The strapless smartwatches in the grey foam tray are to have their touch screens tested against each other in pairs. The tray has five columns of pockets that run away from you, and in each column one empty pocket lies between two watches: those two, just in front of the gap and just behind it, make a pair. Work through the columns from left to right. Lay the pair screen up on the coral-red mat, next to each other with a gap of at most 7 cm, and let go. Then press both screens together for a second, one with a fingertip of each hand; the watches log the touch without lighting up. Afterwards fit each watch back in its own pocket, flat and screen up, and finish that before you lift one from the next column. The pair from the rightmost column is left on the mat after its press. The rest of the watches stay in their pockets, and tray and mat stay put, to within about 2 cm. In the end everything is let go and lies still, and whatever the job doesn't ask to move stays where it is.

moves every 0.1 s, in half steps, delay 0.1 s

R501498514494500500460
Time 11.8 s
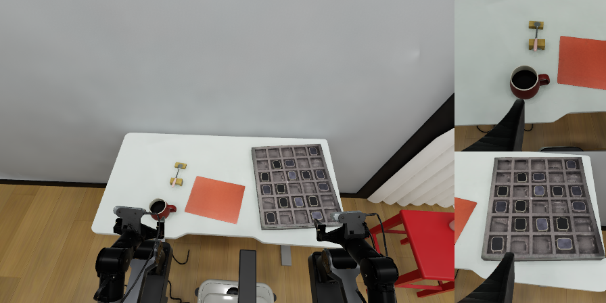C555 R581699321491566575600505508100 L431702325508567574599499490100

R499494528488500501460
R498492552480500499460
R499488568480500499477
R500494582478500499489
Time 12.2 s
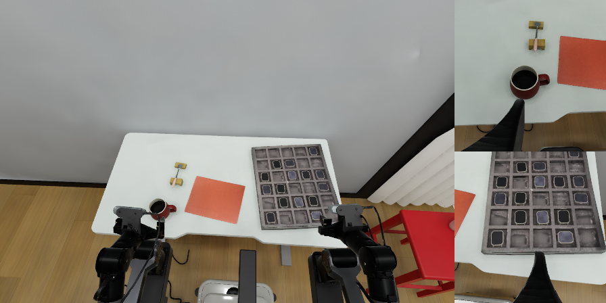C555 R581700326491574566600505507046 L431702325508567574599499490100

R498502586478498499500
R498512586478498499500
R496518586480498501500
R488526581482498501500
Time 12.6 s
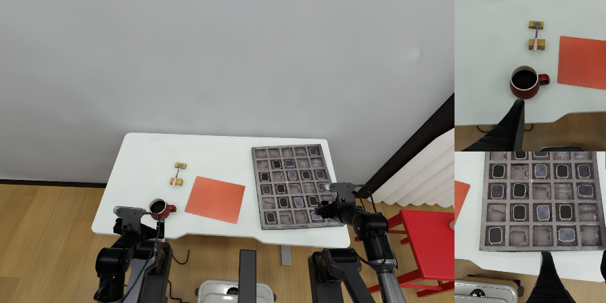C555 R581703339491584553600506507044 L431702325508567574599499490100

R481530577482498503500
R471536571482498505500
R465540568482498505500
R457544560484498505500
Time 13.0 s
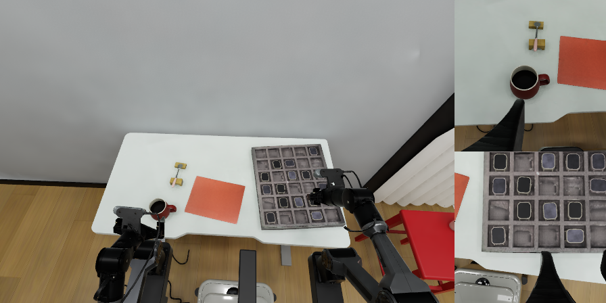C555 R577710349489590541599509507044 L431702325508567574599499490100

R452546554486498505500
R448550546486498503500
R448552542486498503500
R446552536486498501500
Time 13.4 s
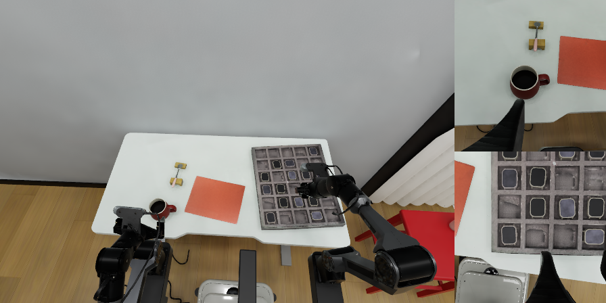C555 R569720355486594530599512507044 L431702325508567574599499490100

R445554532488498501500
R445556526488498501500
R447558522488498499500
R447562518488498499500
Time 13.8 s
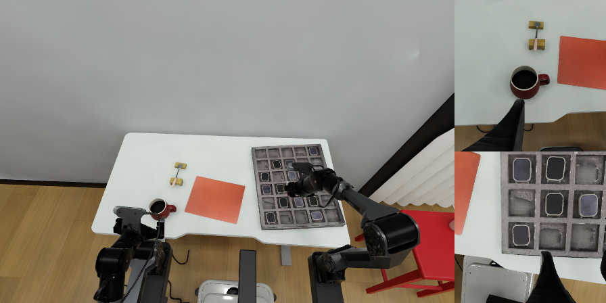C555 R561730358486597521599513507044 L431702325508567574599499490100

R449564516488498499500
R450566512490498496500
R452568508490498496500
R456570504490498496500
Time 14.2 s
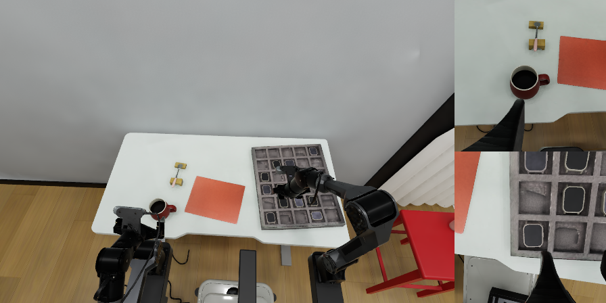C555 R554741359488599512599511506044 L431702325508567574599499490100

R460572504490498496500
R466574502490498494500
R470576497490498494500
R478576497490500494500
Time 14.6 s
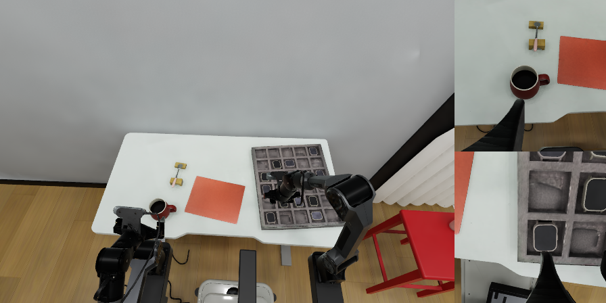C555 R549754358492600504599508506044 L431702325508567574599499490100

R486568497492498494500
R490554498494498496500
R492544498496498496500
R492536498496498498500
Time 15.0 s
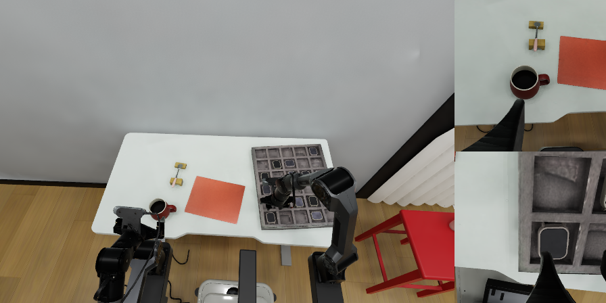C555 R548763356495600499600505506044 L431702325508567574599499490100

R492530498496498498500
R494524498
R494518500498498498500
R494518500
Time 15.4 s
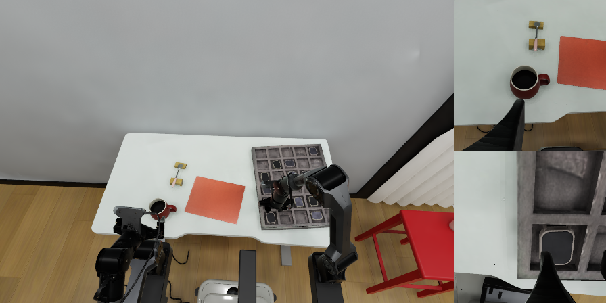C555 R548768355496600496600504507044 L431702325508567574599499490100

R494518498498498498500
R494518496496498498500
R494516498
R494512500
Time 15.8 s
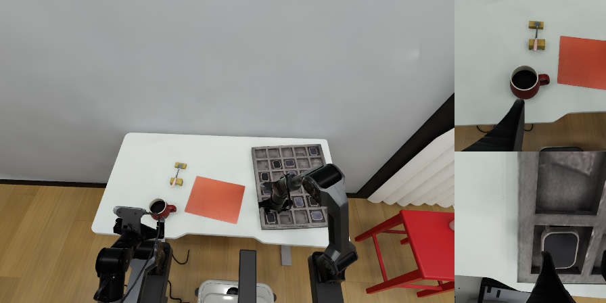C555 R547770355498600494600503507044 L431702325508567574599499490100

R496506500
R494504500
R494502502
R494502502
R494502502
R496502502
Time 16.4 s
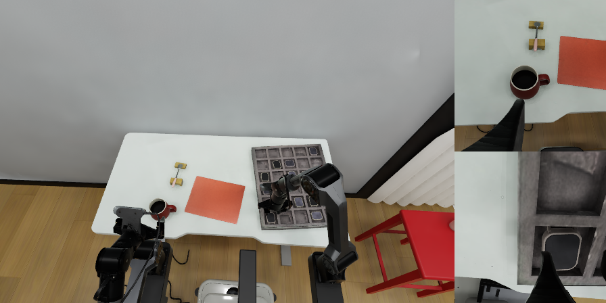C555 R547771354498600493600503508044 L431702325508567574599499490100

hold
hold
hold
R498504504498498498500
R498510508
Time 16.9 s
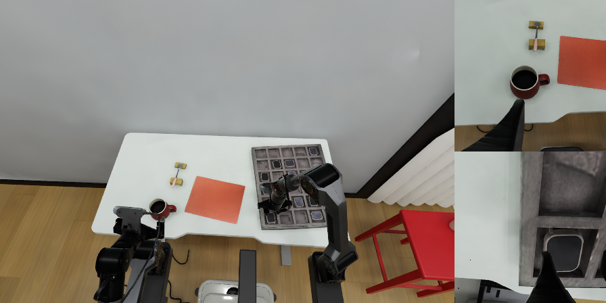C555 R546771355498600494600503508044 L431702325508567574599499490100

R500510508496498496500
R502512500496498496500
R504514494494498496500
R505516488494498496500
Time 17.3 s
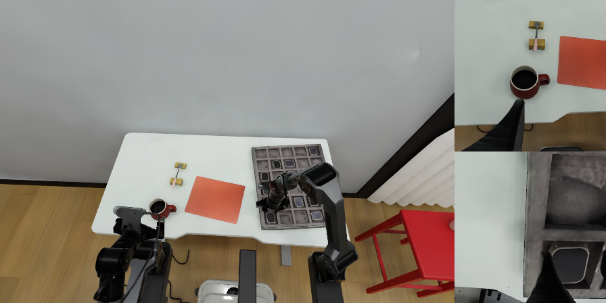C555 R545773357498600494600503508044 L431702325508567574599499490100

R506512490494498496500
R504506492
R504500494
R504498494
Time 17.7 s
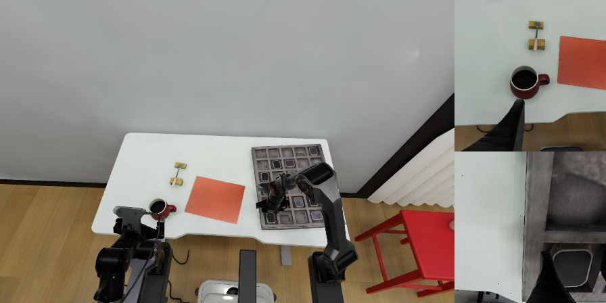C555 R545775356498600492600502508044 L431702325508567574599499490100

R506500494
R506500494
R504498494
R504500496
hold
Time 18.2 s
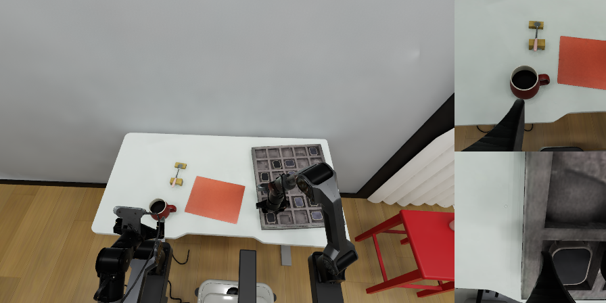C555 R546775355499600491600502508044 L431702325508567574599499490100

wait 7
R502502498
R502504496
R504508494498498498500
R506512490
R506510492
R504512490496500498500
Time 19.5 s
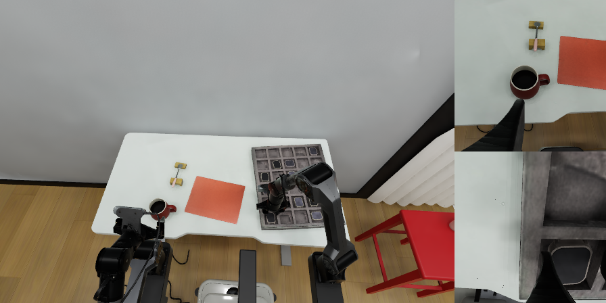C555 R547776354500599490600501509044 L431702325508567574599499490100

R501512488
R501514486496500498500
R499514486496500498500
R498510490
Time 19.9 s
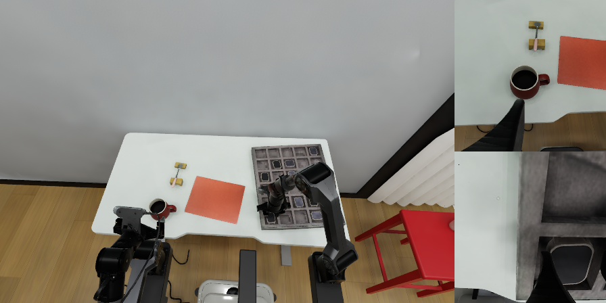C555 R547777353501599488600500509044 L431702325508567574599499490100

R498508492
R498506494
R498506494
R500506494
R498504496
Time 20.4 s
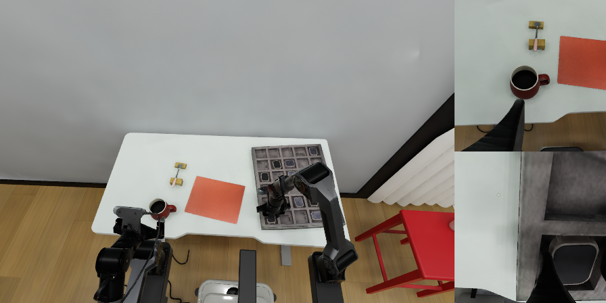C555 R547778352502599487600499510044 L431702325508567574599499490100

hold
hold
hold
hold
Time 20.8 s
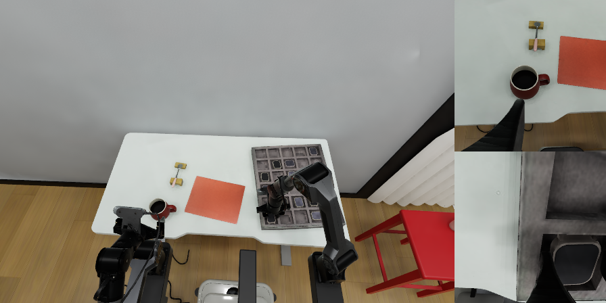C555 R547779352502599487600499510044 L431702325508567574599499490100

hold
R500498502500500500483
R500500502500500500483
R500500500500500500489
R500498502500500500490
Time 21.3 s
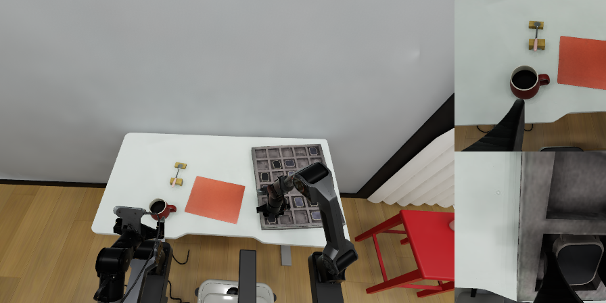C555 R547779352502599487600499510038 L431702325508567574599499490100

R500498502500500500490
R498490504502500502490
R496480508504500502490
R494462508508500504490
R494448506510500506490
R476444505506506504490
R456446506502508500490
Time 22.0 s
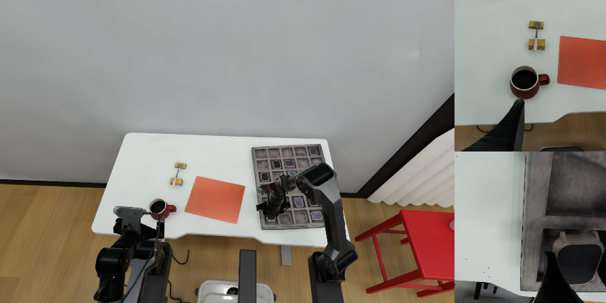C555 R545773353499600491600502509038 L431702325508567574599499490100

R436460507498514498490
R425468513498516500490
R421480516498518500490
R421490514496518500490
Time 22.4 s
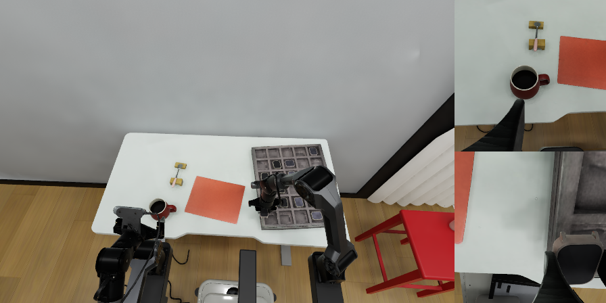C555 R534767356499600491600501502038 L431702325508567574599499490100

R422496509496518498490
R422498509496518498490
R422502509496518498490
R422506511496518498490
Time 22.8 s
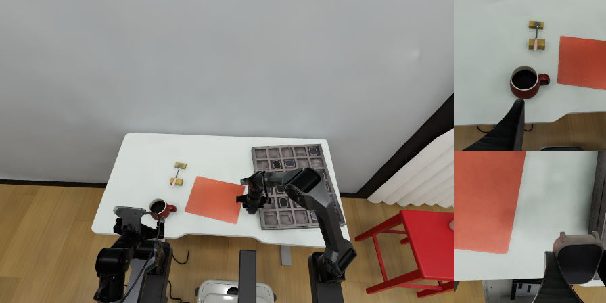C555 R521768358499600490600501492038 L431702325508567574599499490100

R424512511496518498490
R424516511496518498490
R432524509496516498490
R444526506498514498490
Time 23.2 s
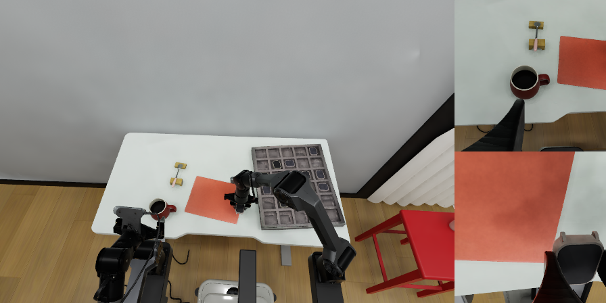C555 R509772360498599489599500483038 L431702325508567574599499490100

R456524504498510498490
R470524503498508498490
R480522503
R486520501
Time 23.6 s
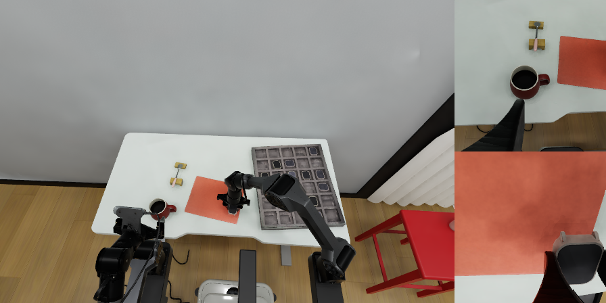C555 R503777361499599489598499478038 L431702325508567574599499490100

R488516501
R488510501500502500490
R492508500
R494510502
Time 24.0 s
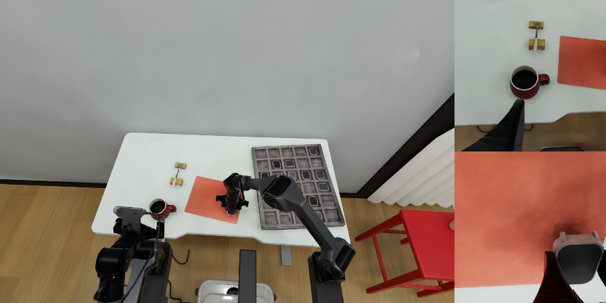C555 R503780361500599488597498478038 L431702325508567574599499490100

R494512502500502500490
R492510504
R492502504
R492498504
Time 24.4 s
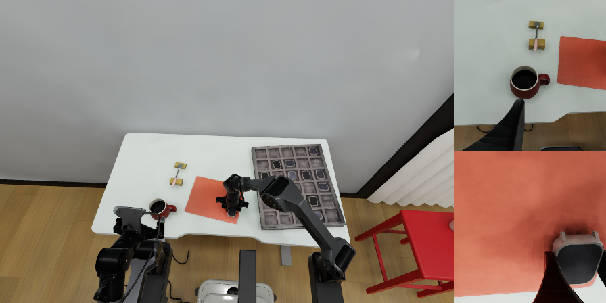C555 R503783360501599487597496477038 L431702325508567574599499490100

R490496506
R490494506
R492494504
R494496502
R496498502
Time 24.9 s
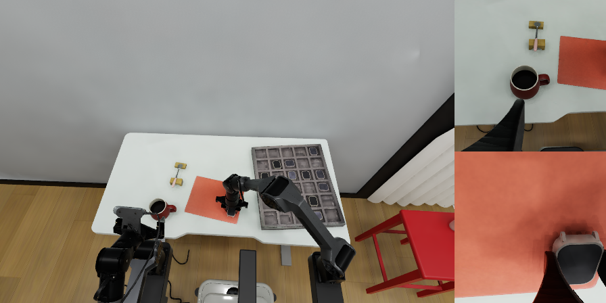C555 R502782361500599487597497477038 L431702325508567574599499490100

R498498502
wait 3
R500498500500500500516
R500498500498500500516
R500498500498500500511
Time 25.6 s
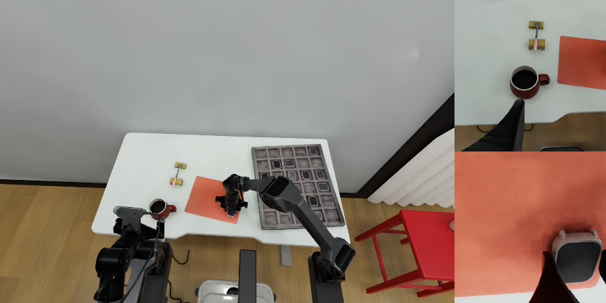C555 R502782361500599488597497477052 L431702325508567574599499490100

hold
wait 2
R504490498500500500500
R502478498
R510462504502498502500
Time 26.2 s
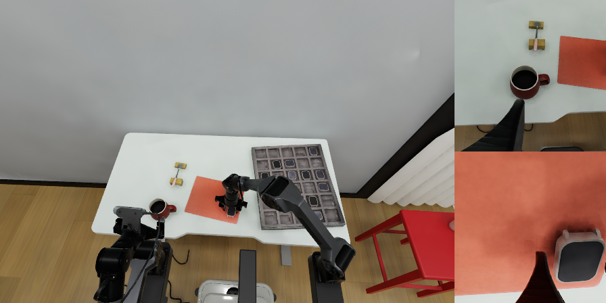C555 R501781361499599488597498476052 L431702325508567574599499490100

R518448509504496500500
R539448520506492500500
R556454534508490498500
R570466543510488498491
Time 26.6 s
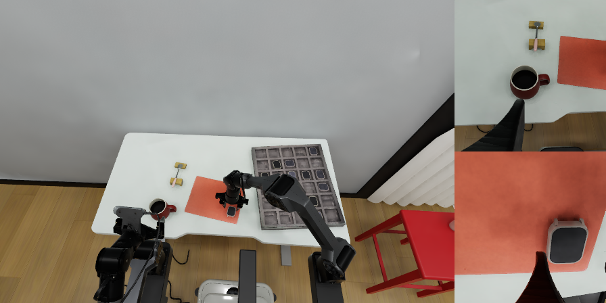C555 R504773363497599490598500479052 L431702325508567574599499490100

R576476549512486497491
R574484551512484497495
R572490553514484499500
R572494555516484499500
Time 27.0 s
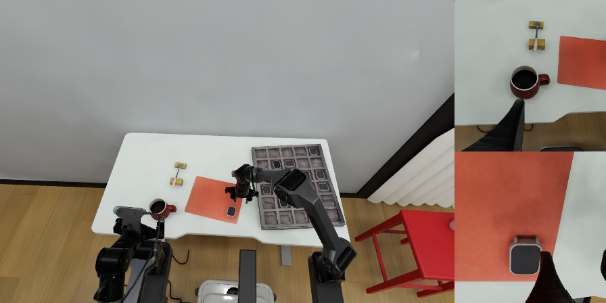C555 R516770370500600494599499485045 L431702325508567574599499490100

R572496555516484499500
R572496555516484499500
R571496555514484499500
R570498553514484499500
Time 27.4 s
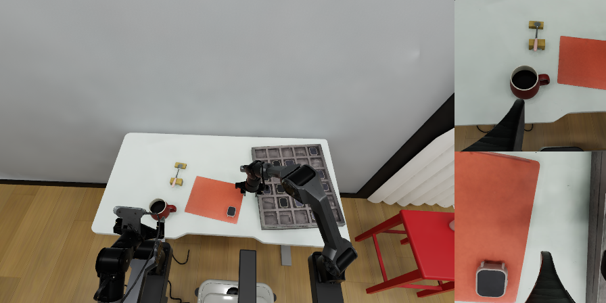C555 R527769378500600500600500492045 L431702325508567574599499490100

R572498553514484499500
R568500551514484499500
R560500545514484499500
R550500538512486499500
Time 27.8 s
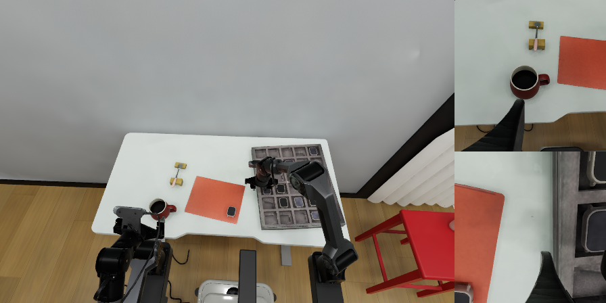C555 R537770385499600506600501499045 L431702325508567574599499490100

R537506528510490500500
R529510523508492500500
R525512519508492500500
R523514515506494500500
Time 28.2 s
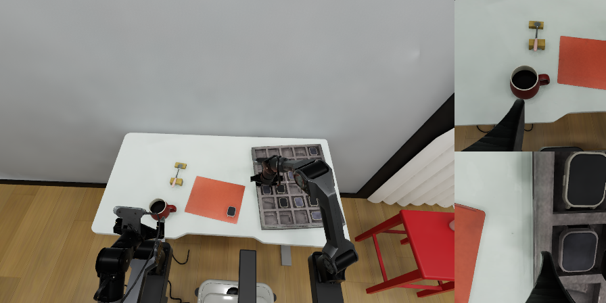C555 R542770389498599510600501503045 L431702325508567574599499490100

R518514509504494500500
R516518501500496498500
R514522495
R512524493
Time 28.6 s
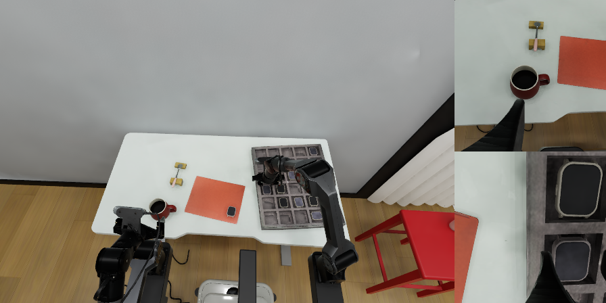C555 R543772390498599511600501504045 L431702325508567574599499490100

R512522495498498498500
R510516498
R510510498
R508506500
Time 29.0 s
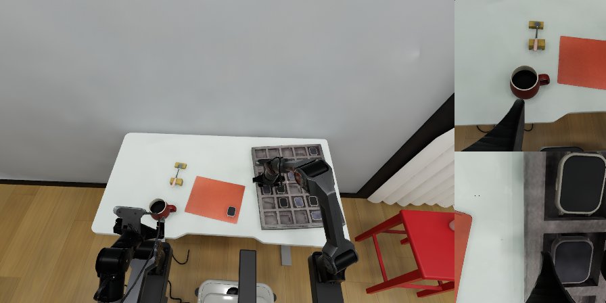C555 R544774389499600510600501505045 L431702325508567574599499490100

R506506500
R506506500
R504506500
R502504500
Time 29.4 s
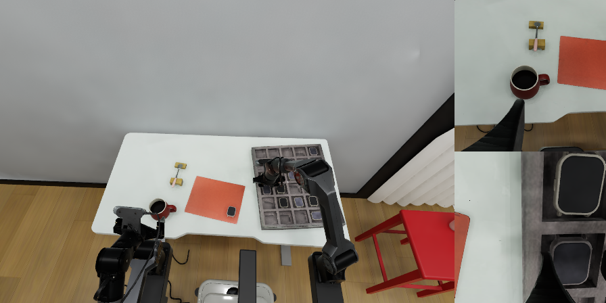C555 R544774389499599510600501505045 L431702325508567574599499490100

hold
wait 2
R502502498
R502506496498500498500
R504510494
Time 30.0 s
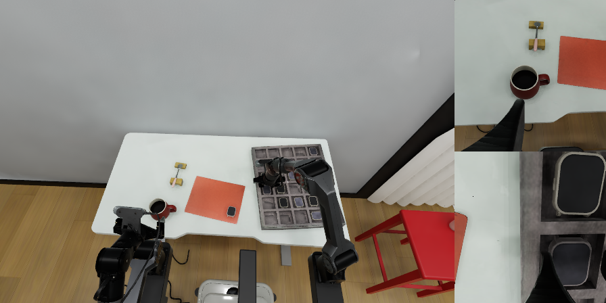C555 R545775389499600510600500506045 L431702325508567574599499490100

R504514492496500498500
R502510494
R500510494
R498510492496500498500
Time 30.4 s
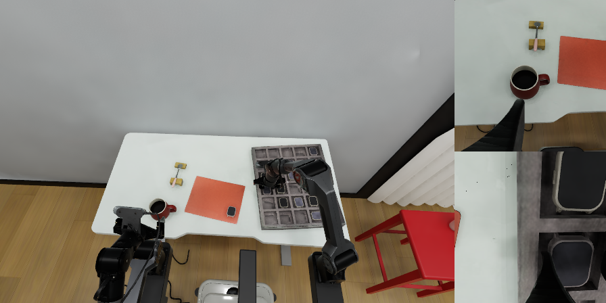C555 R545777388500600508600500506045 L431702325508567574599499490100

R496512490
R496510490
R496508492
R498508492
R498508492
R496508494
R498508492
R498508492
R498508494
R498506494
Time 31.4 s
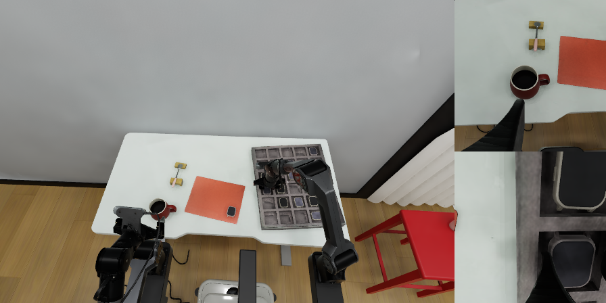C555 R545777387500600508600499506045 L431702325508567574599499490100

R496492504500500502500
R497476512504502504500
R497478512
R496480510
R496482510
R496482510
R496482510
R496480510
R496482510
R498486508
R500494504
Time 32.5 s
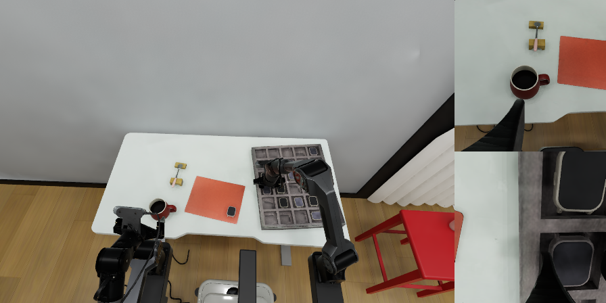C555 R545775388499600509600500505045 L431702325508567574599499490100

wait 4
R502502500
R504506498498500498500
R504510496
R502514492
R500518490496500498500
R499522486494500496500
R499522484494500496500
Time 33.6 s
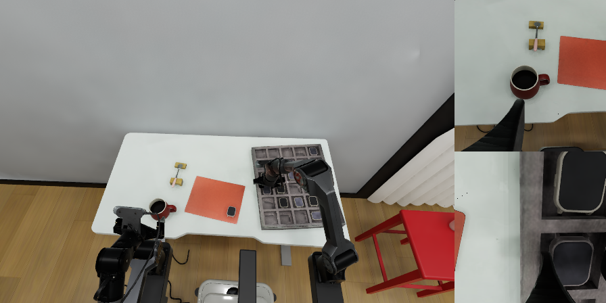C555 R545776388499600509600500506045 L431702325508567574599499490100

R499518488
R500512492
R498510494
R498510494
R498510494
R498508494
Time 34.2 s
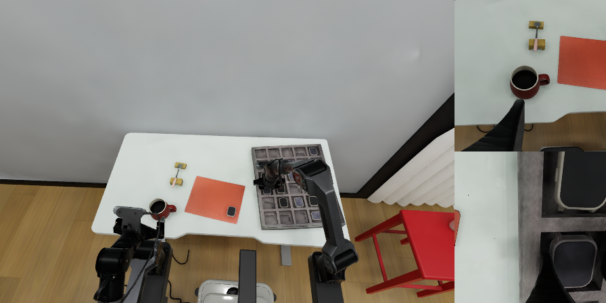C555 R545777387500600508600500505045 L431702325508567574599499490100

R498506496
hold
hold
hold
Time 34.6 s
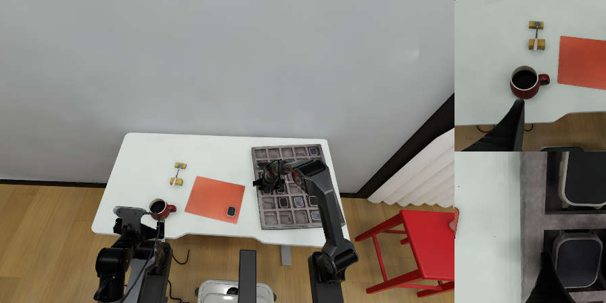C555 R545778387500600507600499505045 L431702325508567574599499490100

hold
R500500502500500500483
R500500500500500500483
R500500500500500500489
R500500500500500500490
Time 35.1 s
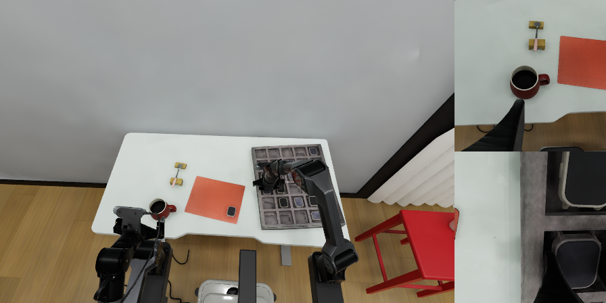C555 R545778387500600507600499505038 L431702325508567574599499490100

R500500500500500500490
R498490504502500502490 L501494514502500500460
R498480508 L503486530504500500460
R494462506506500504490 L504478552506500500460
R492442506508500504490 L505472568508500500460
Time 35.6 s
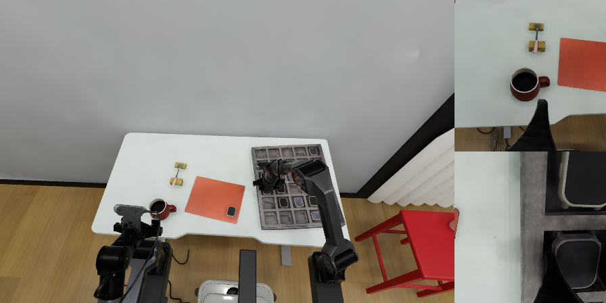C555 R545777387500600507600499505038 L432701328508566574599500490053

R470438497506502504490 L505470578510500500460
R451444484502506502490 L508470584510500500464
R433462473500508500490 L508472586512500499480
R423472473500512500490 L510474588512500497500
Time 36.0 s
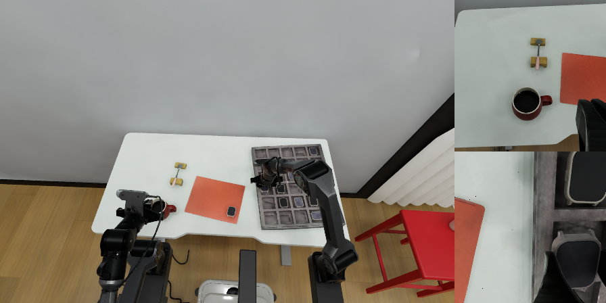C555 R538770385500600509600500504038 L432697340507564577599501490000

R419480478500512502490 L510478590514500497500
R419486480500512502490 L512480592514500497500
R423494477500512500490 L510484592514500497500
R423500471498512500490 L508488592514498497500
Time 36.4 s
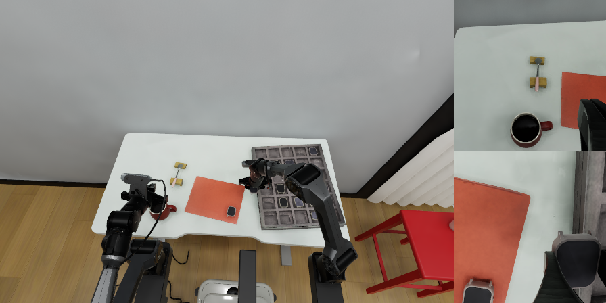C555 R524767382500599510600500498038 L434695354509560580599500489000

R423500471498512500490 L500494590514494495500
R423498473498512500490 L494496590514490493500
R423498473498512500490 L482502589514484491500
R423498471498512498490 L476506585512482489500
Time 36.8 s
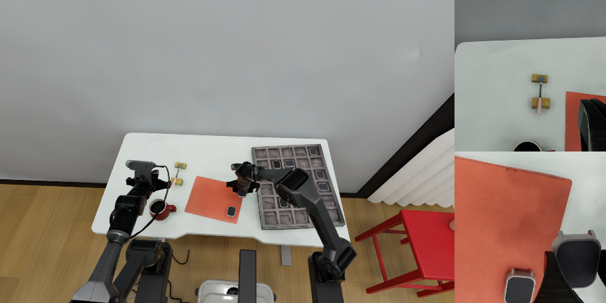C555 R511768378501600510600500493038 L433696368507556583600499492000

R423498471498512498490 L466508582513478487500
R423498469498512500490 L459512578513476487500
R423502471498512500490 L451514572513474485500
R423506471496514500490 L445516567513472483500
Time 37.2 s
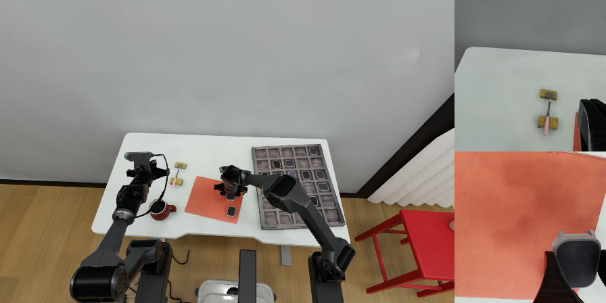C555 R500768374502599510599499488038 L428699379501552585600495502000

R425512469496514500490 L441520561513474487500
R427518469496514500490 L439522559514478491500
R429528469496512500490 L449530558512494505500
R433534471496510500490 L463538558511510518500
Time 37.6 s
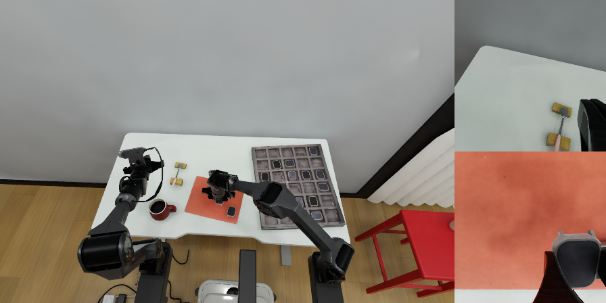C555 R485772370503600509598499481038 L418706389491549587598490516000

R449542476496508500490 L488542551509526522500
R463546482496508498490 L510546544507536522500
R479542489498506498490 L525554525501540516500
R492536494 L532562511493540512500
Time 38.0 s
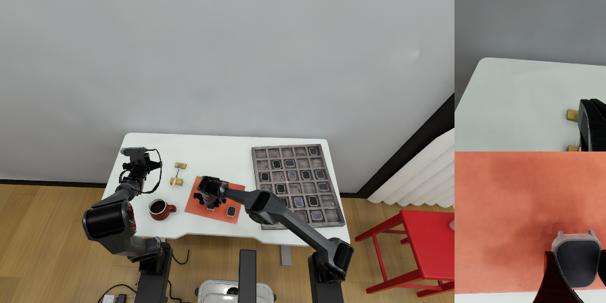C555 R478780367504600508598498478038 L417715396500547588600502499000

R498520496 L532568495484536509500
R498504500 L531576483478532509500
L529576475478532507500
R496498500 L529576471476532507500
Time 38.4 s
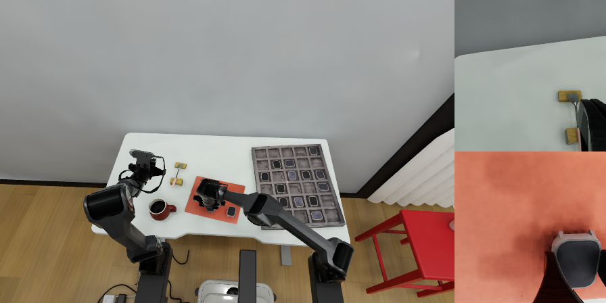C555 R478782367505600508597497477038 L421726394513556582598507480000

L532576463476532505500
L536574458476534505500
L536572454476534505500
L538570452476536503500
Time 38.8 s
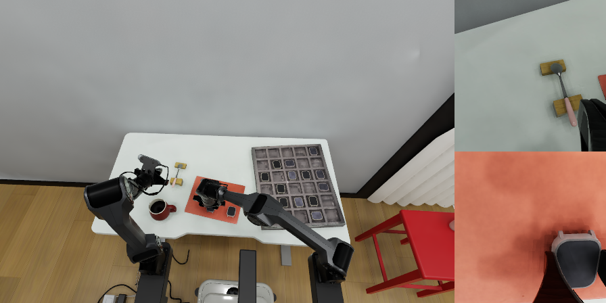C555 R478782367505600508597497477038 L427738388525567570591508460000

L538564448478536503500
L536556448480534501500
L528542459486526501500
L524534463488522499500
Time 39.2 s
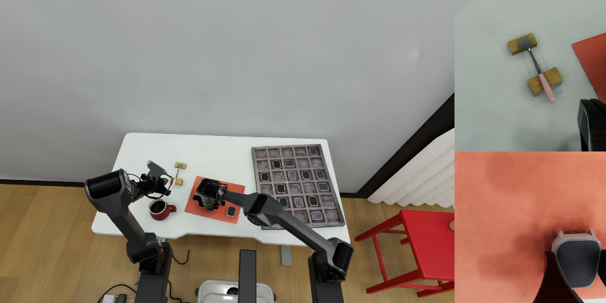C555 R478782367505600508597497477038 L432747381535575556582505443000

L521528467490520498500
L521526467490518498500
L519522471492516498500
L515518475492514498500
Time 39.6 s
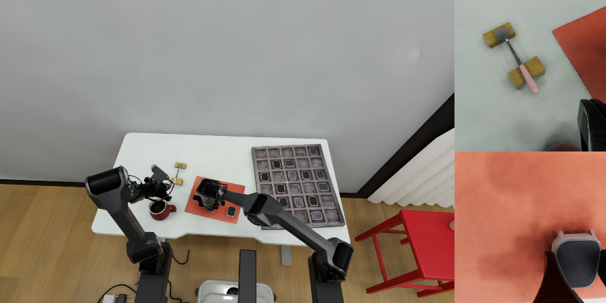C555 R478782367505600508597497477038 L434751377540578549576502435000

L513516477494512498500
L513514479494510498500
L513514481494508498500
L513514479494510498500
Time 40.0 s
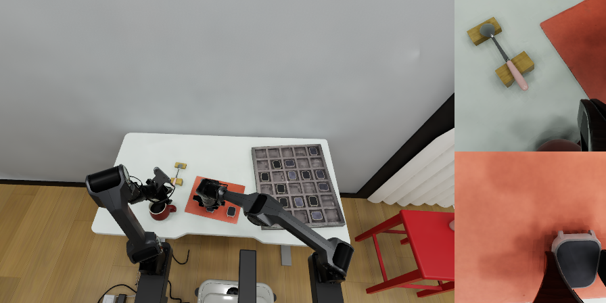C555 R478782367505600508597497477038 L435753375542579545572501431000

L511512481496508498500
L507508486496506498500
L506504490
L506502492
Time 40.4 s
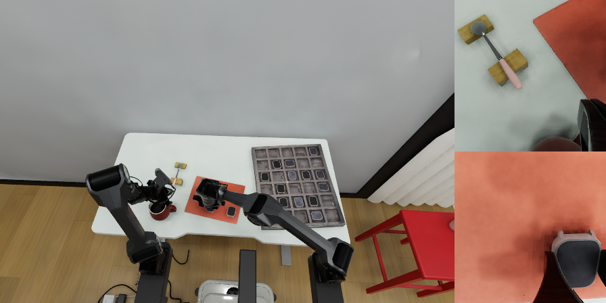C555 R478782367505600508597497477038 L436754373543580542569501428000

L506502494
L506502496
L504502496
L504502496
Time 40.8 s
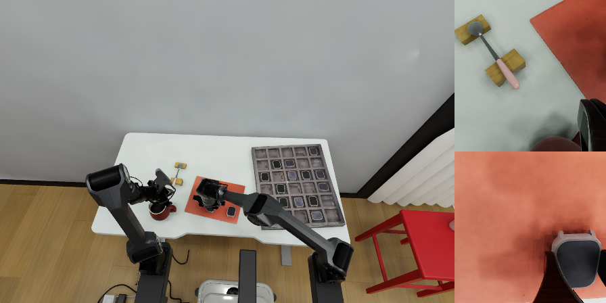C555 R478782367505600508597497477038 L437754373544580542569500427000

L502502496
hold
hold
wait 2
R500500500498500500514
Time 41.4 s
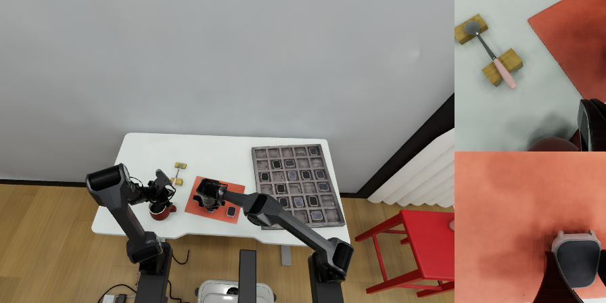C555 R478782367505600508597497477038 L437755372544580541569499427000

R500500500498500500512
R502500500500500500508
R506504498
R506504498
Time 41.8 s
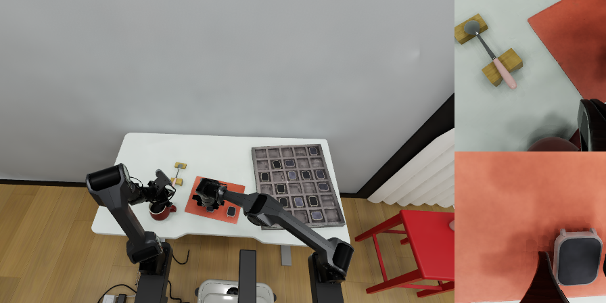C555 R478782366504600508597498477049 L437755372544580541569499427000

hold
R500486502
R500476502
R516466499500500506500 L512500497502504498500
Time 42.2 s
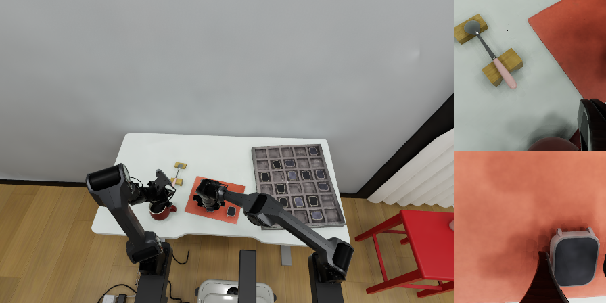C555 R478782366504600507597497477049 L437755372544580541569499427000

R534460494499500512500 L526500495502508498500
R554472492495498518500 L546500488502514496500
R562482495495500526500 L561498485504520496500
R570490497495500526460 L575498483506526494500
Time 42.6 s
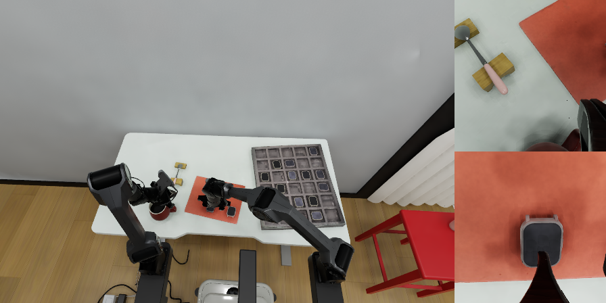C555 R487777363499600504597502477049 L442755370548578539565498424000

R570494495495500528460 L583498480506528494500
R562494497497500526465 L587500480506530494500
R554494498497500524485 L587500480506530494500
R540496500499500520500 L585510480506530494500
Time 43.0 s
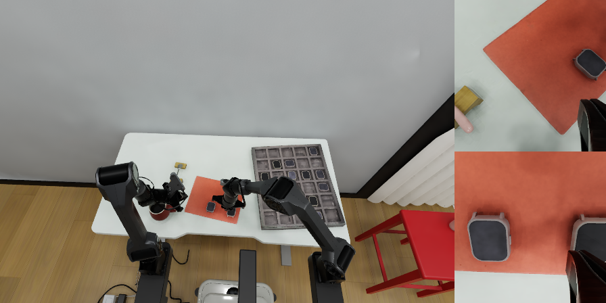C555 R499776360487599499596513477000 L456755367557576532551497414000

R530498503499500516500 L583518480506528494500
R516496505500500510500 L573532483506526494500
R506496506502500506500 L561536487506522496500
R500494508 L546532496508516498500
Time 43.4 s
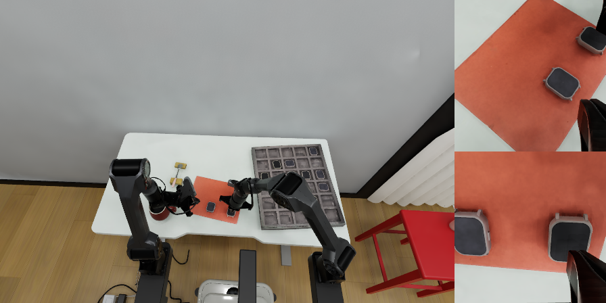C555 R503776360481598497595518476000 L468760362564573523538496408000

R498496508 L532528503508510498500
R498496508 L524528507508508498500
R498496506 L518526507506506498500
R500496506 L516522507506506500500
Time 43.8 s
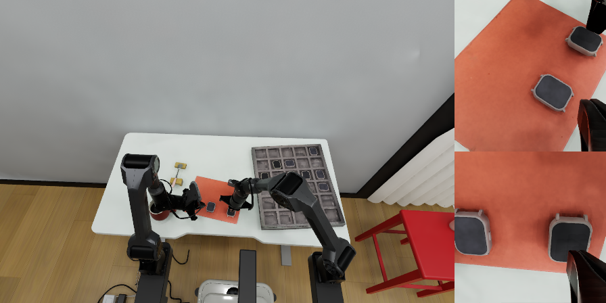C555 R502776360480598498595519477000 L473765361566572521533496406000

R500498504 L512514507506504500500
L510512510506504500500
L508514510
L508514510
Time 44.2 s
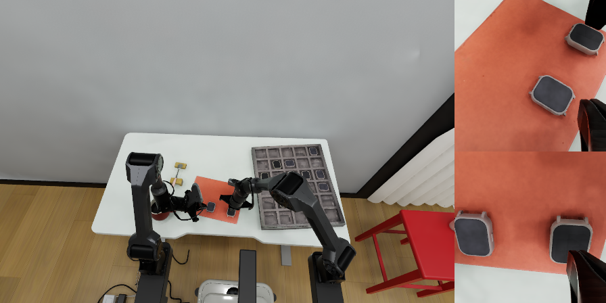C555 R502776361480598499595519477000 L474768361567572520532497405000

L506516508
L506510508
L504504508
L504500510
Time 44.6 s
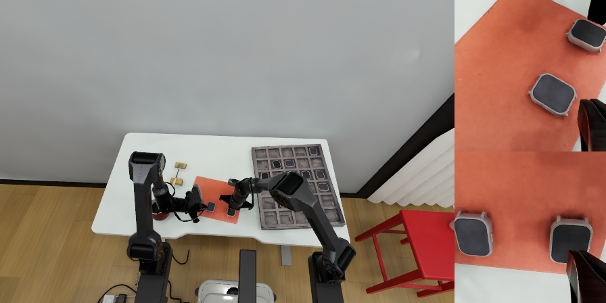C555 R502776361480598499595519477000 L474770361567572520532497405000

L504498510
L504498510
L504498508
L504500506
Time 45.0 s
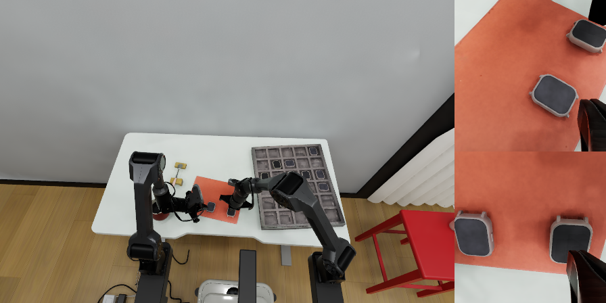C555 R502776361480598499595519477000 L474770361567571521532498405000

L502500504
hold
hold
hold
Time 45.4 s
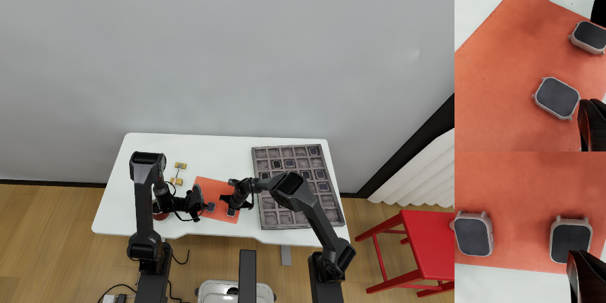C555 R502776361480598499595519477000 L475770362567571521531499405000

hold
R498508500 L511516512
R496516500 L519528521
R496520502 L523532527
R496520500 L515522519
R496518502 L511518514
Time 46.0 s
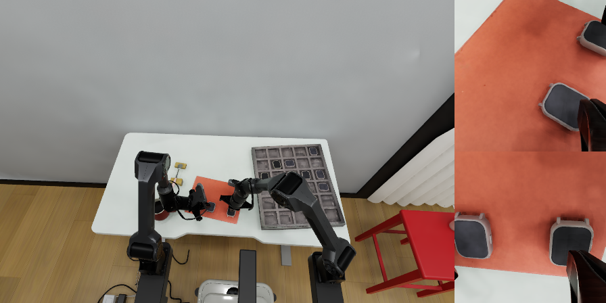C555 R503777360480598499595519476000 L478774366567571521530500405000

R494516502 L509518512
R492514504 L510520510
R494514502 L508518510
R494512502 L508514510
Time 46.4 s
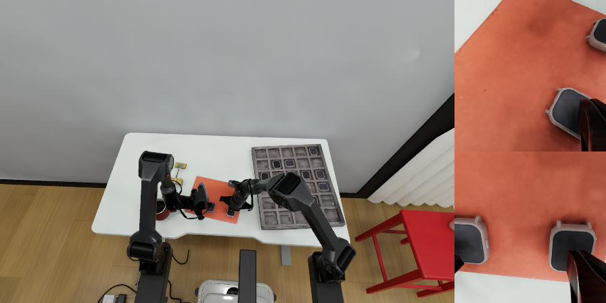C555 R502779361480598499595519476000 L479778367567571521530500405000

R494514502 L504514506
R494514502 L502516502
R494514502 L500516500
R494512502 L500510500
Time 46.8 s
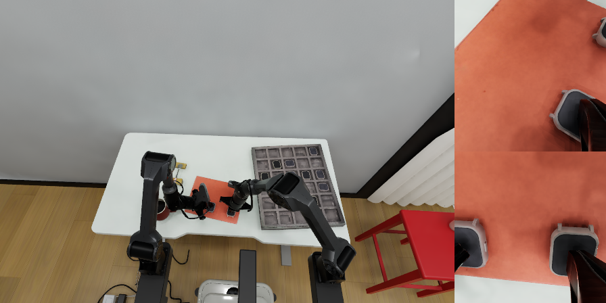C555 R502781361480598499595519476000 L480780367567571521531499405000

R496508502 L500504502
R496506502
R496506500
R496506502
R496506500
R496506500
R496506500
R496504500
R496504500
R498504500
R498504500
R498504500
R498504500
R498504500
R498504500
R498504500
R498504500
R498504500
R498486500 L498490500
R498468500 L498476502
R498464500496498494540 L494456502
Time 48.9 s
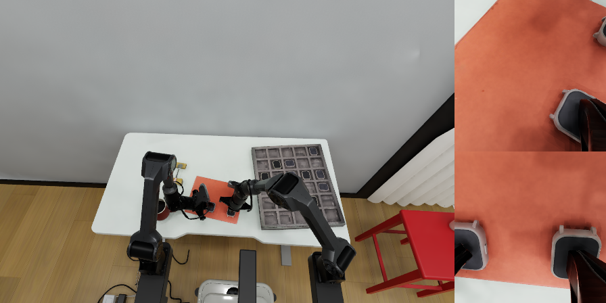C555 R502781361480598499595520476000 L480780368567571522531499405000

R500462498491498486540 L490438502500498500500
R504468494487496477540 L480428495498496502500
R508476492483496471527 L472424491496494502500
R510488490483496471513 L458426492494488504500
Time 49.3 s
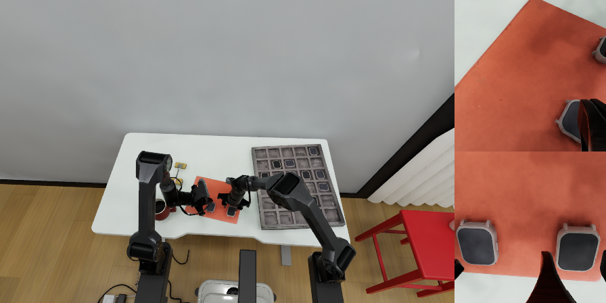C555 R500775363486599495596512476053 L478769370567571524533501406000

R513498485483496471500 L448430492494486504500
R515508485487496479500 L436440493492482506500
R513512485493498486500 L430448495492480506500
R510520490498498492500 L422462495492478506500
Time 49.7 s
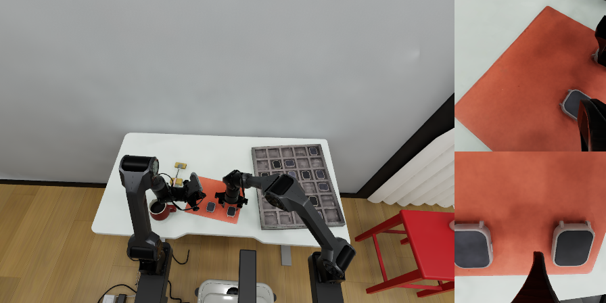C555 R501776362496599488597501478056 L471759371563572529541500409000

R508528492498498494500 L416474496492478508500
R506528494 L412486494492476508500
R504522496 L412494496492474508500
R502514498 L416498496494476508500
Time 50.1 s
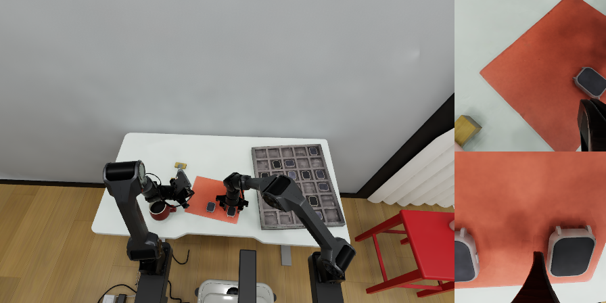C555 R503781361499599486597497478056 L456755372556575535554499416000

R500508500 L424500495494478506500
R500504500 L438500493494482506500
L452500492494486504500
L460500492496488504500
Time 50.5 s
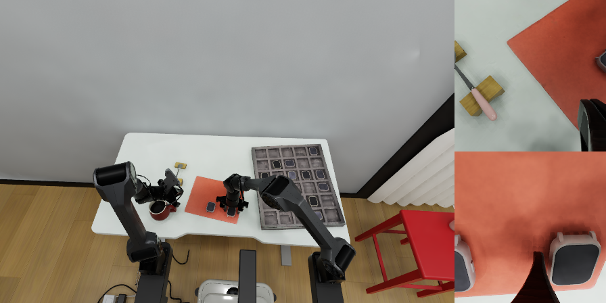C555 R503783361499599486597497478056 L445755373550577539563499423000

L466500494496490504500
L470498495498492504500
L474498495498494504500
L476498495498494504500
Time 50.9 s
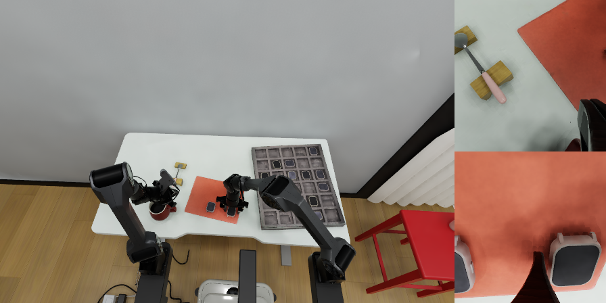C555 R503783361500599486598497478056 L441755373548578541567498425000

L476498497498494504500
L476498497498494504500
L478496499500494504500
L484496499
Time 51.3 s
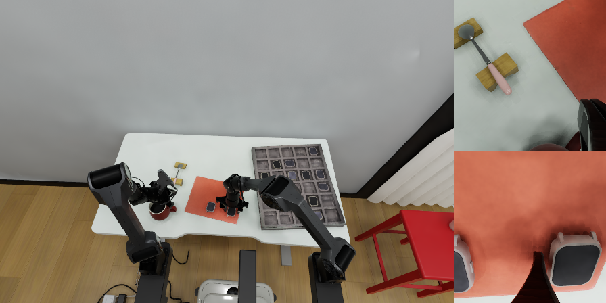C555 R503783361500599486598497479056 L439755372546579541569498427000

L488496499
L490496498
L492496498
L492496498
L492496498
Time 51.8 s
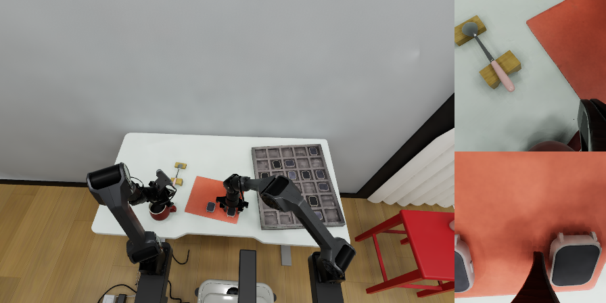C555 R503783361500599486598497479056 L438755373545579542569499428000

L494498496
L498500496
hold
hold
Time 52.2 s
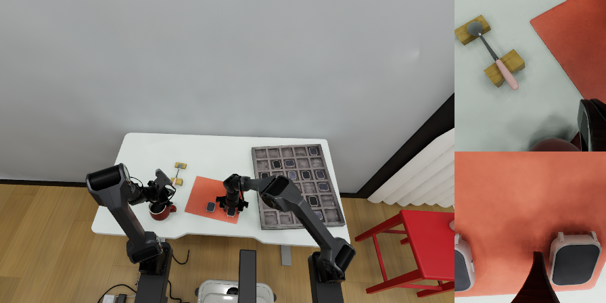C555 R503783361500599486598497479056 L437754373544579542570500428000

L502500496
hold
hold
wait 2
R500500498500502500471
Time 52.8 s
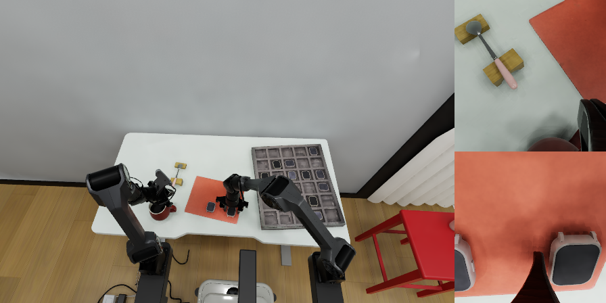C555 R503783361500599486598497479056 L437754372544579542570499428000

R500500498500502500471
R500500498500500500483
R502502498500500500490
R500502498500500500490
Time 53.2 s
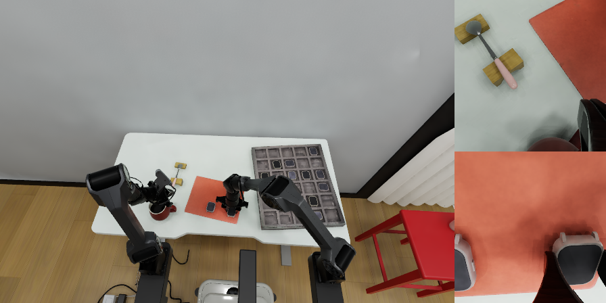C555 R503783361500599486598497478038 L437754372544579542570499428000

R500500500500500500490
R500490500
R500478500502500502490
R508460498502498502490
R516450497
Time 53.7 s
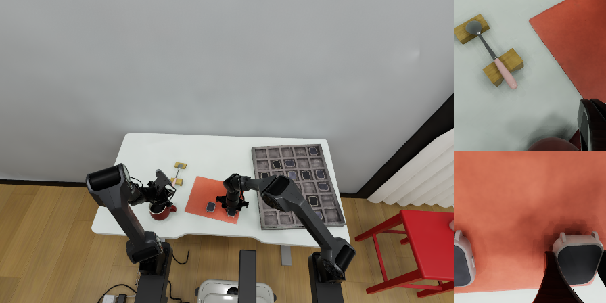C555 R503780360499599487598498478038 L437754372544579542570499428000

R538448494502492500490
R554452494502488500490
R568462491502486502490
R576472495504486502490
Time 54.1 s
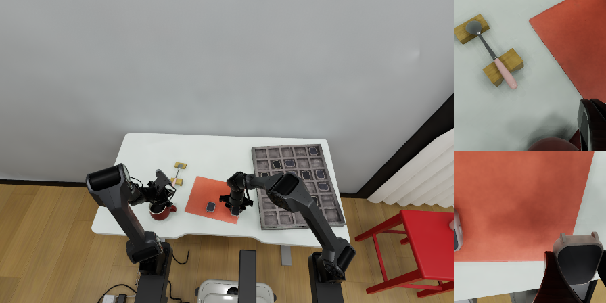C555 R510771357500599487599498483038 L437754372544579542570499428000

R580482496504484502490
R580488496504484502490
R580492494504484502490
R580496494504484502490
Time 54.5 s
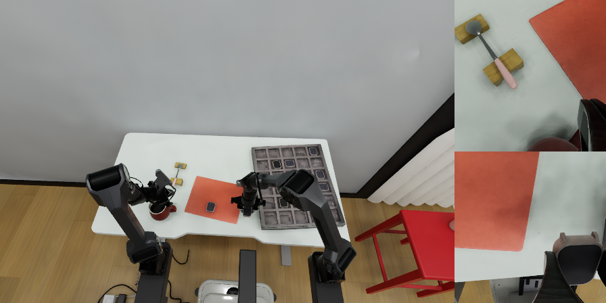C555 R523768355500599488600499491038 L437754372544579542570499428000

R580498492504484504490
R580500494504484504490
R576502495504484502490
R566502495504486502490
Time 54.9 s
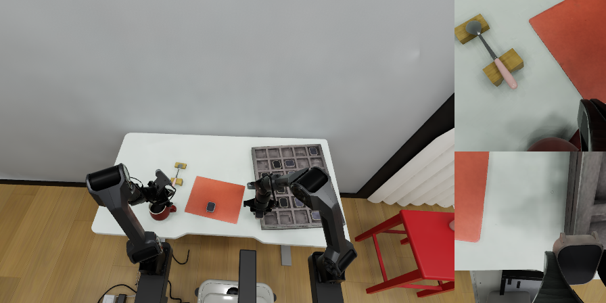C555 R535768352500599489600500500038 L437754372544579542570499428000

R554502498504488502490
R542508500504490502490
R532512503504492502490
R526514503502494502490
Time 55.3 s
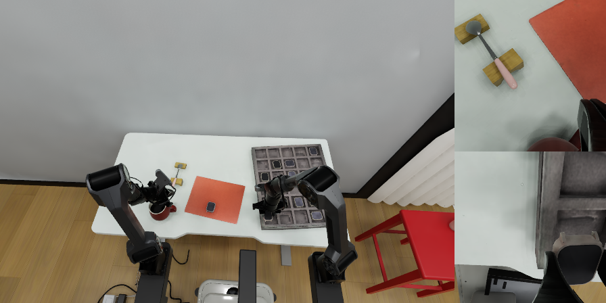C555 R543769351500600490600501505038 L437754372544579542570499428000

R522514503
R518510503
R514514501
R510518502498500498490
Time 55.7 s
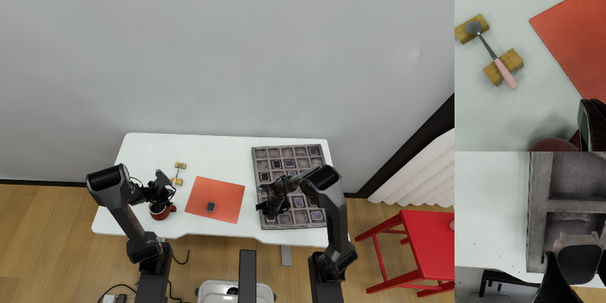C555 R545770351499600492600502507038 L437754372544579542570499428000

R510522502
R510522502
R506516504
R504510506
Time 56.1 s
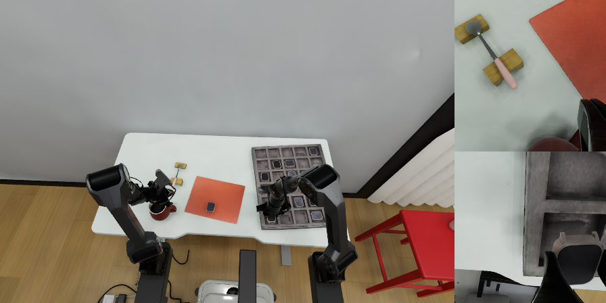C555 R546772351500600491600501507038 L437754372544579542570499428000

R504508506
R504508504
R504508504
R502506506
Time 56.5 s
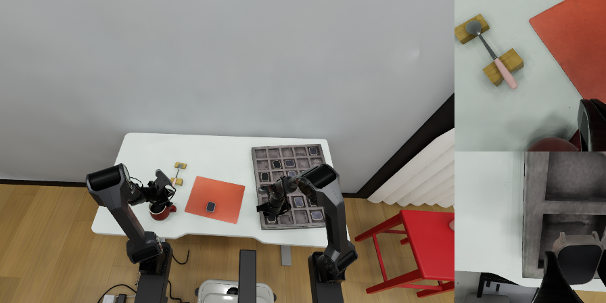C555 R546772351500600490600501507038 L437754372544579542570499428000

R500502504
hold
hold
hold
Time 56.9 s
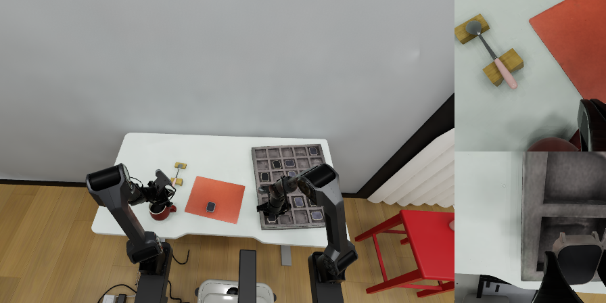C555 R546773351500600490600501507038 L437754372544579542570499428000

R500506504498508498490
R500512506498514498490
R500516504496514498490
R502518500496510496490
R502514498496506496490
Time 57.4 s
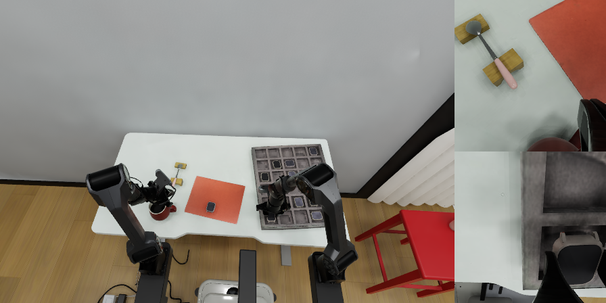C555 R546775352500599490600500503038 L437754372544579542570499428000

R502514496496506498490
R502514496496504498490
R500516496
R500512496
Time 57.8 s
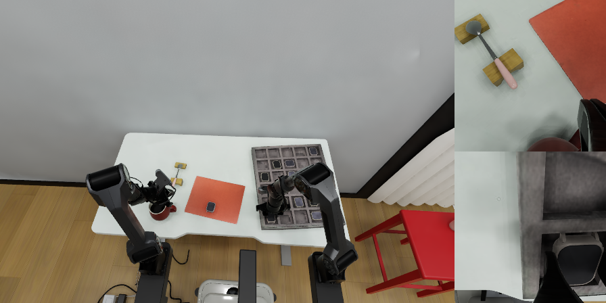C555 R546778352501599488600499502038 L437754372544579542570499428000

R500506496
hold
hold
hold
R498500498498502500514
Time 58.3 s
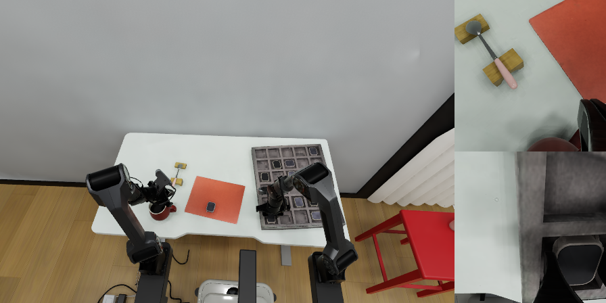C555 R547778352502599488600499502038 L437754372544579542570499428000

R498500498498502500506
hold
hold
hold
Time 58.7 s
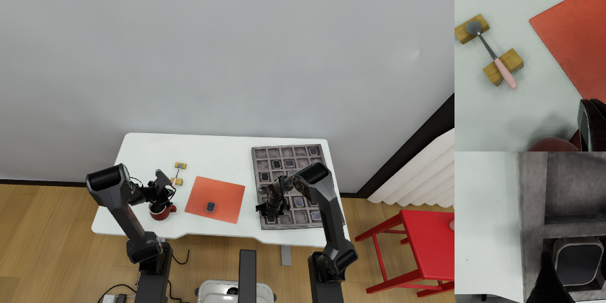C555 R546778352501599488600499501044 L437754372544579542570499428000

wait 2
R500486500502500500500
R500474500504500502500
R492456502506500502500
R484442501
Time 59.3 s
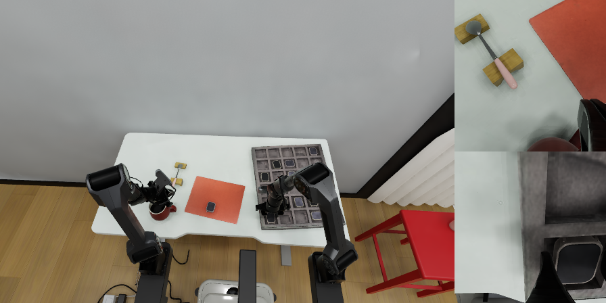C555 R545776353500599490600500500044 L437754372544579542570499428000

R462446502504504500500
R442454503504504498500
R426466509506506498513
R421474514506506498513
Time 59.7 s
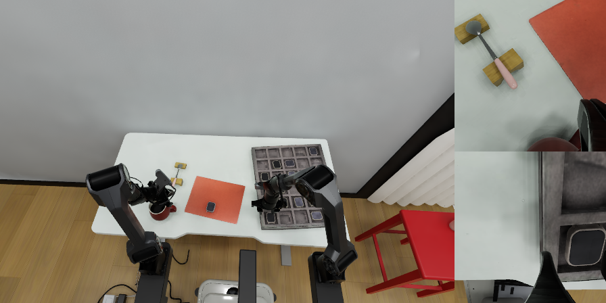C555 R537769355499600492600500497049 L437754372544579542570499428000

R419484514506508498508
R420494512506508496500
R422500507504508496500
R422500509504506496500
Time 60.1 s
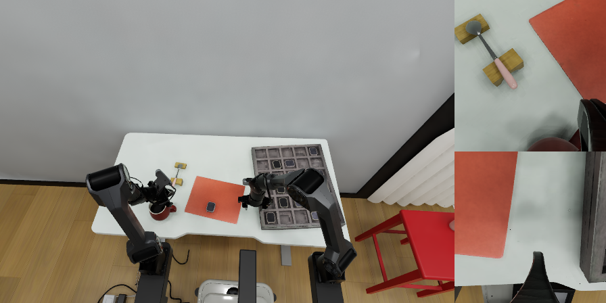C555 R523767358499600497600501492057 L437754372544579542570499428000

R422500509506506496500
R422500509506508496500
R422500509506508496500
R422500511506508494500
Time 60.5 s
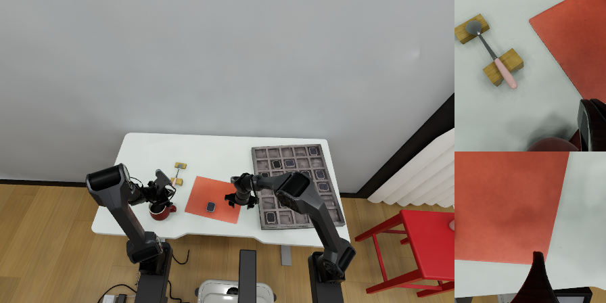C555 R509768361499600500599501487057 L437754372544579542570499428000

R422498511506508494500
R424498511506508494500
R424498509506506496500
R424500509506506496500
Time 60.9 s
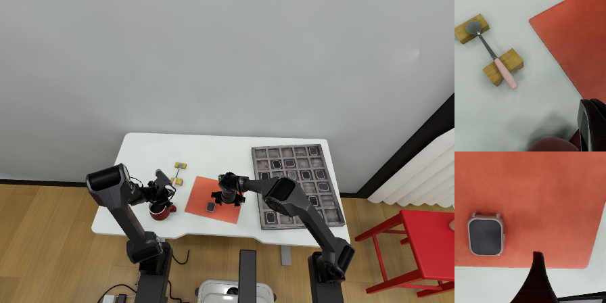C555 R495769364500600503598500482057 L437754372544579542570499428000

R428506509506506496500
R438510509506506494500
R454510506504506494500
R468514503504504494500
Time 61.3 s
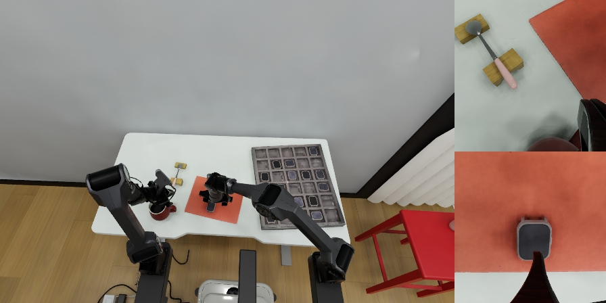C555 R483771366501600506598500478057 L437754372544579542570499428000

R478516503504502494500
R482516501
R486514501
R490508500
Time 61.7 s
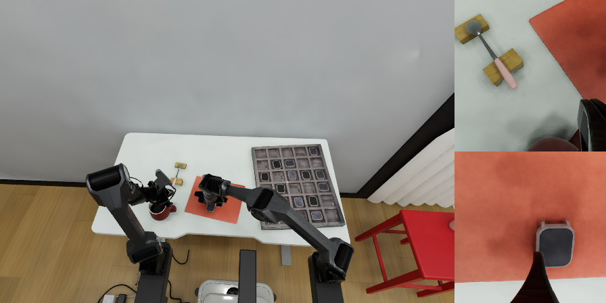C555 R480774367502600507597499476057 L437754372544579542570499428000

R494508498
R498508498
R498512496
R500510496
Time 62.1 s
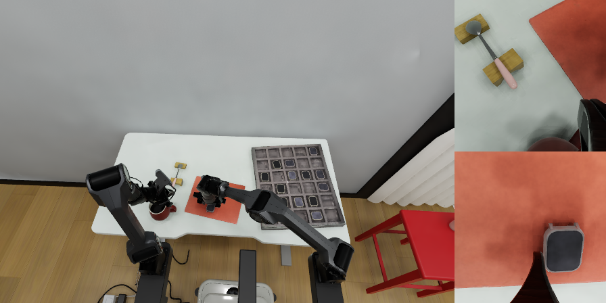C555 R478777367503600507597499476057 L437754372544579542570499428000

R500506496
hold
R498496500
R498494500
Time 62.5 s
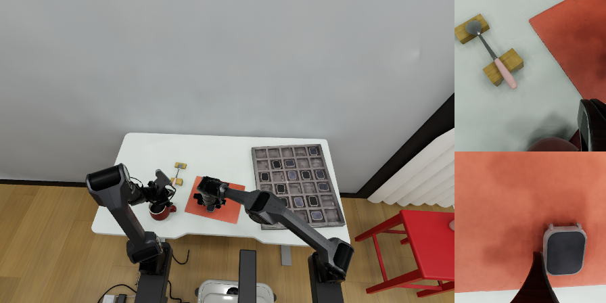C555 R479778366503600506597498476057 L437754372544579542570499428000

R498494500
R498494500
R498494500
hold
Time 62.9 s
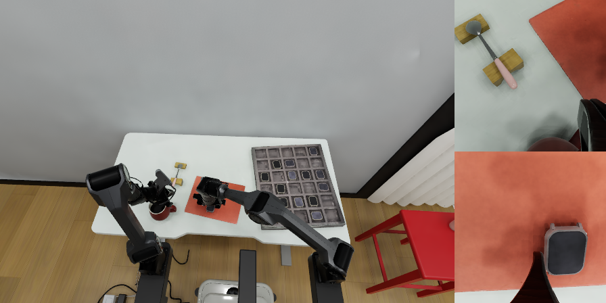C555 R478778366504600508597498477057 L437754372544579542570499428000

hold
hold
hold
R498506500
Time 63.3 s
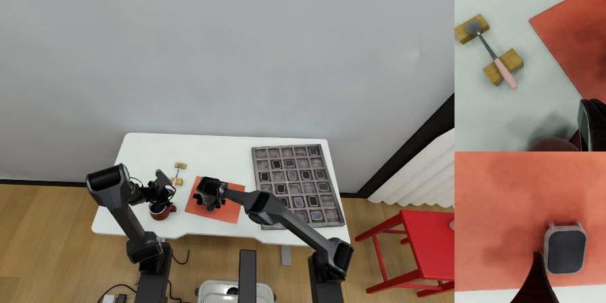C555 R478778366504600508597498477057 L437754372544579542570499428000

R496512500
R494516500
R498522498
R502524496
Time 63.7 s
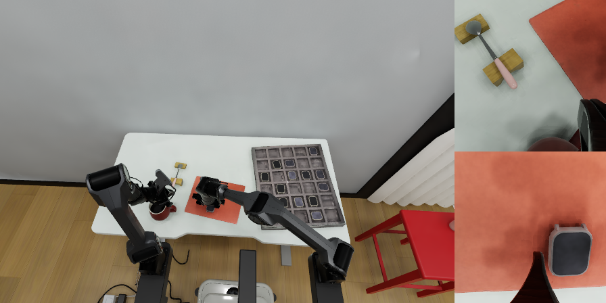C555 R477779367503600508597499477057 L437754372544579542570499428000

R504526496
R504522498
R502518498
R500512500
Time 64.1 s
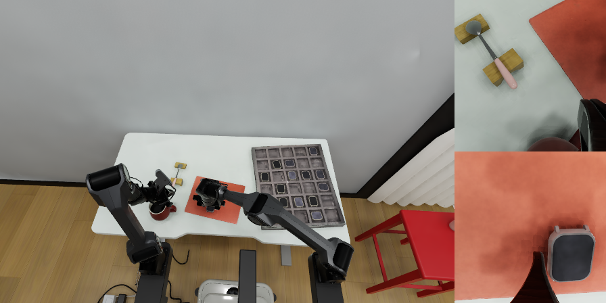C555 R478781366505600507597497477057 L437754372544579542570499428000

R502510500
R502510498
R500508500
R500508500
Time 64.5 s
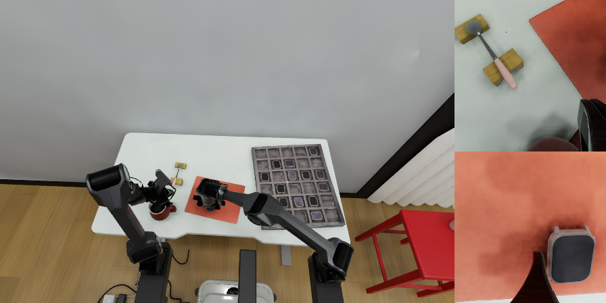C555 R478781366505600507597497477057 L437754372544579542570499428000

R500506500
R500504500
hold
hold
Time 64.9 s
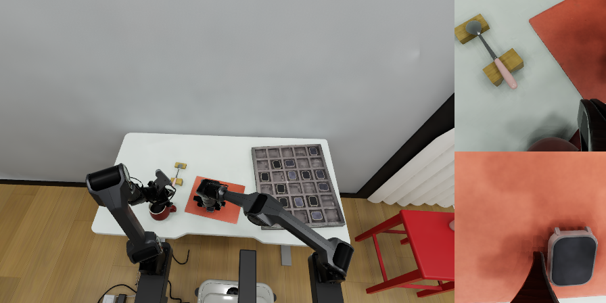C555 R478782366505600507597497477057 L437754372544579542570499428000

hold
hold
R500500500498500498470
R500500500498500498470
R500498500500500498482
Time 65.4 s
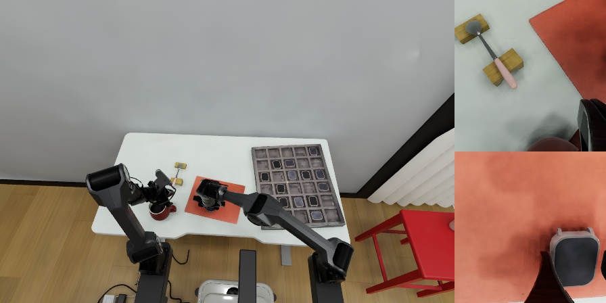C555 R478783366504600508597498477038 L437754372544579542570499428000

R504498498500500498490
R502498498500500500490
R502498498498500500490
R502486498
R502474500
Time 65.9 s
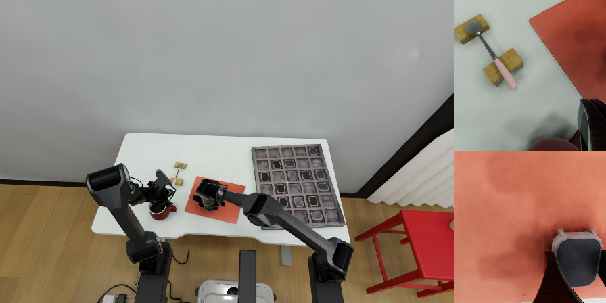C555 R478783366504600507597497477038 L437754372544579542570499428000

R512456503500500500490
R522440509502498502490
R539438516502494502490
R553444528502492504490
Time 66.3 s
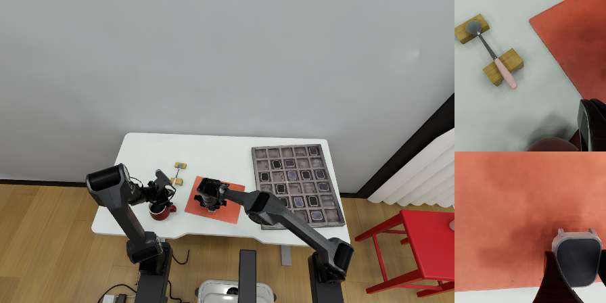C555 R482776364507600506597494478038 L437754372544579542570499428000

R564456539504490506490
R572466543504490506490
R574474541506490506490
R574480541506490506490
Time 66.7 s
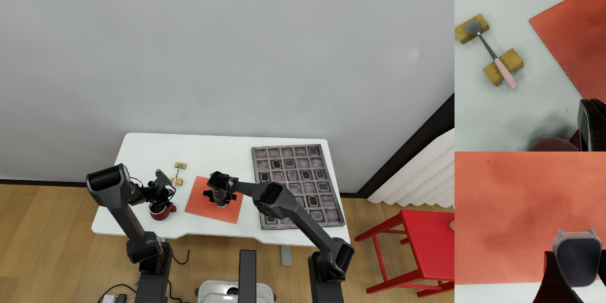C555 R494770368506600506598495483038 L437754372544579542570499428000

R574486539506490506490
R576488541504488506490
R576490541504488506490
R576490541506488506490
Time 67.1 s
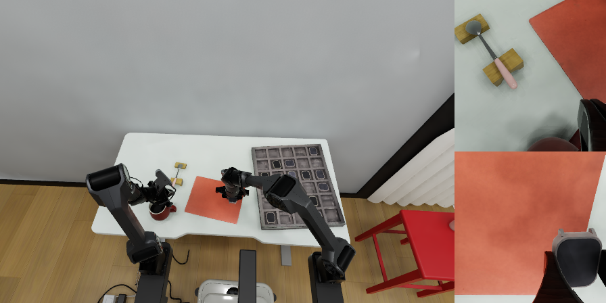C555 R507769373505600506599496489038 L437754372544579542570499428000

R576492539506488506490
R576492539506488504490
R576492539506488504490
R578492539506490504490
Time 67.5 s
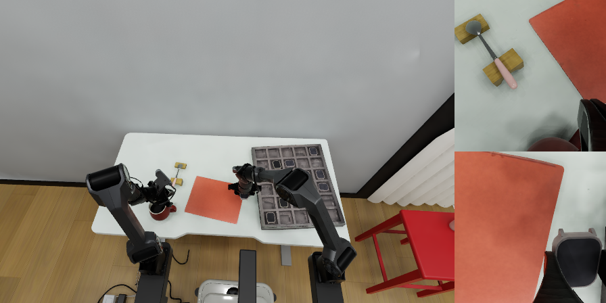C555 R520769377504600507600497495038 L437754372544579542570499428000

R578492539506490506490
R578492539506488506490
R574494537506488504490
R564494533504490504490
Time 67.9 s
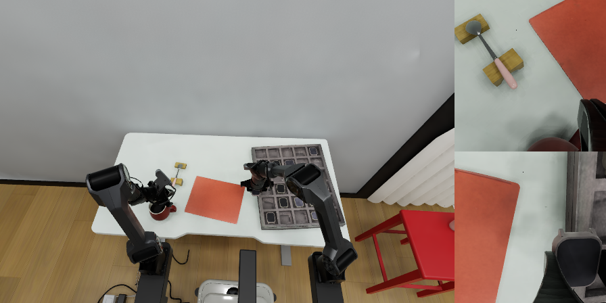C555 R532768381502600508600498500038 L437754372544579542570499428000

R551494528504492504490
R539500524504494504490
R529504521504496504490
R523508517504498506490
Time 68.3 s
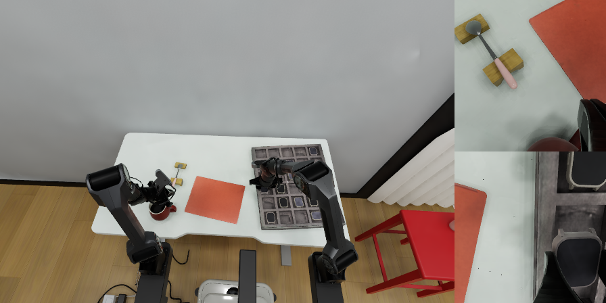C555 R541769384502600508600498505038 L437754372544579542570499428000

R519508515504500506490
R517508511
R510510510
R506516508
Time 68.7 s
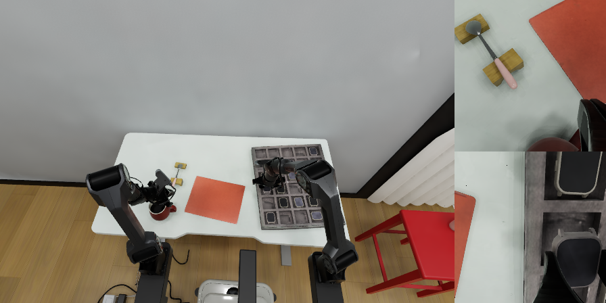C555 R544770385500600509600499506038 L437754372544579542570499428000

R504518508500502502490
R504520506
R504514506
R500506510
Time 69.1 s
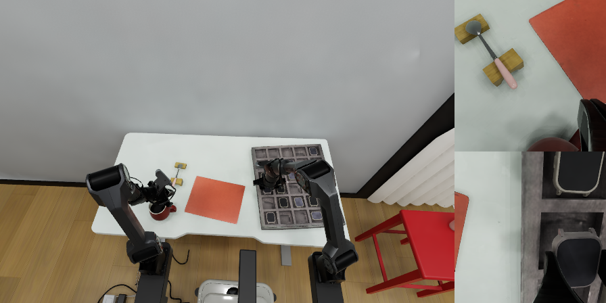C555 R545773385501600508600499506038 L437754372544579542570499428000

R501500512
R499500512
R499500512
R499500512
R498500510
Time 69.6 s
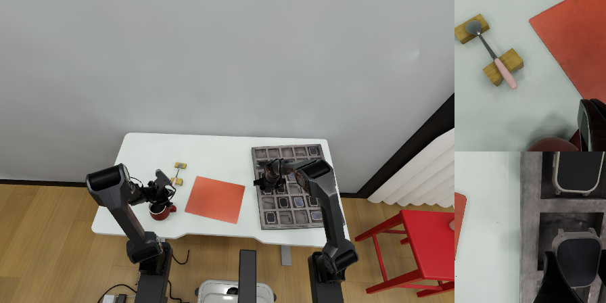C555 R545773385500600508600499506038 L437754372544579542570499428000

R498500508
R498500504
hold
hold
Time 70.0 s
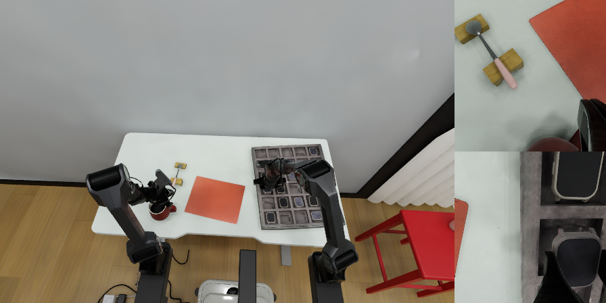C555 R545773386500600509600500505038 L437754372544579542570499428000

hold
R502506502
R502510504498500498490
R502516504
R502518502
R504516498
R504516498496502498490
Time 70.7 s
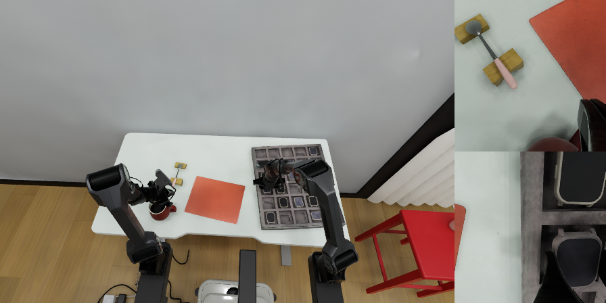C555 R545776386500600508600500505038 L437754372544579542570499428000

R502516500
R502516500
R502512496
R502506498
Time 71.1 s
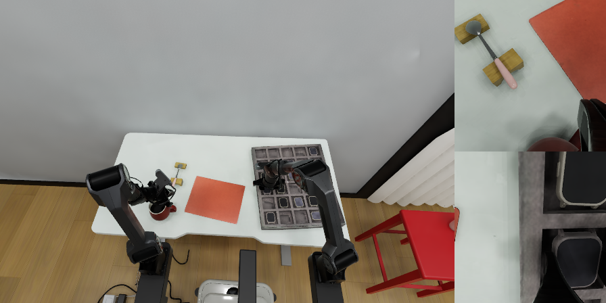C555 R545778386501600507600499505038 L437754372544579542570499428000

hold
hold
hold
R500500500500500500514
R500500500500500500506
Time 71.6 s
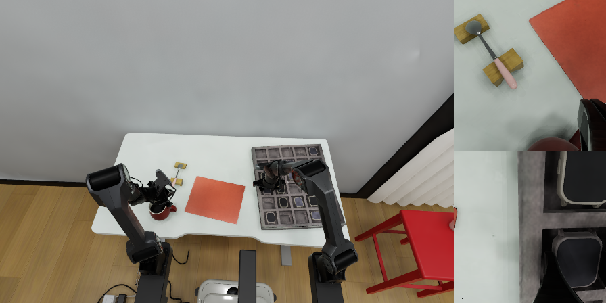C555 R545778386501600507600499505041 L437754372544579542570499428000

hold
hold
hold
hold
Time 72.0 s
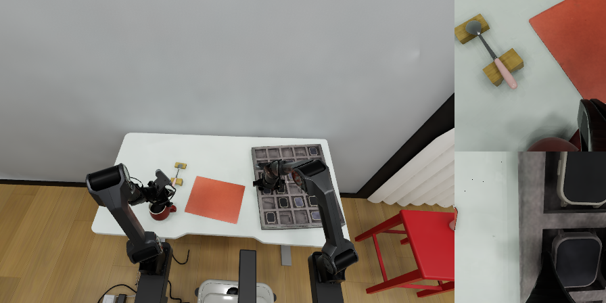C555 R545778386500600507600499505044 L437754372544579542570499428000

hold
R500488500
R500476500502500500500
R508460502
R516448503502502502500
R540454504
R562466505498504498500
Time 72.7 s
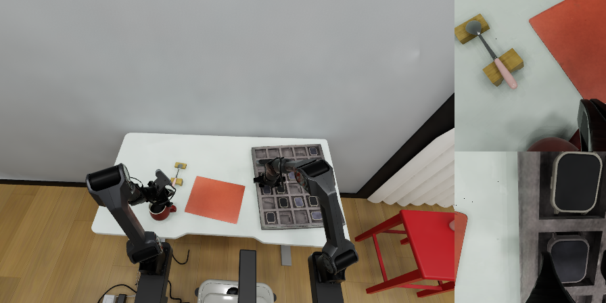C555 R546772390498599511600501504044 L437754372544579542570499428000

R570484503
R566494501
R554500500496500498500
R540506498
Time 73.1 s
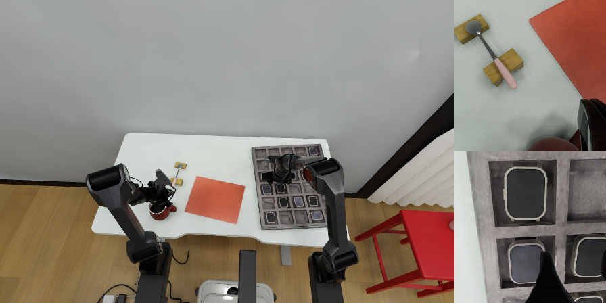C555 R557770392499599510600500502044 L437754372544579542570499428000

R530510497
R524514493496500500500
R518516493
R514516491
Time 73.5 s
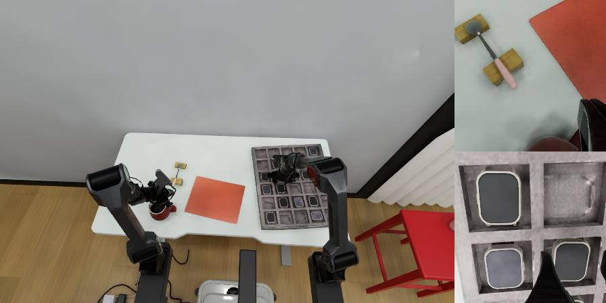C555 R561771393499600510600501501044 L437754372544579542570499428000

R507518488
R505518486496500498500
R505522484494500498500
R505518484494500498500
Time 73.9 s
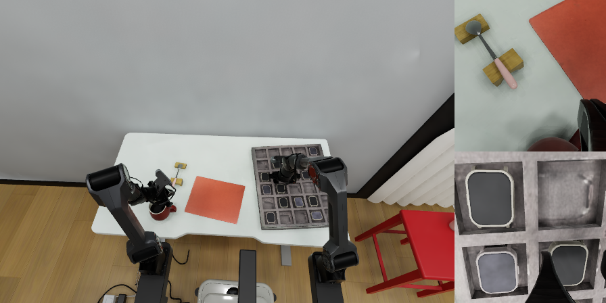C555 R562773392499600509600501501044 L437754372544579542570499428000

R503512486
R504508490
R504506490
R502506490
R502506490
R502504492
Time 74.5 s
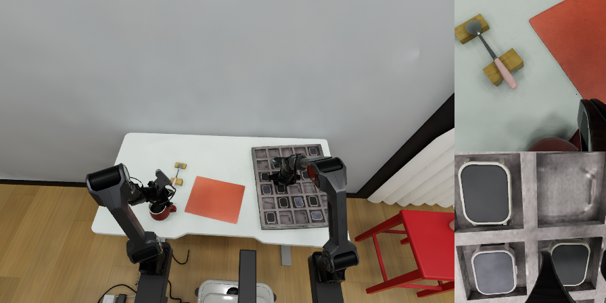C555 R562774391500600508600500501044 L437754372544579542570499428000

R502504494
hold
hold
hold
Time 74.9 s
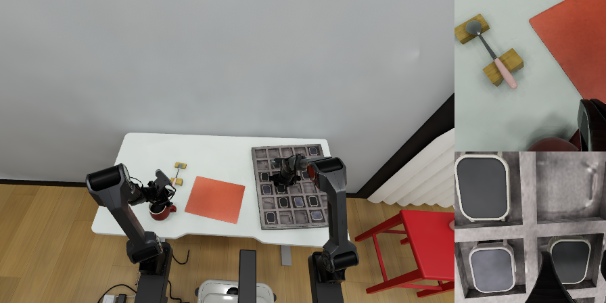C555 R562775390500600507600500501044 L437754372544579542570499428000

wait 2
R500502500
R500504498
R498510494496500500500
R496512490
R496510492
R496508492496500498500
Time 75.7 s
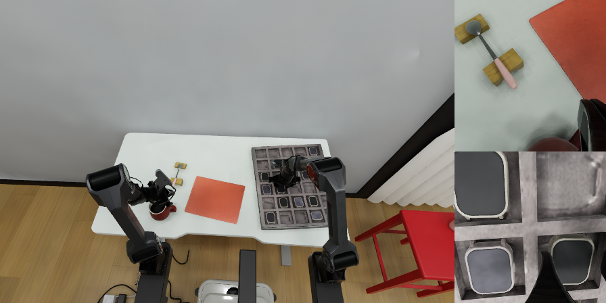C555 R563777389500600505600500501044 L437754372544579542570499428000

R496512490
R498514490496500498500
R498510492
R496504496
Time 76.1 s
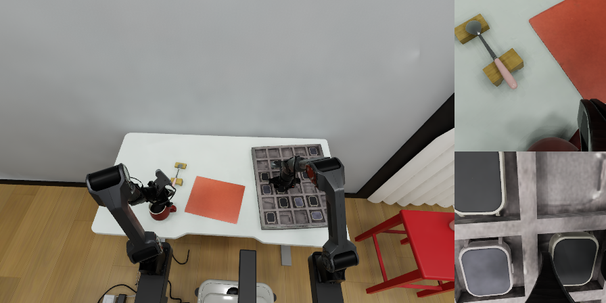C555 R563779388501600504600499500044 L437754372544579542570499428000

R496500498
R496500498
R496500498
R496500498
R496500498
hold
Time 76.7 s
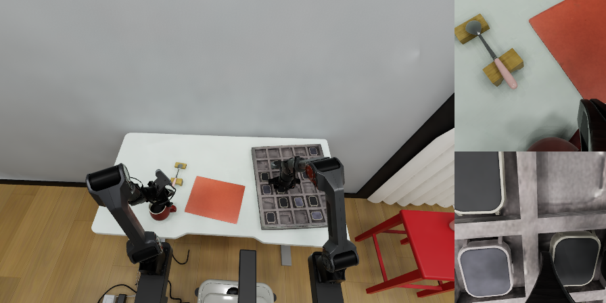C555 R563779388501600503600499500044 L437754372544579542570499428000

hold
hold
hold
hold
R500500500498500500483
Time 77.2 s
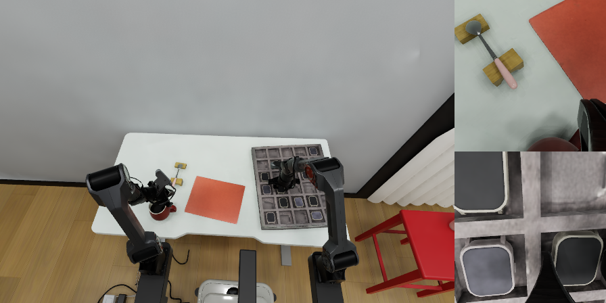C555 R562779388501600503600499500044 L437754372544579542570499428000

R500500500498500500483
R500500502500500500489
R500500502500500500490
R500500502500500500490
R498488506502500502490
R498478508504500502490
R494458506506500502490
R490440504508500502490
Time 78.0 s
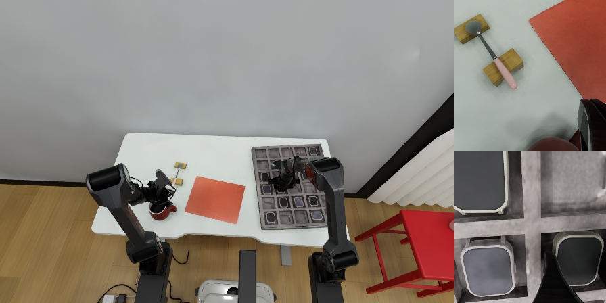C555 R562777388501600504600499501038 L437754372544579542570499428000

R468438489506504502490
R445446476504506502490
R430466463500510502490
R424480457498510500490
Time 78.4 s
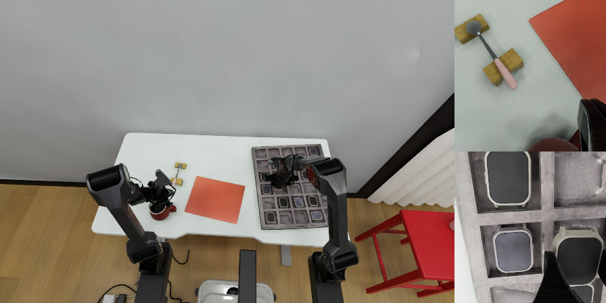C555 R555769387500600507600500499038 L437754372544579542570499428000

R424490457498510500490
R424492457498512500490
R424492459500512500490
R424492459500512500490
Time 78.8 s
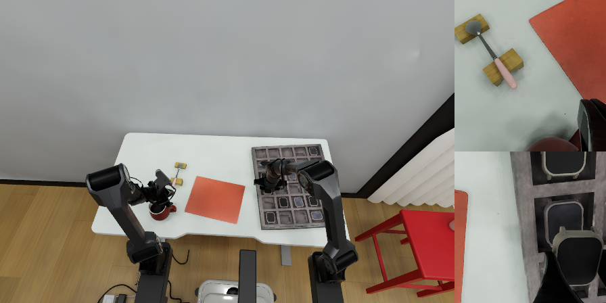C555 R541769380500600506600500493038 L437754372544579542570499428000

R424492461500510500490
R422492463500510500490
R422496465500510498490
R424498463498510498490
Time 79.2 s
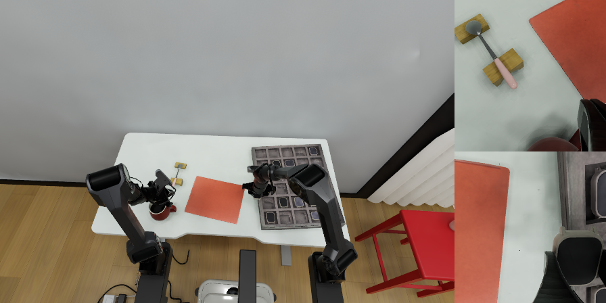C555 R528768374501600506599500488038 L437755372544579542570499428000

R424502461498510498490
R424506461498510500490
R424512461498512500490
R426518463498512500490
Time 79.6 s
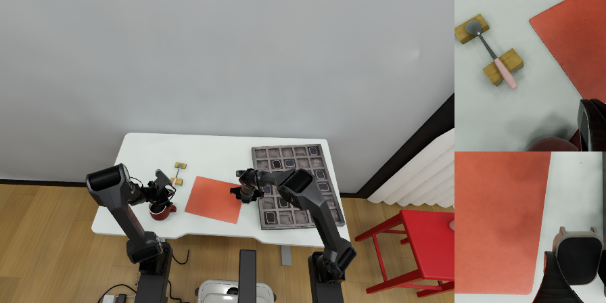C555 R515769368502600506599499484038 L437754372544579542570499428000

R432524465498512500490
R443528469498510500490
R455526474498508500490
R469526481498508500490
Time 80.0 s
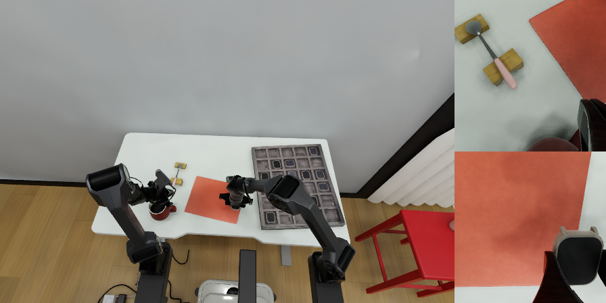C555 R505774363502600506598499480038 L437754372544579542570499428000

R477526487498506500490
R484524491
R488520493
R490514494
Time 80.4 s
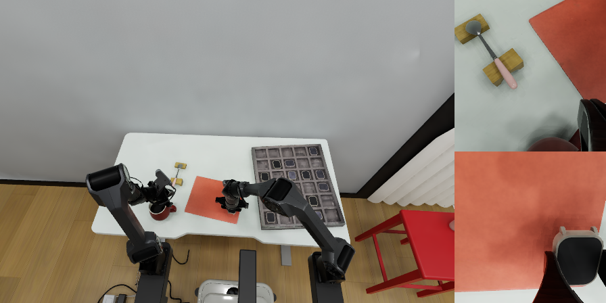C555 R503778361503600505598498478038 L437754372544579542570499428000

R492512496
R492512500500504500490
R492514500
R494514500
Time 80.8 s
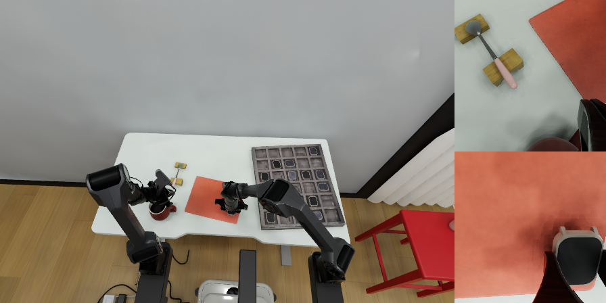C555 R502781361504600504597497477038 L437754372544579542570499428000

R496510500
R496504500
R494498502
R494496502
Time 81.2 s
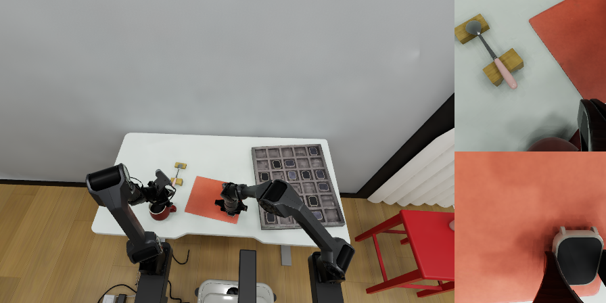C555 R502783360505600504597496477038 L437754372544579542570499428000

R494496502
R496496502
R496498502
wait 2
R498498500500500500516
R498498500500500500516
R498498500500500500511
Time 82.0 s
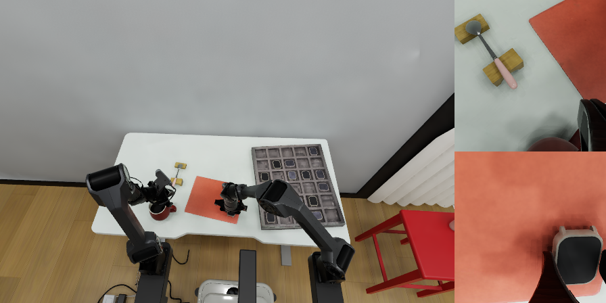C555 R502782361504600504597497476052 L437754372544579542570499428000

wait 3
R500488500500500502500
R500476500
R508458508502498502500
R519448513
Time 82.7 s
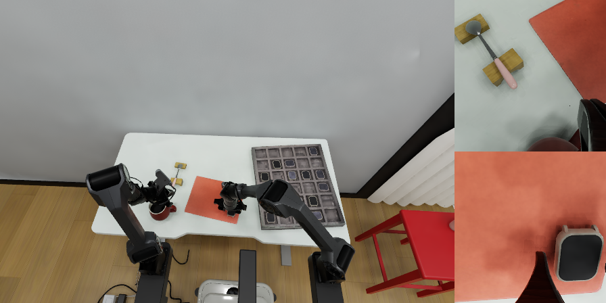C555 R501779361502600505597499476052 L437754372544579542570499428000

R535448526504496500491
R552454540504494498491
R564466553506492496494
R569472561506490496500
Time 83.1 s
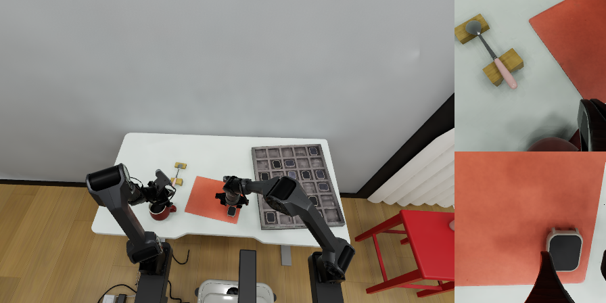C555 R505771366500600508598501478044 L437754372544579542570499428000

R571482563508488496500
R571488563508488496500
R569494563508488496500
R567496565510488498500
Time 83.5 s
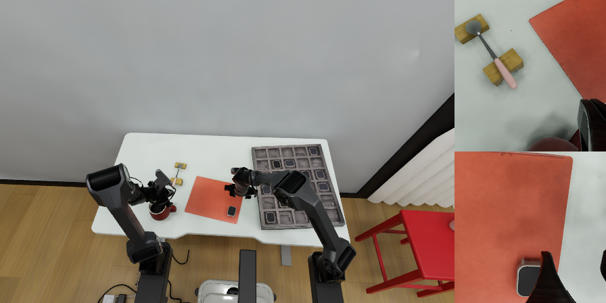C555 R515769376502599511599500483044 L437754372544579542570499428000

R565498565510488498500
R565498565510488498500
R565498565510488498500
R565500565510488498500
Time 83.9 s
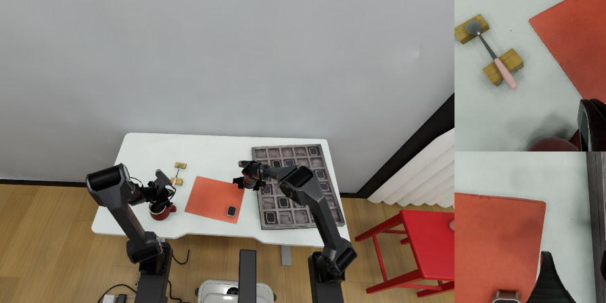C555 R524768386502599516599500488044 L437754372544579542570499428000

R565500565508488498500
R565500565508488498500
R563502567510488500500
R563504567510488500500
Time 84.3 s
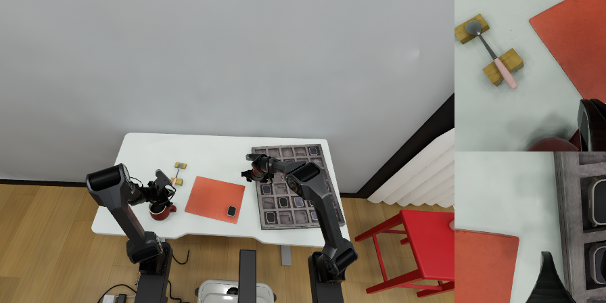C555 R534768396501598520600501493044 L437754372544579542570499428000

R563506567510488498500
R563506565510488498500
R563506565510488498500
R565504565510488498500
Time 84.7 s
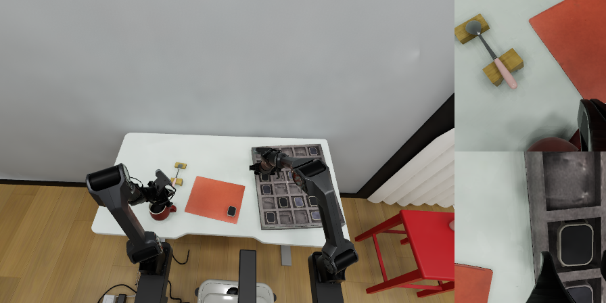C555 R543768406499597525600501498044 L437755372544579542570499428000

R565504567508488498500
R563504565508488500500
R559506561508490500500
R552508552508492500500
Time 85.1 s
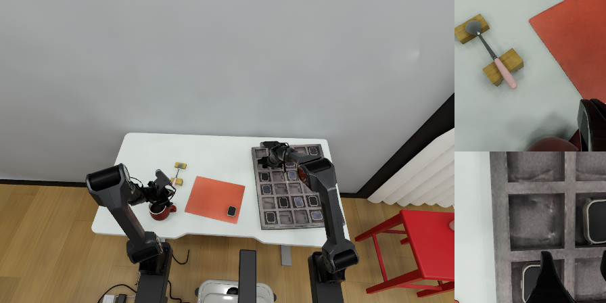C555 R552768417498596529600500505044 L437754372544579542570499428000

R542510544506494500500
R534514535504494500500
R527518529504494500500
R523520521
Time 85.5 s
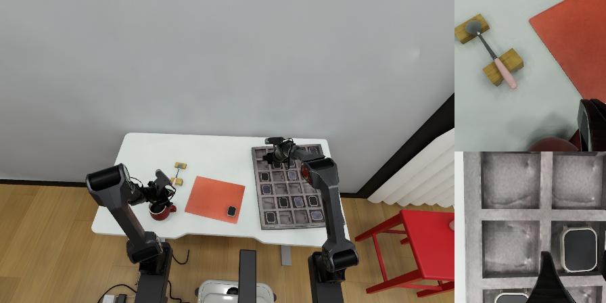C555 R557770422497595532600500508044 L437754372544579542570499428000

R521518517
R517514515
R514514509
R512516503
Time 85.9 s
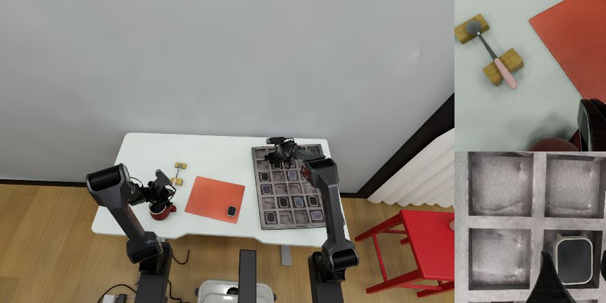C555 R559772424497595532600500509044 L437754372544579542570499428000

R512520501
R512520499498500500500
R512518497
R512512497
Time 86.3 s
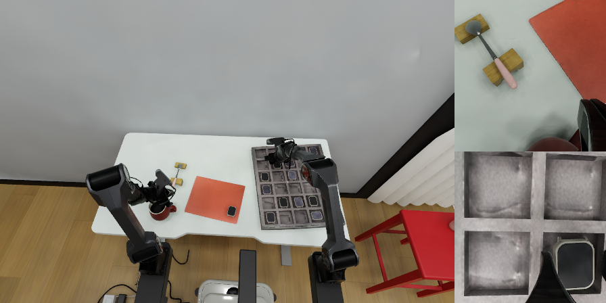C555 R559774424497595532600500509044 L437754372544579542570499428000

R510506500
R510504502
R508504502
R506504500
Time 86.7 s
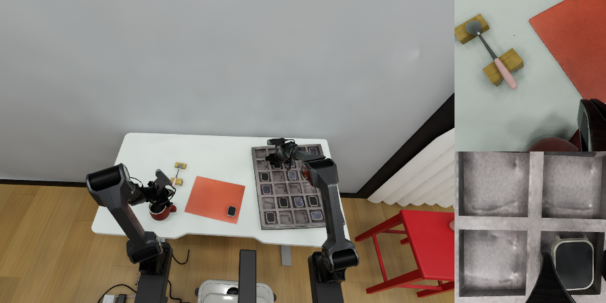C555 R560775424497595532600500509044 L437754372544579542570499428000

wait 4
R500502498
R500506496
R500510494
R500516492498500500500
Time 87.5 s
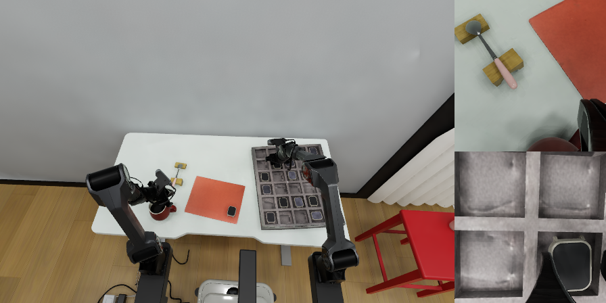C555 R561775424497595531600500509044 L437754372544579542570499428000

R500518490496500500500
R500520490
R500518492496500498500
R500512494
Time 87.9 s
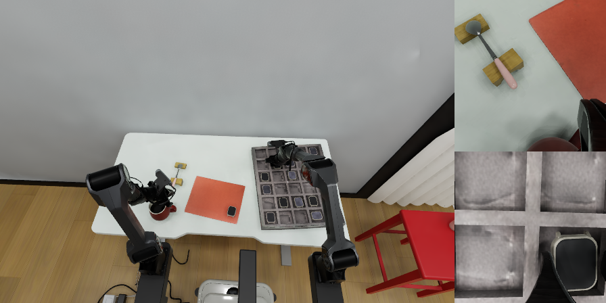C555 R561778423497596529600500509044 L437754372544579542570499428000

R500506496
hold
hold
hold
R498498500500500500483
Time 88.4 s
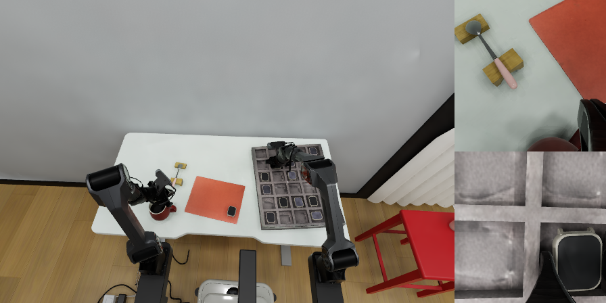C555 R561779422497596529600500509044 L437754372544579542570499428000

R498498500500500500483
R498498500500500500489
R500498500500500500490
R500498500500500500490
R498488506502500500490
R498478510
R496460508506500502490
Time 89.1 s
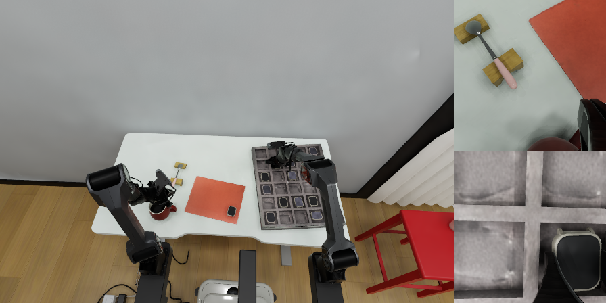C555 R561779422498596528600500509038 L437754372544579542570499428000

R492440506508500502490
R472436491508502502490
R451444474504506502490
R432466459502506500490
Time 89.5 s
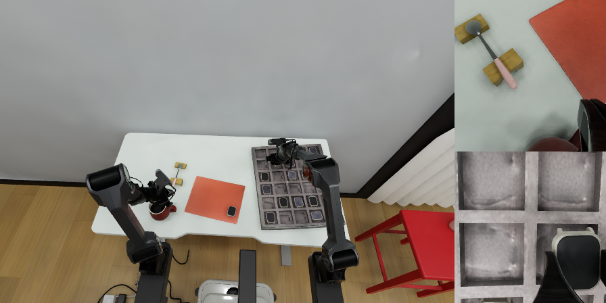C555 R560771422498595531600500507038 L437754372544579542570499428000

R424482451500506500490
R424490449500506500490
R426492451502508500490
R426492453502508500490
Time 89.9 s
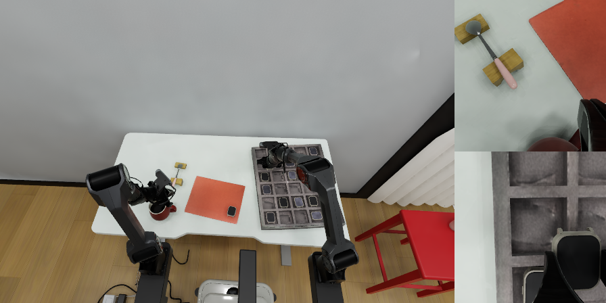C555 R547769413500595530600499503038 L437754372544579542570499428000

R426490453502508502490
R426490451502508502490
R428492449500508500490
R428494449500508500490
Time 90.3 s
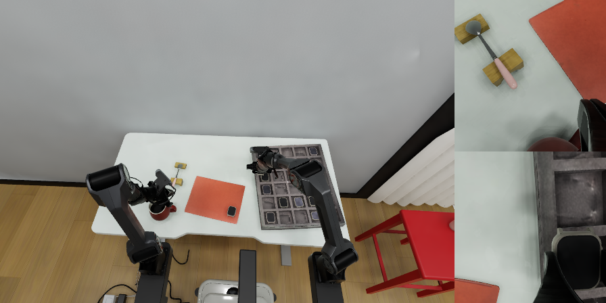C555 R535768406501595531600499498038 L437754372544579542570499428000

R428494449500508500490
R430494449500508500490
R430494447500508500490
R430494449500508500490
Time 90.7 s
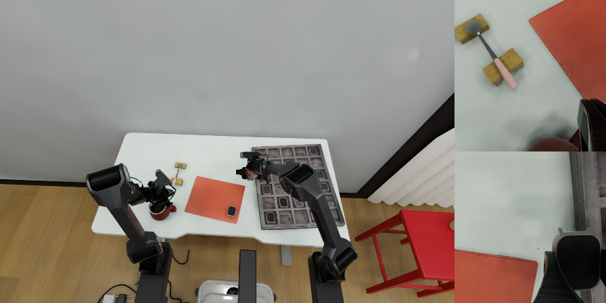C555 R523768398502595531600500494038 L437754372544579542570499428000

R428494451500508498490
R428496451500508498490
R428500449500508498490
R430502447500508498490
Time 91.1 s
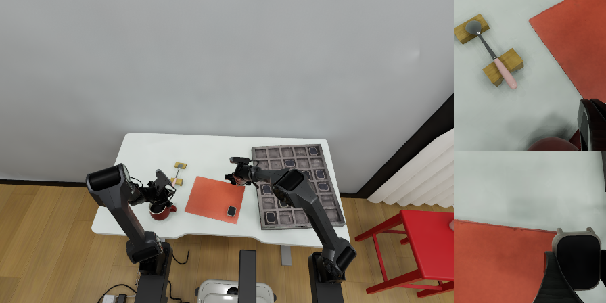C555 R511767390504595532599500489038 L437754372544579542570499428000

R432502449500508498490
R432502449498508498490
R432502449498508500490
R430506447498508500490
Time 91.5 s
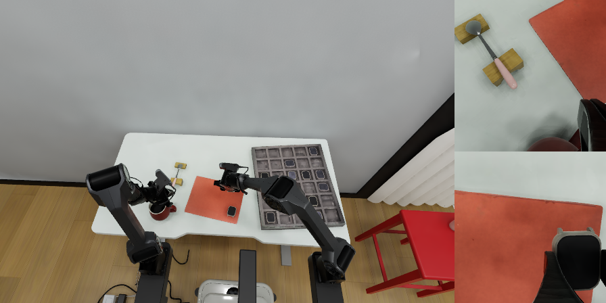C555 R499767383506595532599499486038 L437754372544579542570499428000

R429512445498510500490
R431518445498510498490
R433524445498510498490
R442532449496508498490
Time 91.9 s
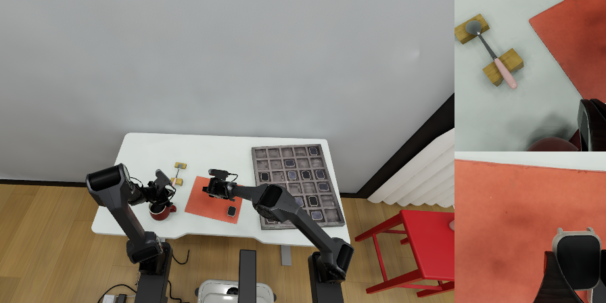C555 R487769375507594532598499481038 L437754372544579542570499428000

R450534454496506498490
R462532464498506498490
R475530473
R483530481
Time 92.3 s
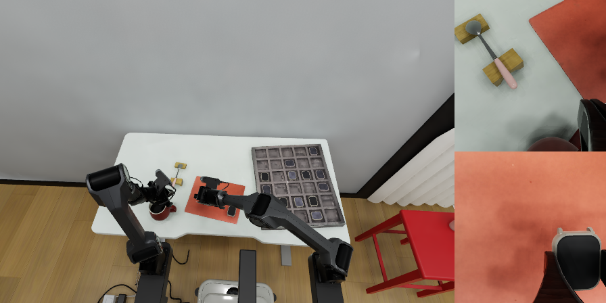C555 R480775369508595531598499478038 L437754372544579542570499428000

R487528487
R489524488
R491518488
R496516490498502500490
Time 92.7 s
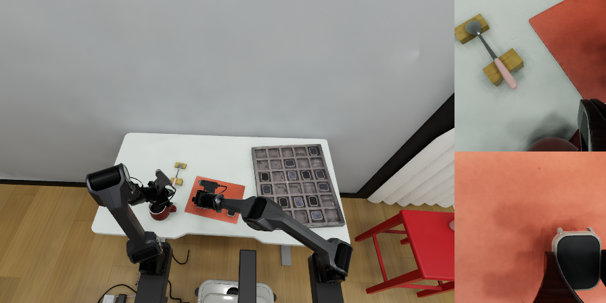C555 R478779368509595532598498478038 L437754372544579542570499428000

R498516492
R498518492
R498520494
R496514494
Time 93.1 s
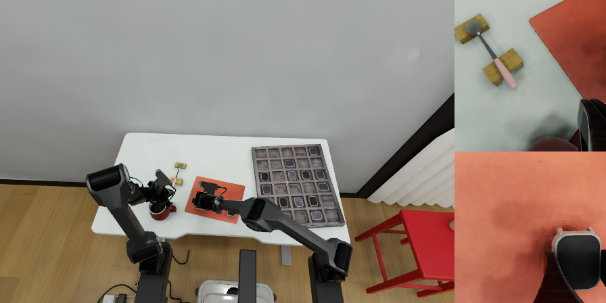C555 R479781368510595531597498477038 L437755372544579542570499428000

R496506496
R494502496
R492500496
R492500496
R492500496
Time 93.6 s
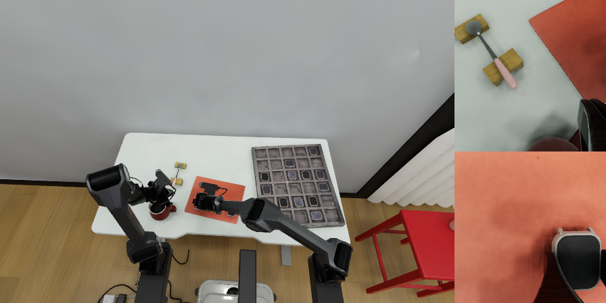C555 R479782368510595531597498477038 L437755372544579542570499428000

R494502496
R496502496
hold
hold
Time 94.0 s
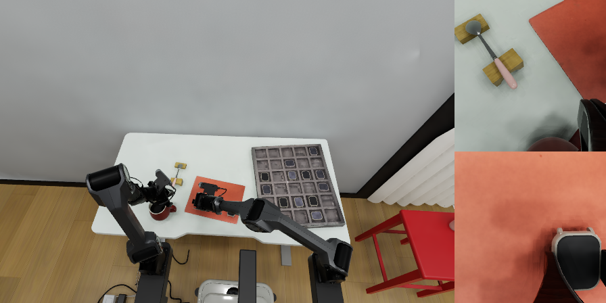C555 R478782367509595531597498477038 L437755372544579542570499428000

hold
hold
R500500500500500498514
R500500500500500498512
R502500500500500498508
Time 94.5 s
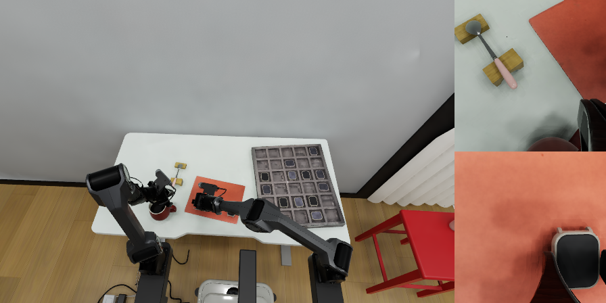C555 R477782367508595531597499477049 L437755372544579542570499428000

R506502498
R506502498
R506502498
R506490500
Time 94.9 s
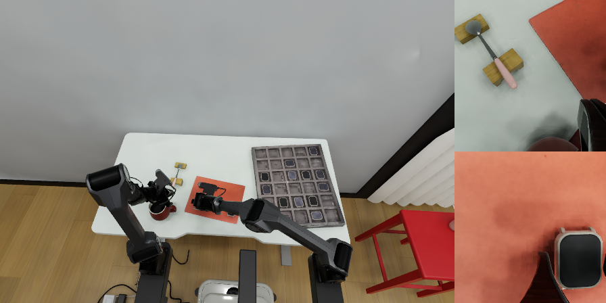C555 R478782367509595531597498477049 L437755372544579542570499428000

R502478500
R514468497494498506500 L512500499500504498500
R526458495491498512500 L524500499500508498500
R542464492483496521500 L546500496502514496500
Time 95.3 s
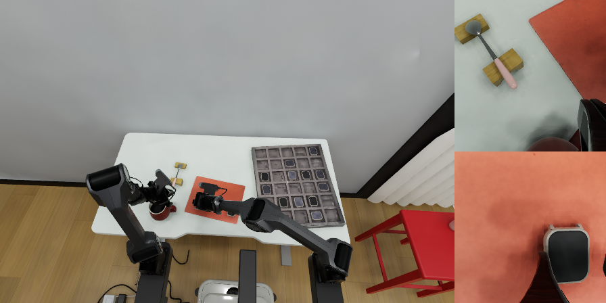C555 R481779365510596528597496477049 L438754372545579542569499428000

R552474498479498529500 L564500495504520494500
R564484499477498533460 L580502492504524494500
R566490497475498533460 L586502492504524492500
R564494495475496533465 L590502492504524492500
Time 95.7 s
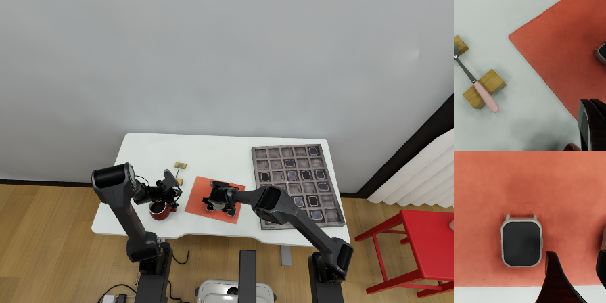C555 R492777362497599514597506477016 L449754371551578537559500419000

R562498495477496533484 L590502492504524492500
R548510498483498529500 L590510492504524492500
R536520502489500523500 L588516494504524492500
R516524507495500512500 L582528498506522492500
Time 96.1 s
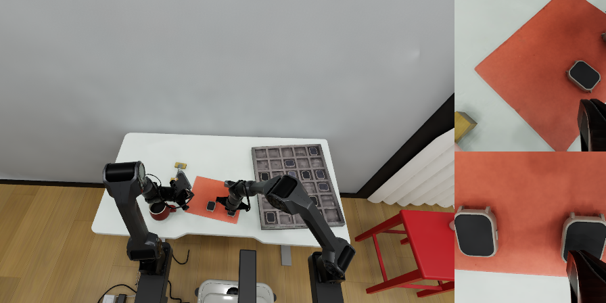C555 R501779359482598499596517476000 L463756369559575530546498411000

R506524510498500506500 L576536503506522492500
R502518510 L568550503506518494500
R501510512 L560558503506516494500
R499504514 L548564504506512496500
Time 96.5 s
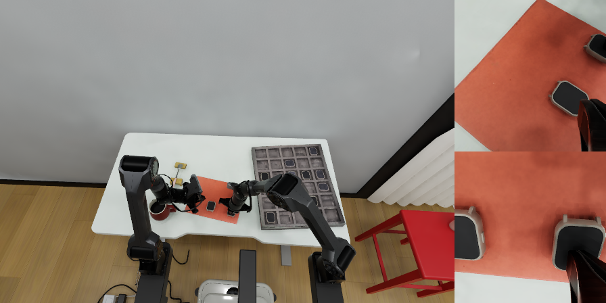C555 R502781359481598497596518477000 L474764368564573523535498407000

R499504514 L536560506506508496500
R499504514 L526550507506506496500
R499504514 L516542507
R499504514 L512536507
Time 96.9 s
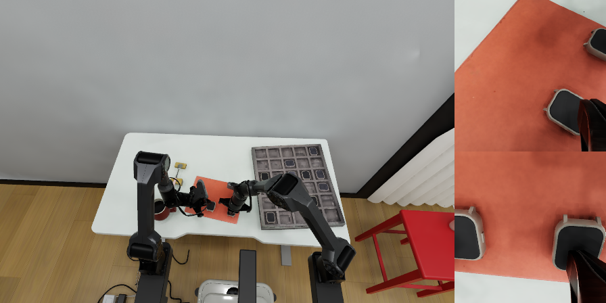C555 R502781359481598497596518477000 L478773367567572521531499405000

R499502514 L508530508
R499502514 L508526506
R499504512 L508520506
R499504512 L506518506500500500500
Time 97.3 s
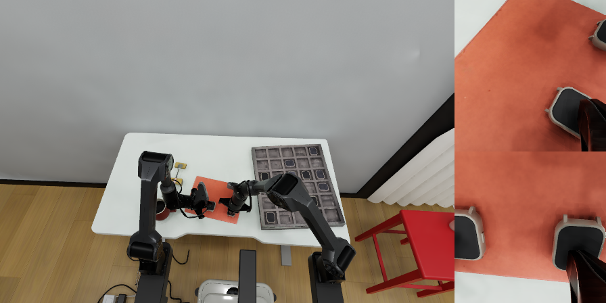C555 R502781359481598497596518477000 L479777367567571521531499405000

R499502514 L506518506
R499502514 L504520504
R499504512 L504520502
R499504514 L504512504
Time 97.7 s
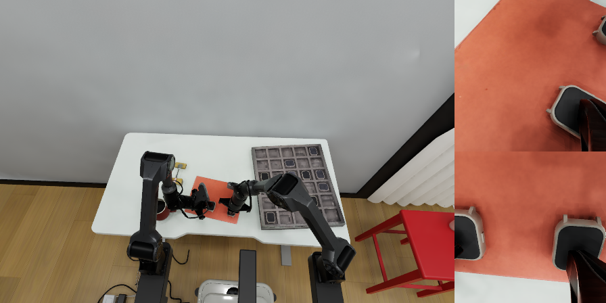C555 R502781359481598497596518477000 L479780367566572520531498405000

R499502514 L504506506
R499504514 L504504506
R499504514 L504504506
R499502514 L504504506
R499502514 L504504506
R499504512 L504504504
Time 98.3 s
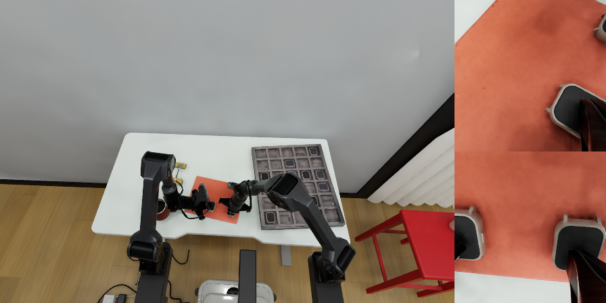C555 R502781359481598497596518477000 L479780368567571521531499405000

R499504514 L502504504
R499502514 L502504504
R499502514 L502504504
R499504514 L502504504
R499504514 L502504504
R499502514 L502504504
R499502514 L502504504
R499504514 L502504504
R499504514 L502504504
R499504514 L502504504
R499502514 L502504504
R499502512 L502504504
R499504514 L502504504
R499484514 L502490504
R499466514 L500478504
R501462514506502494540 L498456504
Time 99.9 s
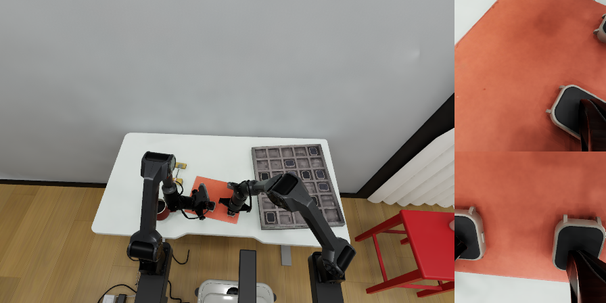C555 R502781359480598497595518477000 L479780368567571521531499405000

R503460512507502486540 L492440502500498500500
R504468508507502474540 L482430497498496502500
R506476500507502468527 L472426493496492502500
R506484498507500468513 L458428494494488504500
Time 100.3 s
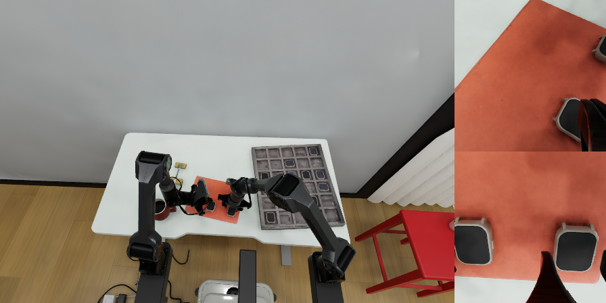C555 R501776363489599502596511476052 L478768370567570524533501406000

R510496496507502468500 L448432494492486504500
R512508495503500476500 L438442495492482506500
R512512495501500486500 L430450495492480506500
R510520496500500492500 L422464495492478508500
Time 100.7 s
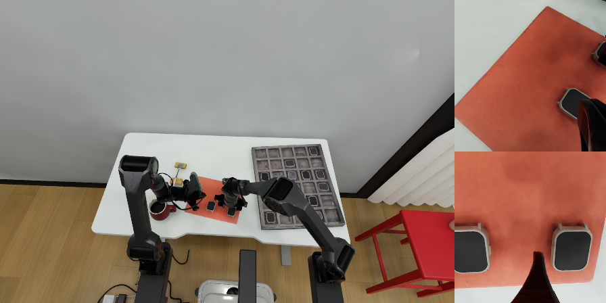C555 R502776362502600504597499475056 L470758371563572529542500409000

R506528496 L416476496492476508500
R504528498 L414488496492476508500
R502524498 L412496498492474508500
R500514500 L416500498494476508500
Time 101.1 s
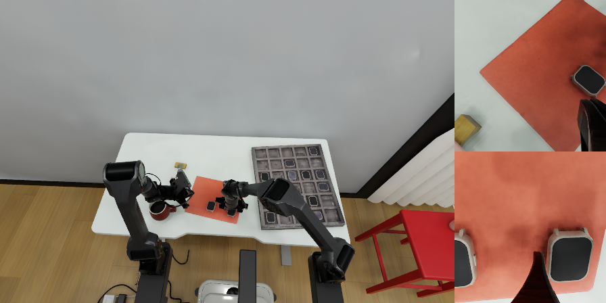C555 R503781361505600502597496475056 L456754372556575535554499416000

R498508502 L424502497494478506500
R496504502 L440502495494482506500
R496500502 L450500494494486504500
L458500494496488504500
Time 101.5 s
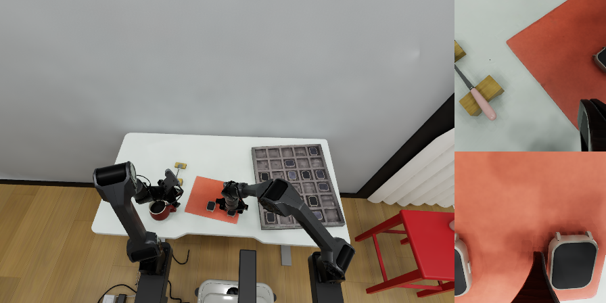C555 R503783361504600502597496475056 L446755372550577539563498422000

L466500496496490504500
L470500497498492504500
L474500497498492504500
L476498497498494504500
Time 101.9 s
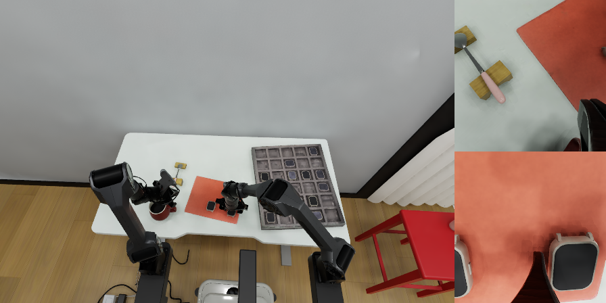C555 R503783362505600503597496475056 L441755372548578540566498425000

L476498499498494504500
L476498499498494504500
L478498501498494504500
L482498501
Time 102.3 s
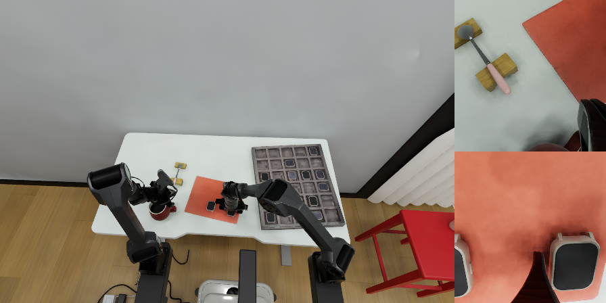C555 R503783362505600503597496476056 L439755372546579541569498427000

L488498501
L490498500
L492498500
L492498500
L494498500
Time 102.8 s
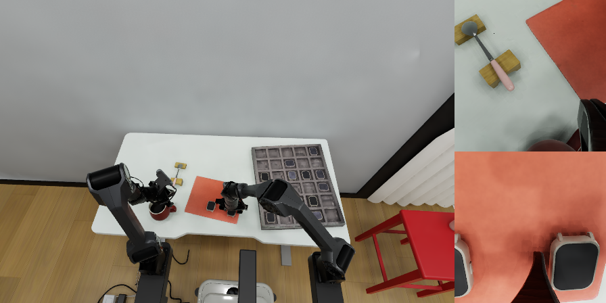C555 R503783362505600503597496476056 L438755372545579541569498428000

L496500500
hold
hold
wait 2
R502502500500500500471
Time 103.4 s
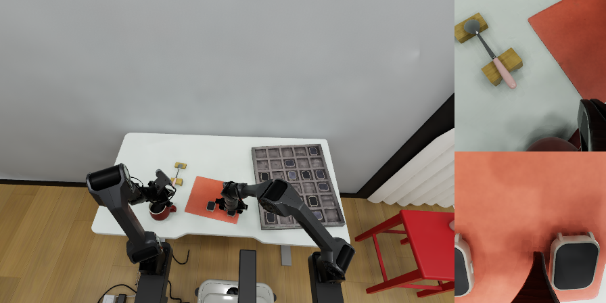C555 R503783362505600504597496476056 L437755372544580541570499428000

R502502500500500500471
R502502500500500500483
R502502498500500500490
R502502498500500500490
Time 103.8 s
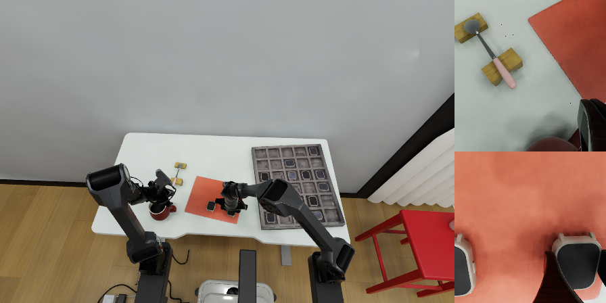C555 R503783362504600504597497476038 L437755372544580541570499428000

R502500500500500500490
R502488500
R502474500502500502490
R514456505
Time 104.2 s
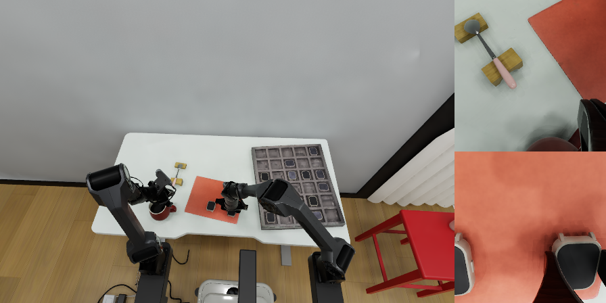C555 R503781362504600504597497476038 L437755372544580541570499428000

R525444513502496502490
R543446522502492500490
R561450531500490500490
R576462539500490498490
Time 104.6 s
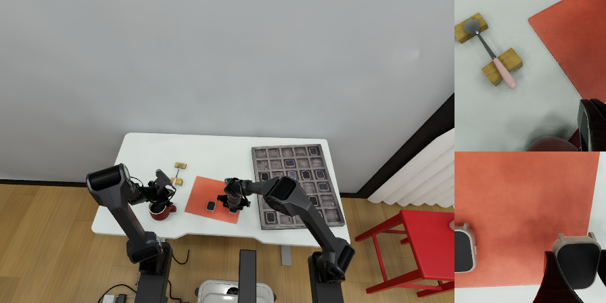C555 R507772363502600505598499479038 L437755372544580541570499428000

R582470540500488498490
R584480540502488500490
R582486542502486500490
R580492544502486500490
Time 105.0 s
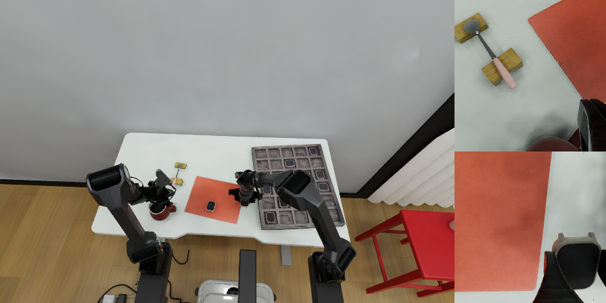C555 R519769368503600505599498483038 L437755372544580541570499428000

R580494544502486500490
R582496542502486502490
R582498542504484502490
R582498542504484500490
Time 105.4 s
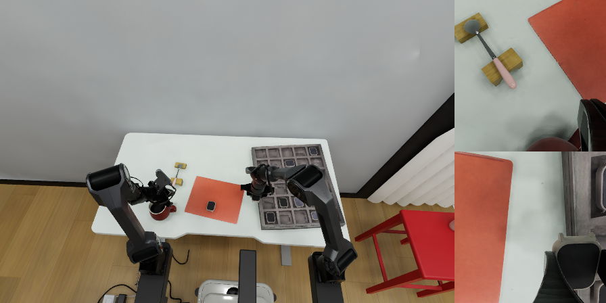C555 R534768375502600505600499491038 L437755372544580541570499428000

R582498542502486500490
R582498542502486500490
R584498542502486500490
R578498539502486502490
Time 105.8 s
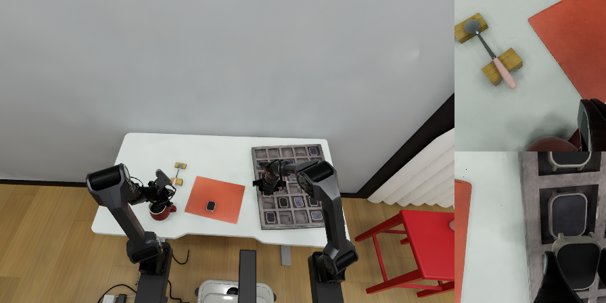C555 R547768381501600506600499499038 L437755372544580541570499428000

R570500535502488502490
R555500528502492502490
R543506522502494502490
R533510519
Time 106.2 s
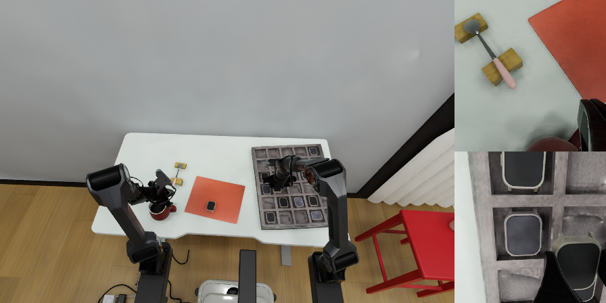C555 R557768386501600507600499505038 L437755372544580541570499428000

R527512517502496502490
R523514513
R519516511
R514518507
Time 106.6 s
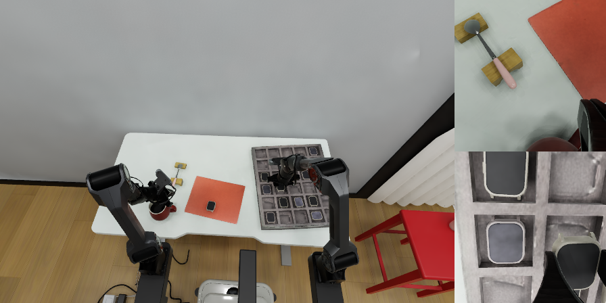C555 R560769387500600508600499508038 L437755372544580541570499428000

R510520506498500502490
R506522506
R506522508498502500490
R504516510
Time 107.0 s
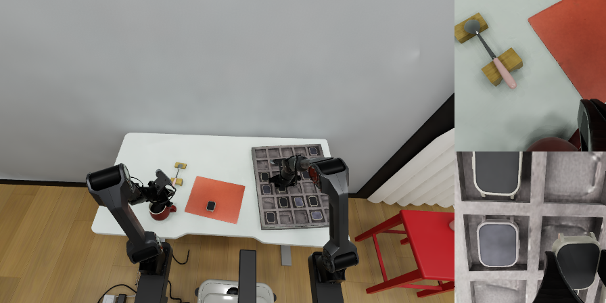C555 R561772387500600506600499508038 L437755372544580541570499428000

R502508510
R502504508
R502504508
R502504508
R502504508
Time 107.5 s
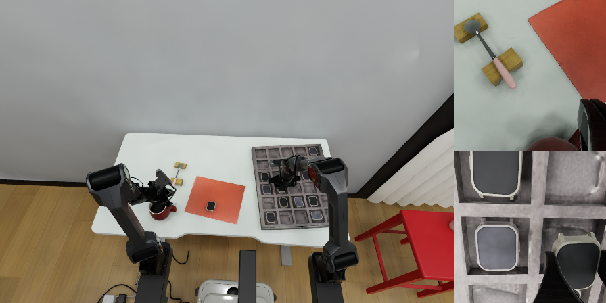C555 R561772387500600506600499508038 L437755372544580541570499428000

R504504506
R504502504
hold
hold
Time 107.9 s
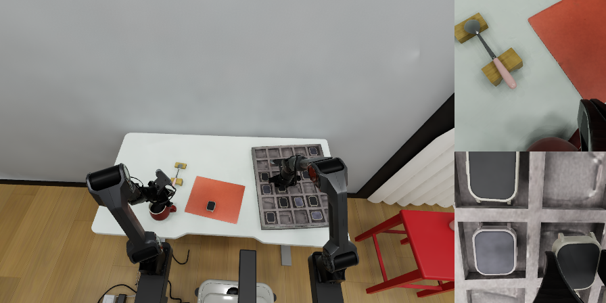C555 R562773388500600506600499507038 L437755372544580541570499428000

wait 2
R500506500498506502490
R500512502498512502490
R500516502496510500490
R500518500496506500490
R500516498
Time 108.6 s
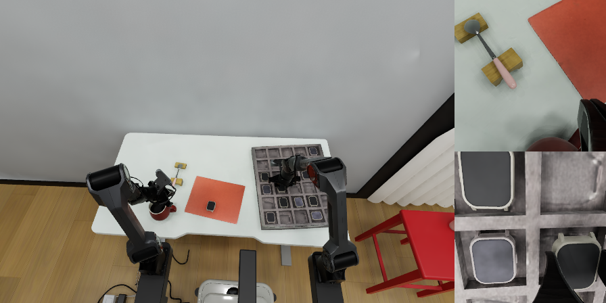C555 R562775389500600506600500503038 L437755372544580541570499428000

R502516496
R502516496
R500516500496500500490
R500510500
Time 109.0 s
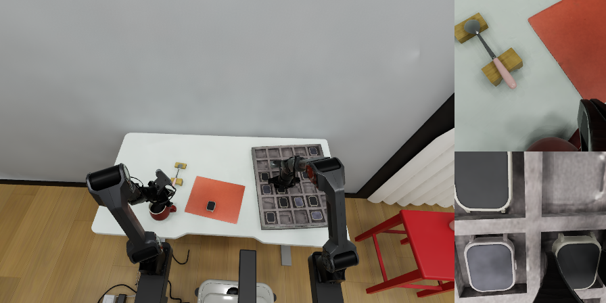C555 R562778388500600504600500503038 L437755372544580541570499428000

R500504500
R502502496
R502502494
R502502494
R502500494
R502500494
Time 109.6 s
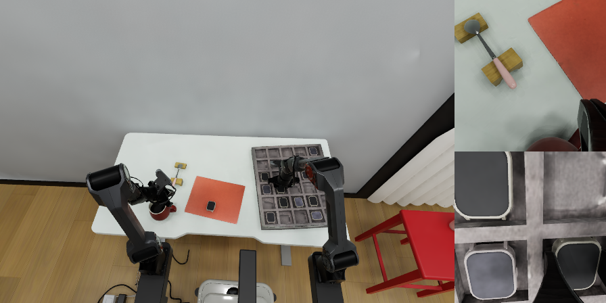C555 R562778389500600504600500502038 L437755372544580541570499428000

R500500496
hold
R500500498500500498514
R500500498500500498506
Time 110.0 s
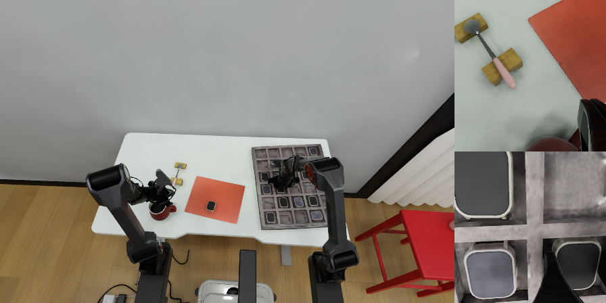C555 R562778389500600504600500502041 L437755372544580541570499428000

hold
hold
hold
hold
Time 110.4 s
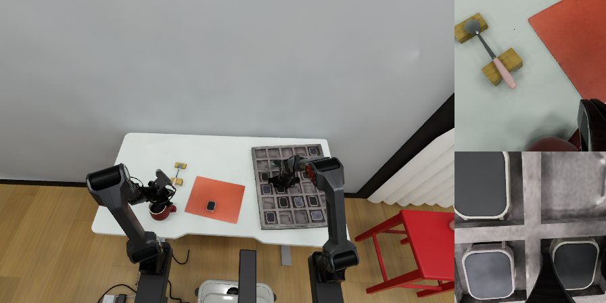C555 R562778389500600504600500501044 L437755372544580541570499428000

hold
R498488498502500500500
R498476498504500502500
R492458496
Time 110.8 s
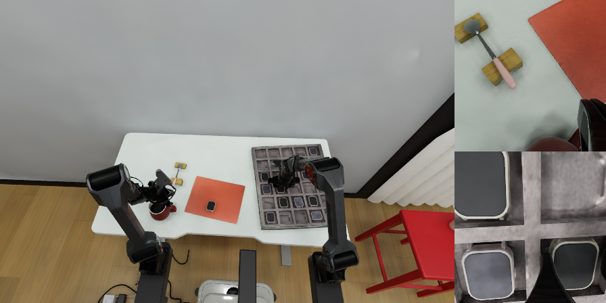C555 R562778389500600504600500502044 L437755372544580541570499428000

R484444497506500502500
R460446490506502502500
R439454485506506502500
R427470477506508500513
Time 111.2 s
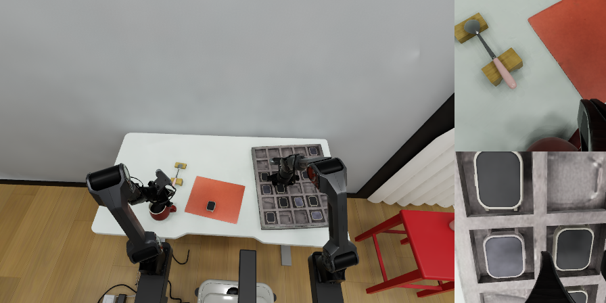C555 R557770388500600508600500501044 L437755372544580541570499428000

R423480475508508500513
R423488475508508500508
R423490477508508500500
R423492479508508500500
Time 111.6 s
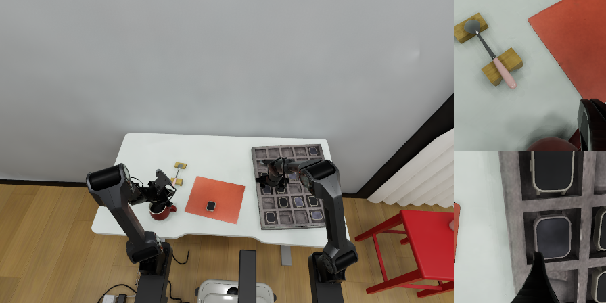C555 R544768384502599511600499497056 L437755372544580541570499428000

R421492481508508500500
R417494486510508502500
R419496484508508502500
R421500481508510500500
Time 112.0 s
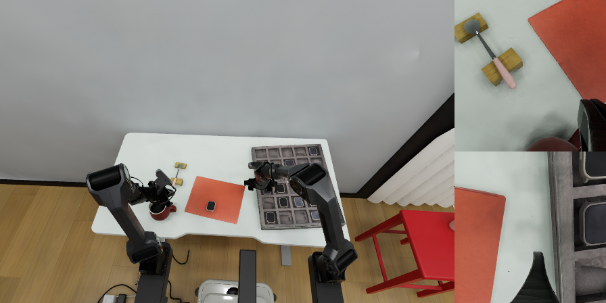C555 R531767381502599516600499493056 L437755372544580541570499428000

R421500479508510500500
R421500479508508500500
R421498481508508500500
R421498481506508500500
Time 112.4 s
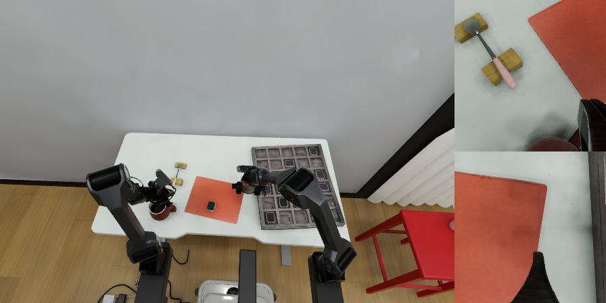C555 R518768377503598520599499489056 L437755372544580541570499428000

R423498481506508500500
R423500479506508498500
R423500479506508498500
R423500479508508498500
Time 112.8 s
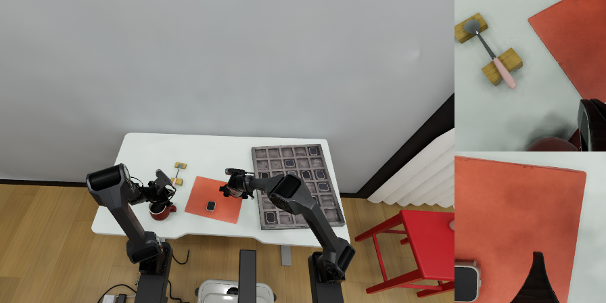C555 R504768374505597523599499485056 L437755372544580541570499428000

R423498479508508500500
R423500479508508500500
R423500479506508500500
R429506479506508498500
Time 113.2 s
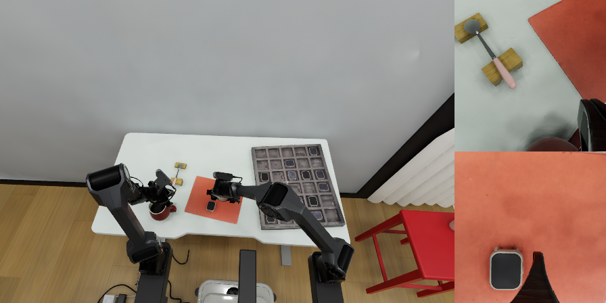C555 R491769371506596528598500481056 L437755372544580541570499428000

R439512483506508498500
R453512486504506498500
R466516490
R476518495502504498500
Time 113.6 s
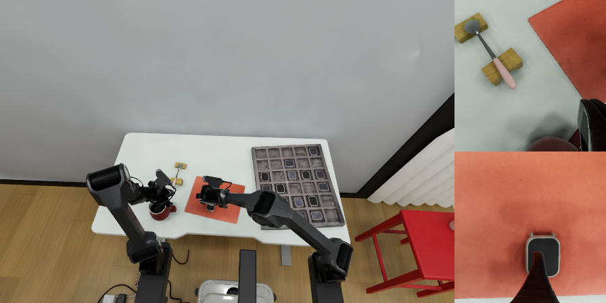C555 R482771368508595530598499478056 L437755372544580541569499428000

R482518497
R486516497
R488510497
R492510496
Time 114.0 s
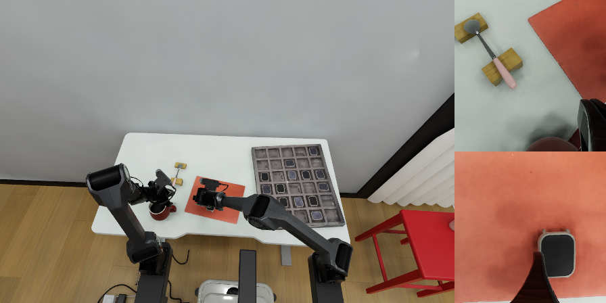C555 R479774368509595530597498477056 L437755372544580541569499428000

R494512496
R496514496
R496512498
R496506500
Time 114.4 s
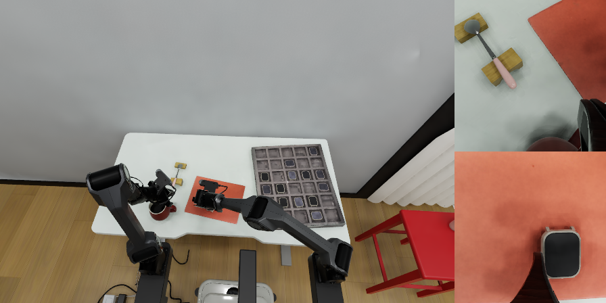C555 R479777367510595530597497477056 L437755372544580541569499428000

R494500500
R492496502
R492496502
R494496502
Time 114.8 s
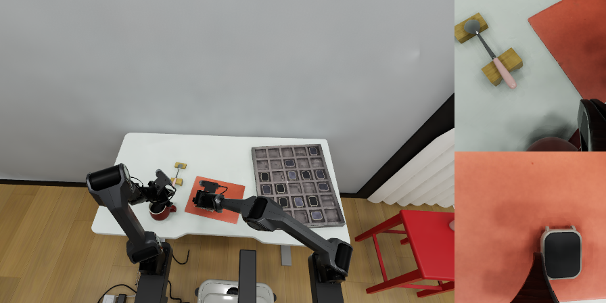C555 R479777367509595530597498476056 L437755372544580541569499428000

hold
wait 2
R494506504
R492514508
R494518510502500502500
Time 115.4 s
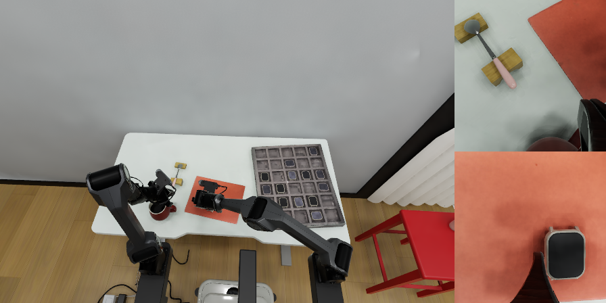C555 R478777367508595531597499476056 L437755372544580541569499428000

R500514506
R504514504
R504514504
R504518504500502498500
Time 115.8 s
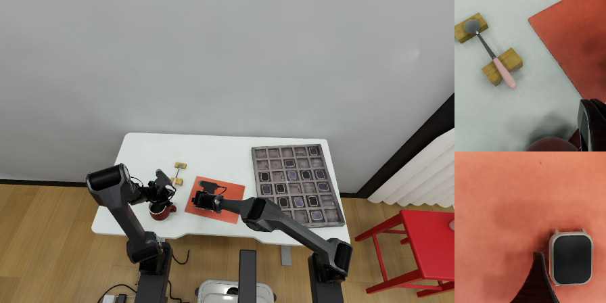C555 R478780368509595531597498477056 L437755372544580541569499428000

R504522502
R504516502
R502508502
hold
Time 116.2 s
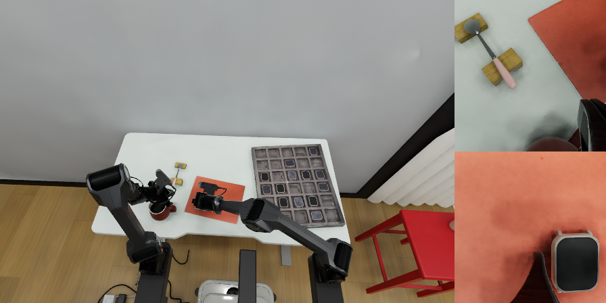C555 R478782368509595531597498477056 L437755372544580541569499428000

hold
hold
hold
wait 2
R502500502500500500470
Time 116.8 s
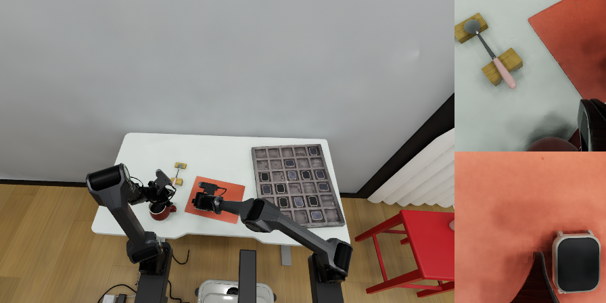C555 R478782368509595531597498476056 L437755372544580541569499428000

R500500502500500500470
R500500500500500500483
R500500500500500500490
R500498500500500500490
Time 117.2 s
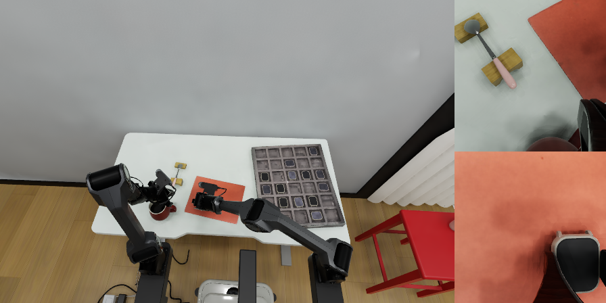C555 R478783368509595531597498476038 L437755372544580541569499428000

R500498500500500500490
R500486500
R500474502
R510454508500498502490
R521438513
R539436526500496500490
R552442542500494500490
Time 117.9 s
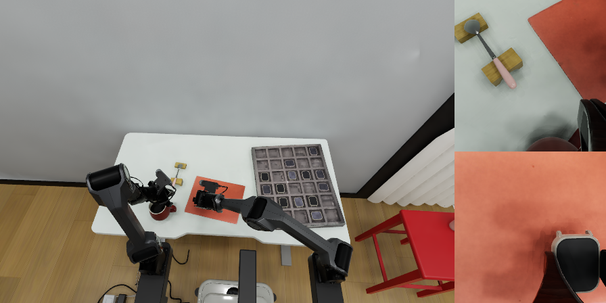C555 R481775369510595531597498477038 L437755372544580541569499428000

R564456549500492500490
R571464555502492500490
R571472555502492502490
R571478555502490502490
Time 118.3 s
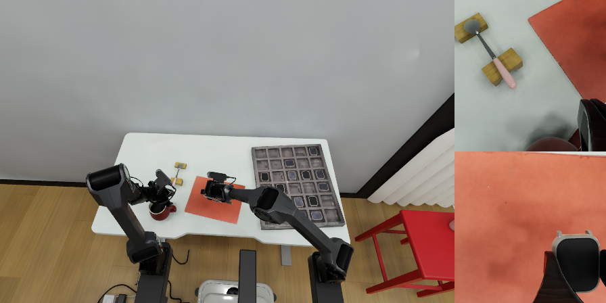C555 R491770376509595531598497480038 L437755372544580541569499428000

R570482553502490502490
R570488553502490502490
R570490553502490502490
R571492555502490502490
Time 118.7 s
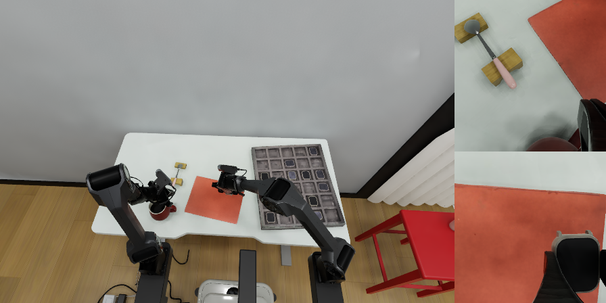C555 R503768384507595531599498484038 L437755372544580541569499428000

R571492555502490500490
R572492553502490500490
R572492553502490500490
R572492553502490502490
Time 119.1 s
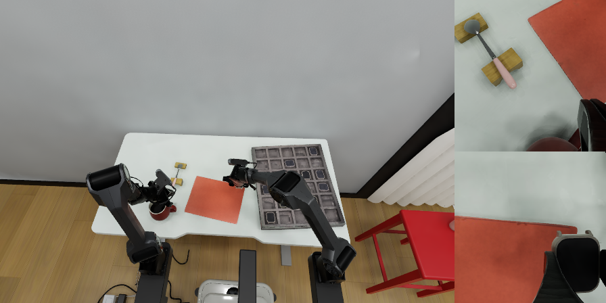C555 R515768392506595531599498488038 L437755372544580541569499428000

R572492553502488502490
R572492551502488502490
R570492551502490502490
R570492549502492502490
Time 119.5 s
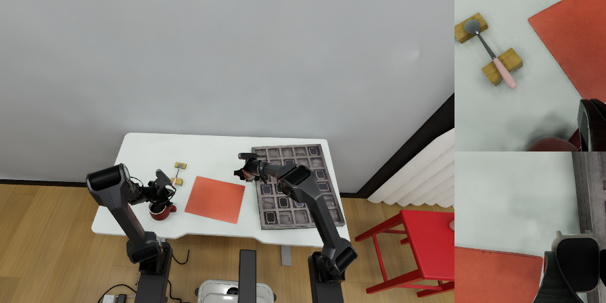C555 R527768401504595532600498494038 L437755372544580541569499428000

R570492549500492502490
R570492549500492502490
R570492551502492502490
R569490555504492504490
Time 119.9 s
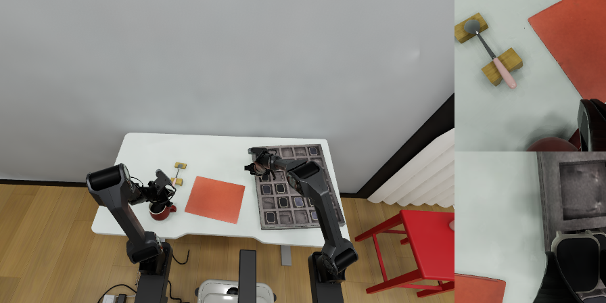C555 R539768407503595531600498498038 L437755372544580541569499428000

R567490557504492504490
R567492555502492504490
R564496551502492504490
R558500543502492502490
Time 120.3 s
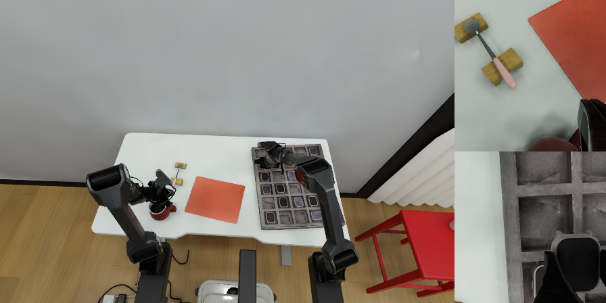C555 R550767416500595532600499502038 L437755372544580541569499428000

R548502536502494502490
R535506530
R527510525500496502490
R523512519
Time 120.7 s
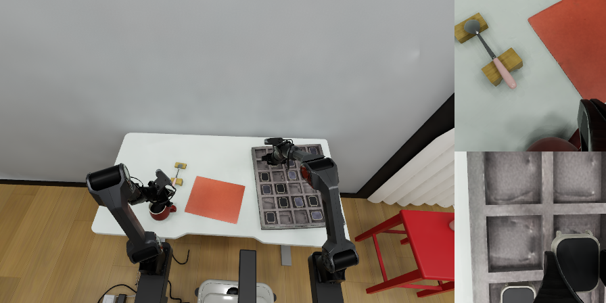C555 R556768421499595532600500505038 L437755372544580541569499428000

R521510515
R517508511
R512510507
R508512506
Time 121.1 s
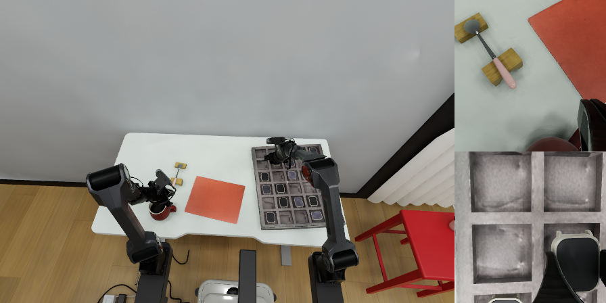C555 R559770423498595532600500506038 L437755372544580541569499428000

R506516504
R504514506
R504506508
R502500508
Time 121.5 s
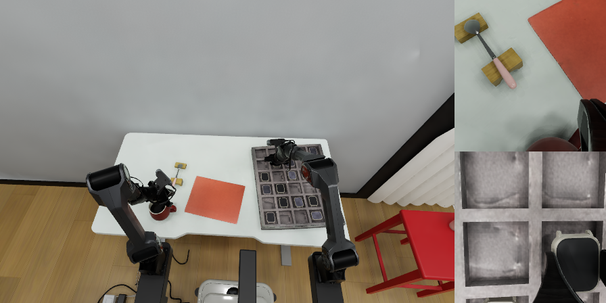C555 R559773422499595530600499506038 L437755372544580541569499428000

R502496510
R500496510
R500496508
R502496506
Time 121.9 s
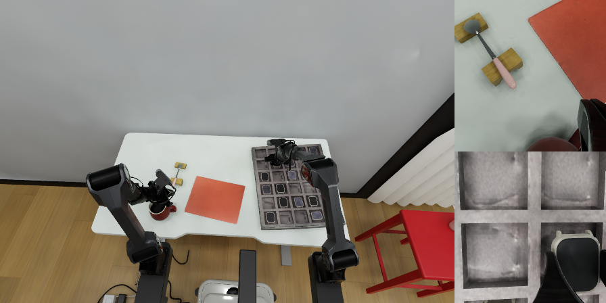C555 R560773423498595531600500506038 L437755372544580541569499428000

R500498504
hold
hold
hold
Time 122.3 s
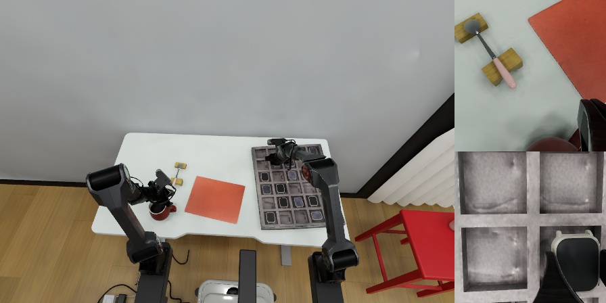C555 R560773423498595532600500506038 L437755372544580541569499428000

R502506500
R504510500498500500490
R504516500
R504520500
R502518498496502498490
R502518498
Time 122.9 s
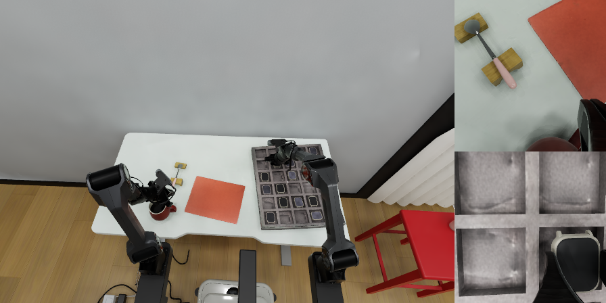C555 R560776423498595531600500506038 L437755372544580541569499428000

R502518498
R502520496
R500514496
R500508498
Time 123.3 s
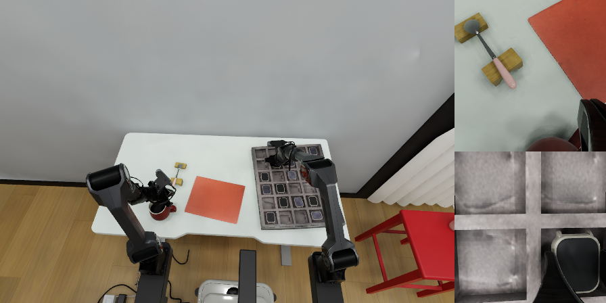C555 R560778423498595530600500505038 L437755372544580541569499428000

hold
hold
hold
hold
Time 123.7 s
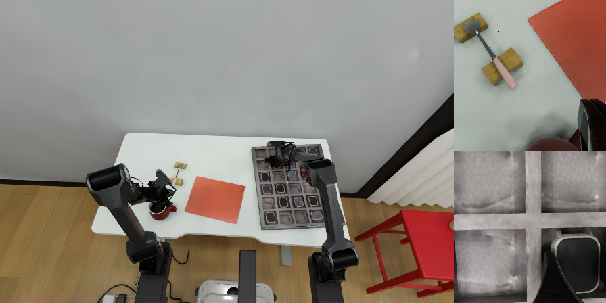C555 R560778423498595530600500505038 L437755372544580541569499428000

R500500498498498500514
R500500498498498500506
hold
hold
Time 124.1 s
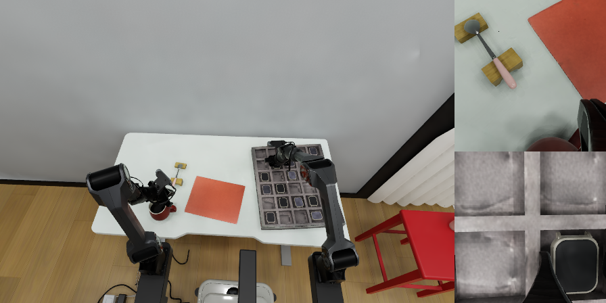C555 R560778423498595530600500506045 L437755372544580541569499428000

R500502496
R500502496
R502502496
R502490496
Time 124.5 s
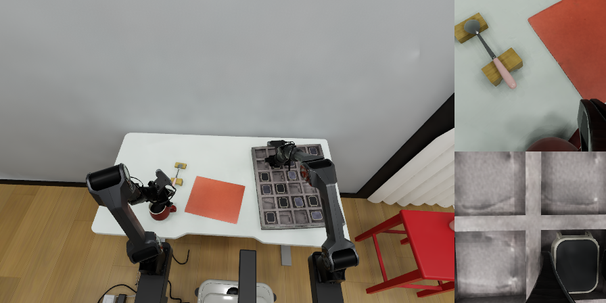C555 R560778423498595530600500506044 L437755372544580541569499428000

R502476498502500500500
R507464484500500500500
R513454469498500500500
R524464447492500500500
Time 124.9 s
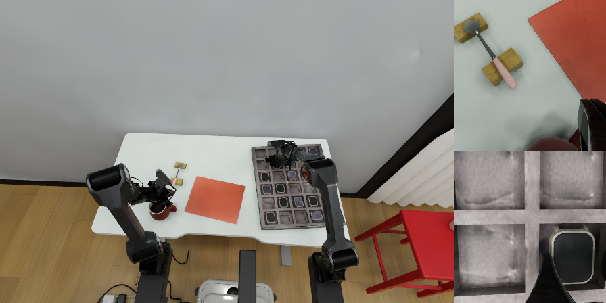C555 R561774421498596529600500506044 L437755372544580541569499428000

R531478433488498499500
R537490422486498499500
R539494420486498499500
R537494420486498499500
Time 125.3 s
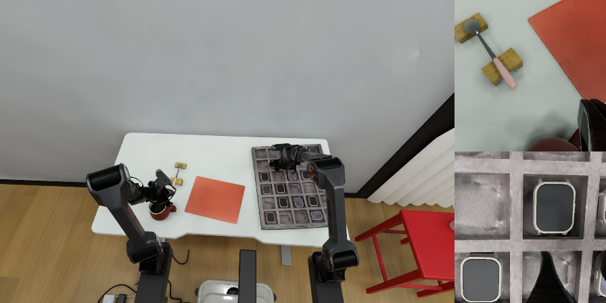C555 R566772408499598520600500507044 L437755372544580541569499428000

R535492424488498499500
R535492424488498499500
R535494424488498499500
R535494424488498499500
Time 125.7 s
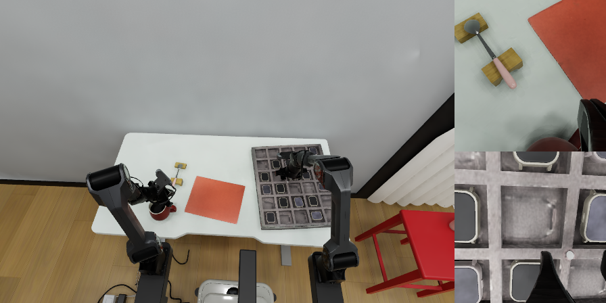C555 R571771395500599511600499509044 L437755372544580541569499428000

R535494424488498499500
R535496428488498499500
R531498437490498500500
R524498447492500500500
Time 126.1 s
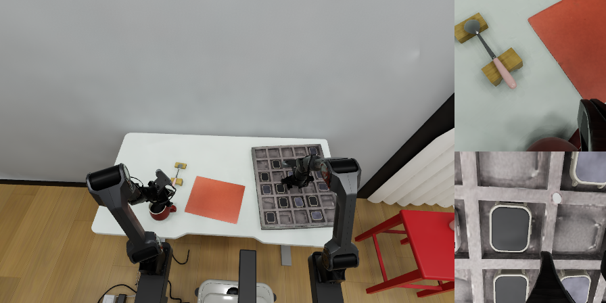C555 R577771383500600502599499510044 L437755372544580541569499428000

R518504459
R515510469498500500500
R513512477498500500500
R511510481
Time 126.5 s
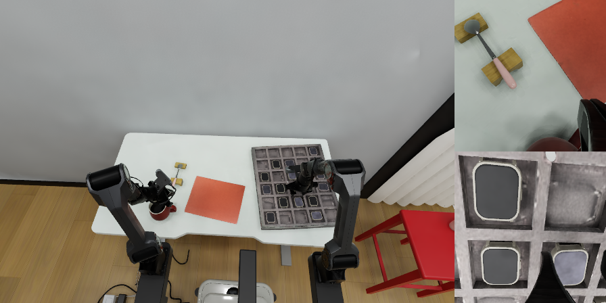C555 R579772377500600499599500510044 L437755372544580541569499428000

R507510484
R507512486498500498500
R507514486
R507518486496500498500
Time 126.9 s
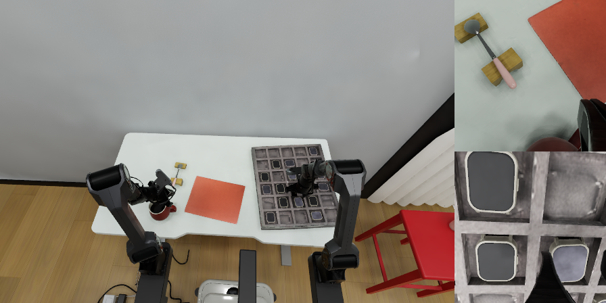C555 R580772375500600498599500510044 L437755372544580541569499428000

R507520486494502500500
R505516488
R506508492
R504504496
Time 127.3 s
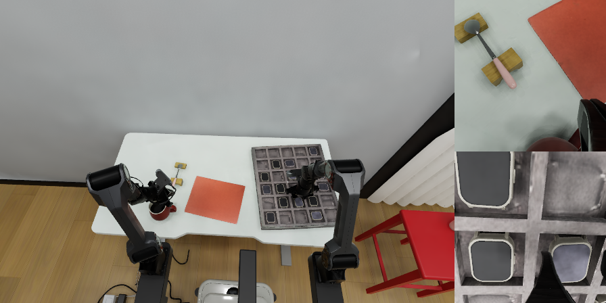C555 R581775374500600496600500510044 L437755372544580541569499428000

R502504496
R502504496
R502504496
R502504496
R502502496
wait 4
R500504498
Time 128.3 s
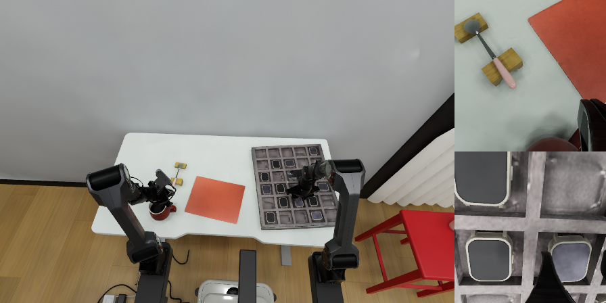C555 R581775373500600496600500510044 L437755372544580541569499428000

R500506496
R500510492496498498500
R499514488
R500512490
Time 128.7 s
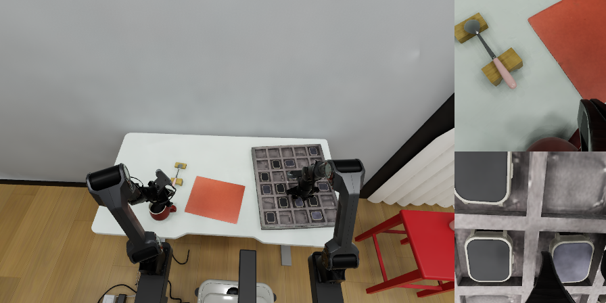C555 R581776372500600495600500510044 L437755372544580541569499428000

R500512490496500500500
R500512490494498500500
R499514488494498498500
R500510490
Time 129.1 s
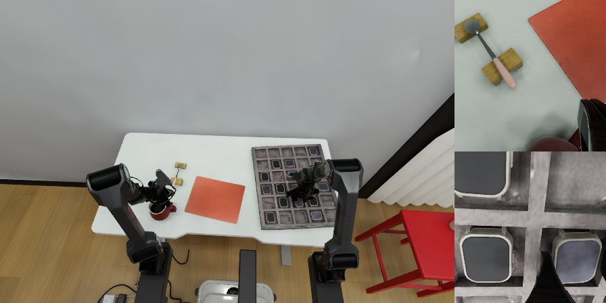C555 R581778370500600492600500510044 L437755372544580541569499428000

R500506496
hold
hold
hold
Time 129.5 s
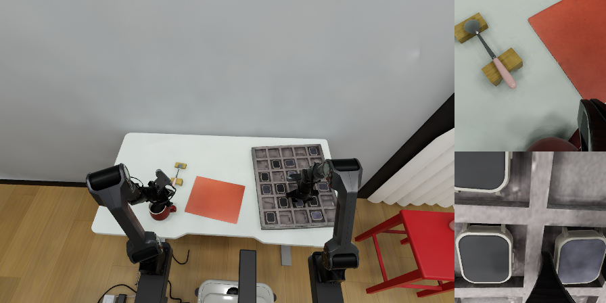C555 R581779370500600491600500509044 L437755372544580541569499428000

hold
R500500500500500500483
R500500500498500500483
R500500500500500500490
R500500502500500500490
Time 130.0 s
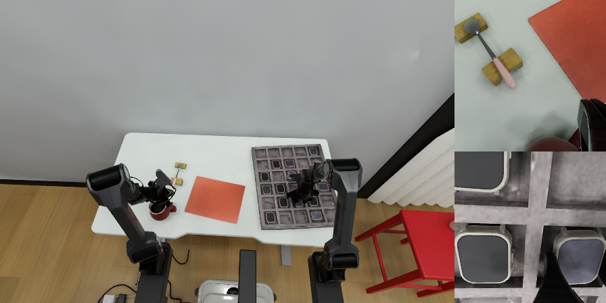C555 R581779370501600491600500509038 L437755372544580541569499428000

R498500504500500500490
R498490506502500500490
R499480512504500500490
R497458512508500502490
R493438512510500502490
R468436501508502500490
R443444488502506500490
R423462481498510500490
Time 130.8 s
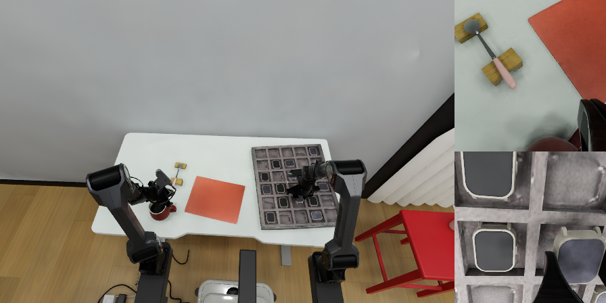C555 R577771372501600497600499510038 L437755372544580541569499428000

R415472480496512502490
R411484480498514502490
R411488484498514502490
R409488488500514502490
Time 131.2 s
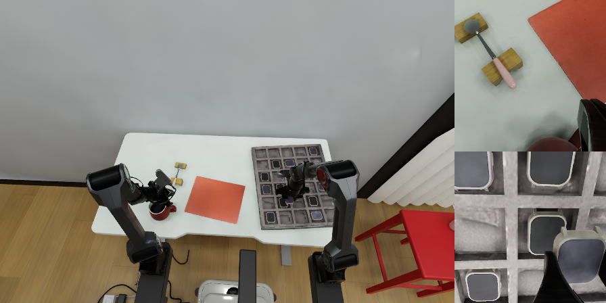C555 R564768369501600495600499504038 L437755372544580541569499428000

R409490490500514502490
R409494488498514500490
R409496484498514500490
R411496484496514500490
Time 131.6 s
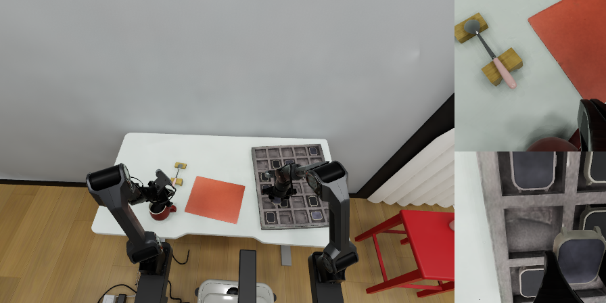C555 R549768368501600496600499499038 L437755372544580541569499428000

R411498482496514500490
R411498484496514500490
R411498482498514500490
R411496482498514502490
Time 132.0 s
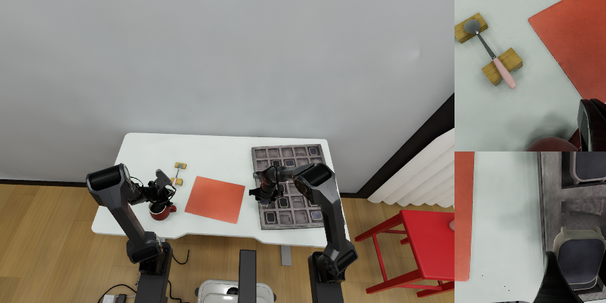C555 R535768366501600495600499492038 L437755372544580541569499428000

R411496482496514502490
R411500482496514500490
R411504482496512500490
R413512480496512500490
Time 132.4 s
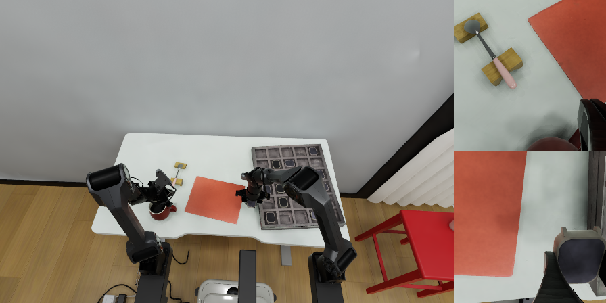C555 R521769364500600495599499486038 L437755372544580541569499428000

R415516480496512500490
R421524481496512500490
R433526485496512500490
R447522486498510500490
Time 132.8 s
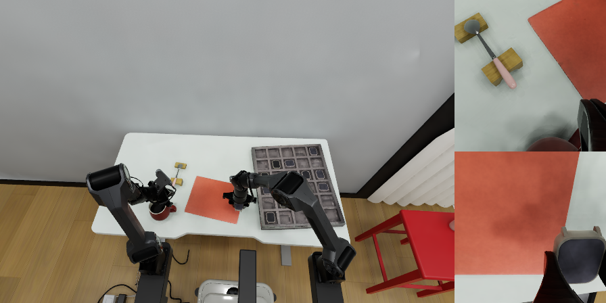C555 R508773362500600494598499481038 L437755372544580541569499428000

R464522490498508500490
R474522491
R480522493
R484518493
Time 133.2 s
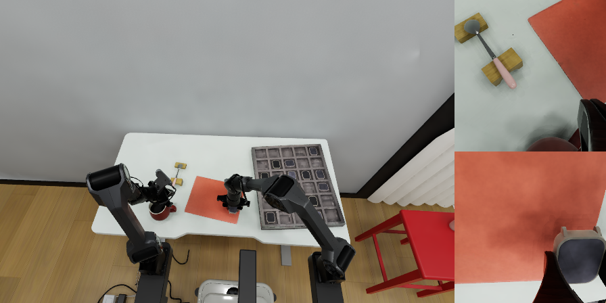C555 R504778361501600494598498478038 L437755372544580541569499428000

R484512495
R486508497
R488508499
R490510498498502502490
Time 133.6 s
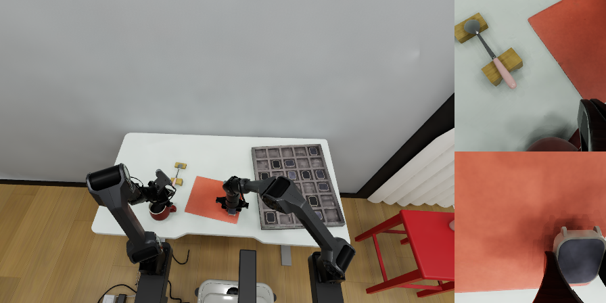C555 R503781360501600493598497478038 L437755372544580541569499428000

R490512498
R490506498
R492500500
R492496502
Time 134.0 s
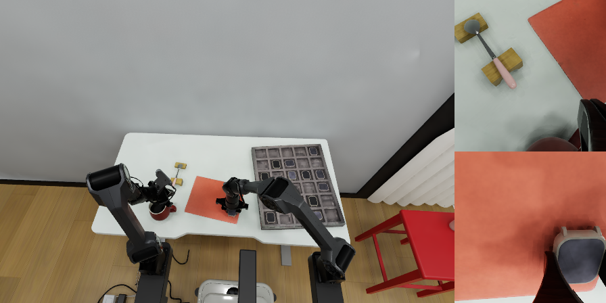C555 R503783360502600492597496478038 L437755372544580541569499428000

R492496500
R492496500
R492496500
R492496500
R494496500
R496498500
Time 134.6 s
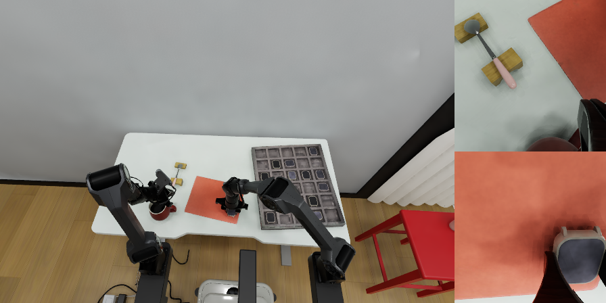C555 R502783360501600492597497477038 L437755372544580541569499428000

hold
hold
hold
R500500500500500498516
R500500500500500498516
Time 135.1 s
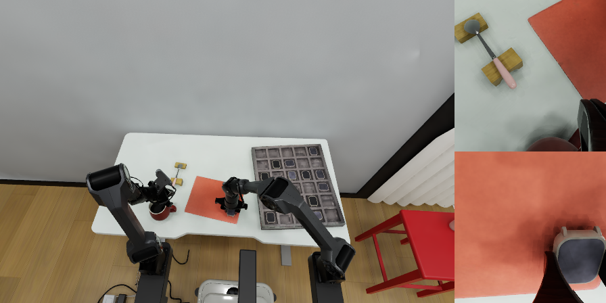C555 R502783360500600492597498477042 L437755372544580541569499428000

R502500500500500500511
R504502498
R504502498
R506502498
R506488498
R504476498502500500500
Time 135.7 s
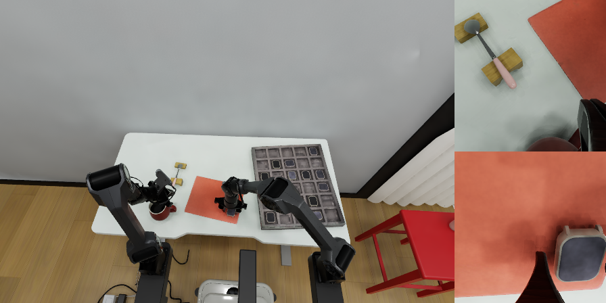C555 R501783360500600492597498477052 L437755372544580541569499428000

R510456508
R519440515504498502500
R537440528506496502491
R558446539506494500491
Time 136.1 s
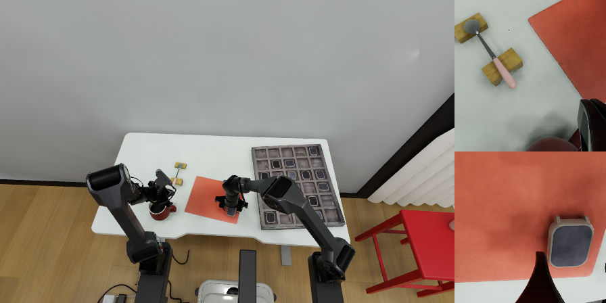C555 R503776361499600494597500477049 L437755372544580541569499428000

R572460549508492498494
R576468555510490498500
R577478557510490498500
R577484557510490500500
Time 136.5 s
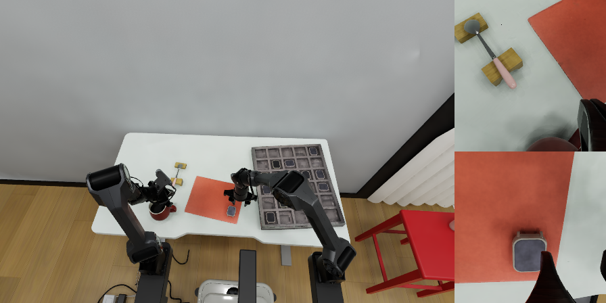C555 R515771367501600496598498480044 L437755372544580541569499428000

R575488559512490499500
R575490559512488501500
R575492559512488499500
R575492559512488499500
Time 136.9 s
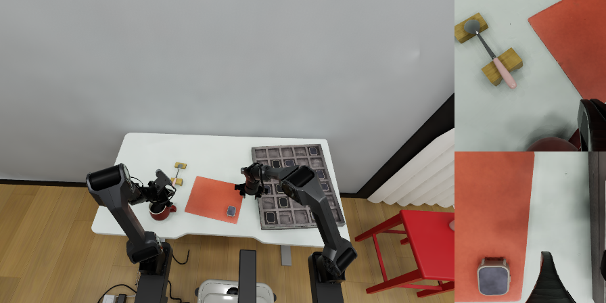C555 R527770375501600499599499485044 L437755372544580541569499428000

R575492559512490499500
R577492557512490499500
R577492557512490501500
R577492557512488499500
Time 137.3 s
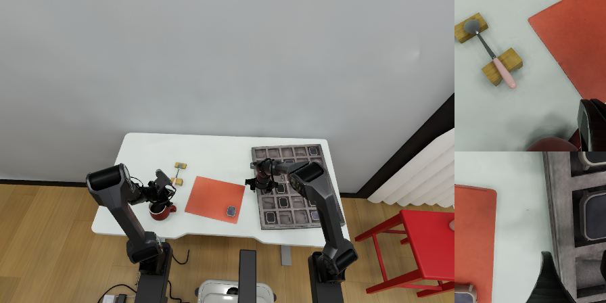C555 R538770382501600504599499489044 L437755372544580541569499428000

R575492559512488499500
R575490559512488499500
R577490559512488499500
R577490559512488499500
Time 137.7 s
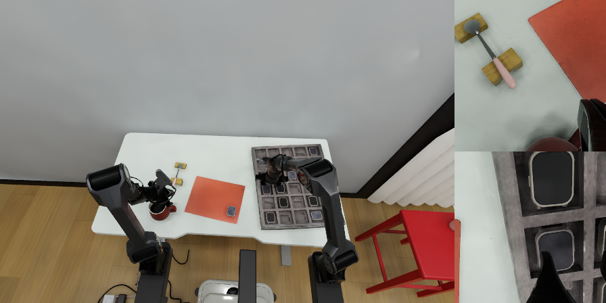C555 R550770390501600507600500493044 L437755372544580541569499428000

R577490559514488499500
R575490561514490499500
R575490563514490499500
R575492565514490499500
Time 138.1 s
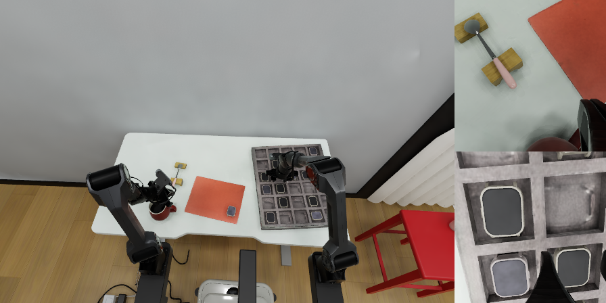C555 R562770397500599512600500498044 L437755372544580541569499428000

R573496559512490499500
R564500551510490500500
R552500544508492500500
R540506536508494500500
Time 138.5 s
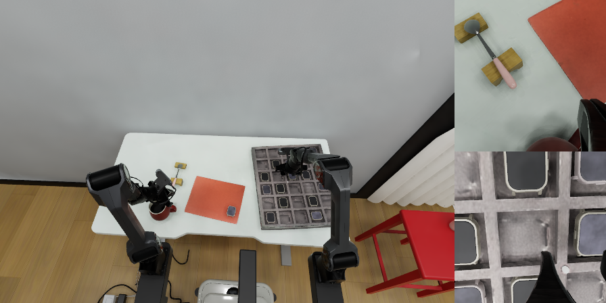C555 R572770404500599516600500503044 L437755372544580541569499428000

R531510531508496500500
R525510527506498500500
R523508525506498500500
R519506523506498500500
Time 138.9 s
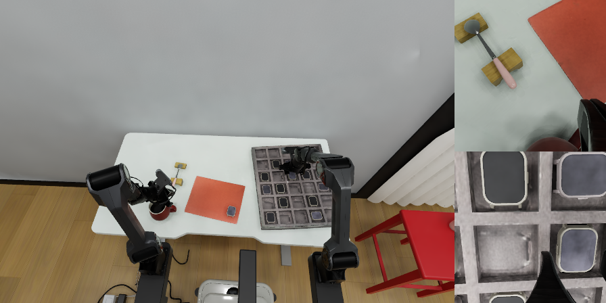C555 R576772407500599517600500505044 L437755372544580541569499428000

R515506515
R511510512504500502500
R510512508
R510512506500500500500
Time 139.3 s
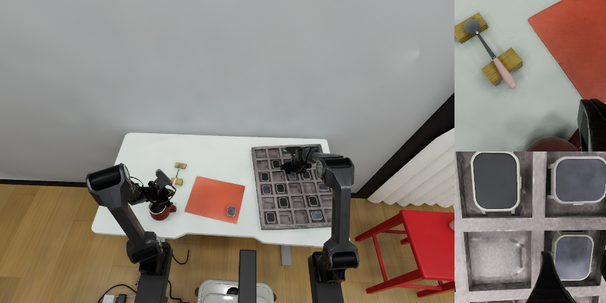C555 R577774408499598518600500505044 L437755372544580541569499428000

R508508506
R508502506
R506498508
R506496508
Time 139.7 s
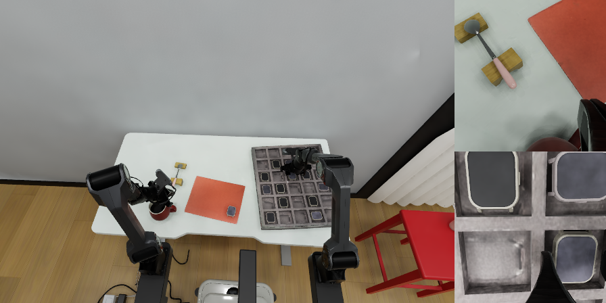C555 R578775407499599517600500505044 L437755372544580541569499428000

R506496510
R506496510
R506498508
R504500504
R502500500
hold
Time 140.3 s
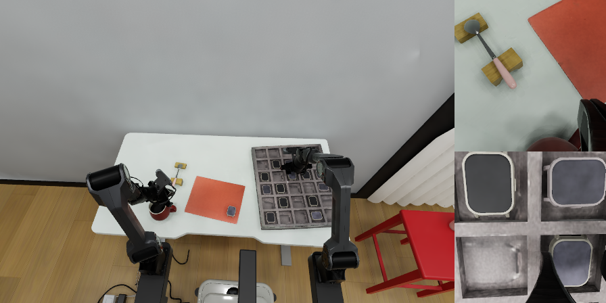C555 R578775408499598518600500505044 L437755372544580541569499428000

hold
R502502498
R504504498
R504510496498500500500
R502514492
R500516490496500500500
R500516490
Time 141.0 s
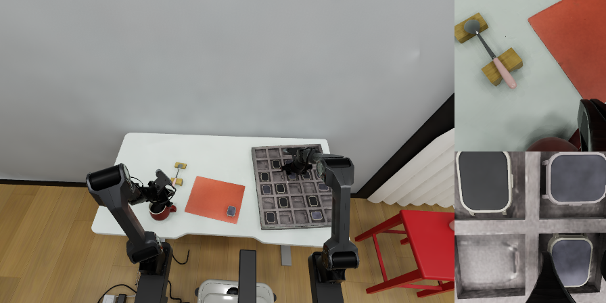C555 R579776407499599517600500505044 L437755372544580541569499428000

R500518490496500500500
R500514492
R500508494
hold
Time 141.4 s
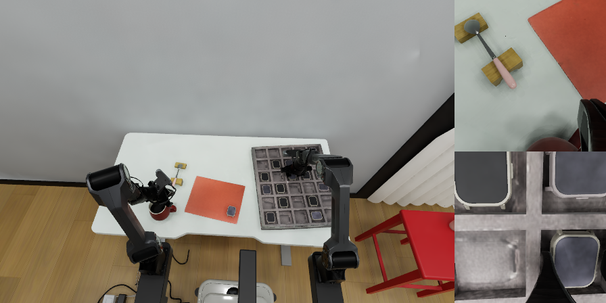C555 R579779406499599515600500505044 L437755372544580541569499428000

hold
hold
R500502500500502500483
R500502500500502500483
R500500500500502500489
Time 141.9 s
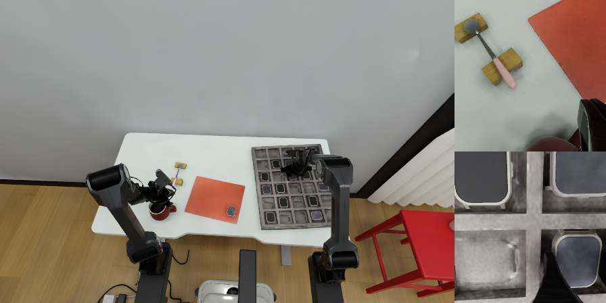C555 R579779406499599515600500505038 L437755372544580541569499428000

R500500500500500500490
R500502500500500500490
R500490502
R500480506504500500490
R496460504506500500490
R492440502506500502490
R468436493506502502490
R445442482504504500490
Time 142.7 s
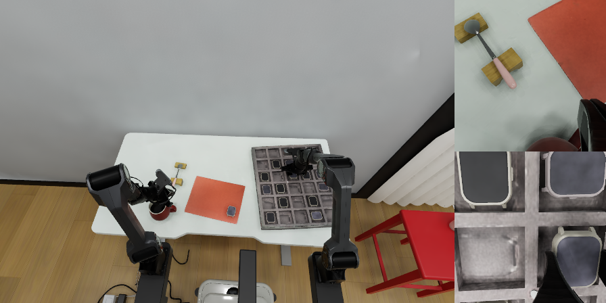C555 R579772407499598518600500505038 L437755372544580541569499428000

R425462469500506500490
R412476464
R412486462498504498490
R414490462498506498490
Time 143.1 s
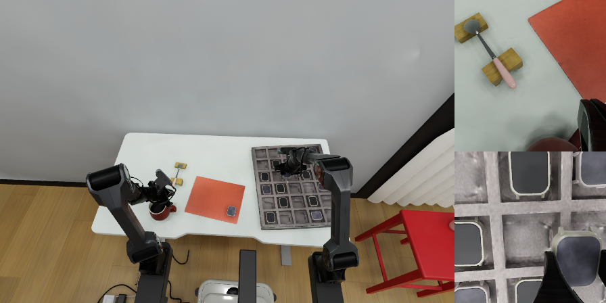C555 R566769402500598518600500501038 L437755372544580541569499428000

R416490464500506498490
R418490464500506500490
R418490464500506500490
R416490464500506500490
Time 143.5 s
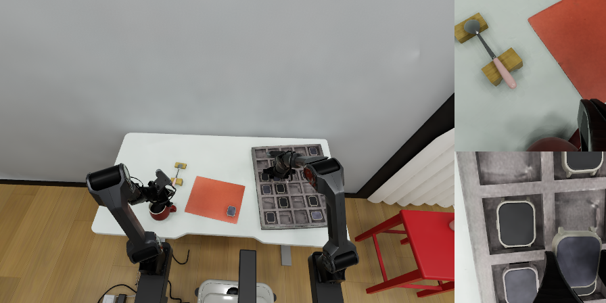C555 R553769397501598518600500497038 L437755372544580541569499428000

R416490464500506498490
R416490464
R418490464498506498490
R416490468
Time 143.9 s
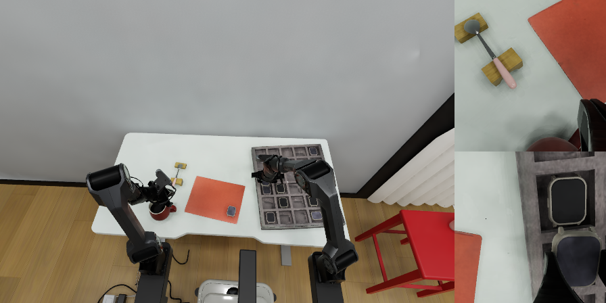C555 R539768391501598518600500494038 L437755372544580541569499428000

R416494468500506498490
R416496466500506498490
R418498464498506498490
R418496464498506498490
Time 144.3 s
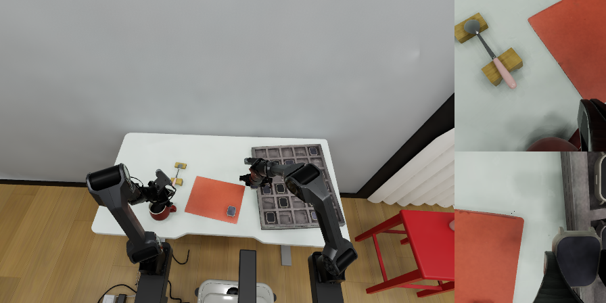C555 R526768386502598518599500490038 L437755372544580541569499428000

R418496464498506498490
R416496462498506498490
R416498462498506498490
R416498460498508498490
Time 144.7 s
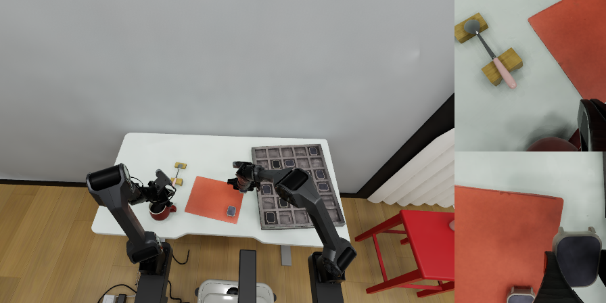C555 R513768382503598518599500487038 L437755372544580541569499428000

R418498460498508498490
R418498460498508498490
R418500460498508498490
R418502458498508498490
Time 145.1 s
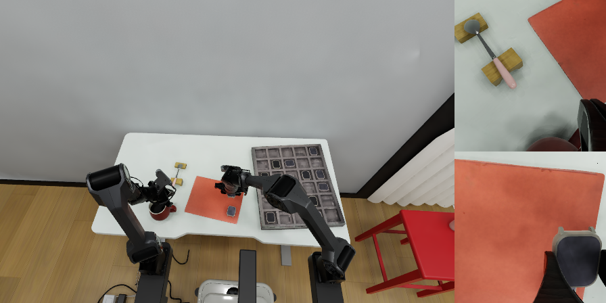C555 R499768377504598518599499483038 L437755372544580541569499428000

R420510457498508498490
R422516457498506498490
R428524461498506498490
R440526465498506498490
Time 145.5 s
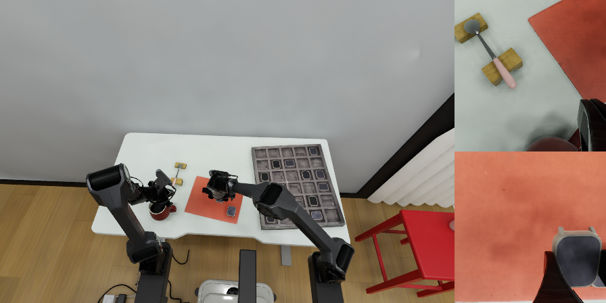C555 R486772371504598517598499480038 L437755372544580541569499428000

R453522470498504498490
R467522477
R477522483498502496490
R483520485
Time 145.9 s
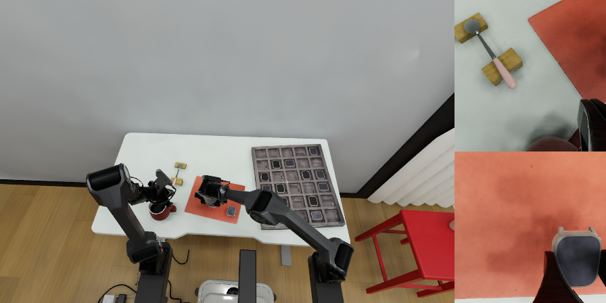C555 R480777369505598517598499478038 L437755372544580541569499428000

R487518485
R489512486
R491510488
R494508490
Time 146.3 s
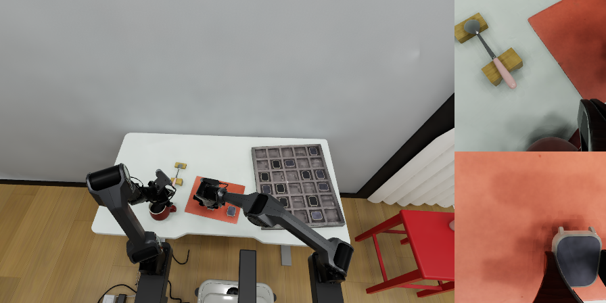C555 R479780368506598517597498477038 L437755372544580541569499428000

R494510490
R494510490
R494506490
R494500492
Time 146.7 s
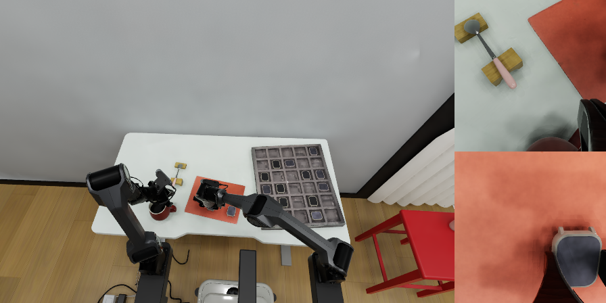C555 R479782368506598516597497477038 L437755372544580541569499428000

R494498492
R494496492
R494498492
R494498492
R496498492
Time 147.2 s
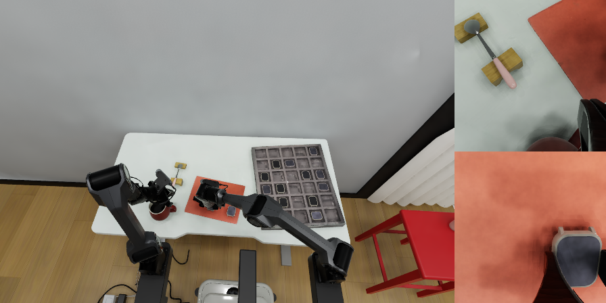C555 R478782368506598516597498477038 L437755372544580541569499428000

R496498494
R500498496
hold
hold
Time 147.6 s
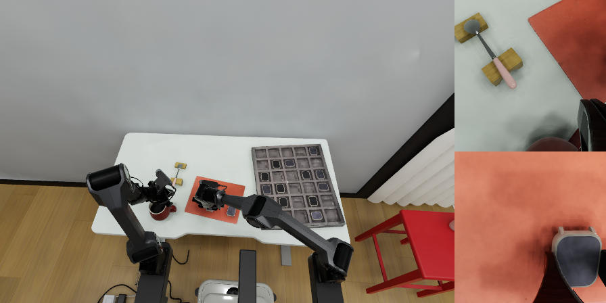C555 R478782367506598516597498478038 L437755372544580541569499428000

hold
R502498500500502500514
R502498500500502500512
R502498500500502500508
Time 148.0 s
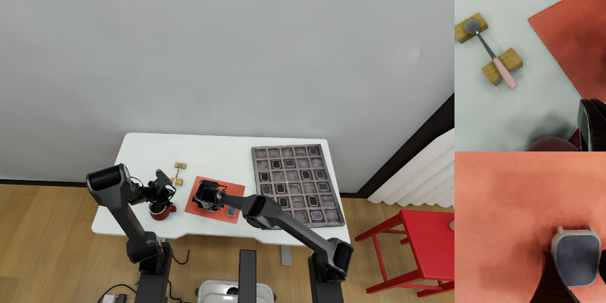C555 R478783367506598516597498477049 L437755372544580541569499428000

hold
hold
hold
R500486502
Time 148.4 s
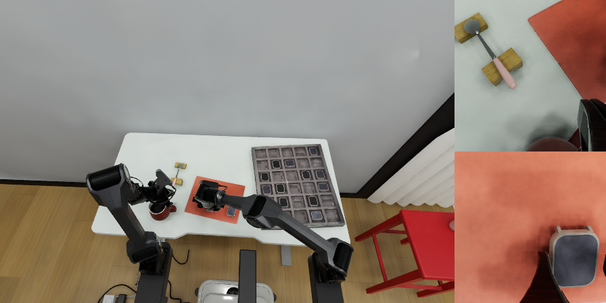C555 R478782367506598516597498477049 L437755372544580541569499428000

R500478502
R514470499498500506500 L512500497502504498500
R528466497494498510500 L524500497502508498500
R546476492491498516500 L546500496504514496500
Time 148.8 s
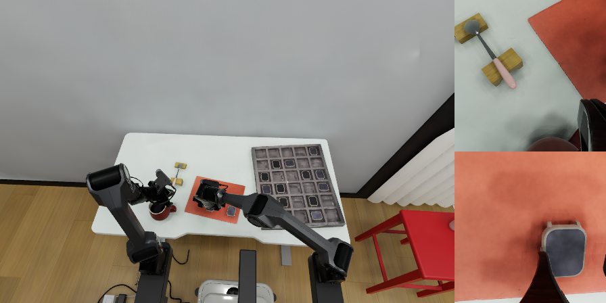C555 R481778364507599514597497477049 L438755372544580541569499427000

R554486500491498524500 L564500493504518494500
R564494501489498529460 L580500490504522492500
R566498501489498531460 L588500488504524492500
R564502501489498531465 L592500488504526492500
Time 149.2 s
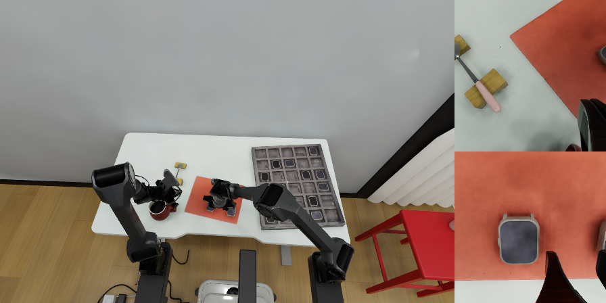C555 R492776362495600506597507476016 L448755372551577538560500420000

R562506501489496529484 L592500488504526492500
R548518504493496524500 L590508488504526492500
R534528504497498518500 L588514492504526492500
R516532507498498510500 L580526496506524492500
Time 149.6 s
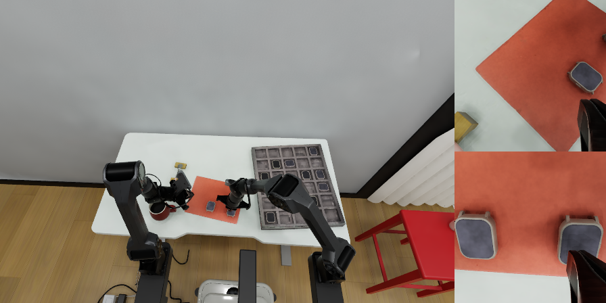C555 R501777361483599499596516476000 L461756370558575531548499412000

R504530510 L576536499506522492500
R500524510 L568550499506518494500
R500518510 L560558499506516494500
R499510512 L546562500506512496500
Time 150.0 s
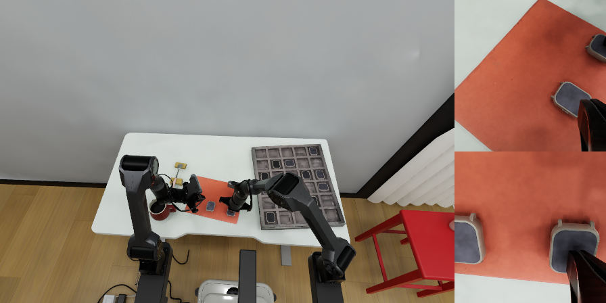C555 R502781360481598497595518476000 L474764368564573523536499407000

R497508514 L534558502506508496500
R499508514 L526546503504506496500
R499506514 L518538503
R498506510 L512532503
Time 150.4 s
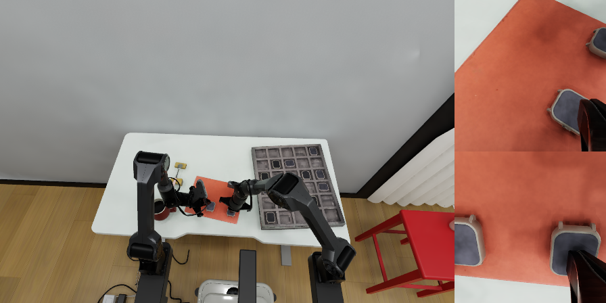C555 R502781360480598498595519477000 L478773368566572521532499405000

R498504510 L510528504
R498504508 L508522504
R498504508 L508516504
R498504508 L506514502
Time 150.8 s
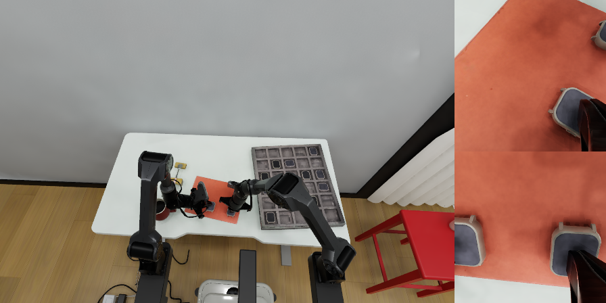C555 R502781360480598498595519477000 L478778368567571521532499405000

R498504508 L506516502500502500500
R498504508 L506516502
R498504508 L504514502
R498504508 L504510500
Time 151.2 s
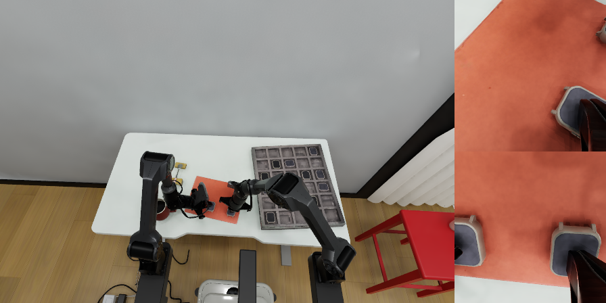C555 R502781360480598498595519477000 L479780368567572521531499405000

R498504508 L504504498
R498504508 L504504500
R498504508 L504504500
R498504508 L504504500
R498504508 L504504500
R498504508 L504504498
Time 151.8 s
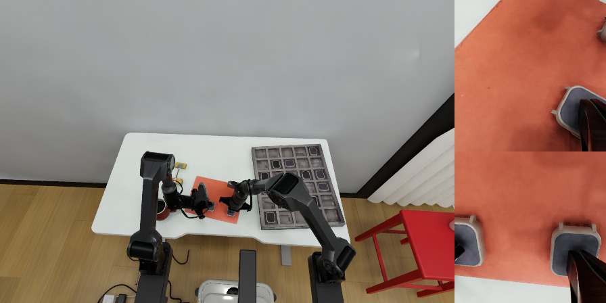C555 R502781360480598498595519477000 L479780369567571521531499405000

R498504508 L502504498
R498504508 L502504498
R498504508 L502504498
R498504508 L502504498
R498504508 L502504498
R498504508 L502504498
R498504508
R498504508
R498504508
R498504508 L502504498
R498504508
R498504508
R498504508 L502504498
R498486508 L500490498
R498468508 L500478498
R498464506500502494540 L496456498
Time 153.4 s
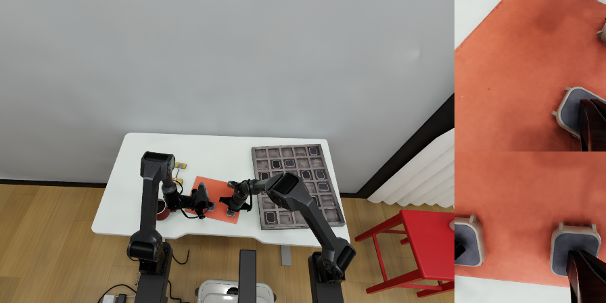C555 R502781361480598498595519477000 L479780369567571521531499405000

R500462504497500486540 L492438502500498500500
R502468496493498476540 L482426497498494500500
R505478488489496468527 L474422493496492502500
R505488484489496468513 L460424496496488504500
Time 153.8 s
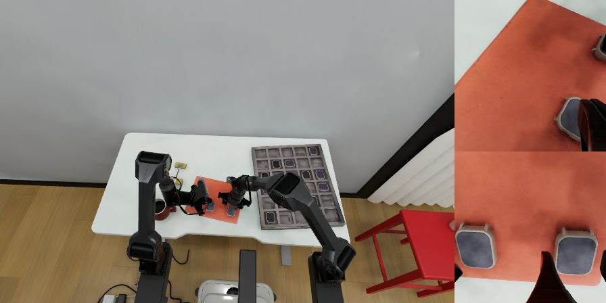C555 R501775364487599498596513476052 L478769370567571523533500406000

R509500480489496468505 L450428496496486504500
R511510479491496476500 L436438497494482504500
R511514483495498484500 L430444497494480504500
R509522486498498490500 L422460497494478506500
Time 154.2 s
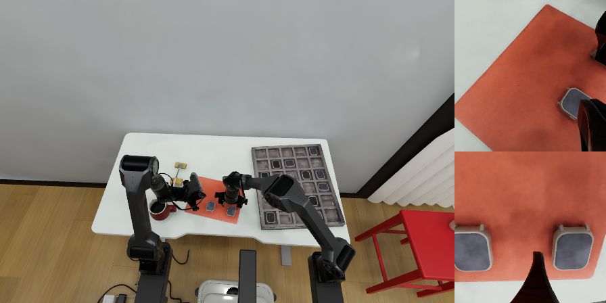C555 R501776363498600494597501477057 L469758371563572529541500409000

R507528488498498494500 L416470498494476506500
R503528488 L412484498492474508500
R502524490 L412492498492474508500
R498516492 L416496498494474508500
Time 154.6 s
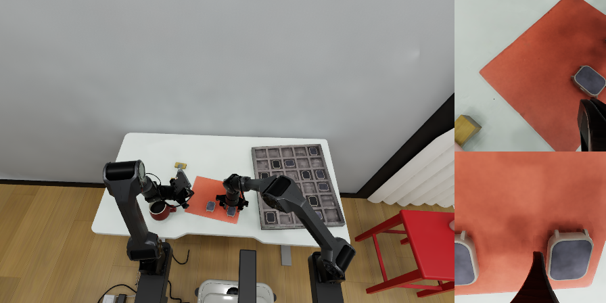C555 R503781362500600492597498477057 L456755372556575534554499416000

R498510494 L424498495494478506500
R498506494 L438498495496482504500
R498502492 L450498494496484504500
R498500492 L460498496498488504500
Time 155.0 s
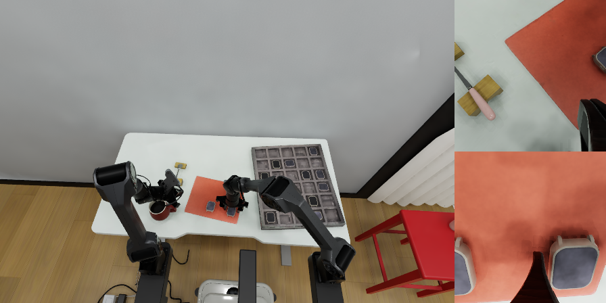C555 R503783362500600492597498477057 L445755372550577539563498422000

R498498492 L464498496498490504500
R498498492 L470498495498490504500
R498498492 L474496495498492502500
R500498494 L478496495498494502500
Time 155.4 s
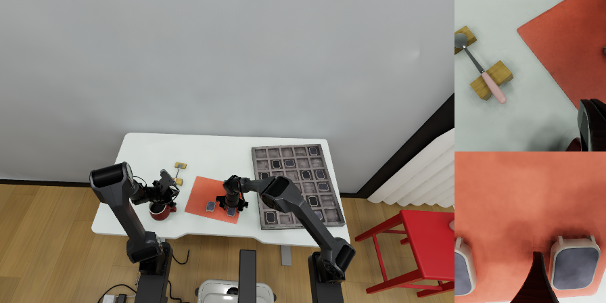C555 R502783362500600492597498477057 L441755373547578540566499425000

R500498494 L476496497498492502500
R502500498 L476496499498494504500
L478494499500494504500
L482494501
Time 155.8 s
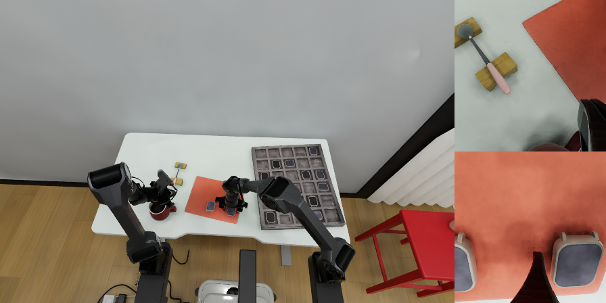C555 R502783362500600493598498478057 L439755372546579541568498427000

L488494501
L492496500
L492496500
L492494498
L494496498
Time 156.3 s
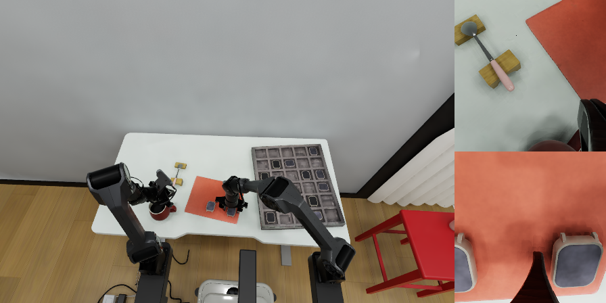C555 R502783362500600493597498478057 L438755372545579541569498428000

L496498498
hold
hold
hold
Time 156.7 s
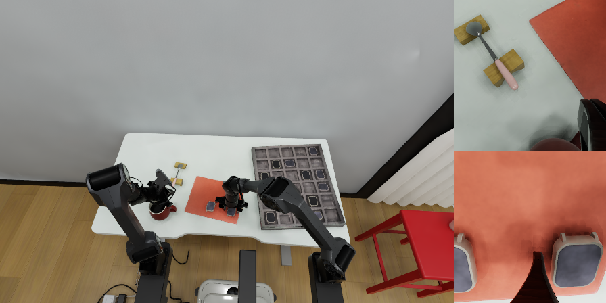C555 R502783362500600493597498478057 L437755373544579542569500428000

hold
R500500500500500500470
R500500500500500500470
R500500500500500500482
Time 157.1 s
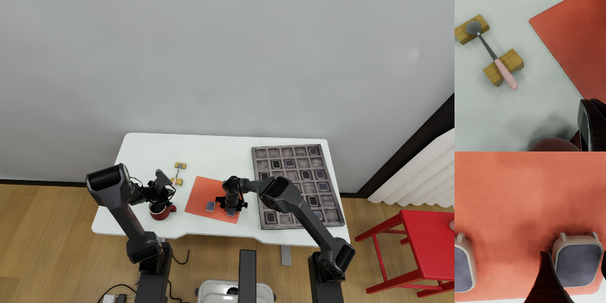C555 R502783362500600493597498478038 L437755372544579542569499428000

R500500500500500500490
R500500500500500500490
R500500500500500500490
R500486500
R502474500
R514456501502498502490
R528442503
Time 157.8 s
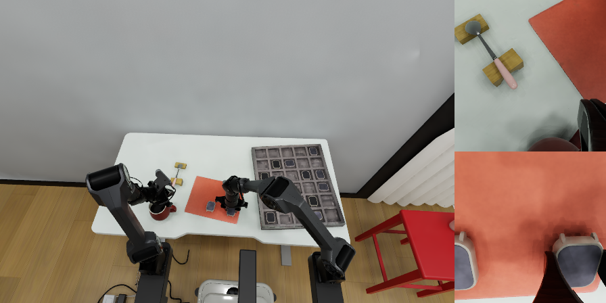C555 R502780362500600493598499478038 L437755372544579542569499428000

R548442506502494500490
R565448513502492500490
R579460517502490500490
R585468516502490500490
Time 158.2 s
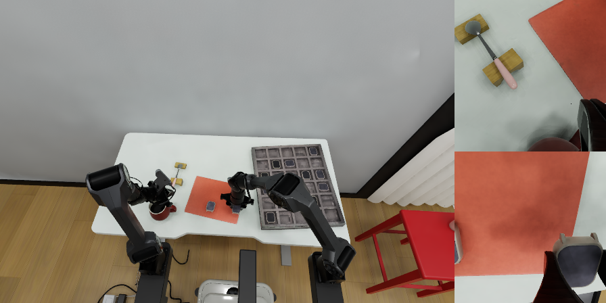C555 R512772362501600493598497481038 L437755372544579542569499428000

R585478518502490502490
R585484518504488502490
R585488520504488502490
R585492520504488502490
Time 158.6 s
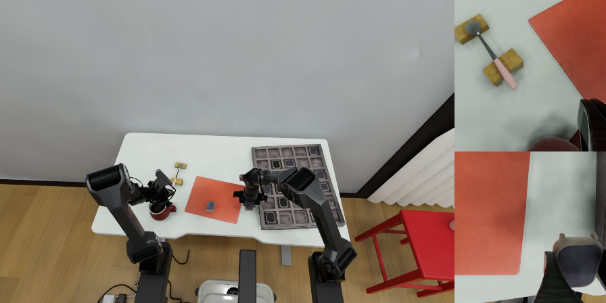C555 R526769363501600493599497485038 L437755372544579542569499428000

R585494518504488502490
R585494518504488502490
R585494518504488502490
R585494518504488502490
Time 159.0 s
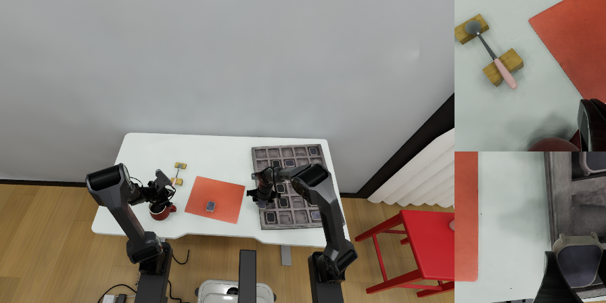C555 R540769365501600493600498490038 L437755372544579542569499428000

R585496518504488502490
R587496516504488500490
R587496518504488500490
R587496516504488500490
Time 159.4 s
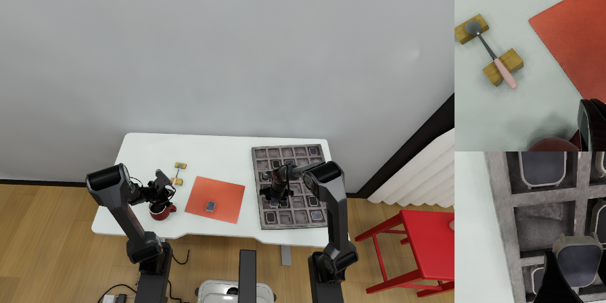C555 R554768367501600494600498495038 L437755372544579542569499428000

R587496516504488502490
R587496516504486502490
R583496516504488502490
R573498515504488500490
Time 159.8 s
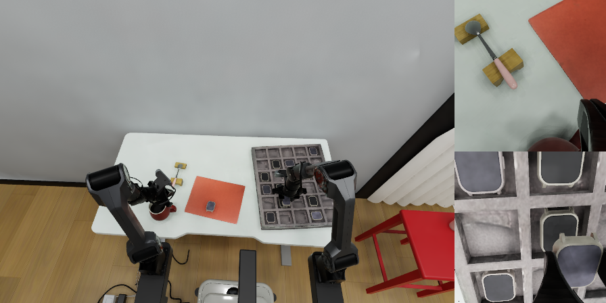C555 R568768369500600495600500501038 L437755372544579542569499428000

R559498511504490500490
R546504510504492500490
R538508508504494500490
R530510507502494500490
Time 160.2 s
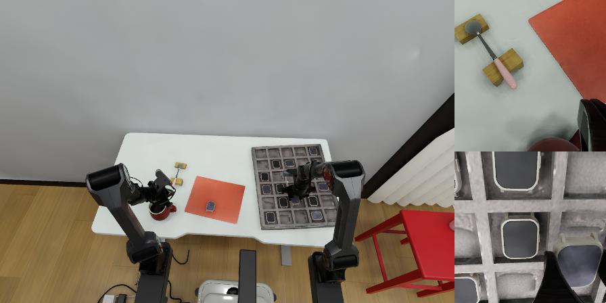C555 R576769371501600496600500504038 L437755372544579542569499428000

R526512503
R520512501
R514516501
R510518502
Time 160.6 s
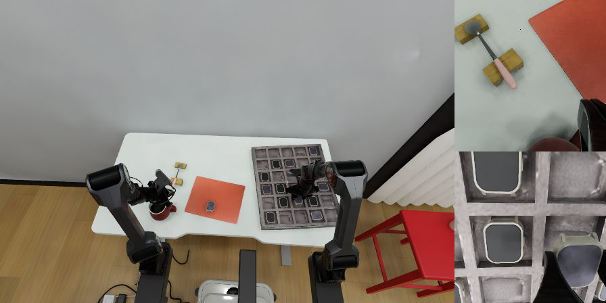C555 R579770371501600496600500506038 L437755372544579542569499428000

R508520504498498500490
R508518504
R506512504
R504506506
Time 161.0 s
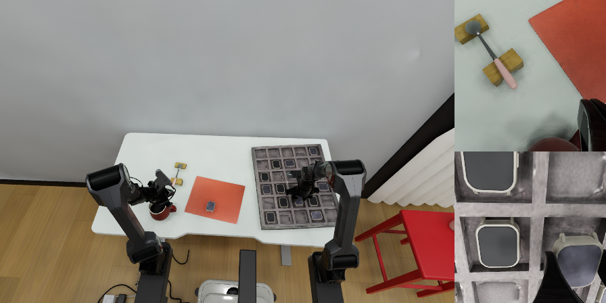C555 R580773370501600494600500506038 L437755372544579542569499428000

R502504508
R502502508
R502502508
R502502508
R502502506
R502502502
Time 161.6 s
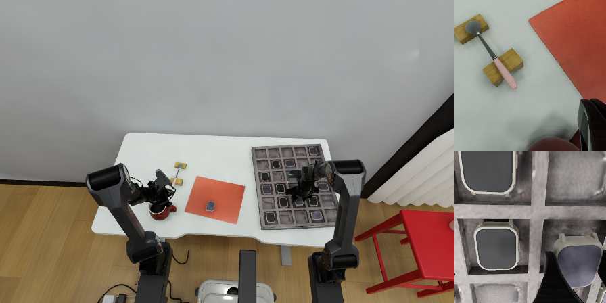C555 R580773371501600495600500507038 L437755372544579542569499428000

hold
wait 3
R502506502500506500490
R506510502498512500490
R504516502496512500490
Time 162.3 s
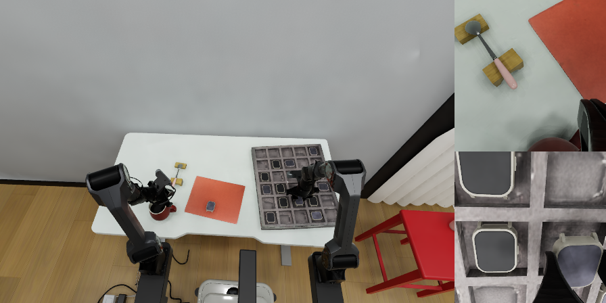C555 R580774371500600495600500506038 L437755372544579542569499428000

R502518502496510500490
R500514500498506500490
R500514498496504500490
R500514500
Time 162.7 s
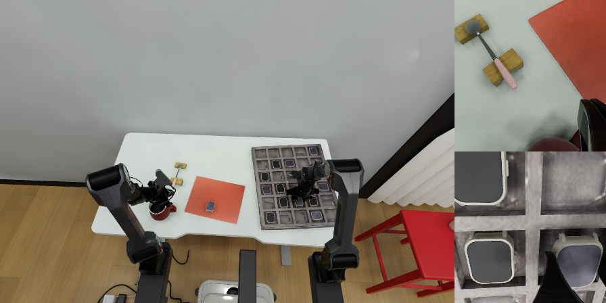C555 R581777371501600493600500503038 L437755372544579542569499428000

R500516500
R498510500
R498506500
hold
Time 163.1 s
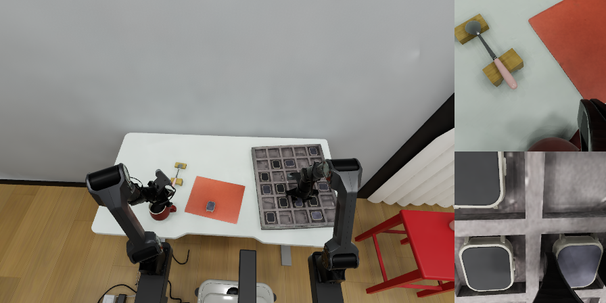C555 R581779371501600492600500503038 L437755372544579542569499428000

hold
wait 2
R498500502500504500514
R498500502500502500506
hold
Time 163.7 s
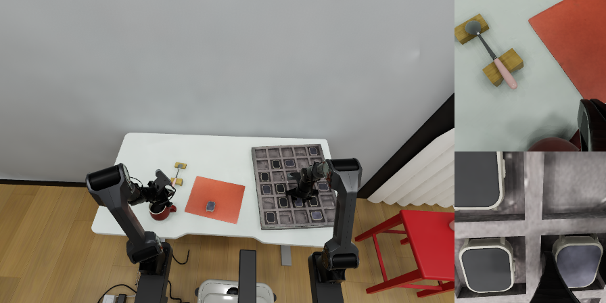C555 R581779371500600492600500502047 L437755372544579542569499428000

hold
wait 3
R500486500
R500474500504500500500
R490456498
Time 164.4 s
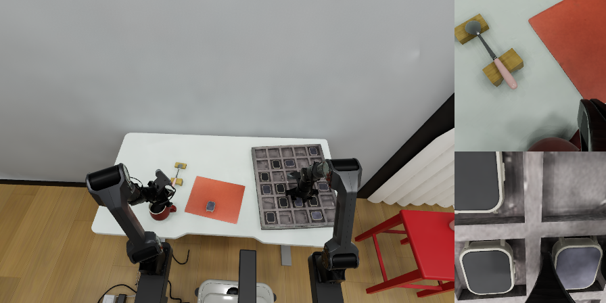C555 R581778372500600493600500502045 L437755372544579542569499428000

R482442499506502500500
R458444492504504500500
R439452487502504500500
R423466483502506500513
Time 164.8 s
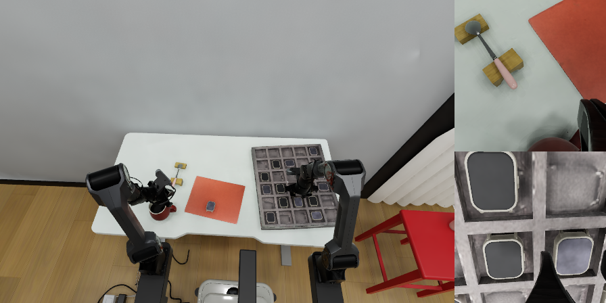C555 R577771374500600498600500501045 L437755372544579542569499428000

R417476482500506500513
R417486482502506500507
R417492484502506500500
R415492488504508500500
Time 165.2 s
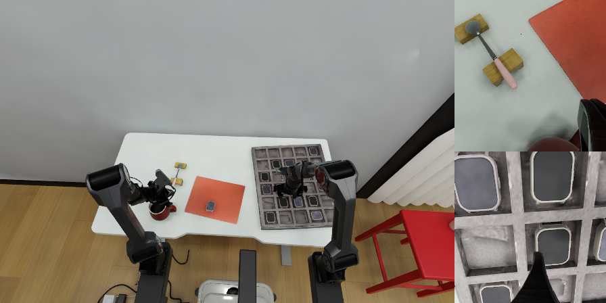C555 R562768372501600500600499497056 L437755372544579542569499428000

R414492492504508500500
R416494494504506498500
R418498492504506498500
R419500490502506496500
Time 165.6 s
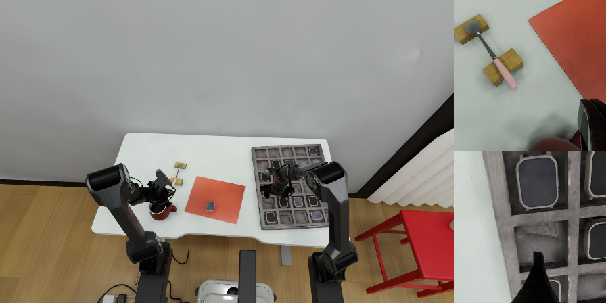C555 R547767371500600504600500493056 L437755372544579542569499428000

R419500490502506496500
R421500489502504496500
R421500489504504498500
R421500489504504498500
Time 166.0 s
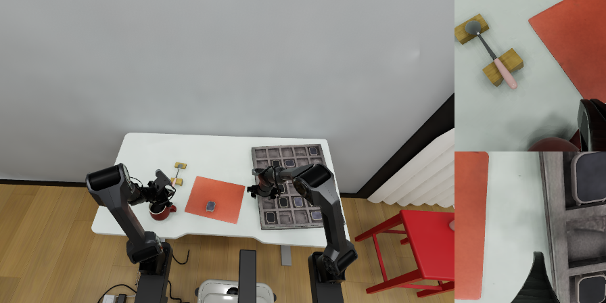C555 R533767371501600506599500489056 L437755372544579542569499428000

R421500489504504496500
R421500489504504496500
R421500489504506496500
R421498489504506496500
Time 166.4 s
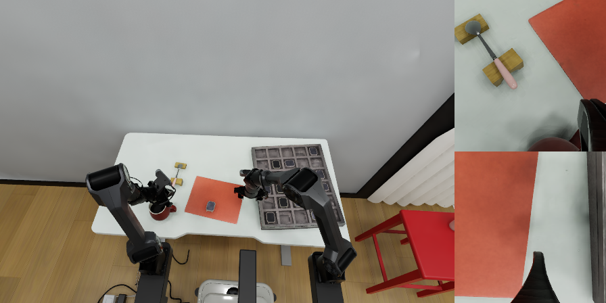C555 R519768370501600509599500486056 L437755372544579542569499428000

R422498491504506496500
R424498491504504496500
R424498491504504496500
R423500489504504494500
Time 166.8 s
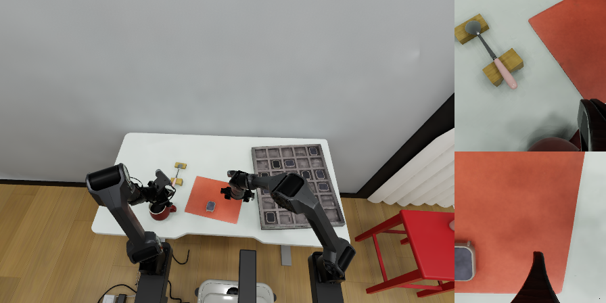C555 R505768370501599512598501482056 L437755372544579542569499428000

R423500489504506494500
R425500489504506494500
R426500491504506496500
R432504491504504496500
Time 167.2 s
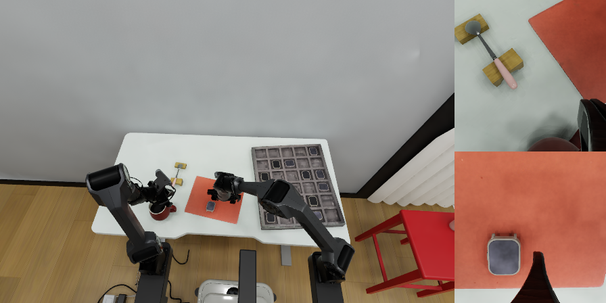C555 R491769369502599514598501479056 L437755372544579542569499428000

R442508493504504494500
R454510492504502494500
R468516493502502494500
R478516495
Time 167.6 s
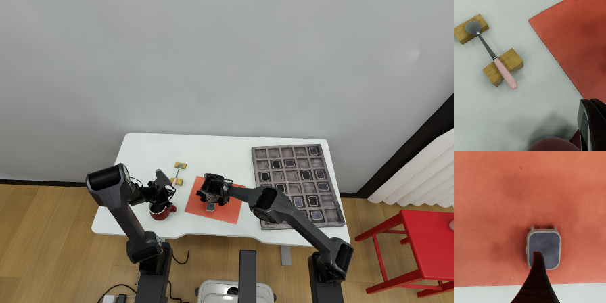C555 R481771368503599516597501477056 L437755372544579542569499428000

R486516497
R490514496
R492508496502500496500
R496508496
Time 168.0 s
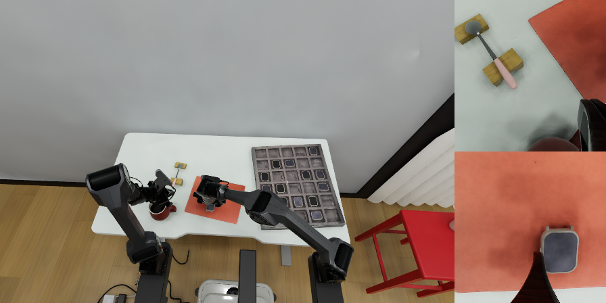C555 R478775368504599516597500476056 L437755372544579542569499428000

R498510494
R500512494
R502510496
R502504498
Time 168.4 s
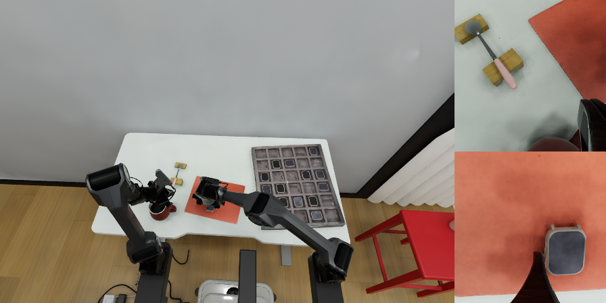C555 R478777367505599516597499475056 L437755372544579542569499428000

hold
R498496500
R498494500
R500496500
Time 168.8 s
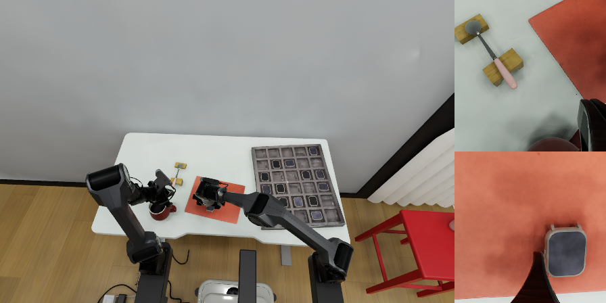C555 R478777367505599516597499476056 L437755372544579542569499428000

hold
hold
hold
hold
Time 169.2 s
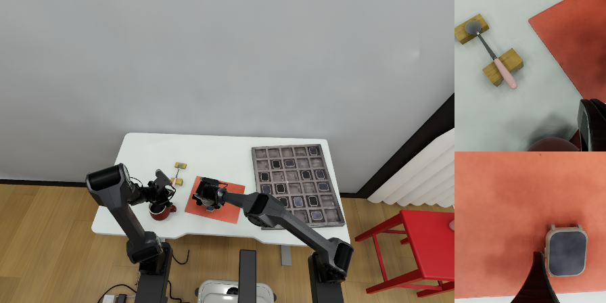C555 R478777367505598517597499476056 L437755372544579542569499428000

hold
R498508500
R496514502
R496516502
R500520500
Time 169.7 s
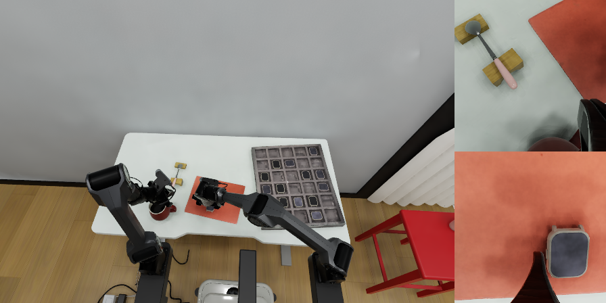C555 R478779367505598517597499476056 L437755372544579542569499428000

R502520498498500498500
R502520498
R500518500
R502514498
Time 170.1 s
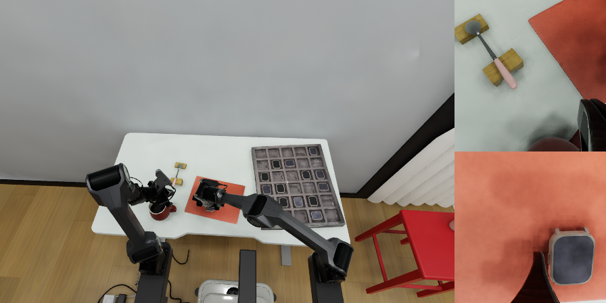C555 R478781367506598516597498476056 L437755372544579542569499428000

R500508500
R500504500
R500504500
R500504500
R500504500
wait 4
R502502500500500498471
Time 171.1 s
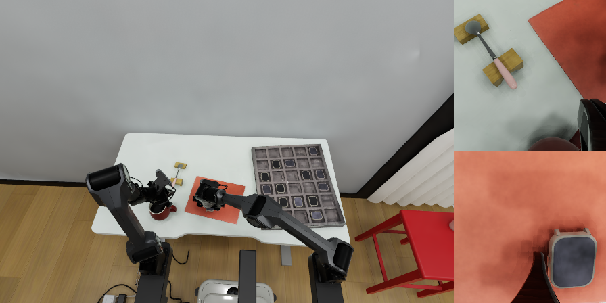C555 R478782367507598516597497476056 L437755372544579542569499428000

R502502500500500498471
R500502500500500498483
R498500500500500500490
R498500500500500500490
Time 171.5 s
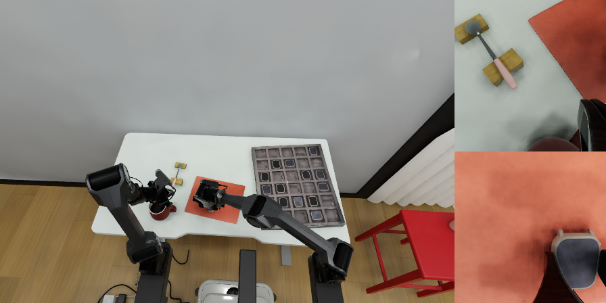C555 R478782367507598516597497476038 L437755372544579542569499428000

R498500500500500500490
R498486502
R500474502
R512456505500498502490
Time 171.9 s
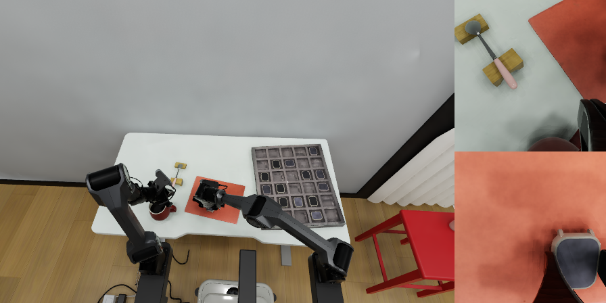C555 R478782367507598516597497476038 L437755372544579542569499428000

R525438511
R541432520502496502490
R554436534504494504490
R568450541504494504490
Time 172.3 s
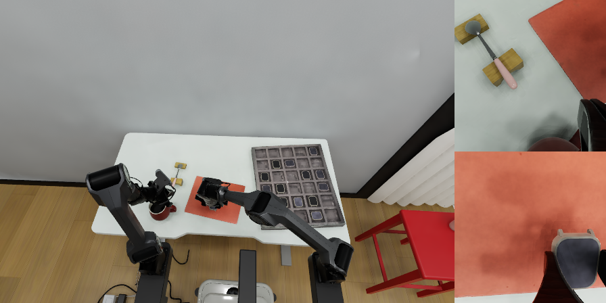C555 R484774367508599515597495478038 L437755372544579542569499428000

R574460545504492504490
R578470545504492504490
R578474545504492504490
R578480543504492504490
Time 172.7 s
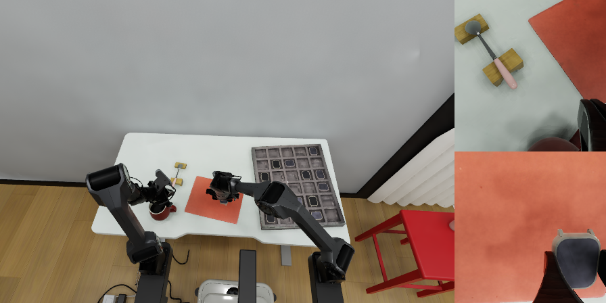C555 R497770373507599515598496481038 L437755372544579542569499428000

R578482543504490504490
R578486543504490502490
R578486543504490502490
R580486543504492502490
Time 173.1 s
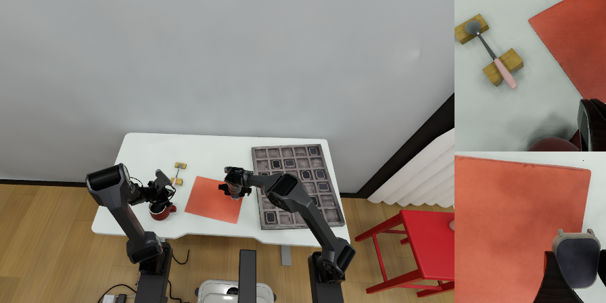C555 R510770378506599515599496485038 L437755372544579542569499428000

R580486543504492504490
R580486543504490504490
R580486543504490504490
R580486541504490502490
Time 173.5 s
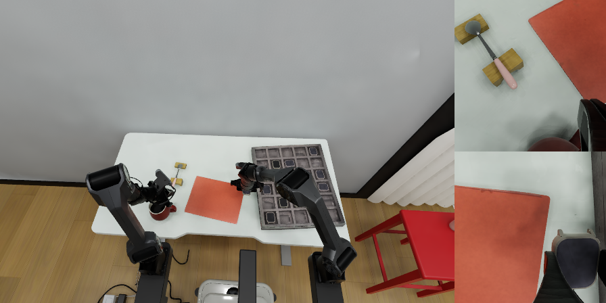C555 R523769384505599515599497489038 L437755372544579542569499428000

R582486540506490502490
R582486540506492502490
R582488540506490502490
R582488540504490502490
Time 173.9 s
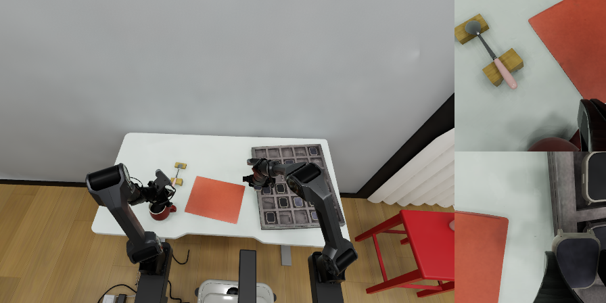C555 R537769389504599516600497493038 L437755372544579542569499428000

R582488538504490502490
R582486538504492502490
R580486537504492502490
R580488537504492504490
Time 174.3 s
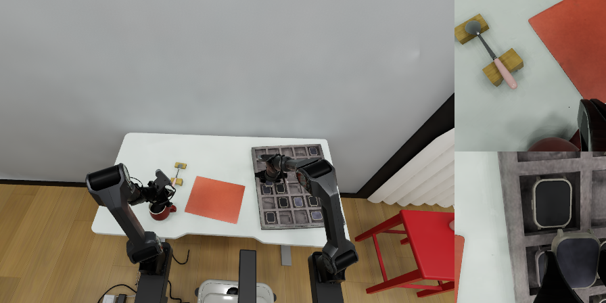C555 R550769394503599516600497498038 L437755372544579542569499428000

R580488537504492504490
R582488538504494504490
R582488538504494502490
R576488539506494502490
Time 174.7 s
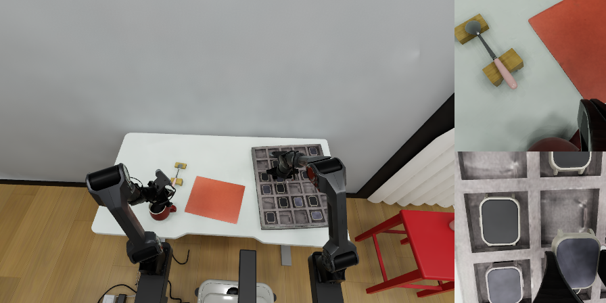C555 R563769399501599516600498502038 L437755372544579542569499428000

R566488537506494502490
R553490532504494502490
R543498526504496502490
R535504520
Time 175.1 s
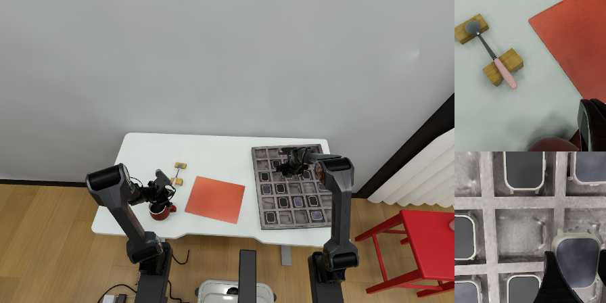C555 R573768404500598518600499505038 L437755372544579542569499428000

R531506515
R525506515502498502490
R521502515
R515502513
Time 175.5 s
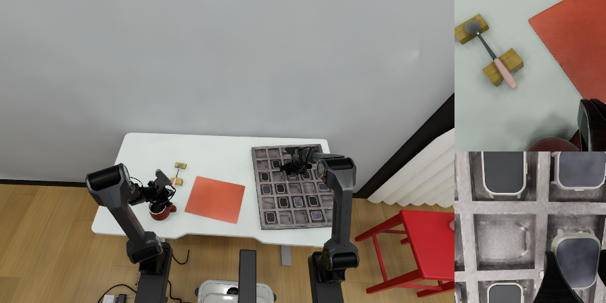C555 R576770405500599517600499507038 L437755372544579542569499428000

R511506512
R508510510
R506510510502502502490
R506504510
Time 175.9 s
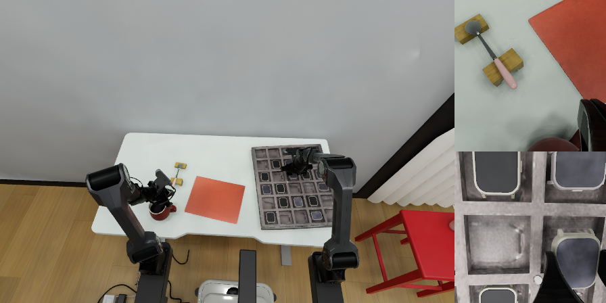C555 R578773405500599516600499507038 L437755372544579542569499428000

R505496512
R504494510
R504492510
R504494508
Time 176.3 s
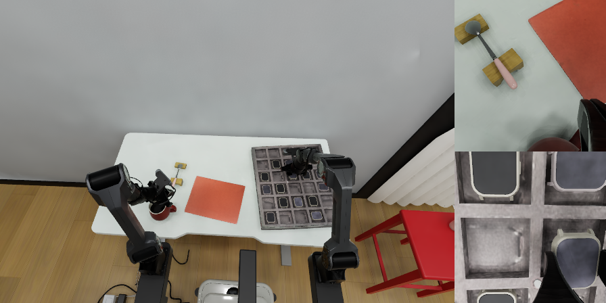C555 R578773405499599516600499507038 L437755372544579542569499428000

R504494508
R504494508
R502494506
R500496504
R498496504
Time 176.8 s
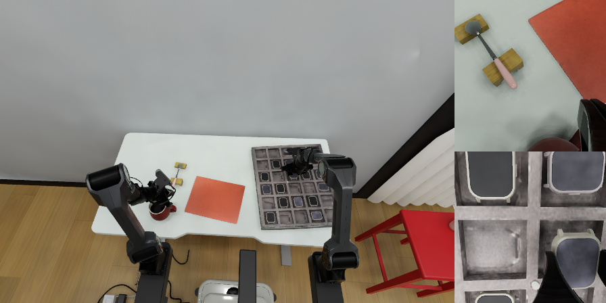C555 R578773406499599516600500506038 L437755372544579542569499428000

R500496502
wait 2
R500502502
R502508504
R502514504498502500490
R502520502
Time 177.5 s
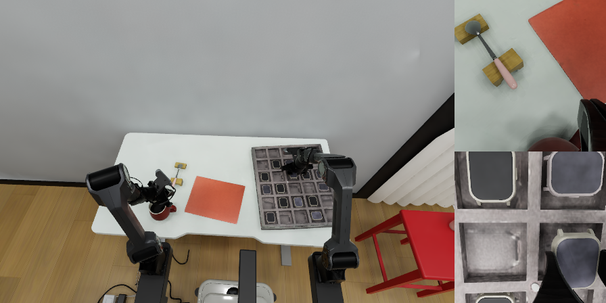C555 R578773407499598518600500506038 L437755372544579542569499428000

R502522498
R502524494
R502524496496502500490
R500524496
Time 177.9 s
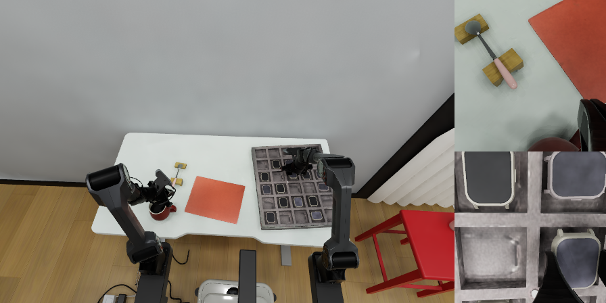C555 R579775407499599517600500506038 L437755372544579542569499428000

R500520496
R500514496
R502510498
R502508498
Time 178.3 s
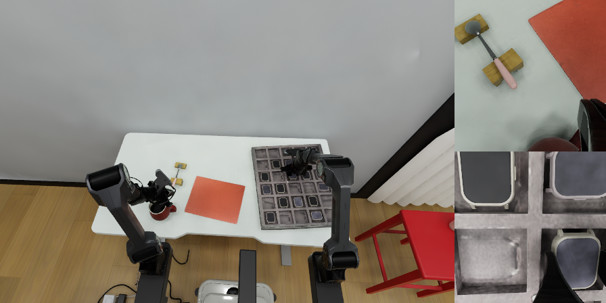C555 R579777407499599516600500506038 L437755372544579542569499428000

R502510496
R500510496
R500508496
R500504498
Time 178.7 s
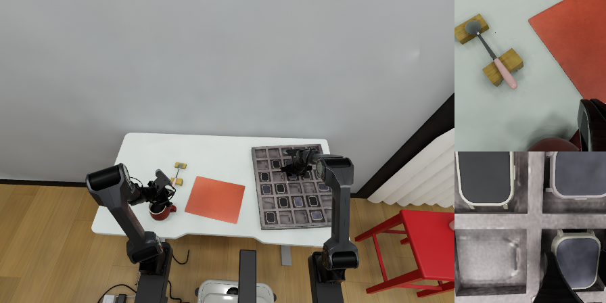C555 R579778406499599516600500506038 L437755372544579542569499428000

hold
hold
R500500500498500500514
R500500500498500498506
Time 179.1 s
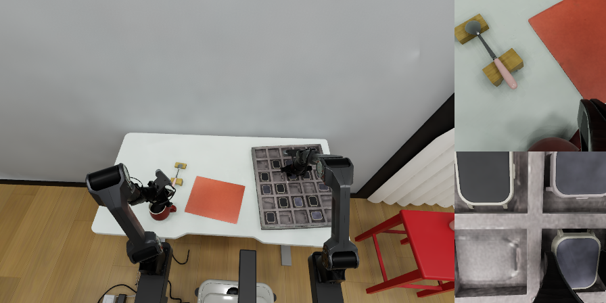C555 R579778407499599516600500506041 L437755372544579542569499428000

hold
R500502494
R500504492
R500504494
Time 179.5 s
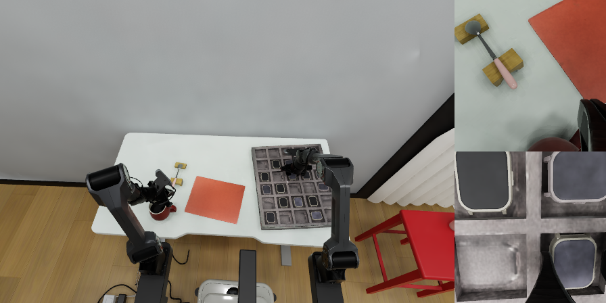C555 R579777407499599516600500505044 L437755372544579542569499428000

R500502496
R500488498502498500500
R500474500
R507462488
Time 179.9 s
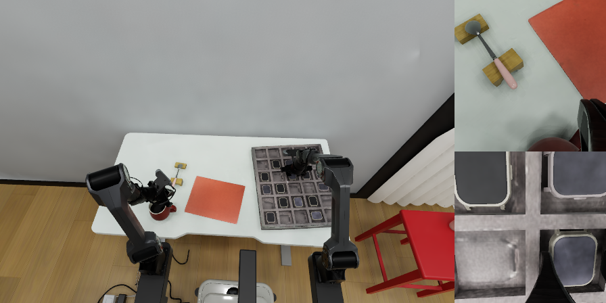C555 R579777406500599515600500505044 L437755372544579542569499428000

R515452475500500500500
R526464455496500500500
R539478438492502500500
R547488428488502499500
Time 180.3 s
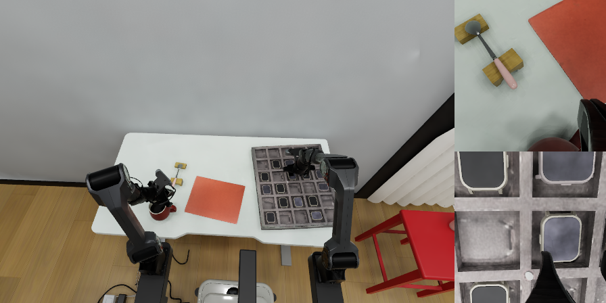C555 R582771401500599514600499505044 L437755372544579542569499428000

R549492426488502499500
R547492430490502498500
R547494428490502500500
R545496434492502500500
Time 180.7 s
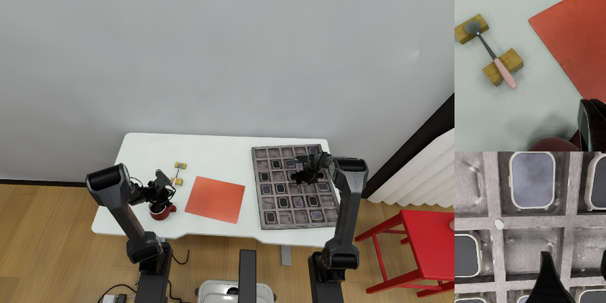C555 R589771388501600505600499503044 L437755372544579542569499428000

R542496444494500498500
R532496459496500498500
R525502469
R519508477500498500500
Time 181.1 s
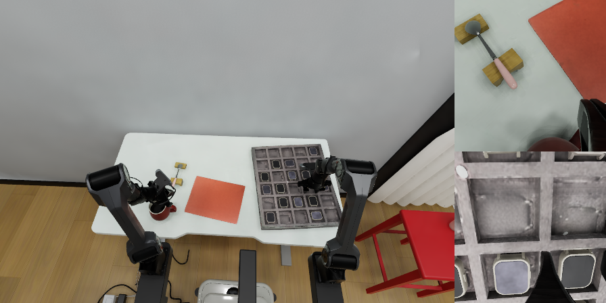C555 R595771379501600500600499502044 L437755372544579542569499428000

R515512481
R513510487500498500500
R512510489
R510512490498500500500
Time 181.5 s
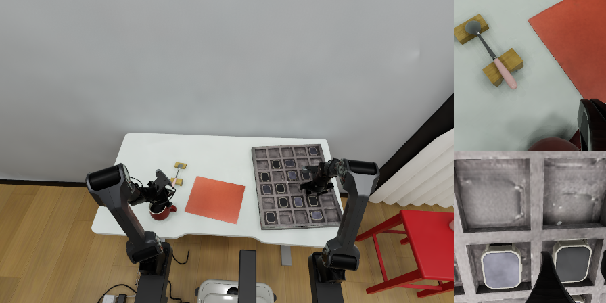C555 R597772377501600499600499502044 L437755372544579542569499428000

R507516486
R505518486496500500500
R505516486
R504512490
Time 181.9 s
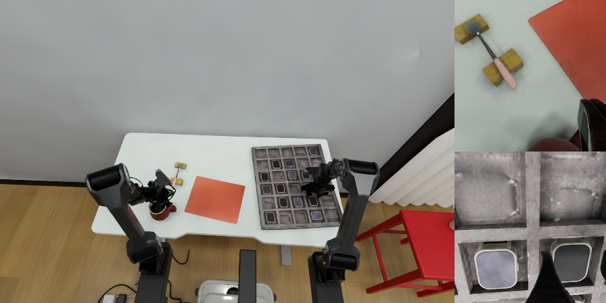C555 R597774375501600497600499502044 L437755372544579542569499428000

R504506494
R502504496
R502504496
R502504496
R502504496
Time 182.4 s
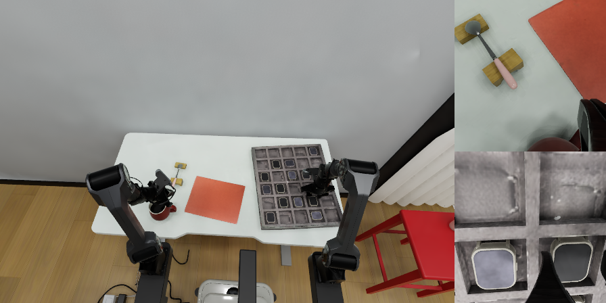C555 R598774375501600497600499502044 L437755372544579542569499428000

R502504496
hold
hold
hold
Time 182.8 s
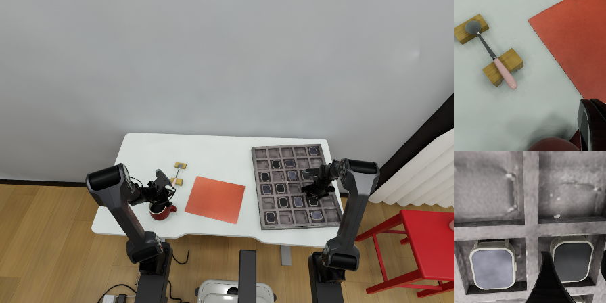C555 R598775374501600497600499501044 L437755372544579542569499428000

hold
R500502498498496500500
R502504496498494500500
R502510492496494502500
R502512490
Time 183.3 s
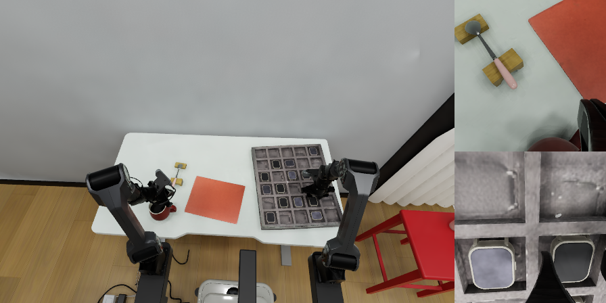C555 R598775374501600497600499503044 L437755372544579542569499428000

R500510492
R500510494496500500500
R500510492
R500512490494502502500
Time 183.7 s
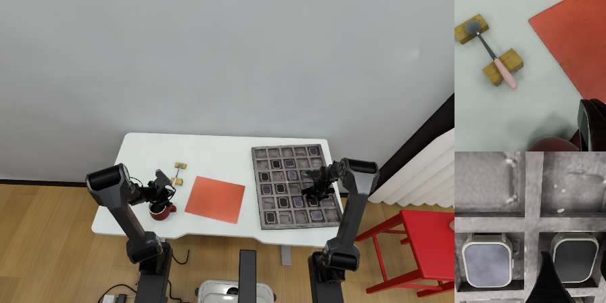C555 R598778372500600494600500506044 L437755372544579542569499428000

R500510492
R500506496
hold
hold
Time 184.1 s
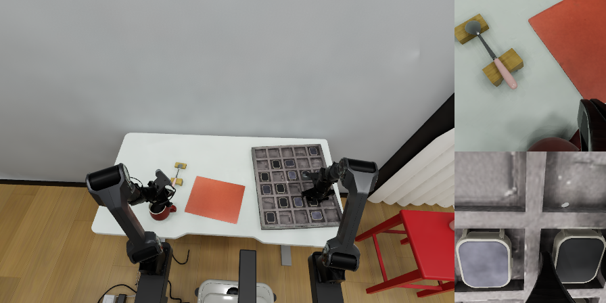C555 R599779371500600493600500506044 L437755372544579542569499428000

hold
hold
hold
R498498504
R500498504
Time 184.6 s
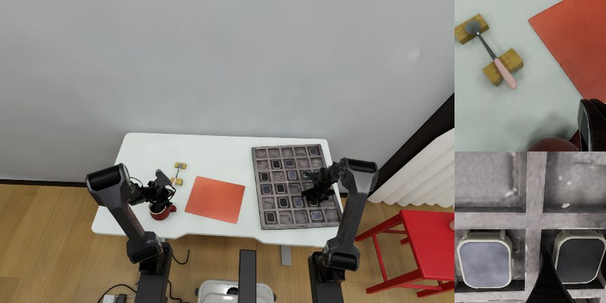C555 R598779371500600493600501505044 L437755372544579542569499428000

hold
hold
hold
hold
R500500500500500500483
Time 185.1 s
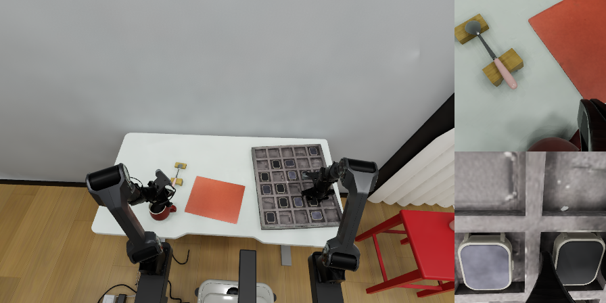C555 R598779372500600493600501505044 L437755372544579542569499428000

R500500500500500500483
R500500500500500500489
R500500500500500500490
R500500500500500500490
R500490504502500500490
R500480508504500498490
R498462506506500498490
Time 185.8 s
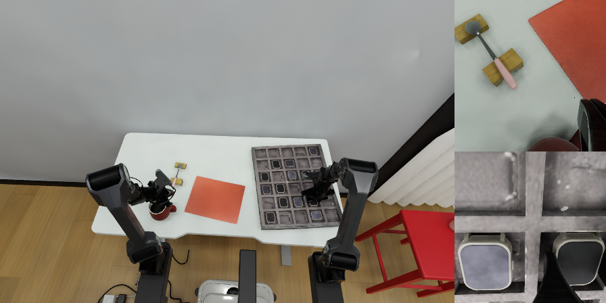C555 R598779372500600494600501505038 L437755372544579542569499428000

R494444504510500498490
R470440495506502498490
R448446490502504500490
R425462485498506500490
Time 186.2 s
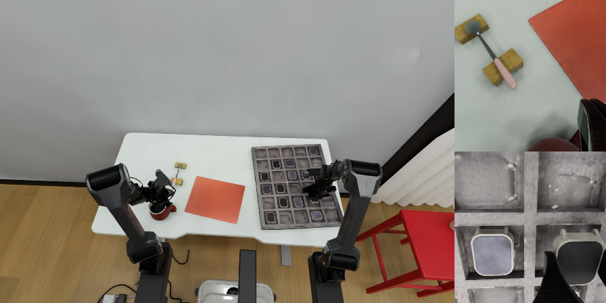C555 R596770373501600498600499504038 L437755372544579542569499428000

R415476482498508500490
R411486480498510500490
R411492480498510500490
R411494482498510500490
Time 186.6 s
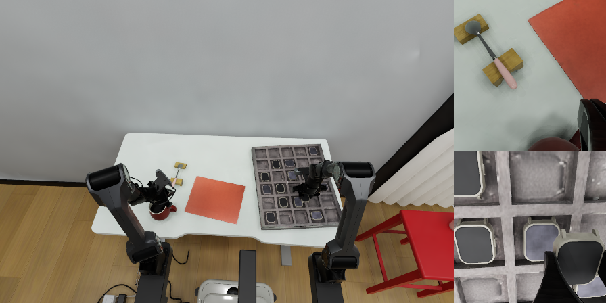C555 R583768372501600498600499501038 L437755372544579542569499428000

R411494482498510500490
R411494482498508500490
R413496482498508500490
R413496484498510500490
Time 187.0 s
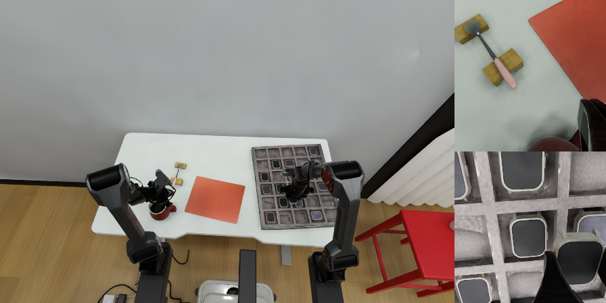C555 R569767369501600497600499498038 L437755372544579542569499428000

R413496486500510502490
R411498486498510502490
R411500484498510500490
R411500484498510500490
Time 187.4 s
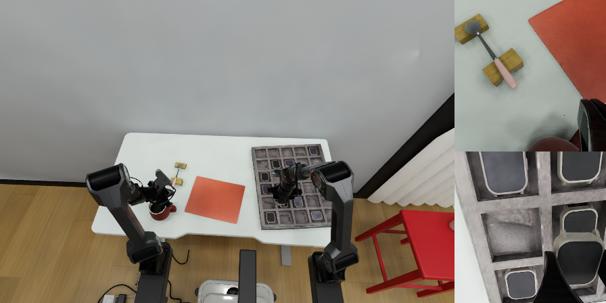C555 R556767368500600497600500494038 L437755372544579542569499428000

R413500484498510500490
R413500484498508500490
R413500484498508500490
R413500482496508498490
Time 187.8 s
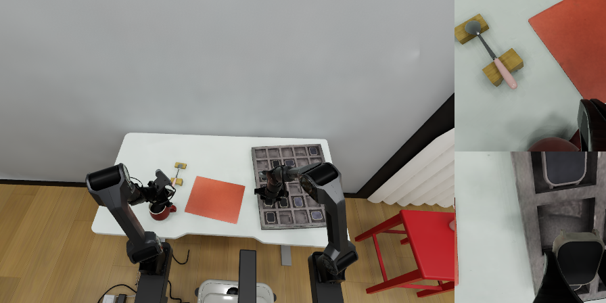C555 R541767366500600497599500489038 L437755372544579542569499428000

R413500482496510498490
R415500482496510498490
R415502480498510500490
R415506480498508500490
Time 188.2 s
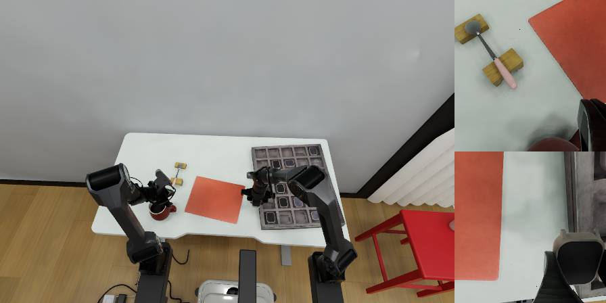C555 R527768365500600496599499485038 L437755372544579542569499428000

R415508480498508500490
R417514482498508498490
R417518482498508498490
R425526481498508498490
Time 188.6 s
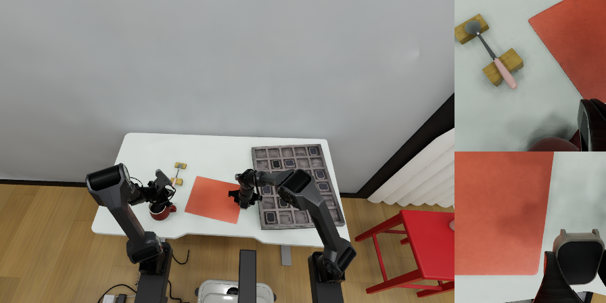C555 R513770363500600496598499481038 L437755372544579542569499428000

R437530483498508498490
R451528484498506498490
R465528488
R475526489
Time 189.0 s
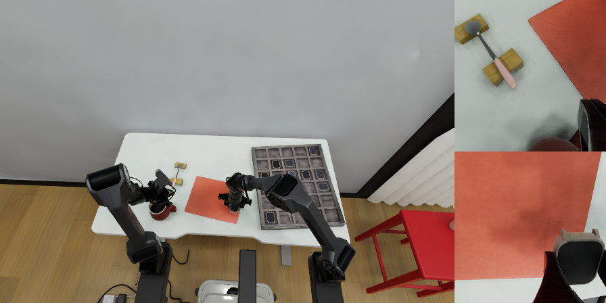C555 R505775362500600495598499478038 L437755372544579542569499428000

R482524491
R486520493498502500490
R486514493
R488512495
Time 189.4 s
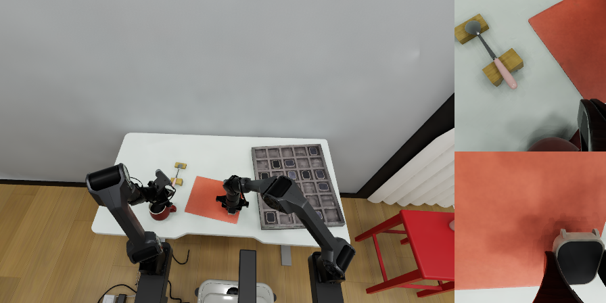C555 R503780361501600494597498477038 L437755372544579542569499428000

R492512494
R492514494
R492514496500502500490
R492508496
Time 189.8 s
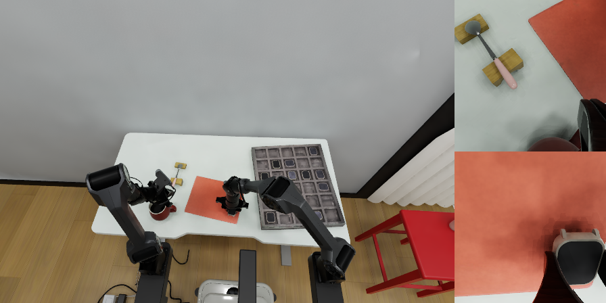C555 R503782361502600493597497477038 L437755372544579542569499428000

R492502496
R492498498
R490498498
R492498498
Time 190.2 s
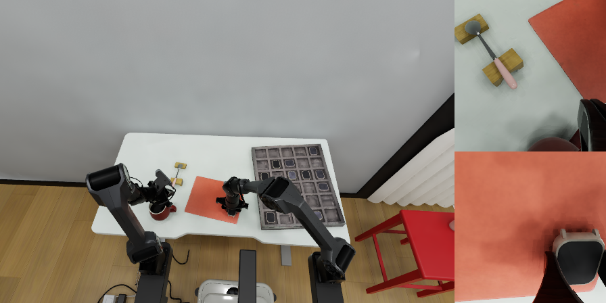C555 R503783361501600493597497477038 L437755372544579542569499428000

R494498496
R496500496
hold
hold
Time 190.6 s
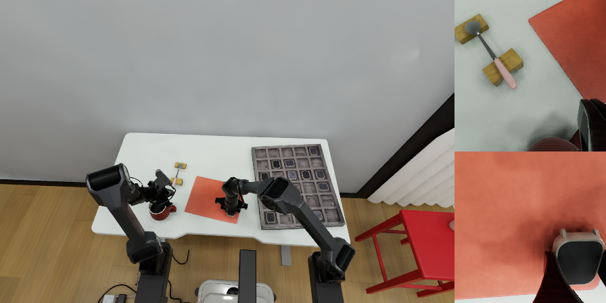C555 R502782360501600493597497477038 L437755372544579542569499428000

hold
hold
R500500500500500500516
R500500500500500500516
R500500500500500500511
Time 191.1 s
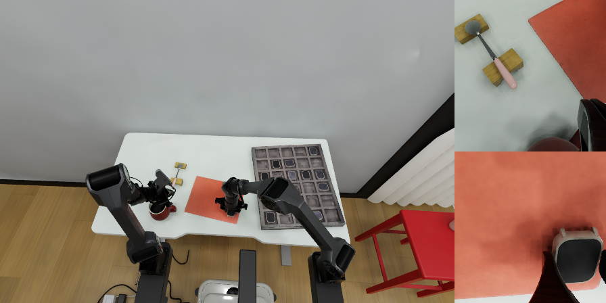C555 R502782360501600493597497477052 L437755372544579542569499428000

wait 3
R500486500
R500474500502500502500
R512456507504498502500
R523442513
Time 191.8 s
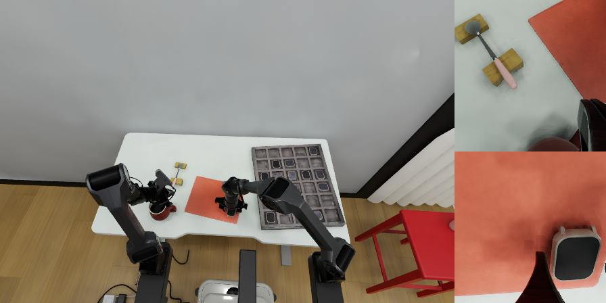C555 R502780360500600494597498476052 L437755372544579542569499428000

R543444524504496500491
R564450533506494498491
R580464543506492496494
R586474546508492496500
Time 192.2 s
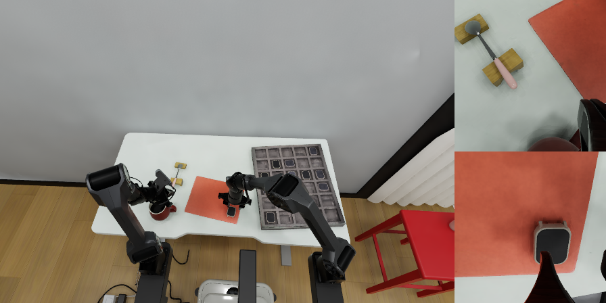C555 R507772363500600496597499477045 L437755372544579542569499428000

R584484548508490498500
R584488550508490498500
R584492550508490498500
R584494548508490498500
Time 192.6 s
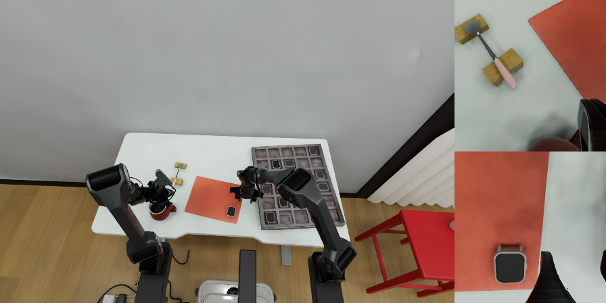C555 R521770370501600499598499481044 L437755372544579542569499428000

R584496548510490500500
R584496548510490500500
R586496548510490500500
R586496548508490498500
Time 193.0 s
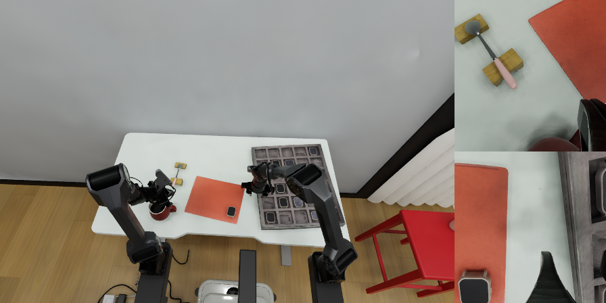C555 R534769377501600503599500484044 L437755372544579542569499428000

R584494548508490498500
R584494546508490498500
R584496546508488498500
R586496544508488498500
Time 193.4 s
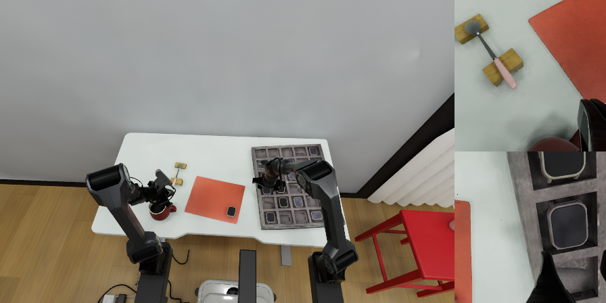C555 R546769384501600506599500487044 L437755372544579542569499428000

R586496544510488498500
R586496544510490498500
R586496544508490498500
R586496544508490498500
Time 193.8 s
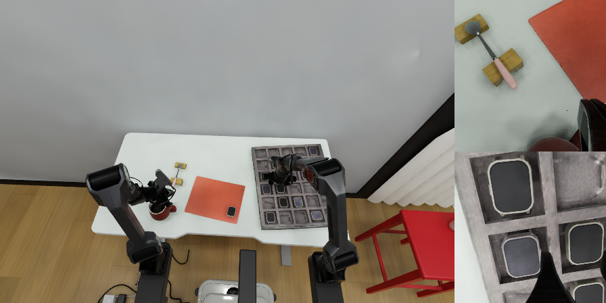C555 R559769390500600510600501491044 L437755372544579542569499428000

R586494546508490498500
R582494550510490498500
R582496550510490498500
R582500548508490498500
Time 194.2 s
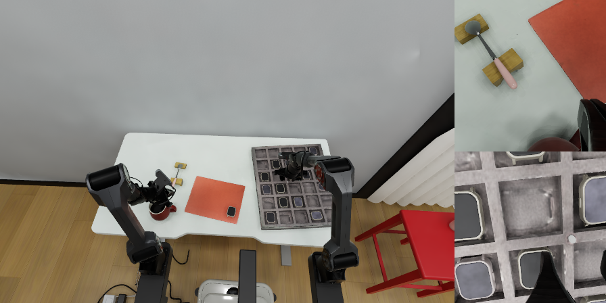C555 R572768397501599514600500496044 L437755372544579542569499428000

R584502546508492498500
R584502544508492500500
R580504543508492500500
R570504539506492500500
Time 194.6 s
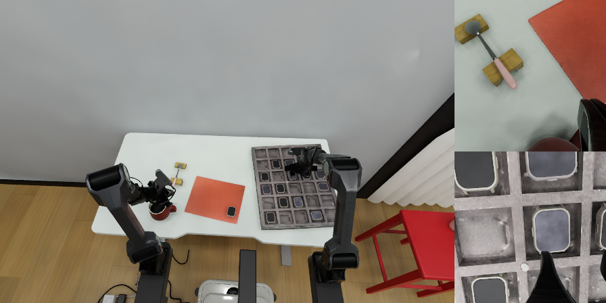C555 R585769404500598517600500500044 L437755372544579542569499428000

R557504531506494498500
R545508524504496498500
R537514518
R533516517502496500500
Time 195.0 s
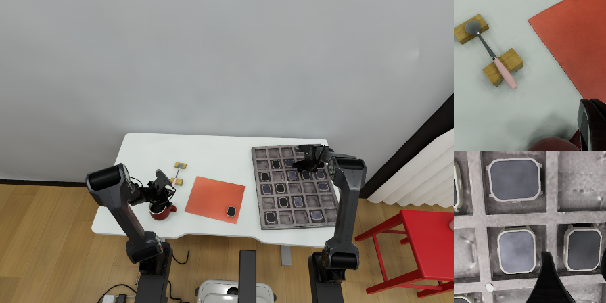C555 R592770408500598520600500502044 L437755372544579542569499428000

R529514513
R524512509
R518512505
R514514501
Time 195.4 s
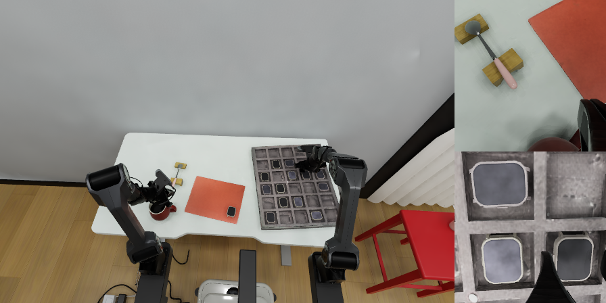C555 R594772409499598520600500503044 L437755372544579542569499428000

R514516499500500500500
R514516499
R512512497
R510506502
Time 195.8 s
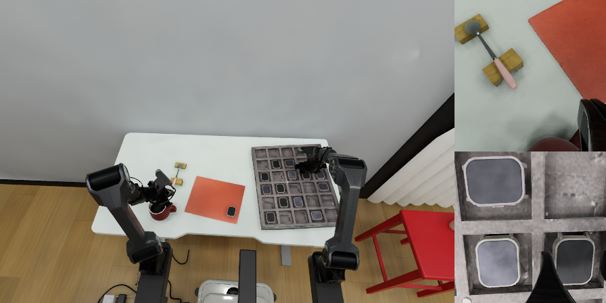C555 R595774409499598519600501503044 L437755372544579542569499428000

R510502504
R510502502
R510502502
R508502502
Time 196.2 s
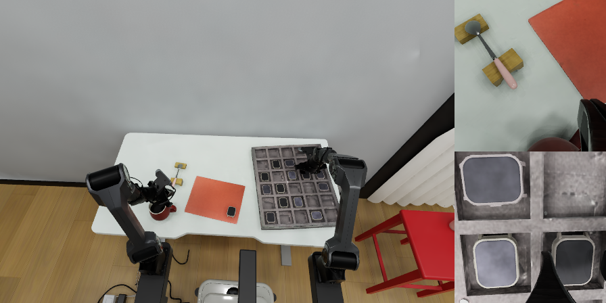C555 R596775409499598519600500503044 L437755372544579542569499428000

R504502502
hold
hold
hold
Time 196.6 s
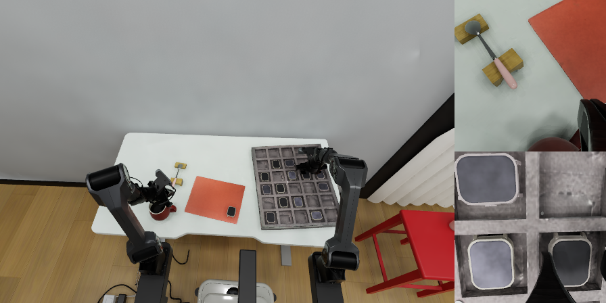C555 R596775409499598520600500503044 L437755372544579542569499428000

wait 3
R502502498498500500500
R502504496
R502510494
R502514490496500500500
R501516488494500500500
R501518488494500500500
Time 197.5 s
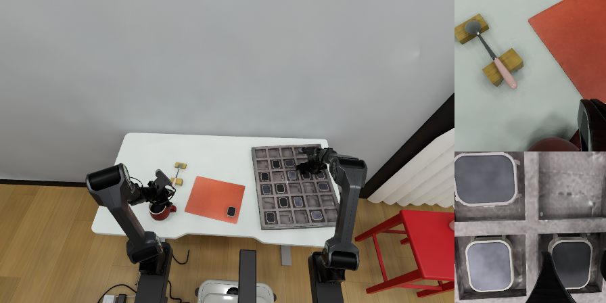C555 R596776408499598519600500503044 L437755372544579542569499428000

R501518488494500500500
R500512490
R500506492
R500502494
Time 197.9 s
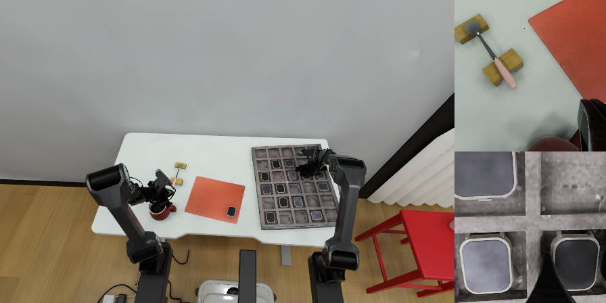C555 R596778407499599517600501503044 L437755372544579542569499428000

R500502494
R500502494
R500502496
R500500496
R500500496
R500502496
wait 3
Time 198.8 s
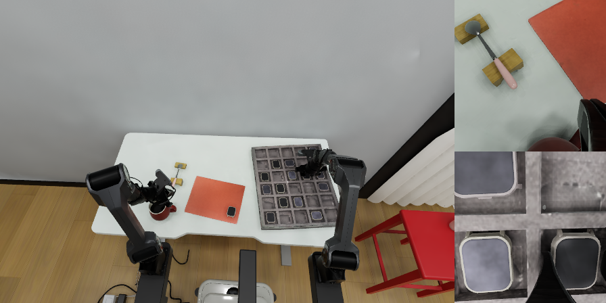C555 R596779407499599516600501503044 L437755372544579542569499428000

R500500498500500500483
R500500500500500500483
R500500500500500500490
R500500500500500500490
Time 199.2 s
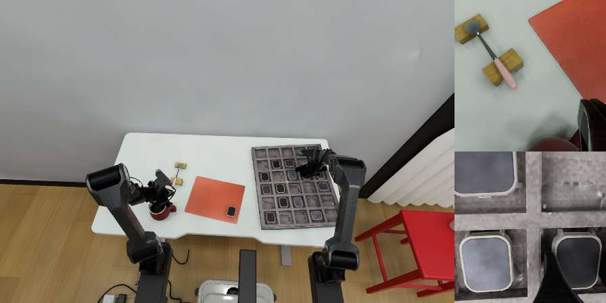C555 R596779407499599516600501503038 L437755372544579542569499428000

R500500500500500500490
R500490504
R502480508504500500490
R498460508506500500490
R496442508510500498490
R474436499508502498490
R449442488
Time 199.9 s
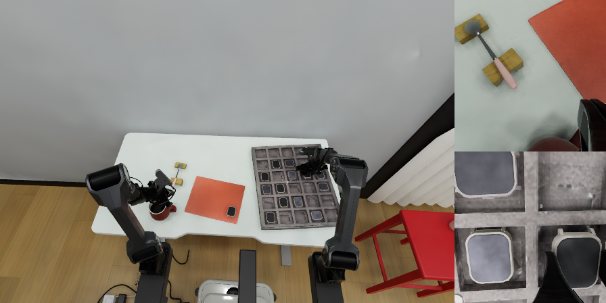C555 R596774407499598518600501503038 L437755372544579542569499428000

R427460479502504500490
R417474474
R415484474500504500490
R415488476
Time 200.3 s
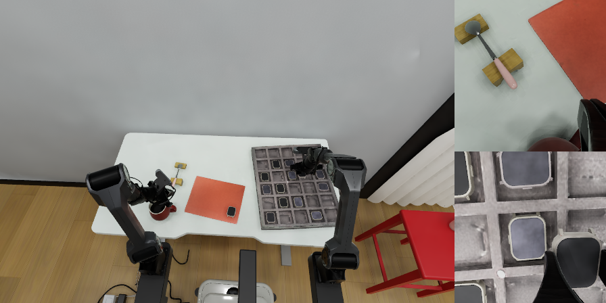C555 R585768403500599517600500500038 L437755372544579542569499428000

R415490478504504500490
R415490480504504500490
R415490482506504500490
R415488482506504500490
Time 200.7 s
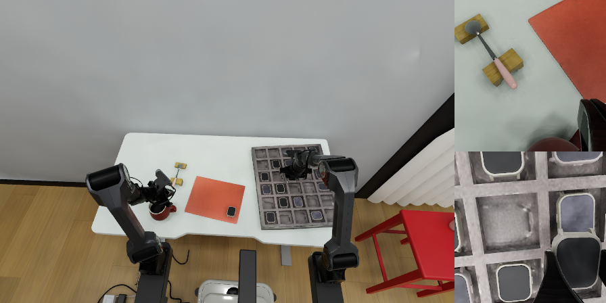C555 R572768398501599516600499496038 L437755372544579542569499428000

R415488480506504500490
R413490480506504502490
R413490478504504502490
R413490476
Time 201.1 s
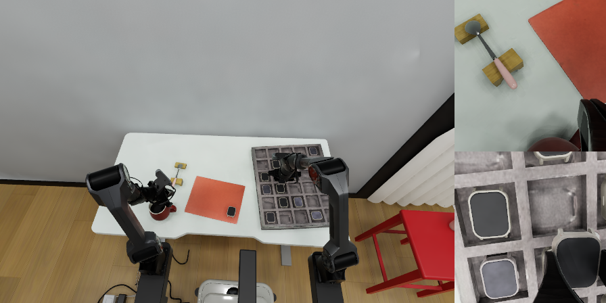C555 R559768394503599517600499493038 L437755372544579542569499428000

R415490476502504500490
R415492474
R415492474502504500490
R415494474502504500490
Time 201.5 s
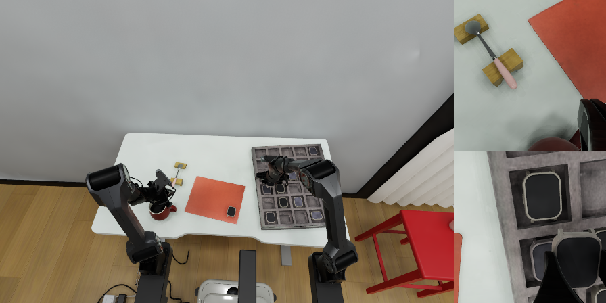C555 R545767390502598518600499491038 L437755372544579542569499428000

R417498474502504500490
R417498474500504500490
R417498474500504500490
R417498472500504498490
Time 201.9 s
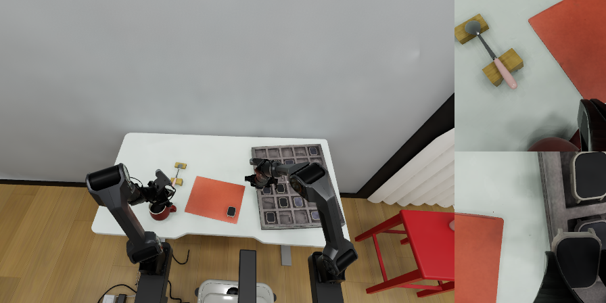C555 R532767386503598518599499489038 L437755372544579542569499428000

R417498470500506500490
R417498470
R417498470500506500490
R415498470
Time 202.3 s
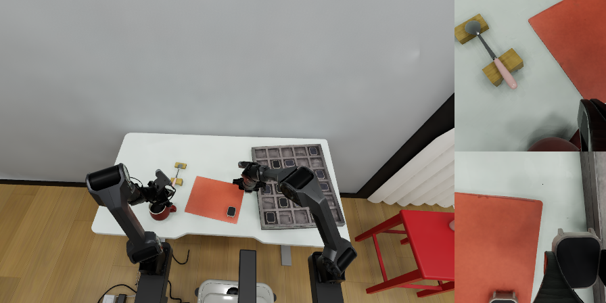C555 R521767382504598519599499486038 L437755372544579542569499428000

R414498468500506500490
R416500466500506500490
R416500466498506500490
R416500466498506500490
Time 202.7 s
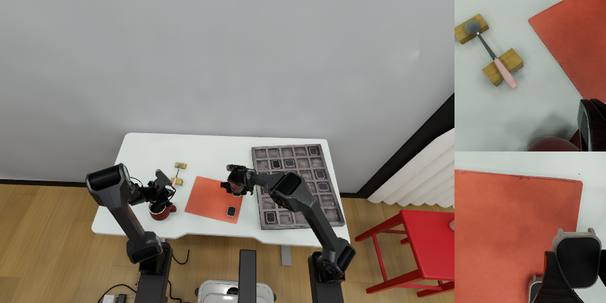C555 R505768378505598519599499483038 L437755372544579542569499428000

R416502466498506500490
R418506466500506500490
R420512465
R420518465498506500490
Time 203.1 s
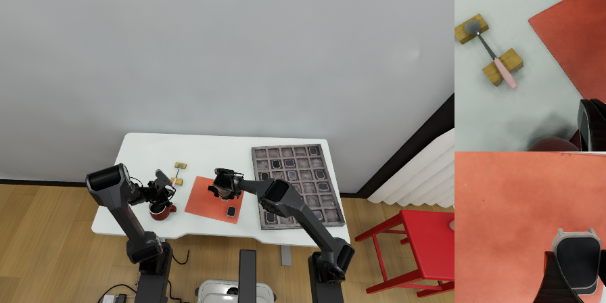C555 R492769373505598519598499480038 L437755372544579542569499428000

R426524467
R439528471498506498490
R453526474
R467526481
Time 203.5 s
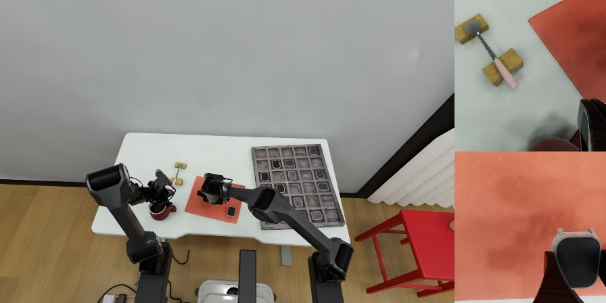C555 R482774370506598518597498478038 L437755372544579542569499428000

R475524485
R481520489
R484516491
R486512491
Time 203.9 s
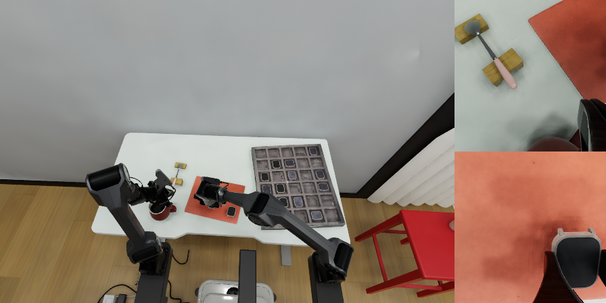C555 R479779369507598518597497477038 L437755372544579542569499428000

R488510491
R492512490
R492512492
R492512492
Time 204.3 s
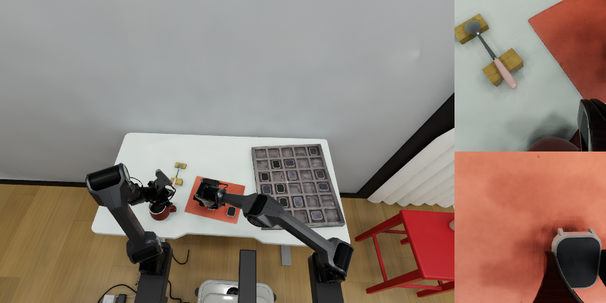C555 R479781368507598517597497477038 L437755372544579542569499428000

R490506494
R490500494
R490498494
R490498494
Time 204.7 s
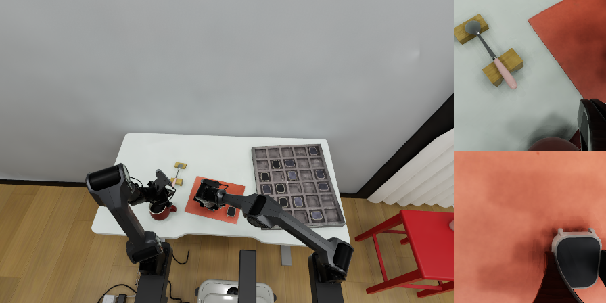C555 R479782368508598517597496477038 L437755372544579542569499428000

R490498494
R490498494
R492498494
R492498496
R496498498
hold
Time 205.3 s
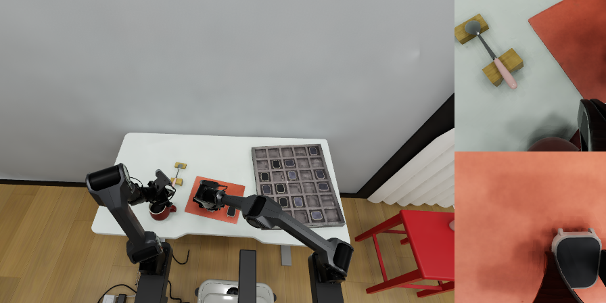C555 R478782367507598517597497477038 L437755372544579542569499428000

hold
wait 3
R502498502500502500514
R502498502500502500512
R500498502500500500508
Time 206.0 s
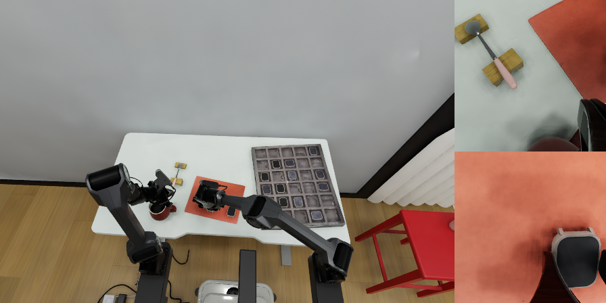C555 R478782367507598517597497477049 L437755372544579542569499428000

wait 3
R498488500
R498478500
R512468497498500506500 L514500499500504498500
R528462495494500510500 L526500499500508498500
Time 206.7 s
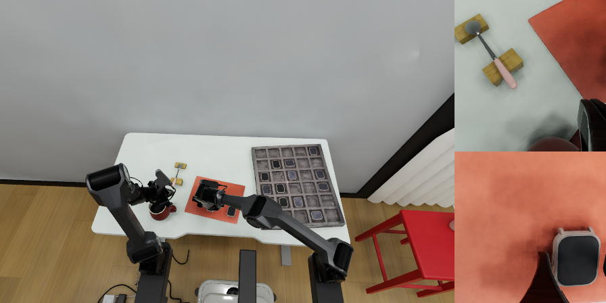C555 R478780367507598517597497477049 L437755372544579542569499428000

R550474490491498516500 L546500496502514496500
R562486493487498523500 L562500493504518496500
R572496493485498527460 L578500493504522494500
R574500493485498527460 L586500492504524492500
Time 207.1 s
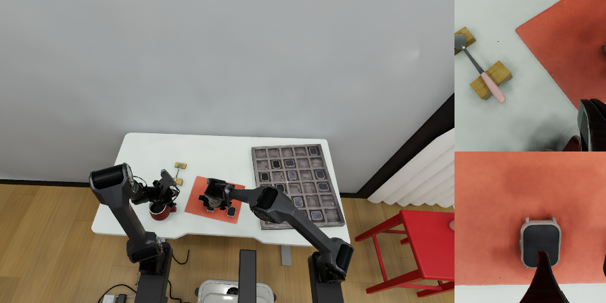C555 R488776364497599510597505477036 L445754371549578538562500421000

R572504493485498527465 L590502492504524492500
R568506491487498527484 L590502492504524492500
R554518494489498521500 L588510492504524492500
R540528494493500516500 L586516494504524492500
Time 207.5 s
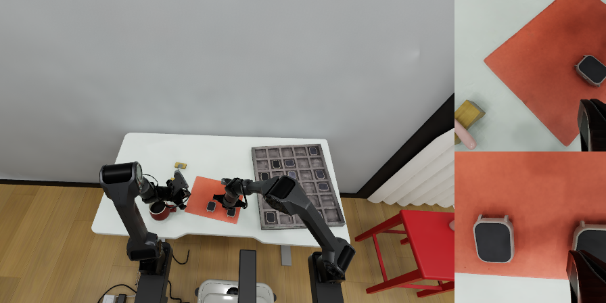C555 R499777362483599501596517476000 L459755369557576531549499413000

R522532497496500508500 L582528498506522492500
R512532499496500504500 L576538501506520492500
R508524500 L568550503506518492500
R508518500 L560558505506516494500
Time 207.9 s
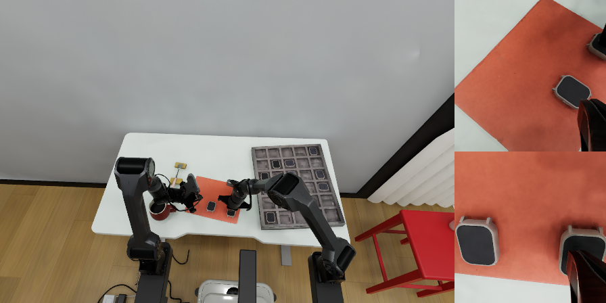C555 R501780361479598499595520476000 L472761368563573524538498407000

R506510502 L546562506506512496500
R504508502 L536560506506508496500
R504508502 L524550507504504496500
R506508502 L518542507
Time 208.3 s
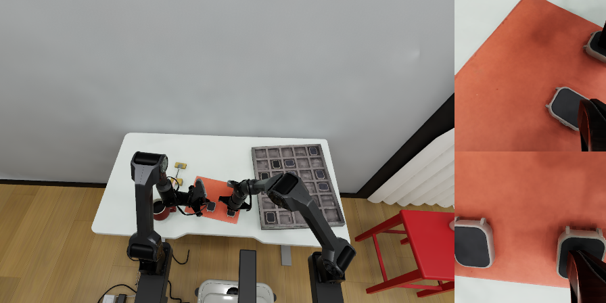C555 R501781361479598499595520476000 L478771367566572521532499405000

R504506502 L512536507
R504504502 L510530506504502498500
R504504502 L508524506
R502504502 L506520506
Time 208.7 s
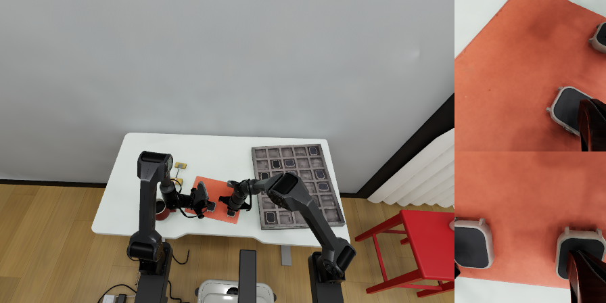C555 R501781361479598498595520476000 L479777367567571521531499405000

R502504502 L506518506
R502504502 L504518506500498500500
R502504502 L504518506
R502504502 L504516506
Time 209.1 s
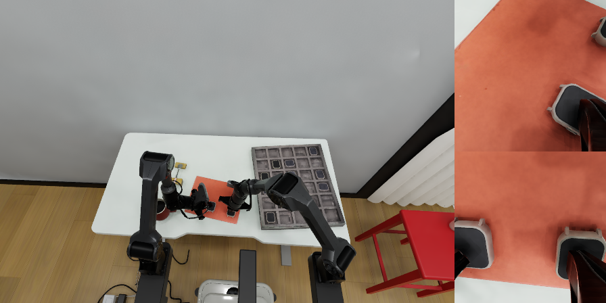C555 R501781361479598498595520476000 L479779367567571521531499405000

L504512504
L504506504
L504504504
L504504504
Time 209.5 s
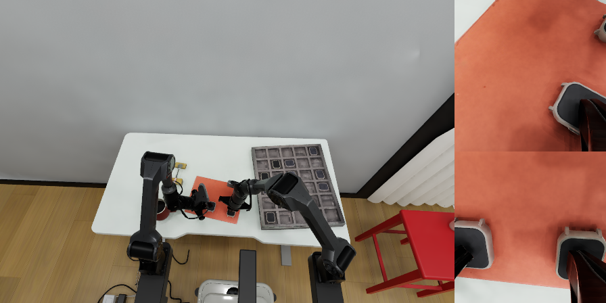C555 R501781361479598498595520476000 L479780367567571521531499405000

L504504504
L504504504
L504504504
L502504504
L502504504
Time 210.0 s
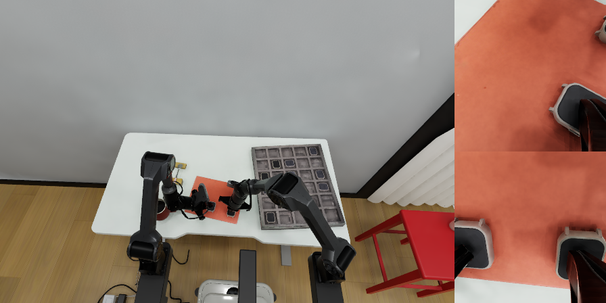C555 R501781361479598498595520476000 L479780368567571521531499405000

L502504502
L502504502
L502504502
L502504502
L502504502
L502504502
L502504502
L502504502
L502504502
L502504502
L502504502
R502484502 L500490502
R502466502 L500478502
R502462500500500492540 L496456502
R504460498497498484540 L492440504
R502464492493496474540 L482428497498496502500
R501468488493494470527 L472424493496492502500
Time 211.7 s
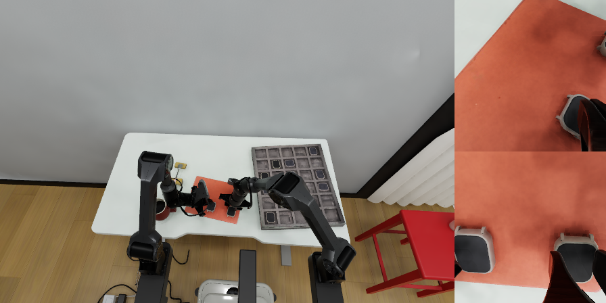C555 R502778364483598499595517475037 L479773370567570523532501405000

R499478482493494468513 L458426494494488504500
R503490478491494468500 L448432494494486504500
R505498478493496478500 L436442495492482506500
R505502480495496486500 L428448495492480506500
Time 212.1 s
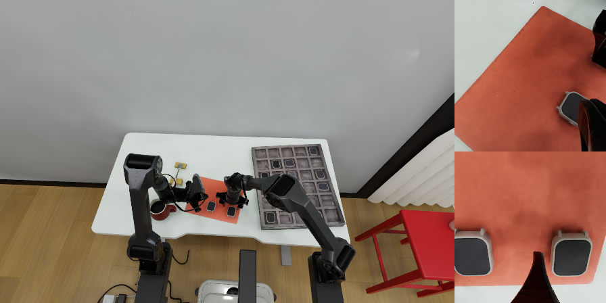C555 R502777364498600495597501476056 L472760371564571527539500408000

R501512484498496492500 L420462498492478508500
R497520486498496494500 L416474498492476508500
R495518486 L412488496492474508500
R495514488 L410494498494474508500
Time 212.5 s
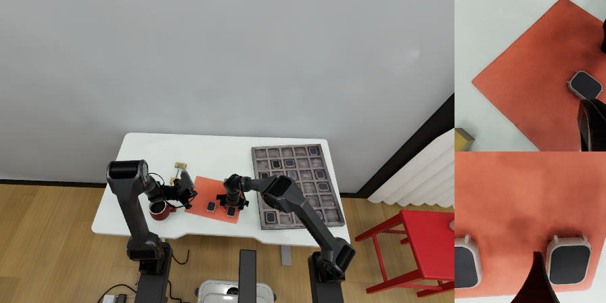C555 R504781363501600494597498476056 L460755371558574533551499414000

R493506488 L414498498494476508500
R492500490 L424500495494478506500
R490494492 L438500495494482506500
R490490492 L450500494494486504500
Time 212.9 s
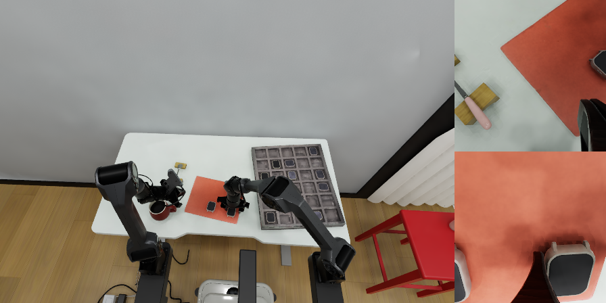C555 R504784362502600493597497476056 L449755372552577538560499420000

R490488492 L458500494496488504500
R490488492 L462500496496490504500
R490488492 L466498498498492504500
R492490492 L472498497498492504500
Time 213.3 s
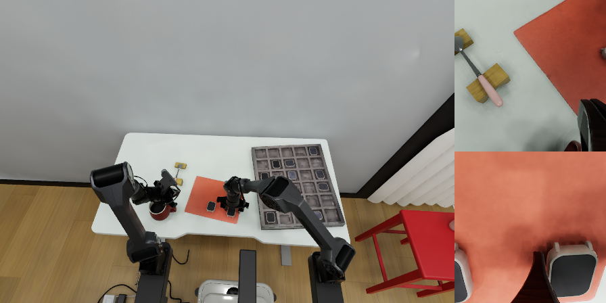C555 R503784362501600494597497477056 L442755372548578540566498425000

R496492494 L476498499500494504500
R498492498 L476498501500494504500
R500492500 L474498501500492504500
R500494500 L474496501498494504500
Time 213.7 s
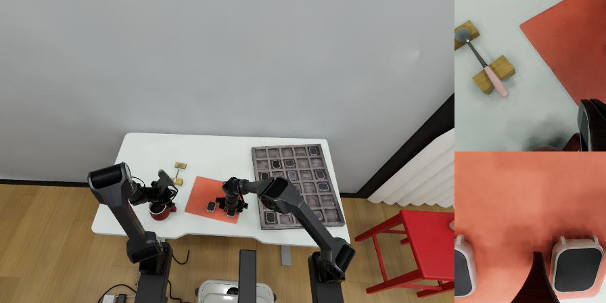C555 R502783362501600494597498478056 L440755372547578541568498427000

L480496501500496504500
L486496499
L490498498
L490498498
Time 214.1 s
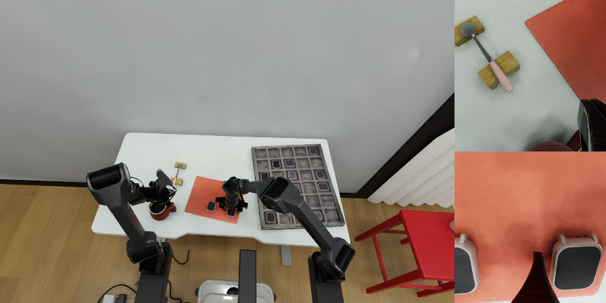C555 R502783362501600494597497478056 L438755372546579541569498427000

L492498498
L492498498
L494498498
L496498498
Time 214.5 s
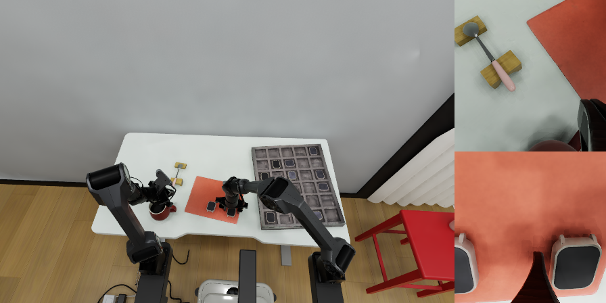C555 R502783361501600494597497478056 L437755373545579542569499428000

hold
hold
L500502496
L502502496
hold
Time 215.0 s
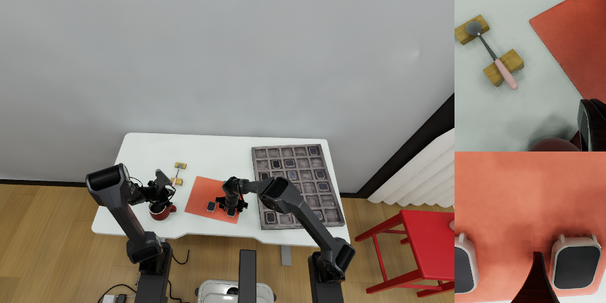C555 R502783361501600494597497478056 L437755372544579542569499428000

hold
R500500500500500500471
R500500500500500500471
R500500500500500500483
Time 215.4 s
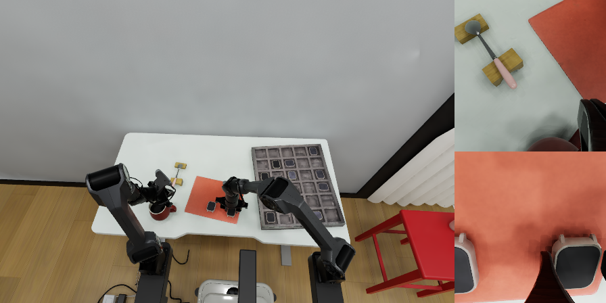C555 R502783361501600494597497478038 L437755372545579542569499428000

R502500500500500500490
R500500500500500500490
R500500500500500500490
R502488500
R502476500502500502490
R512460501
R524450505
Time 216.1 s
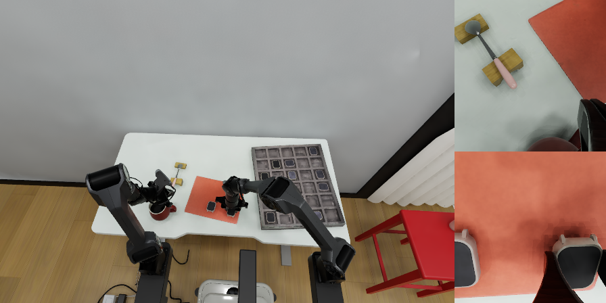C555 R503780361501600495597498478038 L437755372545579542569499428000

R544450508500496500490
R563454511
R581466514500494500490
R587474516502492500490
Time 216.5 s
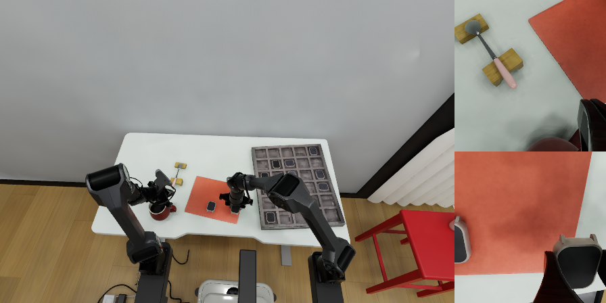C555 R511771361501600494598497479038 L437755372545579542569499428000

R585484518504492502490
R581490522504490502490
R581494522504492502490
R581498522504490502490
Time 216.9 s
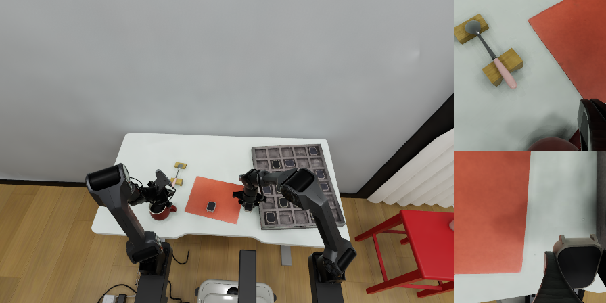C555 R525768363502600494599497483038 L437755372545579542569499428000

R583500520504492502490
R583500520504490502490
R583500522504492502490
R583502522504490502490
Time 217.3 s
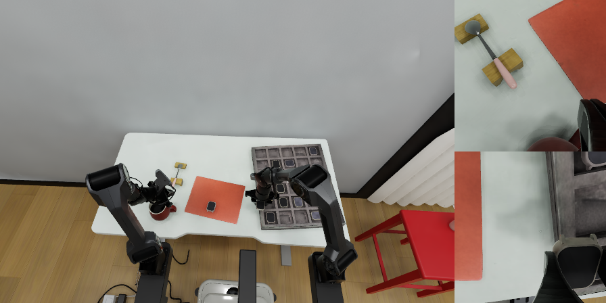C555 R538768364502600494599497487038 L437755372545579542569499428000

R583502520504490502490
R585502520504490502490
R585500518504492502490
R585500518506492502490
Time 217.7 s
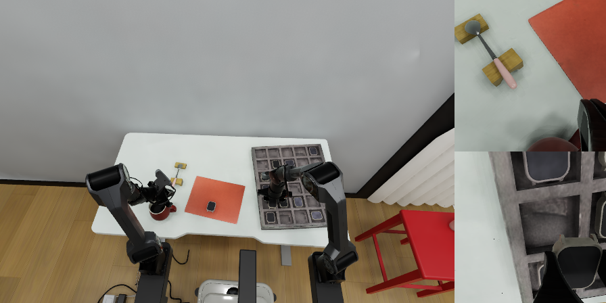C555 R552768366502600494600497491038 L437755372545579542569499428000

R585500518506490502490
R585502518504490502490
R585502518504490502490
R585502518504490500490
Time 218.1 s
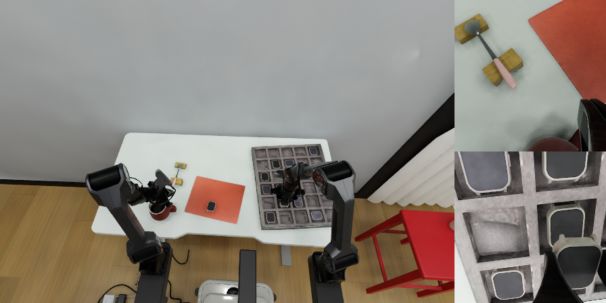C555 R565768368501600495600498495038 L437755372545579542569499428000

R585502518504490500490
R585502518504490500490
R587500516504490502490
R587500516504490502490
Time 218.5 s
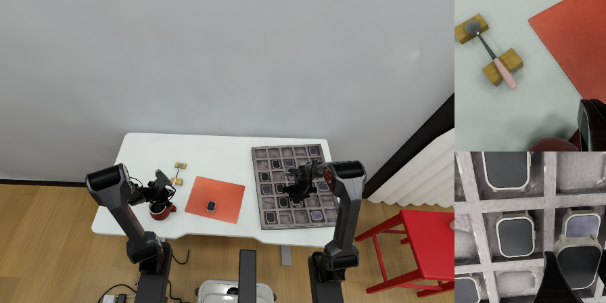C555 R579768370501600495600499500038 L437755372545579542569499428000

R583502514504490500490
R573504515504492500490
R559504517506494500490
R547510518506494500490
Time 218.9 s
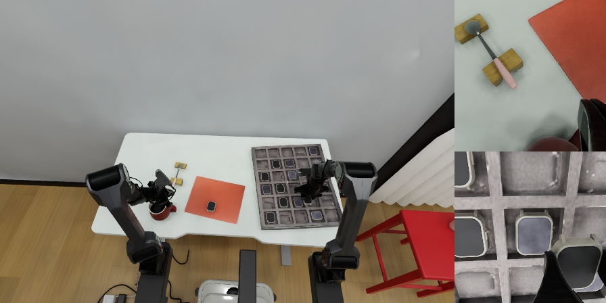C555 R590768371501600495600499504038 L437755372545579542569499428000

R537514516506496500490
R531518515
R527518513
R523516511
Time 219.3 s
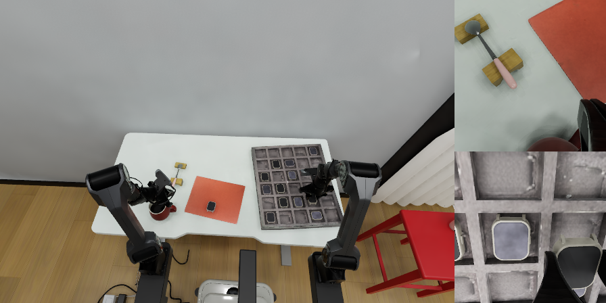C555 R595769372501600497600499505038 L437755372545579542569499428000

R517518511
R512520509502498500490
R510524510500498500490
R510522510
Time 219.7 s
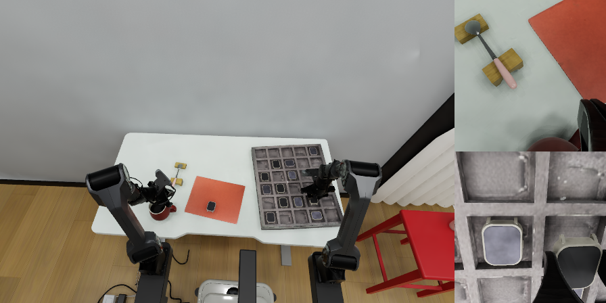C555 R596771372501600496600499506038 L437755372545579542569499428000

R510516510
R508510508
R506508510
R506508510
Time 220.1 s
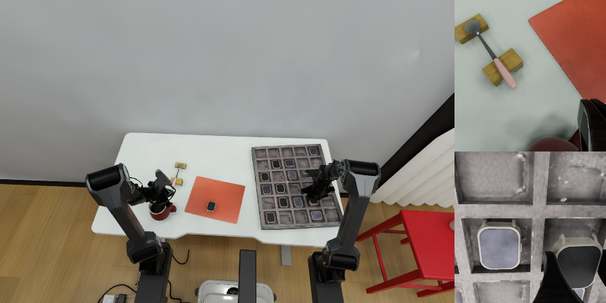C555 R597772372501600495600499506038 L437755372545579542569499428000

R506506510
R506506506
R504504504
hold
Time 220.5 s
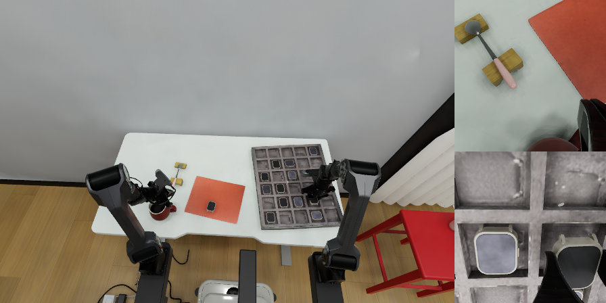C555 R597773373501600497600499506038 L437755372545579542569499428000

hold
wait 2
R502504500498506502490
R502510500498510502490
R502516500496508502490
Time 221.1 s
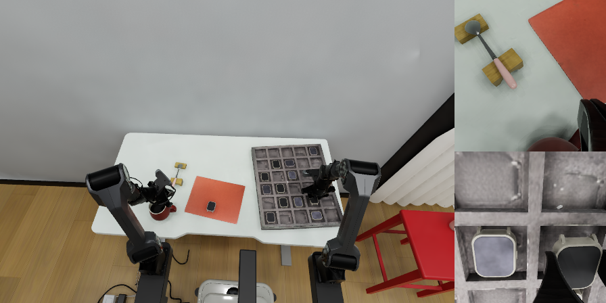C555 R598774373501600497600499505038 L437755372545579542569499428000

R500518498496506500490
R498514498496506500490
R498514496496506500490
R498514498
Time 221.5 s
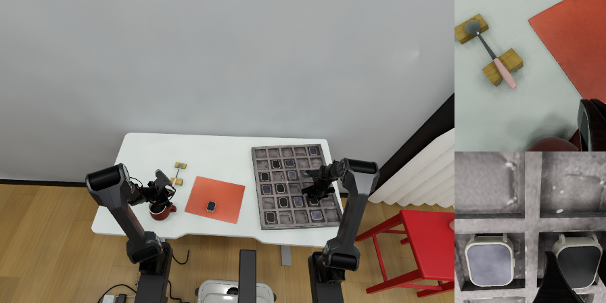C555 R598777373500600495600500503038 L437755372545579542569499428000

R496516498496502502490
R496510498
R498506498
hold
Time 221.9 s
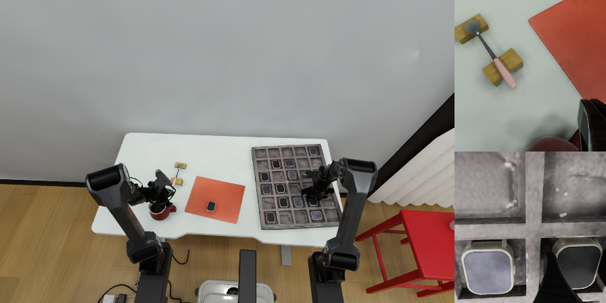C555 R598779373500600493600500504038 L437755372545579542569499428000

hold
hold
R498500500500504500514
R498500500500502500506
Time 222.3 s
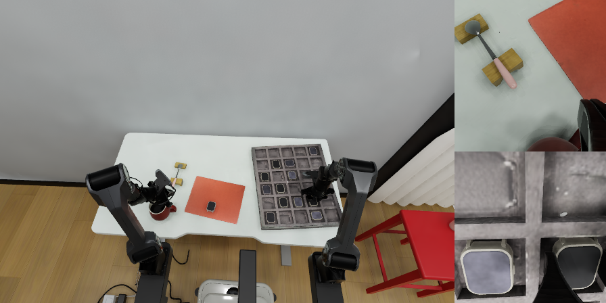C555 R598779373500600493600500503041 L437755372545579542569499428000

hold
hold
hold
hold
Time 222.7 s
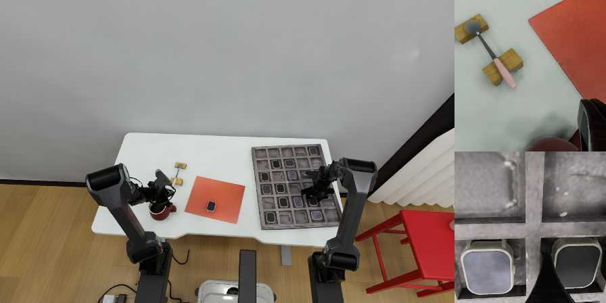C555 R598779373500600493600500503044 L437755372545579542569499428000

hold
R498486500502502500500
R498474500504500500500
R488454499506500500500
R480442495
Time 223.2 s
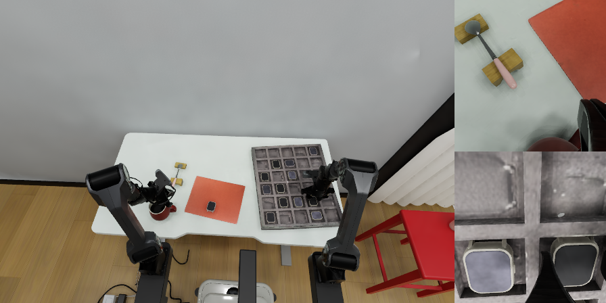C555 R598776374500600496600500502044 L437755372545579542569499428000

R454446492504502500500
R433454489502504500500
R417470484500504500513
R413480482500506500513
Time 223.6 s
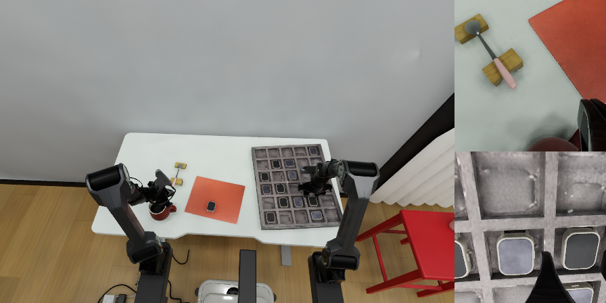C555 R590768375501600500600499501049 L437755372545579542569499428000

R411488482500506500508
R411492484502506500500
R413494486
R413496486502506500500
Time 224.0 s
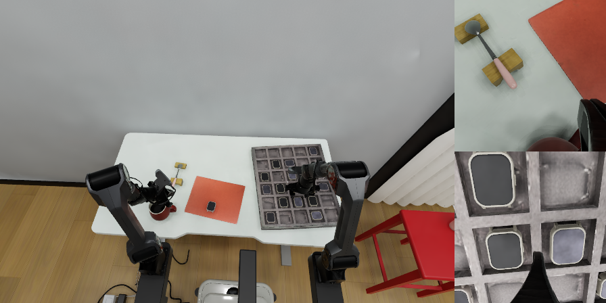C555 R575767373501600500600499497057 L437755372545579542569499428000

R413496488504504498500
R413496490504504498500
R414498494506504498500
R416498496506504500500
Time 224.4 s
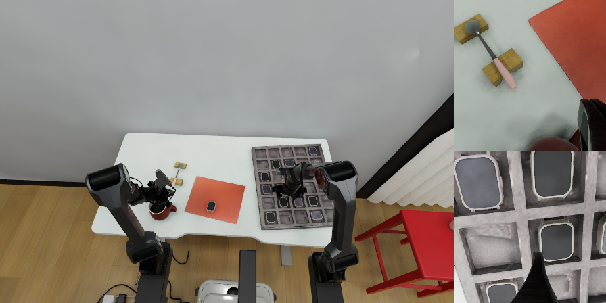C555 R561767371501600503600499493057 L437755372545579542569499428000

R416500494504504498500
R416500494504504498500
R416500494
R417500490502504498500
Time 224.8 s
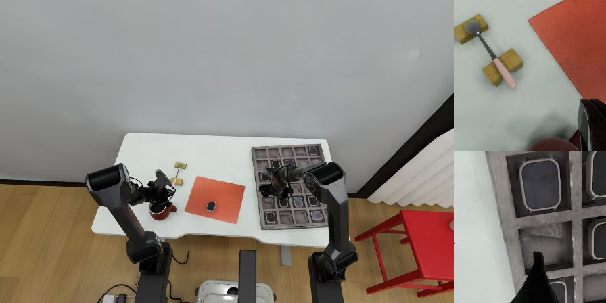C555 R546767372501600507599500490057 L437755372545579542569499428000

R419502488502504496500
R419502488502504496500
R419502490502504496500
R419500490502504496500
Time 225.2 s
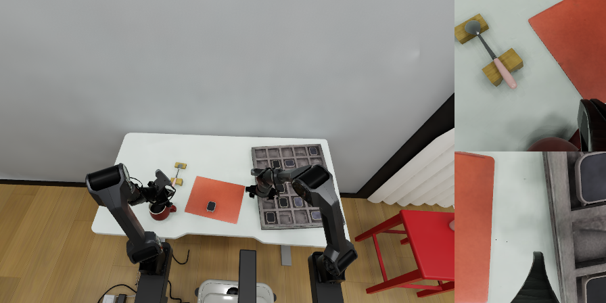C555 R531767371501600509599500487057 L437755372545579542569499428000

R419500490504504496500
R419500490504502496500
R421502489504502496500
R421502489502504494500
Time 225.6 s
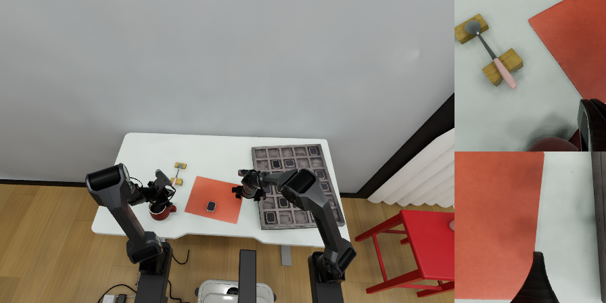C555 R517767370501599512599501484057 L437755372545579542569499428000

R423500489502504494500
R423500489504504494500
R423500489504504494500
R421500489504504496500
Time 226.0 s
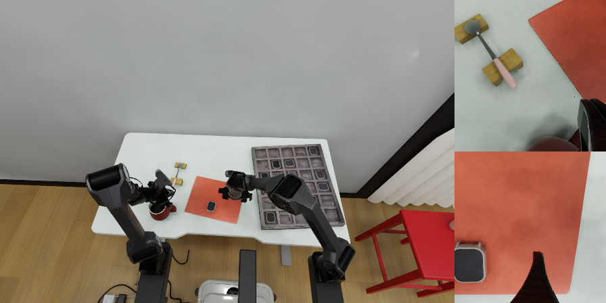C555 R503768370502599514598501480057 L437755372545579542569499428000

R421500489504504494500
R423500489504502494500
R429506489504502494500
R440510491504502494500
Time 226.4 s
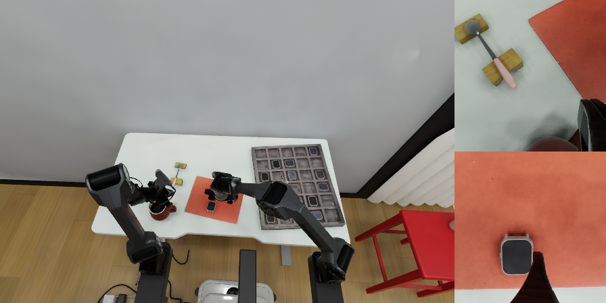C555 R488769369503599516598501478057 L437755372545579542569499428000

R456512492502502494500
R468516495502502494500
R478518495502502494500
R484518497
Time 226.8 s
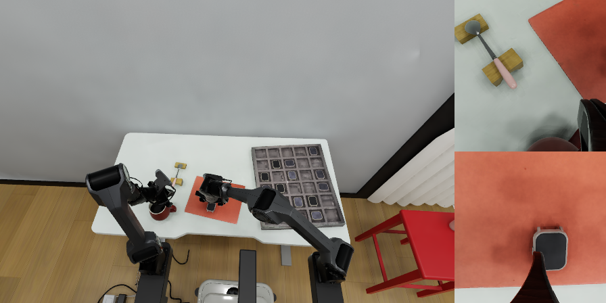C555 R480772368503598517597501476057 L437755372545579542569499428000

R488516495
R492510496
R496510496
R500512494
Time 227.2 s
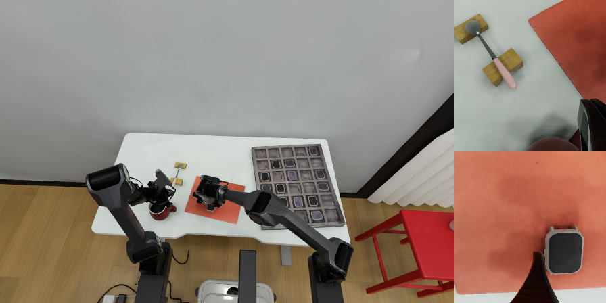C555 R478775368504598517597500475057 L437755372545579542569499428000

R502514494
R502514494
R500508496
hold
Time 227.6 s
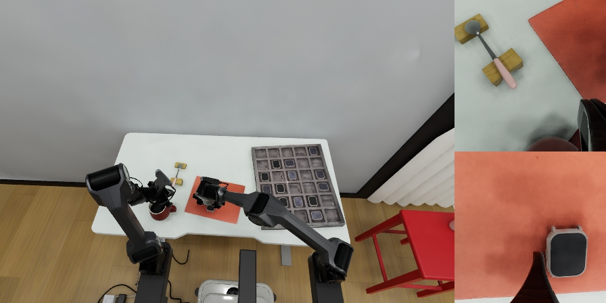C555 R478777367505599516597499475057 L437755372545579542569499428000

hold
R500496500
R500496500
R502496498
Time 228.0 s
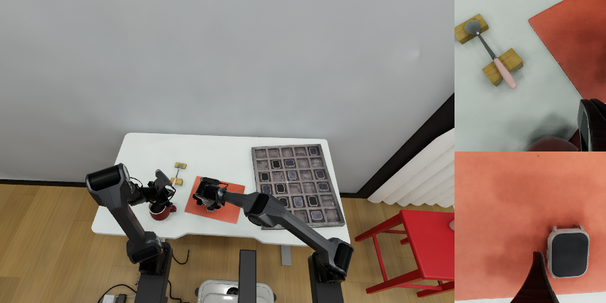C555 R478777367505598517597499476057 L437755372545579542569499428000

R502498500
hold
hold
hold
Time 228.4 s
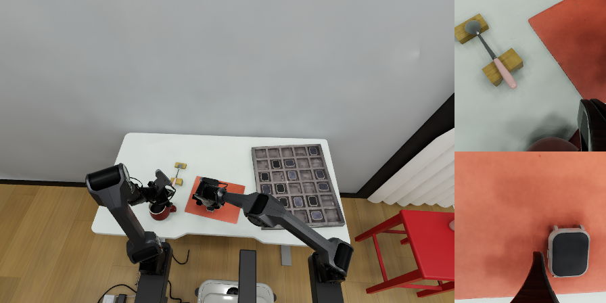C555 R478777367506598517597499476057 L437755372545579542569499428000

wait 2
R500508498
R500514498500498498500
R500516498
R500520498
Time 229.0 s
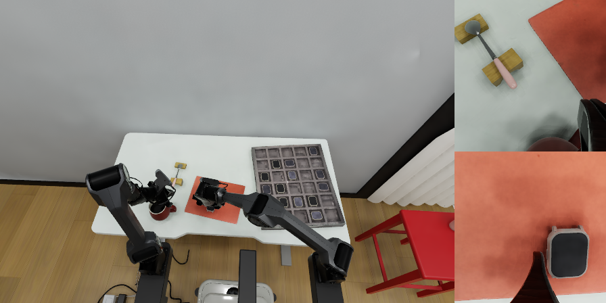C555 R478778367506598517597498476057 L437755372545579542569499428000

R500520498
R500520498500500498500
R498520500
R498514500
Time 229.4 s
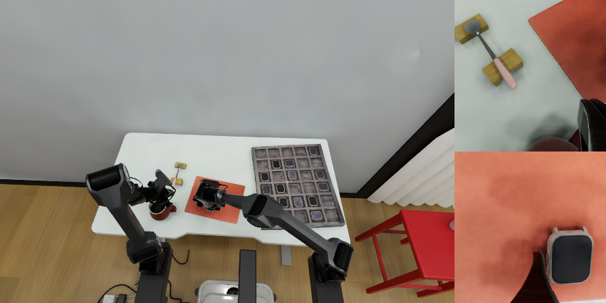C555 R479781367507598517597497477057 L437755372545579542569499428000

R500508500
hold
hold
hold
R500502500498500500470
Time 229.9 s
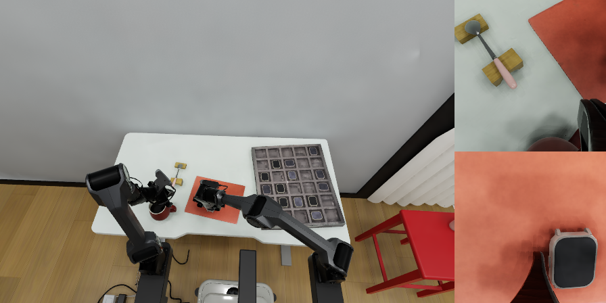C555 R479782367508598517597497477057 L437755372545579542569499428000

R500502500498500500470
R500502500500500500483
R502502498498500500490
R500500498498500500490
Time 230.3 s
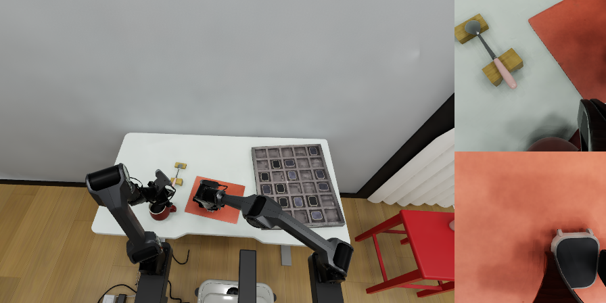C555 R478782367508598517597497477038 L437755372545579542569499428000

R500500498500500500490
R502488500
R502476500
R512458503
R520442509500498502490
R537438516
R551440528502496504490
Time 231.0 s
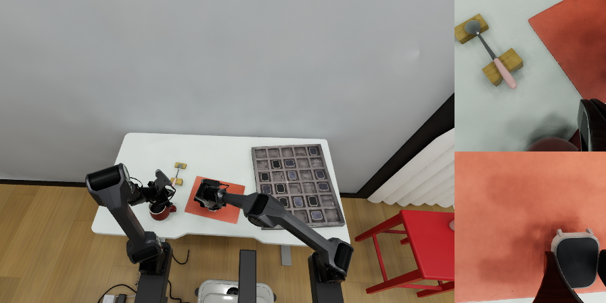C555 R483776366510598516597494477038 L437755372545579542569499428000

R564454537502494506490
R568462541504494506490
R572472541504492504490
R572476541506492504490
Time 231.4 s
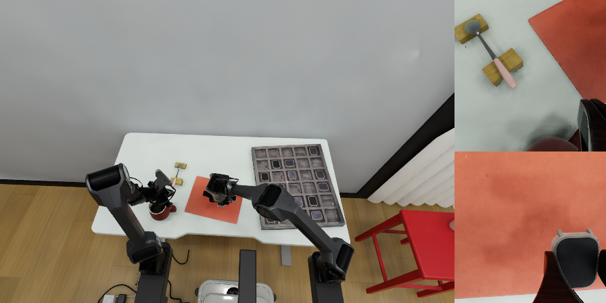C555 R494770370509598515598494479038 L437755372545579542569499428000

R574482541506492504490
R574486543506492504490
R574488543504492504490
R574490541504490504490
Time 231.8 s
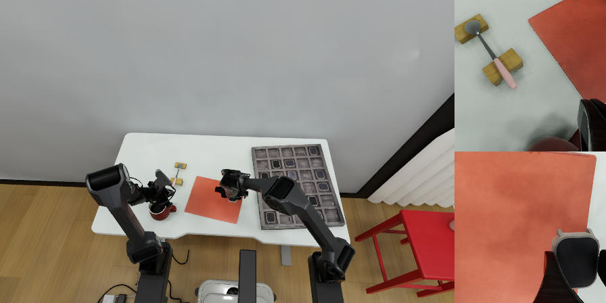C555 R507769375509598515598494482038 L437755372545579542569499428000

R574490541504490504490
R574490541506490504490
R574490541506492504490
R574490539506492504490
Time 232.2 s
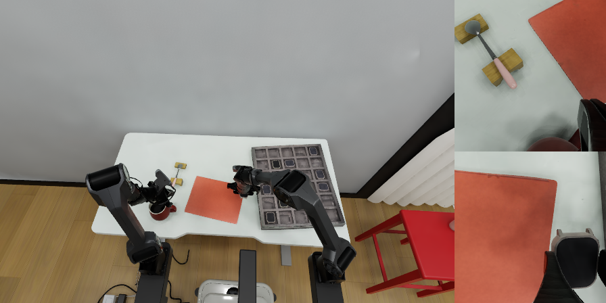C555 R520769379507598516599495485038 L437755372545579542569499428000

R576490539506492504490
R576490539506490504490
R576490541504490504490
R576490539504490504490
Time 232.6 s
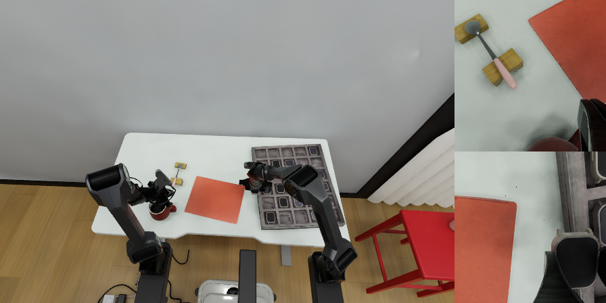C555 R533769384506599516599496489038 L437755372545579542569499428000

R578490539506490504490
R576490537506492504490
R576492537506492504490
R576490537504492504490
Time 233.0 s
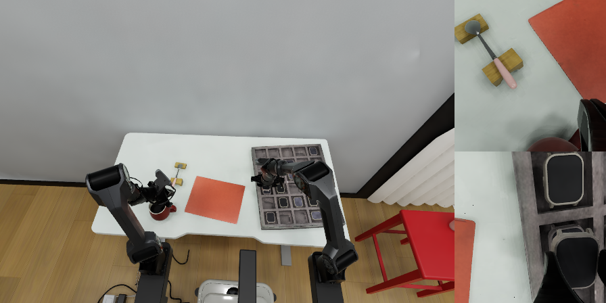C555 R546768389505598517600496493038 L437755372545579542569499428000

R576490537504494504490
R576490537504494504490
R576492537506494502490
R578492537506492502490
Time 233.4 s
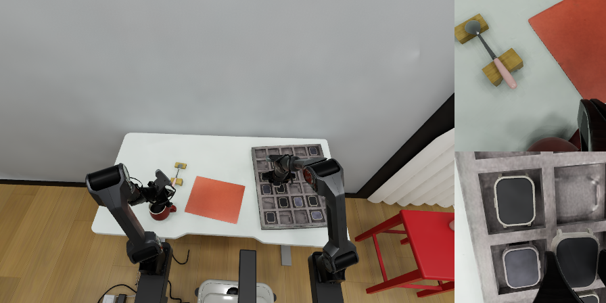C555 R559768393504599516600497496038 L437755372545579542569499428000

R578492537506492502490
R578490537506492504490
R578490539506494504490
R578490543508494504490
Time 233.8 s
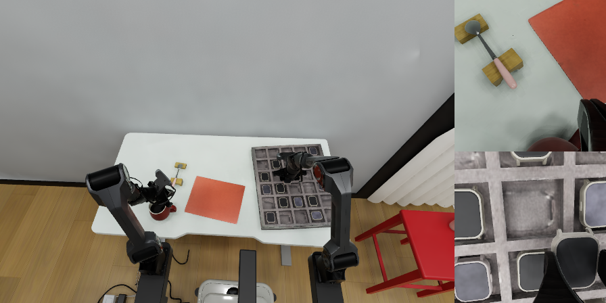C555 R572768397503599516600497500038 L437755372545579542569499428000

R578490545508494502490
R578494543506494502490
R576498539506494502490
R567500531504494502490
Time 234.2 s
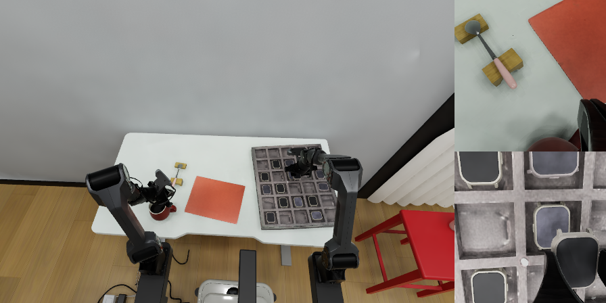C555 R583768402501598518600498503038 L437755372545579542569499428000

R555500524
R543504518
R535508516502498500490
R529510515
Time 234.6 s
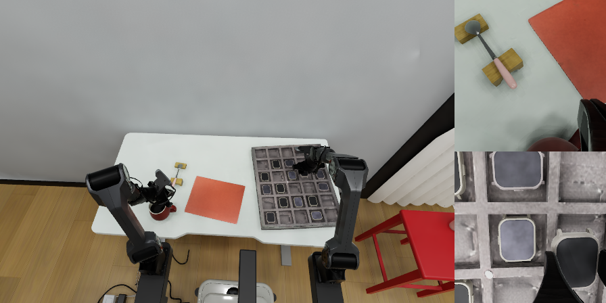C555 R592769406500598519600499506038 L437755372545579542569499428000

R527508513
R521504511
R516506509
R512510507500500500490
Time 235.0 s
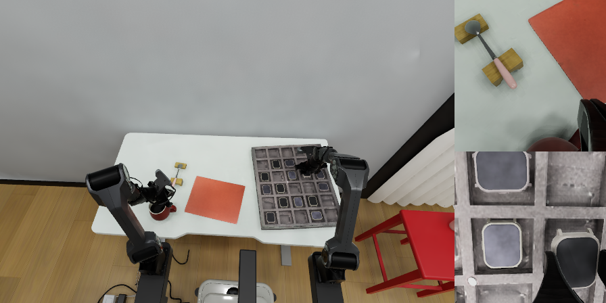C555 R595770406500598518600499506038 L437755372545579542569499428000

R510514508
R508512508
R508506506
R506500508
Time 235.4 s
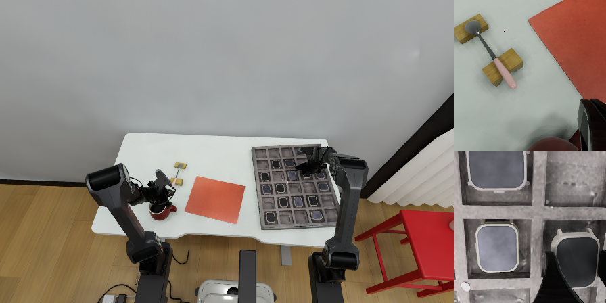C555 R595773406500599517600499507038 L437755372545579542569499428000

R506498508
R506496510
R506496508
R506498508
R502498506
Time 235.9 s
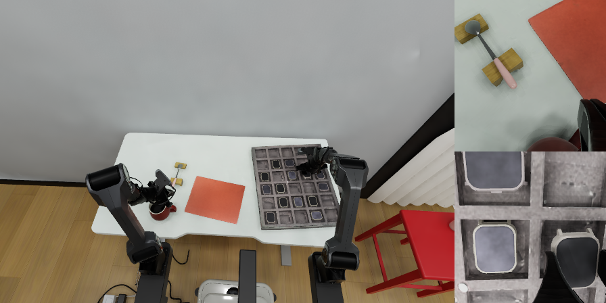C555 R596773406500599517600499507038 L437755372545579542569499428000

R500498506
R500498504
hold
hold
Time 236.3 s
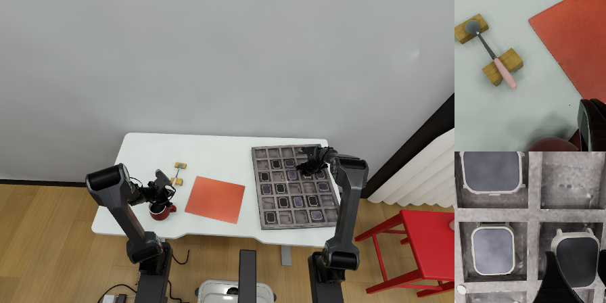C555 R596773407500598518600499506038 L437755372545579542569499428000

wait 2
R502506500498504502490
R504512500498508502490
R504516500498508502490
R502520498496506502490
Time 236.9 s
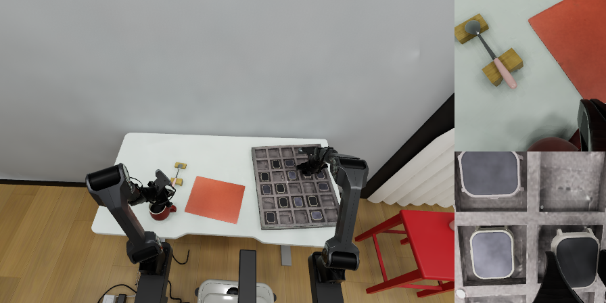C555 R596774407500598518600500505038 L437755372545579542569499428000

R500516498
R500516500
R500516498
R500518500498502500490
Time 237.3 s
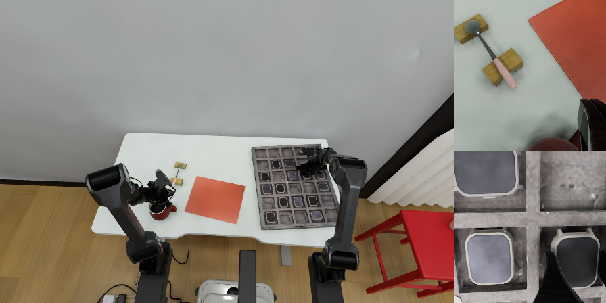C555 R596777407499599517600500504038 L437755372545579542569499428000

R500512500
R500508500
hold
hold
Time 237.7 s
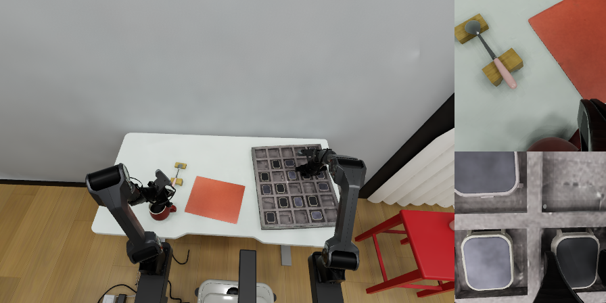C555 R596778407499599516600500504038 L437755372545579542569499428000

hold
R500502500498502500514
R500502500498502500506
hold
R500502496
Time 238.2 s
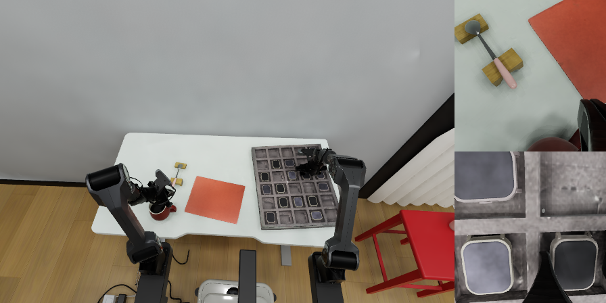C555 R596778408499599517600500502044 L437755372545579542569499428000

R500502494
R500502494
R500500496
R500488498500498500500
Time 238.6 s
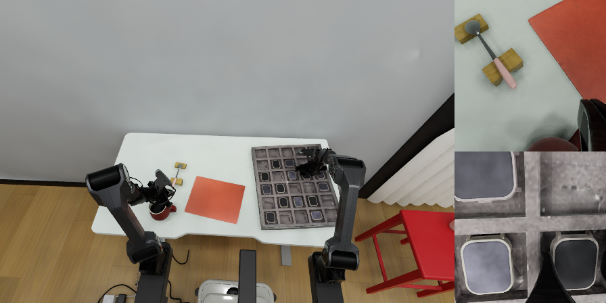C555 R596778407499599516600501502044 L437755372545579542569499428000

R500478498502498500500
R508462502506498500500
R516448503506498500500
R538452508508496500500
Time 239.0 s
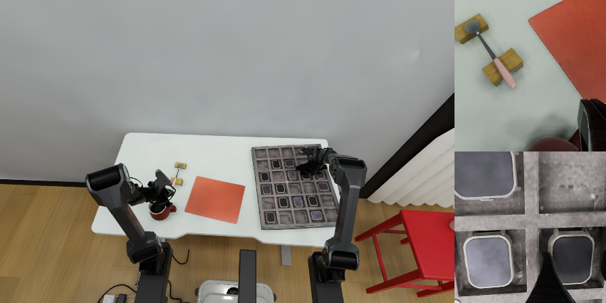C555 R597774408499598518600500503044 L437755372545579542569499428000

R559462511508496500500
R567478513506494500500
R563488515506494500500
R551492516506494500500
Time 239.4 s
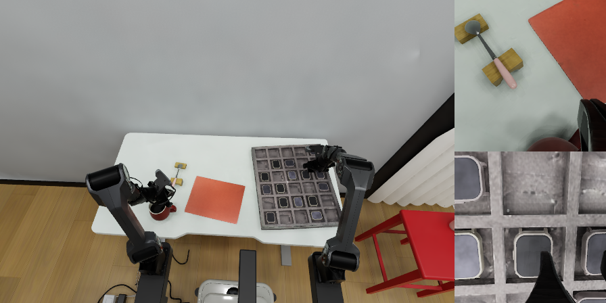C555 R607770410499598521600500505044 L437755372545579542569499428000

R536506510506496500500
R526514505
R520516505
R518512509
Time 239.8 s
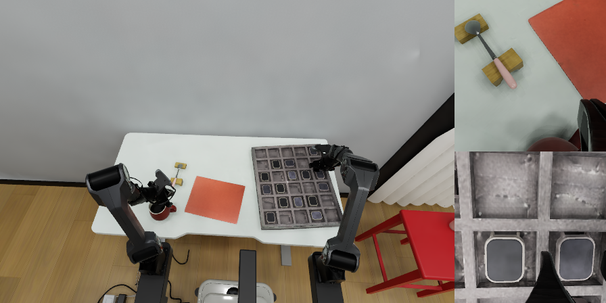C555 R612772410498598521600500507044 L437755372545579542569499428000

R515506511506498500500
R510508508
R508510504504500500500
R508512502
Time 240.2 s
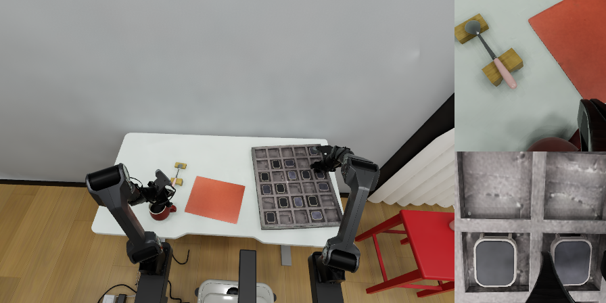C555 R613774410498598522600500507044 L437755372545579542569499428000

R506510500500500500500
R506506502
R504502504
R504498504
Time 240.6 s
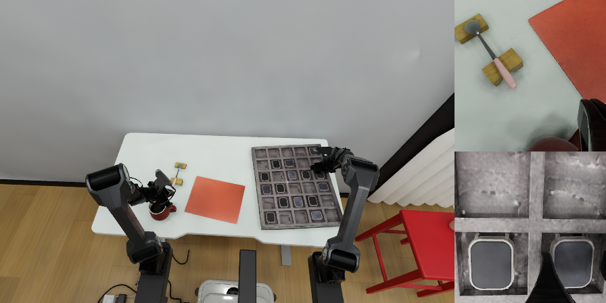C555 R613775410498598521600501507044 L437755372545579542569499428000

R502498504
R502498504
R502498504
R502498502
hold
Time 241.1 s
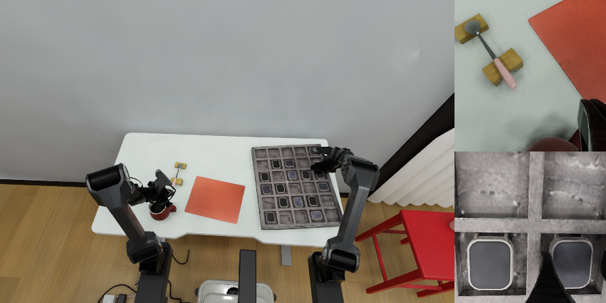C555 R614775410498598521600501507044 L437755372545579542569499428000

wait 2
R502500502
R502502500
R502506496
R502510494498500500500
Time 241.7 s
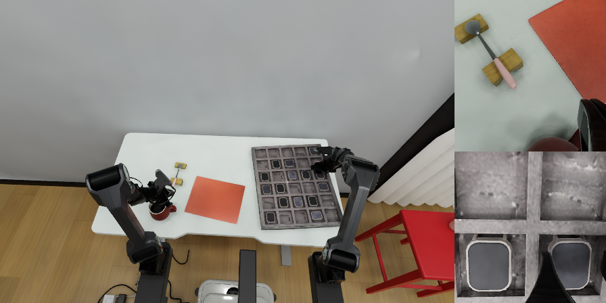C555 R614775410498598522600500507044 L437755372545579542569499428000

R502516490
R499520486494500502500
R499522484494500502500
R497516486
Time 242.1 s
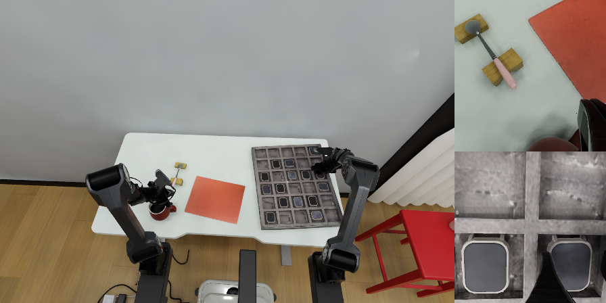C555 R614777409498598521600501507044 L437755372545579542569499428000

R498510490
R498508492
R498508492
R498506492
R498506492
R498506494
R498504494
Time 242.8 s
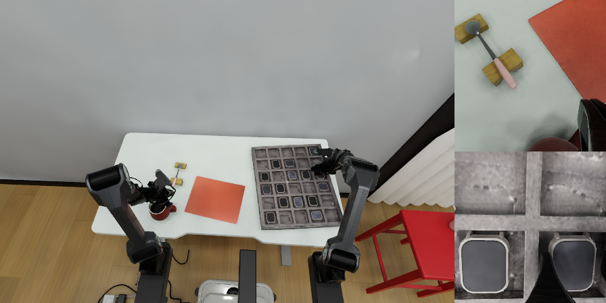C555 R614778409497598520600501507044 L437755372545579542569499428000

R500504496
hold
hold
hold
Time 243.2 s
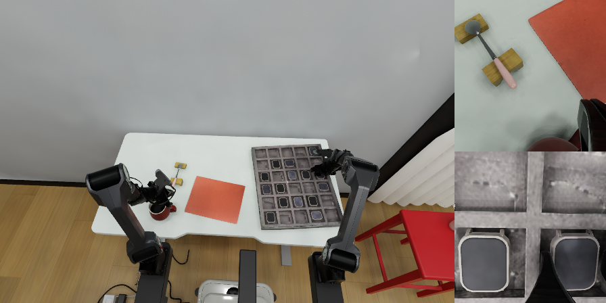C555 R614778408497598520600501507044 L437755372545579542569499428000

hold
R500498500500500500483
R500500500500500500483
R500500500500500500490
R500500500500500500490
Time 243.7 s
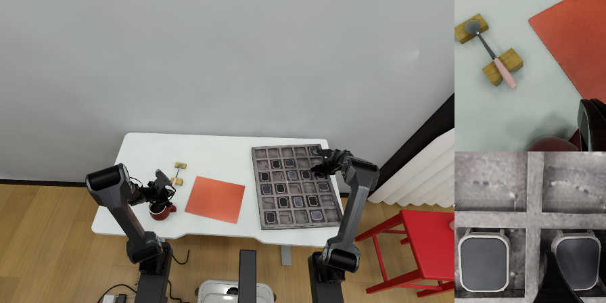C555 R614779408497598520600501507038 L437755372545579542569499428000

R500500500500500500490
R500488504
R502478508502500498490
R498460506504500498490
R494440506508500498490
R468438493506502498490
R445448484504504498490
R425466479502506498490
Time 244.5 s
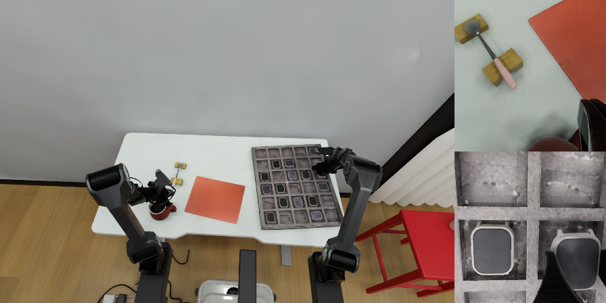C555 R611771406498598521600501505038 L437755372545579542569499428000

R417478478504504498490
R417484480504506498490
R417486480506506500490
R417486480506506500490
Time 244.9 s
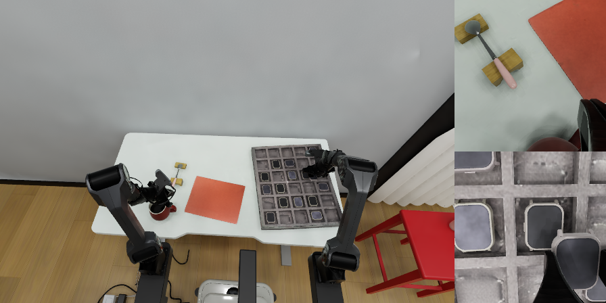C555 R598770400499598519600501502038 L437755372545579542569499428000

R417486480506506500490
R417486480506506498490
R417486480506506498490
R415486480506506500490
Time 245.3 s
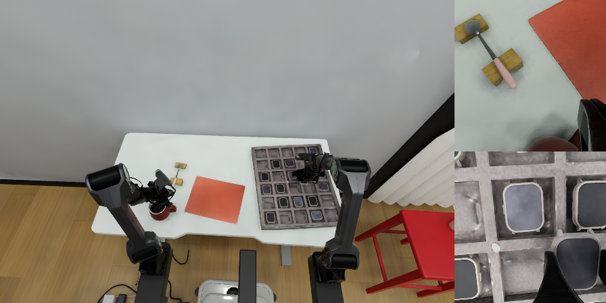C555 R586769395501598519600500498038 L437755372545579542569499428000

R415488478506504500490
R415488478506504500490
R413488478506506500490
R413488478504506502490
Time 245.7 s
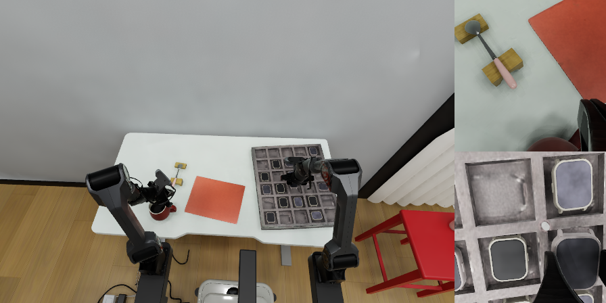C555 R573769389503598519600498495038 L437755372545579542569499428000

R413488476504506502490
R415488474504504502490
R415490472504506500490
R417490470502506500490
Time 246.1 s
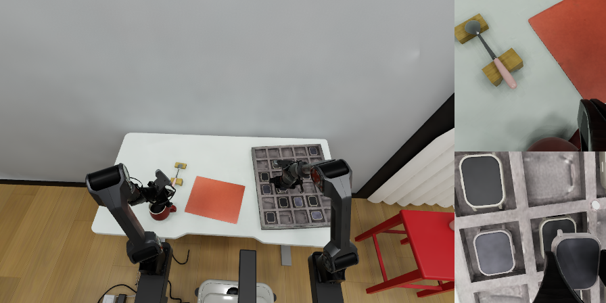C555 R559769385502598521600499492038 L437755372545579542569499428000

R416490468502506500490
R418492466502506500490
R418492468502506500490
R417492470502506500490
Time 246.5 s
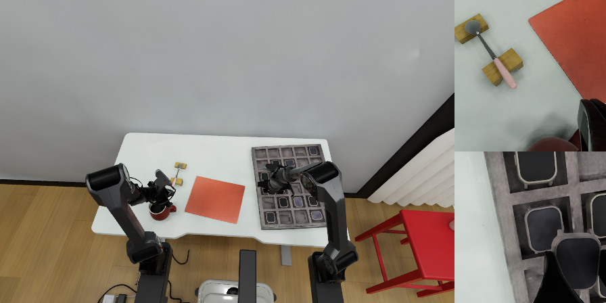C555 R546768380503598521599500488038 L437755372545579542569499428000

R417492472502506498490
R417494470500506498490
R416496468500508498490
R418498468500508500490
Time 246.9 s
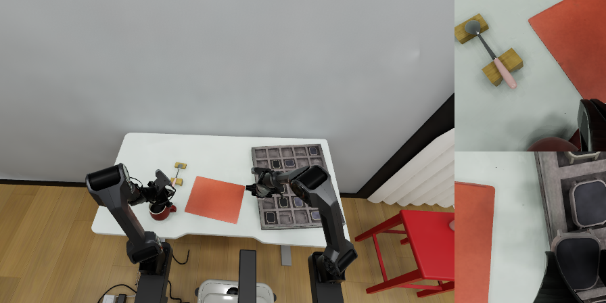C555 R533768375504598522599499486038 L437755372545579542569499428000

R416498466500508500490
R416502466500508500490
R416504464500508498490
R418512464500508498490
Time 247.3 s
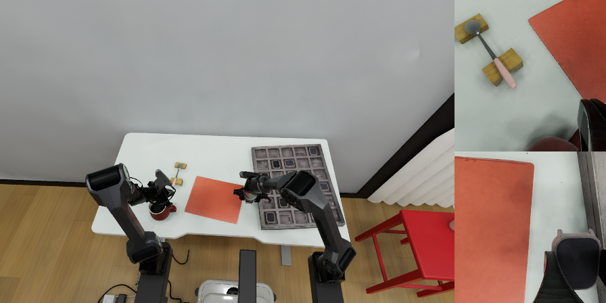C555 R519768370504598522598500482038 L437755372545579542569499428000

R420516463500508498490
R428524467500508500490
R439528473500508500490
R451524478500506500490
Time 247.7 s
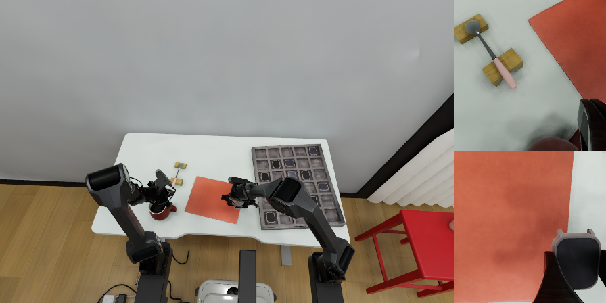C555 R508773365505598521598499479038 L437755372545579542569499428000

R463524484
R473524487
R480522491
R482518493
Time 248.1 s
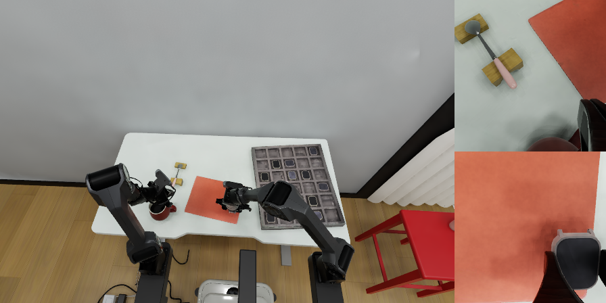C555 R504778363506598521597499477038 L437755372545579542569499428000

R484512495
R486510497
R488512497502502500490
R488514499
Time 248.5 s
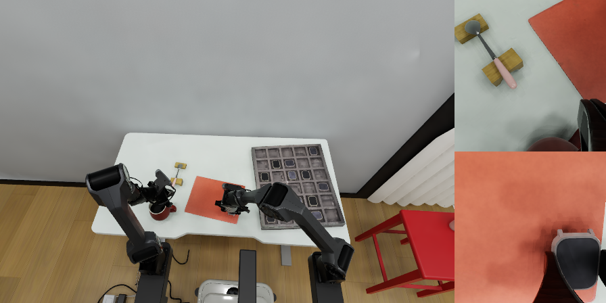C555 R503781362507598520597498476038 L437755372545579542569499428000

R488512501502500500490
R488506501
R488500501
R488498501
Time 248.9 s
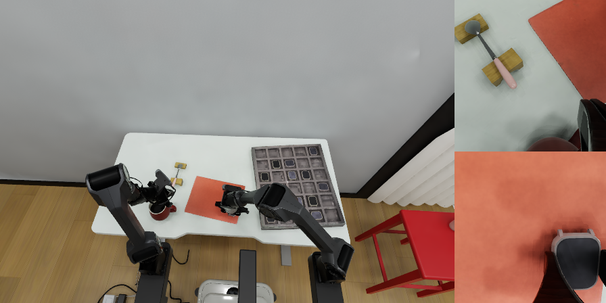C555 R503782362508598520597497475038 L437755372545579542569499428000

R488498501
R488498503
R490498500
R494498500
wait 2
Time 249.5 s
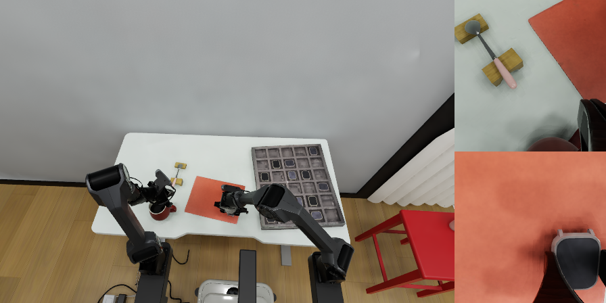C555 R502782362508598521597497476038 L437755372545579542569499428000

hold
hold
R500498500500500500516
R500498502500500500516
R500500500500500500511
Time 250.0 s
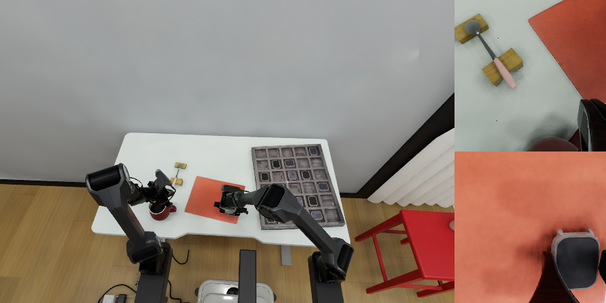C555 R502782362508598521597497476052 L437755372545579542569499428000

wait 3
R500486500
R500474500500500502500
R508456508
R517442513502498502500
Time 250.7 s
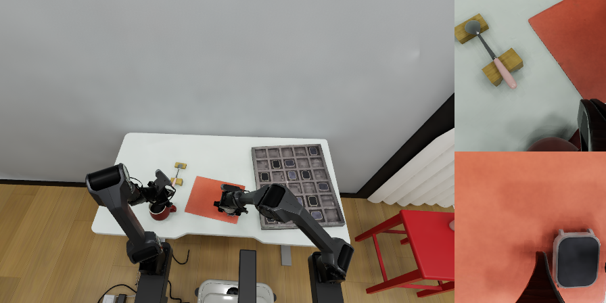C555 R501779362506597522597499477052 L437755372545579542569499428000

R539444522502498500491
R560448533502498498491
R572460545502498496494
R574468551504496496500
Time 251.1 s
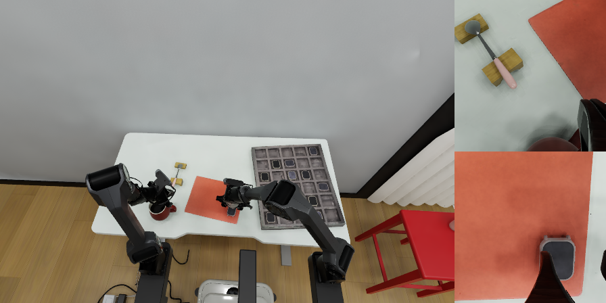C555 R507771367505597523597500478044 L437755372545579542569499428000

R574476553504496496500
R574482553504494498500
R574488553504494498500
R574492553506494500500
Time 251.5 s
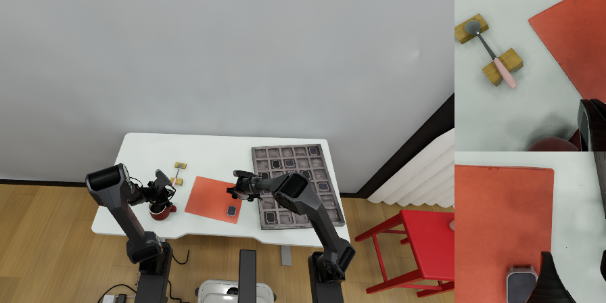C555 R519767375506597525598499480044 L437755372545579542569499428000

R574496553506494500500
R574496553506494500500
R572496553504492498500
R572496553504492498500
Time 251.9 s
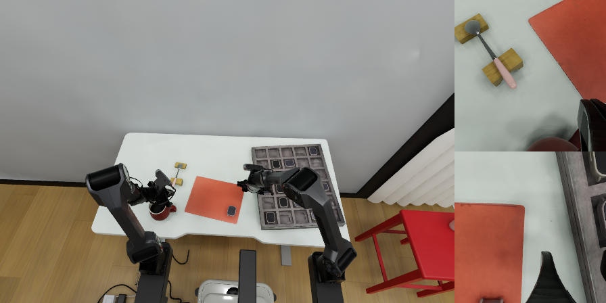C555 R530767384505596528598500482044 L437755372545579542569499428000

R572498553504492498500
R574498553506494500500
R574498551506494500500
R574498551506494500500
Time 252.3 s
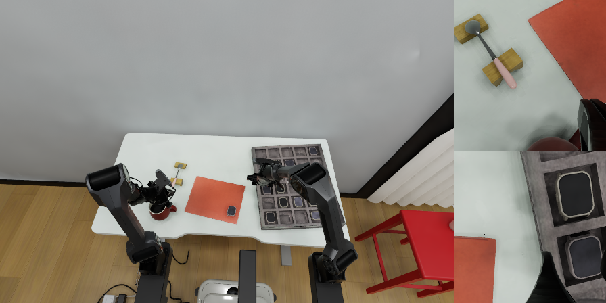C555 R541767392505595530599500485044 L437755372545579542569499428000

R572496551504494500500
R572498551504494498500
R572498553504494498500
R571498555506494500500
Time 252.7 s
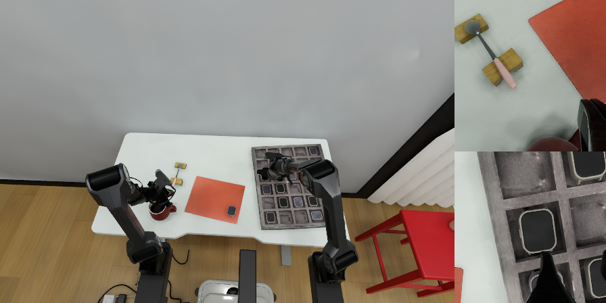C555 R553767401505594533599499488044 L437755372545579542569499428000

R570502553506494502500
R570504553504496502500
R568504553504496500500
R568502553504496500500
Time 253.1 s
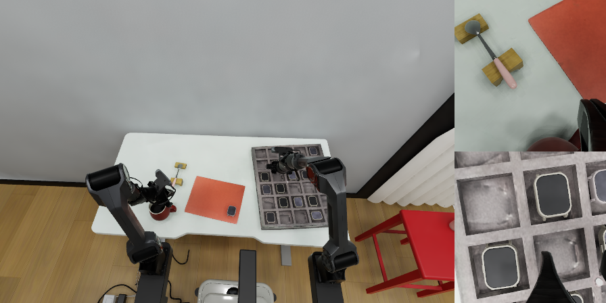C555 R564767409503593535600500491044 L437755372545579542569499428000

R568502553504496502500
R571502555506496502500
R570502553506496502500
R570502553506496500500
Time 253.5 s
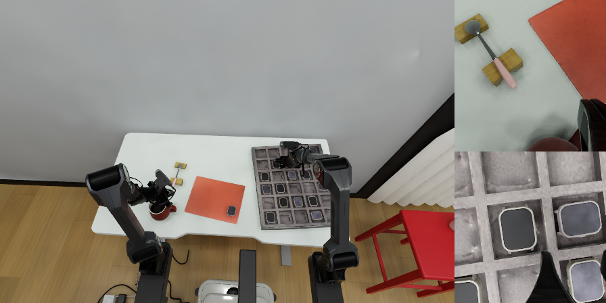C555 R575767418502593538600500494044 L437755372545579542569499428000

R570502553506494500500
R570502553504496500500
R572502551504496500500
R572504549
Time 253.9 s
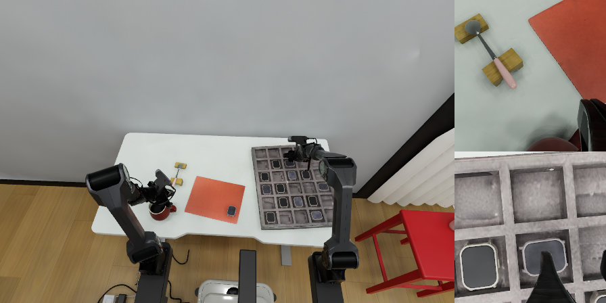C555 R585767427501591541600500497044 L437755372545579542569499428000

R574504547502496502500
R572506547502496502500
R572504545502496502500
R572504545502496500500
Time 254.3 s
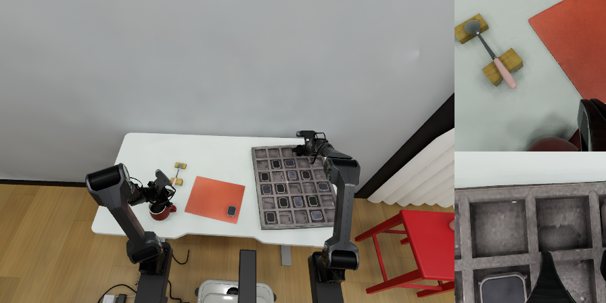C555 R597768436500590544600500500044 L437755372545579542569499428000

R566506543502496500500
R560506537
R547506528500498502500
R537512520
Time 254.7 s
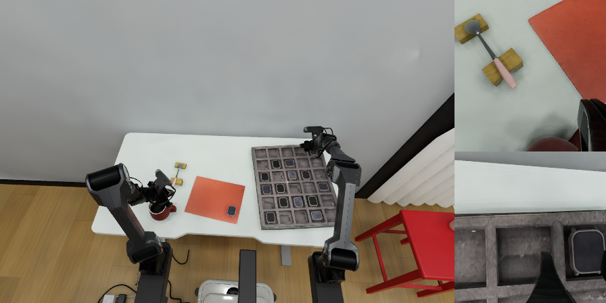C555 R606769443500589545600499502044 L437755372545579542569499428000

R529516515500498502500
R525518511
R520516509
R518512507
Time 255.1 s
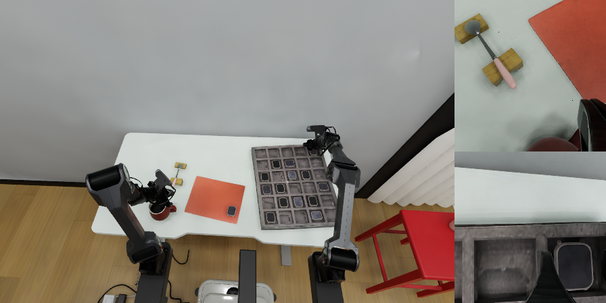C555 R610771446499589546600499503044 L437755372545579542569499428000

R514512501
R510514496
R508516494
R508516494
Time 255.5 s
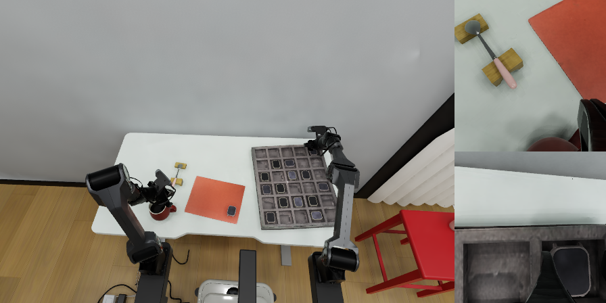C555 R611773446499589545600499504044 L437755372545579542569499428000

R508514494
R508510496
R508506498
R508504500
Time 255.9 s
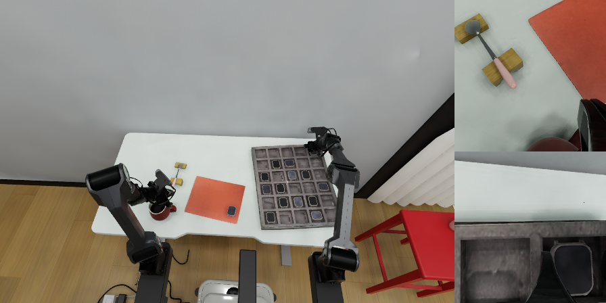C555 R611774446499589545600500504044 L437755372545579542569499428000

R506504500
R506504500
R506502500
R504500500
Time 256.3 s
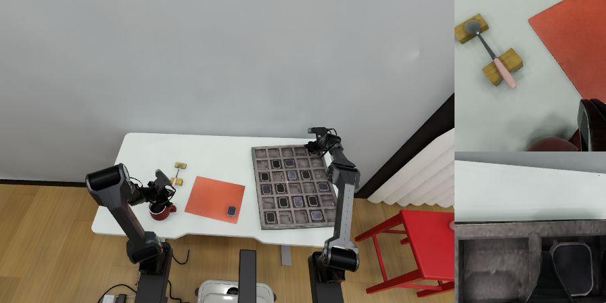C555 R612775446498589545600500503044 L437755372545579542569499428000

hold
hold
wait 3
R500502500498496500500
R500504498498494498500
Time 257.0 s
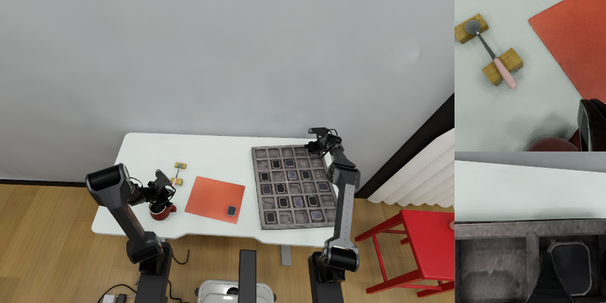C555 R612775445498589545600500503044 L437755372545579542569499428000

R500508496498494498500
R500512494
R502516492496500500500
R502520490494500500500
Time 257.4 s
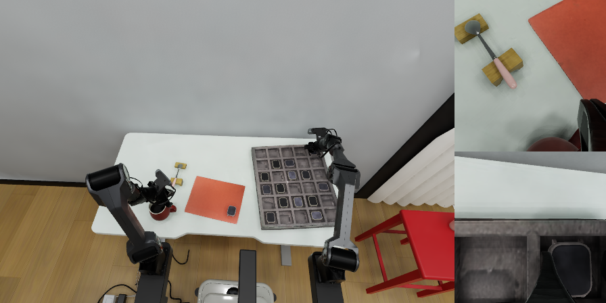C555 R612776445498589545600499506044 L437755372545579542569499428000

R502520490
R502514492
R502504496
hold
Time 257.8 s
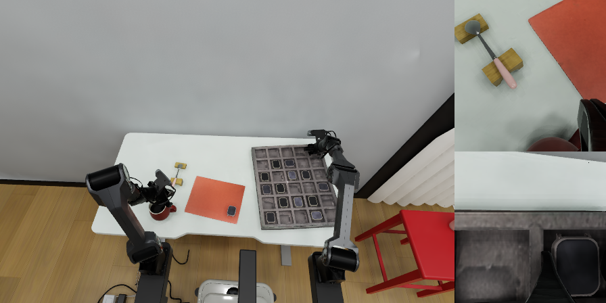C555 R612778444498590544600500506044 L437755372545579542569499428000

hold
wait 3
R502502498498500500483
R500502498498500500483
R500500498498500500489
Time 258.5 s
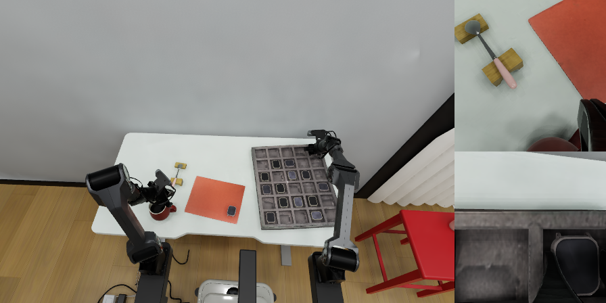C555 R612778444497590543600500506038 L437755372545579542569499428000

R500500500500500500490
R500500500500500500490
R500490504
R502480508
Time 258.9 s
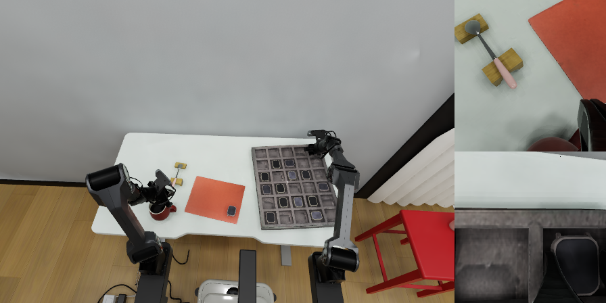C555 R612778444497590543600500506038 L437755372545579542569499428000

R498462506504500500490
R494444504506500500490
R472444491506502500490
R451446484508504498490
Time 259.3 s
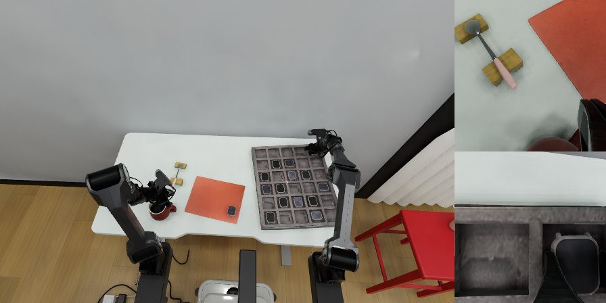C555 R612774442497591541600501505038 L437755372545579542569499428000

R433460477508506498490
R419474476508504498490
R415480474508502500490
R417482472508502500490
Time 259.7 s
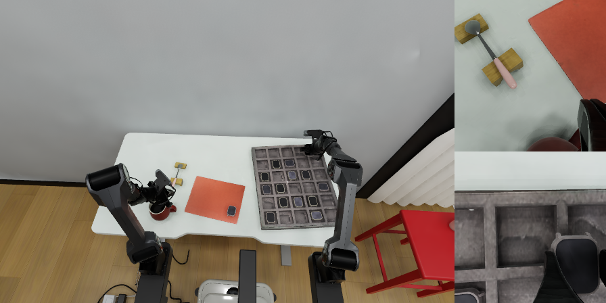C555 R601771436499591541600500502038 L437755372545579542569499428000

R419480472508504500490
R419480474508504500490
R419480474508504500490
R419482472508504500490
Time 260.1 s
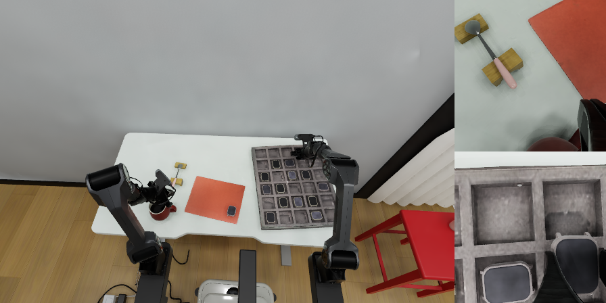C555 R589770429502591541600499499038 L437755372545579542569499428000

R417482470508504502490
R414482468508502502490
R414482468506502502490
R414484468506502502490
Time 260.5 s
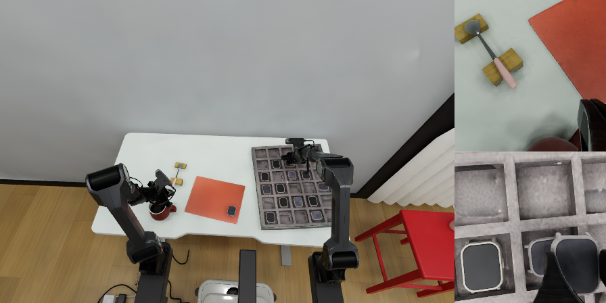C555 R578770423504591542600497496038 L437755372545579542569499428000

R414484466506502502490
R414486464506502504490
R412486464506502504490
R412488464504502504490
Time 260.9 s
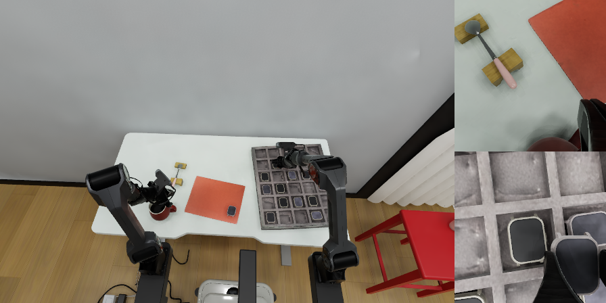C555 R566769416506590543600496494038 L437755372545579542569499428000

R412488462
R416490458502504502490
R420490454
R422492453500506500490
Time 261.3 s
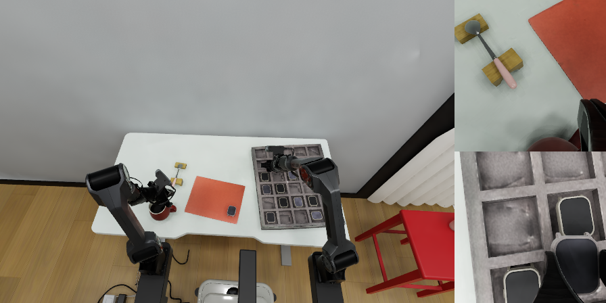C555 R552768411505589544600498492038 L437755372545579542569499428000

R422492453
R424490453500504500490
R424492453
R424492451500504500490
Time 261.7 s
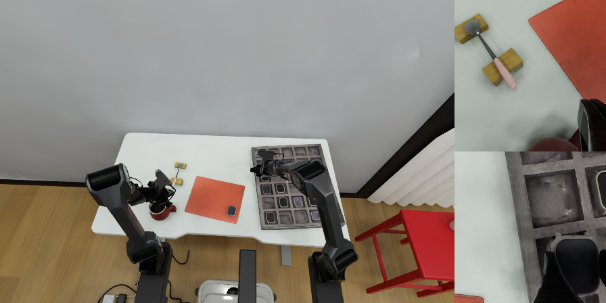C555 R540768404506589544600498490038 L437755372545579542569499428000

R424492451500506500490
R424492453500506500490
R422494455500506500490
R422496453500506500490
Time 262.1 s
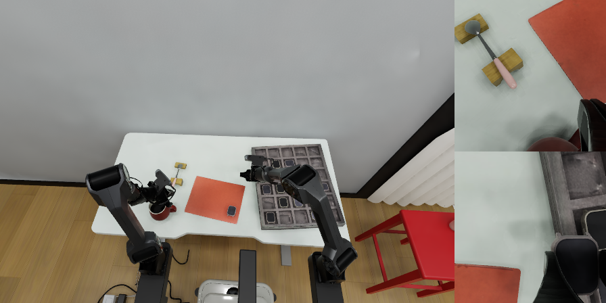C555 R528767397507589545599498488038 L437755372545579542569499428000

R424500451500506500490
R426502449498506500490
R426502451498506500490
R426502449498506500490
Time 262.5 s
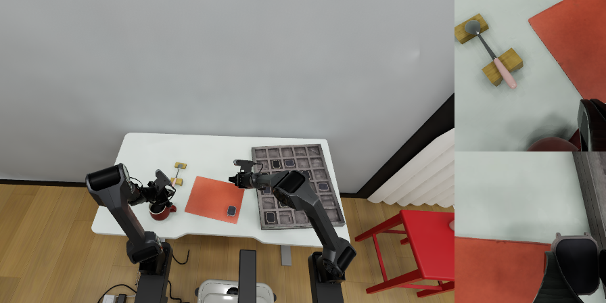C555 R516767391508589545599498486038 L437755372545579542569499428000

R426500449498508500490
R426500449498508500490
R426502449498506498490
R428502449498506498490
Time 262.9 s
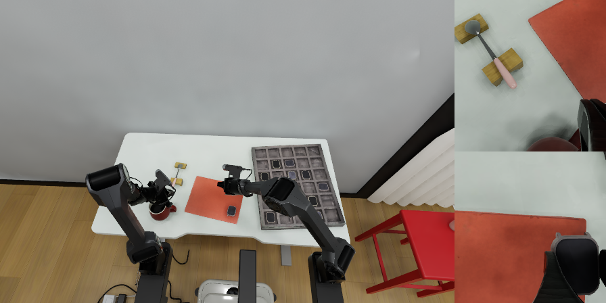C555 R503767384510589545598498483038 L437755372545579542569499428000

R428506447
R428508447498506498490
R428516447498506500490
R430520447498506500490
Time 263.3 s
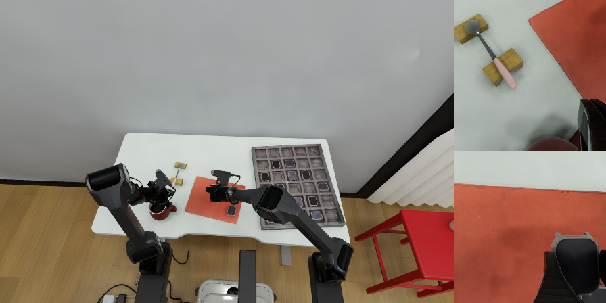C555 R491768378511589545598498480038 L437755372545579542569499428000

R438528451
R448532456498504498490
R460528466
R471528473
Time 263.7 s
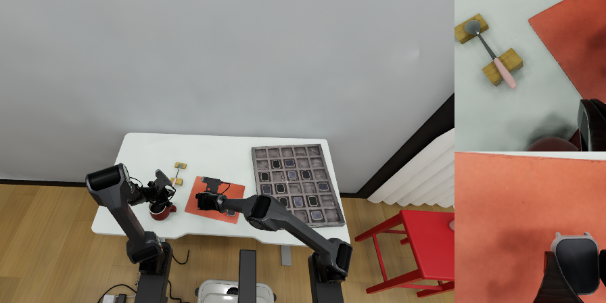C555 R482773372512589544598498478038 L437755372545579542569499428000

R479528479
R485526483
R489522482
R491516484
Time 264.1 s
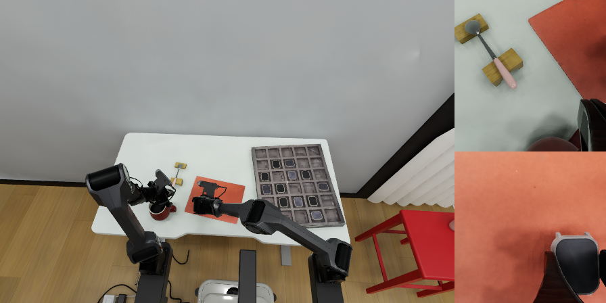C555 R479778370513589544597497478038 L437755372545579542569499428000

R491514486500502498490
R493514488
R495516488
R497516488
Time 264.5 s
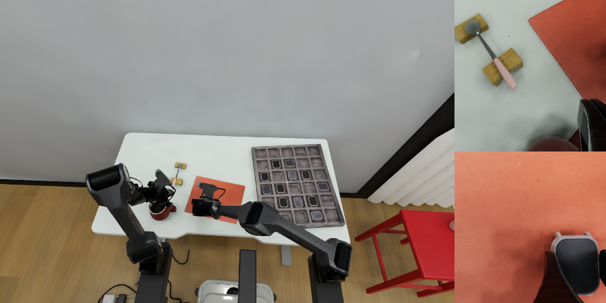C555 R479780370513589544597497477038 L437755372545579542569499428000

R498510490
R498504490
R496500490
R494498490
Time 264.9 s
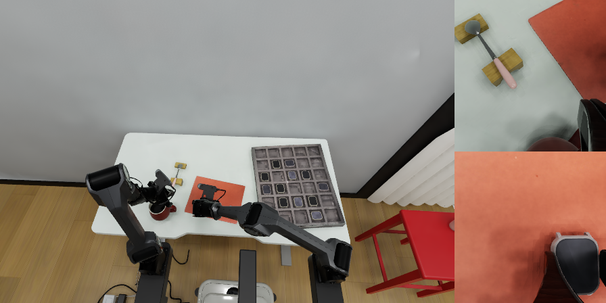C555 R479782370514589544597496477038 L437755372545579542569499428000

R496498490
R496498490
R496498492
R498500494
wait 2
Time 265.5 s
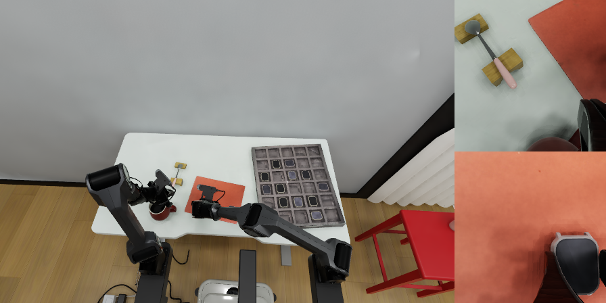C555 R478782369514589544597496477038 L437755372545579542569499428000

hold
hold
R500498500498500500514
R500498500498500500512
R500498502500500500508
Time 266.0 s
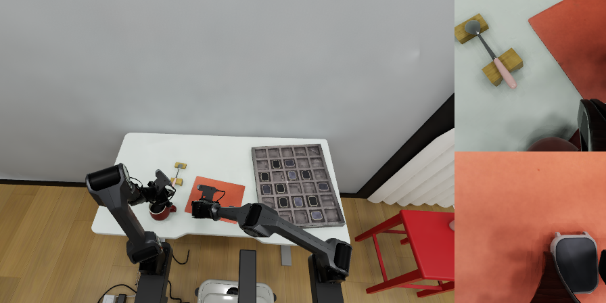C555 R478782368514589544597496477045 L437755372545579542569499428000

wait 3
R500486502
R500476502
R516468497492498508500 L512500499500504500500
R536466492483496515500 L524500499500508498500
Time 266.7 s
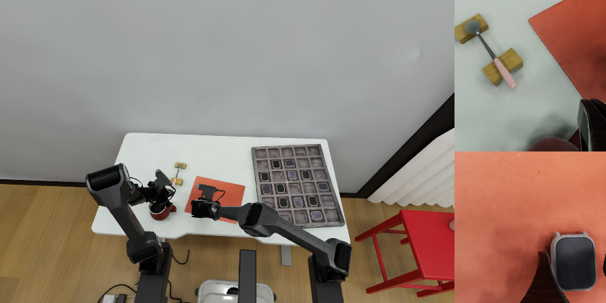C555 R479778368514589543597496477049 L437755372545579542569499428000

R552478490471496523500 L546500496502514498500
R558490491465496530500 L562500495502518496500
R562500491463496532460 L578500495504522494500
R561504487463496534460 L584498494504524492500
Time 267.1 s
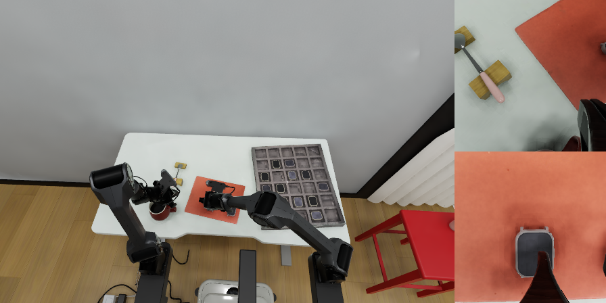C555 R487775366504596529597503478042 L444755372548579539564499423000

R561506485465496534465 L590498492506526492500
R559506487465496534484 L590498492506526492500
R550516490471496529500 L590506492506526492500
R540528492477498525500 L588514494506526492500
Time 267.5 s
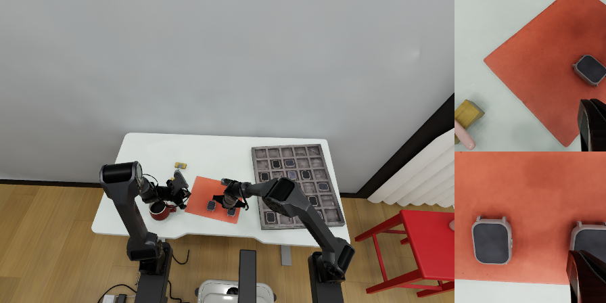C555 R499776362485599505596515477000 L460755370557576531550498413000

R522532497487498515500 L582526498506524494500
R510534502492500506500 L576536503508522494500
R506528502 L568548503508518494500
R504520502 L560556505508516494500
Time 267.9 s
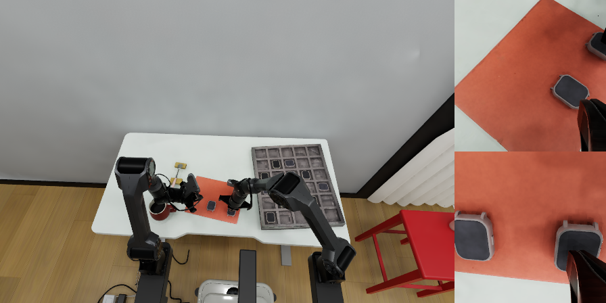C555 R502780361480598498595519477000 L472762368563573524538498408000

R502510506 L548560506506514496500
R502506508 L536558506506510496500
R502506508 L526546507506506496500
R502506506 L518538507506504498500
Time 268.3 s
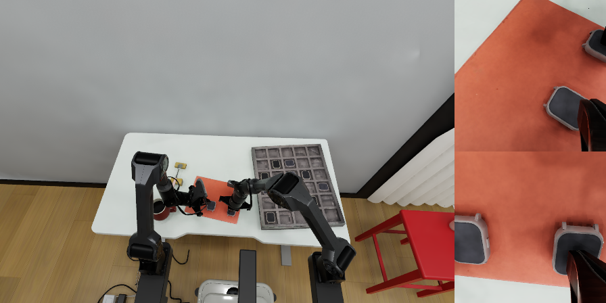C555 R502781361480598498595519476000 L478772367566572521532498405000

R500504504 L512532507
L510528508
L508522508
L508516508
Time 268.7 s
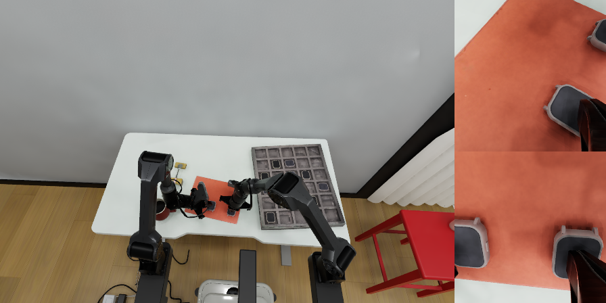C555 R502781362480598498595519476000 L479777367566572521532499405000

L508514508
L508514506500502498500
L506514506
L506514504
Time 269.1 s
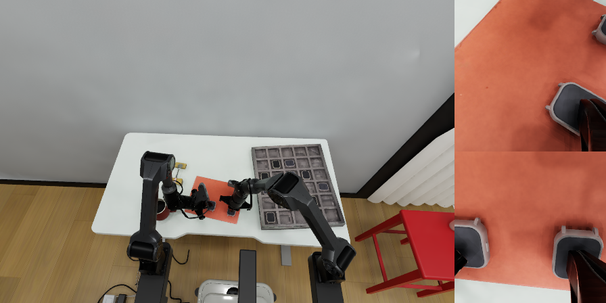C555 R502781362480598498595519476000 L479780368566572521532499405000

L504508502
L504504502
L504504502
L504504502
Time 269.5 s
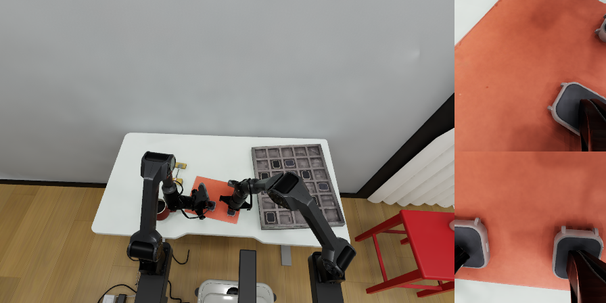C555 R502781362480598498595519476000 L479780368567571521532498405000

L504504502
L504504502
L504504502
L504504502
L504504502
L504504502
L504504502
L504504502
L504504502
L504504502
L504504502
L504504502
L504504502
L504504502
L504504502
R500486500502500502500 L504492502
R500474500 L504480502502502500500
R504450500 L502462502
R508430496500498500500 L500444504
R516412491500496496540 L490432498500498500540
R525408485498494492540 L482426493498496502540
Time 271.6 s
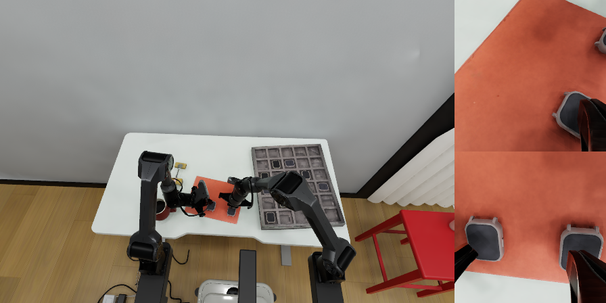C555 R501773364476597503594524476010 L479773370567571523532500405010

R541410478497494486540 L470426493496492504540
R551414476497492484540 L460428494496488504540
R567426473499490480540 L448436494496484504540
R579436470501488478540 L440444495496482506539
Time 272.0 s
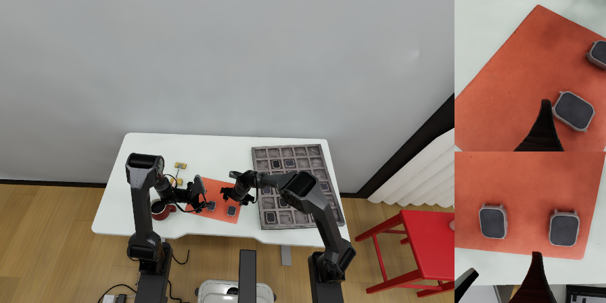C555 R505759363481598503596519479075 L474761370565572526537500407077

R591458468501486474524 L432456495494480506523
R599476468503486472510 L426466493494480508508
R597488468503486474500 L420482492494478508500
R593492470503488474500 L418492492494476508500
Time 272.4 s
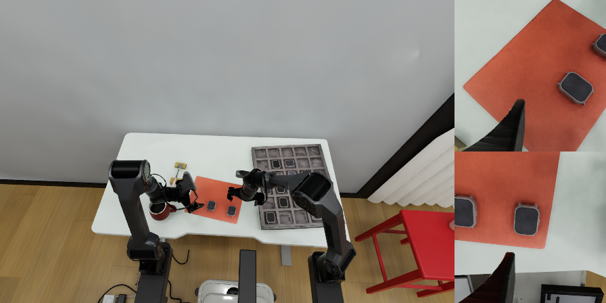C555 R518754359492600505599509487099 L462755369559575531547499412099

R573492477501490480500 L422496493494478506500
R555490484501492484500 L432498495494480506500
R543490486499494488500 L444498494496484506500
R532490489500496490500 L454498494496486506500
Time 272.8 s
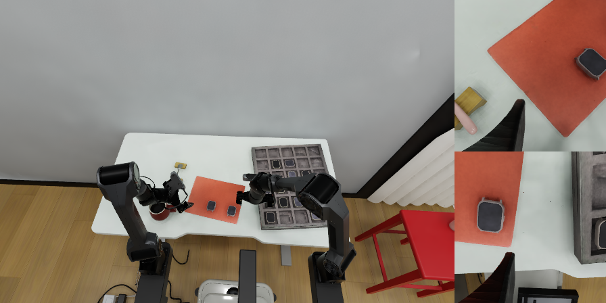C555 R526754357499600507600502492099 L451755369553577536558498419099

R524492489500498492500 L462498494498490504500
R518492489498500494500 L470498493498492504500
R516492489 L474498495498494504500
R516492489 L480498495498494502500
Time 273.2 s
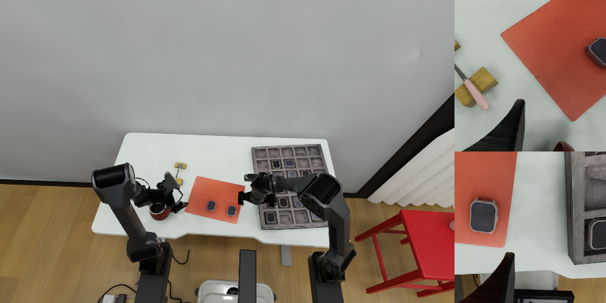C555 R527754357500600507600501492099 L446755369549578538562499422099

R516492489 L480498495498494502500
R514494491 L480498497498494502500
R510496494 L480498497498494504500
R506498496 L482498497498494504500
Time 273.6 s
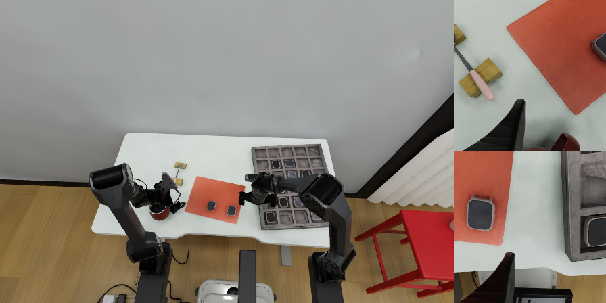C555 R528753356501600506600499492099 L443755368548579538564498424099

L488498497
L492498496
L496498498
L496498496
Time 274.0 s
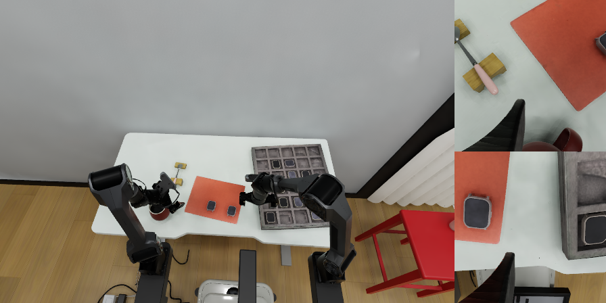C555 R529753356502600506600499492099 L442755368547579539566499424099

L496498496
L496498496
L498498498
hold
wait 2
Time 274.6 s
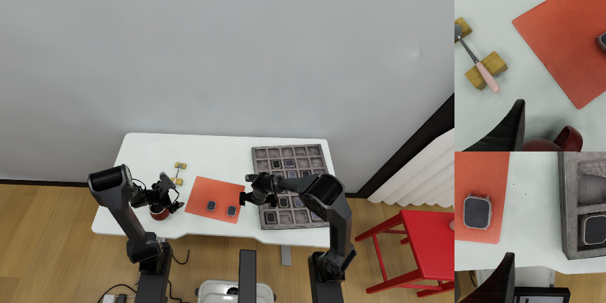C555 R529753356502600506600499492099 L441755368546580539566499425099

hold
hold
hold
hold
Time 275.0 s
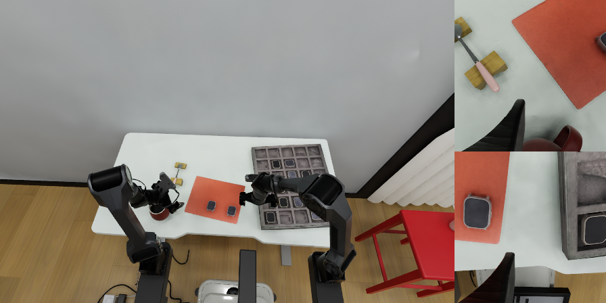C555 R529753356502600506600499492099 L441755368546580539566499425099

hold
hold
hold
hold
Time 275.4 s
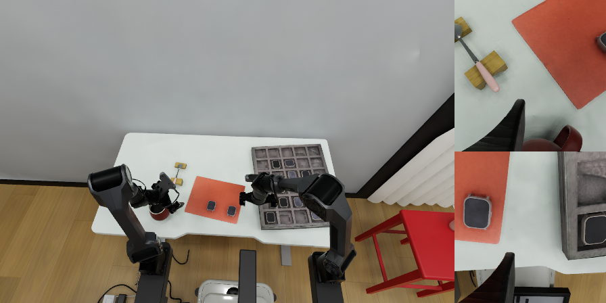C555 R529753356502600506600499492099 L441755368546580539566499425099

hold
hold
hold
hold
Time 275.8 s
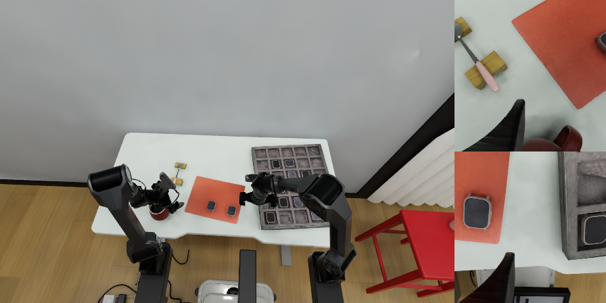C555 R529753356502600506600499492099 L441755368546580539566499425099

done
